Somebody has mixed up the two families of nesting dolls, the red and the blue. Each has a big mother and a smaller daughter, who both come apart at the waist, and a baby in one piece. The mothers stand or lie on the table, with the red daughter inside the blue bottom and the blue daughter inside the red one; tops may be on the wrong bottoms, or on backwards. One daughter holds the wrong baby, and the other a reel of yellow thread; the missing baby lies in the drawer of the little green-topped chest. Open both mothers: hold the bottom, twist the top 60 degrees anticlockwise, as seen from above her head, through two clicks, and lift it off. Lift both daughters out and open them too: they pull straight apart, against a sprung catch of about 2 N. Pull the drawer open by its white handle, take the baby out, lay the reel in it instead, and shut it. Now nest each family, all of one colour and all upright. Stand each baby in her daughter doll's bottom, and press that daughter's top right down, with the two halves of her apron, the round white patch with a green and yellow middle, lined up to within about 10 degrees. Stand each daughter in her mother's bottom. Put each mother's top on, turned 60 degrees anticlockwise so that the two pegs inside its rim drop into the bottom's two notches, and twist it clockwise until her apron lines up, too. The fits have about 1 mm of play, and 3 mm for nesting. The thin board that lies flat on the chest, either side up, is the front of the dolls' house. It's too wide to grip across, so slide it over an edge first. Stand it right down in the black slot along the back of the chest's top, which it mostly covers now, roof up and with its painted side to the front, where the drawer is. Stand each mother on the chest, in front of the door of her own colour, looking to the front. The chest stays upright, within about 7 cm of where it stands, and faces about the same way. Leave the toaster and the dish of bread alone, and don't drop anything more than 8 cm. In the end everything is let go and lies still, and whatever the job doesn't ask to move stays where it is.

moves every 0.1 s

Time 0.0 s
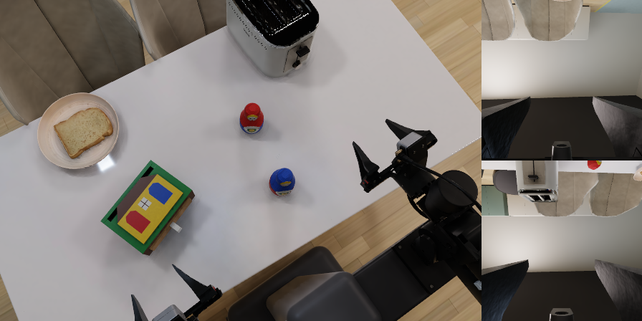C574 R560690322444514582418500443084 L458687252441508580420500440084

R496503503495501503484 L500490500
R493506505491502505484 L500480500
R491506508487504509491 L500474500
R490504510486505511500 L501475501
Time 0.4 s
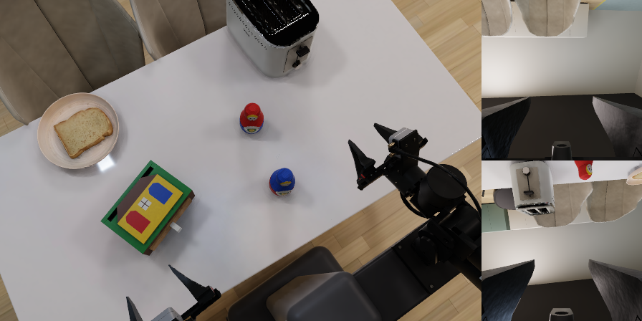C574 R557694323444523580417487445068 L457679252440507579420500440084

R488504512485506512500 L501487501
R488504512484506513500 L501497501
R487505512484506513500 L501502501
R487506512484507512500 L501501501
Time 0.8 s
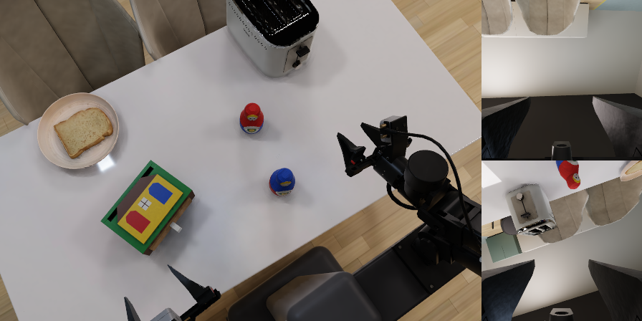C574 R552698327446535576417465457068 L457677252440507580420500440084

R487507511483507512500
R487507512483508512500
R486509511483508511500
R486509511483508511500
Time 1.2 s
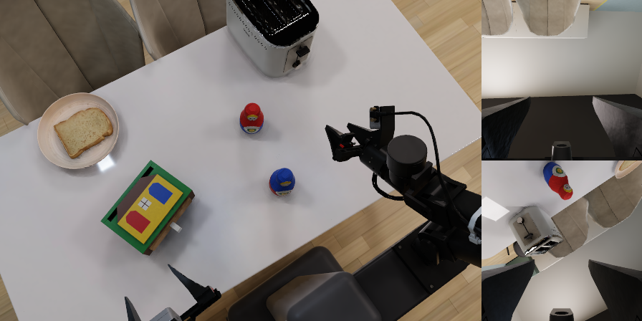C574 R547702330447544572419448472068 L457677252440508580420500440084

R487509511483509510500
R487510511482509509500
R487512509482510508500
R487513509482510508500
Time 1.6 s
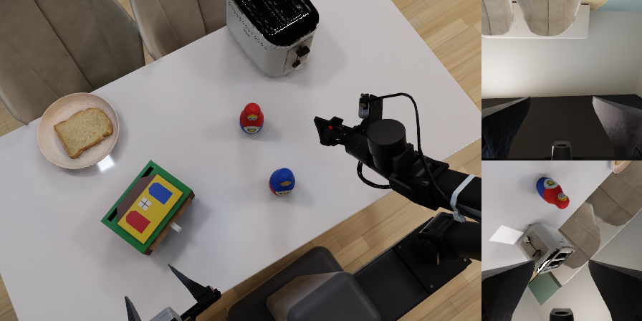C574 R541706335450556566424435497068 L457677252440508580420500440084

R488514509482511507500
R488514509482512507500
R488515508482512506500
R488515509482513506500
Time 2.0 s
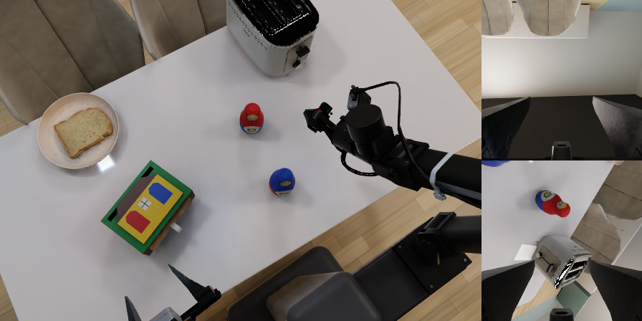C574 R536710339453566559432431523068 L457677252440508580420500440084

R488515509482513505500
R488516508482514504500
R489516507482514504500
R490517507482515503500
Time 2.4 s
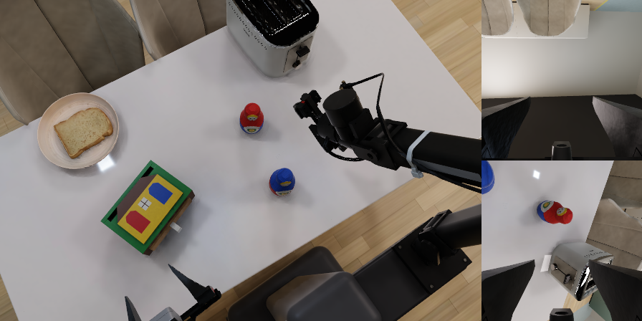C574 R530714343458575551442435549068 L457677252440508580420500440084

R490517508483515503500
R489517507483515502500
R489517507483516502500
R490517506483516501500
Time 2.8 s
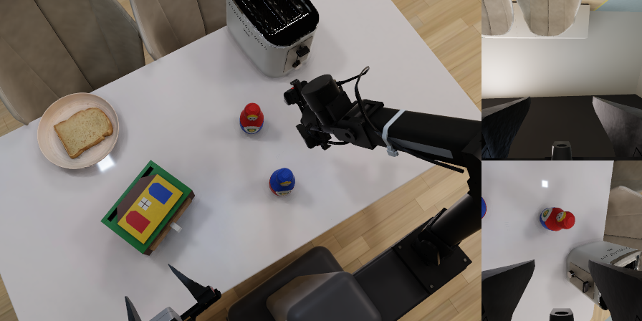C574 R525719348464583542456445571068 L457677252440508580420500440084

R491518506484517500500
R491519506484517500500
R491519506484517499500
R491518506484518498500
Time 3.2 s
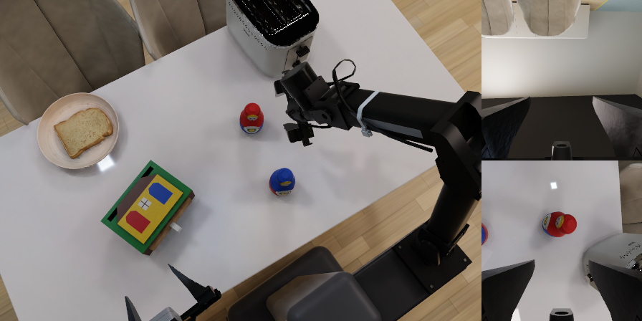C574 R519724352470590533474459587068 L457677252440508580420500440084

R491518505485518497500
R492520504485518496500
R493520504485519496500
R494520504486519495500
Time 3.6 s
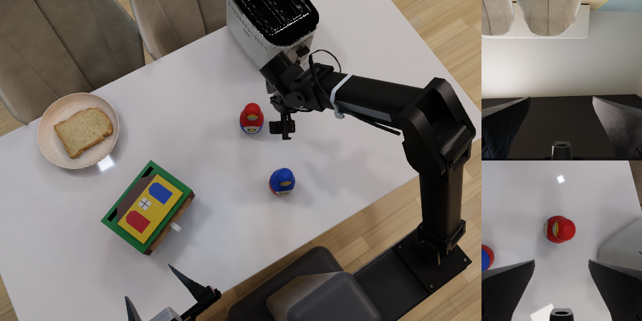C574 R514729356478595524495475597068 L457677252440508580420500440084

R493520504486519494500
R493520503486520494500
R494520503487520493500
R496519502487519493500
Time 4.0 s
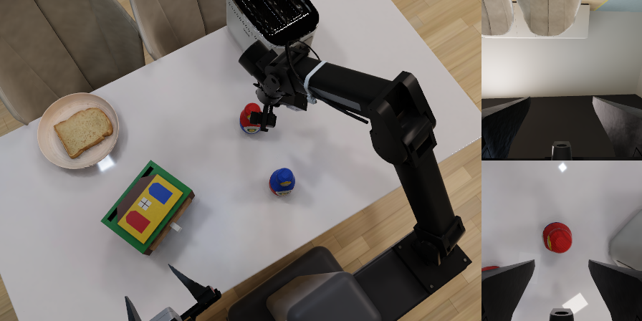C574 R508733360486598515517488598068 L457677252440508580420500440084

R501516498490512494500
R503515497491511494500
R501514499492510494500
R501514498492510494500
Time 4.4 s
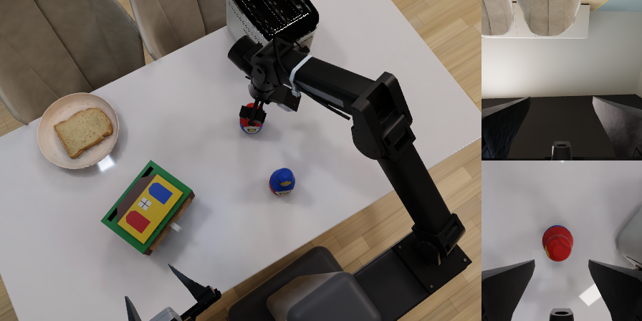C574 R505736362491599509530494595068 L457677252440508580420500440084

R503514496493509495500
R503513496493508495500
R501512497493507495500
R502513496493507494500
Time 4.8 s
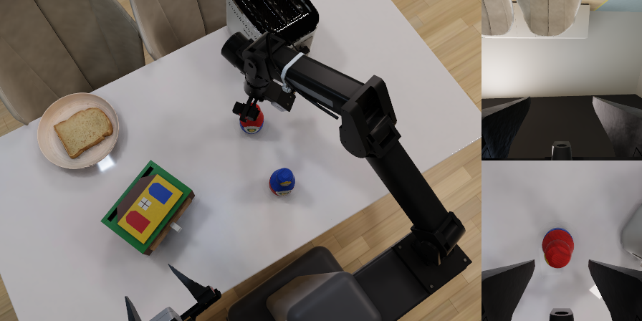C574 R503738363494600505539498592068 L457677252440508580420500440084

R504513495494506494500
R506511494495504495500
R507509494496502496500
R507508494497501497500
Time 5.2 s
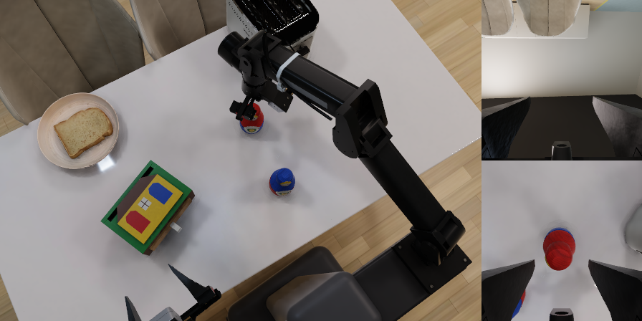C574 R503739363497600503543499590068 L457677252440508580420500440084

R507508495497500497500
R506507496497500497500
R504505497
R504505497
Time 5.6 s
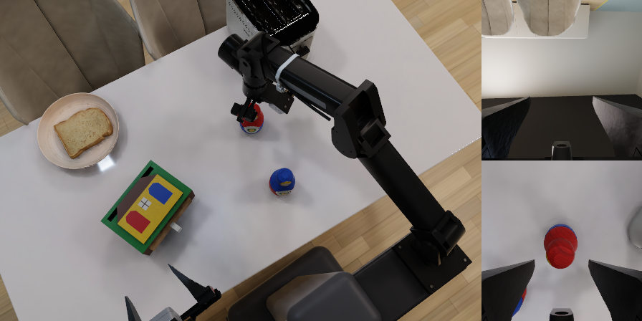C574 R504740362499600501543500590068 L457677252440508580420500440084

R503502499
R502501500
hold
hold
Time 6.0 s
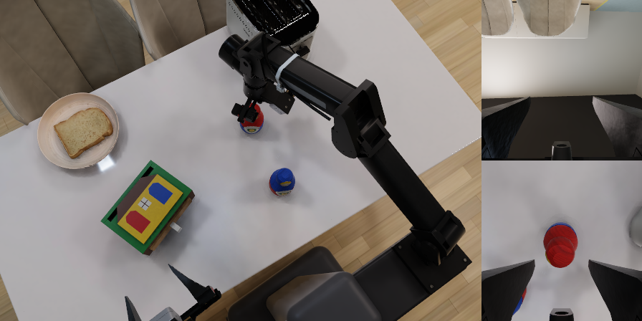C574 R505741362499600500543500590068 L457677252440508580420500440084

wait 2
R499509500
R499516500
R499517501
R499513501
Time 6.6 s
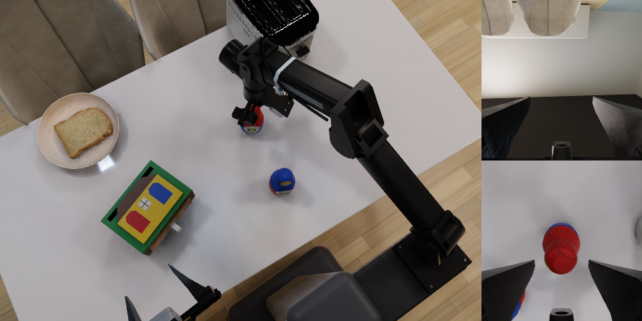C574 R505745362500600499543501590068 L457677252440508580420500440084

R499510502
R499509502
R499509501
R499508501
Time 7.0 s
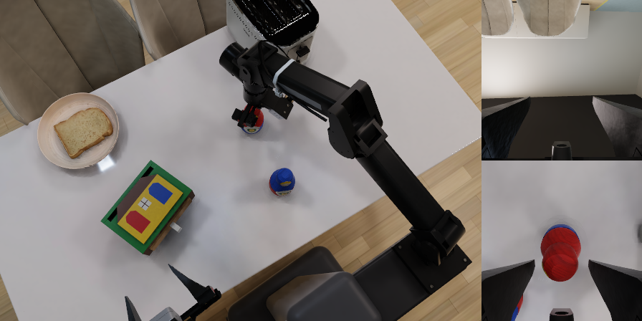C574 R505749362500600500543500590068 L457677252440508580420500440084

R499507501
R499504501501500501462
R499502501501500501462
R499500502501500501477
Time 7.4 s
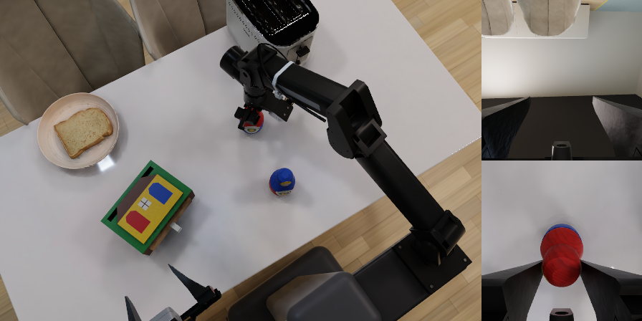C574 R505751361500600499543501590044 L457677252440508580420500440084

R498497503501500501487
R498497503501500501487
R499497503501500501487
R499498502
R499498502
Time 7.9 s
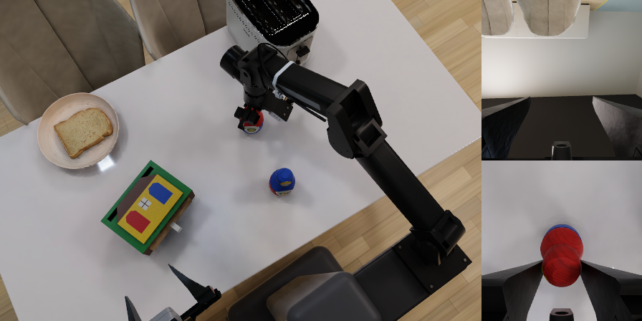C574 R505751362499600499543501590044 L457677252440508580420500440084

R499496502
R499495501
R499495501501489500490
R499495501501477500490
R499496501501470500490
R500496501501468500490
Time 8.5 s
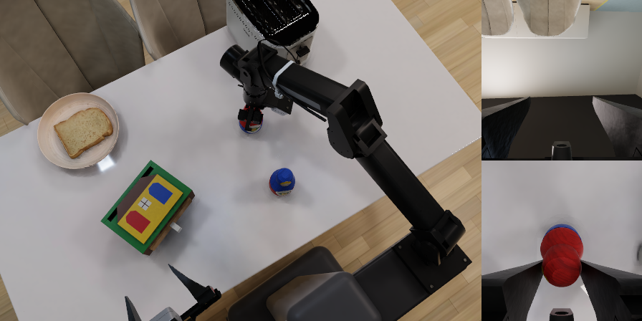C574 R504751362499600499518501598044 L457677252440508580420500440084

R500497501501479500490
R499498501501490500490
R499499500500497500490
hold
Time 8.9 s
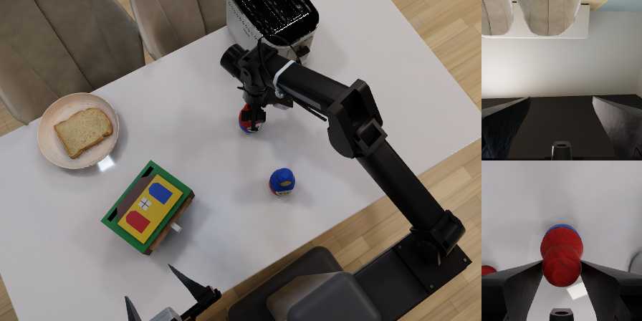C574 R504750362498600500505501600044 L457677252440508580420500440084

hold
hold
hold
hold
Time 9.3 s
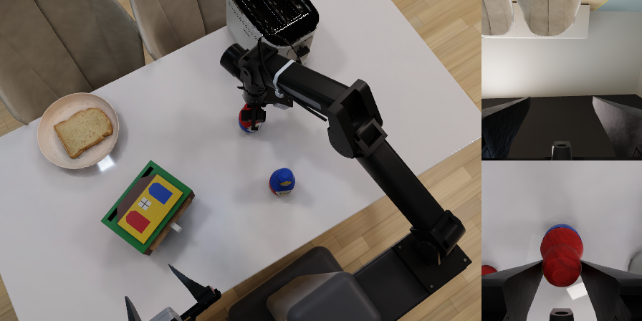C574 R504750362499600499505501600044 L457677252440508580420500440084

hold
hold
R502492499 L503506507501502495500
R504484498 L506511514502503490500
R515481495 L508515519504503485500
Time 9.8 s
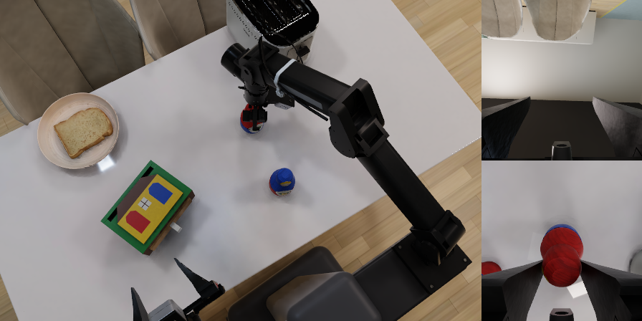C574 R506748361500600498504502600044 L460680256445512583417508444084

R524480493 L509518522505503482500
R521491497 L510519524506503481500
R513502501 L510518524506503480500
R504510502 L510517524506503480500
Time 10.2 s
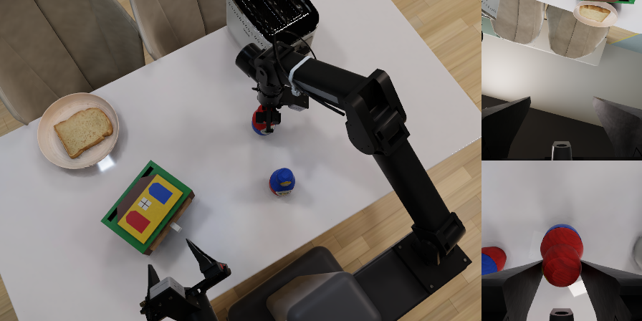C574 R513745359500600498504502600044 L464688264453521586419527449084

R500512502 L511517525506503480500
R498510503 L512517526505503479500
R499511502 L512516526505503479500
R501507500 L513515527505503479500
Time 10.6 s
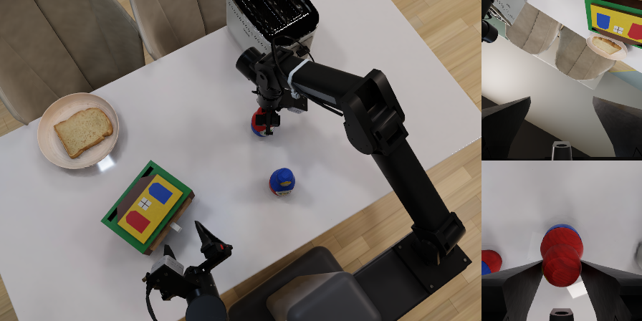C574 R513749359499600499504501600044 L469698275465531588429553453084

R501503501 L513514528505503479500
L513514528504502479500
L513515527503501479500
L513516526502501479500
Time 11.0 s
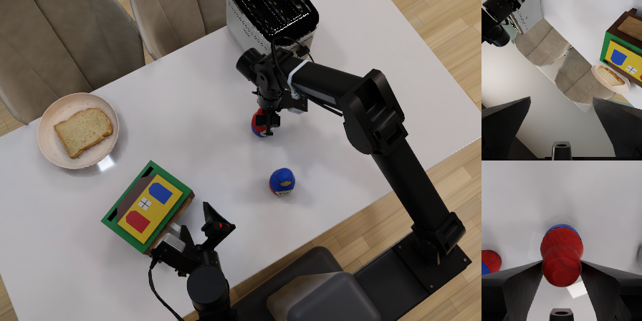C574 R513750359499600499504501600044 L474705285477538590445571456084

L513517526501501479500
L513517526500501479500
L513518526499500478500
L513519525498500478500
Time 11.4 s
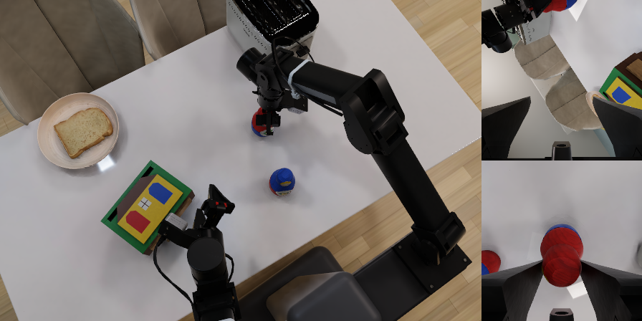C574 R513750359499600499504501600044 L478712294488544589463581455084

L514519525497500479500
L514519525496499479500
L514521524495499479500
L513523523494499479500
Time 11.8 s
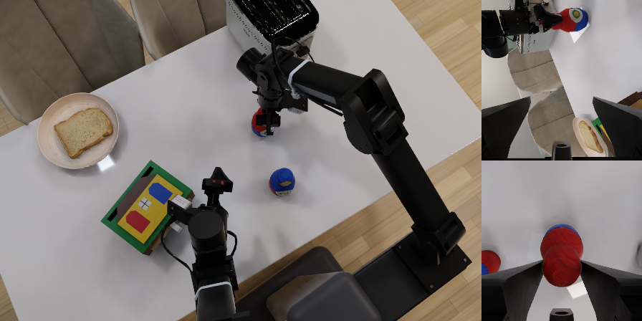C574 R513750359499600499504501600044 L484720306502550587489586450084

L513524522494499479500
L514523522493498479500
L514523522492498479500
L514524522491498479500
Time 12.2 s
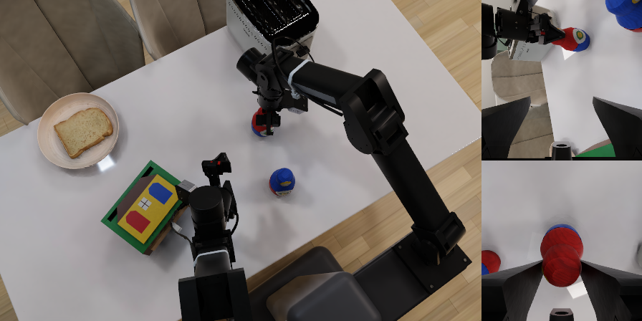C574 R513750359499600499504501600044 L488727317514554583513582444084

L514525521490498480500
L514525521489497480500
L514525521489497480500
L513526520488497481500
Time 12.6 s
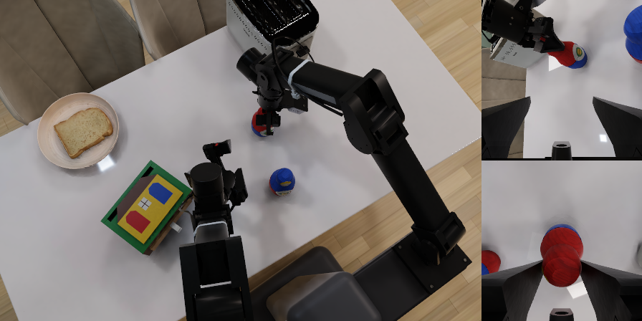C574 R513750359499600499504501600044 L493735327526558577534569436084

L514527520487497481500
L514526520486496481500
L514527519485496482500
L514527518485496482500
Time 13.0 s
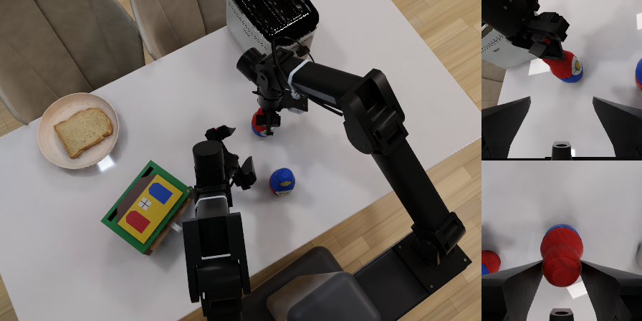C574 R513750359499600499504501600044 L498742337537561570551550429084

L514528518485496482500
L514528518484496482500
L513526516484496484500
L509520507488497489500
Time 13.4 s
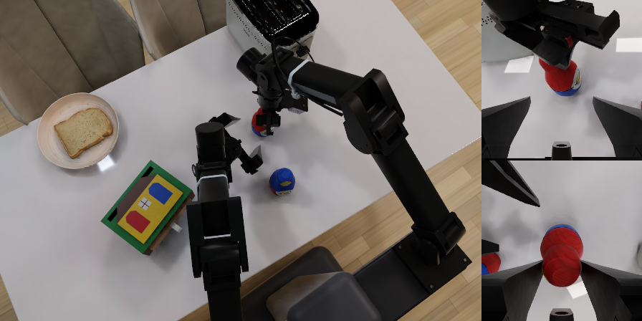C574 R513750359499600499504501600044 L502750346547563562562527426084

L508519505489498491500
L507518507490498491500
L507518506490498491500
L507517503491498493500
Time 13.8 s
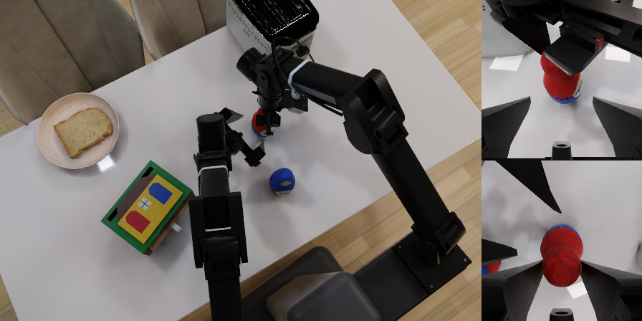C574 R513750359499600499504501600044 L504753351552563558565515426084

L505514498493499496500
L504512498494499496500
L503512500494499496500
L503513500494499496500
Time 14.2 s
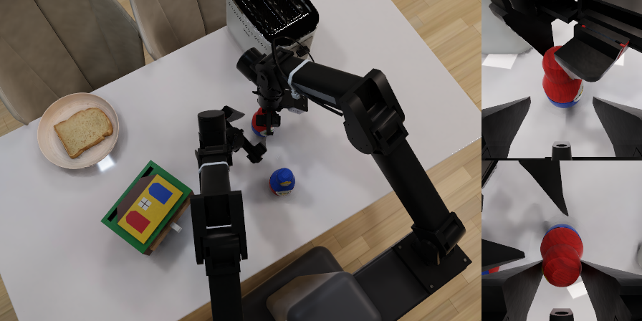C574 R513750359499600499504501600044 L506755353554563556567509426084

L504514499494499496500
L504514500494499495500
L504513499494499496500
L503511496495500497500
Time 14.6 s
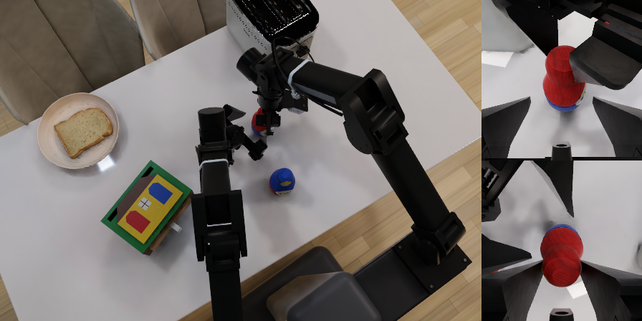C574 R513750359499600499504501600044 L506757355556563554568503427084

L502510495496500499500
L501509495497500499500
L501509495
L501509495
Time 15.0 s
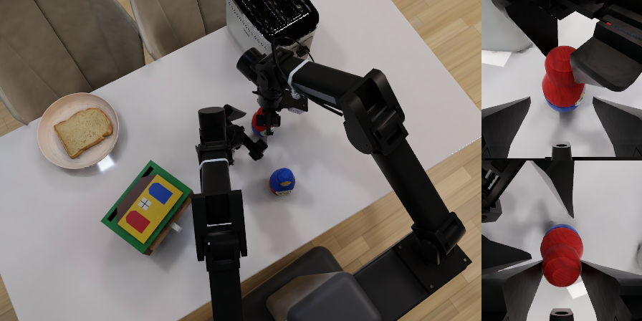C574 R513750359499600499504501600044 L507757354556563553568502426084

L501509495
L501507496
L501504498
L501502499
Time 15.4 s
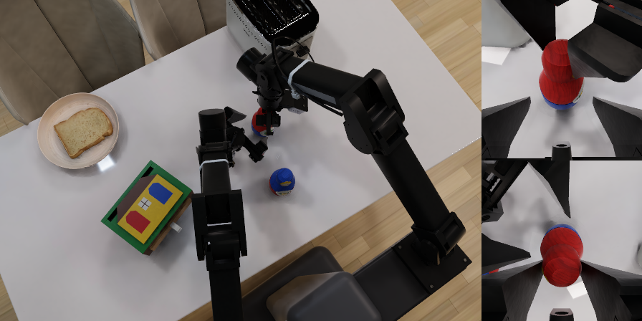C574 R513750359499600499504501600044 L507759353556564552568500426084

hold
hold
hold
L505506505
L511512510
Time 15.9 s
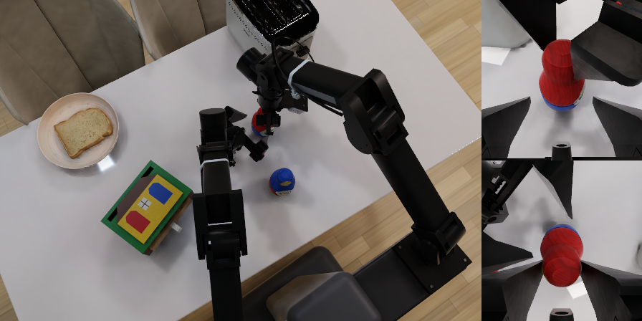C574 R513750359499600499504501600044 L508760355557563552568500426084

L514516511
L513515511
L507511509
L504508507
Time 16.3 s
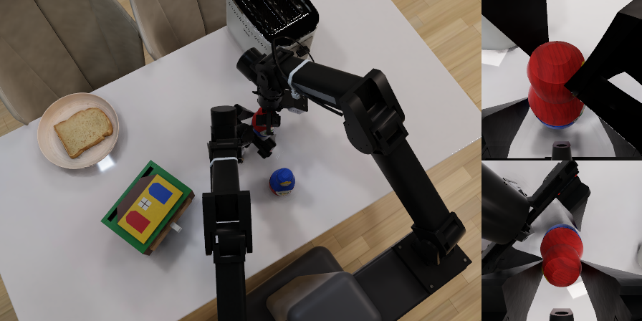C574 R513750359499600499504501600044 L513765358558563552567500426084

L502507506
L503507506
L501505504500499501470
L499503501500499501470
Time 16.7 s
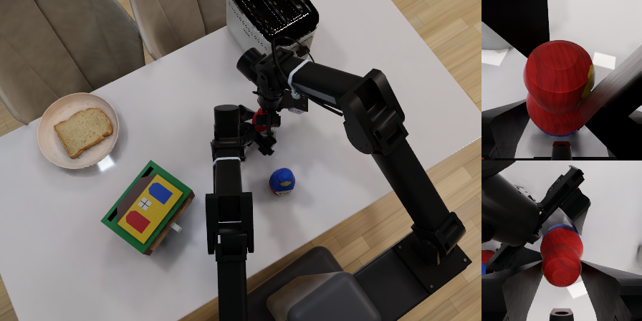C574 R513750359499600499504501600044 L515767360557564552567500426070

L498500501500499501483
L499500501500500501488
L499500501500500501488
L499500501500499501488
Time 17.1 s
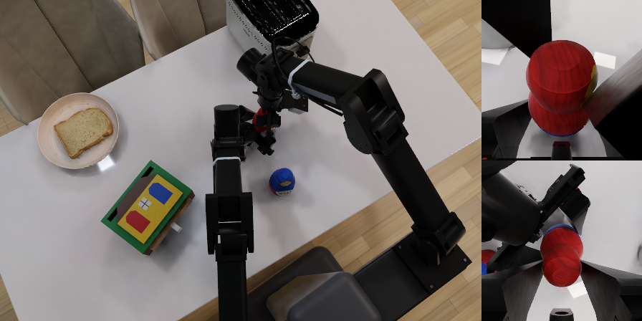C574 R513750359499600499504501600044 L514767360557564552568500426068

hold
hold
R500499500501478499490
R500499500501457499490
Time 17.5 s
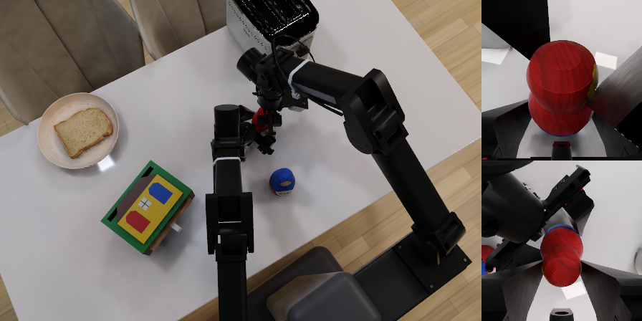C574 R513750359499600499489501599044 L514767360556564553568500427068

R500500500501443499490
R500500499501440499490
R500500499501439498490
R499500498501439498490
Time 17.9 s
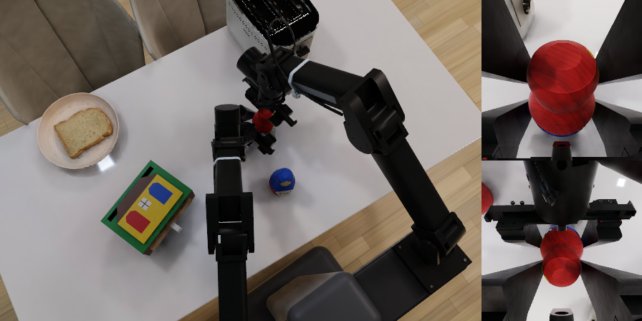C574 R512750359499600499426500567044 L514767360556564552568500427068

R500500498500460499490
R500500498500482499490
R500491499500495499490 L500497502
R501482499 L500497501
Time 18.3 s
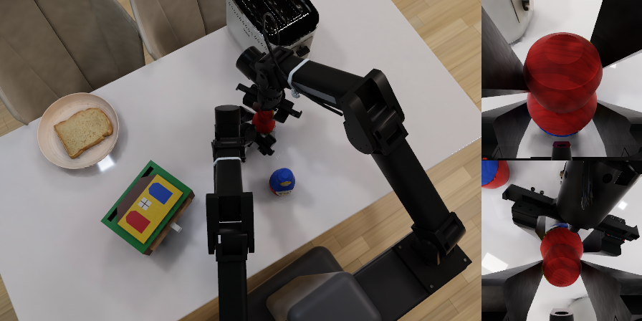C574 R512748358499600499412500547044 L514768360555565552569499427068

R501475499 L500498501
R501472499 L500498501
R501474498 L500498501
R501476497 L500498501
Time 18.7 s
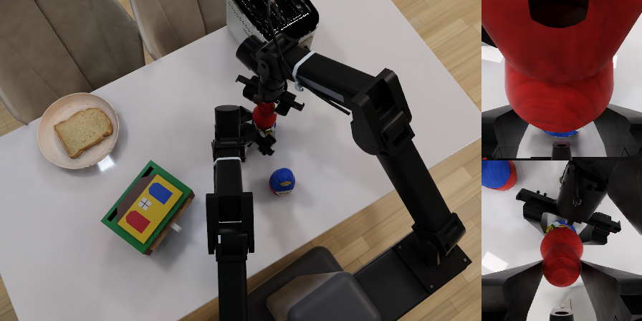C574 R511738359499600499412499547044 L514768360555565552569500427068

R514487500500502499490 L500498501
R528498503500505499490
R536509508500508499490 L500499501500501499517
R535514510500509500490 L501499501500501499517
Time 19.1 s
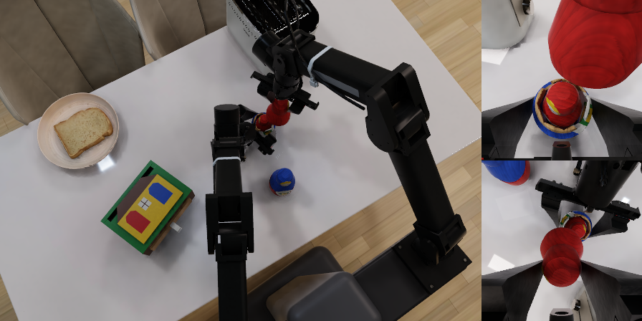C574 R522738360500600498415501553044 L514766361557563552568500427077

R530514509501508501490 L500501499500500500512
R527516508501507501490 L499506497
R527520508501507501490 L499503499
R527521507501507500490
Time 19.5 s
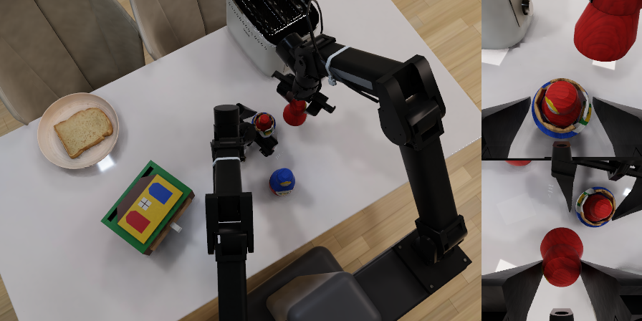C574 R534745362500600498421501561044 L514767360557564552568500426084

R526523507501507500490 L493495495
R524525507501506501490 L488488489
R518521505501505501490 L488486492
R511521503 L485483490
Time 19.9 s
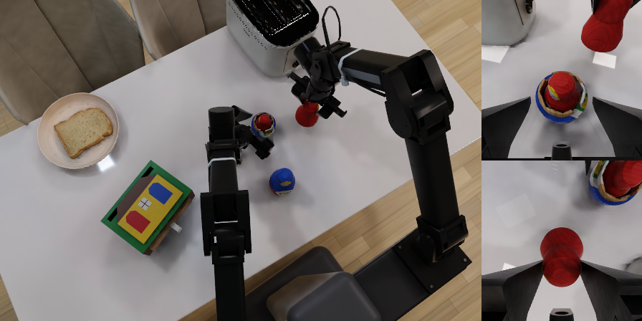C574 R543752365499600499426500567044 L510764356556565552569499427084

R506522501500501500490 L483483483
R503521500 L482488475501504499500
R502518499 L480492473502505500500
R501514499 L484497474501505500500
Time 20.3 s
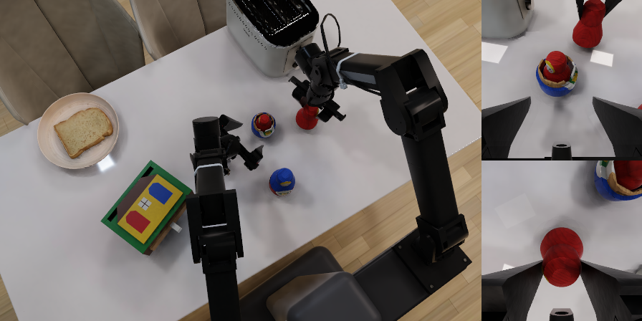C574 R543759365499600500426500567044 L503760347557565550566499425084

R501511499 L489498471501506500500
R501510498 L495497466501507500500
R501510498 L496497465502508499500
R501507498 L502497465502508499500
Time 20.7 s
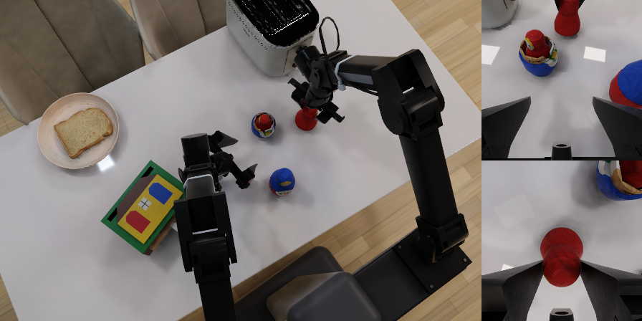C574 R543761365499600500426499567044 L500760334561565545561498420084

R501505498 L509497464502508500500
R501503498 L513497466502508500500
R501503498 L519497471502507500500
R501503498 L523497476501506499500
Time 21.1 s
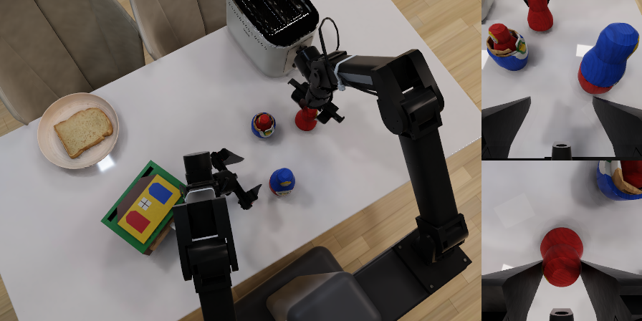C574 R543761365499600500426499567044 L505760321564565540554499416084

R501503498 L523496482501506499500
R501503498 L518496486502505499500
R501502499 L510497491
L509497493
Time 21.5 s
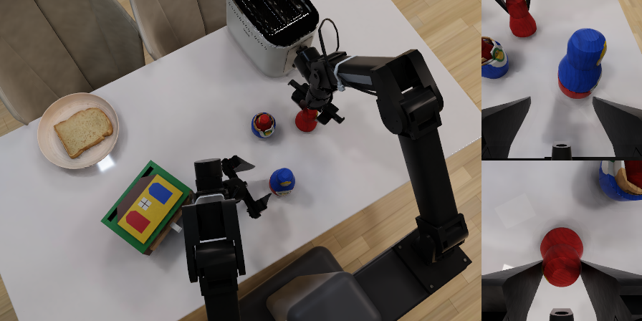C574 R544762365499600499426500567044 L511760316567564538550499413084

L511497494501502500500
L511498494
L509499495
L506499495500501500500
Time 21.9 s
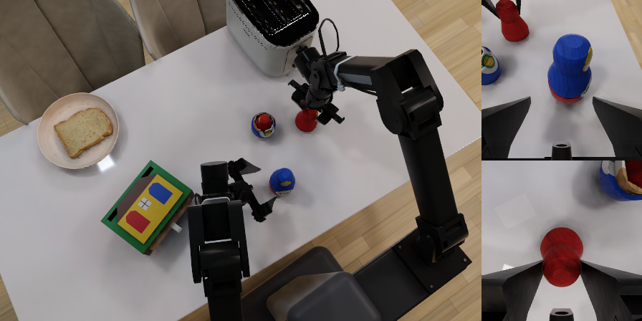C574 R544762365499600499426500567044 L515760314567564536547500412084

L507499496
L507498495
L507499496
L503499498
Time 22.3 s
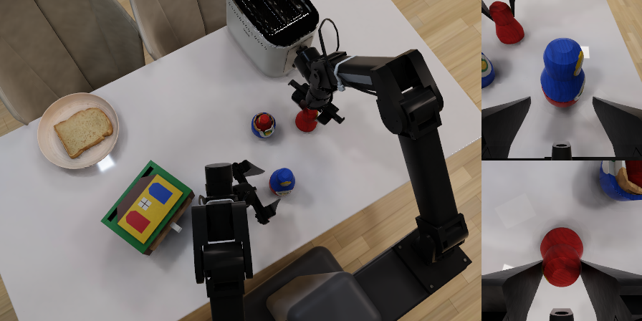C574 R544762365499600499426500567044 L517759313568564536546500411084

hold
hold
hold
R500500500500500500520 L500499500500504500500
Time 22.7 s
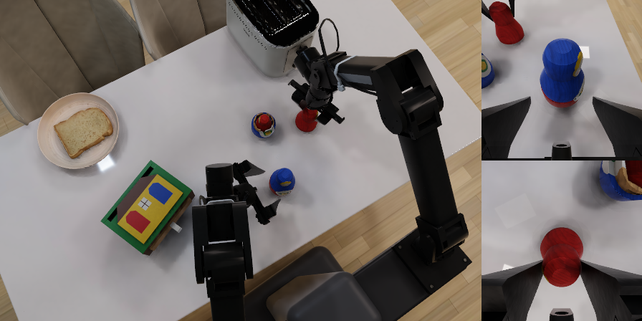C574 R544762365499600499426500567046 L517759313568564536546500411084

R501500500500500500520 L499499502500508500500
R501500500500500500514 L499500501499513500500
L500502498498516500500
R500487500 L501502497498517499500
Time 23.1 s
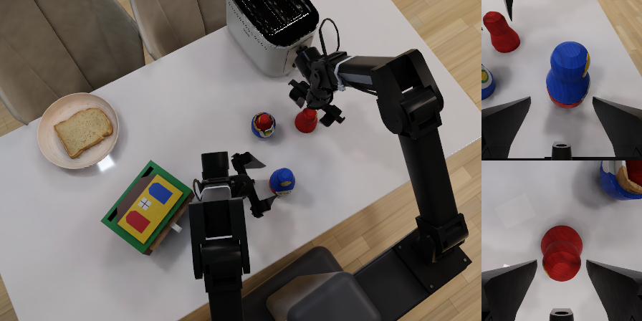C574 R544762365499600499426500567062 L516759316571565527535501406084

R500474499 L501501496498517499500
R497467491500500500505 L500501495498515499500
R493468484500500500505 L501501495499513499500
R488480472499499500500 L501501494499508498500
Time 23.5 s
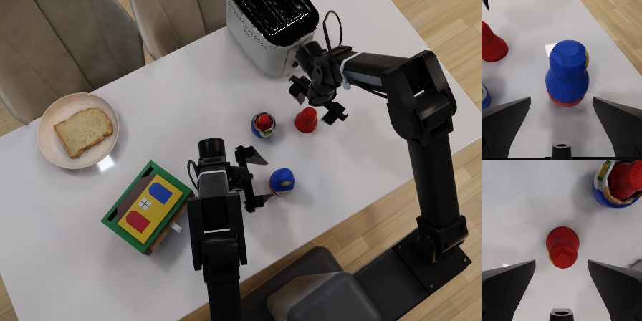C574 R543752363499600500425499567066 L516759317575565514517501401084

R486488466 L501501494499503498500
R485492466499499500500 L501501496
R484491469 L501501498
R484490469501499500500 L501500498
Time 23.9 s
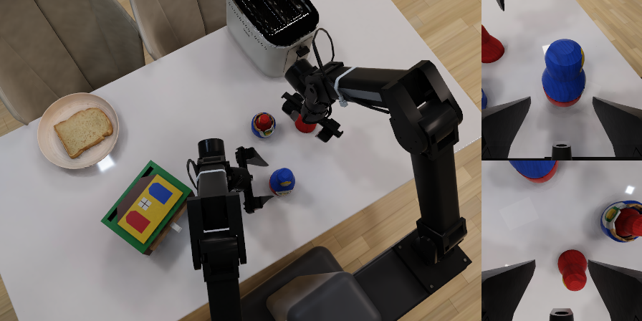C574 R537748347500600498423501564067 L516759316575565511514501401084

R484491469 L501500498
R484491469501499500500
R485491469
R486491469502500500500
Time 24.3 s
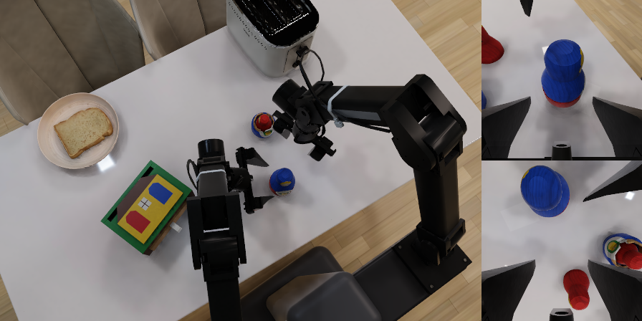C574 R531746334499600497422501562067 L516759315576564511514500401084

R486491470502500500500
R488492473
R490493477501500500500
R492494482
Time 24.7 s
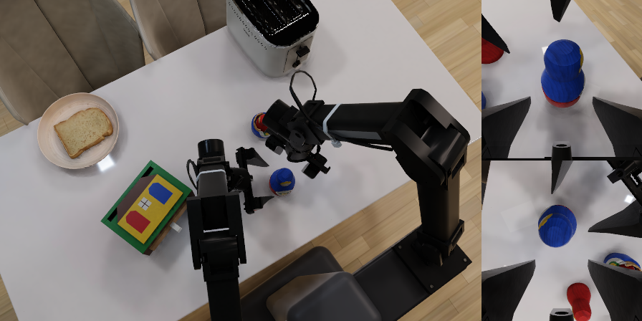C574 R527743324499600498421501561067 L516759315576564511514500401084

R495495490
R496495491
R497496491
R497496491501500499500
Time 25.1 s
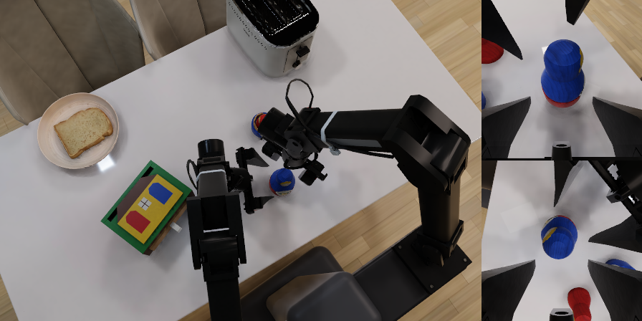C574 R525742320499600498421500561067 L516759315576564511514500401084

R498496493
R498496493
R498496493
R499496493
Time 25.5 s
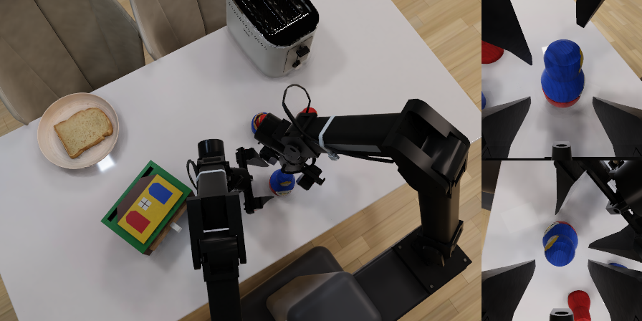C574 R523742317499600498420500561067 L516759315576564511514500401084

R500497494501500499500
R501497497
R501498499
R501498500
R501497500
R501498500
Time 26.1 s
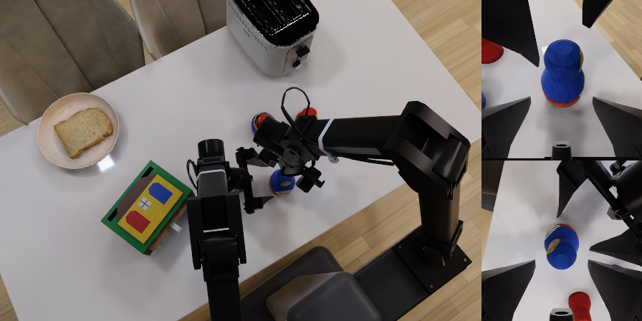C574 R523742316499600498420500560067 L516759315576564511514500401084

R501498500
R501498500
hold
hold
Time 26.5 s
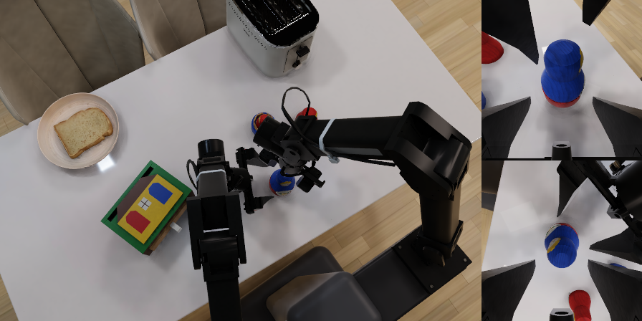C574 R523741316500600499420500561067 L516759315576564511514500401084

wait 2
R500510500500499500500
R500519501500498500500
R499521501
R499517501
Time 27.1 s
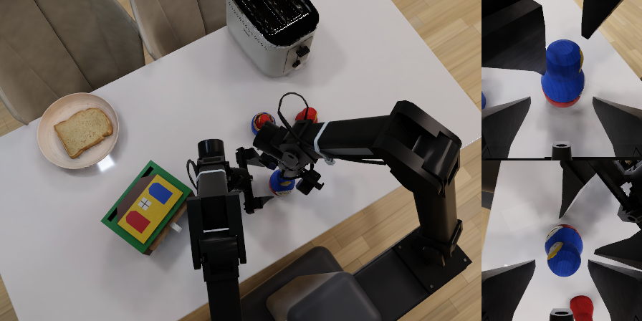C574 R524746315501600499420501560067 L516759315576564511514500401084

R499513502
R499512502
R500508502500499501463
R500505501500499501463
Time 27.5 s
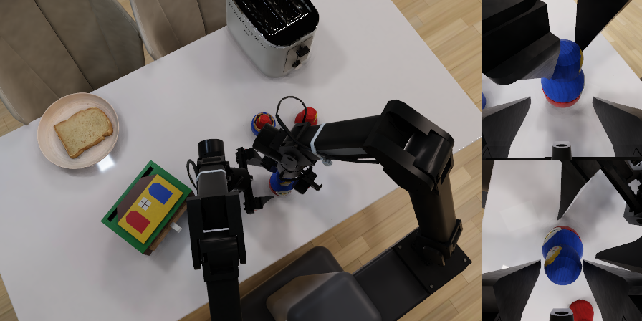C574 R523750316500600499420500560048 L516759315576564511514500401084

R500502501500499500477
R500502501500499500487
R500502501500499500487
R500502501500500500487
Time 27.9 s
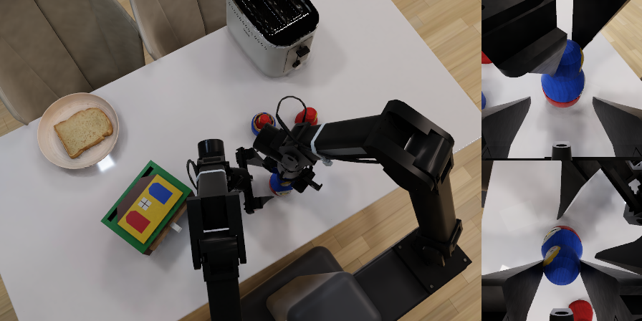C574 R523750316499600499419500559044 L516759315576564511514500401084

L508507501499498500500
L516513501499495500500
R500500501 L520516502500494500500
R500498500 L518515504500494501500
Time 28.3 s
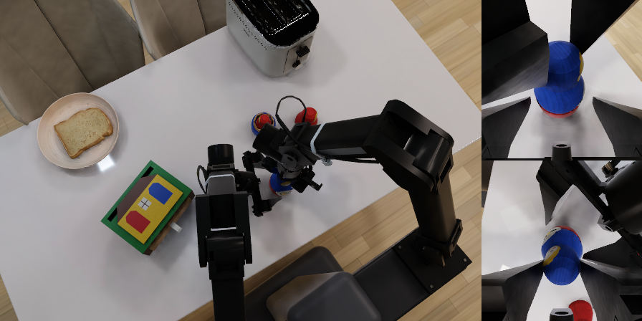C574 R523750316500600499419500559044 L522763315576563514518499402084

R500498500500516500490 L511512506501495501500
R501498500499532501490 L507509504500497501500
R500499500499526501490 L507508503
R499500501500513501490 L507508503
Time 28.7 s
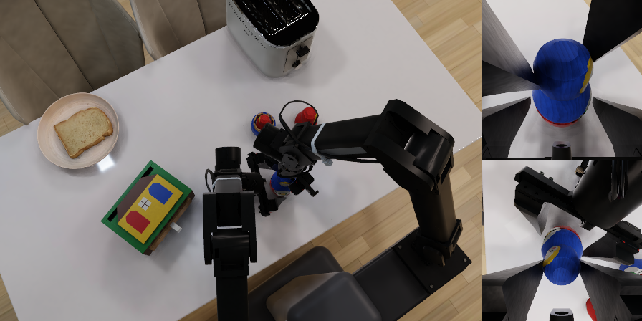C574 R524750316500600499436501577044 L525766316576563516521499402084

R499500501500505501490 L505506502500499501471
L502503502500499501471
L499501502501499502483
L499501501500500502488
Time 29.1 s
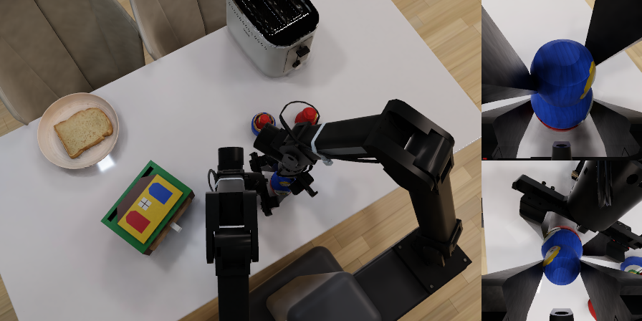C574 R524750316500600499438501578044 L526767316576563516522499402068

L499501501500500502488
L499501501500499501488
R499500500501479500490
R499500500501458500490
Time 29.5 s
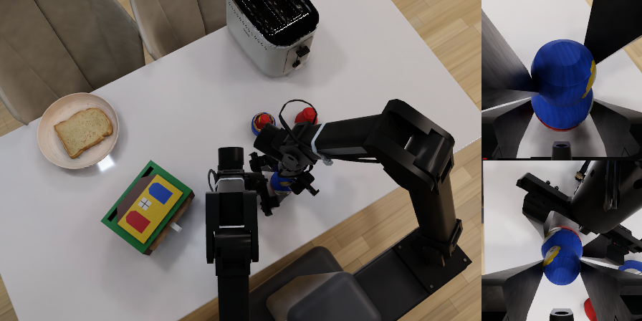C574 R524750316499600499428501569044 L526767316576563516522499402068

R499500500501444500490
R499500500501439500490
R499500500501438499490
R499500500501439499490
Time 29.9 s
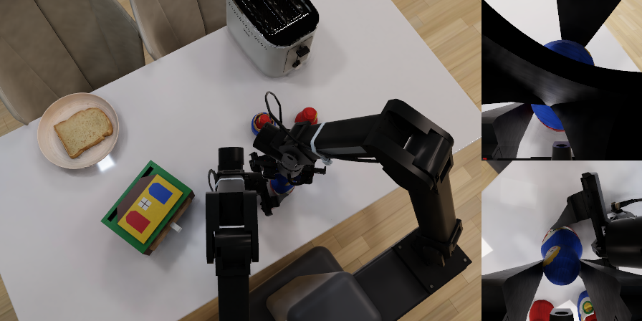C574 R523750315500600499400500503044 L526767316576563516522499402068

R499500500501460500490
R499500500501482500490
R499490500501494500490
R499481500
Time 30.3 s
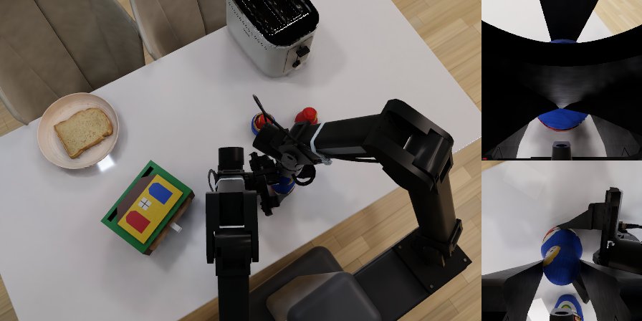C574 R523749315501600499402500479044 L526767316576563517522499402068

R499473500
R499469500
R499471498
R500472498
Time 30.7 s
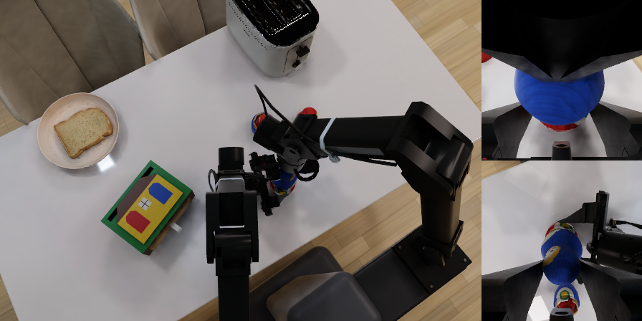C574 R523739315500600500402500479044 L526767316576563517522499402068

R512483506499502500490
R524493514499505500490
R521498513500504500490
R519502512500503501490 L500501500500500501517
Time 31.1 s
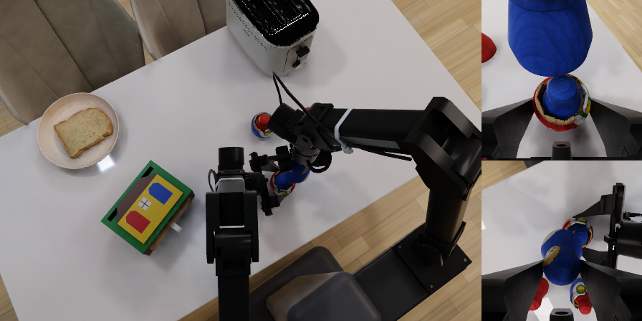C574 R531737319502600499401502484044 L526767316575564517522499403070

R521504515500503502490 L500501500500500501517
R528506520500505502490 L501499499500501499512
R518503515501503502490 L504496498500501497500
R515506514501503503490 L504496499500501497500
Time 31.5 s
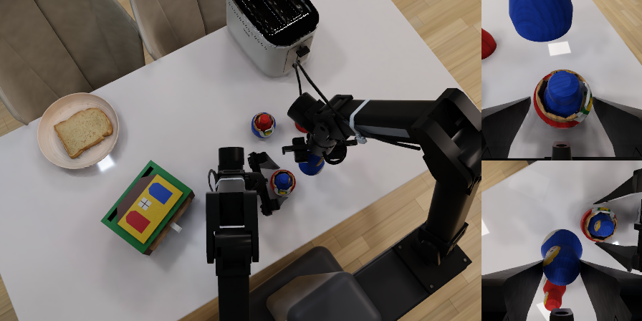C574 R541740325502600499400502491044 L526768316574565517523500403084

R519510516501504503490 L502498499
R525513519500505502490 L502498500
R517510514500503501490
R515512512500502502490 L495495499
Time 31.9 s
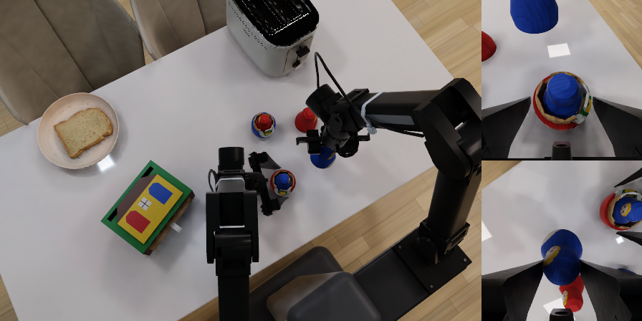C574 R549745331502600499400502497044 L526768316575564517522499403084

R518516514500503502490 L489491497
R523519517500505501490 L485487497
R513512512 L489491498
R508513510501501502490 L485489499500499500489
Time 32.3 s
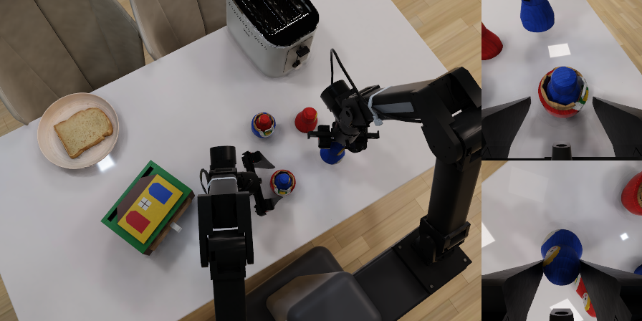C574 R558752336502600498400502503044 L522764316575564517523499403081

R509518510501501502490 L480485497500500501489
R507519507 L471488508499497503494
R500517503 L468496519499494504500
R495511502 L475502517499495504500
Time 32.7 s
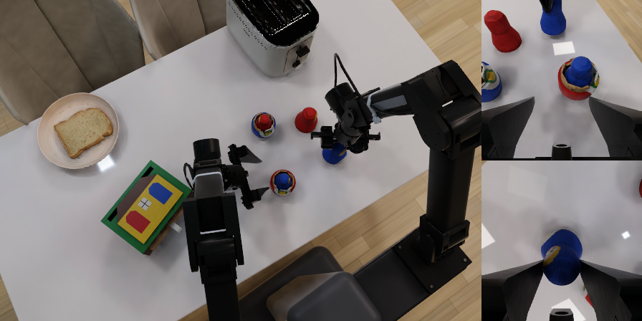C574 R561759338501600499400502505044 L513759320573565520526501404073

R496507501 L478506514497495504500
R496505501 L478507514497494505500
R496504501 L478506514497494505500
R496503501 L481505512498495504500
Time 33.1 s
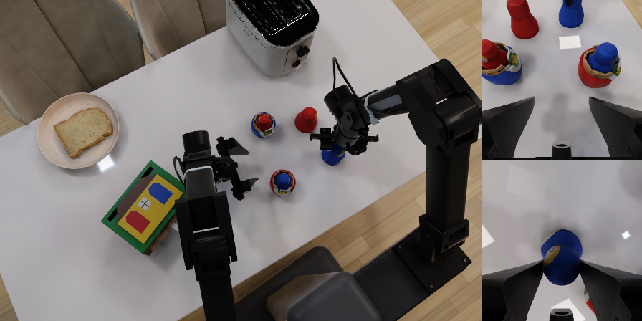C574 R561762338501600499400501505044 L505760326568569524532501405073

R496501501 L488505507498497503500
R496500501 L490505505498497502500
R496500501 L490504505498497502500
R496500501 L489504505498497503500
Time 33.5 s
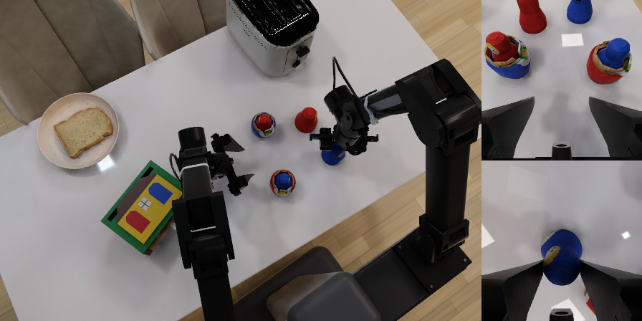C574 R561762338501600499400501505044 L501761329566570525535500406073

R496500501 L490504505498498503500
R496500501 L491504504498498502500
R496500501 L492505503498498502500
R497500501 L492505503499498502500
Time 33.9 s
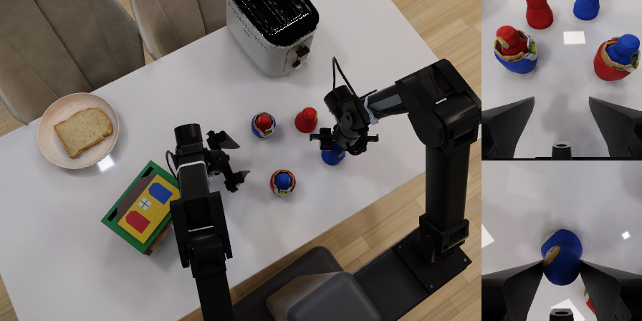C574 R561762338501600499400501504044 L499761331565572526537500407073

R497500501 L492504503499498502500
R497500501 L495503501
R497500501 L497503500
R496500501 L497503499
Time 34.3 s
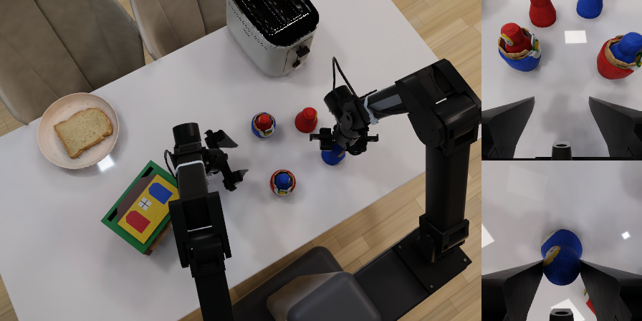C574 R561762338501600499400501504044 L498761332564572526538500407073

R497500501 L497503499
R497500501 L497503499
R496500501 L497504499
R497500501 L498503500
R497500501 L499502500
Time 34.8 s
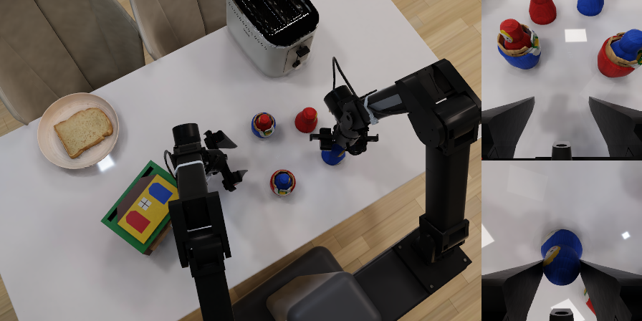C574 R561762338501600499400501504044 L497762332563573526538500408073

R497500501
R497500501
R497500501
R498500501500500501520
R500500500500500501520
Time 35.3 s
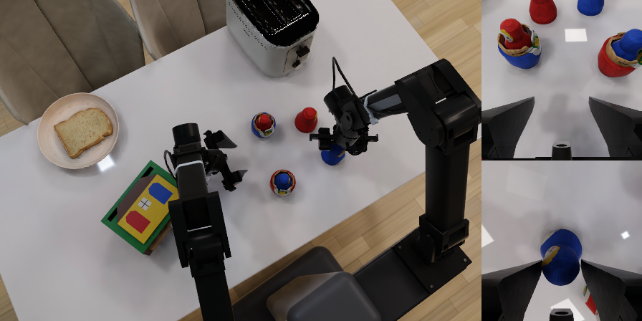C574 R560762338500600499400500504055 L497762332563573526538500408073

R501499499500500501513
R503499498
R502485499
R502472500
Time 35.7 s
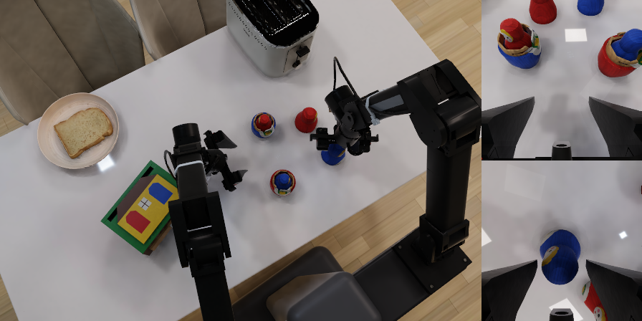C574 R560760338499600500400499504062 L497762332563573526539500408073

R495465502500502499490
R489466502499504499490
R478475505498507499494
R473484508498509499500
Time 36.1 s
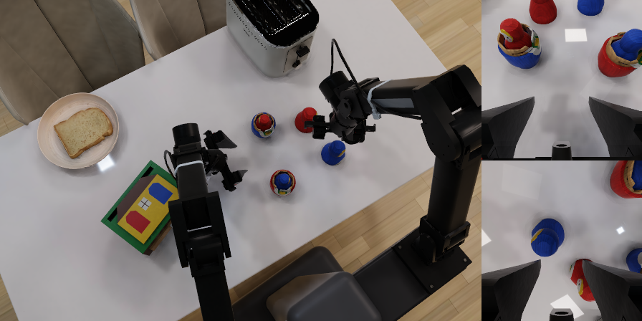C574 R553749342498600501400498508052 L497762332563573526539500408073

R472489508498510499500
R472492508498510498500
R470494509498511498500
R471495509498511498500
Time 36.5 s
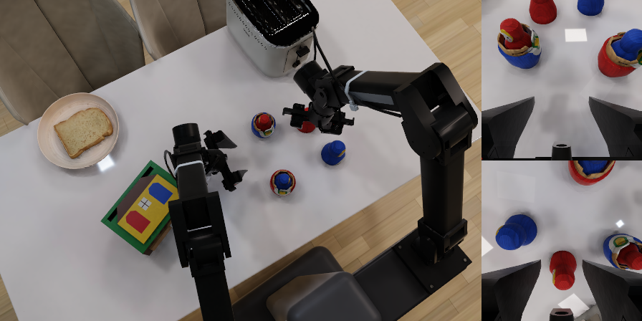C574 R539746347497600500402497519052 L497762332563573526539500408073

R472497509498511498500
R471498510499511498500
R472500509499510498500
R474502509499510497500
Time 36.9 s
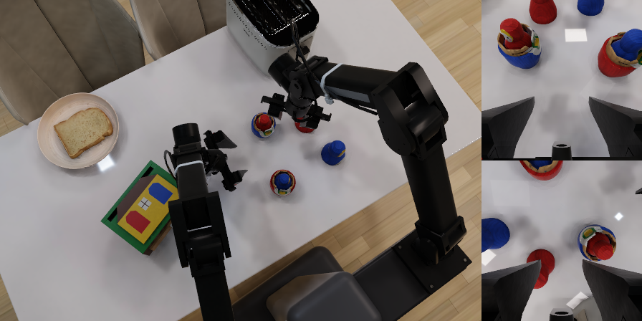C574 R526746353496600500405496531052 L497762332563573526539500408073

R477503509498510497500
R482504506498508497500
R487503504499507497500
R494502502499505497500
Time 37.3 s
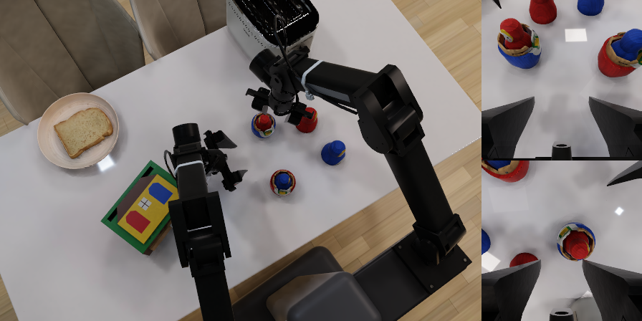C574 R517748356497600500408497539052 L497762332563573526539500408073

R495502502499504497500
R496502502499504497500
R496502501499503497500
R497502500499503497500
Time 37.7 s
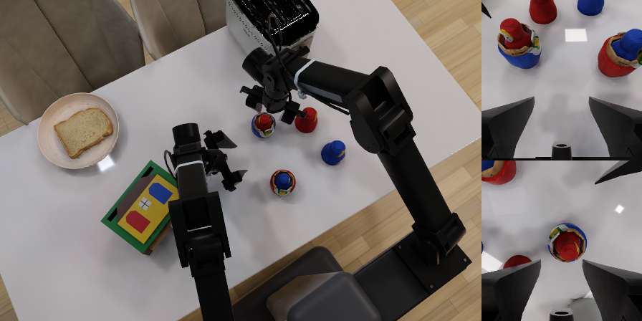C574 R514749358497600500410497542052 L497762332563573526539500408073

R498502501500503497500
R498502501500502497500
R498501501500502497500
R500501500499502497500
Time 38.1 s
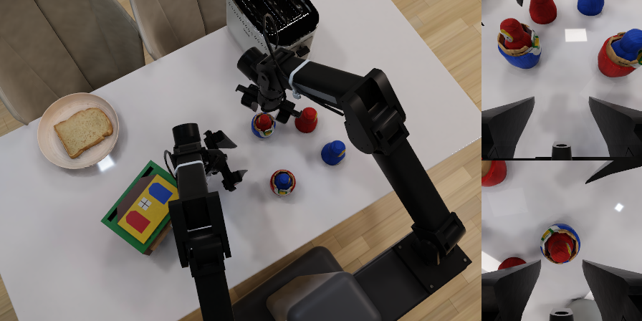C574 R511750359497600500410497544052 L497762332563573526539500408073

R503501499499502497500
R504500498
R504500498
R504500499
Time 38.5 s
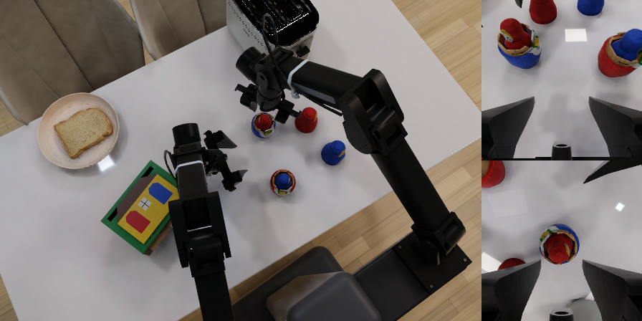C574 R511750359497600499411498545052 L497762332563573526539500408073

R504500499
R505499498
R504500499
R502500499
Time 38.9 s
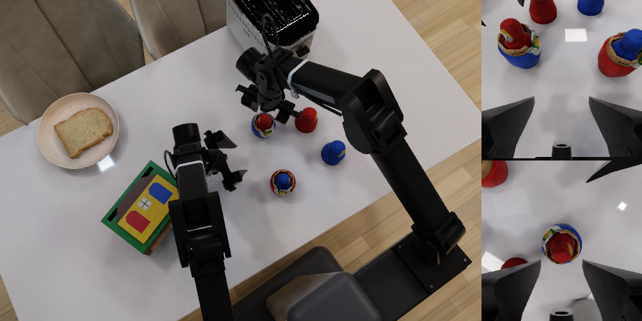C574 R512750358499600499411500546052 L497762332563573526539500408073

hold
hold
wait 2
R499507500
R498515500
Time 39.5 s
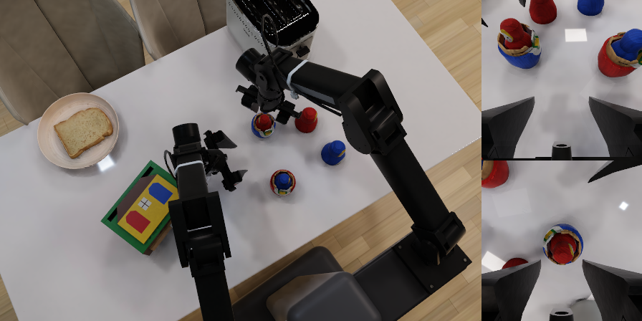C574 R512752358500600499411501546052 L497762332563573526539500408073

R498517499
R498513500
R498509501
R499510501
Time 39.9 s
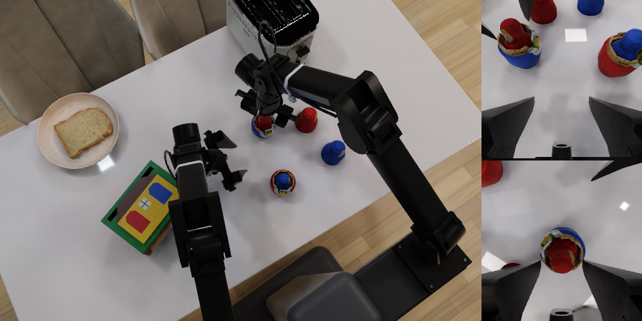C574 R511756358500600499411501546052 L497762332563573526539500408073

R499507501500500501464
R500504500500500501464
R500502500500500501478
R500501500500500501487
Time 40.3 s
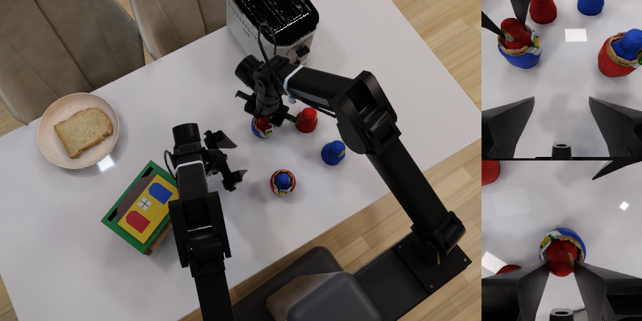C574 R511757358500600499411500546029 L497762332563573526539500408073

R500501500500500500487
R500501500500500500487
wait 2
R500488500 L500500499500496500500
R500475500 L501500498500492500500
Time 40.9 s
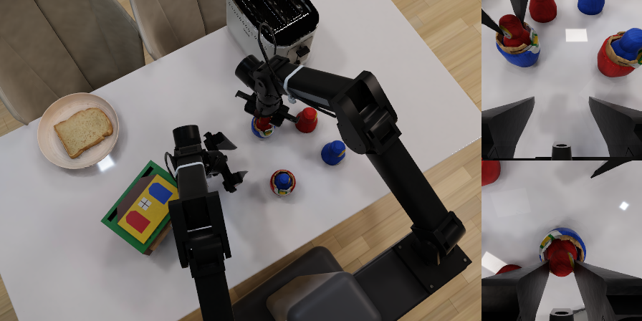C574 R512756358500600499411501546029 L497763331563573527541499409073

R500463500 L502498499500487500500
R499457501 L502495502502484500500
R498457497500502501490 L502495503502485500500
R497458491500503500490 L500496504502486500500
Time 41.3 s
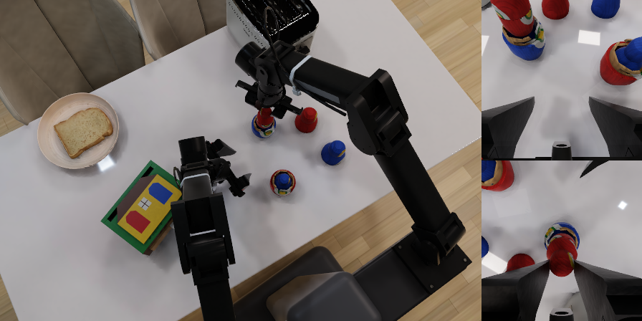C574 R512744358500600499411500546029 L498763329557573536555498417073

R492466480500509500490 L500496504502492500500
R488475470500515501490 L500496505502496500500
R490484475500513500490 L500496503
R490499478500514501490 L500496502
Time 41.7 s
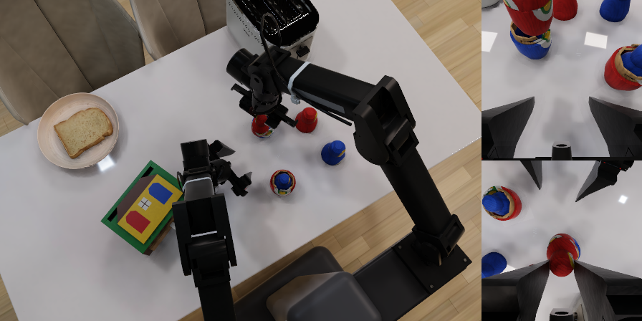C574 R508735348500600499419501559029 L498763330554573541561499421073

R490510476500516501490 L500496502
R489512477500515501490 L500497502
R488516481501513501490 L500498501
R489522485501512502490
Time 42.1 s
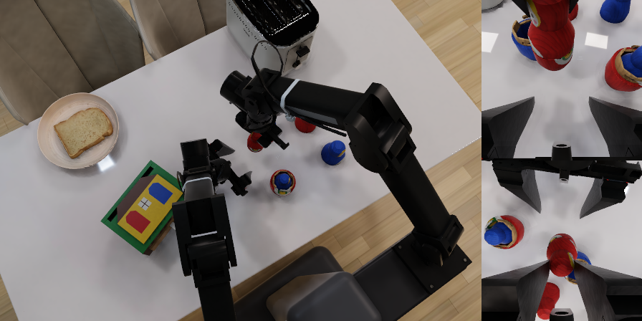C574 R505742340499600498430501572029 L498762330554573542561499421073

R491525485501511501490
R494517490501507500490
R495514495501505500490
R496514498501504501490
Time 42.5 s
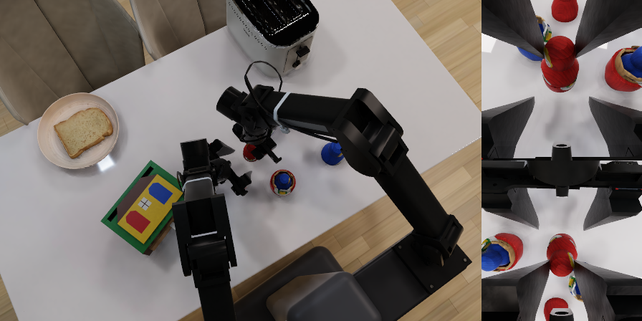C574 R503750336499600499437500578029 L498762330554573542561500421073

R498516496
R499513497
R498509499
R499508500
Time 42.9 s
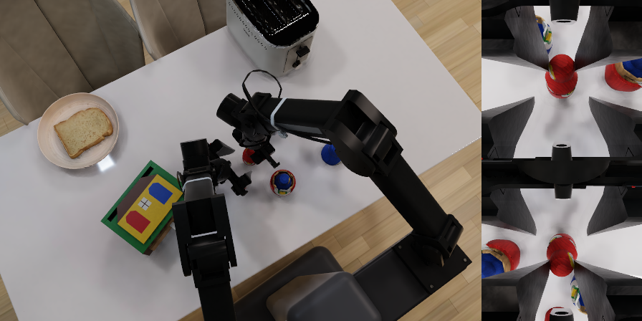C574 R503755335498600499438500579029 L498762330554573542561500421073

R499507500
R500505500
R500505500
R500505500
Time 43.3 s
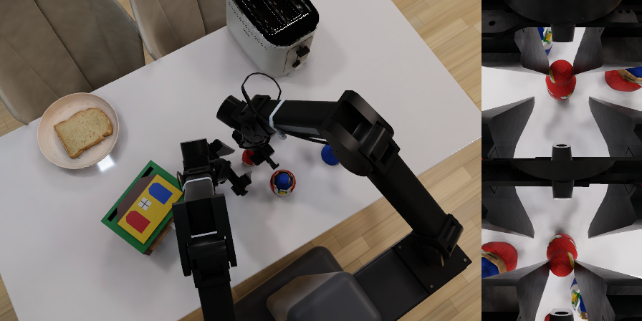C574 R502758335498600499438500579029 L498762330554573542561500421073

R500505500
R500503500
hold
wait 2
L505507505
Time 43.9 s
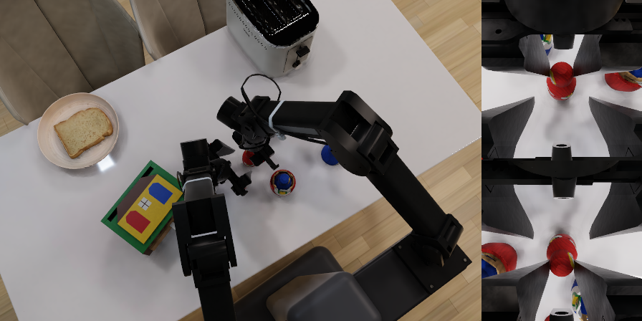C574 R503759335498600499438500579029 L498762330554573542561500421073

L511514509
L513518510
L513519508
L508514507
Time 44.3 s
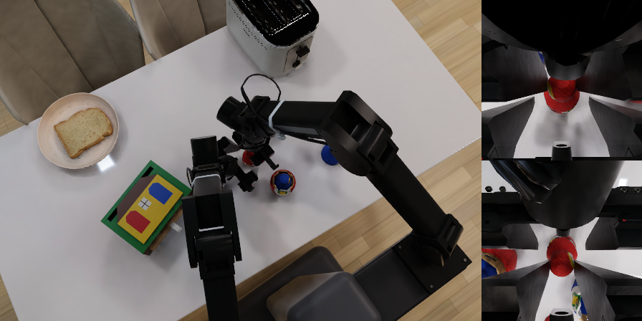C574 R502759335499600499438500579029 L502768334554573542561500421073

L505511505
L504509504
L504510504
L504507502499500500460
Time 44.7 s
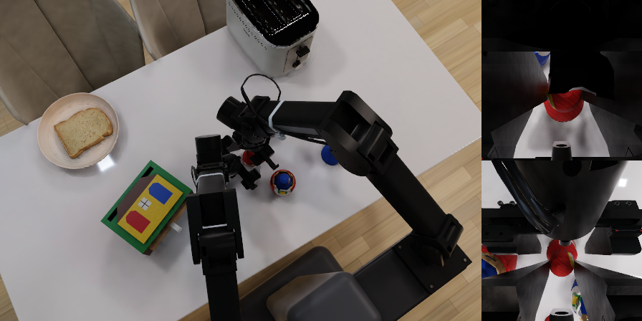C574 R502759335499600499438500579029 L504771336554573542561500421066

L502504500499500500460
L500503499499500500475
L499503499500500500489
L499503499500500500489
L499503499500500500489
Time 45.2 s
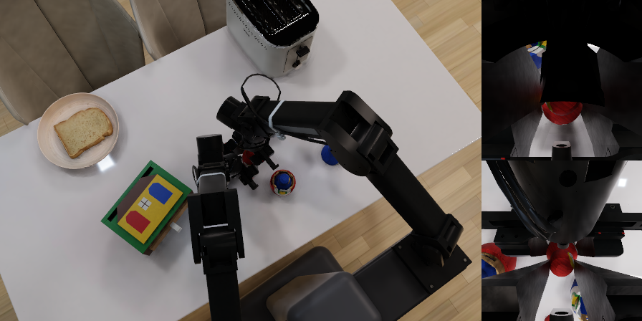C574 R502759335498600499438500579029 L505771336555573542561500421046

L499503500
L499502500
R500495500 L499502499
R500490500 L499502499
R501484500
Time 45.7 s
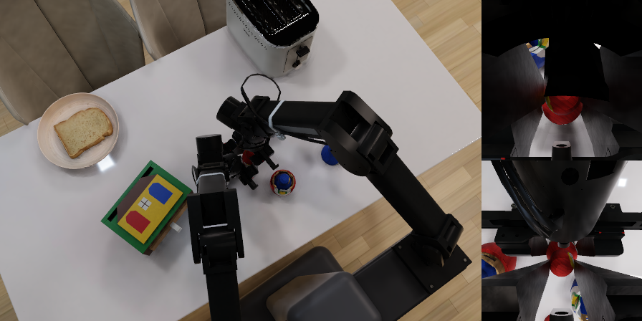C574 R502758335498600499438500579029 L505771336555572542561499421046

R501479499
R500471499 L499502499
R499468499 L499502499
R504476501500496500490 L499502499499500501528
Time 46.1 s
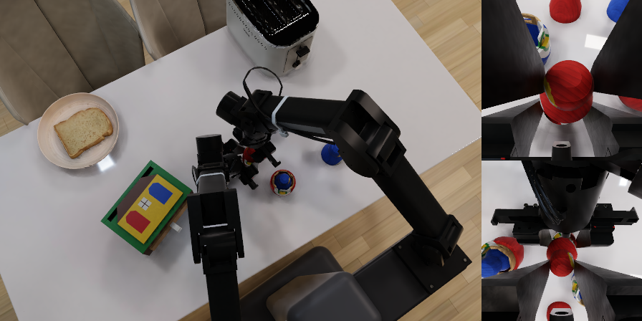C574 R503750335499600499438501578029 L505771336555572542561500421050

R509485503500491501490 L499502499499500501528
R516491504500485500490 L501499499499500500518
R518492507501481501490 L503494502
R517492508501479502490 L496485497
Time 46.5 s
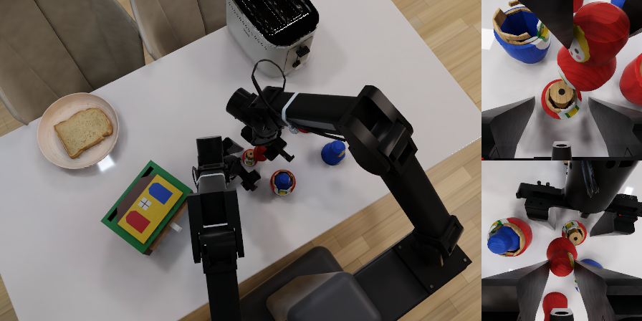C574 R510749335501600498425502566029 L504773335553574541562499421072

R516493508501478502490 L489476491
R516496508501478502490 L486473485501502499500
R516498508501478502490 L485476480
R514499507501481503490 L496487470501505499500
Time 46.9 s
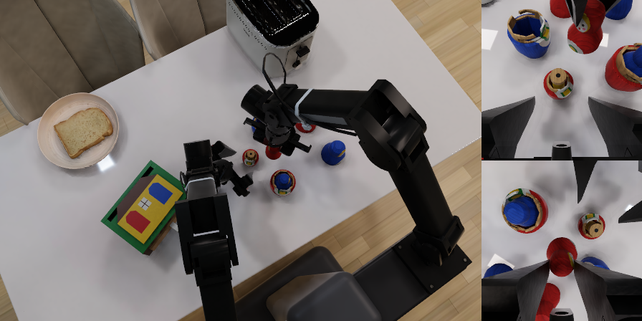C574 R518750336502600497410503544029 L498764328553574541561499421072

R511498507501483503490 L506494465501507499500
R508497507501485503490 L510497466501508499500
R508498506501485503490 L508496468502508499500
R509500506501485503490 L507495468503508499500
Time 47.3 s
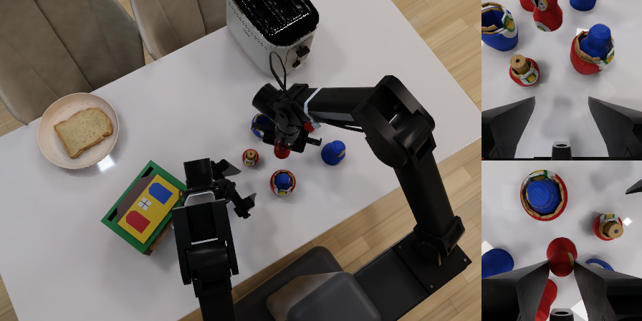C574 R524752337502600497404503527029 L501764314558574535554498416072

R509500507501485503490 L508496465502508500500
R503497506501490503490 L506496479502505500500
R503498506501490503490 L506496480502505499500
R505501506501488503490 L507496473502506499500
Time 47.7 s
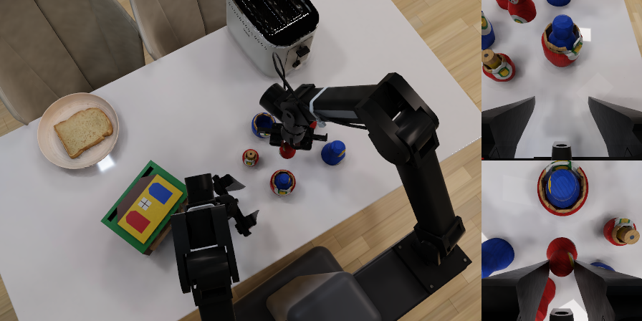C574 R527754337502600497401503513029 L504763302560574531548498412072

R509503507501487503490 L508497464501507499500
R504500506501491503490 L505497479502505500500
R504502506501489503490 L505496482503505500500
R506505506501487503490 L505496479503506500500
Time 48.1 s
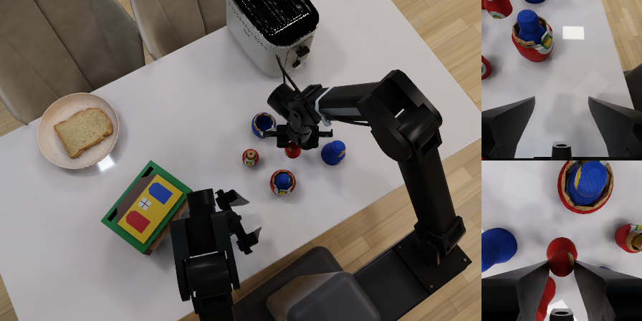C574 R531757338502600497400502499029 L506763292561574527542499409072

R507505506501489502490 L505497479501505499500
R504508505501491502490 L503497490501503499500
R502510505501492502490 L502496499
R501507504501495502490 L501496501
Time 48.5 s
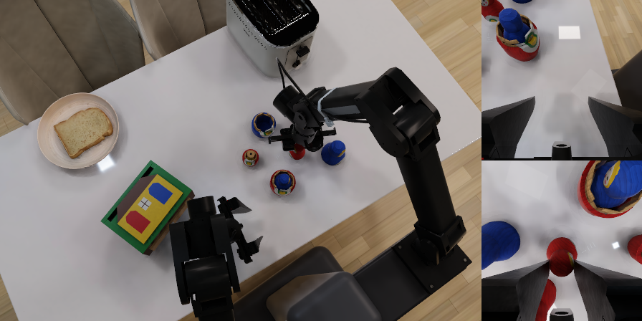C574 R535762339502600497401502488029 L507763288562574526539499408072

R498505505501497502490 L501497501
R496505505501499503490 L501497500
R496505504 L501497500
R496503504 L501498500
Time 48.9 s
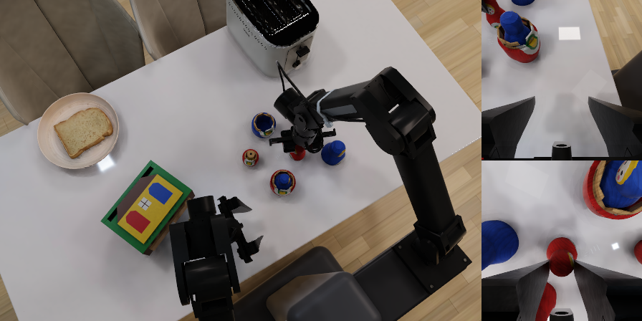C574 R535765339502600497401502487029 L507762288563573526539499408072

R496501504
R496502503
R496503503
R496502504
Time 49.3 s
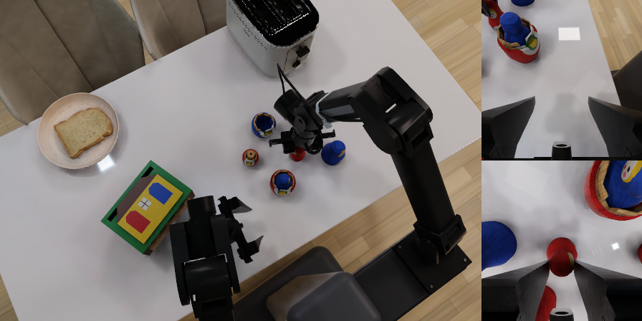C574 R535767339502600497401502487029 L507762288563573526539499408072

R495500504
R495500504
R495500504
R495500504
R495500504
R495500504
R495500504
R495500504
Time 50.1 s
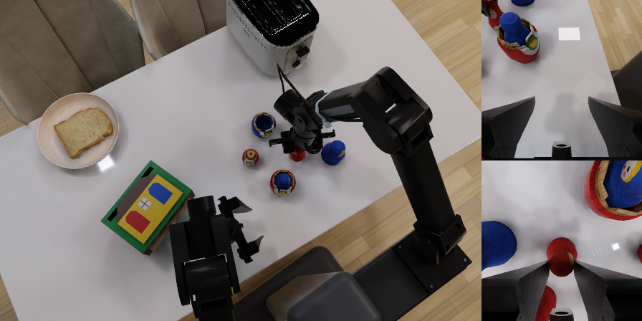C574 R535767339502600497401502487029 L507762288563573526539499408072

R498500502501499503520
R500499500501499502520
R500498500501500502513
R497496503
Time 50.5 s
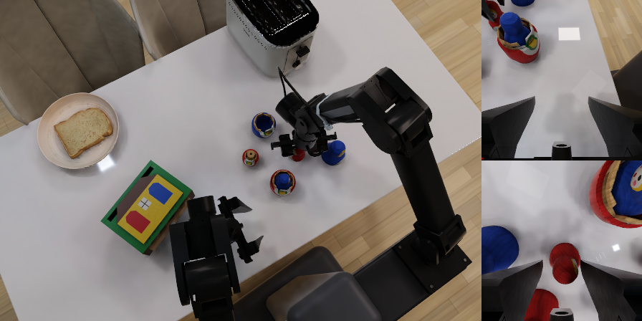C574 R536768337503600497401502487047 L507762288563573526539499408072

R496481505502500503500
R495466505502500503500
R489464493501505503500
R485472478500510502500
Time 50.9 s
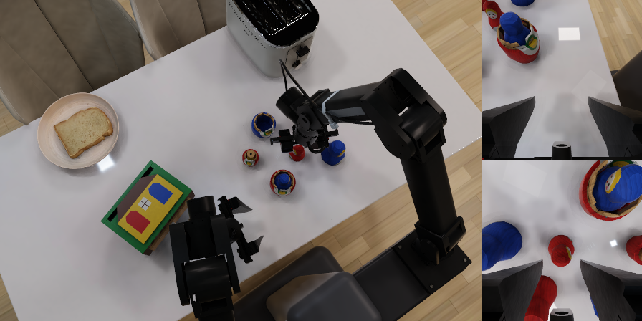C574 R534759336501600499401501490047 L507762288563573526539499408072

R486481475499510501500
R485484475500512501500
R484486476501514502500
R483487477501513502500
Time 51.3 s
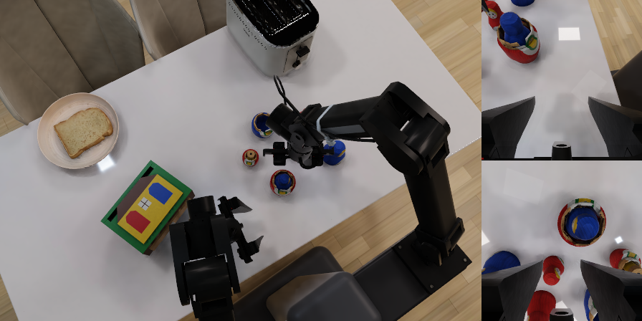C574 R530755325502600498400502503047 L507762288563573526539499408072

R486489482501511502500
R491491491501508502500
R492491493501506502500
R492491493501506502500
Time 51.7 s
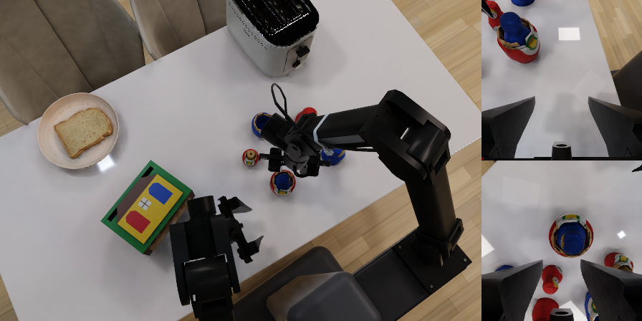C574 R527753320501600498401501513047 L507762288563573526539499408072

R491491492501505502500
R493492494501504501500
R494492495501504501500
R494492495501504502500
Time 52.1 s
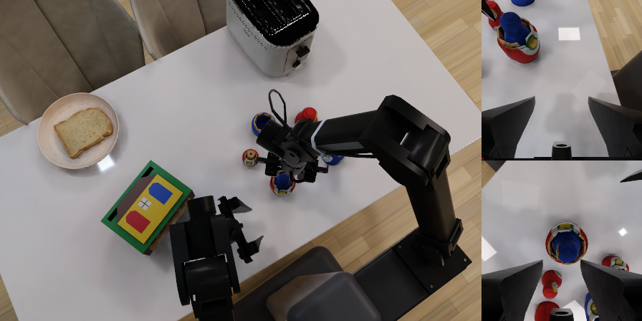C574 R525752317501600498402502517047 L507762288563573526539499408072

R494492496501504502500
R493493496501503502500
R494493498
R496494500
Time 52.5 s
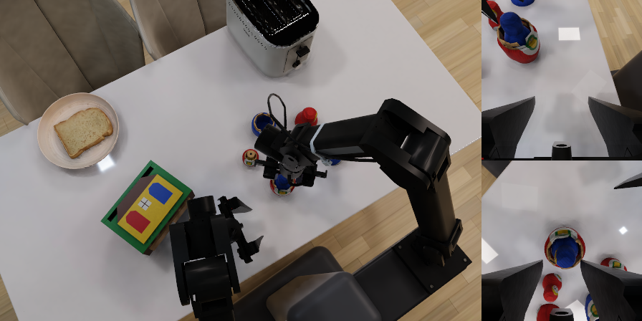C574 R524752315501600498402501520047 L507762288563573526539499408072

R497494502
R497494502
R497494503
R497494503
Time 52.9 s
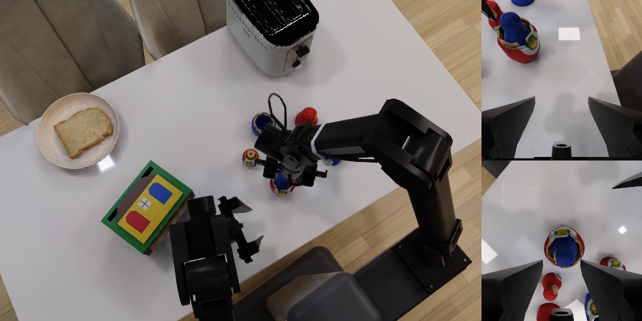C574 R524751315500600499402500520047 L507762288563573526539499408072

R498496502
R499498501
hold
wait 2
R499508500
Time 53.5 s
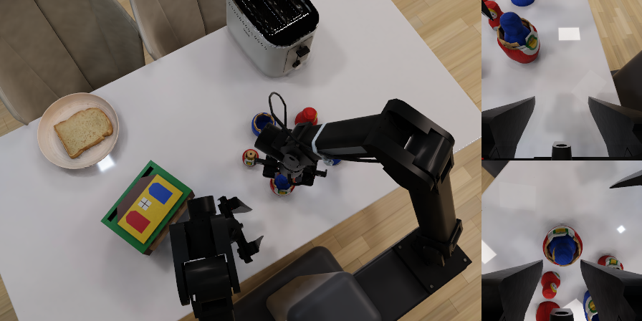C574 R524750315500600499402500520047 L507762288563573526539499408072

R499516500
R499517500
R500514500
R500512501
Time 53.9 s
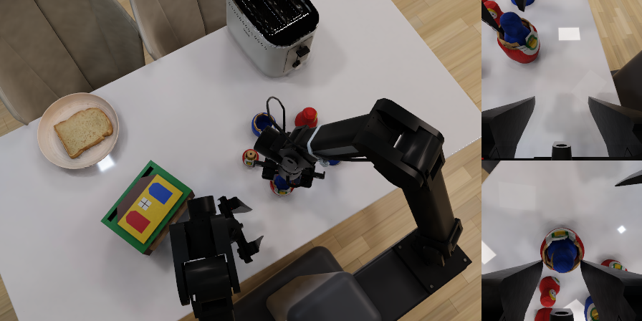C574 R524755315500600499402500520047 L507762288563573526539499408072

R500512500
R500508500500501500468
R500504500500501500468
R500502500500500500482
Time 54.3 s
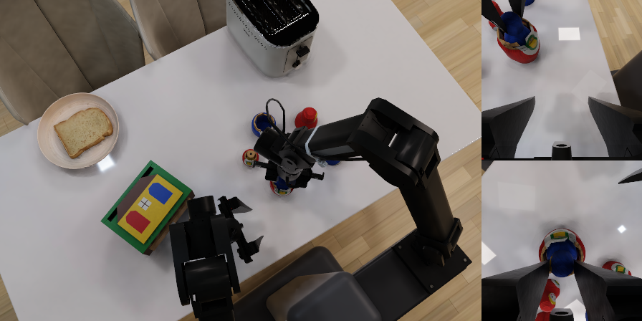C574 R524757316499600499402500521029 L507762288563573526539499408072

R501502499500500500487
R501502499500500500487
R500502499500500500487
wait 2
R501488500 L500500499500497500500
R501474500 L500500499500495500500
R500463499 L500500500500493500500
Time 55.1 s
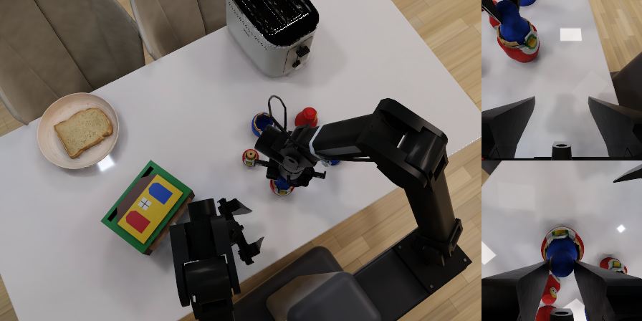C574 R524754316499600499402499521029 L507762287563573527541499409072

R500460499 L500500501500493500500
R501475498 L500500501500495501500
R499479494499504499490
R497477490499508499490
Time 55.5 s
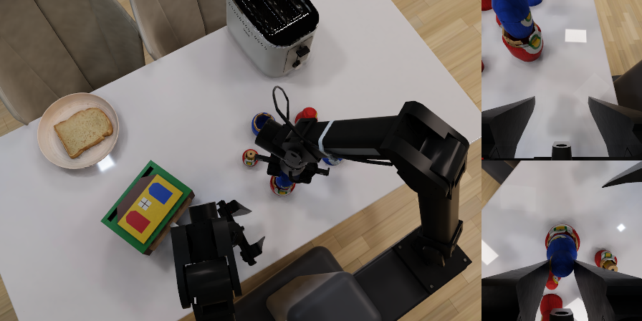C574 R524743315499600499403500523029 L507762287561573531546499411072

R493480484499515500490
R491490480499520500490
R491499477499522499490
R491502477500523500490
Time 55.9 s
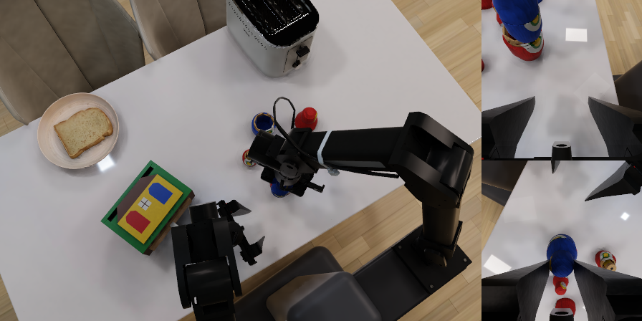C574 R520739307499600499411500546029 L507762288561573531547500411072

R491506478500524500490
R490509479500525500490
R489511479500525500490
R489513479499524500490
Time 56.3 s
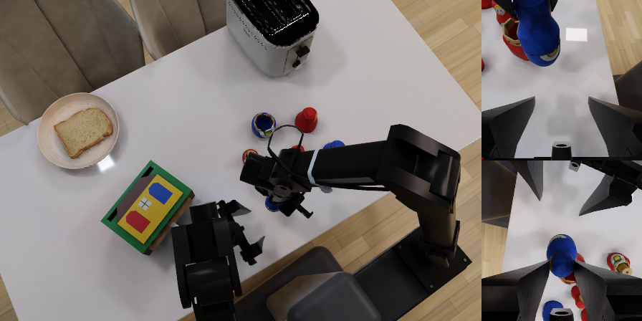C574 R516743299499600499428500570029 L507762288560573531547500412072

R490516479499523500490
R491518480500523500490
R494511487500515501490
R496511491500511500490
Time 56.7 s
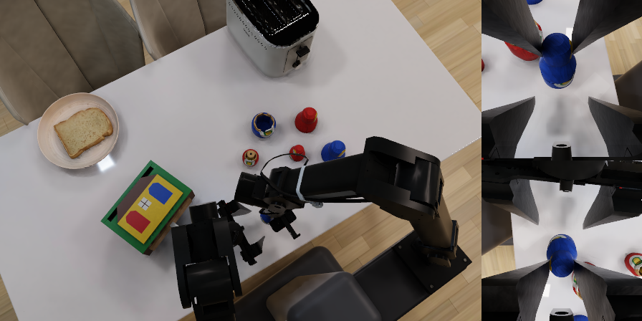C574 R514749293499600499446500584029 L507762288560573531547500412072

R495513493500509500490
R497512493499507500490
R498509496499504500490
R498509498
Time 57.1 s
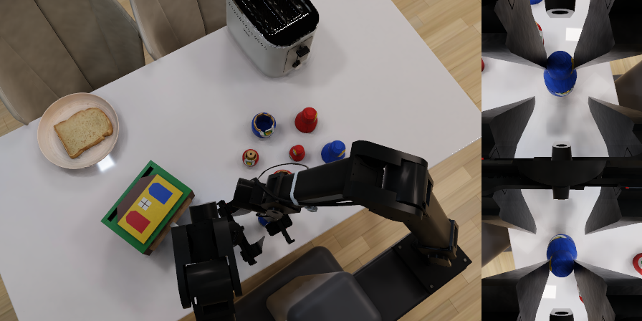C574 R513754292499600500453500588029 L507762288560573531547500412072

R500509498
R499507498
R499505498
R500506498
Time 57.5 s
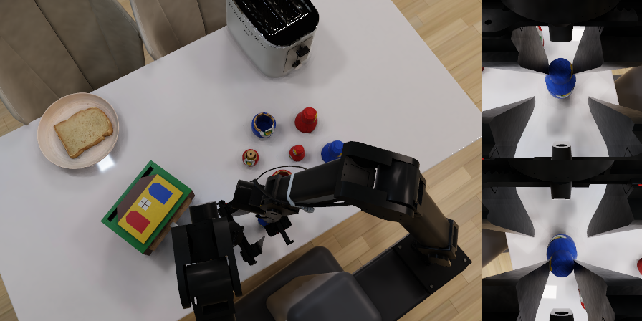C574 R513757292499600500453500588029 L507762288560573531547500412072

R500506498
R500506498
R500503498
hold
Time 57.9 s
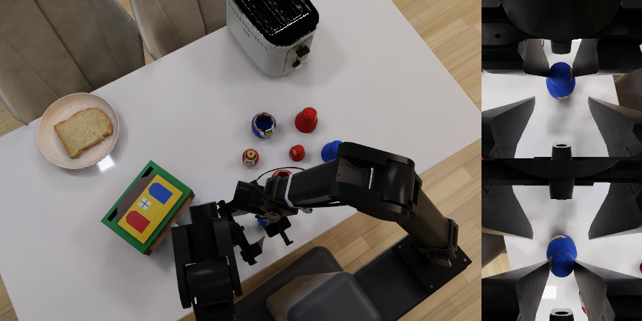C574 R513759292499600500453500588029 L507762288560573531547500412072

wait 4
L506507504
L512515507
L514518508
L513517508
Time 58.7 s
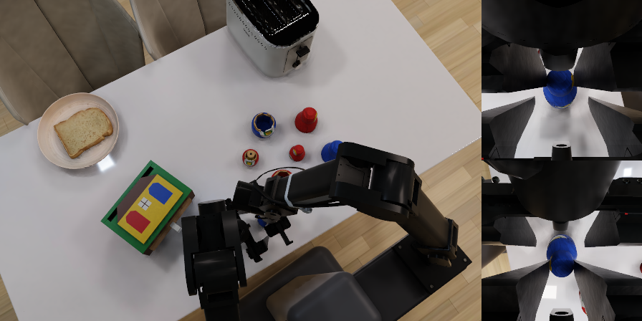C574 R513759292499600500453500588029 L511767290561573531546500411072

L509512507
L507509505
L505508504
L505509503
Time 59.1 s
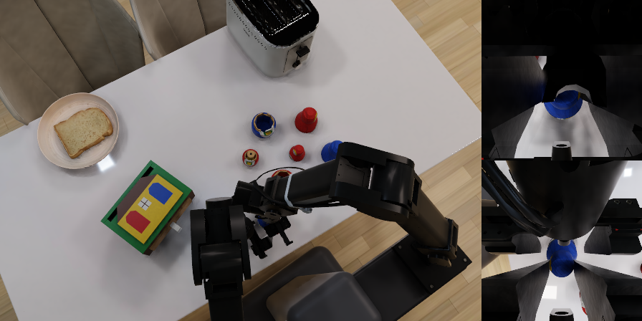C574 R513759292499600499453500588029 L514770292560573532546500411072

L504506501500500500462
L501503500500500500462
L500501500500500500476
L499501500500500500489
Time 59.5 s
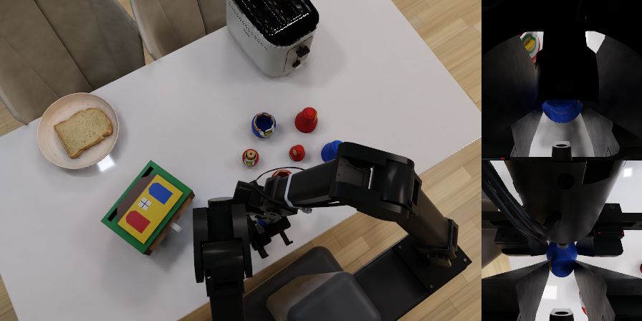C574 R513759292499600499453500588029 L515771292561573532546500411046

L499502500500500500489
L499501500500500500489
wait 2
R501496500
R501491500
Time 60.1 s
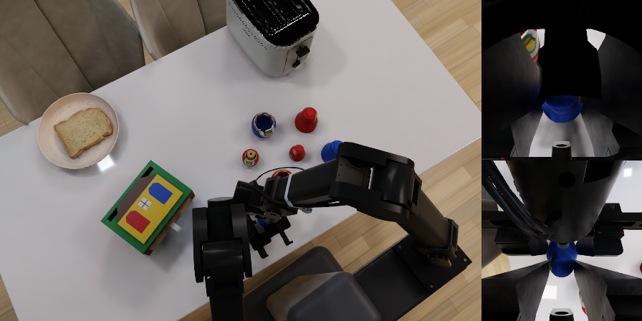C574 R513759292499600499453500588029 L515771292561573532546500411046

R501485500
R500481500
R500476500
R500473501
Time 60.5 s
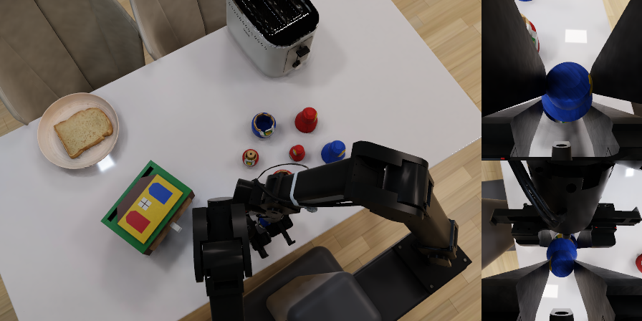C574 R513751291500600498453502588029 L515771292561572531546499411046

R512480509501506501490 L499501500500499501528
R524489518502511501490 L499501500500499501528
R531497524502514500490 L501499500500500499518
R529500525503514501490 L503498499
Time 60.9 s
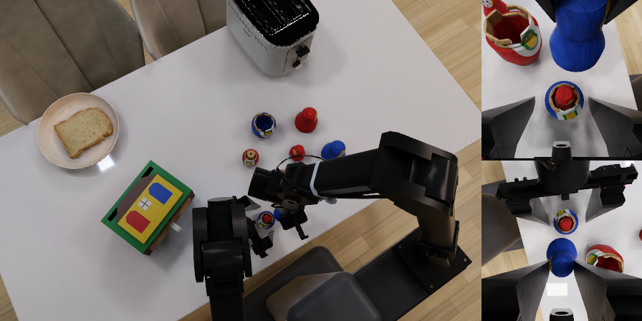C574 R522748294501600497462503593029 L514772292559574532547501412072

R528501524503514502490 L503498499
R515500517503510502490 L503499499
R515503518503509502490 L497493496
R521507520503511502490 L491487493
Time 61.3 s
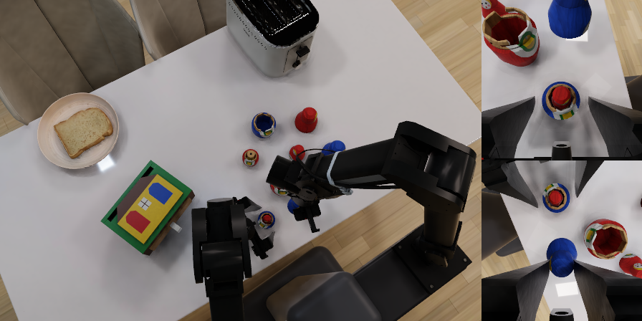C574 R532749299500600497475503597029 L515771291560573532547499412072

R529509524503514501490 L487483493
R516505518503509502490 L491488496
R515507518503509502490 L491488496500503502471
R520512520503510502490 L487485494500504503471
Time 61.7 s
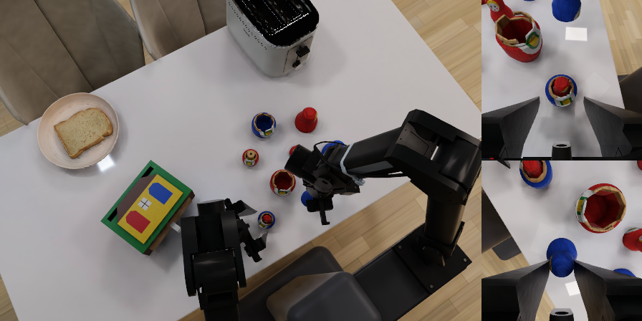C574 R543754306500600498492502600029 L510765289560574531546499411052

R525515522503512501490 L483484494501505504484
R519518518503509501490 L480486494501509509500
R513519516503506502490 L478486495501513513500
R506519512502503502490 L474487496502515516500
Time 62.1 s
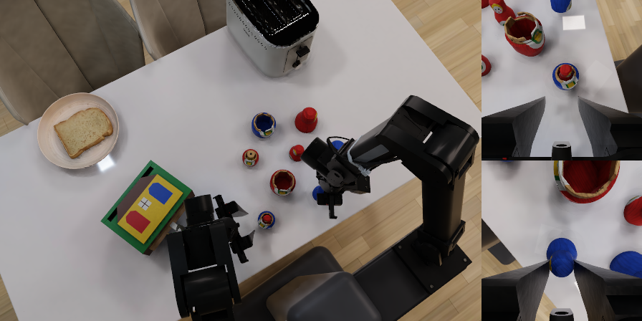C574 R551761310500600498504502600029 L502759288555580526536506407044

R500519509503501501490 L473490494501516517500
R498515506 L473492493500517518500
R498510506503500501490 L473491494501517518500
R498505507 L472492495501517518500
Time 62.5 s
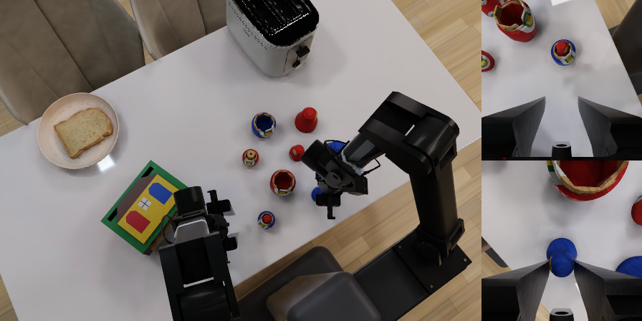C574 R551766310499600498504502600029 L492755287542589518515512402044

R499501506 L471493496501517518500
R499500506 L471494496501517518500
R499500506 L471494496501516518500
R499500506 L470494497501516518500
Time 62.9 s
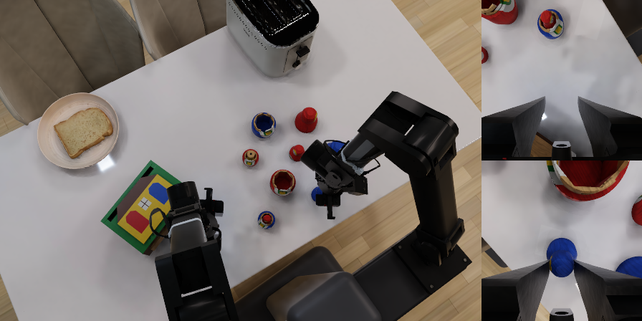C574 R551766310499600498504502600029 L483753285525596512493515401044

R499500506 L470494498501517518500
R499500506 L470495499502517519500
R499500506 L470496499502517519500
R500500505 L469497500502517519500
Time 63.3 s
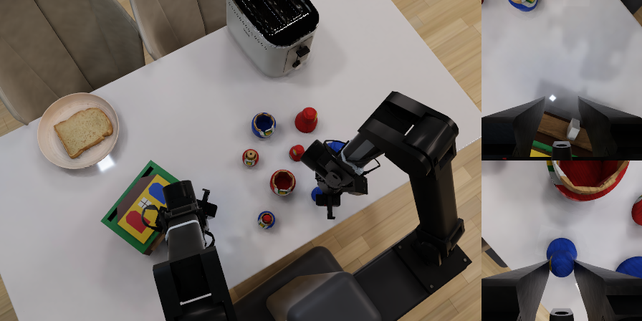C574 R551767310499600498504503600029 L473752284507599510470512405044

R500500505 L470498500502516518500
R499500506 L479498501501511512500
R499500506 L482498502501509511500
R500500505 L482499502502509511500
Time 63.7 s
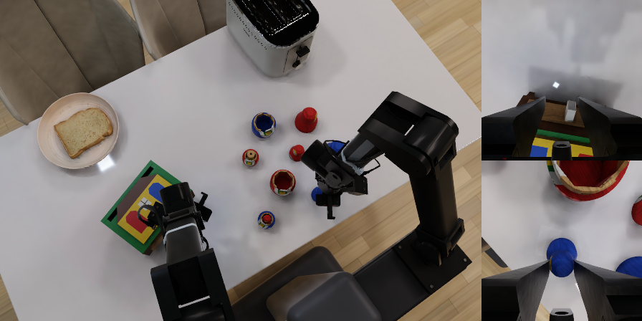C574 R551767310499600498504502600029 L466753283494599511455507411044

R499500505 L482499502502508511500
R499500506 L484498503502507509500
R500500505 L489497504502505506500
R500500505 L490497504501504506500
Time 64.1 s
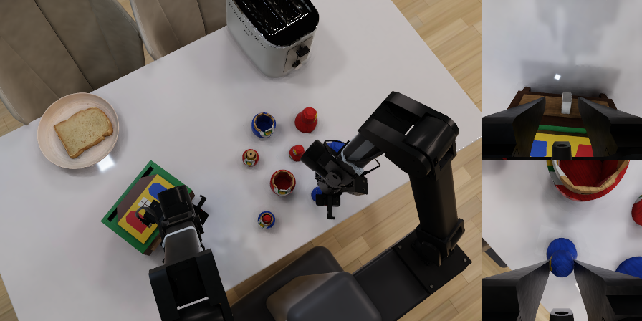C574 R551767310499600498504502600029 L462753282487598512448504415044

R499500506 L489497503501505507500
R499500505 L488498503501505507500
R499500505 L487498503502505507500
R499500506 L489498503502504506500
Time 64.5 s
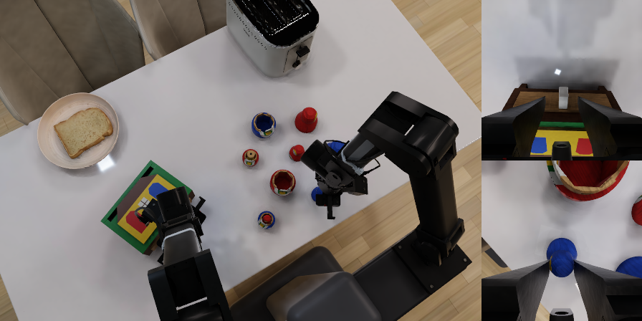C574 R551767310499600498504502600029 L460753282483597514443502418044

R499500505 L493498503501502504500
R500500505 L495497504501501503500
R499500506 L496497503
R499500505 L496497503
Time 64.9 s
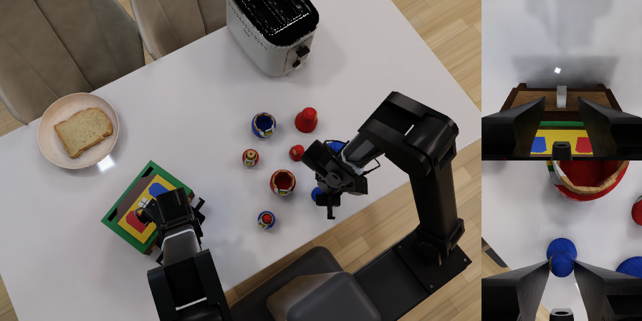C574 R551767310499600498504502600029 L459753282481597514443501418044

R499500505 L496497504
R500500506 L497497503
R499500506 L498498502
R499500505
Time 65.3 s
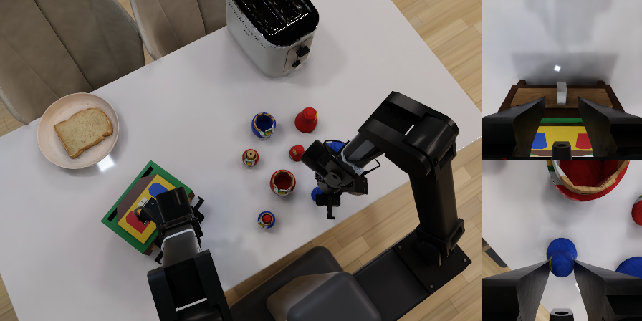C574 R551767310499600498504502600029 L458753283480597515442500418044

R500500505
R500500505
R499500505
R500500503502500500520 L498508502
R500499500502500500520 L497516503
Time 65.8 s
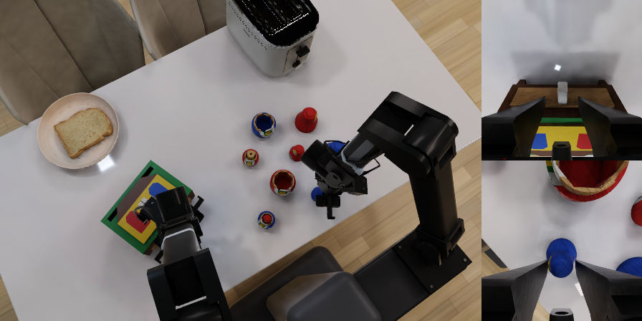C574 R551767310499600498504502600040 L458754283480597515442501418044

R501499500502500500514 L497517502
R501499501 L497513501
R500489504 L497510503
R500480504 L497510502
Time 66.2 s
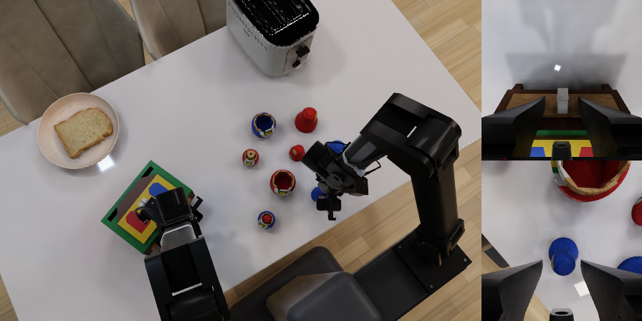C574 R551765310498600499503501600048 L457759284479597515442500418044

R501475503 L499506500500500500460
R502476501 L500503499500500500460
R503485500 L500502499500500500473
R503494501 L501502500500500499487
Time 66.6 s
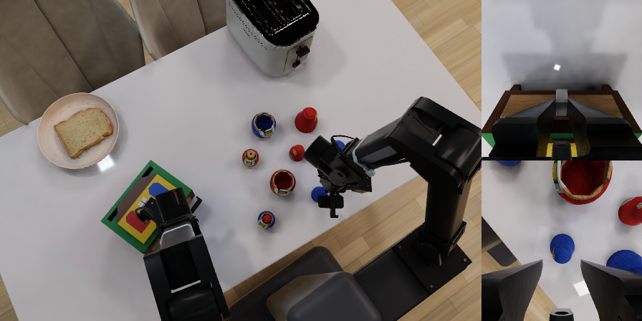C574 R550758310498600499503501600048 L456760284479597515442500418014

R502498502 L510502493500500499487
R501498503 L518502487500500499487
R501498503 L524502482
R501499503 L525502482
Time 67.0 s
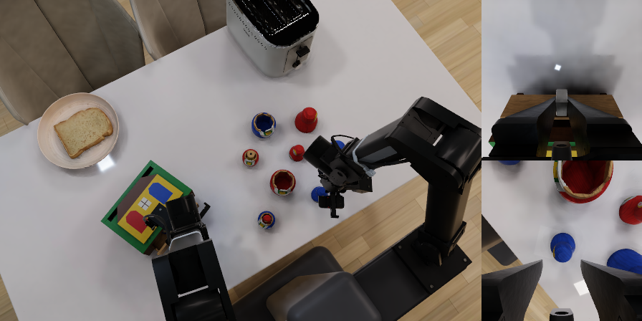C574 R551757310499600499503501600048 L462760280479596516442501419014

R501499502 L516502488
L514502489
L516502488
L517502488
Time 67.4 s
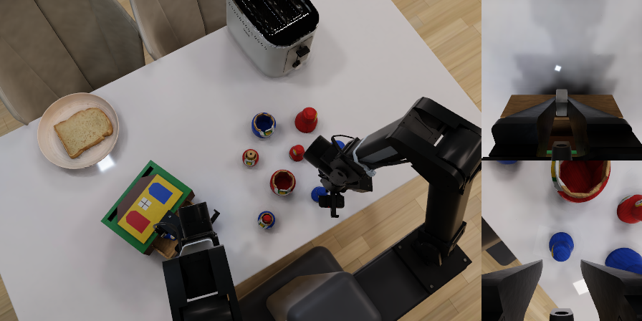C574 R551757310499600500504501600048 L467760276479596516442501419014

L511502491
L510502492
L510502492
L510502492
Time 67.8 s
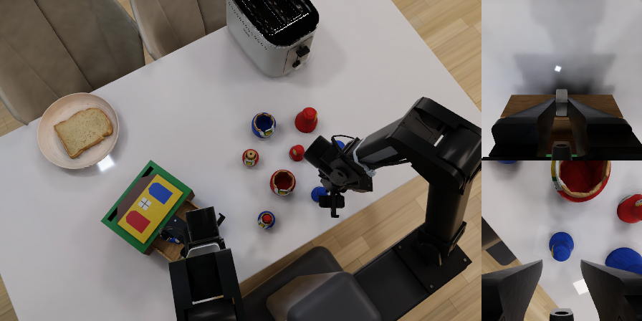C574 R551757310499600500504500600048 L470760274479596516442501419014

L509502493
L509502492
L510502492
L509502493
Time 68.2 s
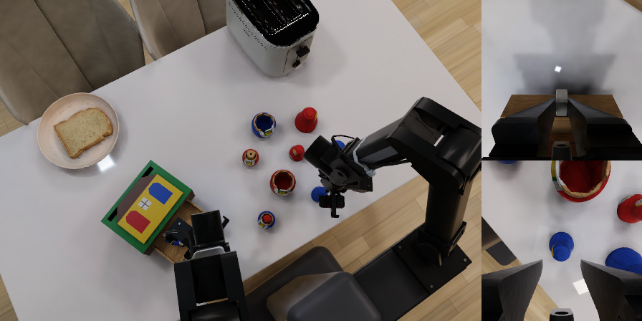C574 R551757310499600500504500600048 L472760272478596516442501419014

L506502495
L504502497
L503502497
L503502497
L503502497
L503501497
L503501497
L502501498
L501501498
L501501499
L501501499499500499527
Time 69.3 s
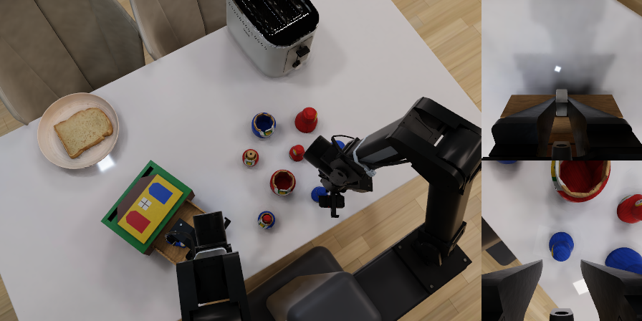C574 R551757310499600500504500600048 L473760272478596516442500419014

L501501499499500499527
L500500500500500500520
L497498503
L497498503
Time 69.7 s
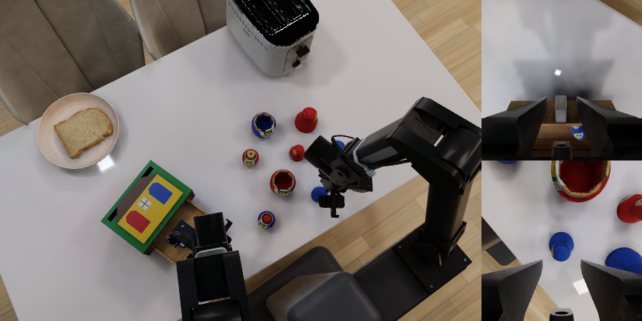C574 R551757310499600500504500600048 L474761271481597515441500419040

L497498503
L497498501
L498499501
hold
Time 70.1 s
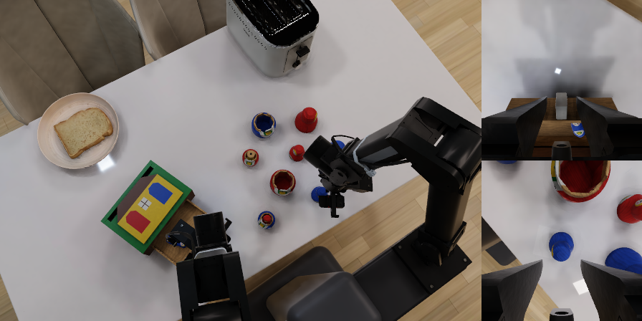C574 R551757311499600500504500600048 L474761271480597515441500419040

L503486499
L506472497500501500500
L511474506503507501505
L513484513506513502505
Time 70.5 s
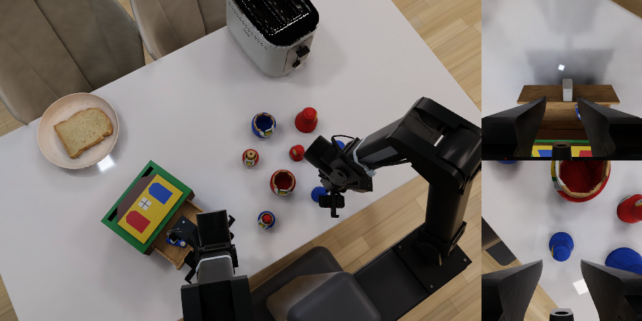C574 R551757311499600500504500600048 L476752273479596520438503422043

L514492521509517503500
L514494529511518503500
L514496532512519503500
L515498531512520503500
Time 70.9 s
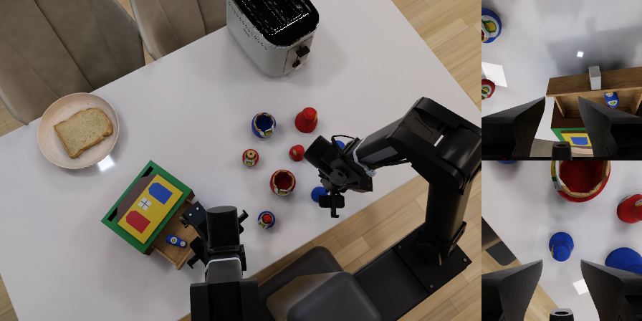C574 R551757311499600500504500600048 L480750283481591537422509438044

L515499531512520503500
L516499531513520503500
L516499532513520502500
L517499532513521503500
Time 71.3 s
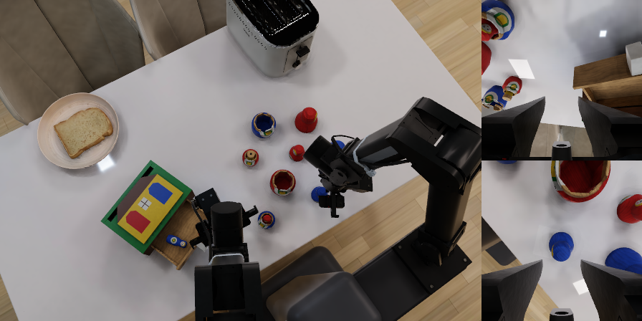C574 R551757310499600500504500600048 L484751292487585552411513456044

L517500533513521503500
L517500533513521503500
L517500532513521503500
L518501532514521503500
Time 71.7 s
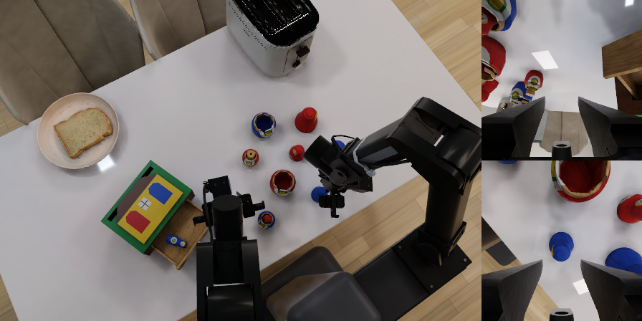C574 R551757310499600500504500600048 L489752303497576565403513481044

L517502531514521503500
L517502531513520503500
L517503530513520503500
L517504528513520503500
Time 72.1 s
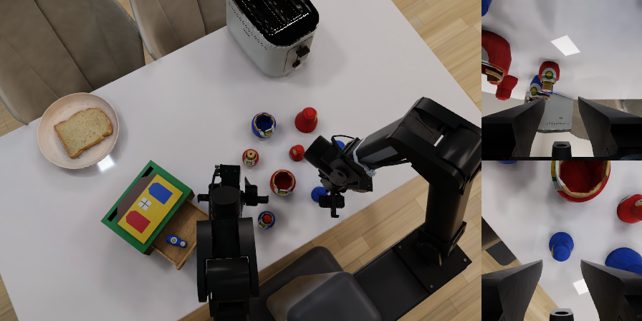C574 R551757310499600500504500600048 L495755316513564576401509509044

L512503517509514502500
L511502514508512501500
L511503514507512501500
L511504513507512501500
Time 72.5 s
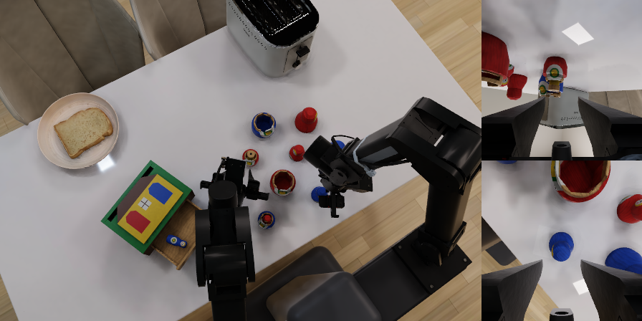C574 R551757310499600500504500600048 L497757322521558579402506521044

L510503511506511501500
L508501506504507500500
L507501504503506500500
L507502505503507500500
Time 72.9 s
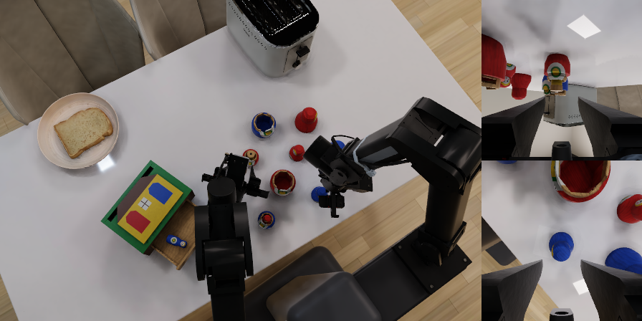C574 R551757310499600500504500600048 L499758325526554580405503530044

L507503505503507500500
L507503505503507500500
L508503505504507500500
L507502504503506500500
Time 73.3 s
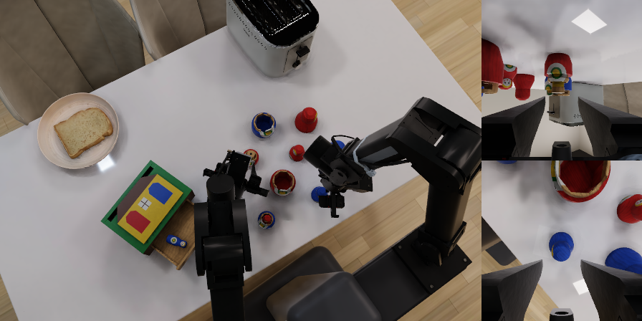C574 R551757310499600500504500600048 L500759328530551580406501535044

L505501501502504500500
L504500499501503499500
L504501498500503499500
L504501498500503499500
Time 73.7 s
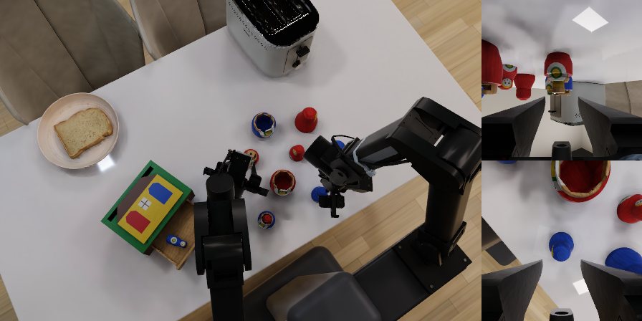C574 R551757310499600500504500600048 L500759328531551580407500536044

L504501498
L503501499
hold
hold
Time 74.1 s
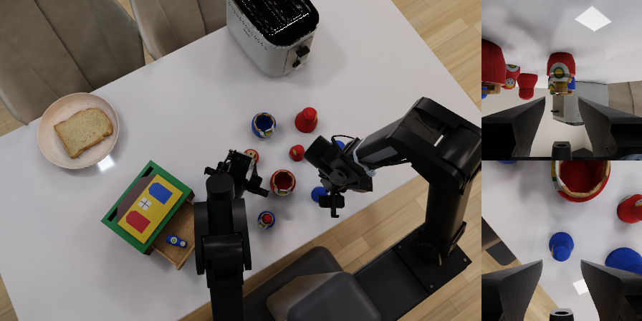C574 R551757310499600500504500600048 L501759328533550580407501538044

hold
hold
L504505508
L507510516
L508511516
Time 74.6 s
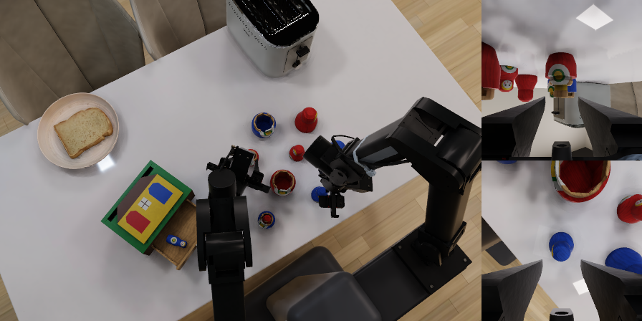C574 R551757310499600500504500600048 L503761332534550580408500539044

L506509513
L503507510
L503506509
L502505505500498500465
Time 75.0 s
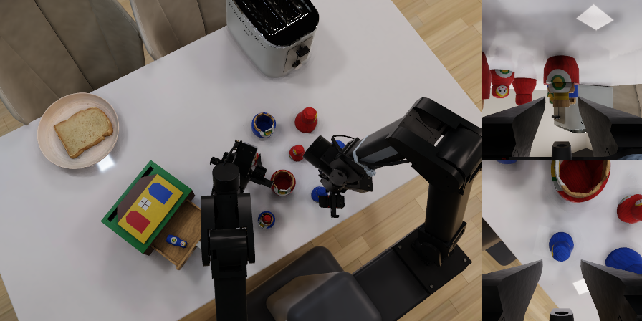C574 R551757310499600500504500600048 L504764336534550580408500539037

L500502502500499500465
L499500501500499500479
L499499501500499500490
L499499501500499500490
L499499501500499500490
hold
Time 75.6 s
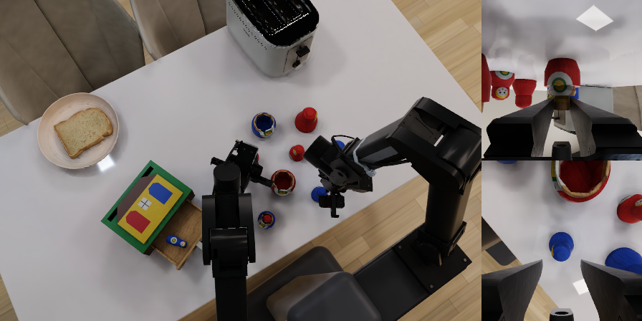C574 R551757310499600500504500600048 L505764336534550579408500539020

hold
L499489501
L500479500
L500473500
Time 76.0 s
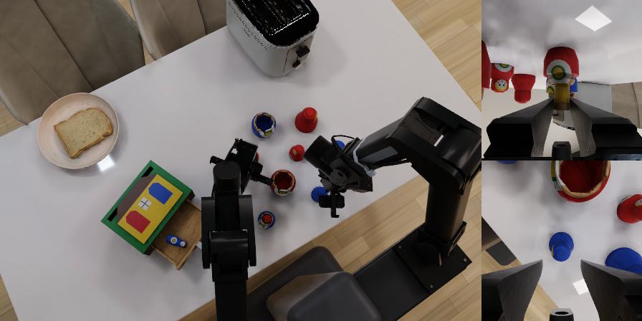C574 R551757310499600500504500600048 L504761336533551580408500538020

L500473499
L495480492494500502490
L490485487490501504490
L484490480485501507490
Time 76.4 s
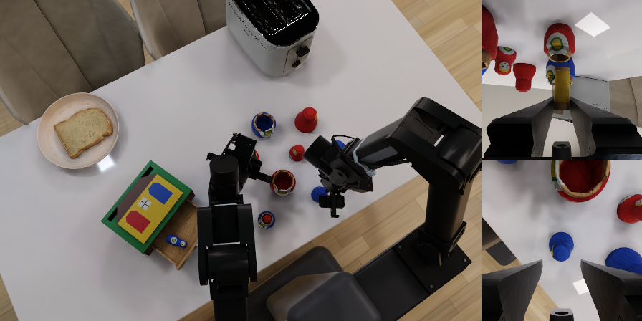C574 R551757310499600500504500600048 L502750333531557576407501538020

L482495475482501509490
L481498472480502509490
L481499470480502509490
L481500470480502509490
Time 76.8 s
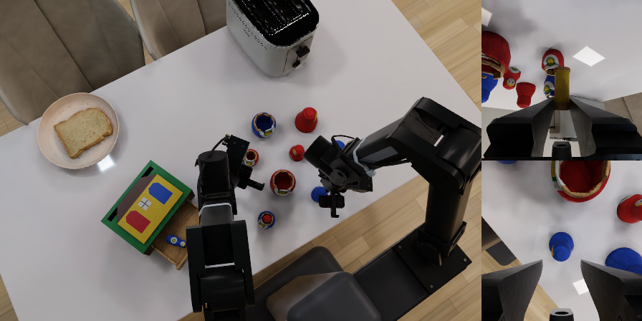C574 R551757310499600500504500600048 L494748324524577559408499539020

L481499471480502509490
L481499471480503509490
L481500470480502509490
L481501470480502509490
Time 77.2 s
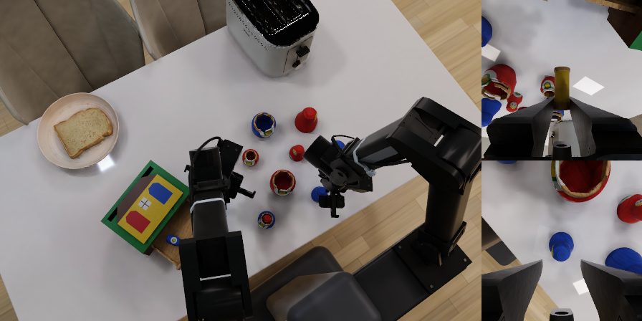C574 R551757310499600500504500600048 L487747314515591538409498540020

L481501470480502508490
L480501470480502508490
L481502470479502508490
L481504469479502508490
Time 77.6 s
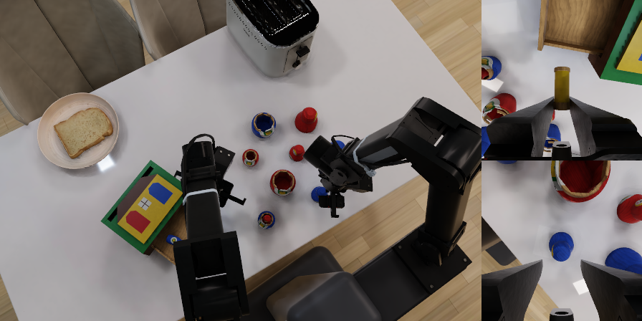C574 R551757310499600500504500600048 L479747304505599515409498542020

L481505468479502508490
L481505468479502508490
L481506469479502508490
L484508471481502507490
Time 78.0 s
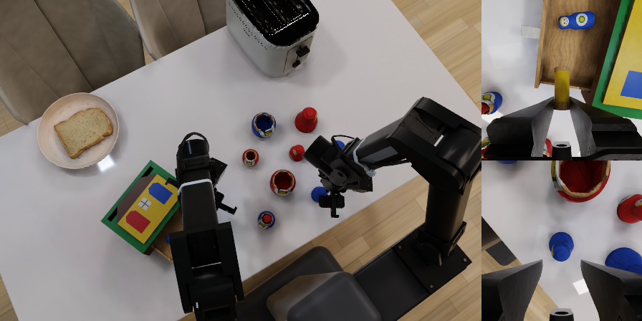C574 R551757310499600500504500600048 L471749294494599490410498544020

L486508474483502506490
L491512482488501504490
L495514488493501502490
L498511493496501500490
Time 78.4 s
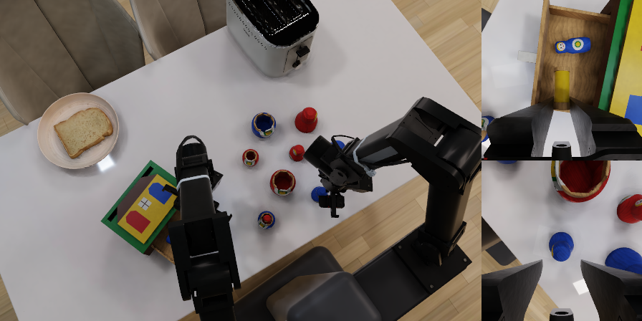C574 R551757310499600500504500600048 L468753289488597478411499545020

L500510497
L500510497
L501509498
L501508498
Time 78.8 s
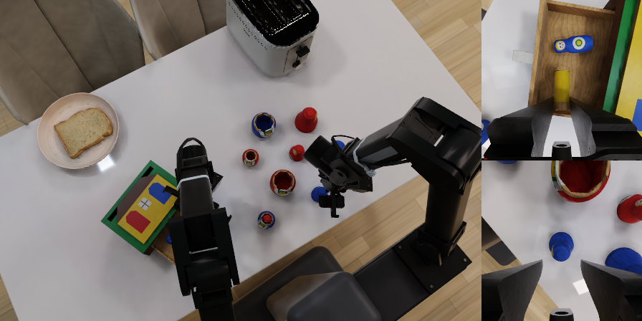C574 R551757310499600500504500600048 L468757289488597478411499545020

L501506497
L501506497
L501507497
L501507497
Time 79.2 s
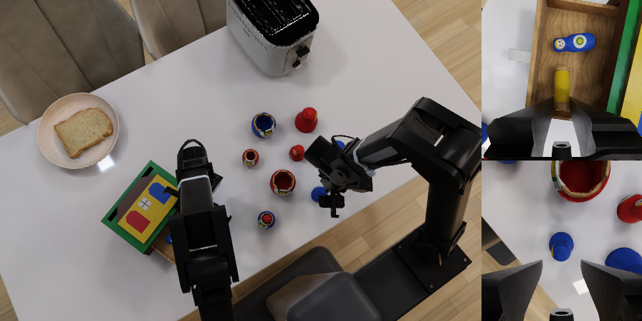C574 R551757310499600500504500600048 L468759289488597478411499545020

L502504497
L502501497
L501500497
L501500497
L502500497
L501500497
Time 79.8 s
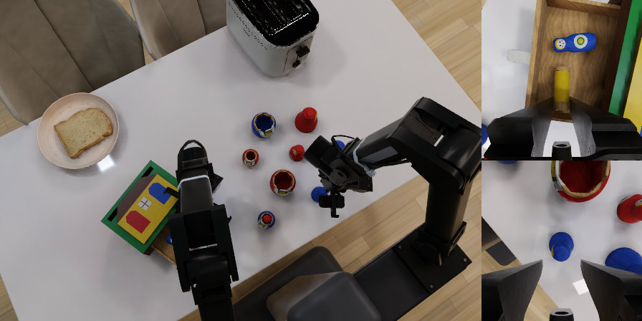C574 R551757311499600500504500600048 L468760289488597478411500545020

L501500498
hold
hold
hold
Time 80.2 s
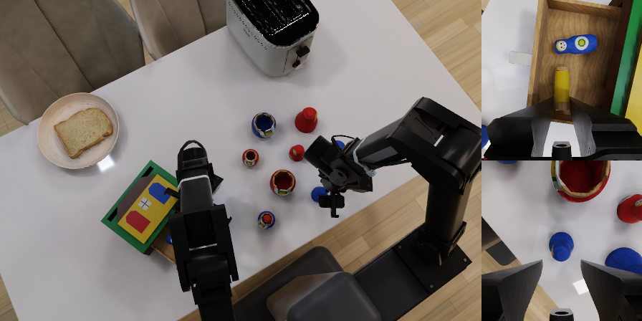C574 R551757311499600500504500600048 L468760288488597477411500546020

hold
R488500495500495500490 L500500500500500500515
R477500489500490500490 L500500500500500500515
R470500484500486500494 L500500500500500500510
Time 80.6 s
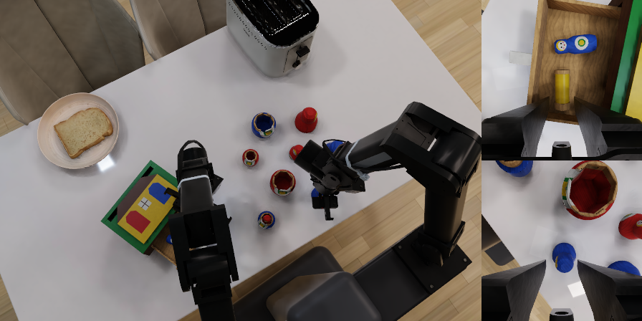C574 R544757308498600500494500600039 L468760288488597477411500546033

R470501482499485499500
R474501485499487499500
R475501485500486499500 L501492501
R473501483500485498500 L501485501
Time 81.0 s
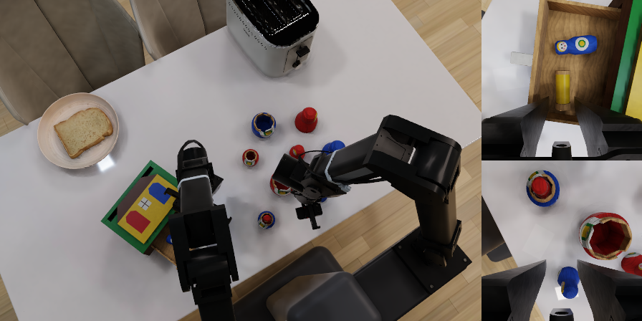C574 R532757302497600500476500597039 L468759288488596476411501546034

R475501484500486498500 L501482502
R476501486500487499500 L496484500
R479501487500487498500 L492487496
R481501489500488499500 L490489494
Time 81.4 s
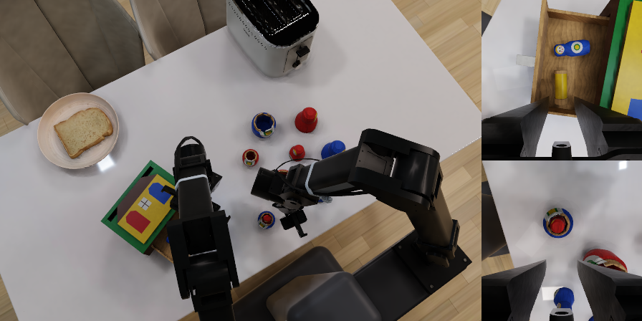C574 R521757297497600500460499592039 L467753288489597477411500546034

R486501491500491498500 L491491494
R493502495500494498500 L494495496
R494502495500495498500 L494497496
R494502495500495499500 L492498495
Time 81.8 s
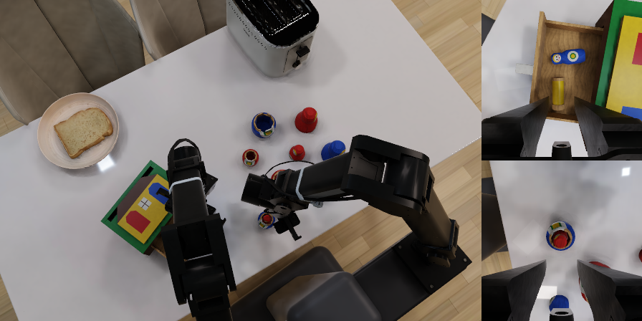C574 R517757294498600500453499588039 L464752286489596476411501546034

R493502495500495499500 L491498496
R495502496500496499500 L492499498
R495501497500496499500 L493499498
R495501497500496499500 L493498498
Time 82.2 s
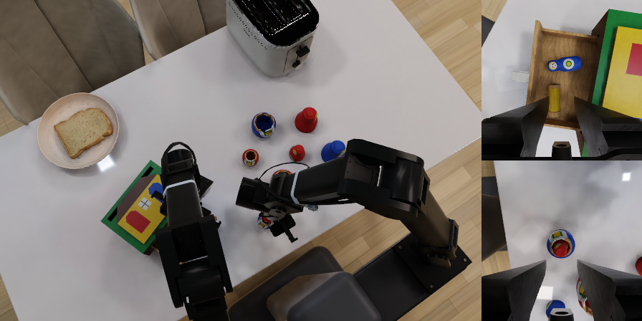C574 R514756293498600500449499586039 L462752284489596476411501546034

R495502496500496499500 L492498497
R498502497500496498500 L494498498
R500502498 L497499500
R501502500 L499499501
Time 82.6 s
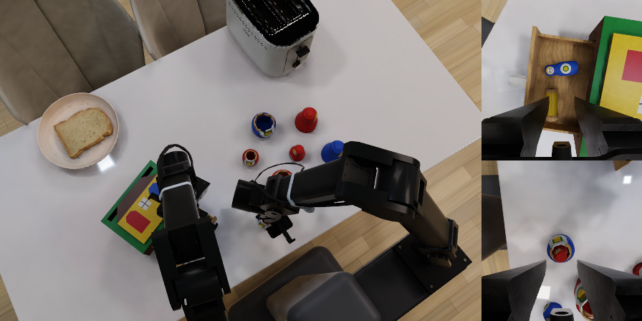C574 R512756292498600499446499584039 L460752283489596476411501545034

R502502500 L499498501
R502502500 L499498501
R502502500 L499498501
hold
hold
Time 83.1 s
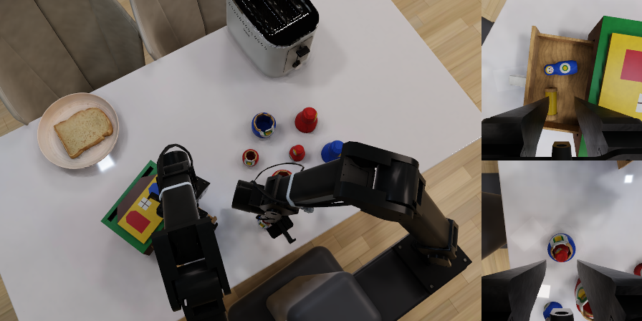C574 R513757292499600500446500584039 L460752284489597477411501546034

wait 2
R500508500
R500516500
R499517500
R497513501
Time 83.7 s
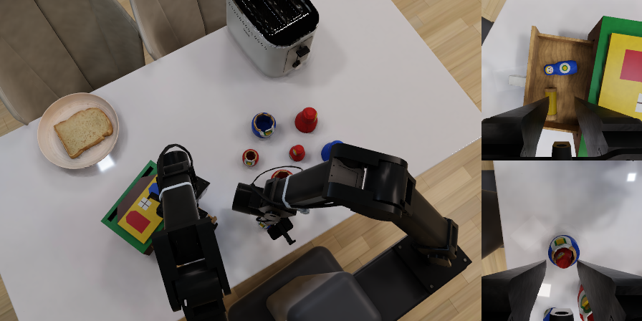C574 R513762291500600499445501584039 L460752284488597477411500546034

R497507502500501502468
R498502502500501502468
R498500501500501501483
R499500501500501501491
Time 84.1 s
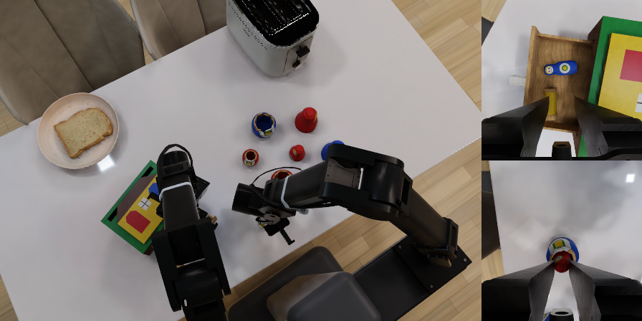C574 R513763292499600499446500584017 L460752284488597477411500546034

R499500501500501501491
R499500501500501501491
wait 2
R500490501
R500479500
R500472501
R501471501499499499490
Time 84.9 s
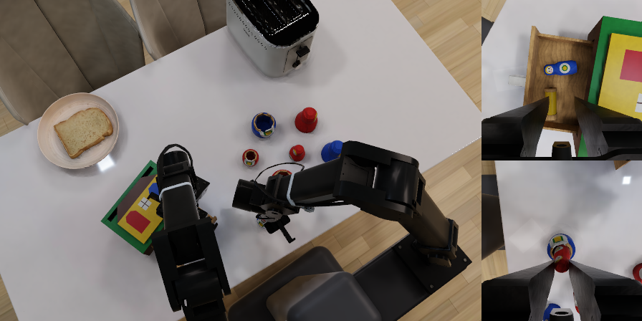C574 R512756292498600500446499584017 L460752284488597477411500546034

R499479514499496498490
R495486528500494499490
R497493521500495499490
R498498520499494498490
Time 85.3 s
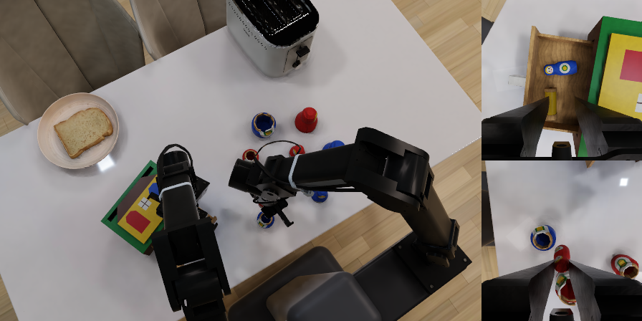C574 R510751301498600500443499582017 L460752284488597477411500546034

R496499525499493498490
R494498535500493499490
R497499521500494499490
R497499519499493499490
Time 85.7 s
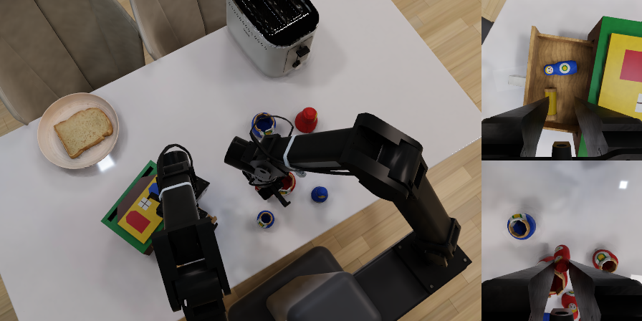C574 R508751312498600500438499578017 L460752284488597477411500546034

R495499526499492498490
R493498536500492499490
R498499521500494499490
R498500516499494499490
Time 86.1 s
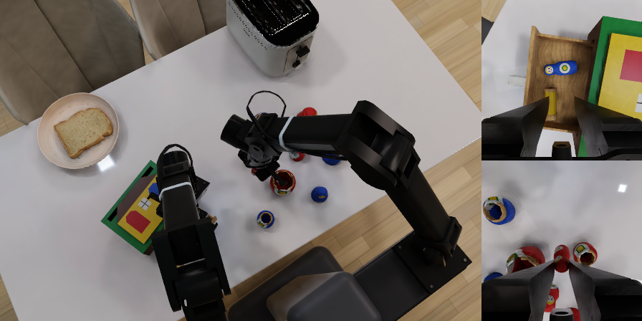C574 R505750322498600500433499574017 L460752284488597477411500546034

R496499518499494498490
R496499522499495499490
R498499517499495499490
R498500512499495499490
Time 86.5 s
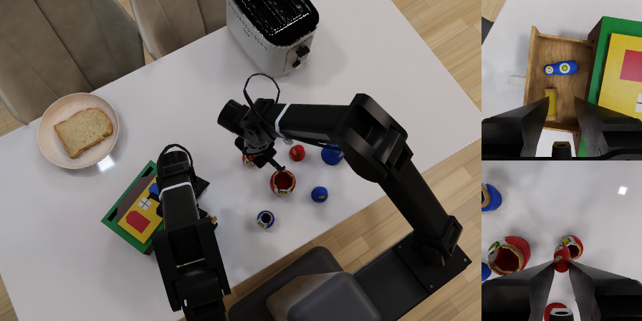C574 R503750330498600500429499571017 L460752284488597477411500546034

R499500505499497499490
R499502504
R499504504499498499490
R498504506
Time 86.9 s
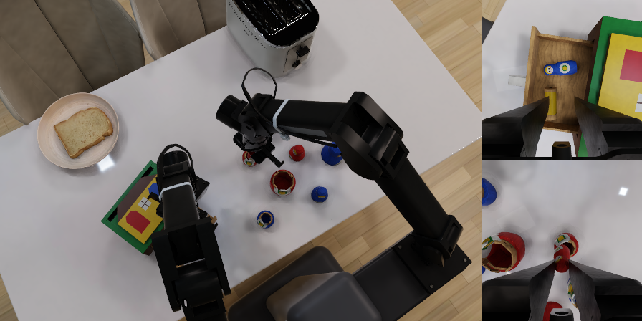C574 R503751333499600500428500570017 L460752284488597477411500546034

R499504505500497500490
R498504505
R497504506
R498503505
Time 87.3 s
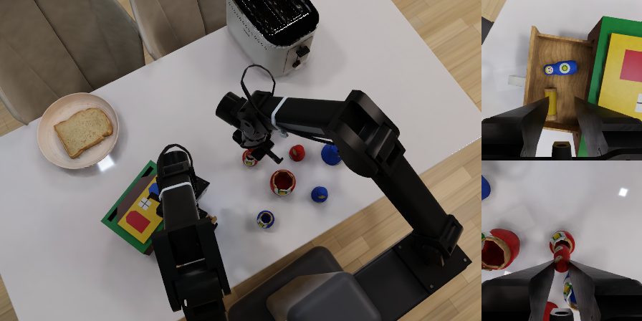C574 R502752335499600500427499568017 L460752284488597477411500546034

R499501502
hold
hold
hold
hold
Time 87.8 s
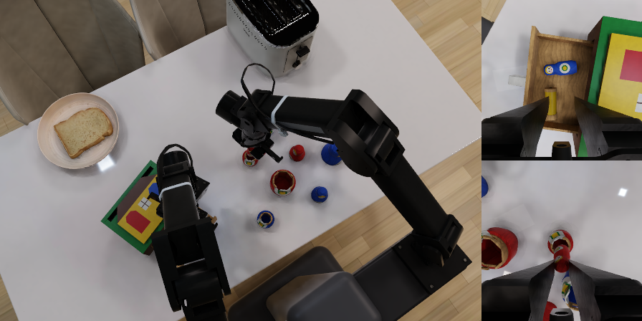C574 R502752336499600500427499568017 L460752284488597477411500546034

hold
R499503499
R499506499
R499507499
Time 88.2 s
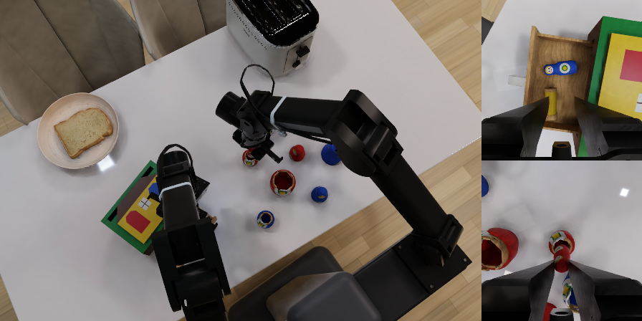C574 R503754335500600499427500568017 L460752284488597477411500546034

R499507500
R498507500
R499506500
R499507500
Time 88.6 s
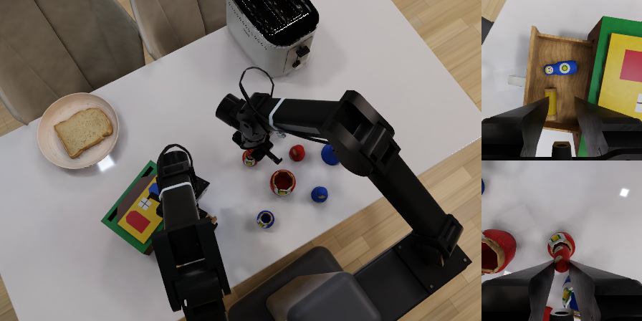C574 R502756335499600499427500568017 L460752284488597477411500546034

R499507500
R499507500
R499507500
R499508500
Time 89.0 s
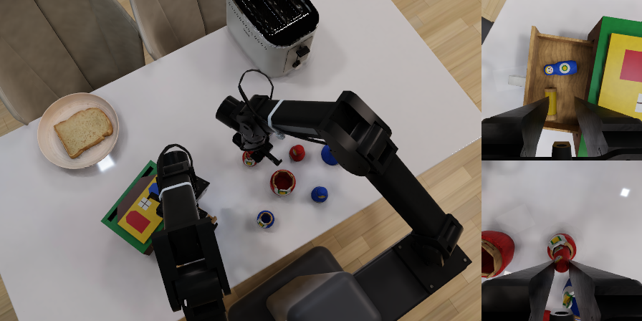C574 R502758335500600499427500568017 L460752284488597477411500546034

R499507500
R499506500
R499507500
R500507500
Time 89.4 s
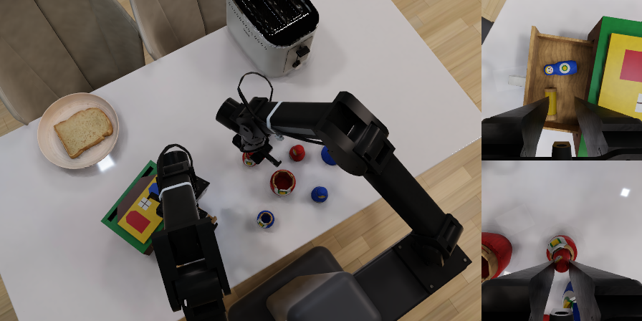C574 R502761335500600499427500568017 L460752284488597477411500546034

R500507501
R499507501
R499506501
R499503501
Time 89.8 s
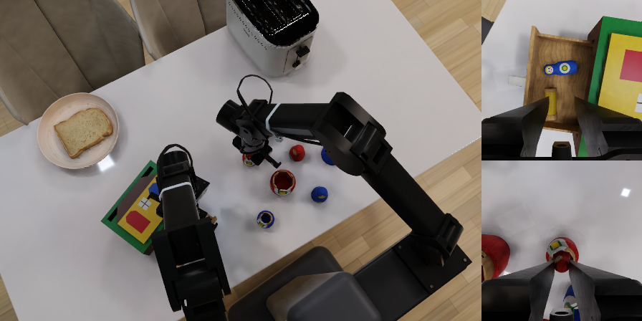C574 R502763335500600499426500568017 L460752284488597477411500546034

hold
hold
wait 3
R500500500500499500516 L499499499501505499511
R500499500500499500516 L498497498501510498511
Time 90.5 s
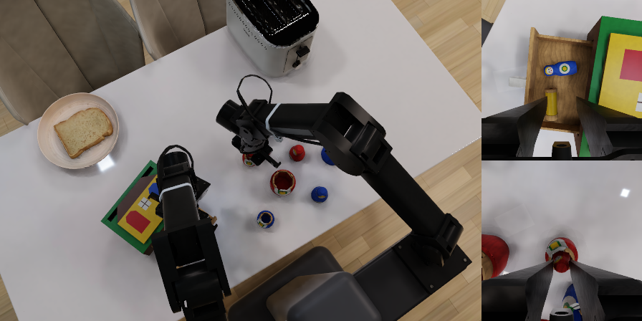C574 R502763335499600499426500567025 L460751283488597478413501549041

R501500500500500500511 L497495497501516497506
L497494497501520497500
R501490499 L497494497502522496500
R501481499 L498495497502522496500
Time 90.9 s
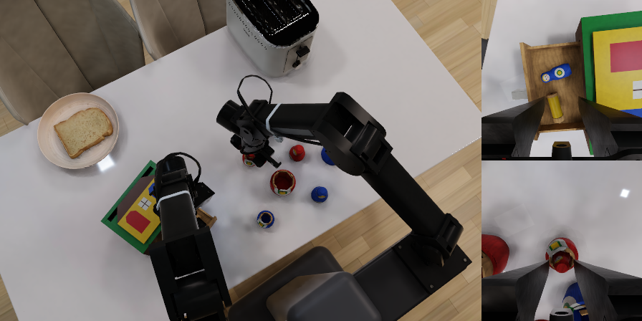C574 R502762335499600499426500567031 L458749282487598482427503568044

R501475500 L498497498502522495500
R500474500 L498499498502522495500
R501484499 L499500497502522495500
R501492499 L500500497502523495500
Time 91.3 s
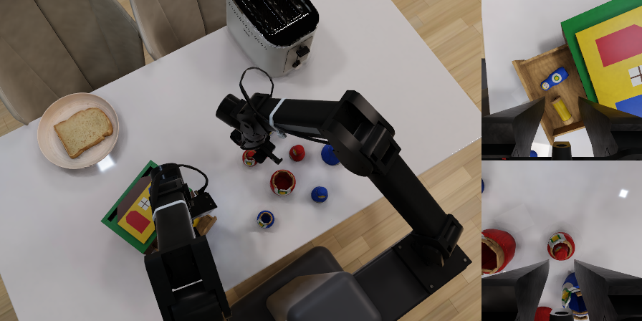C574 R502756335499600500426500567031 L457748280488598487448505585044

R500496499 L499501498502523495500
R500496499 L499501498502523495500
R500496499 L499502498502523495500
R500496499 L500503498502522495500
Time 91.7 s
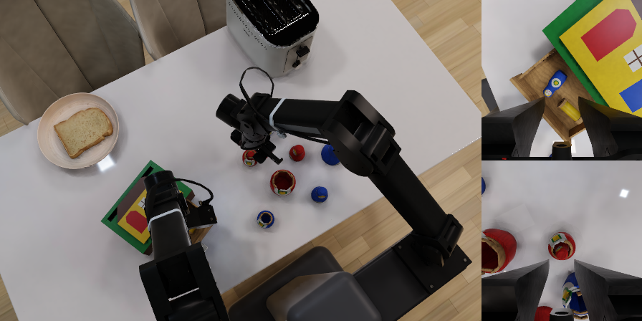C574 R502755335499600499426500567031 L455748279490599492474505596044

R500497499 L500504497502522495500
L500504497502523495500
L500506497502523495500
L500507497502523495500
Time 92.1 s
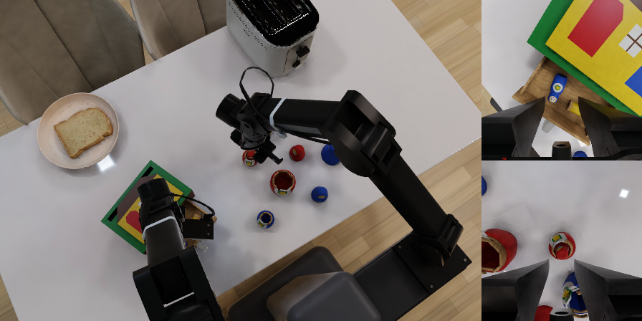C574 R502755335499600499426500567031 L454750277493600497502503600044

L500507498501521495500
L500507498501518495500
L501507497501515496500
L502508497501514496500
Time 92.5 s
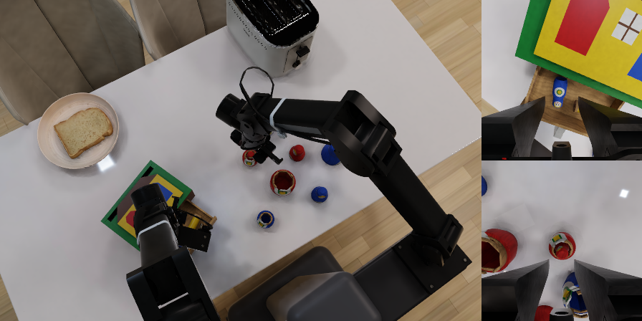C574 R502755335499600499426500567031 L453752276497600499523501597044

L502508497501515496500
L502506497500510497500
L503503498500504498500
L503502498
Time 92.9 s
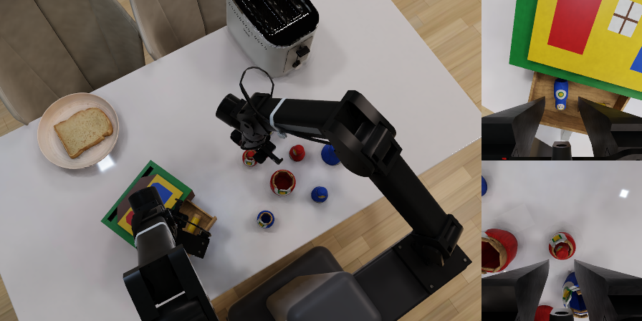C574 R502755335499600499426500567031 L453754276498600500533500594044

L503502499
L503501499
L503501499
L502501499
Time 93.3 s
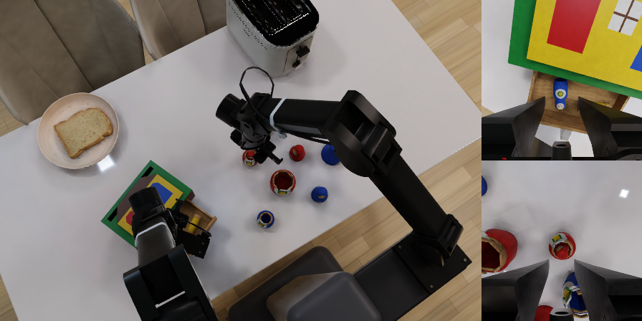C574 R502755335499600499426500567031 L453754276499600501533500594044

L501501499
hold
hold
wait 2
L500509500
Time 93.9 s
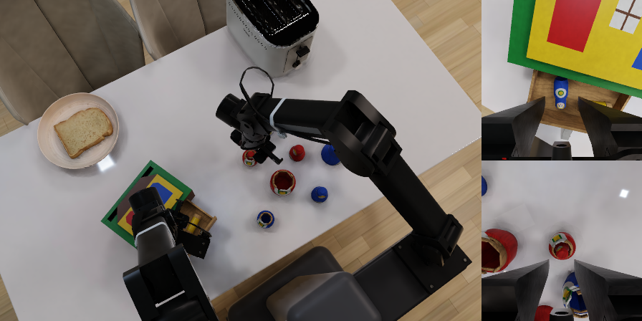C574 R502755335499600499426500567031 L453755276500600500533500594044

L500518500
L500518500
L500514501
L500511502
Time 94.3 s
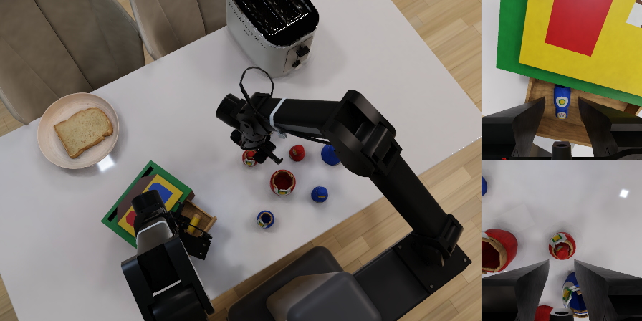C574 R502755335499600499426500567031 L453761275500600500533500594044

L500510501
L500506501500500500465
L500502501500500500465
L500500501500500500479
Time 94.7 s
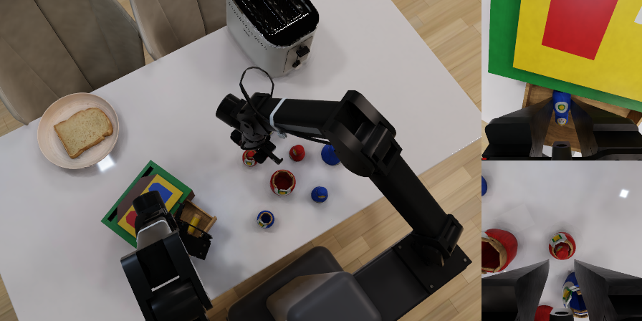C574 R502755335499600499426500567031 L453763276500600500533500594022

L501500501500500500488
L501500500500500500488
L501500500500500500488
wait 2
R502494496498504502506 L501488500
R505488490497509505506 L500476500
R506480485496514509500 L503469502500500498490
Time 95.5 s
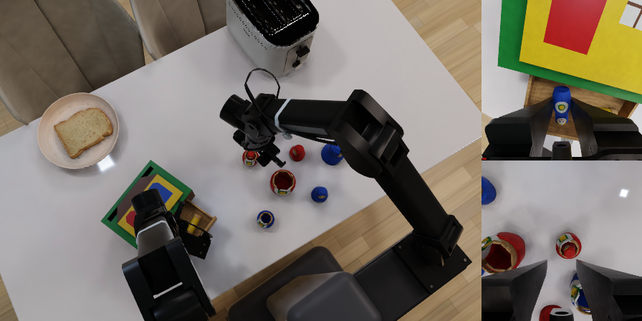C574 R505752332497600497431500572036 L454757276500600500533500594022

R506477484495518511500 L507470503499499496490
R506475483495519511500 L518478508498497490490
R506475482495520511500 L528486514497495485490
R506475482495519511500 L535490516497494482490
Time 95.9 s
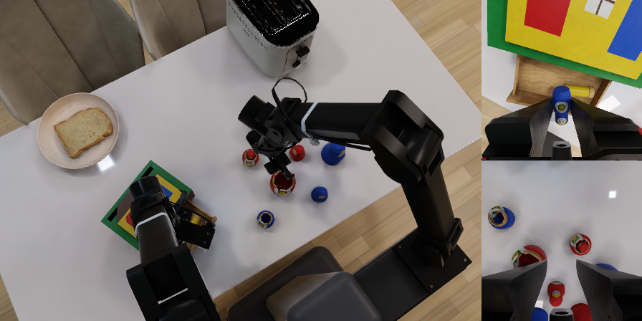C574 R509743326485599495447497585036 L459750280511599499532497595022

R505476482494519512500 L536492515496494481490
R501485489496513508500 L523494509497495487490
R502484489496513508500 L523493510497495487490
R505480485496515509500 L528492514497494484490
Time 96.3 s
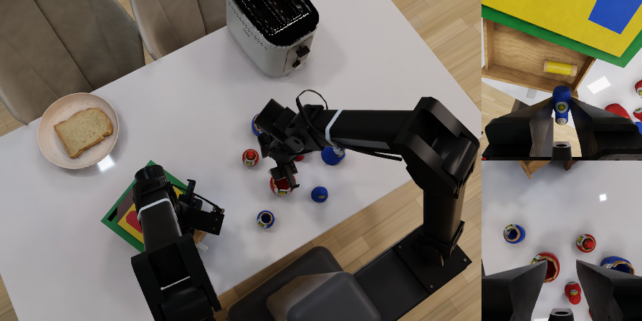C574 R512735320473596495468496595036 L470747286532595497524495597022

R502484488496511507500 L523494511498496487490
R500483489496512508500 L525493510497496486490
R505480484495515510500 L528491514496495484490
R502483487496511508500 L523493511497496488490
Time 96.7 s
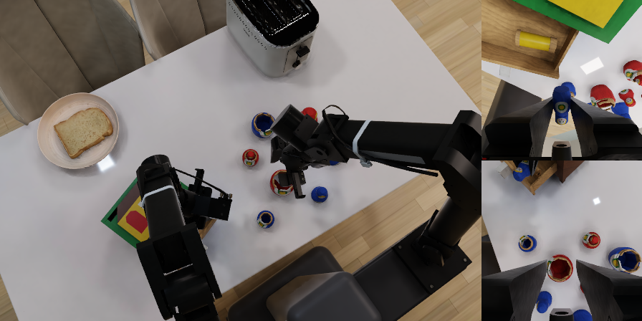C574 R515728315463593497484497599036 L480745291548587497518494598022

R499486491497509507500 L524492511497495487490
R502487489496510507500 L528491515497494484490
R501489491497507505500 L522493511498495487490
R497494496498503503500 L524492511497495486490
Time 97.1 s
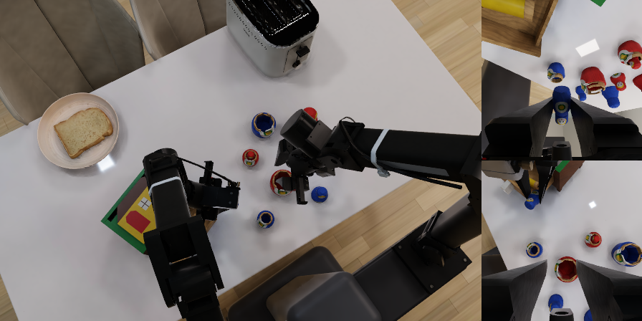C574 R517724312458591499495499600036 L489743296562578497512494599022

R497498499 L528491516497494484490
R497499499 L522492512497496487490
R497499499 L524491512497496486490
R497499499 L526490514497495484490
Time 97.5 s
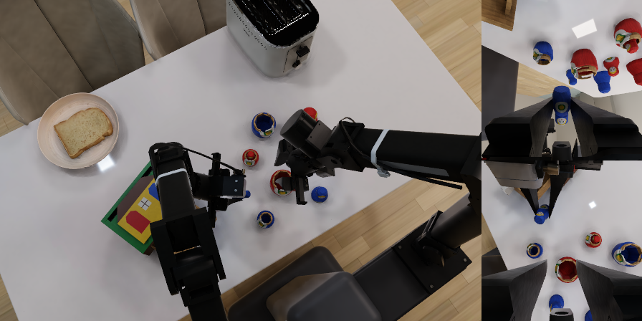C574 R517724312458591498495499600036 L497740302575566499506495600022

R498499499 L521493511497495487490
L520493510497496489490
L518493511498496489490
L518493511498496489490
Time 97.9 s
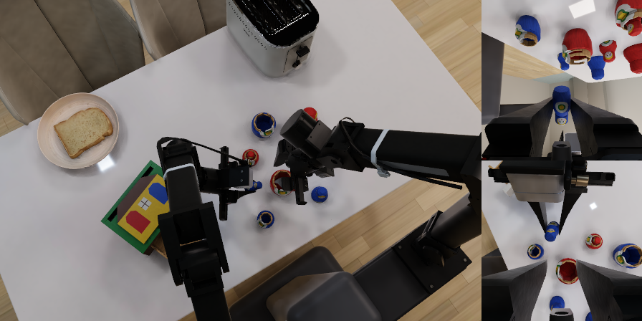C574 R516724312457590498495500600036 L505738306583555501501497600022

L515494509498497491490
L509495506498498494490
L507496504498498495490
L507497504499498495490
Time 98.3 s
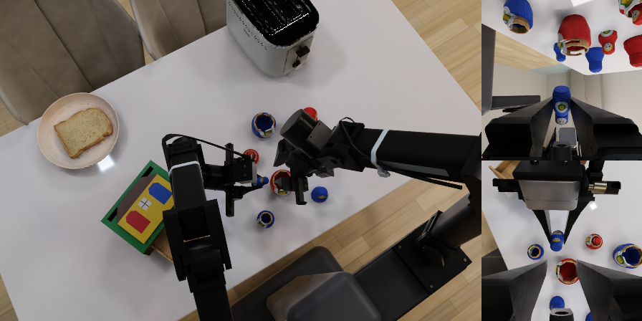C574 R516724312457590498495500600036 L508737308587550502498498600022

L508497505499498495490
L508497506499498495490
L507497506499498495490
L507497505499498495490
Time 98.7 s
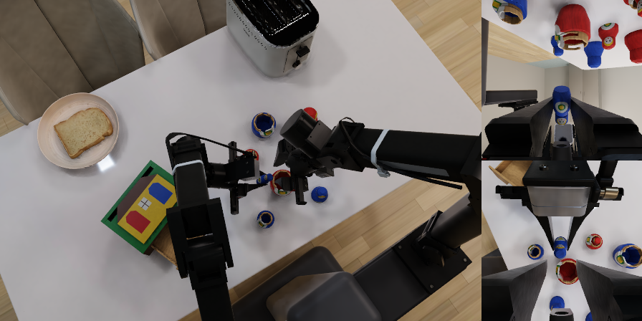C574 R516724312457590498495500600036 L511736309590544503496500600022

L504498504500499497490
L502498503
L501499502
hold
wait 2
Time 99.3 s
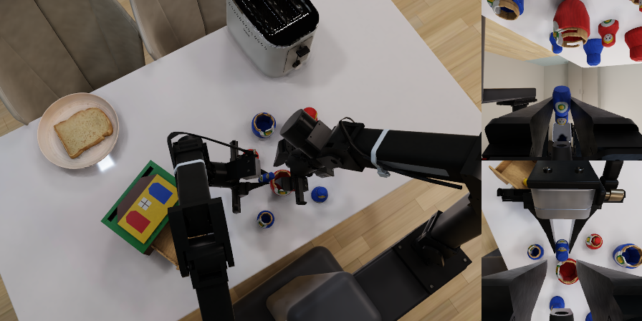C574 R516724312457590498495500600036 L512736310590543504496500600022

hold
hold
hold
R498504500
R496508500500500501500
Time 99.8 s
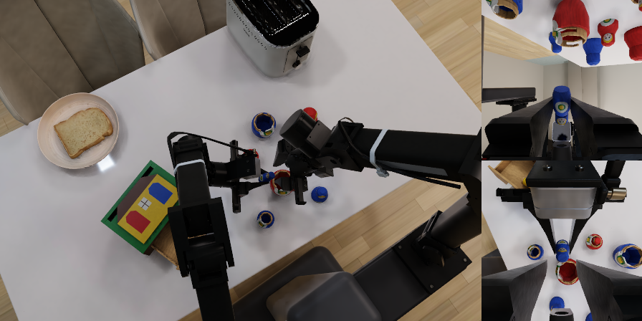C574 R516724312457590498495500600036 L512736310590542504496500600022

R495509499
R496508499500500502500
R498505498
R498505498
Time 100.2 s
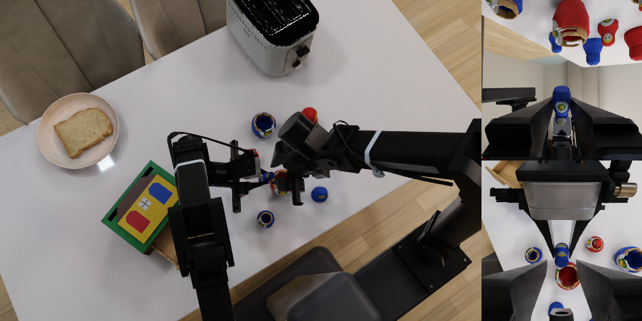C574 R514727312455589498495500600037 L512736310590542504496500600022

R497506499
R497508498
R498505498
R499502498500500500470
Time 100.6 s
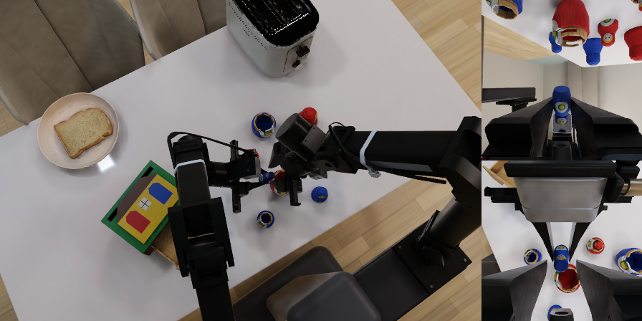C574 R513729312455589498495500600030 L512736310590542504496500600022

R500501498500500500470
R500501498500499500484
R500501498500499500491
R500501498500500500491
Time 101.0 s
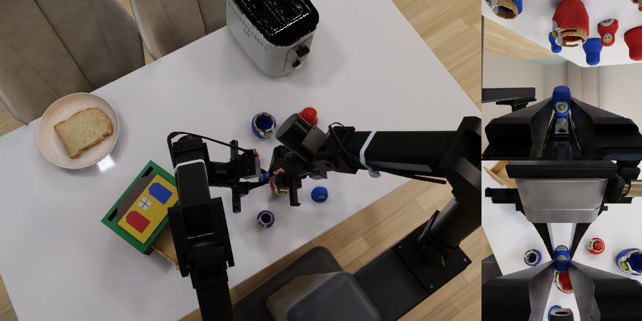C574 R513729312455589498495500600017 L512736310590542504496500600022

R500501499500500500491
hold
hold
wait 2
L500500500500500499523
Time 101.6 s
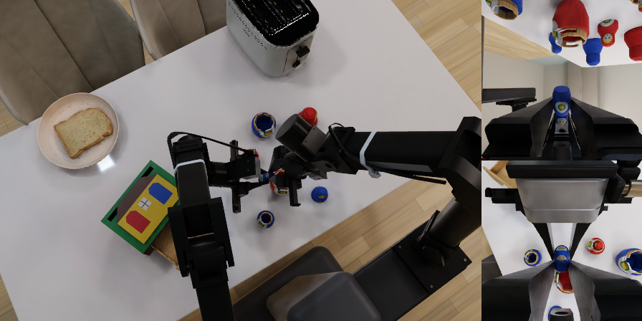C574 R513729312455589498495500600017 L512736310590542504496500600025

L500500500500500499523
L499500500500500500516
hold
hold
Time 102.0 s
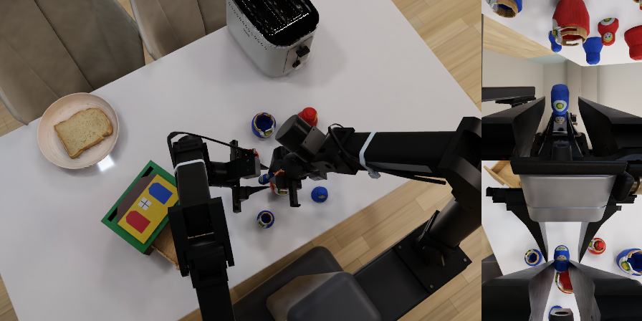C574 R513729312455589498495500600017 L512736310591542504495500600044

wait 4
L487495499
L475489498
L470492491497497504460
L473500485495494508460
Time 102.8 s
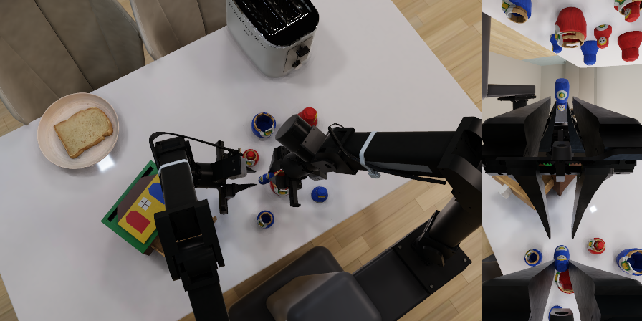C574 R513729312455589498495500600017 L505733309590543505493502600030

R500487494501498496490 L481507483494492512471
R500475488501496492490 L486511484494490514491
R500475480502493487490 L487515484493488516500
R504484475503491483490 L486516484493488516500
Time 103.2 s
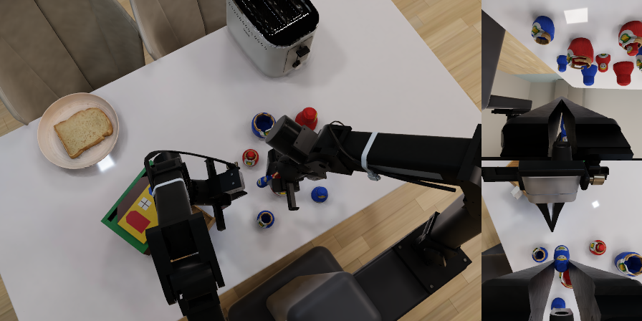C574 R511721307463593497488499599017 L498737300579560511479510597000

R507507473503491481490 L486515486493488516500
R507524475503491481490 L486514486494488515500
R506523484502494487490 L490509492496491510500
R503523490502496491490 L491507494497493509500
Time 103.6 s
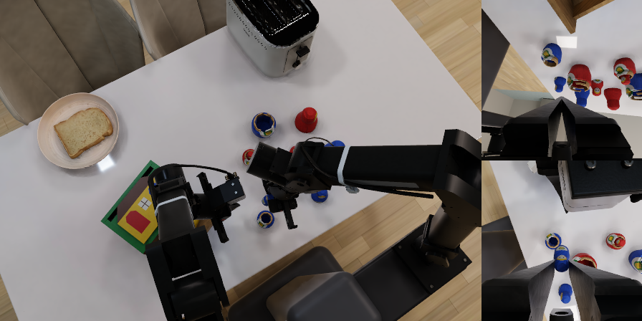C574 R512727298482598496477500597017 L494742294566573514465514593000

R501529491503496492490 L491508492497493510500
R501536488503495491490 L491509490496492511500
R500536490503496493490 L490509490496491511500
R500536493503497494490 L490509489496491511500
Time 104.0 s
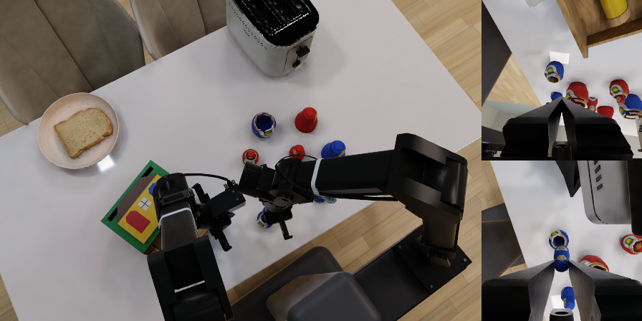C574 R512741294492600497472501596017 L491746288555583514454515588000

R500531495502498495490 L491508491496492510500
R500528496502498496490 L490510489495491512500
R499526497502498497490 L488512485495489514500
R500516499 L486513483494488516500
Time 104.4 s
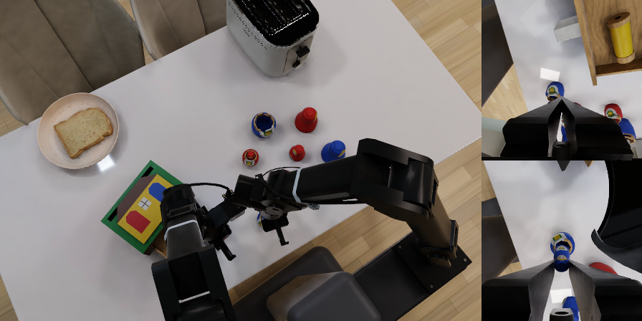C574 R512751292497600497469502595017 L487750281539591512442515580000

R500506501 L485513484494488516500
L485512485494488516500
L486511486495488515500
R503501500 L491507492497492511500
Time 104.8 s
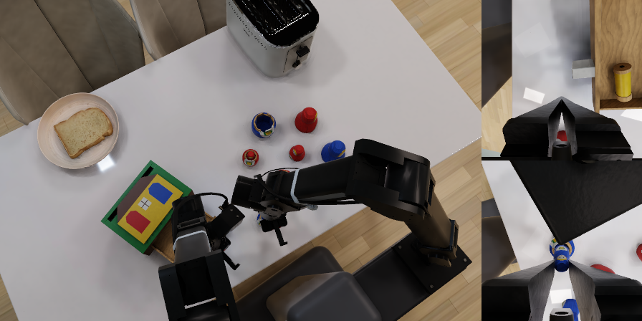C574 R512752292497600498469501595017 L483755273520598506429511570000

R503501500 L492505495498493509500
R502501500 L492505495499494509500
L492505493498494508500
L494504496499495507500
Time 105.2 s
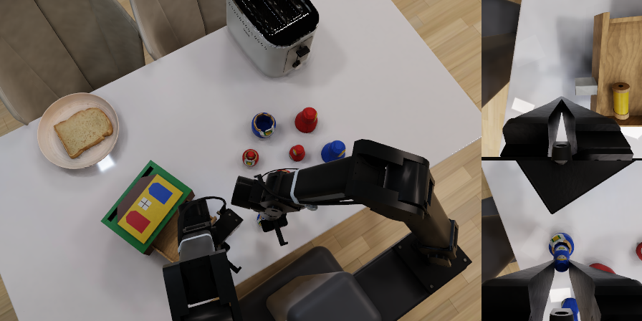C574 R512752292497600499469500595017 L480757270510599502423506564000

L496502499500497505500
L497502499500497504500
L496503498500497504500
L496503497500496505500
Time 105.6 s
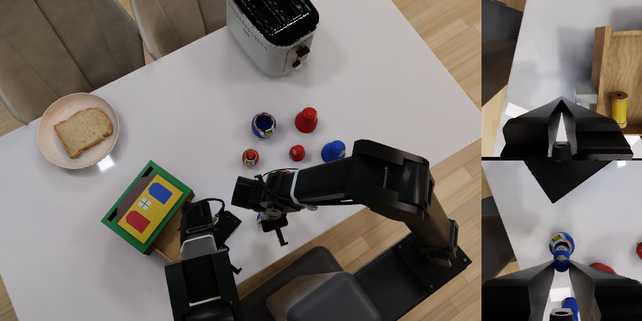C574 R512752292498600499469501595017 L479758268505600500421504561000

L496503497500496505500
L497503499500497504500
L498501501501499503500
L499500502
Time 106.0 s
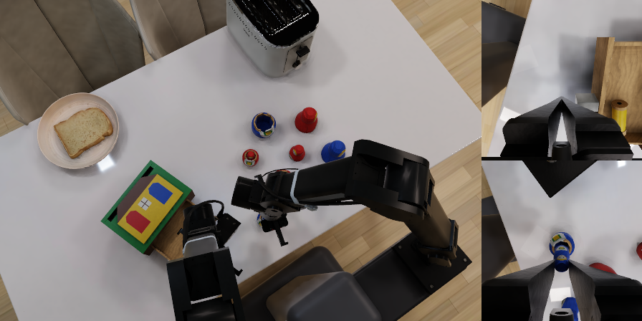C574 R512752292498600499469501595017 L478760266501600498419502559000

L499499503
L499499504
L500499504
L500499504
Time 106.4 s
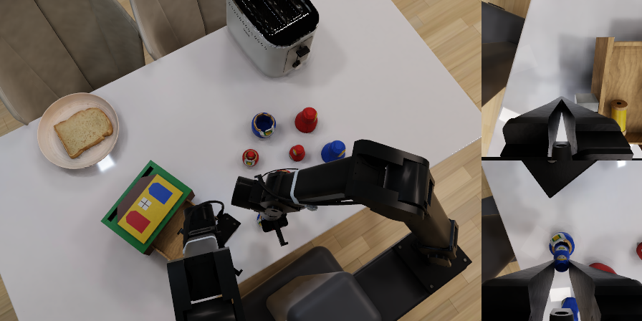C574 R512752292498600499469501595017 L478760266500600499419501559000

L500499503
L500499502
hold
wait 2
R500503500
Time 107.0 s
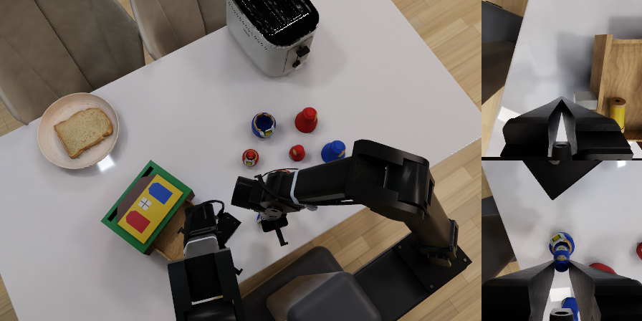C574 R512752292498600499469501595017 L478759267500600500419500559000

R500506500
R500506500
R499506500
R499507500
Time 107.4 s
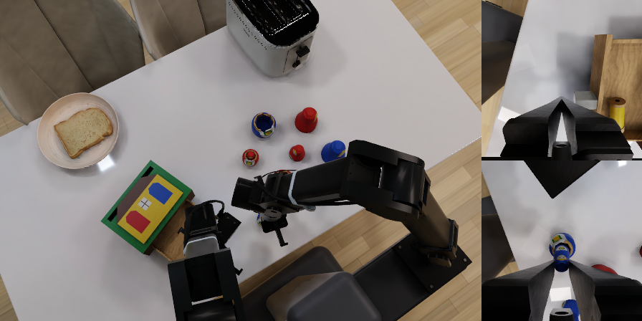C574 R512755292498600499469501595017 L478759267500600500419500559000

R499507501
R500507501
R499507501
R499506501
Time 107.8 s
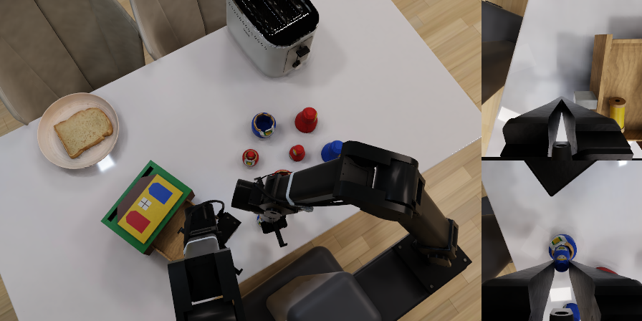C574 R512757292498600499469501595017 L478759267500600500419500559000

R500506501
R499507501
R499507501
R500507501
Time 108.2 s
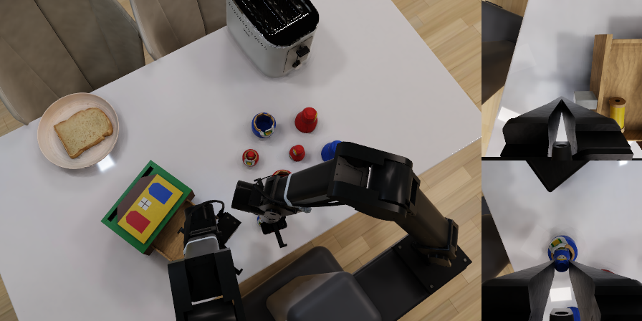C574 R513760292498600499469501595017 L478759267500600500419500559000

R499507502
R499506502
R500506502
R499507501
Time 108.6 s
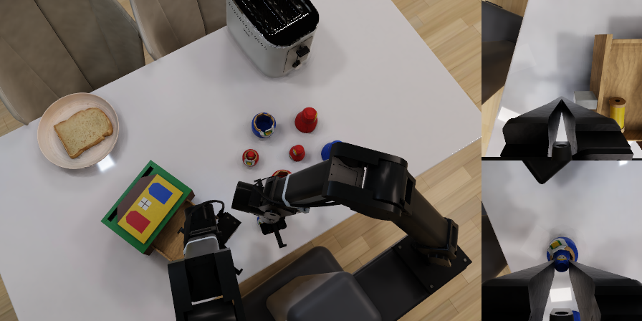C574 R513762292498600499469501595017 L478759267500600500419500559000

R499506501
R499503501
R499503501
R500503501
R499502501
R499502501
R500502501
R500503501
R499502501
R500500500
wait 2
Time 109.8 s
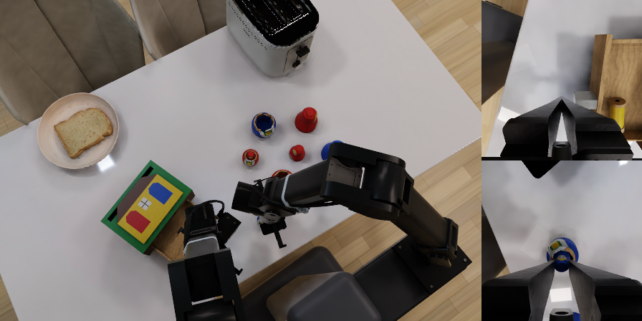C574 R513763292498600499469501595017 L478759267500600500419500559000

hold
R500500500500500500516 L491500506
R500500500500500500516 L482500513
R500500500500500500511 L476500516
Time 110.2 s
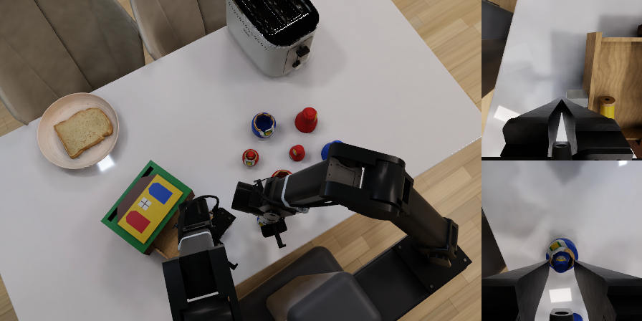C574 R512763292498600499469501595031 L474759271500600500418500558000

L476500515
R500492500 L476500515
R500486500 L478501514
R500486500 L485501510
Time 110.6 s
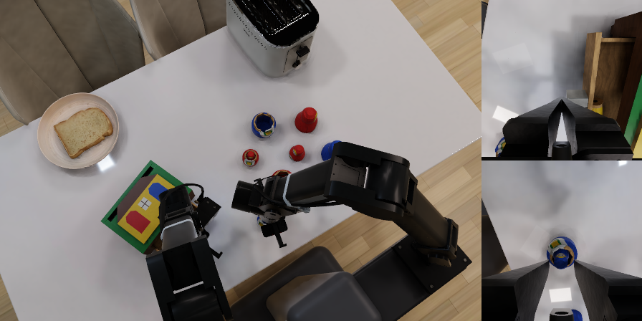C574 R512760292498600499469501595031 L466759276500600500418500558000

R500486500 L489501507
R501485499 L490501506
R500485499 L490501506
R500491499 L491501506
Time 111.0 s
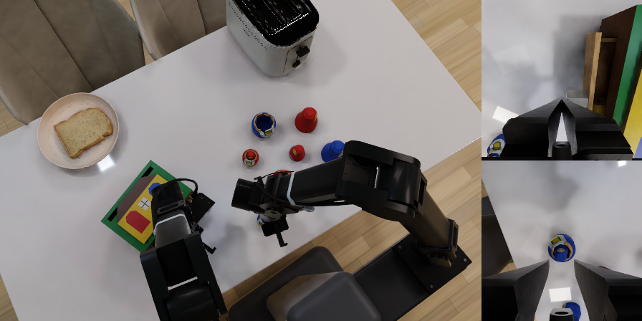C574 R512756292498600499469501595031 L462759279500600500419500558000

R501496500 L492501505
R500497500 L493501504
R500497500 L493501505
R500498500 L493501505
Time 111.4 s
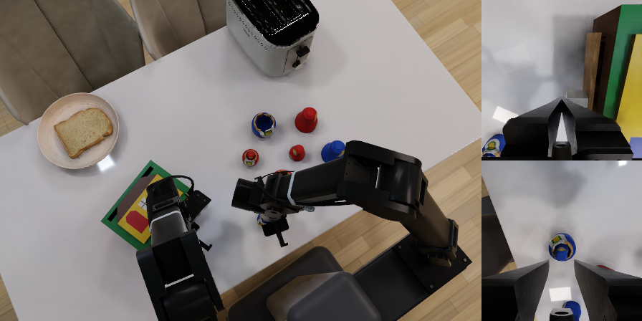C574 R513756292498600499469501595031 L460759280500600499419500558000

R500498500 L492501505
L495501503
L497501502
L497501502
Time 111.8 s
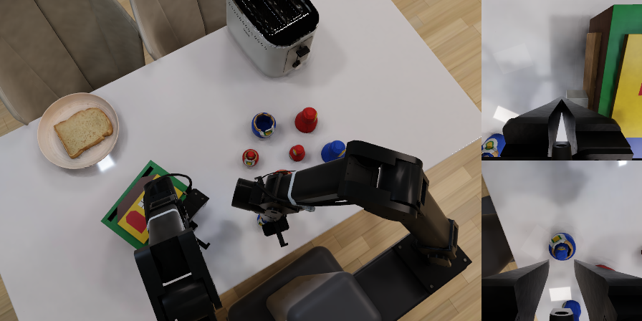C574 R513755292498600499469501595031 L459759281501600499419501558000

L497501502
L497501502
L497501502
L497501502
L497501502
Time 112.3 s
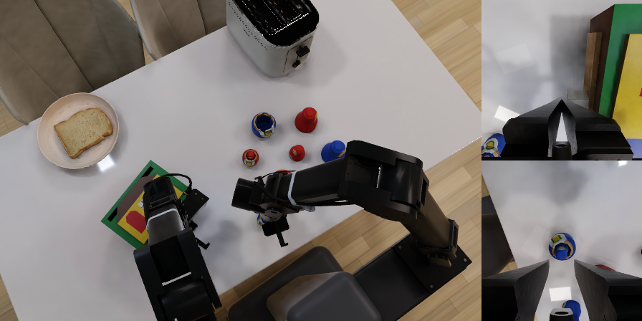C574 R513755292498600499469501595031 L459759281501600499419502558000

L497500502
L497500502
L497500502
L498500502
L498500502
L503492498
L507485495
L507470495
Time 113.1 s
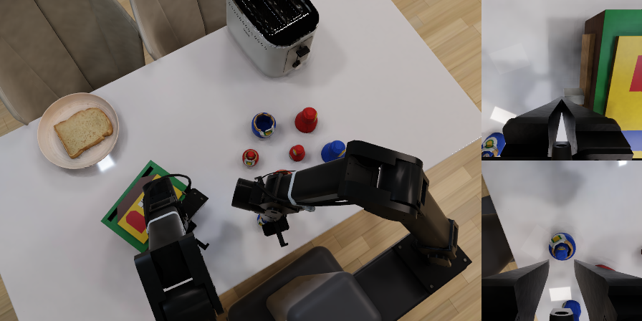C574 R513755292498600499469501595031 L458755282498600502419497559000

L508460495
L507470506498500495534
L503484517499500493534
L504494518499500492524
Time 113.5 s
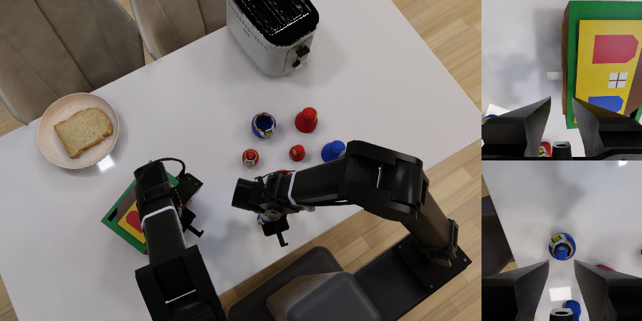C574 R513755292498600499469501595031 L456745288497600506419494558029

L505498519499500492506
L503501523500500492500
L503502523500501491500
L504502522500501491500
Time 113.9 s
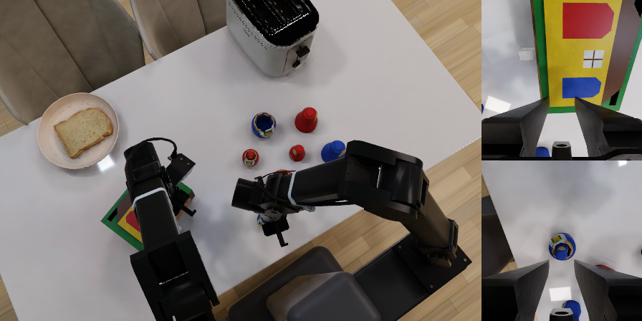C574 R513755292498600499469501595031 L452744302501599511419495558034

L505502519500500492500
L507502515499500492500
L508502511498501492500
L510503503498501493500
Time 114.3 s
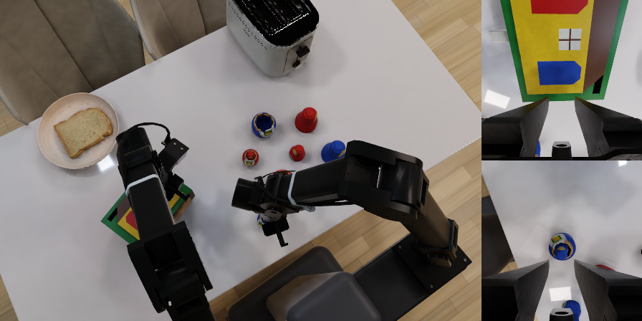C574 R513755292498600499469501595031 L449744310504599514418495558034

L511503501498501494500
L510502502498501494500
L510502502498500494500
L511503500497500493500
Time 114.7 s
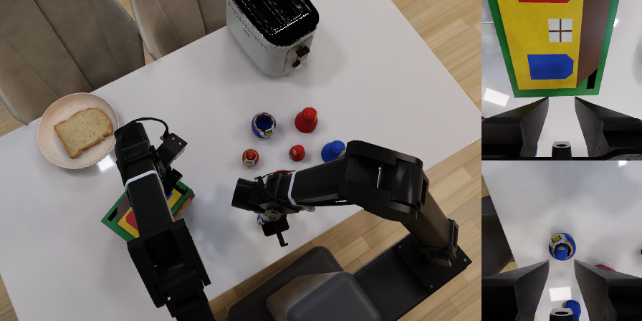C574 R513755292498600499469501595031 L448744314504599516419494558034

L511503500497501493500
L511503499497501494500
L511502499498501494500
L511502498498500494500
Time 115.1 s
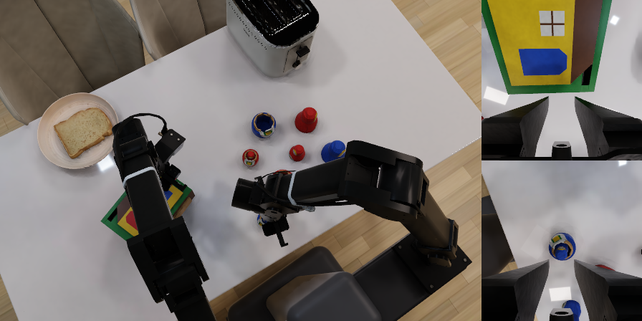C574 R513755292498600499469501595031 L447744316505598517419495558034

L512503496497500494500
L513503494496501494500
L513503493496501494500
L513503492497500494500
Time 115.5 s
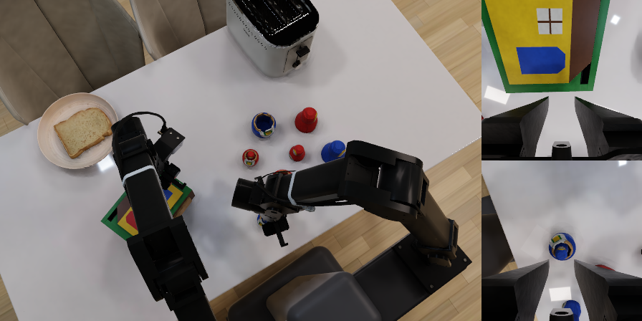C574 R513755292498600499469501595031 L447745317506599516419495558034

L513503493497500495500
L513502493497501495500
L508501495498501496500
L506501497
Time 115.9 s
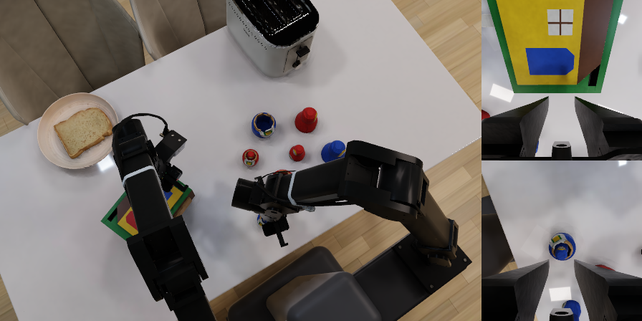C574 R513755292498600499469501595031 L449745315509599514418500558034

L504500499
L502500500
hold
hold
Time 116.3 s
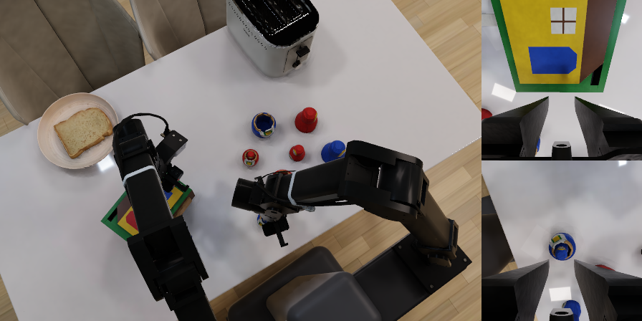C574 R513755292498600499469501595031 L450745315511598514419501558034

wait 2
L500505500
L500508500
L500510500
L500507500
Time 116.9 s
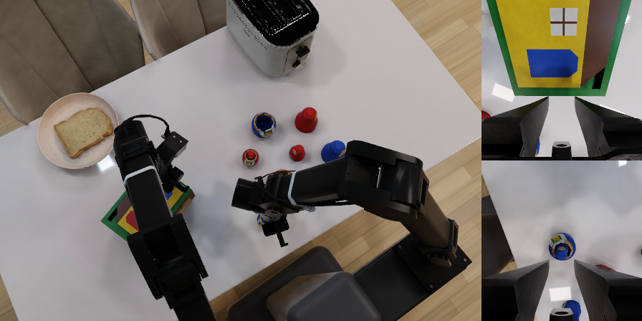C574 R513755292498600499469501595031 L450747315511599513419501558034

L500506500
L500507501
L500508500
L500508500
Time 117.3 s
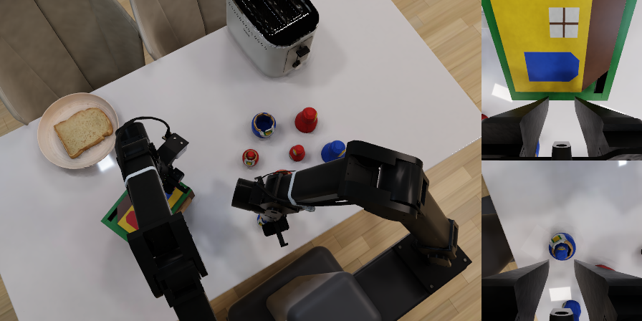C574 R513755292498600499469501595031 L450750315511599513419501558034

L500505500
L500502500
hold
hold
L498500498500499500500
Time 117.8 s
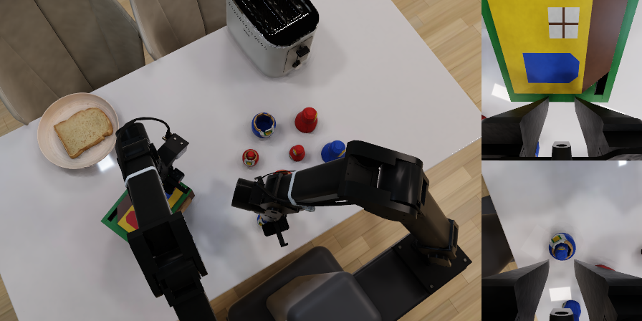C574 R513755292498600499469501595031 L450750315511598514419501558034

L495499495500498500500
L490499491500494500500
L486499487500491501500
L482500486500489501500
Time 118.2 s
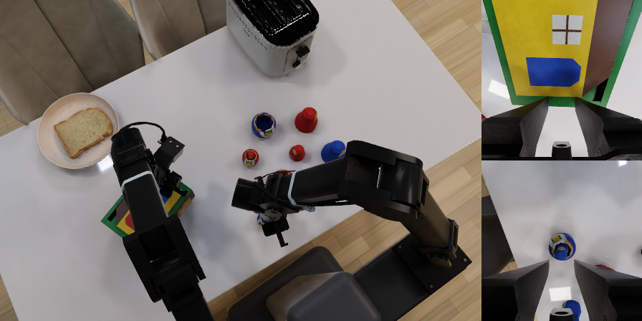C574 R513755292498600499469501595031 L448750312511598515415501553034

L479500485499487501500
L478500484499486502500
L478500483498486502500
L479500484498487502500
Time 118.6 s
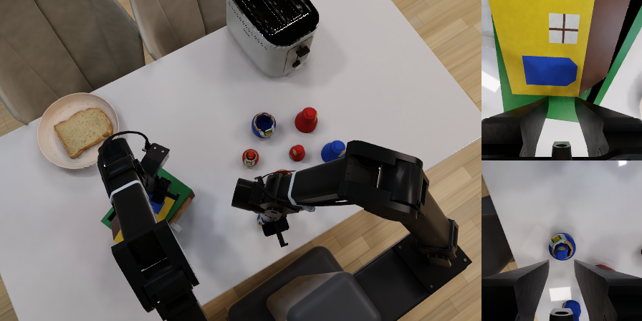C574 R513755292498600499469501595031 L442750308509598517408501539034

L479500485499487502500
L486500489499492502500
L492500494499496502500
L495486498499498501506
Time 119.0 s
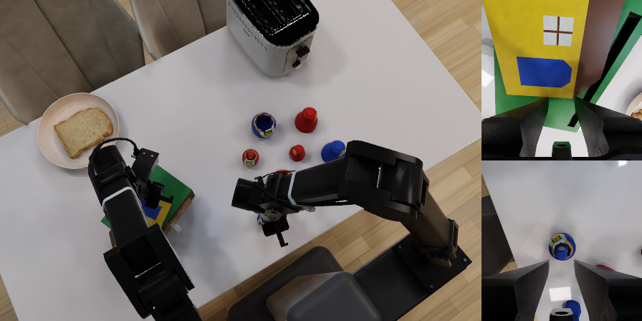C574 R513755292498600499469501595031 L438750305507598517405502531036

L496473499499499501506
L483473495499499501500
L469480490499498500500
L466489484498498499500
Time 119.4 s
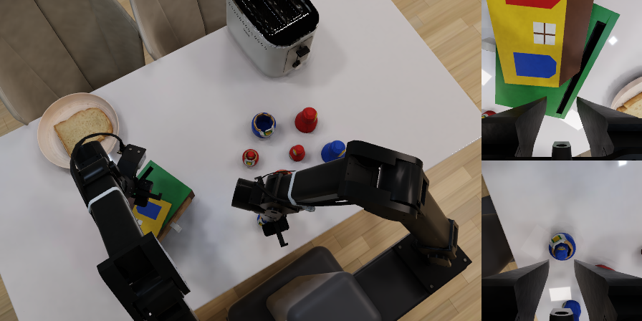C574 R513755292498600499469501595031 L433742304507598517404501529040

L468493482498499497500
L470493484499500497500
L469492485499500497500
L478494488
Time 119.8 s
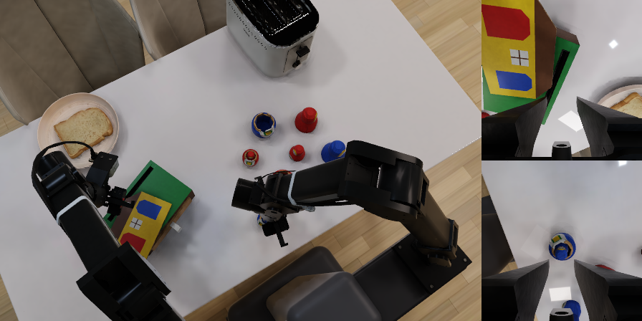C574 R513755292498600499469501595031 L418739298509598516404505526040

L482493483499499496500
L481490479499498495500
L477488474499497494500
L483492479498498496500
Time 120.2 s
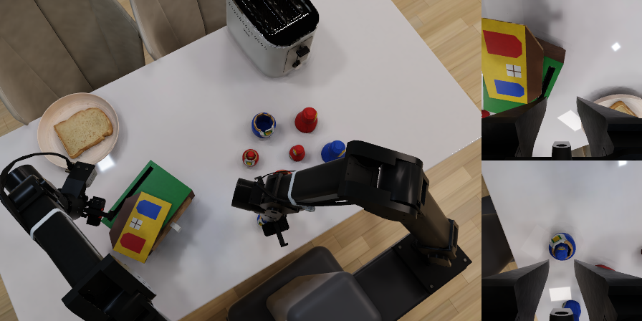C574 R513755292498600499469501595031 L409735290513598516403509523040

L495491477499498494500
L502487472499497492500
L500482466499495491500
L497485474500496494500
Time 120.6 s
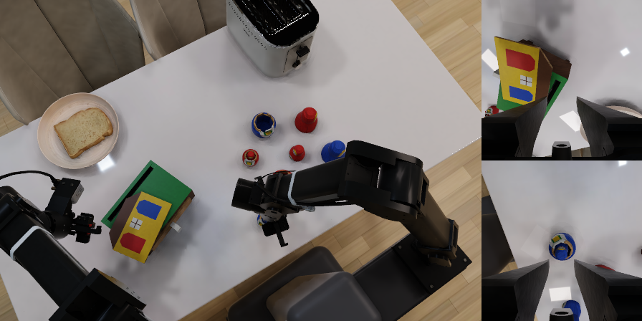C574 R513755292498600499469501595031 L408731280521596516403519517040

L504487475500496494500
L511486473500496492500
L512482468500495491500
L506486475500496494500
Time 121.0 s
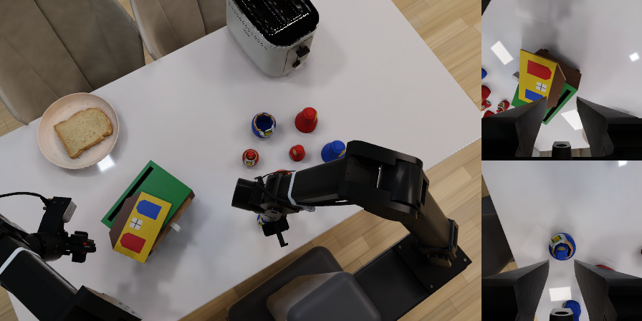C574 R513755292498600499469501595031 L411726270529594517405528511040

L507487476500497494500
L511485473500496492500
L513481466500495491500
L508485474500496494500
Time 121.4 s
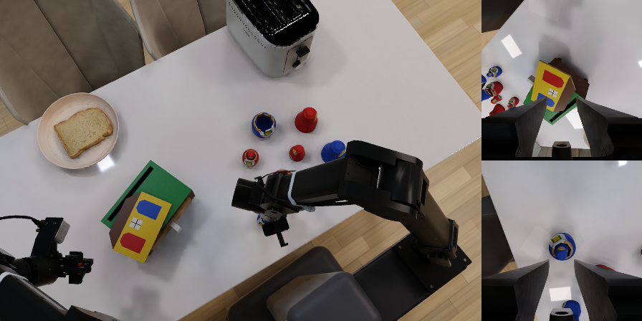C574 R513755292498600499469501595031 L414721259536591519407536505040

L509487476500496493500
L512486473500495490500
L513483467500493489500
L512489470501490487500
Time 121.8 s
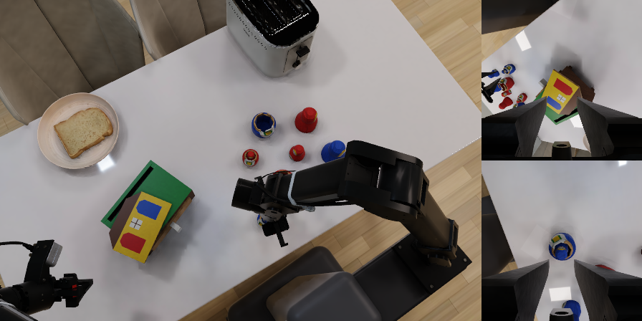C574 R513755292498600499469501595031 L417717249545586523412547497040

L513496477502489485500
L511507490502487483500
L509514499502486483500
L506521510503485483500
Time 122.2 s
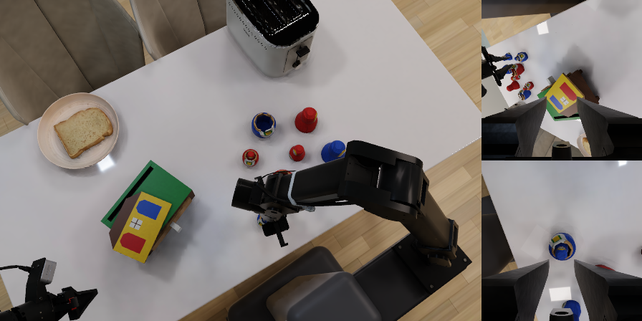C574 R513755292498600499469501595031 L420721246556575534424563484040

L505524517504485484500
L502527520504484485500
L500528522503484486500
L500517515502490490500
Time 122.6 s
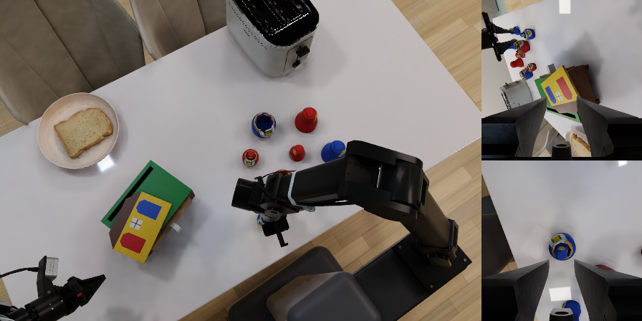C574 R513755292498600499469501595031 L420732252561563548442577474040

L500517515502490490500
L500520518503488489500
L501518513502490491500
L500515512502492492500
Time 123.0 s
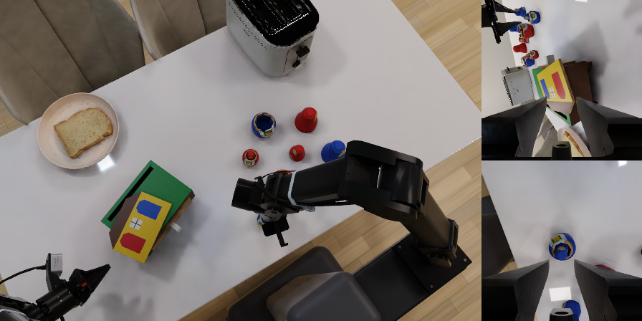C574 R513755292498600499469501595031 L420740258561554558454584470040

L500513513502492492500
L501515511501492492500
L500512509501493493500
L499505506501496496500
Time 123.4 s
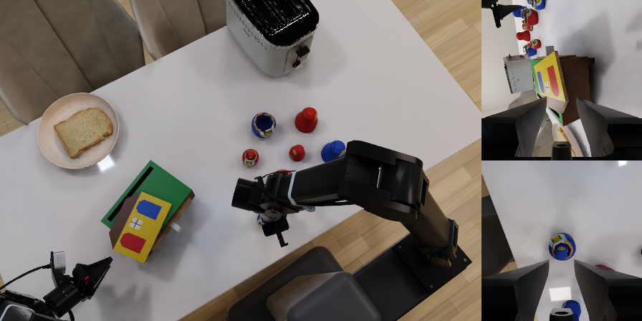C574 R513755292498600499469501595031 L420745262560548564464588468040

L500504505501497496500
L500504505501497496500
L502506505500497496500
L501505504500497496500
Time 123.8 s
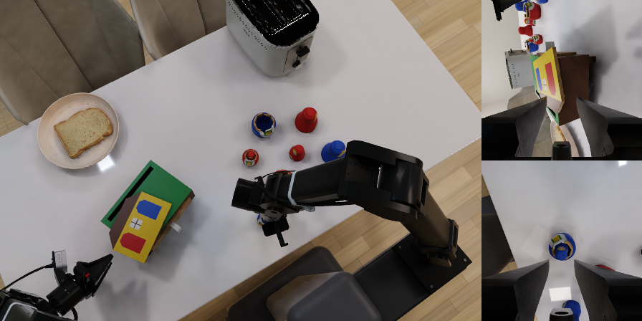C574 R513755292498600499469501595031 L420747264559545567469589468040

L500505504500497497500
L501505504500497496500
L501503503500498497500
L501501501
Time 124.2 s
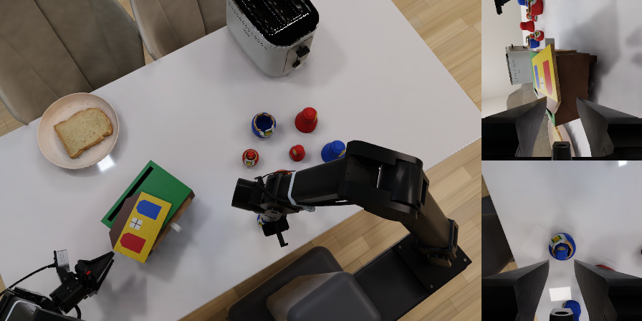C574 R513755292498600499469501595031 L420749265558542569473591467040

hold
hold
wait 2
L508500506500502500500
L515501512500504500500
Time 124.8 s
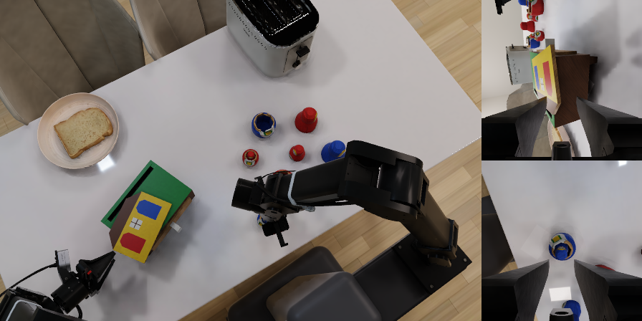C574 R513755292498600499469501595031 L422750266559542569474591467040

L517501516500504500500
L514499516
L511498514
L509498513
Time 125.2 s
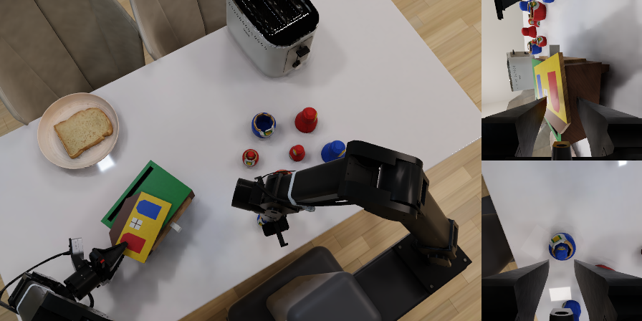C574 R513755292498600499469501595031 L428750272562542567473591468040

L505498509
L500499504
L499491502501500501460
L500483502501500501460
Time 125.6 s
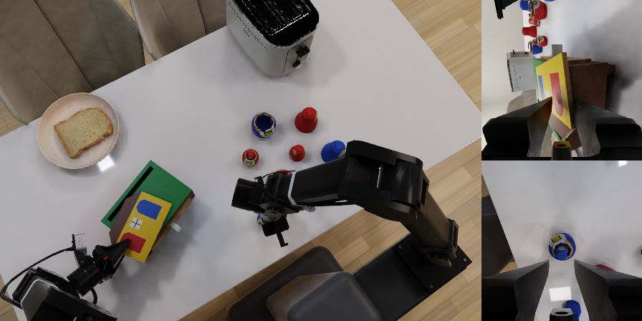C574 R513755292498600499469501595031 L429748274561541567474591468020

L501478503501500501476
L502480502500501502487
L503488499497504504492
L504488498497504503493
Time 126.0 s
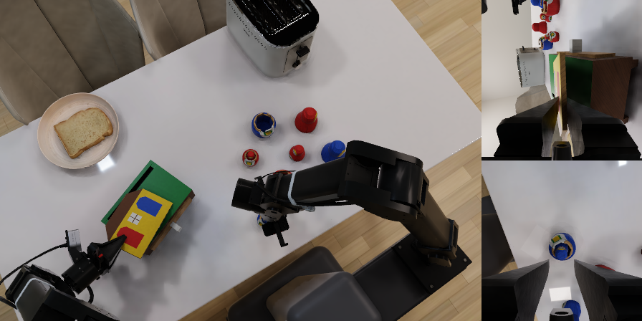C574 R513755292498600499469501595031 L429740276560539570475592471008

L505485498497503502494
L505484498497502502494
L503491497497502502495
L501497498
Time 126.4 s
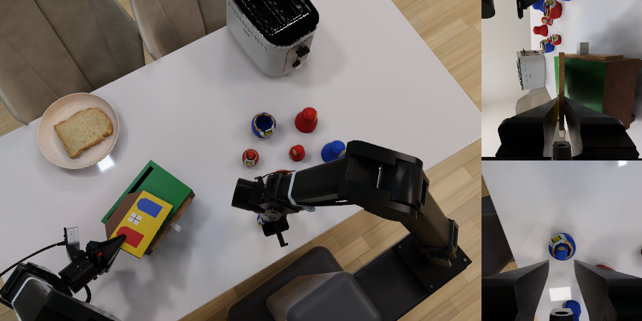C574 R513755292498600499469501595031 L430735276561542567472591469006

hold
hold
hold
hold
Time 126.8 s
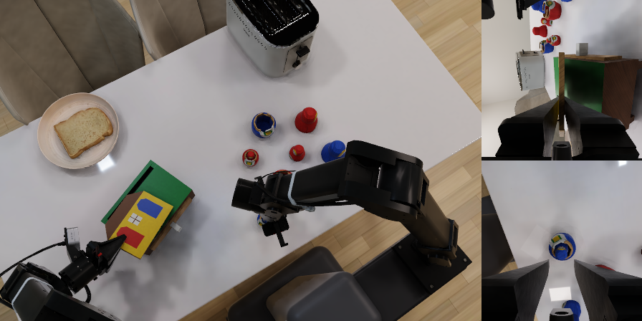C574 R513755292498600499469501595031 L430735275561542567472591468006

hold
hold
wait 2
L500489501501501501496
L499478502503501502496
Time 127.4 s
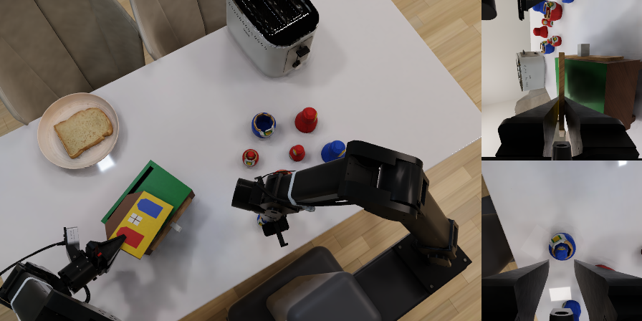C574 R513755292498600499469501595031 L431734275561542567472591468006

L497483505508503508496
L495493508513505512496
L494500510516506515496
L493501512517506515496
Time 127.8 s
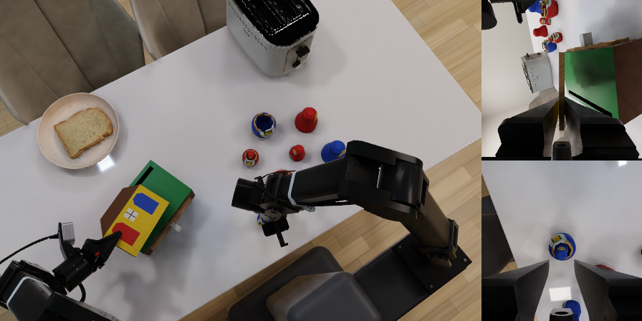C574 R513755292498600499469501595031 L429729277560542568457589483006

L493502513518506516496
L493502512518506516496
L493501512518506516496
L493501512518506516496
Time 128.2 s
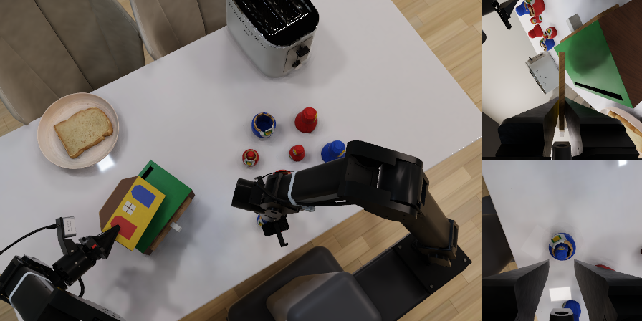C574 R513755292498600499469501595031 L427730281558540571440580504006

L493501512518506516496
L493501512518506515496
L493501512518506515496
L493500512518506515496
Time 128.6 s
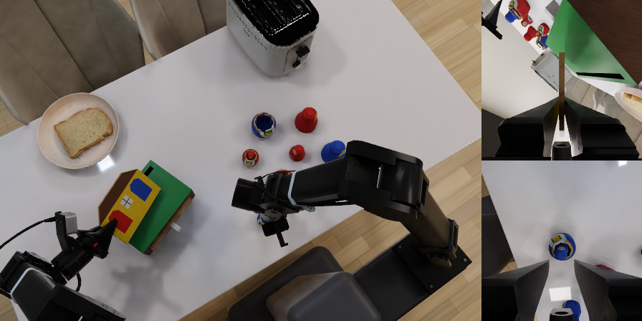C574 R513755292498600499469501595031 L425731284557537574427564524006

L493500512518505516496
L494500512518505516496
L493501512518506515496
L493501511518506515496
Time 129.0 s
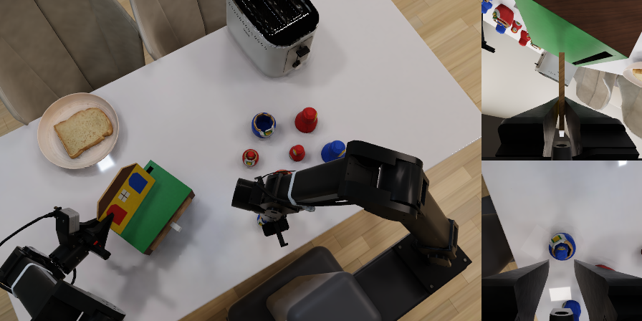C574 R513755292498600499469501595031 L422732288556533576419542541006

L495500510518506514496
L495499511518506515496
L496499511517505514496
L496500509515505512496
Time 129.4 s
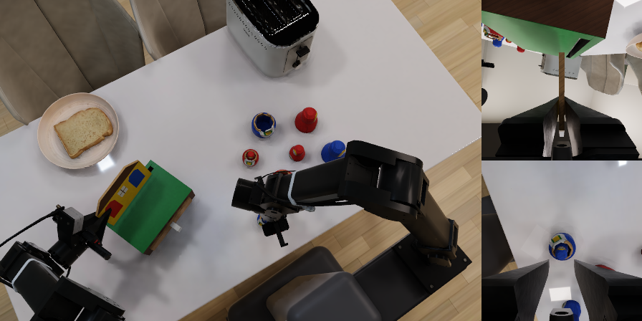C574 R513755292498600499469501595031 L421733291556529577417519553006

L497500507512503508496
L499502505508502505496
L498504505507501504496
L498506505507501504496
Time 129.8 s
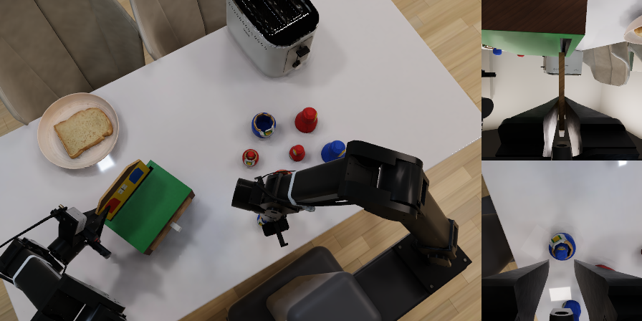C574 R513755292498600499469501595031 L420734293557526578419504558006

L499505503505501502496
L499502502503500500496
hold
hold
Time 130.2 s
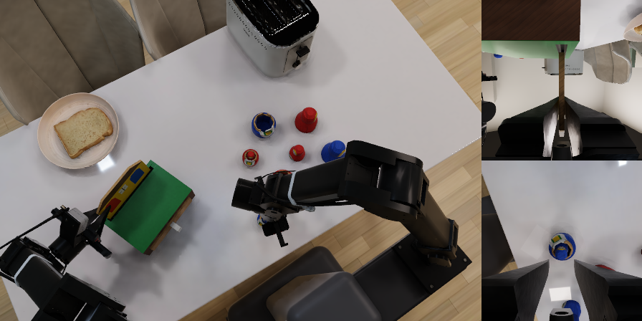C574 R513755292498600499469501595031 L419735293558526578420501559006

hold
hold
hold
hold
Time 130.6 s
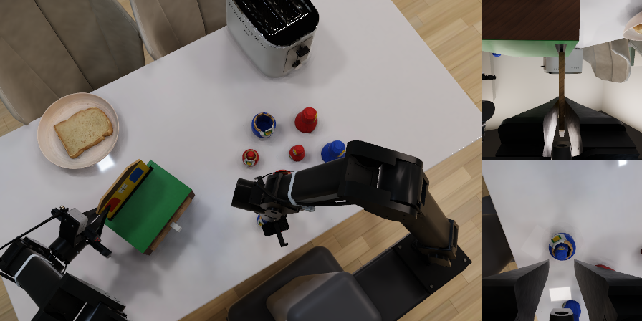C574 R513755292498600499469501595031 L419735294557524578419501559006

hold
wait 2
L501503500
L501506500
L501507500
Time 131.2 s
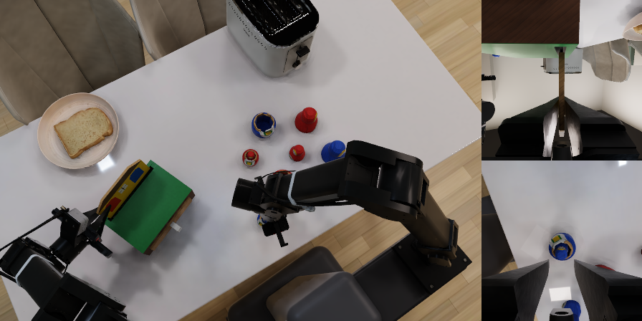C574 R513755292498600499469501595031 L419736294557524579419500559006

L500508500
L500508501
L500507501500500501496
L500507501499500502496
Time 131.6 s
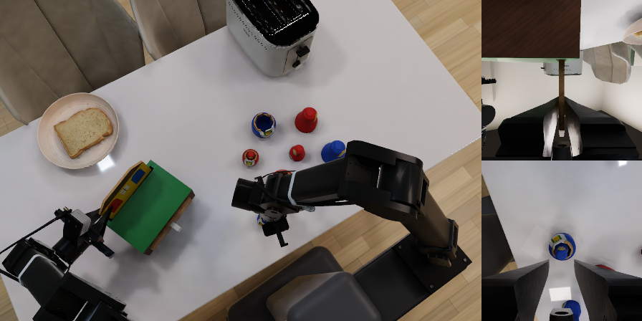C574 R513755292498600499469501595031 L420739294557524579419500559006

L500508501498500502496
L500505502497500503496
L500506501497501503496
L499507501498501503496
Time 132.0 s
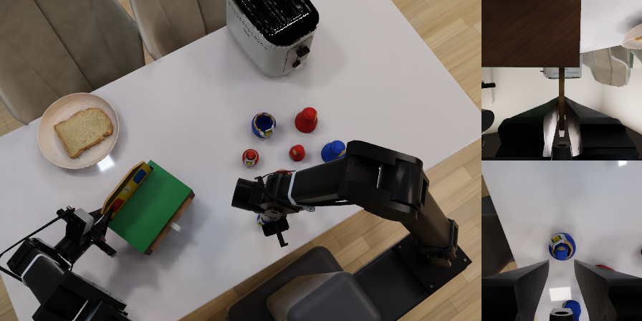C574 R513755292498600499469501595031 L420741294556526578419500558006

L500508500
L499507500
L499505500
L499503499
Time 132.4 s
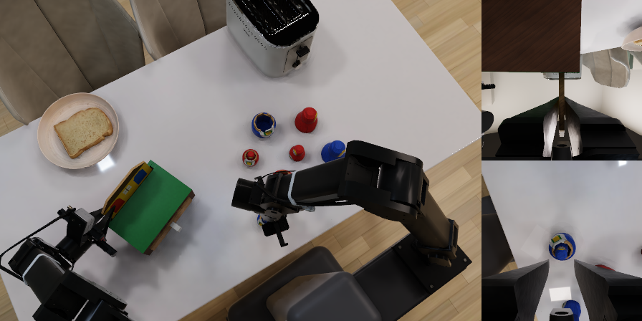C574 R513755292498600499469501595031 L420742295556526578419501558006

L500503499
L500503499
L499503499
L500503499
L500503499
L500503499
L500503499
L500503499
L500502499
L500502500
L500502500
hold
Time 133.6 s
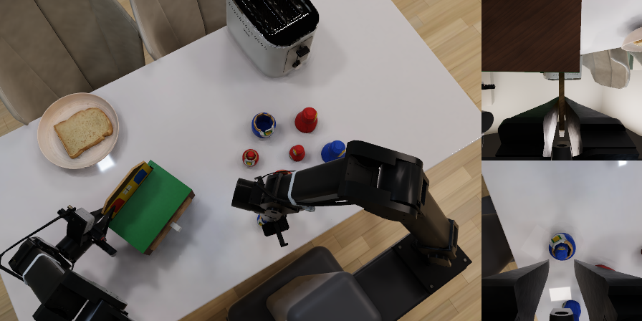C574 R513755292498600499469501595031 L420742295556527578419501558006

hold
R511501505500498500520 L500501500499500501524
R522503510500496499520 L500500500499500501524
R530504516500494500510 L500497501500500499516
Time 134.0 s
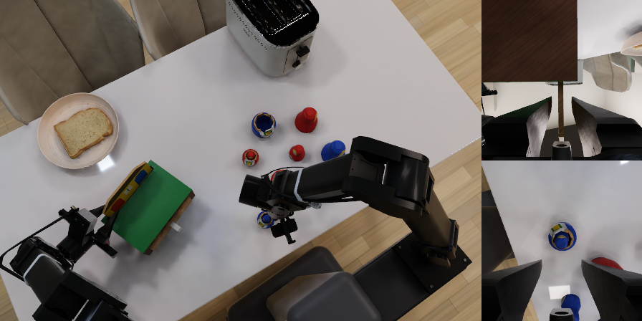C574 R519756294500600498467501594050 L420744294556531577420498559027

R531504517501492501500 L501492502501499497500
R526504515501492501500 L502492502501499496500
R526504515501492501500 L497491495501499496500
R529504517501492501500 L491488489502499497500
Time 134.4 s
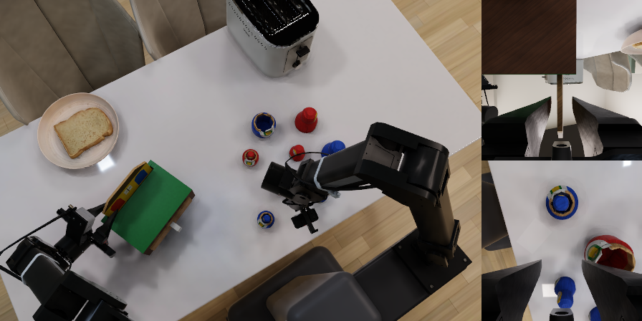C574 R529757299499600499460501592051 L419743294557531576420499560028

R529504516500493500500 L490491485502498498500
R528504516500492501500 L491493481
R530504516501491501500 L491492480
R527503515501492501500 L493493480
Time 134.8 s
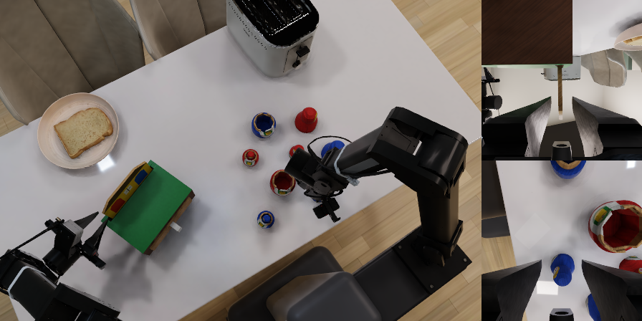C574 R543759306500600499453501588051 L414740287555529578419499558028

R521502512501493501500 L502496477
R516502510501494501500 L510498477
R513502508501495501500 L512498480
R511501507500496501500 L508496484500501500500
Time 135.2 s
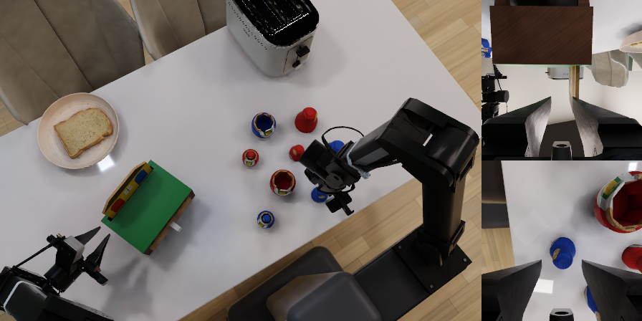C574 R549760309500600499448501585051 L417740278556529578419500558028

R505500504 L507496488
R501500502 L507497490
L505497492
L504497493
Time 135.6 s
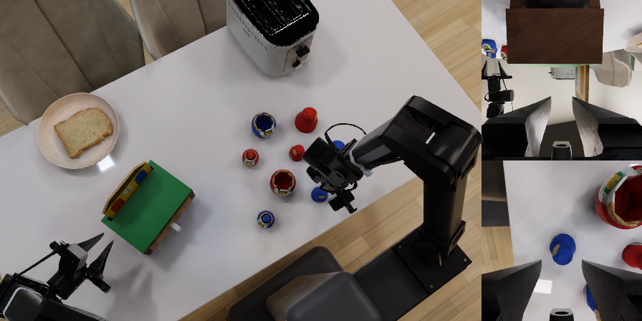C574 R550760310500600499446501584051 L419740275557529577419500559028

L504497493
L504497493
L504498493
L502498495
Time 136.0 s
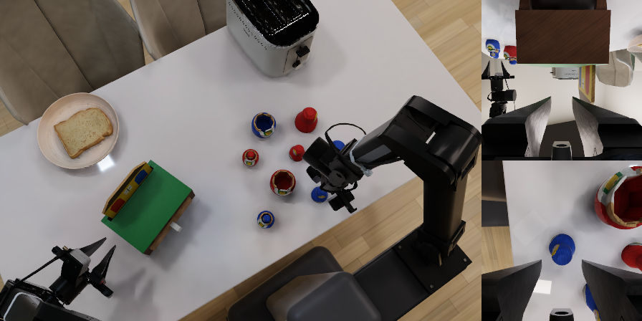C574 R550760310499600499446501584051 L421739272557529577419500559028

L500497498
L500497500
L500497500
L500497500
L500497500
L500497500
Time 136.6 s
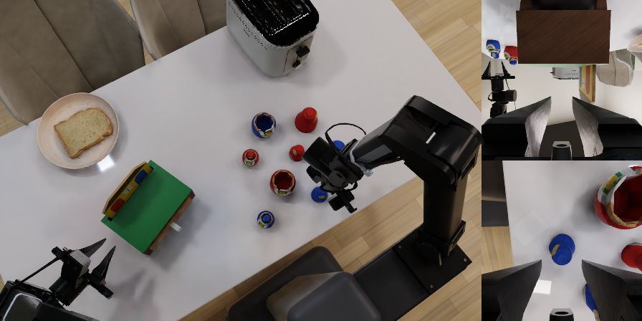C574 R550760310499600499446500584051 L421739272557529577419500559028

L500498500
hold
hold
hold
R500508500
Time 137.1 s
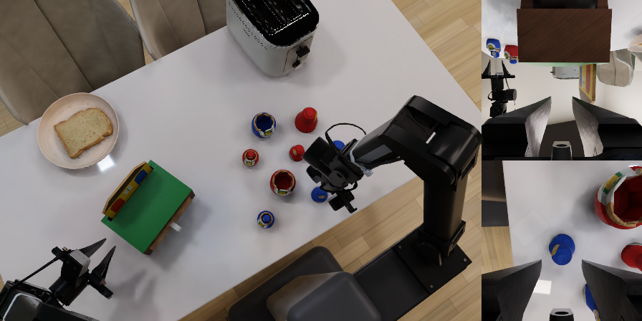C574 R550760310499600499446500584051 L421739272557528577419500559028

R500516500
R500516499
R499512500
R499510501
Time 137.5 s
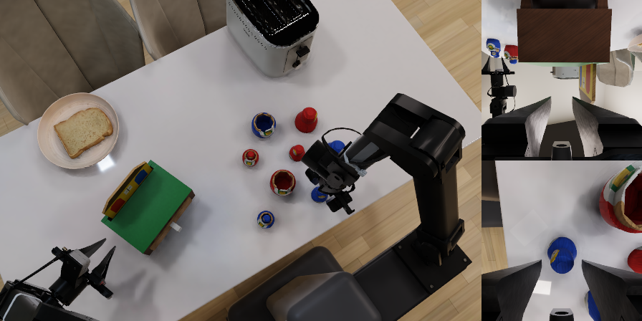C574 R550765310499600499446500584051 L421739272557528577419500559028

R500510500
R500507500501500499465
R500503500501500499465
R500501500501500499479
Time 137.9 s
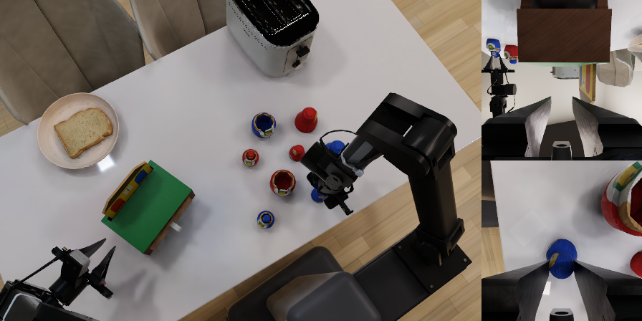C574 R550767310499600499446500584030 L421739272557528577419500559028

R501501500500500499487
R501501500500500499487
R501501500500500499487
hold
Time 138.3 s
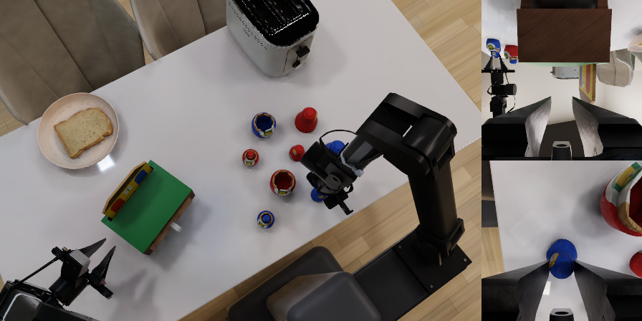C574 R550767310499600499446500584030 L421739272557528577419500559028

hold
R501488499
R501475499
R488468494500506500490
R478470488499512500490
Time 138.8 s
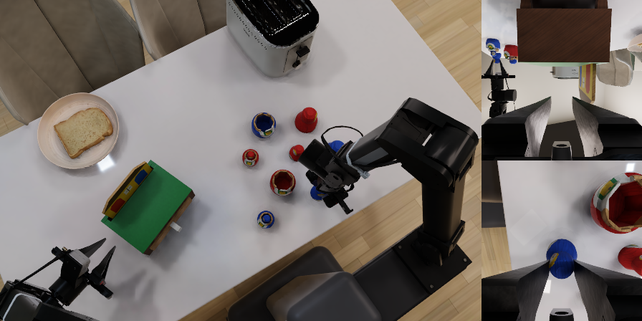C574 R547758309499600501448499586030 L421739272557528577419500559028

R472475483498516500490
R472480483498518500490
R479485486499516500490
R478487487499516500490
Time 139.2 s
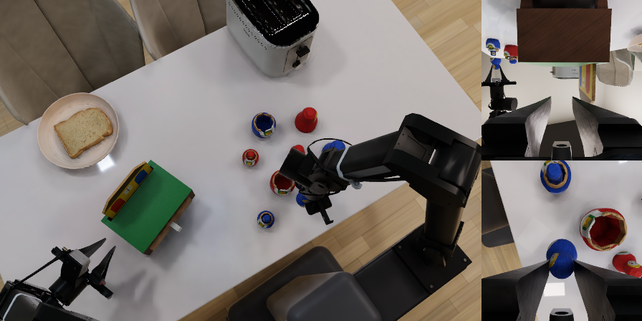C574 R536751304499600500465499594030 L421739272557528577419500559028

R473487486499518500490
R477490488499515500490
R478493486498516499490
R476494485498517499490
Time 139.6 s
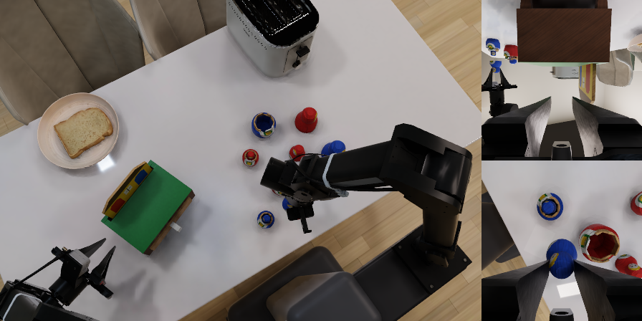C574 R526748299499600501484499599030 L421739272557528577419500559028

R478494486498514500490
R482497488498512499490
R484499489498512499490
R485499490499511500490
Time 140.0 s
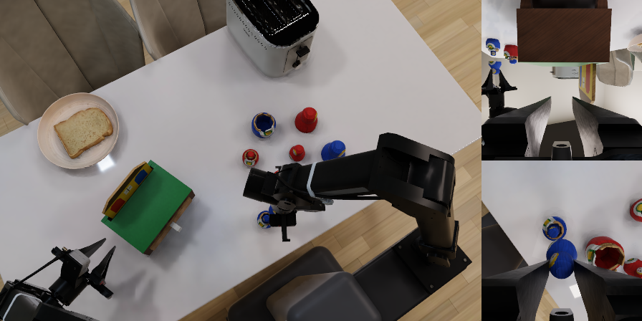C574 R519747295499600501499499600030 L421739272557528577419500559028

R488499492499509500490
R492500494499506499490
R494502495498504499490
R496504496498504500490
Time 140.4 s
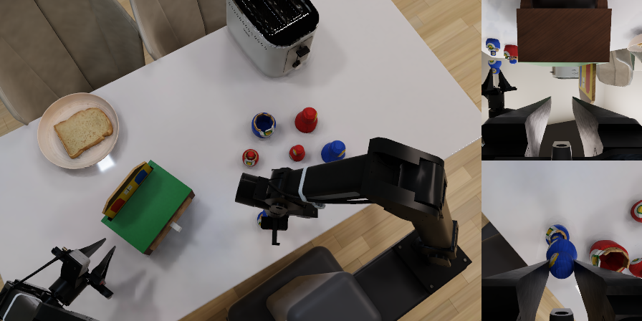C574 R515748294499600501506499600030 L421739272557528577419500559028

R495504495498503500490
R493504495498503500490
R493504495498503501490
R495504495498503501490
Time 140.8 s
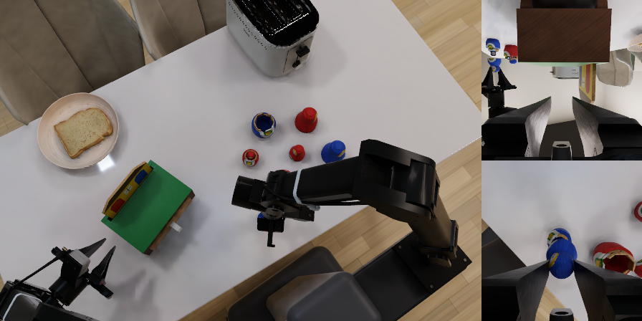C574 R514750293499600501510499600030 L421739272557528577419500559028

R496502496
R497500497
R498499497
R498500497
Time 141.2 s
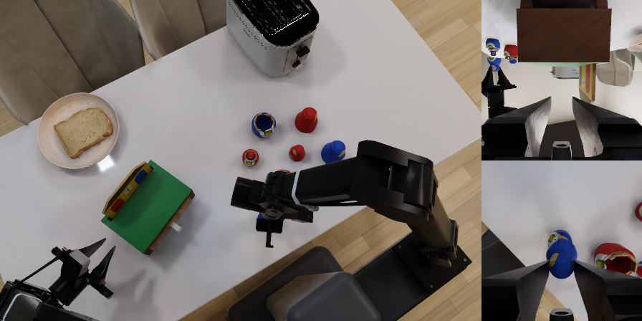C574 R513750293499600501511499599030 L421739272557528577419500559028

R499500498
hold
hold
hold
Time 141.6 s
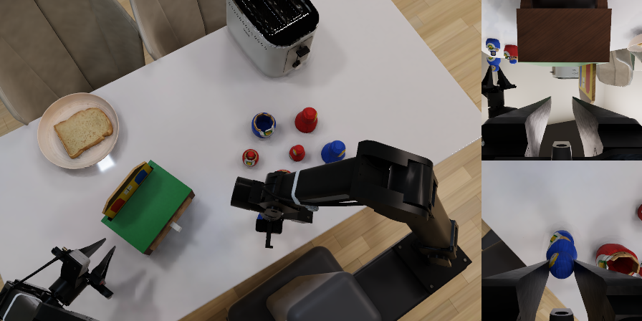C574 R513750292499600500511501599030 L421739272557528577419500559028

hold
R499503500
R499506500
R499507500
R499507500
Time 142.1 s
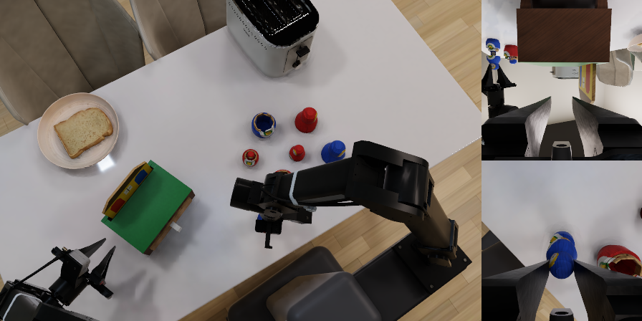C574 R513752292499600499511501599030 L421739272557528577419500559028

R499507500
R500507500
R500507500
R500508500
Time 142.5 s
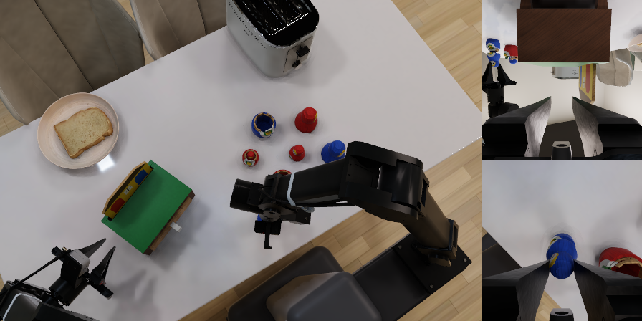C574 R513755292499600500511501599030 L421739272557528577419500559028

R501507500
R501507501
R501508501
R501508501
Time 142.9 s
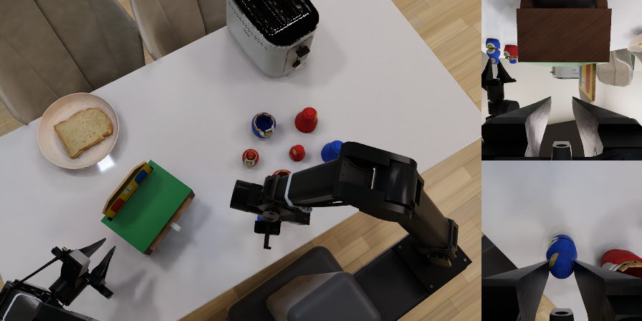C574 R513757292499600499511501599030 L421739272557528577419500559028

R500507500
R500508500
R500508500
R500505501
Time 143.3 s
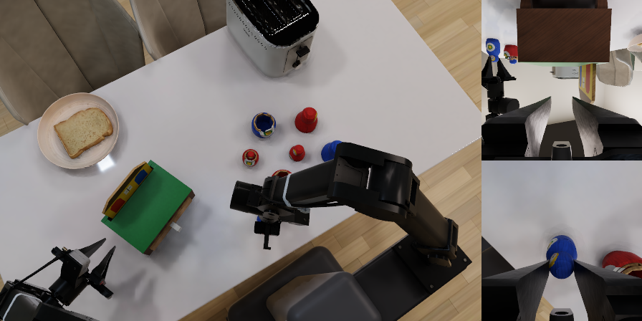C574 R513759292499600499511501599030 L421739272557528577419500559028

R501504500
R501503500
R501504500
R501504500
R501504500
R501504500
R501504500
R501491501
R501477501
R498471517
R494472532
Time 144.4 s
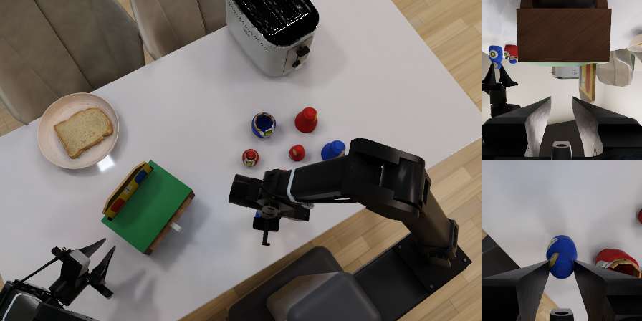C574 R512753294498600499512501599030 L421739272557528577419500559028

R496479539
R499483536
R499485534
R500491521
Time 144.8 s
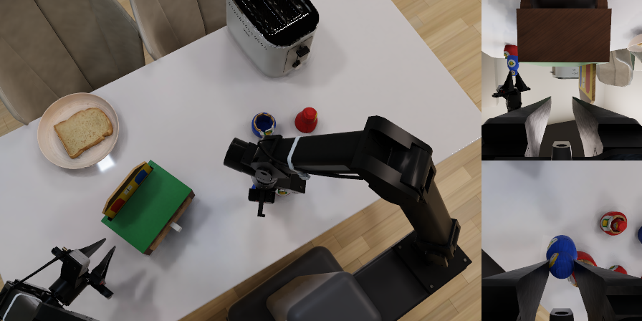C574 R509745310497600500513501599030 L421739272557528577419500559028

R502494521
R502493527
R501490537
R502494524
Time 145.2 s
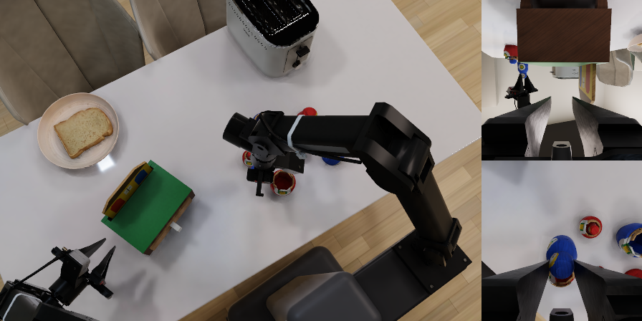C574 R508742321497600499513501599030 L421739272557528577419500559028

R503496521
R503495527
R503493538501499499490
R504496525
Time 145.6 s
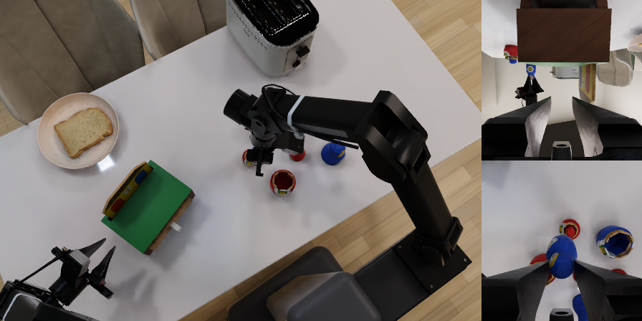C574 R508740332497600499513501599030 L421739272557528577419500559028

R505498522
R506497528
R507496538
R507498525
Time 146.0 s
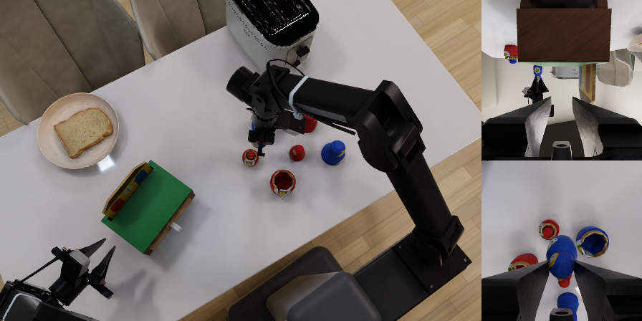C574 R509738343497600500513501599030 L421739272557528577419500559028

R506500519
R505500519
R507500524
R508500521
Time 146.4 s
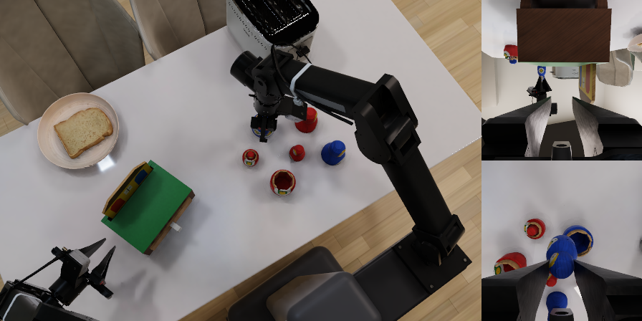C574 R510738351497600499513501599030 L421739272557528577419500559028

R505501515
R503501507
R503503505
R503505506
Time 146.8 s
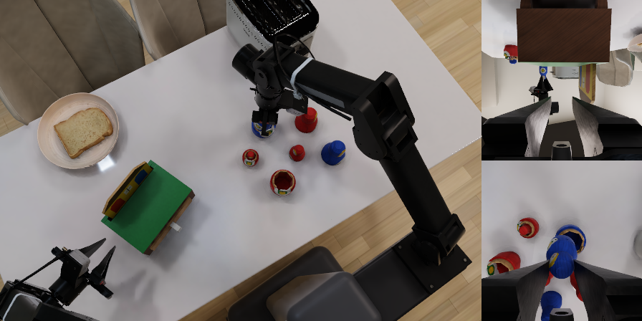C574 R511738355498600499512501599030 L421739272557528577419500559028

R504506508
R504505508
R503504507
R503505507
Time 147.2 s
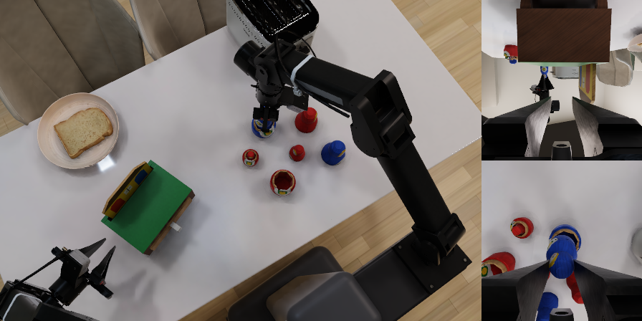C574 R511740357498600499512501599030 L421739272557528577419500559028

R502504505
R502503503
R502501501
R502501500
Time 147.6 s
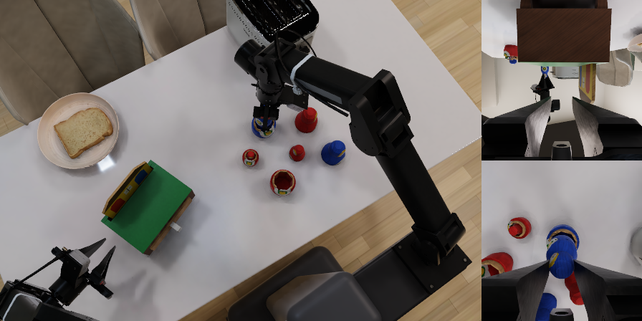C574 R512741358498600499512501599030 L421739272557528577419500559028

R502501500
R502501501
R502501501
hold
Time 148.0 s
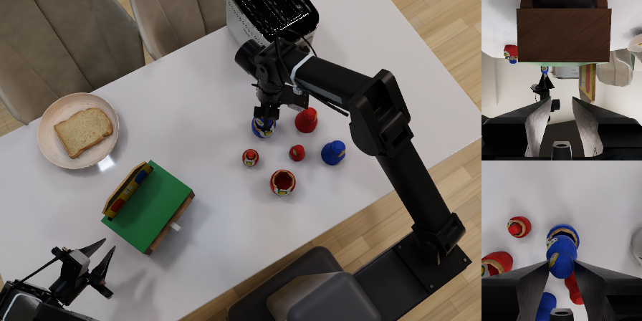C574 R512741358498600499511501599030 L421739272557528577419500559028

hold
hold
R500503501501500499490
R500506501
R500507501
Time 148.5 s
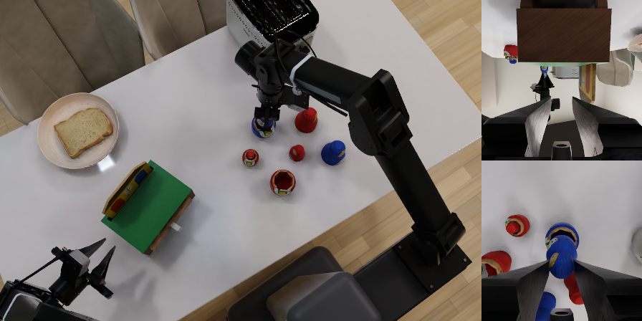C574 R513742358499600499511501599030 L421739272557528577419500559028

R498506501
R498507501
R499507500
R499507500
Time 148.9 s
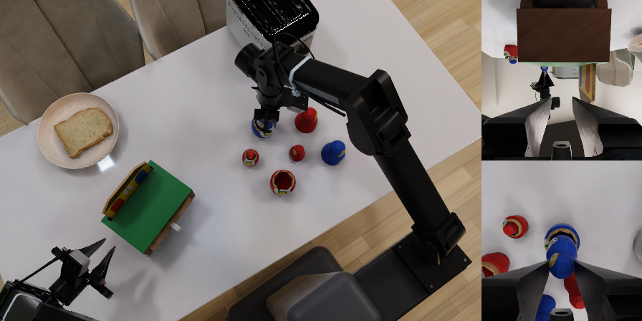C574 R512745358499600499511501599030 L421739272557528577419500559028

R499507501
R499507501
R499507501
R499508501
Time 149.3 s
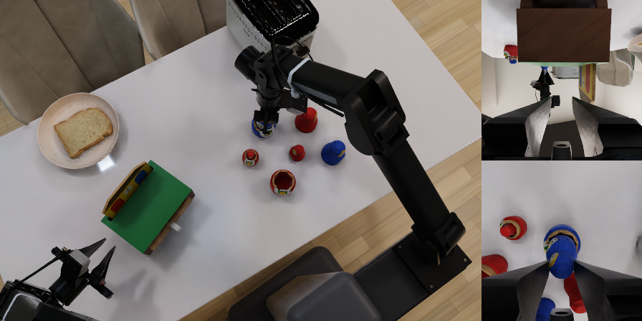C574 R512747359499600499511501599030 L421739272557528577419500559028

R499507501
R499507501
R499507501
R499506501
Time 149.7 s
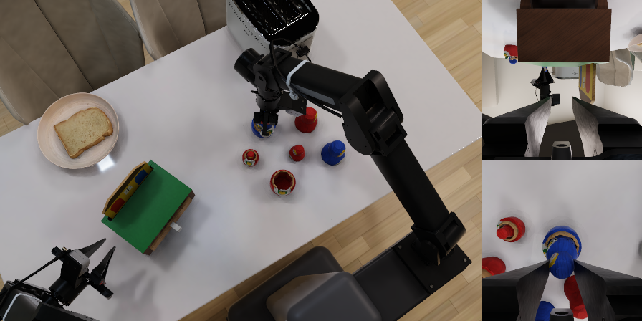C574 R512750359499600499511501599030 L421739272557528577419500559028

R500507500
R500508500
R499507501
R499507501
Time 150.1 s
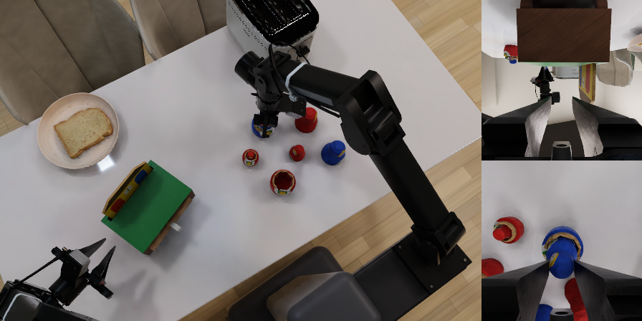C574 R512752358499600499511501599030 L421739272557528577419500559028

R499507501
R499506502
R500507501
R499508501
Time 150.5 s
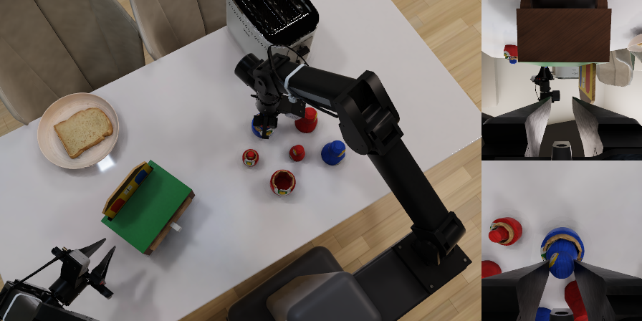C574 R512755358499600499511501599030 L421739272557528577419500559028

R499507501
R499507501
R499506502
R500506501
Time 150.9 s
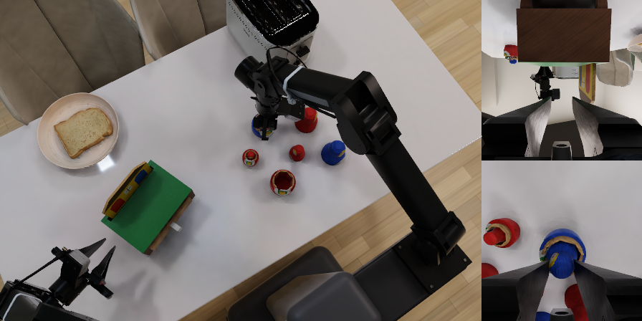C574 R512757358499600499511501599030 L421739272557528577419500559028

R499503501
R499502501
R500502501
R499502501
R499502501
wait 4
R500500500500500500516
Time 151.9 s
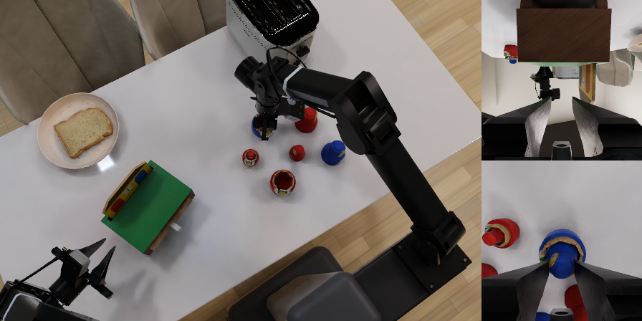C574 R512758358499600499511501599031 L421739272557528577419500559028

R501500500500500500516
R501499500500500500511
R501498499
R501484499
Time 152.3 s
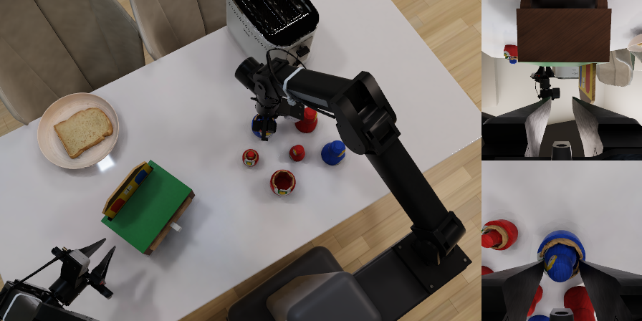C574 R512758359499600500511500599044 L421739272557528577419500559028

R501471499
R511472491500495499508
R520481484500490499508
R526497480500487499500
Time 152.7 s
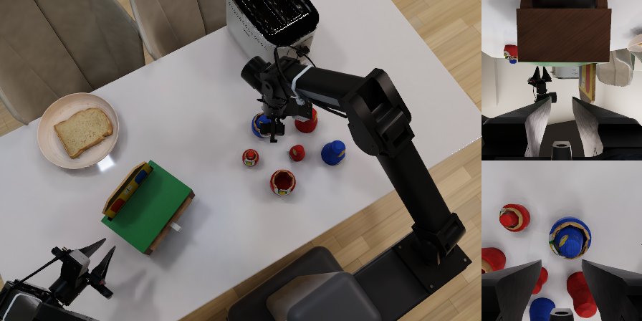C574 R518752354500600499504501600051 L421739272557528577419500559028

R526506482501485500500
R522506486501486501500
R519504487502487501500
R517503488502488501500
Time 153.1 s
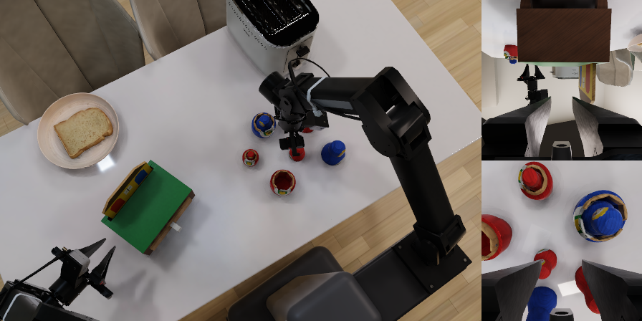C574 R527756346500600499487501599051 L421739272557528577419500559028

R515503489501489501500
R513502493501491501500
R507498496501494501500
R505497497501495501500
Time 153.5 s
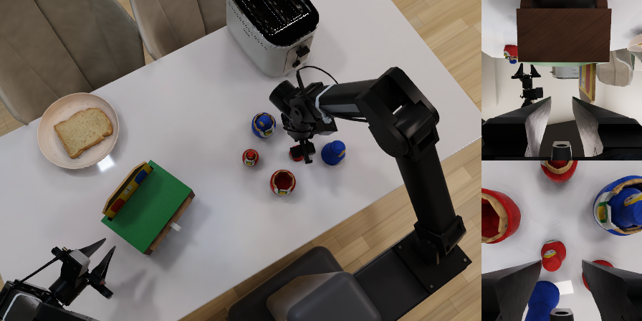C574 R532759343500600499478501598051 L421739272557528577419500559028

R505498496501496501500
R505498496501496501500
R504497497501496501500
R504497498501497501500
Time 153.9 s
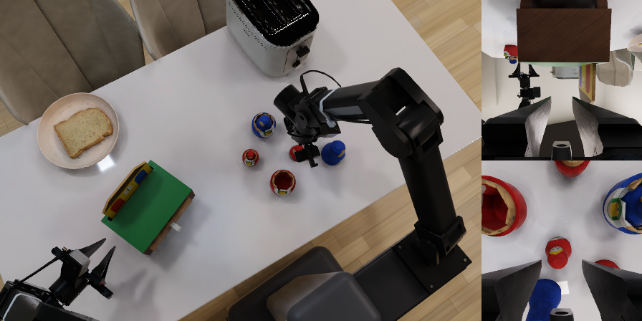C574 R534760341500600500473500596051 L421739272557528577419500559028

R504498498501497500500
R504498497500497500500
R503496499
R501495500
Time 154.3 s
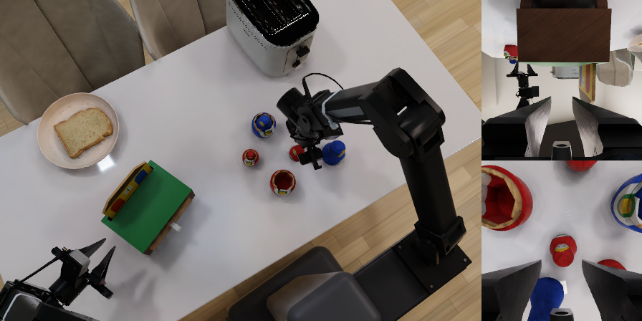C574 R536761340500600499470501595051 L421739272557528577419500559028

R499494501
R499495501
R499495501
R499495501
R500496500
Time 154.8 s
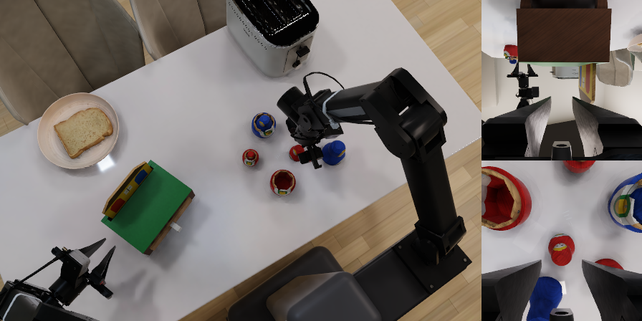C574 R536760340499600500470500595051 L421739272557528577419500559028

R500498499
hold
hold
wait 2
R500507500
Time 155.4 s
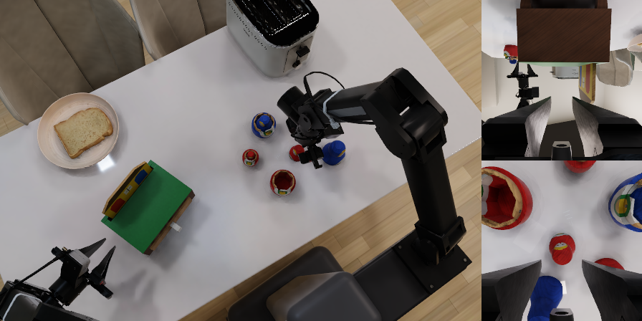C574 R536760340500600500470500595051 L421739272557528577419500559028

R500515500
R500518500
R500515500
R499512502
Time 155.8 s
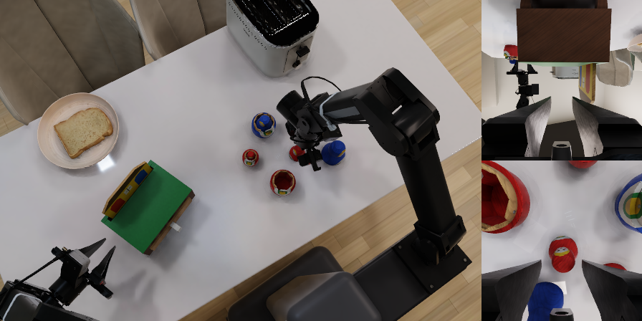C574 R536765340500600499470500595051 L421739272557528577419500559028

R499511502
R500508501500500501465
R500504500500500501465
R500502500500500500478
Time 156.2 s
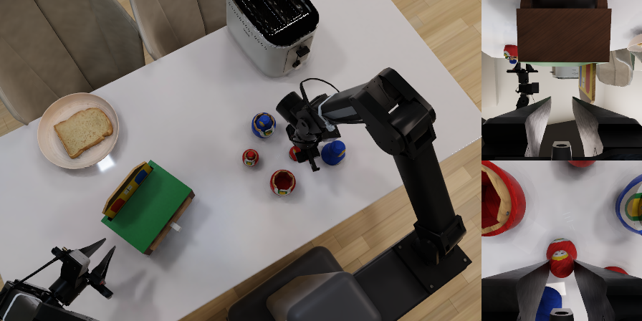C574 R536766340499600500470500595030 L421739272557528577419500559028

R501502500500500500487
R501502500500500500487
R501503500500500500487
R500502500
R501502499
R500488499
R500475499
R490468498500492500490
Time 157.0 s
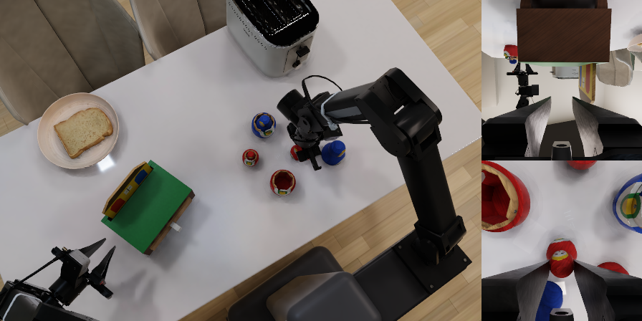C574 R535762340499600500468500595030 L421739272557528577419500559028

R481469498500485500490
R475475495500480499490
R474477494500479499490
R474480495500478499490
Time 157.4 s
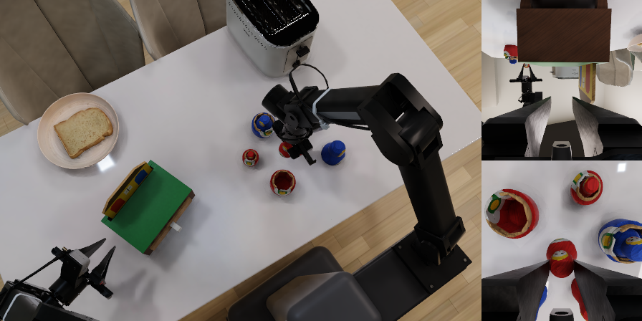C574 R526753339499600500447500585030 L421739272557528577419500559028

R475482496500478499490
R475485496501478499490
R475489494500478499490
R475492494500478498490
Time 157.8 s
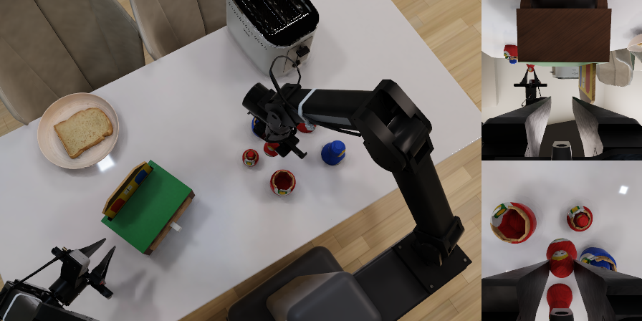C574 R515748337498600500425499567030 L421739272557528577419500559028

R476493496500479498490
R485495497500486499490
R488497498501488499490
R487499498501488499490
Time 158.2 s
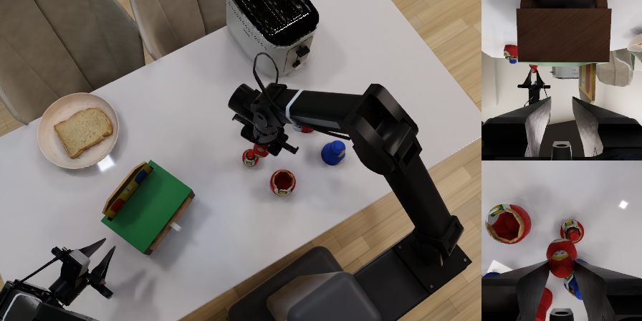C574 R508747336499600499414499551030 L421739272557528577419500559028

R485499497501488499490
R489499498501490499490
R493501500501493499490
R494503500501495499490
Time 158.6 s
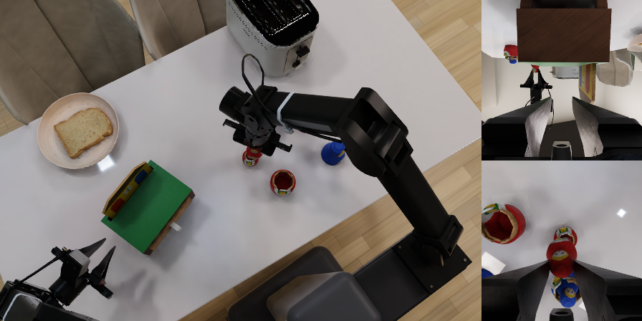C574 R504748335499600499409500541030 L421739272557528577419500559028

R494504499501495500490
R494503499501495500490
R493503501501496500490
R494502501501497500490
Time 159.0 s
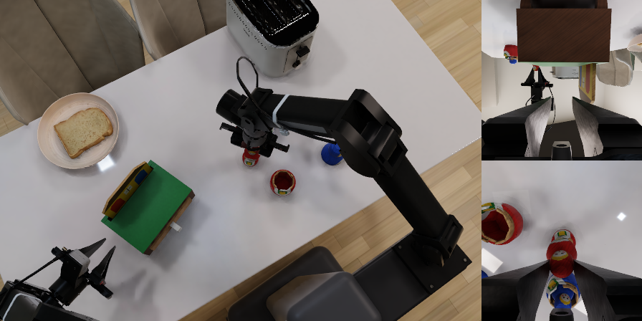C574 R503750334500600499407500537030 L421739272557528577419500559028

R496500500
R497498501
R498498501
R498498501
R498498501
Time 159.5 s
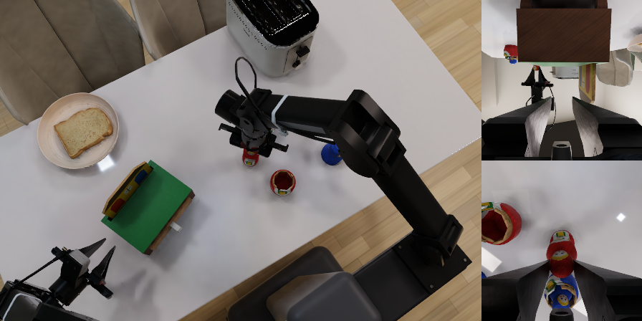C574 R502750335500600499407500536030 L421739272557528577419500559028

R499499501
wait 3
R500503500
R500506500
R500507500
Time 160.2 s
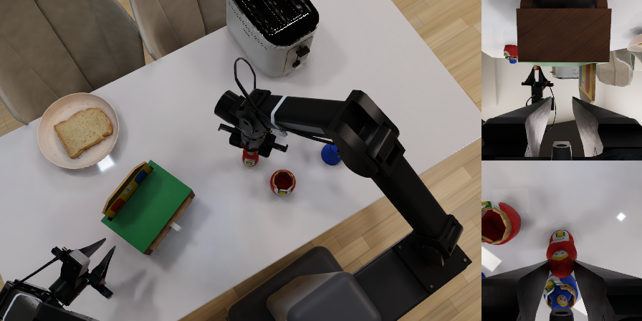C574 R502751335500600500407500536030 L421739272557528577419500559028

R500507500
R500508501
R500508501
R500508501
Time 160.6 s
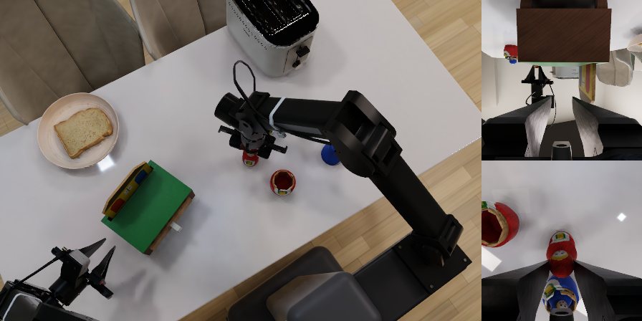C574 R502754335500600500406500535030 L421739272557528577419500559028

R500508501
R500507501
R500508501
R500508501
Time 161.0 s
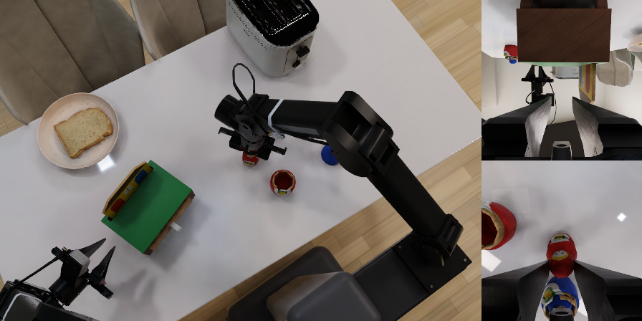C574 R502756334500600500406500535030 L421739272557528577419500559028

R500508501
R500507501
R500509501
R501509501
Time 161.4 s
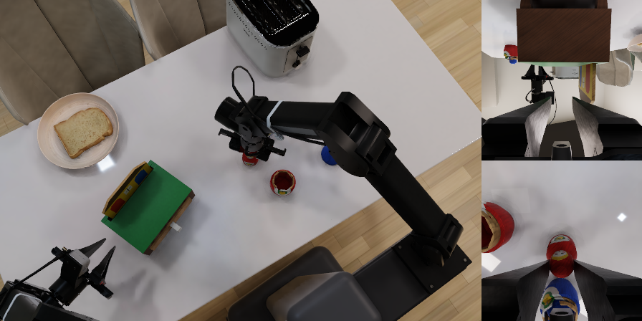C574 R502758334500600500406500535030 L421739272557528577419500559028

R501505501
R500505501
R500505501
R501505501
R501505501
R500505501
R500505501
R501505501
R501492501
R501479501
R509467494
R516459487
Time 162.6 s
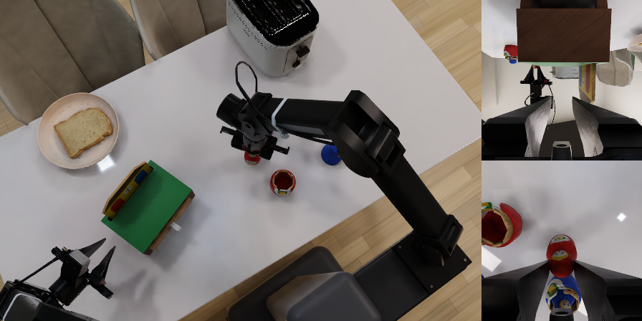C574 R504751333500600500406500535030 L421739272557528577419500559028

R525462477
R532466471
R528477474
R521487482
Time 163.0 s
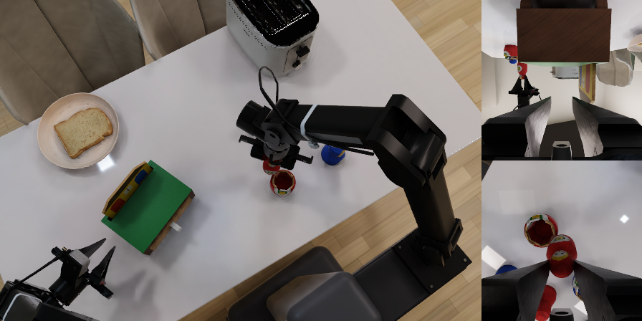C574 R516740323501600499406501534030 L421739272557528577419500559028

R515494487
R512495490
R508495492
R506498495
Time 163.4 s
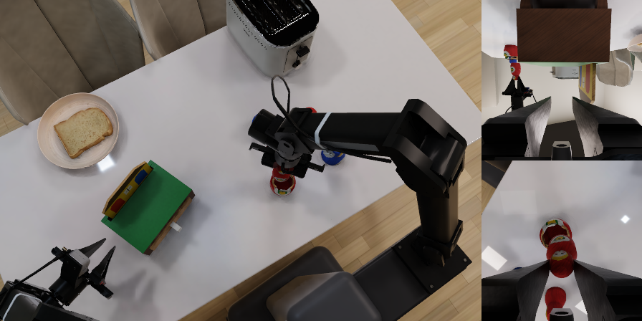C574 R521739318501600499406501534030 L421739272557528577419500559028

R504502496
R503503497
R502502498
R502502498
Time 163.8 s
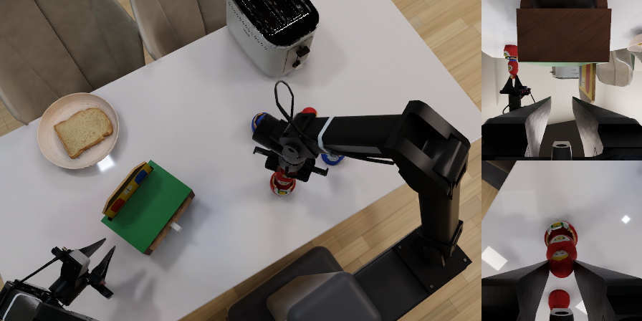C574 R523741317501600499406501534030 L421739272557528577419500559028

R502502498
R501501498
hold
R498498501
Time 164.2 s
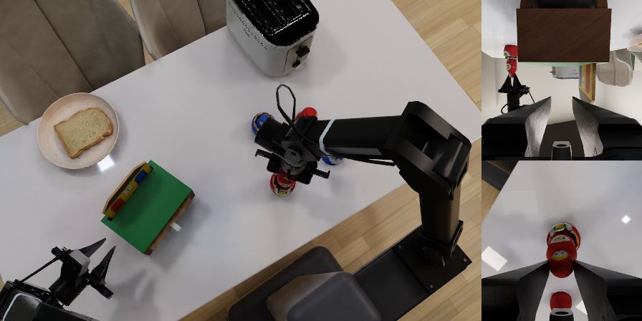C574 R524742316501600499406501534030 L421739272557528577419500559028

R498497501
R499497501
R499497501
R499498501
R499498501
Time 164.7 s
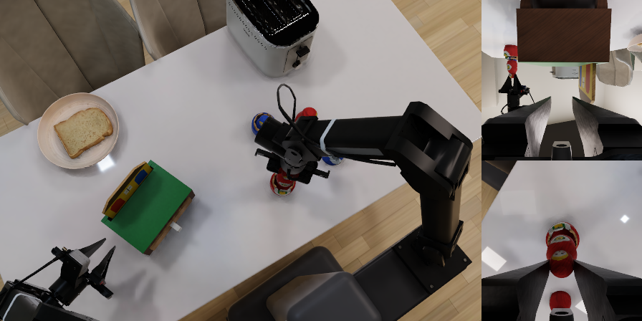C574 R524741316500600500406500535030 L421739272557528577419500559028

hold
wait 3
R500503500
R500506500
R500507500
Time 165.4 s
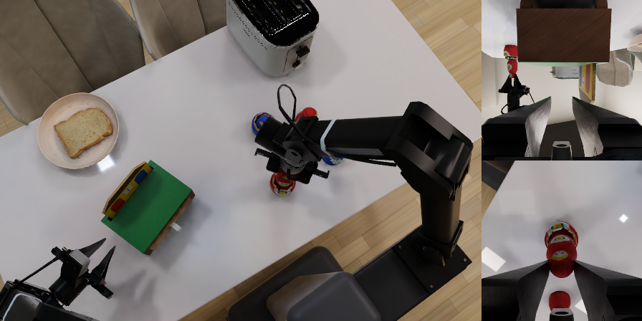C574 R524742316499600500406499535030 L421739272557528577419500559028

R500509500
R500509500
R500508500
R500508500
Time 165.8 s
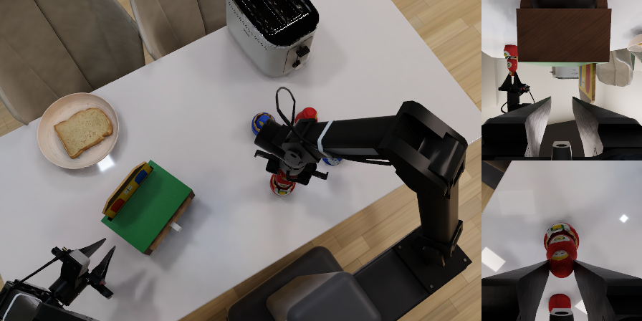C574 R524744316499600500406499535030 L421739272557528577419500559028

R500509501
R501508500
R501508500
R501509501
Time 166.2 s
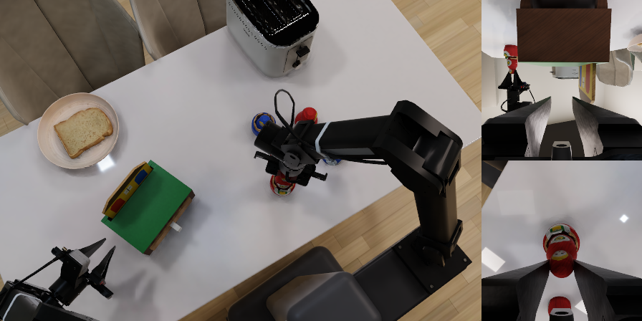C574 R523747316499600500406499535030 L421739272557528577419500559028

R501509501
R501508501
R500509500
R501508500
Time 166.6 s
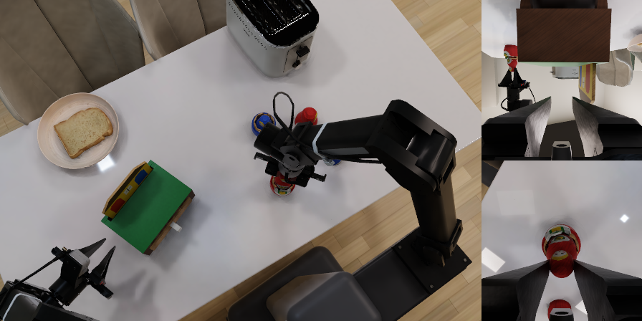C574 R523749316499600500406499535030 L421739272557528577419500559028

R501508500
R501509501
R501509501
R501509500
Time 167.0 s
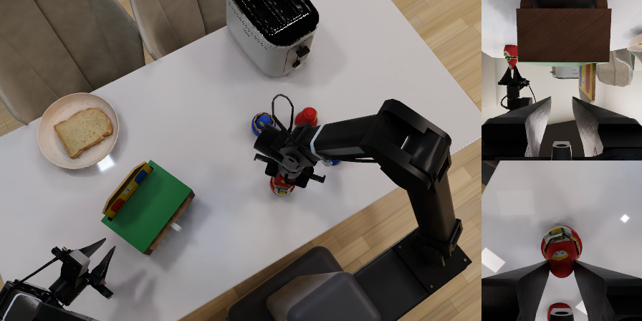C574 R524752316499600500406499535030 L421739272557528577419500559028

R501509501
R501508501
R501508501
R500509500
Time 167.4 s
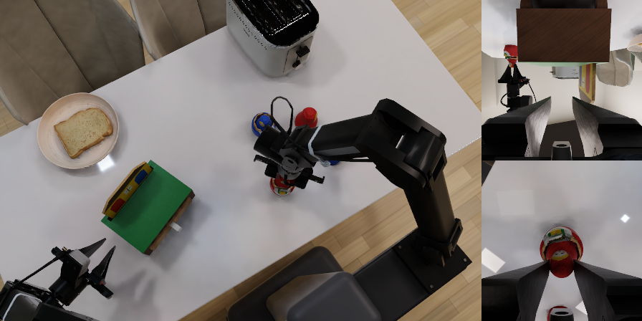C574 R523754316499600500407499536030 L421739272557528577419500559028

R501509500
R501508500
R501509501
R501508501
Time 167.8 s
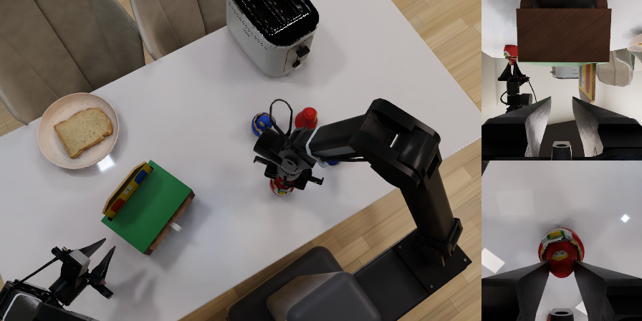C574 R524757316499600500407499536030 L421739272557528577419500559028

R501505500
R501503500
R500503501
R500503500
R501502500
R501502501
R500502501
R500502500
R500502500
R500502501
R500501500500499499516 L515500500500500500540
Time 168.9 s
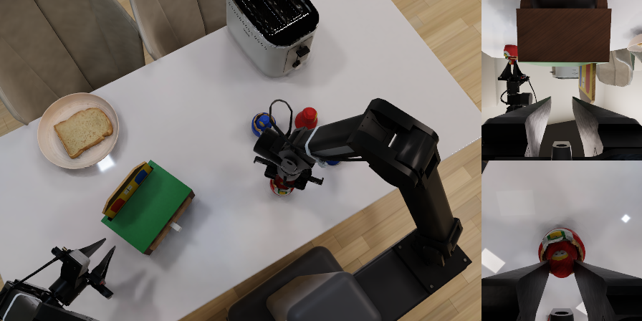C574 R524757316500600500407500536031 L422739272557528577419501559035

R500500500500499499516 L530501501500500500540
R501499500500500500511 L522501502500500501540
L523502505500500501523
L529501504499499499510
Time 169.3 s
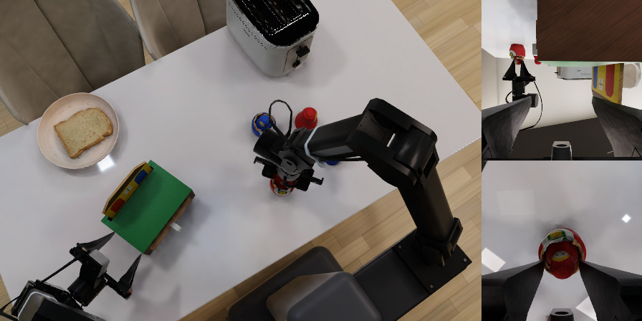C574 R524758316500600500406500535044 L431739272557529577419501559082

R500498500 L535502504
R500498499 L523501505
R500490499 L522502506498499499500
R500483499 L528501507496499497500
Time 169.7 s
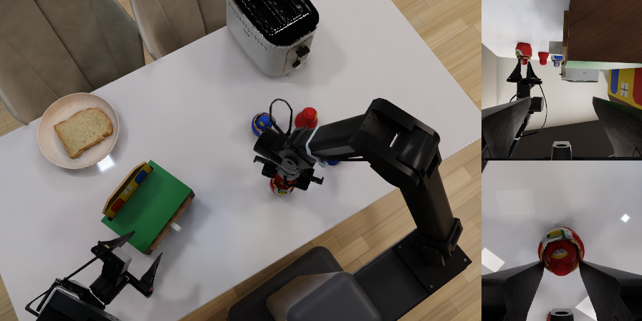C574 R523756316499600501406499535044 L445739273558531576420505559084

R501479499 L535502509495500496500
R501486498 L523502507497499497500
R510491504499504499524 L521502509495498495500
R519492509499507499524 L527502512492498493500
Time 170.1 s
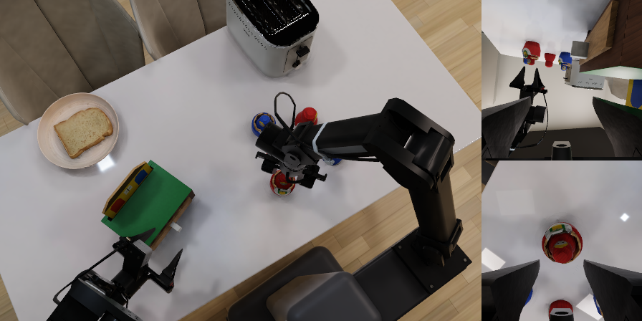C574 R526750318499600501407499538061 L456740275559533573420515558084

R522492511499509499512 L531502514490500493500
R525498513499511500500 L524503514489499493500
R529503515499513500500 L520504512488497493500
R528504517499513501500 L517504511488496493500
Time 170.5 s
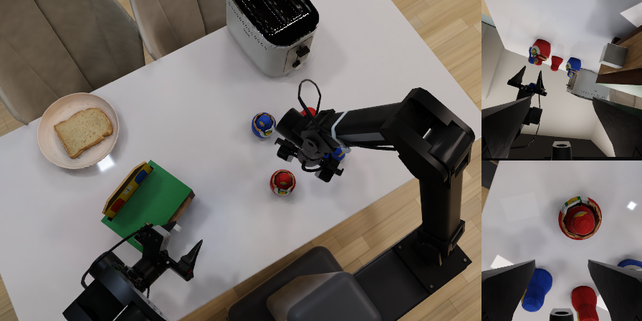C574 R537750324501600500414501551067 L467741279562537569422532554084

R526503518500513501500 L515504512488496494500
R527503518500513501500 L513504512487495494500
R527503517500513501500 L512503511488495495500
R527503517500513502500 L511503511488495495500
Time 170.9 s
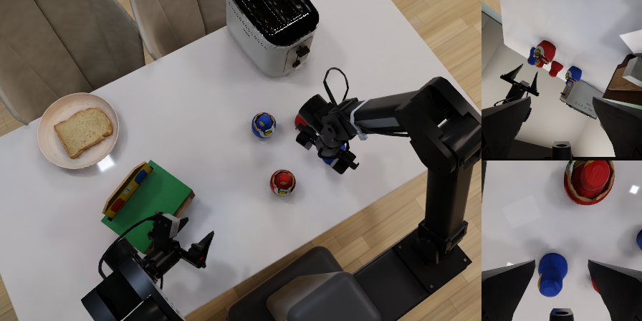C574 R548751331501600500424501565067 L473742283563543565423548542084

R528504518500514502500 L511503512488494495500
R526504517500513501500 L510502511489495495500
R523503514500511501500 L510502512488494495500
R519503511499509501500 L509502511488494495500
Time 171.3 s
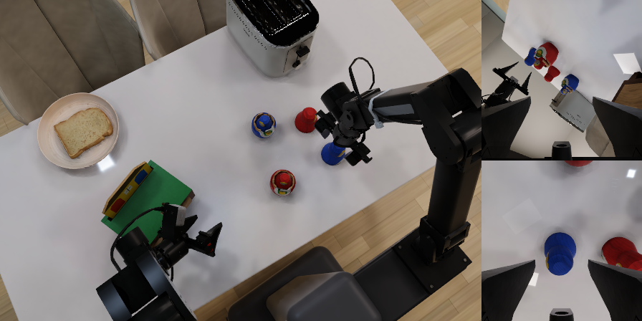C574 R558752338500600501436500577067 L478743286563549561426561528084

R516504509499508501500 L508502511490494497500
R507503504499504501500 L507502510489494497500
L507502511489494497500
R498501499 L506502510490494496500
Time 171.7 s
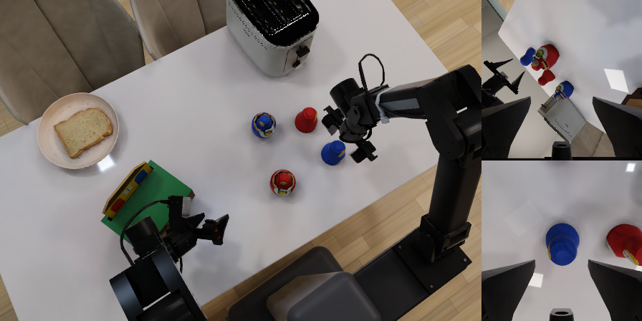C574 R562753340500600500440500580067 L482744289562554557428568513084

R498501499 L503501507495496498500
R498501499 L502500507496497499500
L502501508495497499500
L503501508494496499500
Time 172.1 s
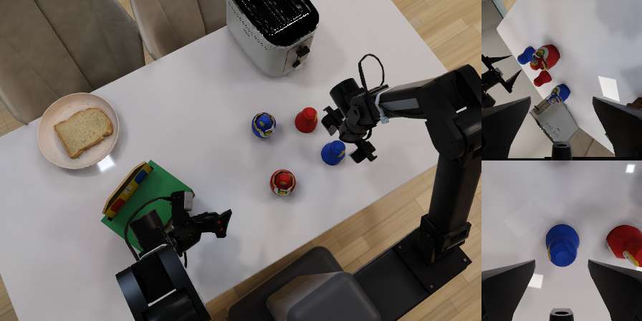C574 R562753339499600500440500580067 L484745291562557555431572503084

L504501508494496499500
L504501508495496499500
L501500507498498500500
L498499505
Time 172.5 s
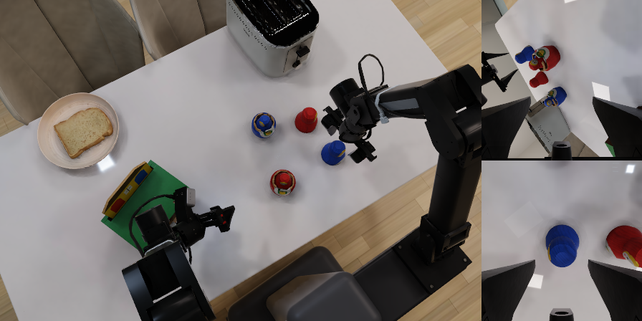C574 R561753339499600500440500580067 L486745292561559552433574495084

L497499504
L498499503
L498499503
L498500503
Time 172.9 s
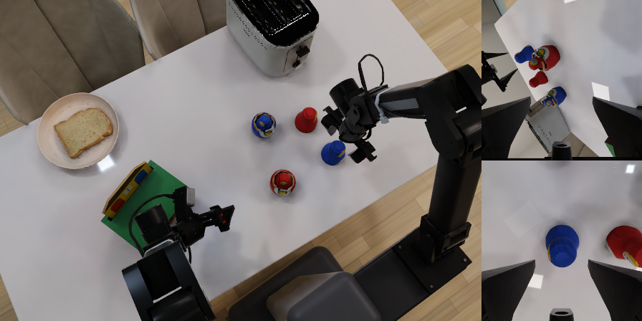C574 R561753339499600500440500580067 L486745293561559553433574495084

L498499503
L499499502
hold
hold
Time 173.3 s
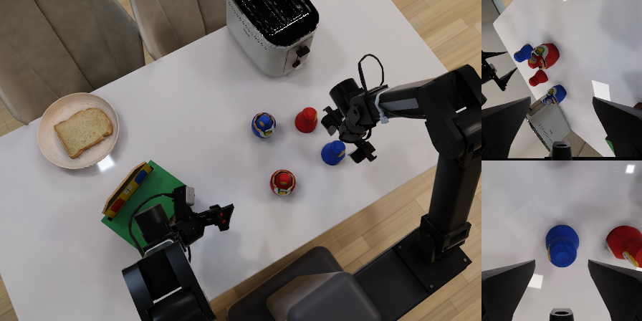C574 R561753339499600500440500580067 L485745293560559553432573496084

hold
hold
L505502505493496497500
L510503510487492493500
L513504513483489491500
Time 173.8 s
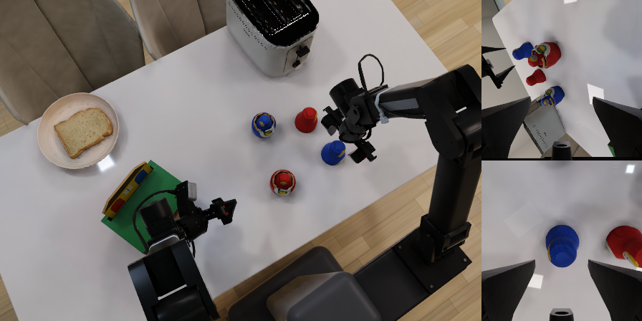C574 R561753339499600500440500580067 L488745296560561551436575486084

L513505512481488491500
L512506512481487491500
L512506513482486491500
L511507513482485491500
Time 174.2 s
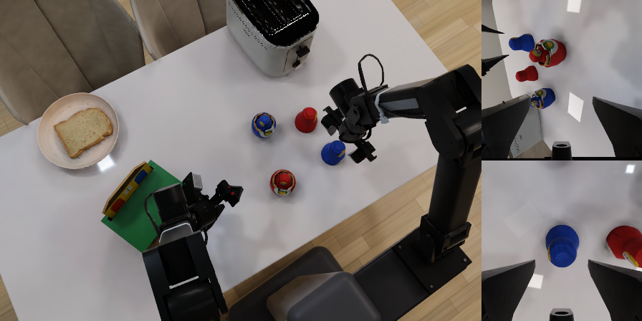C574 R561753339499600500440500580067 L493746302559565547448576460084

L511507514483485491500
L510507515483484491500
L510507515484483492500
L510506516485483492500
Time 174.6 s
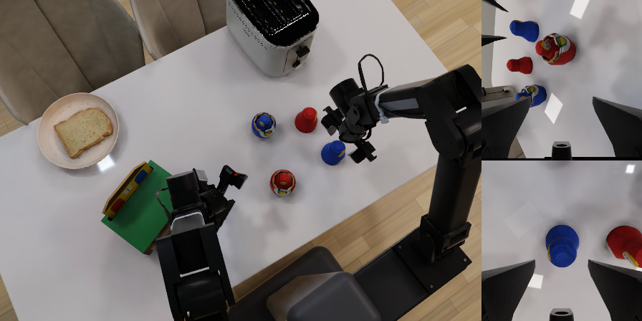C574 R561753339499600500440500580067 L497748308558568545466570438084

L509506517486482493500
L507506518486481493500
L507507518487481493500
L506507519488481493500
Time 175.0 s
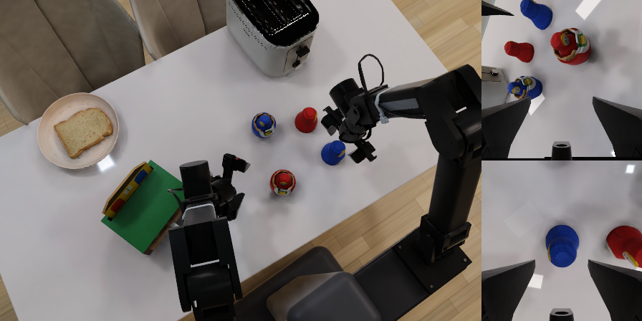C574 R561753339499600500440500580067 L501750315554571546487561422084

L506507519488481492500
L505507520488481491500
L505508520489481491500
L504508520489480490500
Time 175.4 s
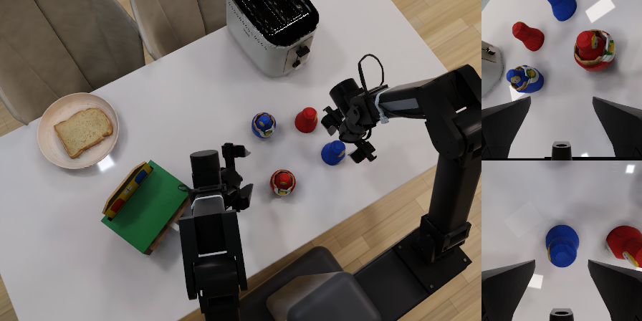C574 R561753339499600500440500580067 L503751322551571548509551415084

L504507521490480490500
L503507521490481489500
L504507521491481489500
L503508521491481489500
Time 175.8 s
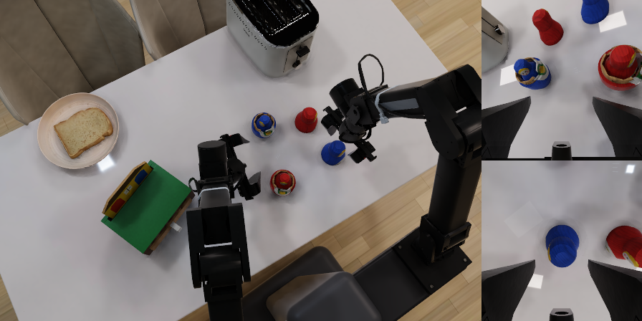C574 R561753339499600500440500580067 L505753330549570552535539415084

L503509521491481489500
L503508521492481488500
L502508521492481488500
L502508522492481487500
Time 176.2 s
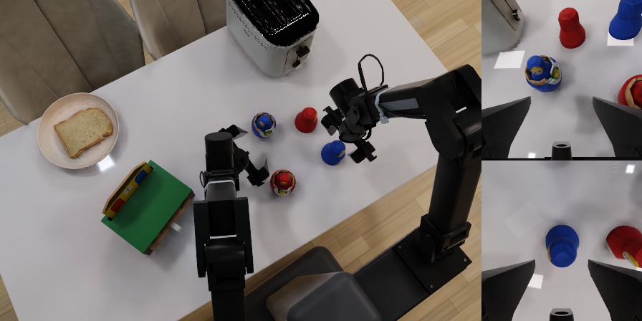C574 R561753339499600500440500580067 L507755340546567557561523424084

L502508520493482488500
L501507512495487492500
L500507510496489493500
L500506512496490493500
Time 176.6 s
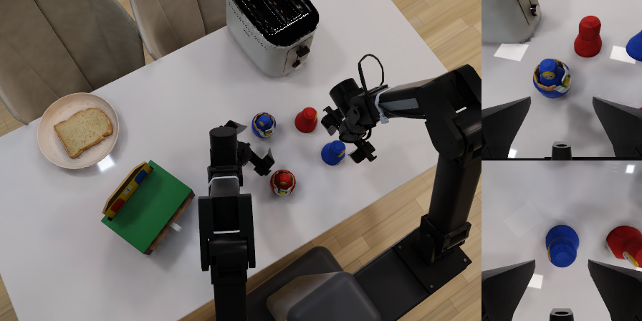C574 R561753339499600500440500580067 L508756345544565561574512434084

L500507511496490494500
L500507508496492495500
L499506504497495497500
L499506504498495497500
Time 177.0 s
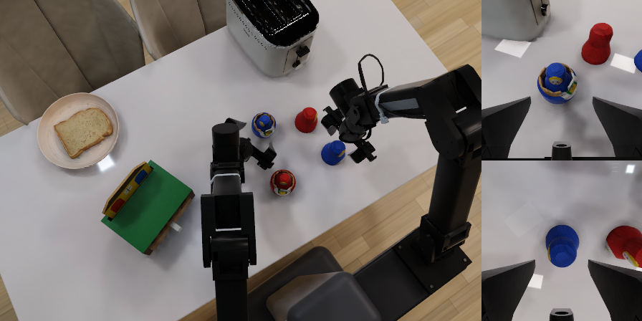C574 R561753339499600500440500580067 L508757349543565563580506440084

L499506505497494496500
L500507506497493496500
L500506506497493496500
L500506503498496497500
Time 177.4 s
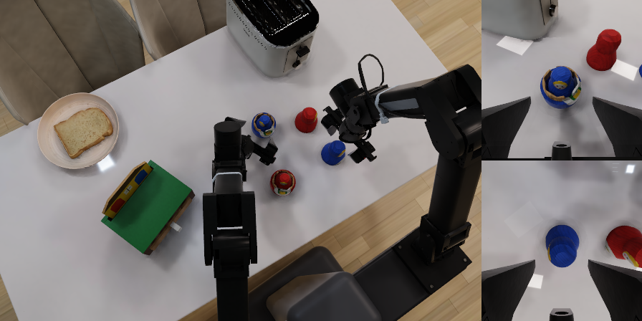C574 R561753339499600500440500580067 L508758351541564565583502445084

L499505501498498499500
L499505499
L499505499
L499506498
L499506498
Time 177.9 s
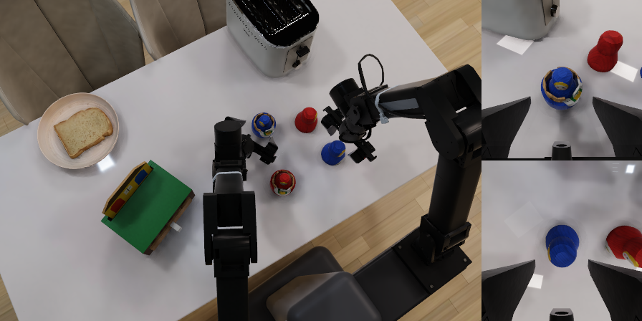C574 R561753339499600500440500580067 L508758351541564565584501446084

L499505499
L499503499
hold
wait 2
R500509500 L504506507
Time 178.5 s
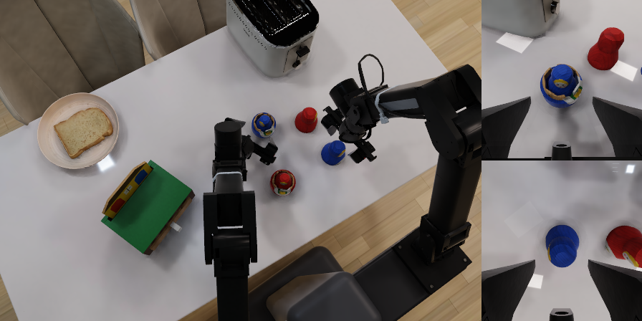C574 R561753339499600500440500580067 L508759351541565565584500446084

R500519500 L508513514
R500520500 L511516514
R500516501 L511515512
R500512501 L508510509
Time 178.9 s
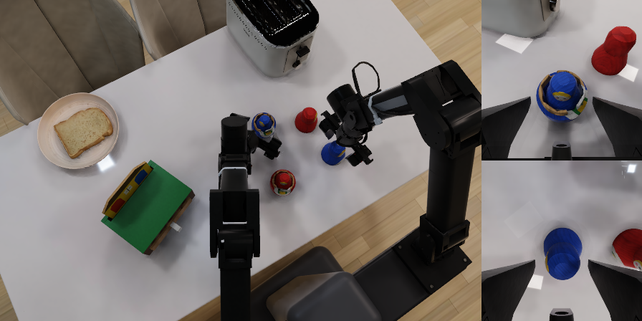C574 R561760339499600499440500580067 L511765357541565565584500446084

R500510501 L505507507
R500506501 L505507506
R500502501 L505507506
R500500501500500500463 L504505503500500499471
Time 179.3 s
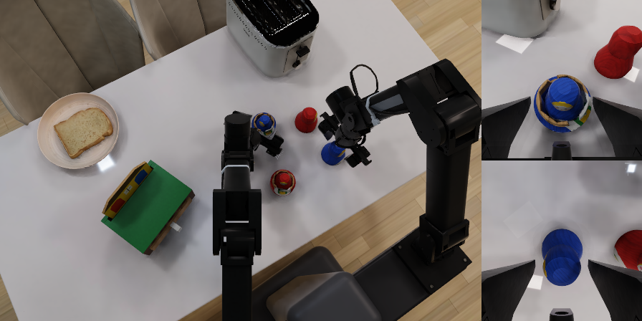C574 R561762340499600500440500580060 L513767359541565565585500447077

R500500500500500500463 L502502501500500499471
R501500499500500500477 L500499501501500500484
R501500499500500500487 L500499501501500500488
R501501499500500500487 L501499501501500500488
R501501499500500500487 L501499501501500500488
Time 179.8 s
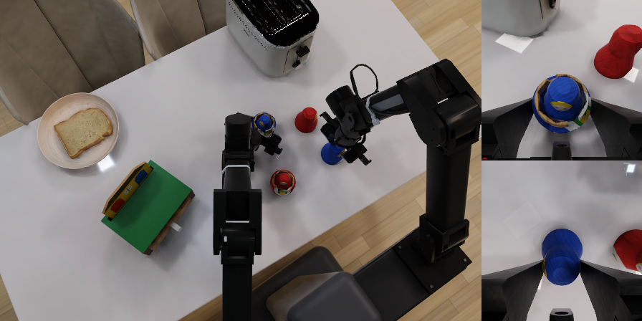C574 R561762340499600500440499580044 L513767359541565565585500447068

hold
hold
R500487499
R500474499
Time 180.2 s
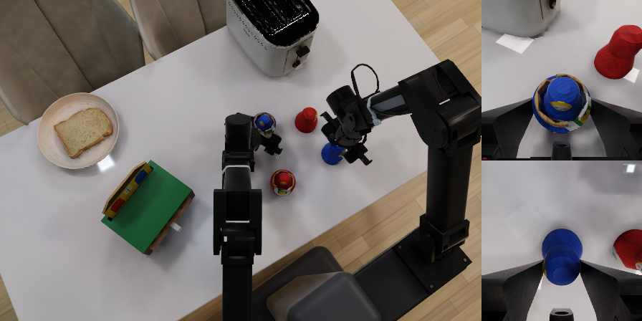C574 R561760340499600500440499580044 L513767359540564565585500447068

R489469504500496500490
R479472507499491499490
R478477506499490499490
R477479507499489499490
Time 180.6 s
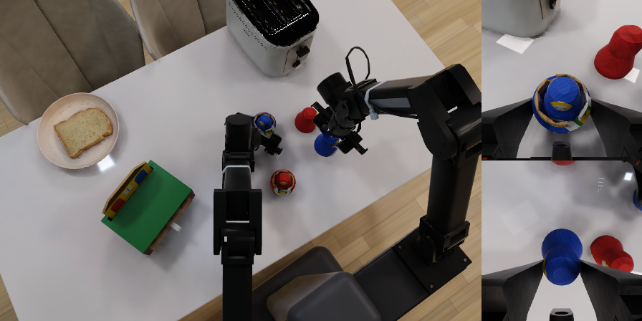C574 R553750343499600500433499574044 L513767360540564565585501447068

R474480509499488499490
R471480510500487499490
R482488504499491498490
R483490504499490498490
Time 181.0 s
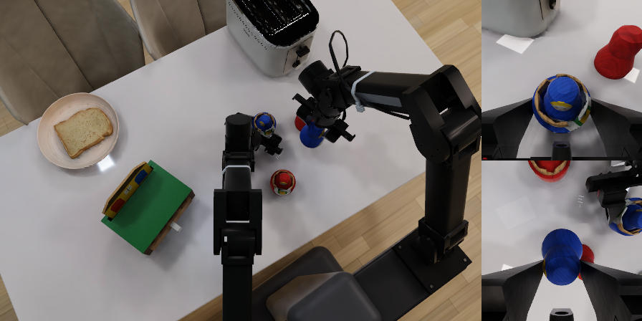C574 R543744346498600500423499564044 L513767360540564565585501447068

R477488508499488498490
R469484511500486499490
R481490506500490499490
R483492505500490498490
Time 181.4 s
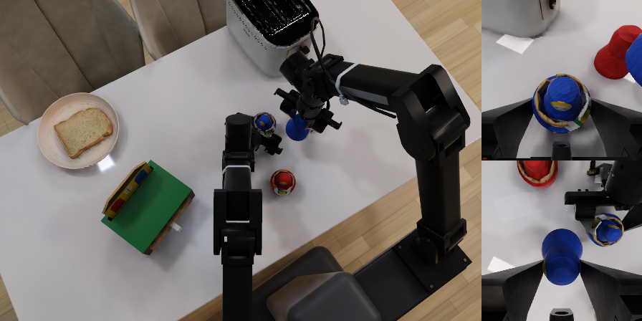C574 R533740350498600500415499553044 L513767360540564565585501447068

R476491509500488498490
R468488512500485499490
R471491510500486499490
R477495507499488498490
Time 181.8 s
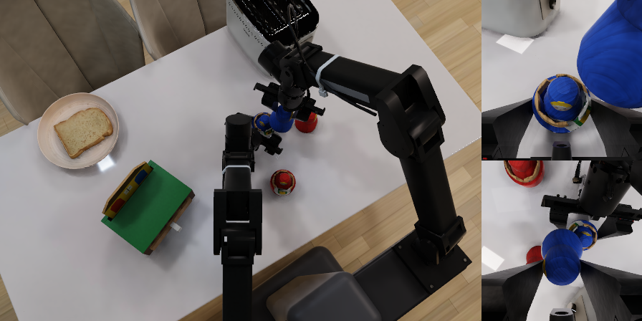C574 R521737354498600500408498539044 L513767360540564565585501447068

R481497506499490498490
R485497505500491498490
R489497504500493499490
R492500504500494499490
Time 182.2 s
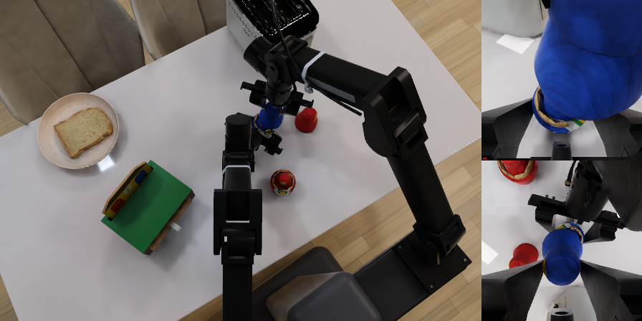C574 R515736356499600500405499530044 L513767360540564565585501447068

R493502503500495499490
R494503502500496499490
R494503502500496499490
R494503503500497499490
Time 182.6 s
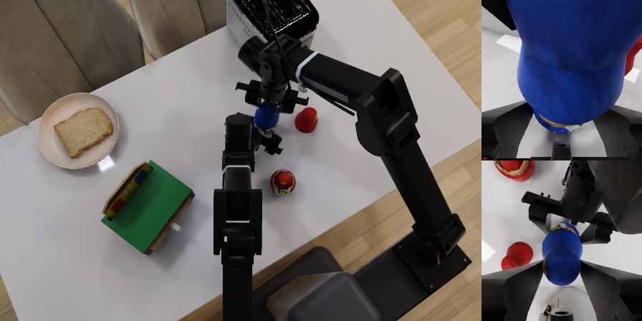C574 R512737357499600499403499526044 L513767360540564565585501447068

R494503502500497499490
R496502501500497499490
hold
hold
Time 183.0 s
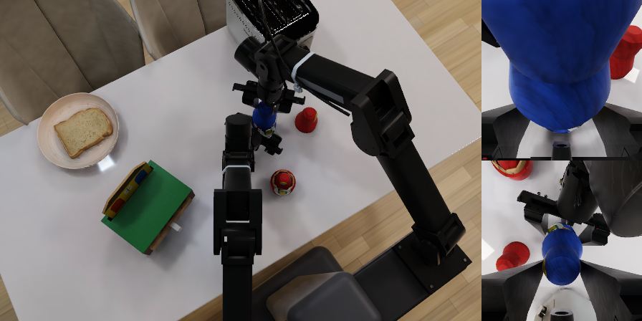C574 R511738357499600499403500524044 L513767360540564565585500447068

hold
hold
hold
hold
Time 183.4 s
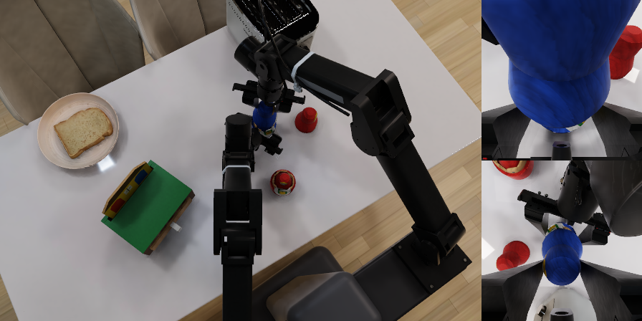C574 R511738357500600499403500523044 L513767360540564565585500447068

hold
R500508500
R500516500
R500520500
R500517501
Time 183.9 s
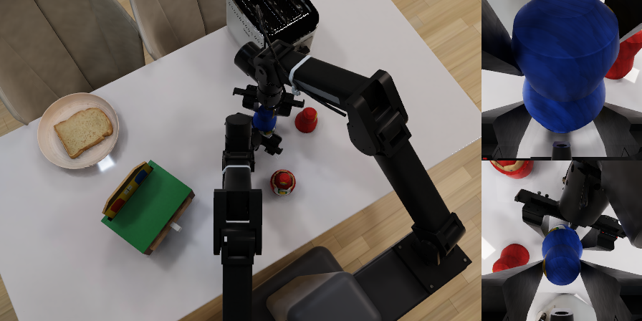C574 R511743357501600499403501523044 L513767360540564565585500447068

R499512502
R499510502
R500510501
R500509501
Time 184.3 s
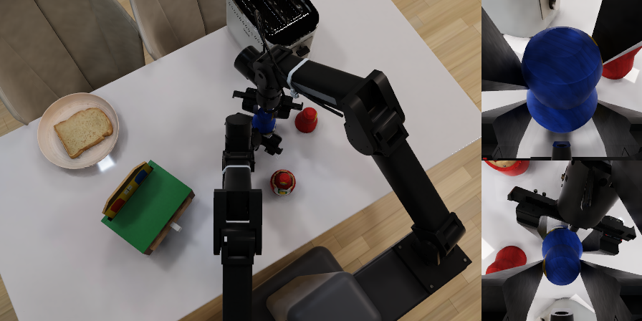C574 R511747357500600499403501523044 L513767359540564565585500447068

R500508501
R500508501
R500509501
R500506500
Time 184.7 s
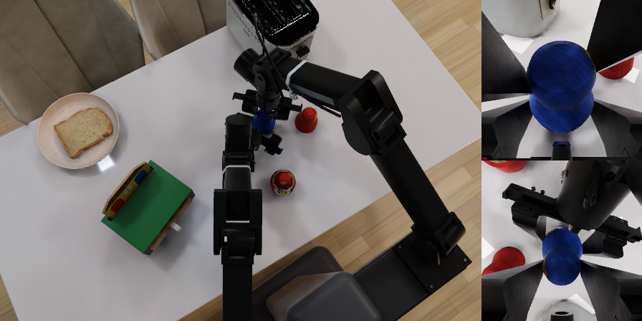C574 R511750357501600499403501522044 L513767359541564565585500447068

R500503500
R500502500
R500502500
R500502500
R500502500
hold
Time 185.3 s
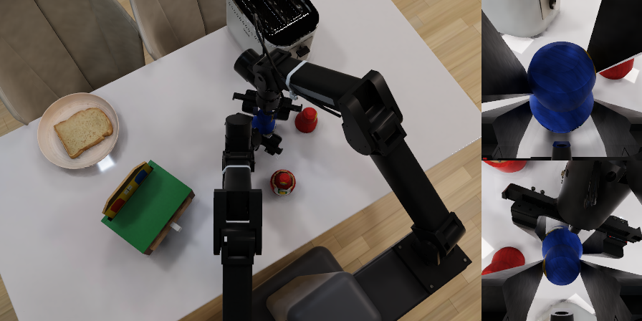C574 R511750357500600500403501522044 L513767359540564565585500447068

hold
R500502500500509501490
R500502500500518501490
R499501500499536502490
R499502500499550502490
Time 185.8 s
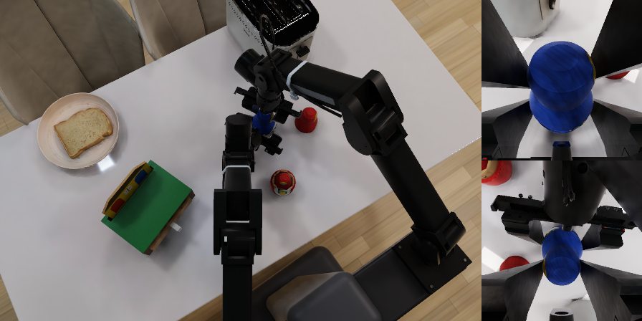C574 R511750358500600500413500549044 L513767359541564565585500447068

R499502500499557502490
R500502500499559502490
R500502500499559501490
R499501500498559501490
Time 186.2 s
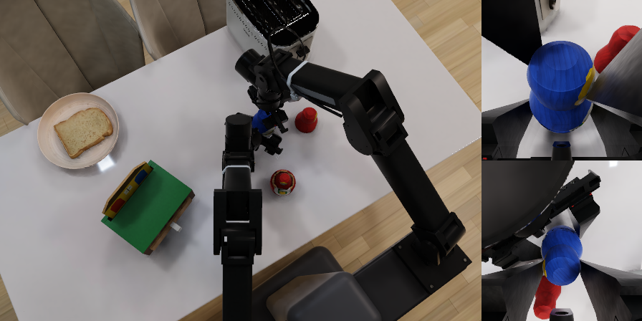C574 R512750359499600500465500594044 L513767360541564565585500447068

R500501500499538501490
R500501499499518500490
R500501501500509501490
R500501500500507501490
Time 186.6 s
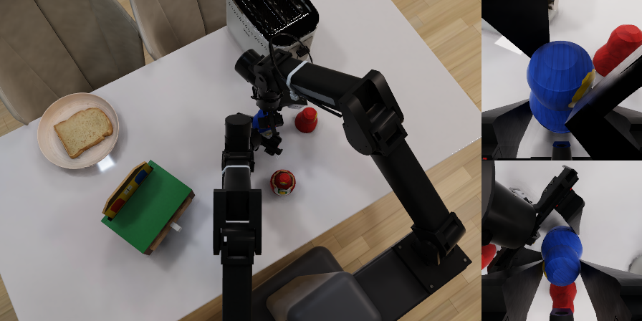C574 R512750358499600500484500599044 L513767359541564565584500446068

R500501501500506501490
R500501501500506500490
R500501500500505500490
R500501500500504500490
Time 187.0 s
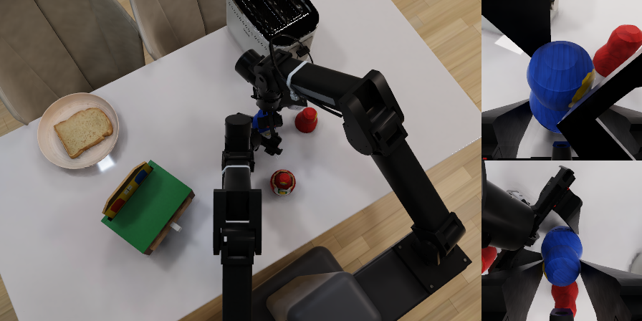C574 R512750358499600500488500599044 L513767359541564565584500446068

hold
hold
hold
hold
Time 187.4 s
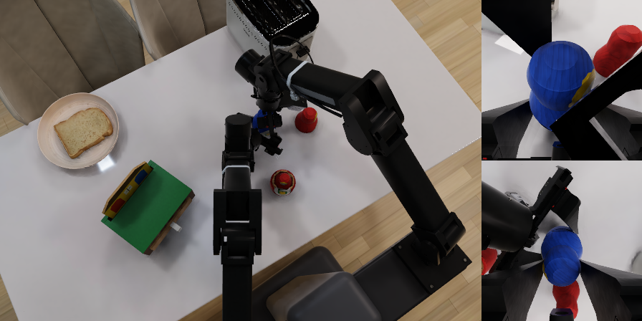C574 R512750358499600500490500599044 L513767359541564565584500446068

R500500500500499500520
R501499500500499500520
R502498499499497499513 L499499499
R501497498499496499500 L498498499
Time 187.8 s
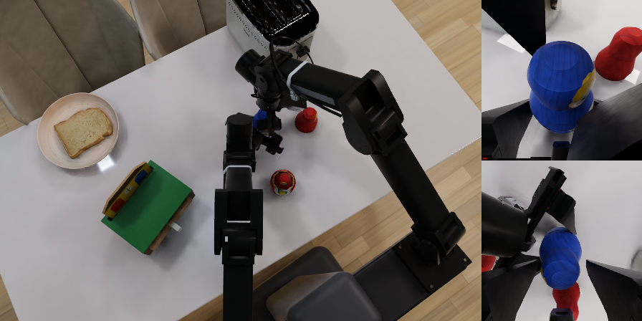C574 R512751359498600501493499600062 L514767360540564566586500448068

R501484497499495499500 L499498499
R502470497499495499500 L499499499
R507460498499496500500
R510456500500496500500 L499498499
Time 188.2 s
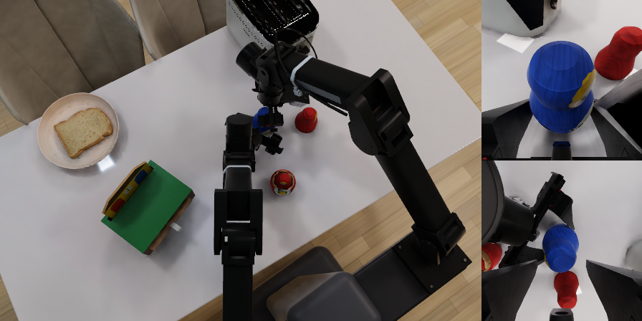C574 R513742360498600501494499600062 L513767359540564565585500448068

R524470502499496499500
R536483502499495498500
R539488503499495499500
R535493506500494500506 L501491500
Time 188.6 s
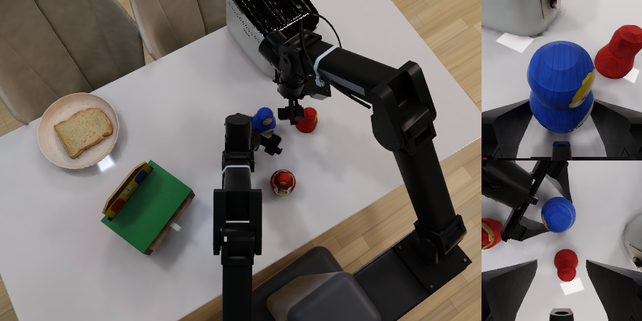C574 R526737361499600499495501600063 L513767359540565565585500448068

R533499507501494500506 L501483500
R532503506501494500500 L501478502
R526512505501494500500 L498476501
R519520505501494501500 L494478497501499500490
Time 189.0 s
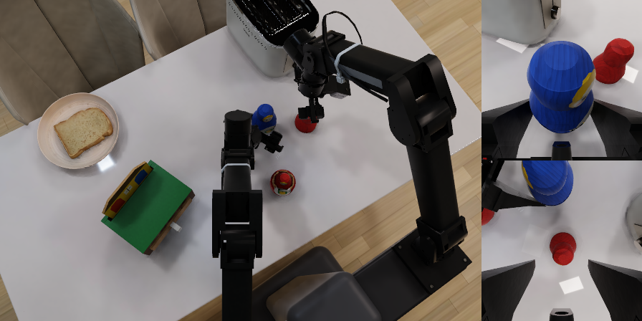C574 R538741363499600500495500600067 L512760358540565565585500448068

R516526503501494500500 L492481494
R513524503500494500500 L484482489501496500490
R511521503500494500500 L477482484501494500490
R509517502501494500500 L473482485502494500490
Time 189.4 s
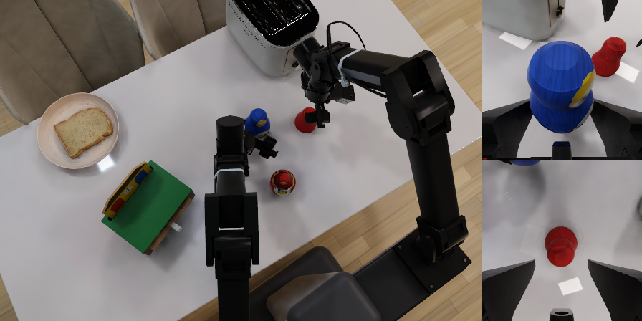C574 R543752365499600500494500600067 L506755352537566565587499451068

R505509500500495500500 L471481486503493500490
R501501500500495500500 L471481485503493500490
R499496500500495500500 L471482483502493500490
R499496500500495500500 L482487491502495500490
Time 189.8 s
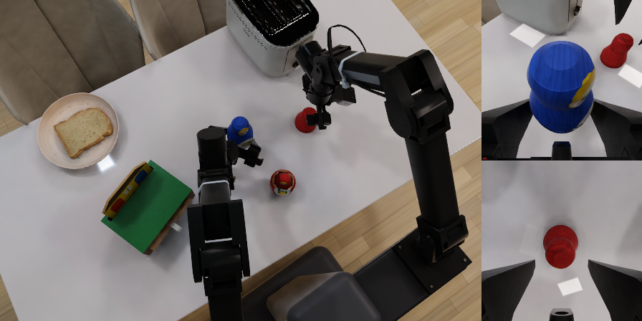C574 R544754365499600500494500600067 L495749344532566568591499459068

R499496499500495500500 L482488491502495500490
R499496499500495500500 L478488486502494500490
R500496499500496499500 L472486482502493500490
R500497499 L479488491502495500490
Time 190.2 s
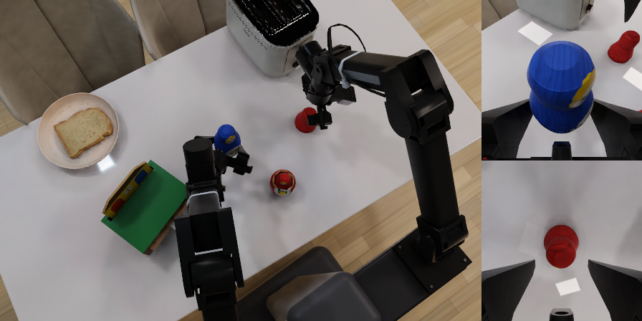C574 R544754365499600500491500600067 L488746338527566570593499465068

R499497500 L480488491502495500490
R500498500 L479488485502495500490
L472488481502493500490
L479490490502495500490
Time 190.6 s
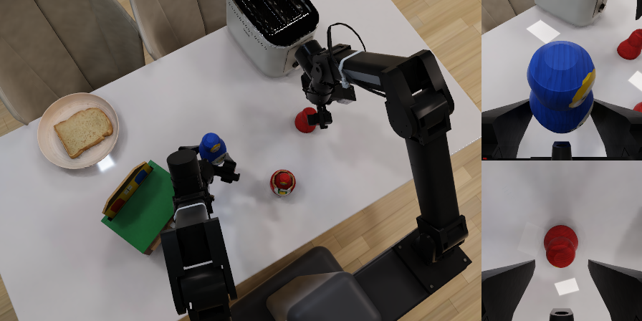C574 R544753365499600500490500599067 L477743331521566572596499473068

L481490490502495500490
L479490485502495500490
L471489481502494500490
L478491489502495501490
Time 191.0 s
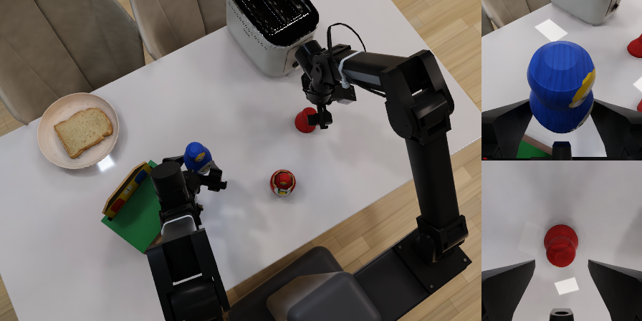C574 R544753365500600500490500599067 L468740324516566574598499480068

L481491489502496500490
L479491485502495500490
L470491480502493500490
L478493489502495501490
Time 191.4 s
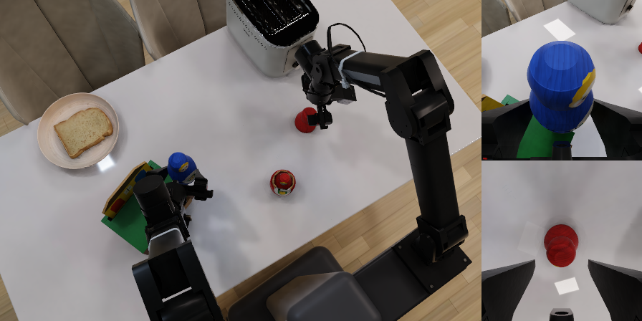C574 R544753364500600500490500599067 L459738317510566575599499488068

L481493489502496501490
L479494485502496501490
L472494481502495501490
L480495489502496501490
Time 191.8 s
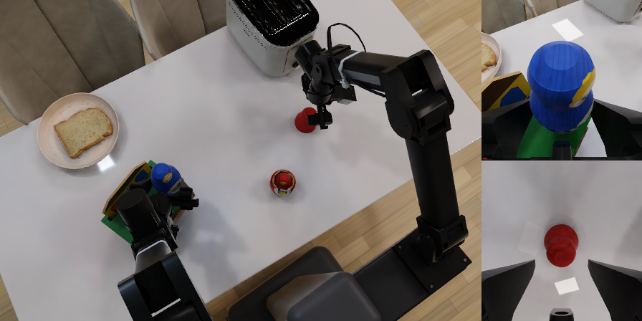C574 R544753364500600500490500599067 L450737311504565575600499495068

L486496492502498501490
L489498492502498500490
L486499491501497500490
L489498495
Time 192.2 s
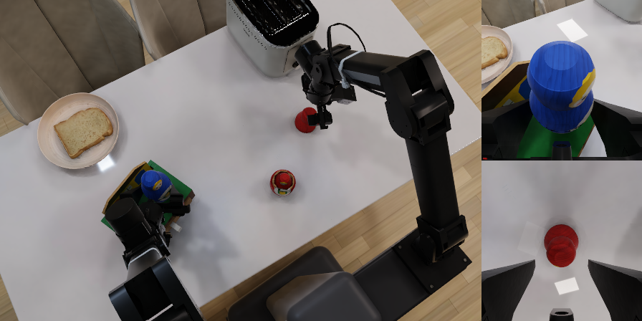C574 R544753364500600500490500599067 L446737307501565576600499499068

L496502499
L500506501
L500507502
L500507501
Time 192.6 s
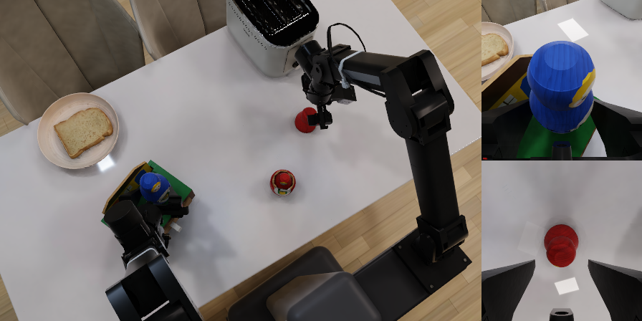C574 R544753364500600500490500599067 L445740306501566576600499499068

L500504502
L500504502
L500504502
L501504502
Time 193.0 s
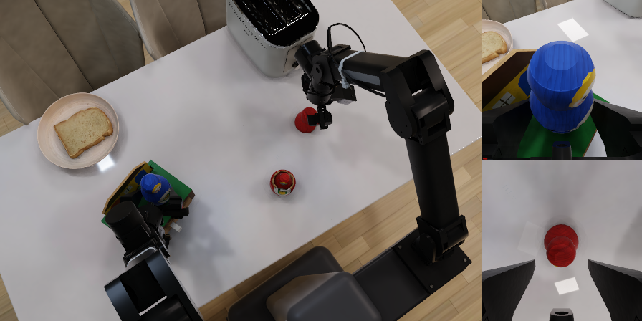C574 R544753364500600500490500599067 L445742306501565576600499499068

L501502502
L500500502
L500499502
L500499502
L500499502
L501499502
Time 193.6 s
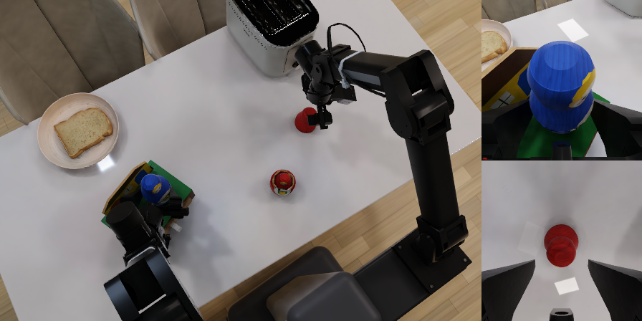C574 R544753364500600500490500599067 L445743306501565576600499499068

L500498502
hold
hold
hold
R499500500500495500500 L500500500501500500517
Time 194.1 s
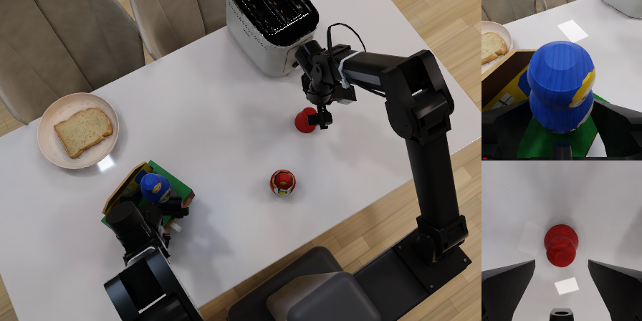C574 R544753364500600500489500599067 L445742307502564577600499498070

R500500500500490500500 L500500500501500500517
R500500500500485500500 L500501499500499500512
R500500501500481500500 L500505496
R500500501500479500500 L500497486
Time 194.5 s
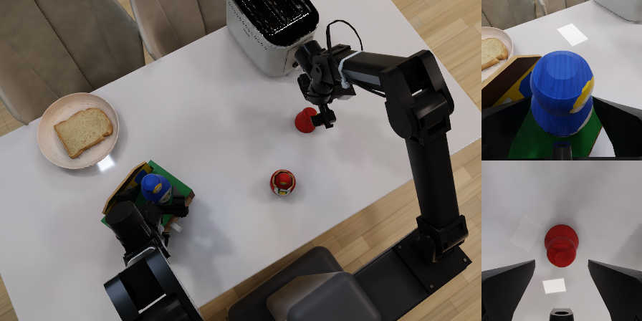C574 R544753364500600500470500595067 L445741307502563578600500498084

R500500501500478500500 L500487477
R500500501500478500500 L499479472
R500500501500479500500 L499478472
R500500501500479500500 L512488473499505500500
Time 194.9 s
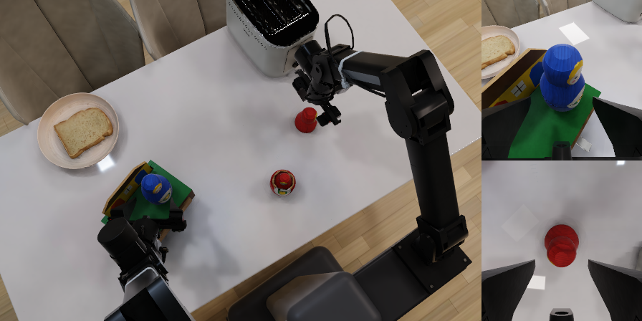C574 R543753364500600500445500584067 L445733297501563577600500499084

R500500501500478500500 L524496475499510500500
R500500501500481500500 L534505483499514500500
R500500501500483500500 L536510489499515500500
R500500501500485500500 L536511493500515500500
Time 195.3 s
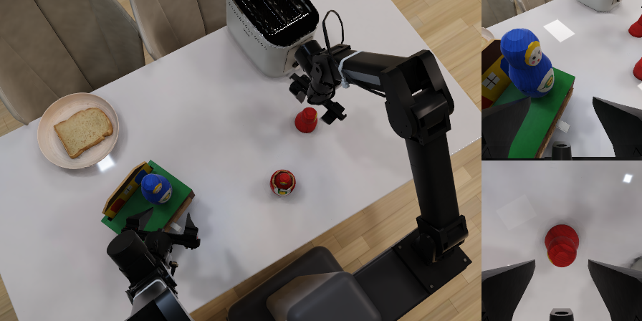C574 R543753364500600500427500569067 L457735291513564575599499483084

R499501501500485500500 L537512496500515500500
R499500501500485500500 L537512498501516501500
R500501501500486500500 L534511499501515501500
R500501501500485500500 L533511501501515500500
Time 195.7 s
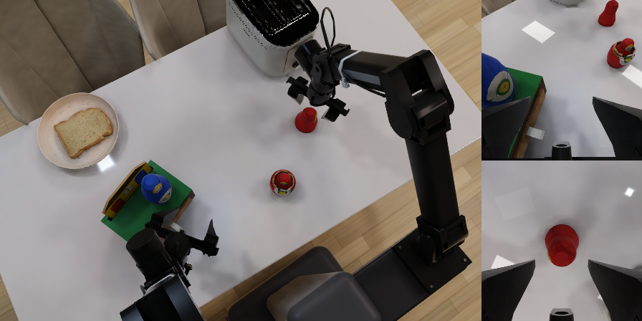C574 R543753364500600500416500554067 L470740290528564571593499464084

R499501501500485500500 L535512503500515500500
R499501501500486500500 L532511503500514500500
R500501501500488500500 L531511506501514501500
R500502500500489500500 L533512507501515501500
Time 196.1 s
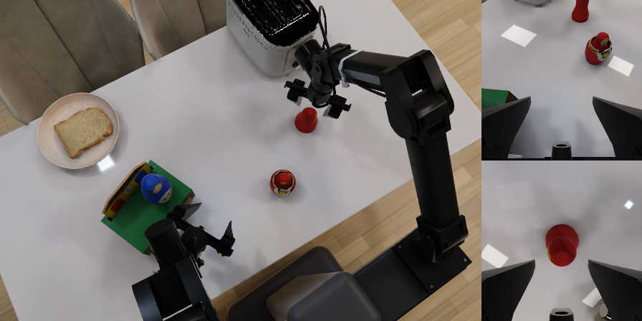C574 R543753363500600500408500540067 L483744292541564565585500447084

R500502501500491501500 L531511507500514500500
R499502501500495501500 L530511508500514500500
R499501500 L532513510500515500500
L530512508500514500500
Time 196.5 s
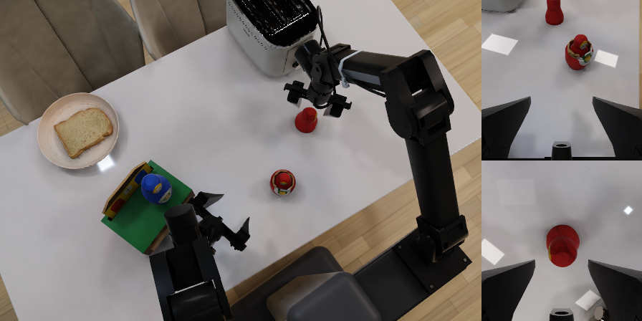C574 R543753363500600500406501534067 L495749297552564557573500432084

L529512510499514500500
R499501502 L529513513499515500500
R499501502 L529512512499514499500
L527512513499514499500
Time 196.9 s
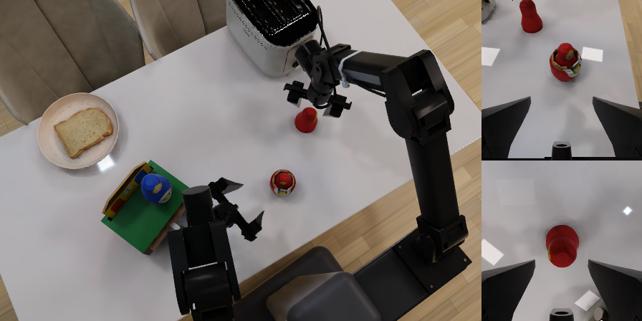C574 R543753363500600500406500534067 L505753304562564546560501420084

L524512515499513500500
L522510513499511500500
L518509508498509500500
L510506502498506500500
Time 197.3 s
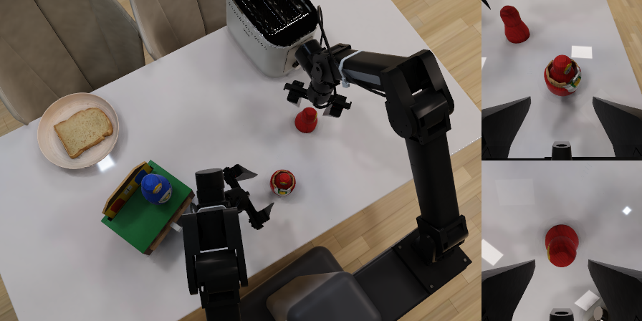C574 R543753363499600500406500534067 L512756310567564538548501413084

L508506502498505500500
L508506504498504500500
L509506504499504499500
L508505502499504499500
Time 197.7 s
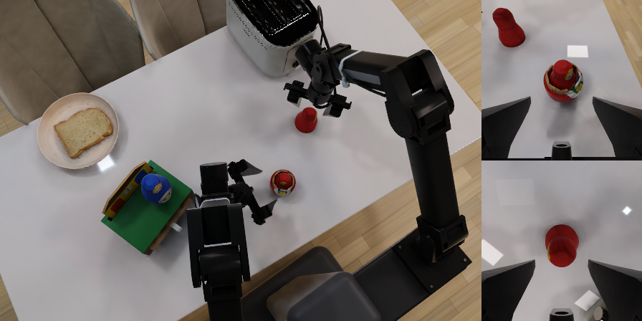C574 R543753363499600500406500534067 L515757312569564534544501410084

L506505501499504500500
L506504502499504500500
L507504502498503500500
L507504501498503499500
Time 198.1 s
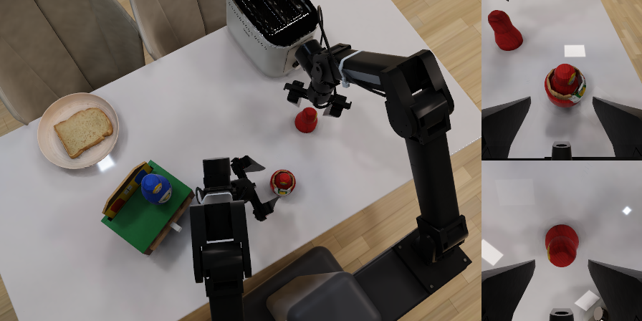C574 R543753363499600500406500534067 L517758314570564531540501409084

L505504499
L502503497
L501502497
L501502498
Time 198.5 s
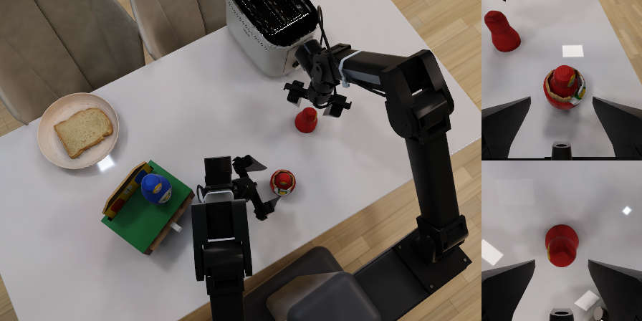C574 R543753363499600500406500534067 L518759314571564530539500408084

L501502498
L501502497
L501502497
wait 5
R500509500 L507506503
R500519500 L514513506
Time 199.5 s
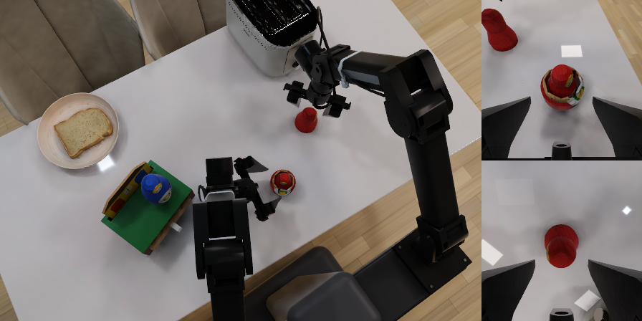C574 R543755364499600500406499534067 L520761314571564529538499408084

R500520499 L516515507
R500516499500499500500 L513513508
R500512500 L508509509
R500511500 L506507508
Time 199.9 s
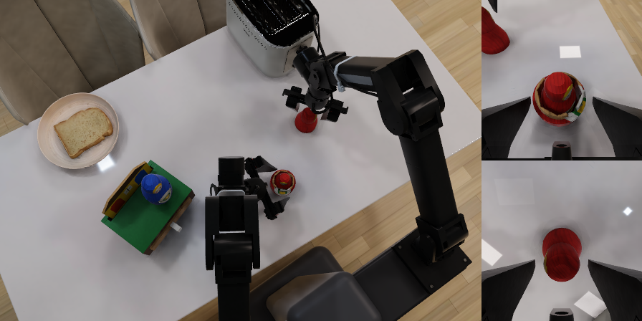C574 R543761363499600500406500533067 L525765315572564528537499407084

R500506500 L505507507
R500502500 L505507506
R500500500500500500463 L502504504501499502471
R500500500500500500463 L500501504501499501471
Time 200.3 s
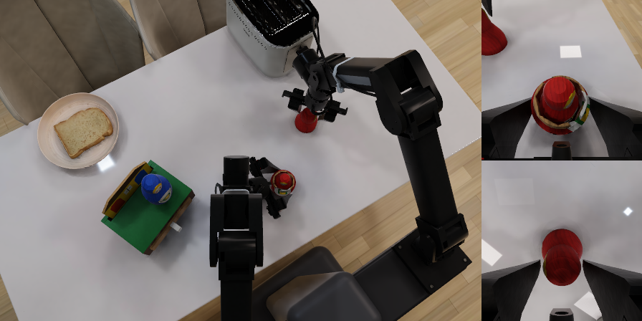C574 R543762363499600499406500533048 L527767316572564528538499407070

R500500500500500500477 L498500504501499501483
R500500500500500500487 L498500503500499501488
R500500500500500500487 L498500503500499501488
R500500500500500500487 L498500503501499501488
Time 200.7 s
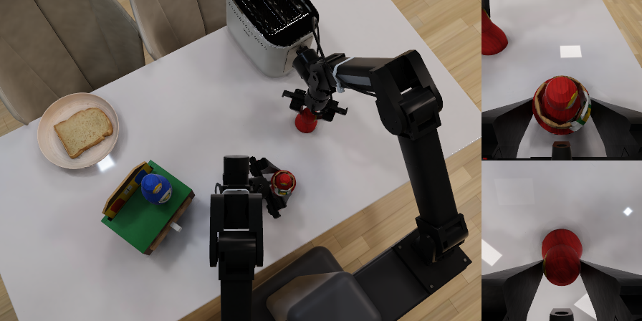C574 R543762363499600499406500533044 L527767317571564528538499407068

L498501503
L498500502
R500488500
R500475500
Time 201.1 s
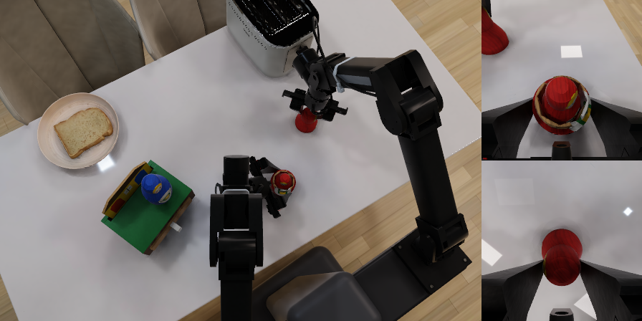C574 R543761363500600499406500533044 L527767317571564529538500408068

R496468489500502500490
R491469479500504500490
R491479478499504499490
R490482476499505499490
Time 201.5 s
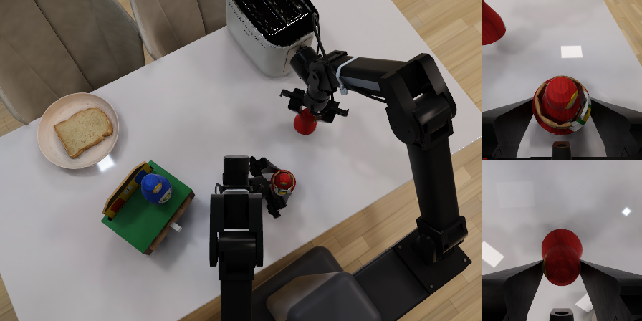C574 R540751357499600499407500536044 L527767317571564529538500408068

R491481473500507500490
R488479470501507500490
R486480470501508500490
R487482469500508499490
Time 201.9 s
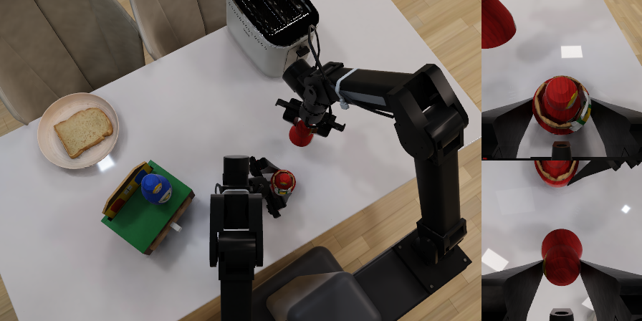C574 R536745347499600499409499542044 L527767317571564529538500408068

R488483468500508499490
R489485467500509499490
R488487467501509499490
R488487467501509499490
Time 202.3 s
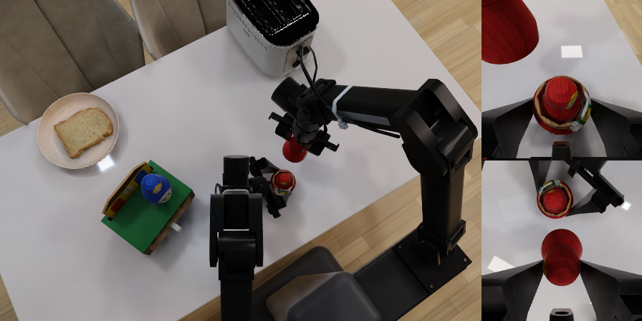C574 R530739333499600499414500551044 L527767317571564529539500408068

R489490469501508499490
R491492474500507499490
R493495479500506499490
R495495483501506499490
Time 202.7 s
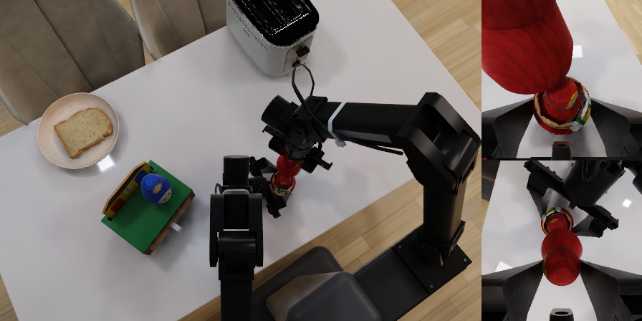C574 R526737323499600499417500556044 L527767317571564529539500408068

R496496485501505499490
R498496492501503500490
R500499495
R499501495501502500490
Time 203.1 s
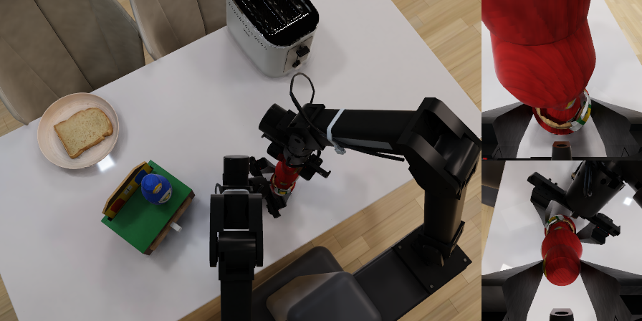C574 R525737320499600498419500559044 L527767317571564529539500408068

R498502493
R497502494501502499490
R498502494
R498502494501502499490
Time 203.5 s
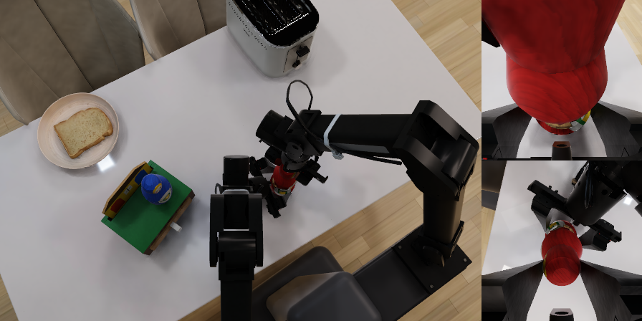C574 R524738317499600498420500560044 L527767317571564529539500408068

R499501496
R501501498
R502500500
R502500500
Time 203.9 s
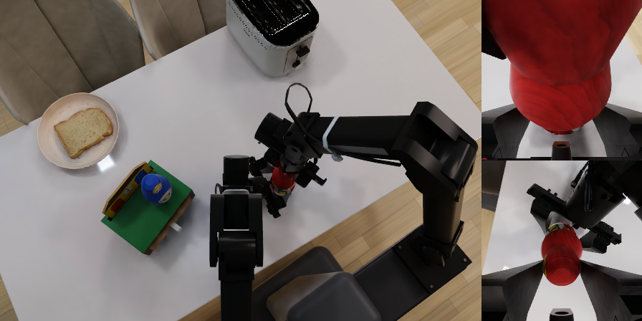C574 R523738317499600499421500561044 L527767317571564529539500408068

R502500500
R502500500
hold
hold
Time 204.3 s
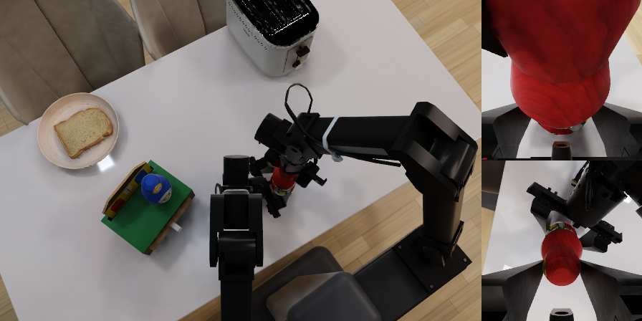C574 R524739317500600499421500561044 L527767317571564529539500408068

hold
R500507500
R500515500
R500519500
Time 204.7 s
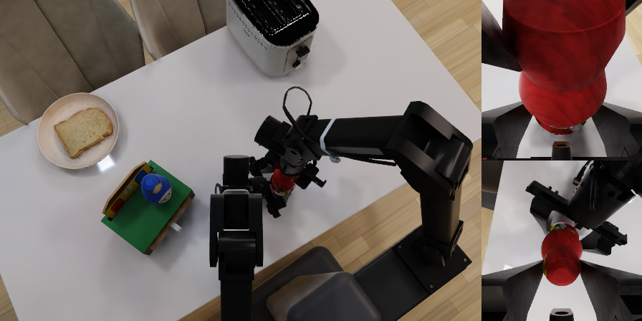C574 R524742316500600499421501561044 L527767317571564529539500408068

R499516501
R498512501
R499510501
R500509501
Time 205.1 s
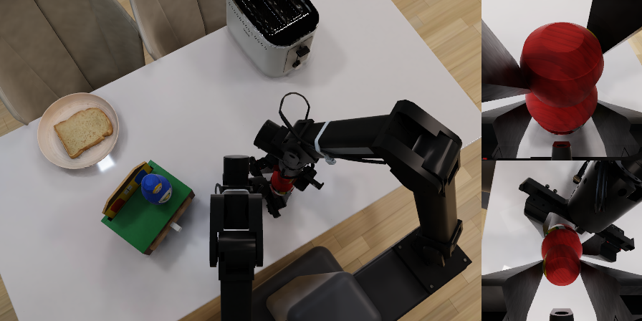C574 R524747316500600500421500561044 L527767317571564529539500408068

R500508501
R500508501
R501508501
R501508501
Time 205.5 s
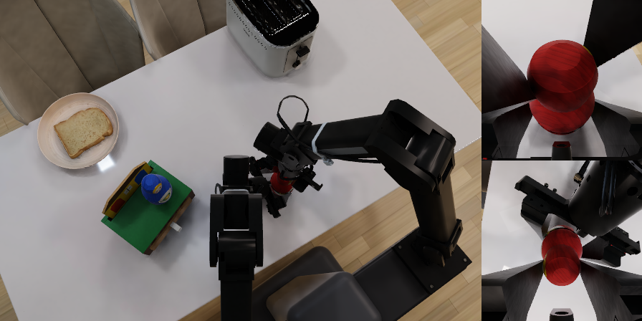C574 R524749316500600500421500561044 L527767317571564529539500408068

R501505501
R501502501
R501502501
R501502501
R501502501
R501502501
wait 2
R501501501500510500490
R501501501500519500490
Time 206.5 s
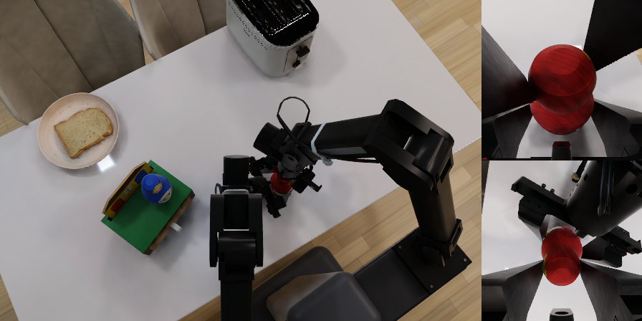C574 R523750316499600499423500563044 L527767317571564529539500408068

R501501501500536500490
R501501501500550500490
R501501501500556500490
R502501501500558500490
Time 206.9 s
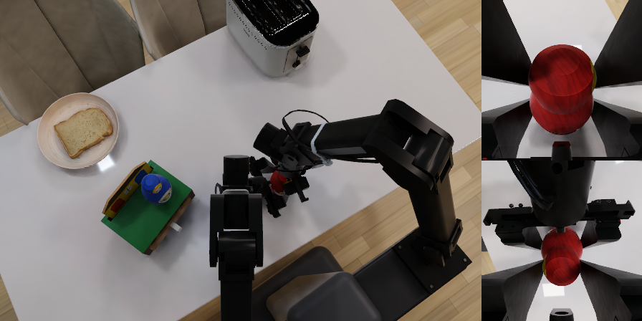C574 R524750317499600500473500596044 L527767317571564529539500408068

R501501501500558501490
R501501500500559501490
R501501500500538500490
R502501501500517500490
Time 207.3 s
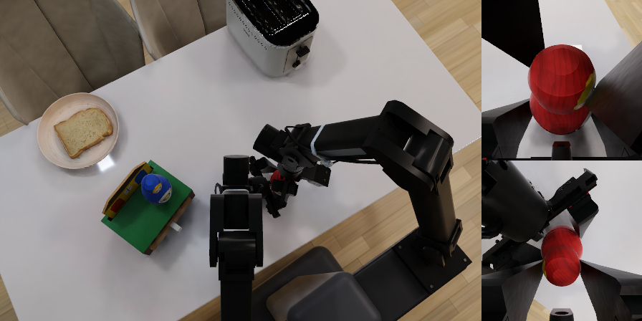C574 R525750317499600501525499597044 L527767317571564529538501407068

R501501501499509500490
R501501501499508500490
R501501501500507500490
R501501501500506500490
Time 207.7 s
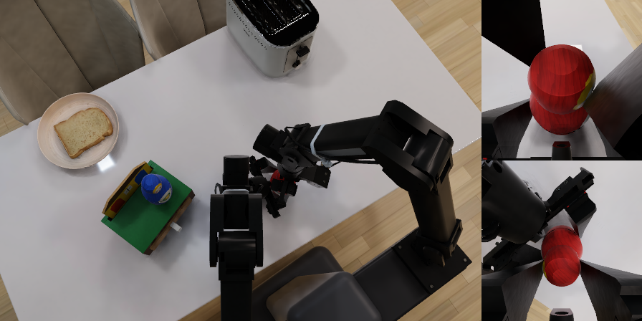C574 R525750317500600501529499596044 L527767317571564529538501407068

R501501501500505500490
R501501501500503500490
hold
hold
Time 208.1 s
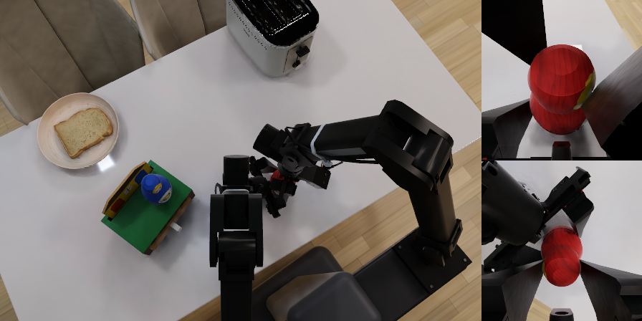C574 R525750317499600501532500595044 L527767317571564530538501408068

hold
hold
R501500500500500500520
R501499499500500500520
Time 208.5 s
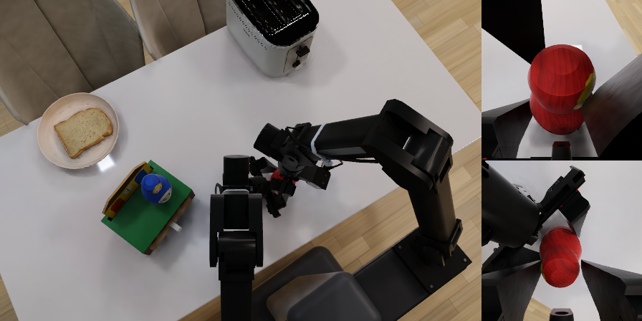C574 R525751318499600501536499593055 L527767317571564530539500408068

R500498498500497499513 L500499500
R498498496499495500500 L500498500
R498484495499495500500
R498470495499495500500
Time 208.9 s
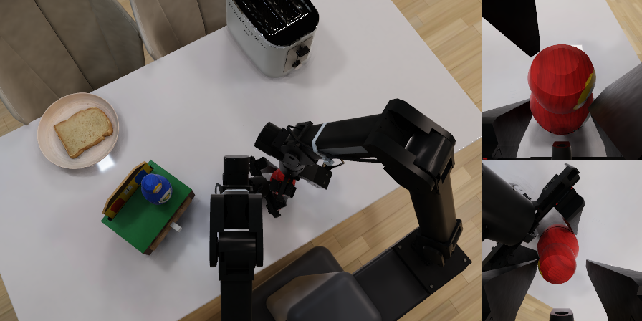C574 R526748318500600502537499593062 L527767317571564530539500408068

R504461499499495500500
R511462502499495500500
R511477500498495499500
R517487505498494499500
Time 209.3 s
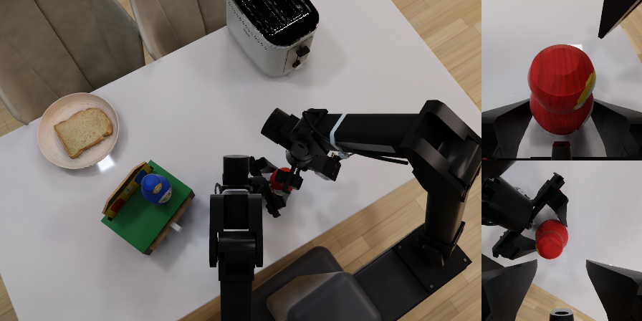C574 R528737320499600502538498592062 L526767317570565530539500408068

R523491508498494499500
R524490511499494500500
R518492508499493500500
R510494502499493501500
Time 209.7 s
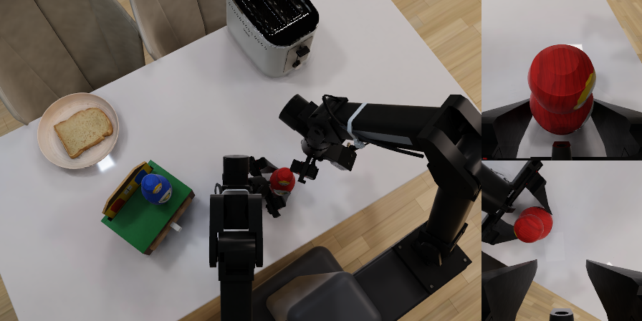C574 R538735326500600502538498592062 L526767317570565530539500408068

R508494501498493501500
R507494502499494501500
R507494502499494501500
R505494500499494500500
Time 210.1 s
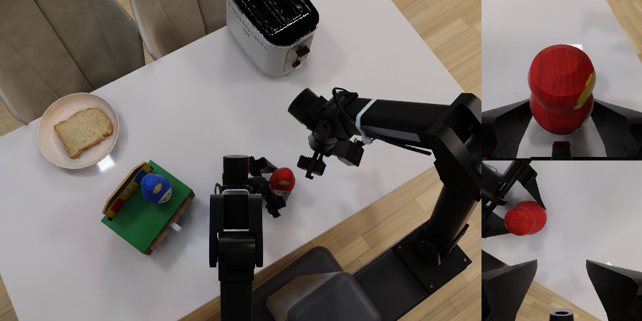C574 R541735328500600502538498593062 L526767317570565530539500408068

R504495500499494500500
R505495500499494500500
R505494500499494501500
R505494500499494501500
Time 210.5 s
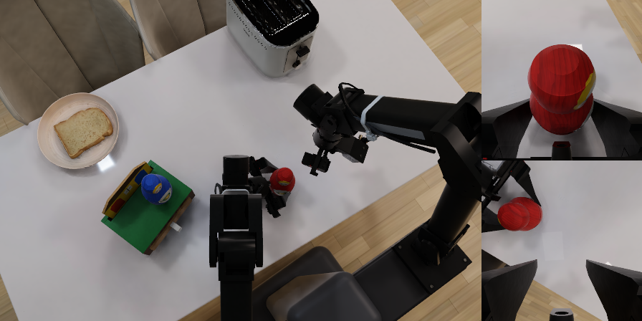C574 R544734330500600502538498593062 L526767317570565530539500408068

R502495498499494501500
R499496496498494501500
R497497495498494501500
R497497496499495500500
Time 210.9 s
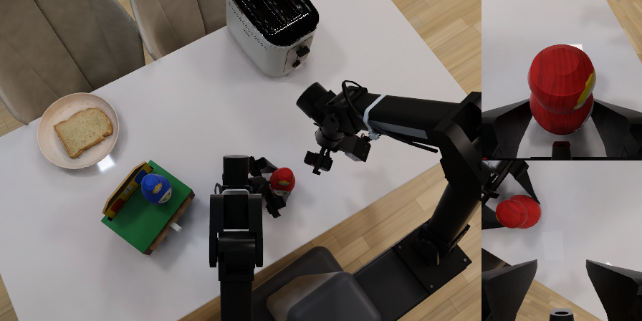C574 R545734330500600502537499593062 L526767317570565530539500408068

R497496496499495500500
R498497496499495500500
R498498497499496501500
R498498498500497501500
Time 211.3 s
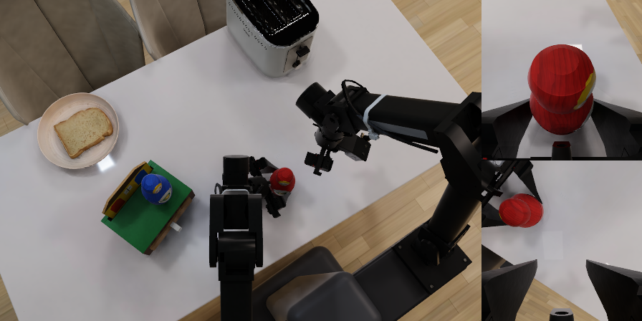C574 R544733330500600501534499594062 L527767317570565529539500408068

R499498499
R499499499
hold
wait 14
L500488500
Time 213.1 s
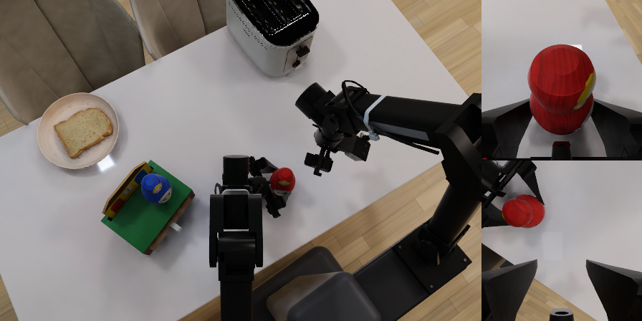C574 R544733329499600501533499594062 L527766317571564529539499408068

L500477500
L497473493500498500490
L493477484499496500490
L486488474498493500490
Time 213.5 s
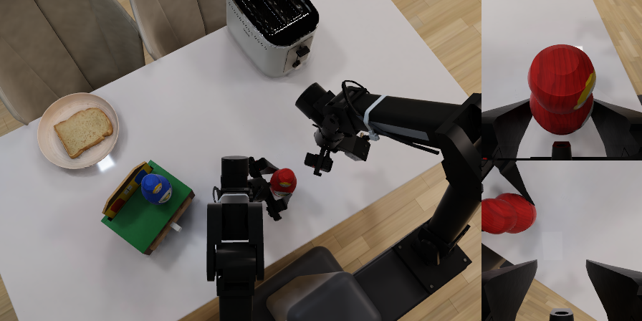C574 R544733329499600501533499594062 L525757312570564531541500409068

L482495471499492500490
L480497471500491501490
L487498484501494501490
L485496486501493501490
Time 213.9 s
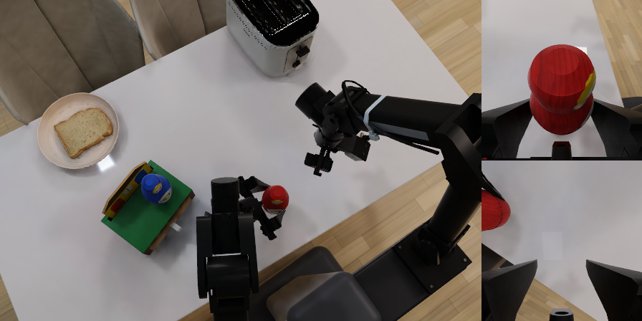C574 R544733329499600501533499594062 L520755303568564536548499412068

L480495479501491502490
L476496473500489502490
L482498484500492502490
L480496487500492501490
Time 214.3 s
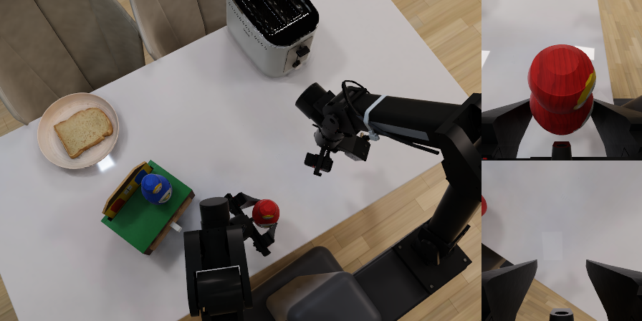C574 R544733329499600501533499594062 L513753293563564543557499418068

L475495482500490501490
L470495476500488501490
L480497485500492501490
L479495489500492501490
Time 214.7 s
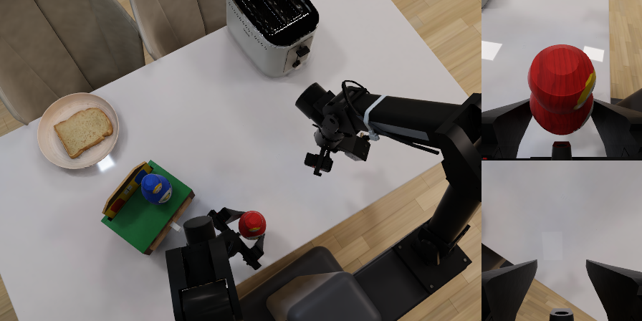C574 R544733329499600501533499594062 L504750286558565550566500425068

L472493486501490501490
L466493482500488500490
L478496488500492500490
L479495491500493500490
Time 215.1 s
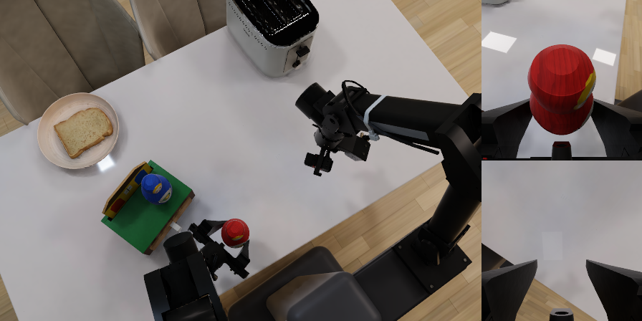C574 R544733329499600501533499594062 L494748281550564558576500434068

L472493489500491500490
L464493487499489501490
L477497490499493500490
L479497492499493499490
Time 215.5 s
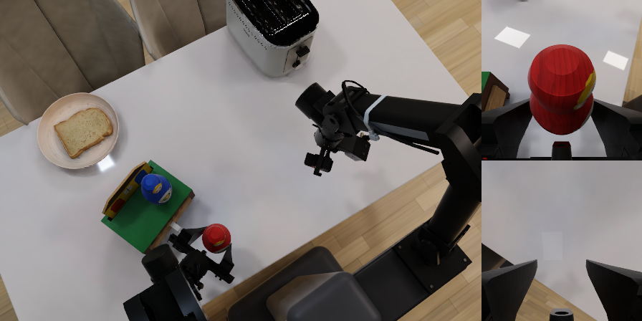C574 R544733329499600501533499594062 L482745278542564564583501444068

L472494493499491499490
L464493494499489500490
L476496496499493500490
L478496498499493499490
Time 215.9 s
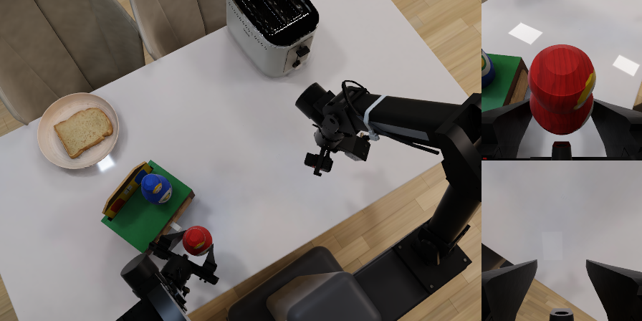C574 R544733329499600501533499594062 L472743277535565568589501454068

L472494500499491499490
L463493502500489500490
L475496501499493500490
L476497504499493499490
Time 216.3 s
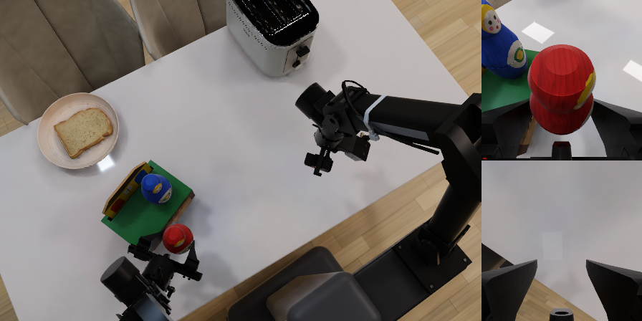C574 R544733329499600501533499594062 L460740278527564572593503463068

L472497507498491498490
L463495509499489499490
L475498505498492500490
L476500507498492500490
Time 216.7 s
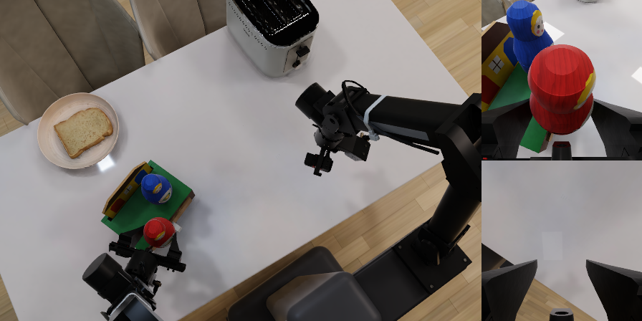C574 R544733329499600501533499594062 L449737281520563575596502473068

L472499512498491499490
L465496515498491500490
L475498509498493500490
L480502506498493499490
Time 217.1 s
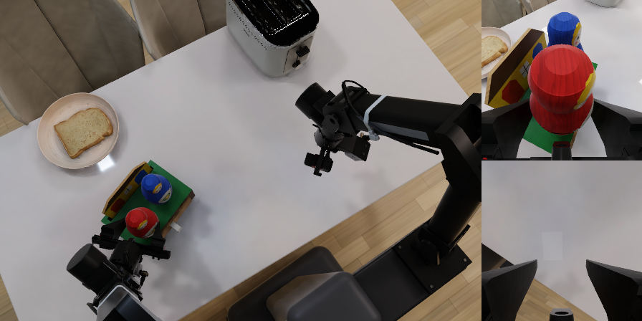C574 R544733329499600501533499594062 L439735286514563576598502480068

L481504507498493499490
L479503508498494500490
L484502506498495501490
L490508502498496500490
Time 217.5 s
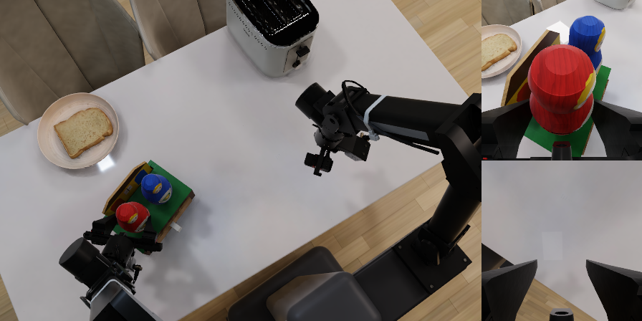C574 R544733329499600501533499594062 L434735289511563577599501485068

L494512499498497500490
L495512499
L495510500
L495508500
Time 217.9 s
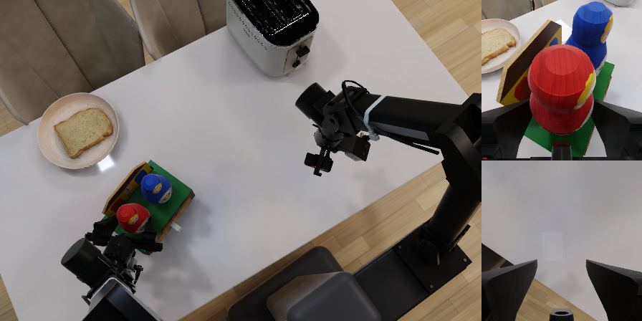C574 R544733329499600501533499594062 L434739289511564576599500486068

L495508500
L495509500
L496508500
L496505500
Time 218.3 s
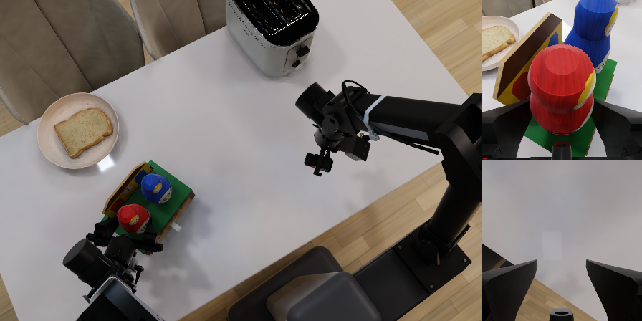C574 R544733329499600501533499594062 L433741289511564576599500486068

L495503500
L496503500
L496503500
L497502500
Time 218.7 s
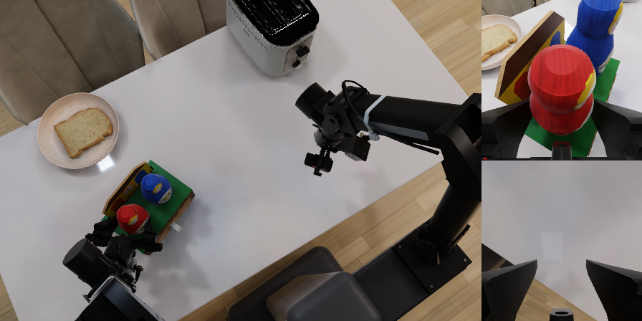C574 R544733329499600501533499594062 L433742289509564576599501487068

hold
hold
hold
hold
L500500500500500500518
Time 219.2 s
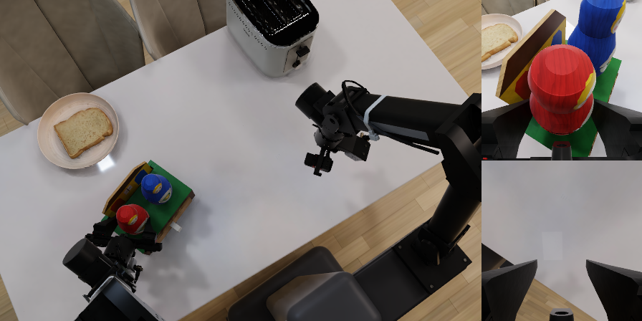C574 R544733329499600501533499594062 L432742289509565576599501487070

L500500500500500500518
L500501499500500500512
L502502498
L502502498
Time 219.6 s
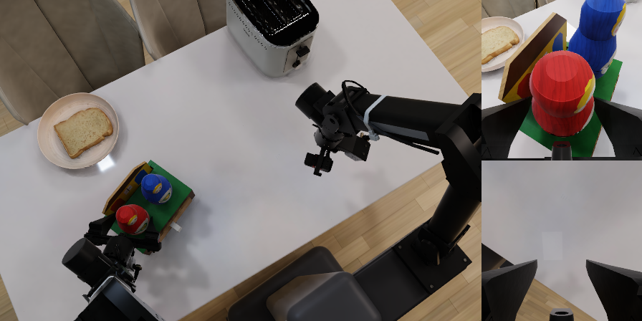C574 R544733329499600501533499594062 L432741290509564576599502487084

L502502498
L501501498
hold
hold
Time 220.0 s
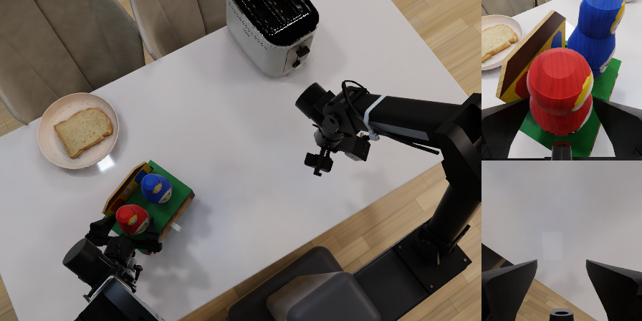C574 R544733329499600501533499594062 L432742289509564576599501487084

L499493491
L498486483
L496481477
L498480476
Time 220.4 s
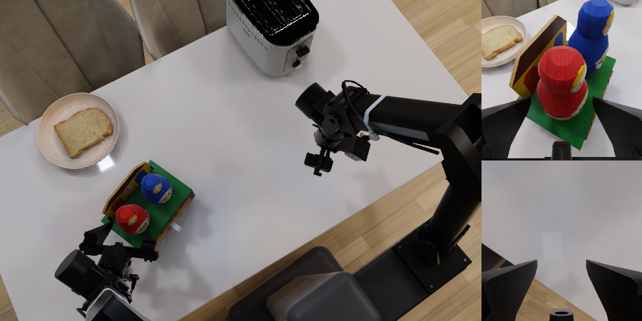C574 R544733329499600501533499594062 L431736283508564576599501489084

L499480475
L499480475
L499476472
L499472469
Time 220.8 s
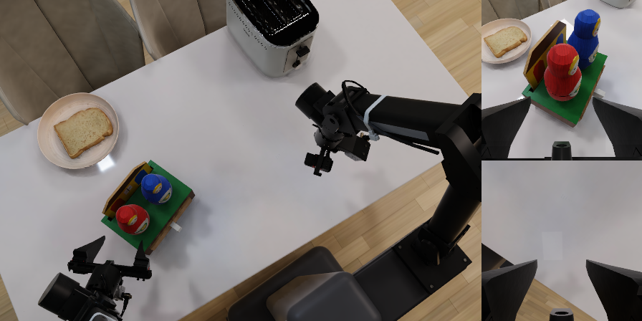C574 R544733329499600501533499594062 L430727273508564576599501489084

L499474471
L500477475
L501487486
L502495496
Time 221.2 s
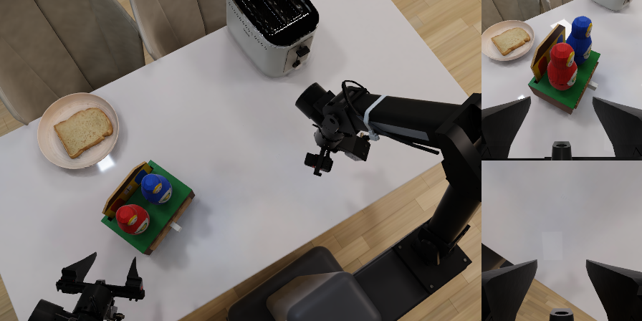C574 R544733329499600501533499594062 L429720265508564576599501489084

hold
hold
hold
hold
hold
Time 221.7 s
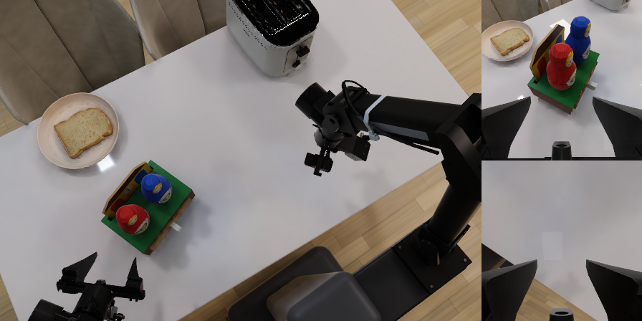C574 R544733329499600501533499594062 L430720265509564576599501488084

hold
hold
hold
hold
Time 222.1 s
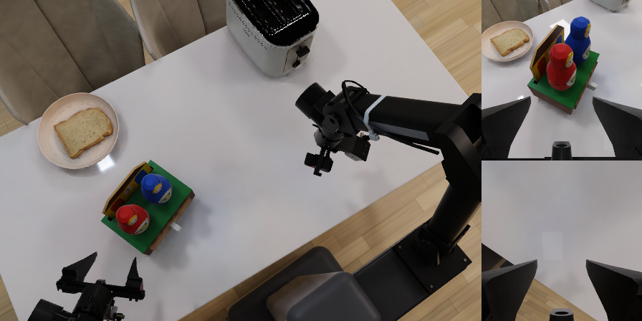C574 R544733329499600501533499594062 L430719265509564576599501488084

hold
hold
hold
hold
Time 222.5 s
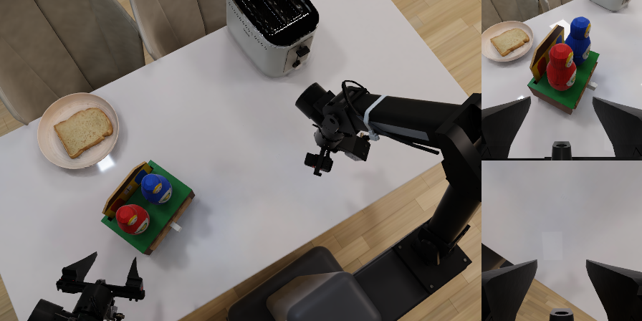C574 R544733329499600501533499594062 L430719265509564576599501488084

hold
hold
hold
hold
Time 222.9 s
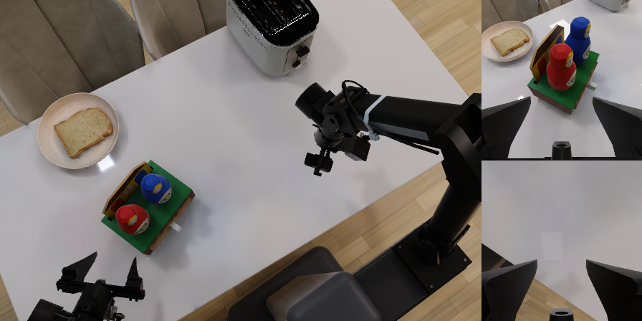C574 R544733329499600501533499594062 L430719265509564576599501488084

done
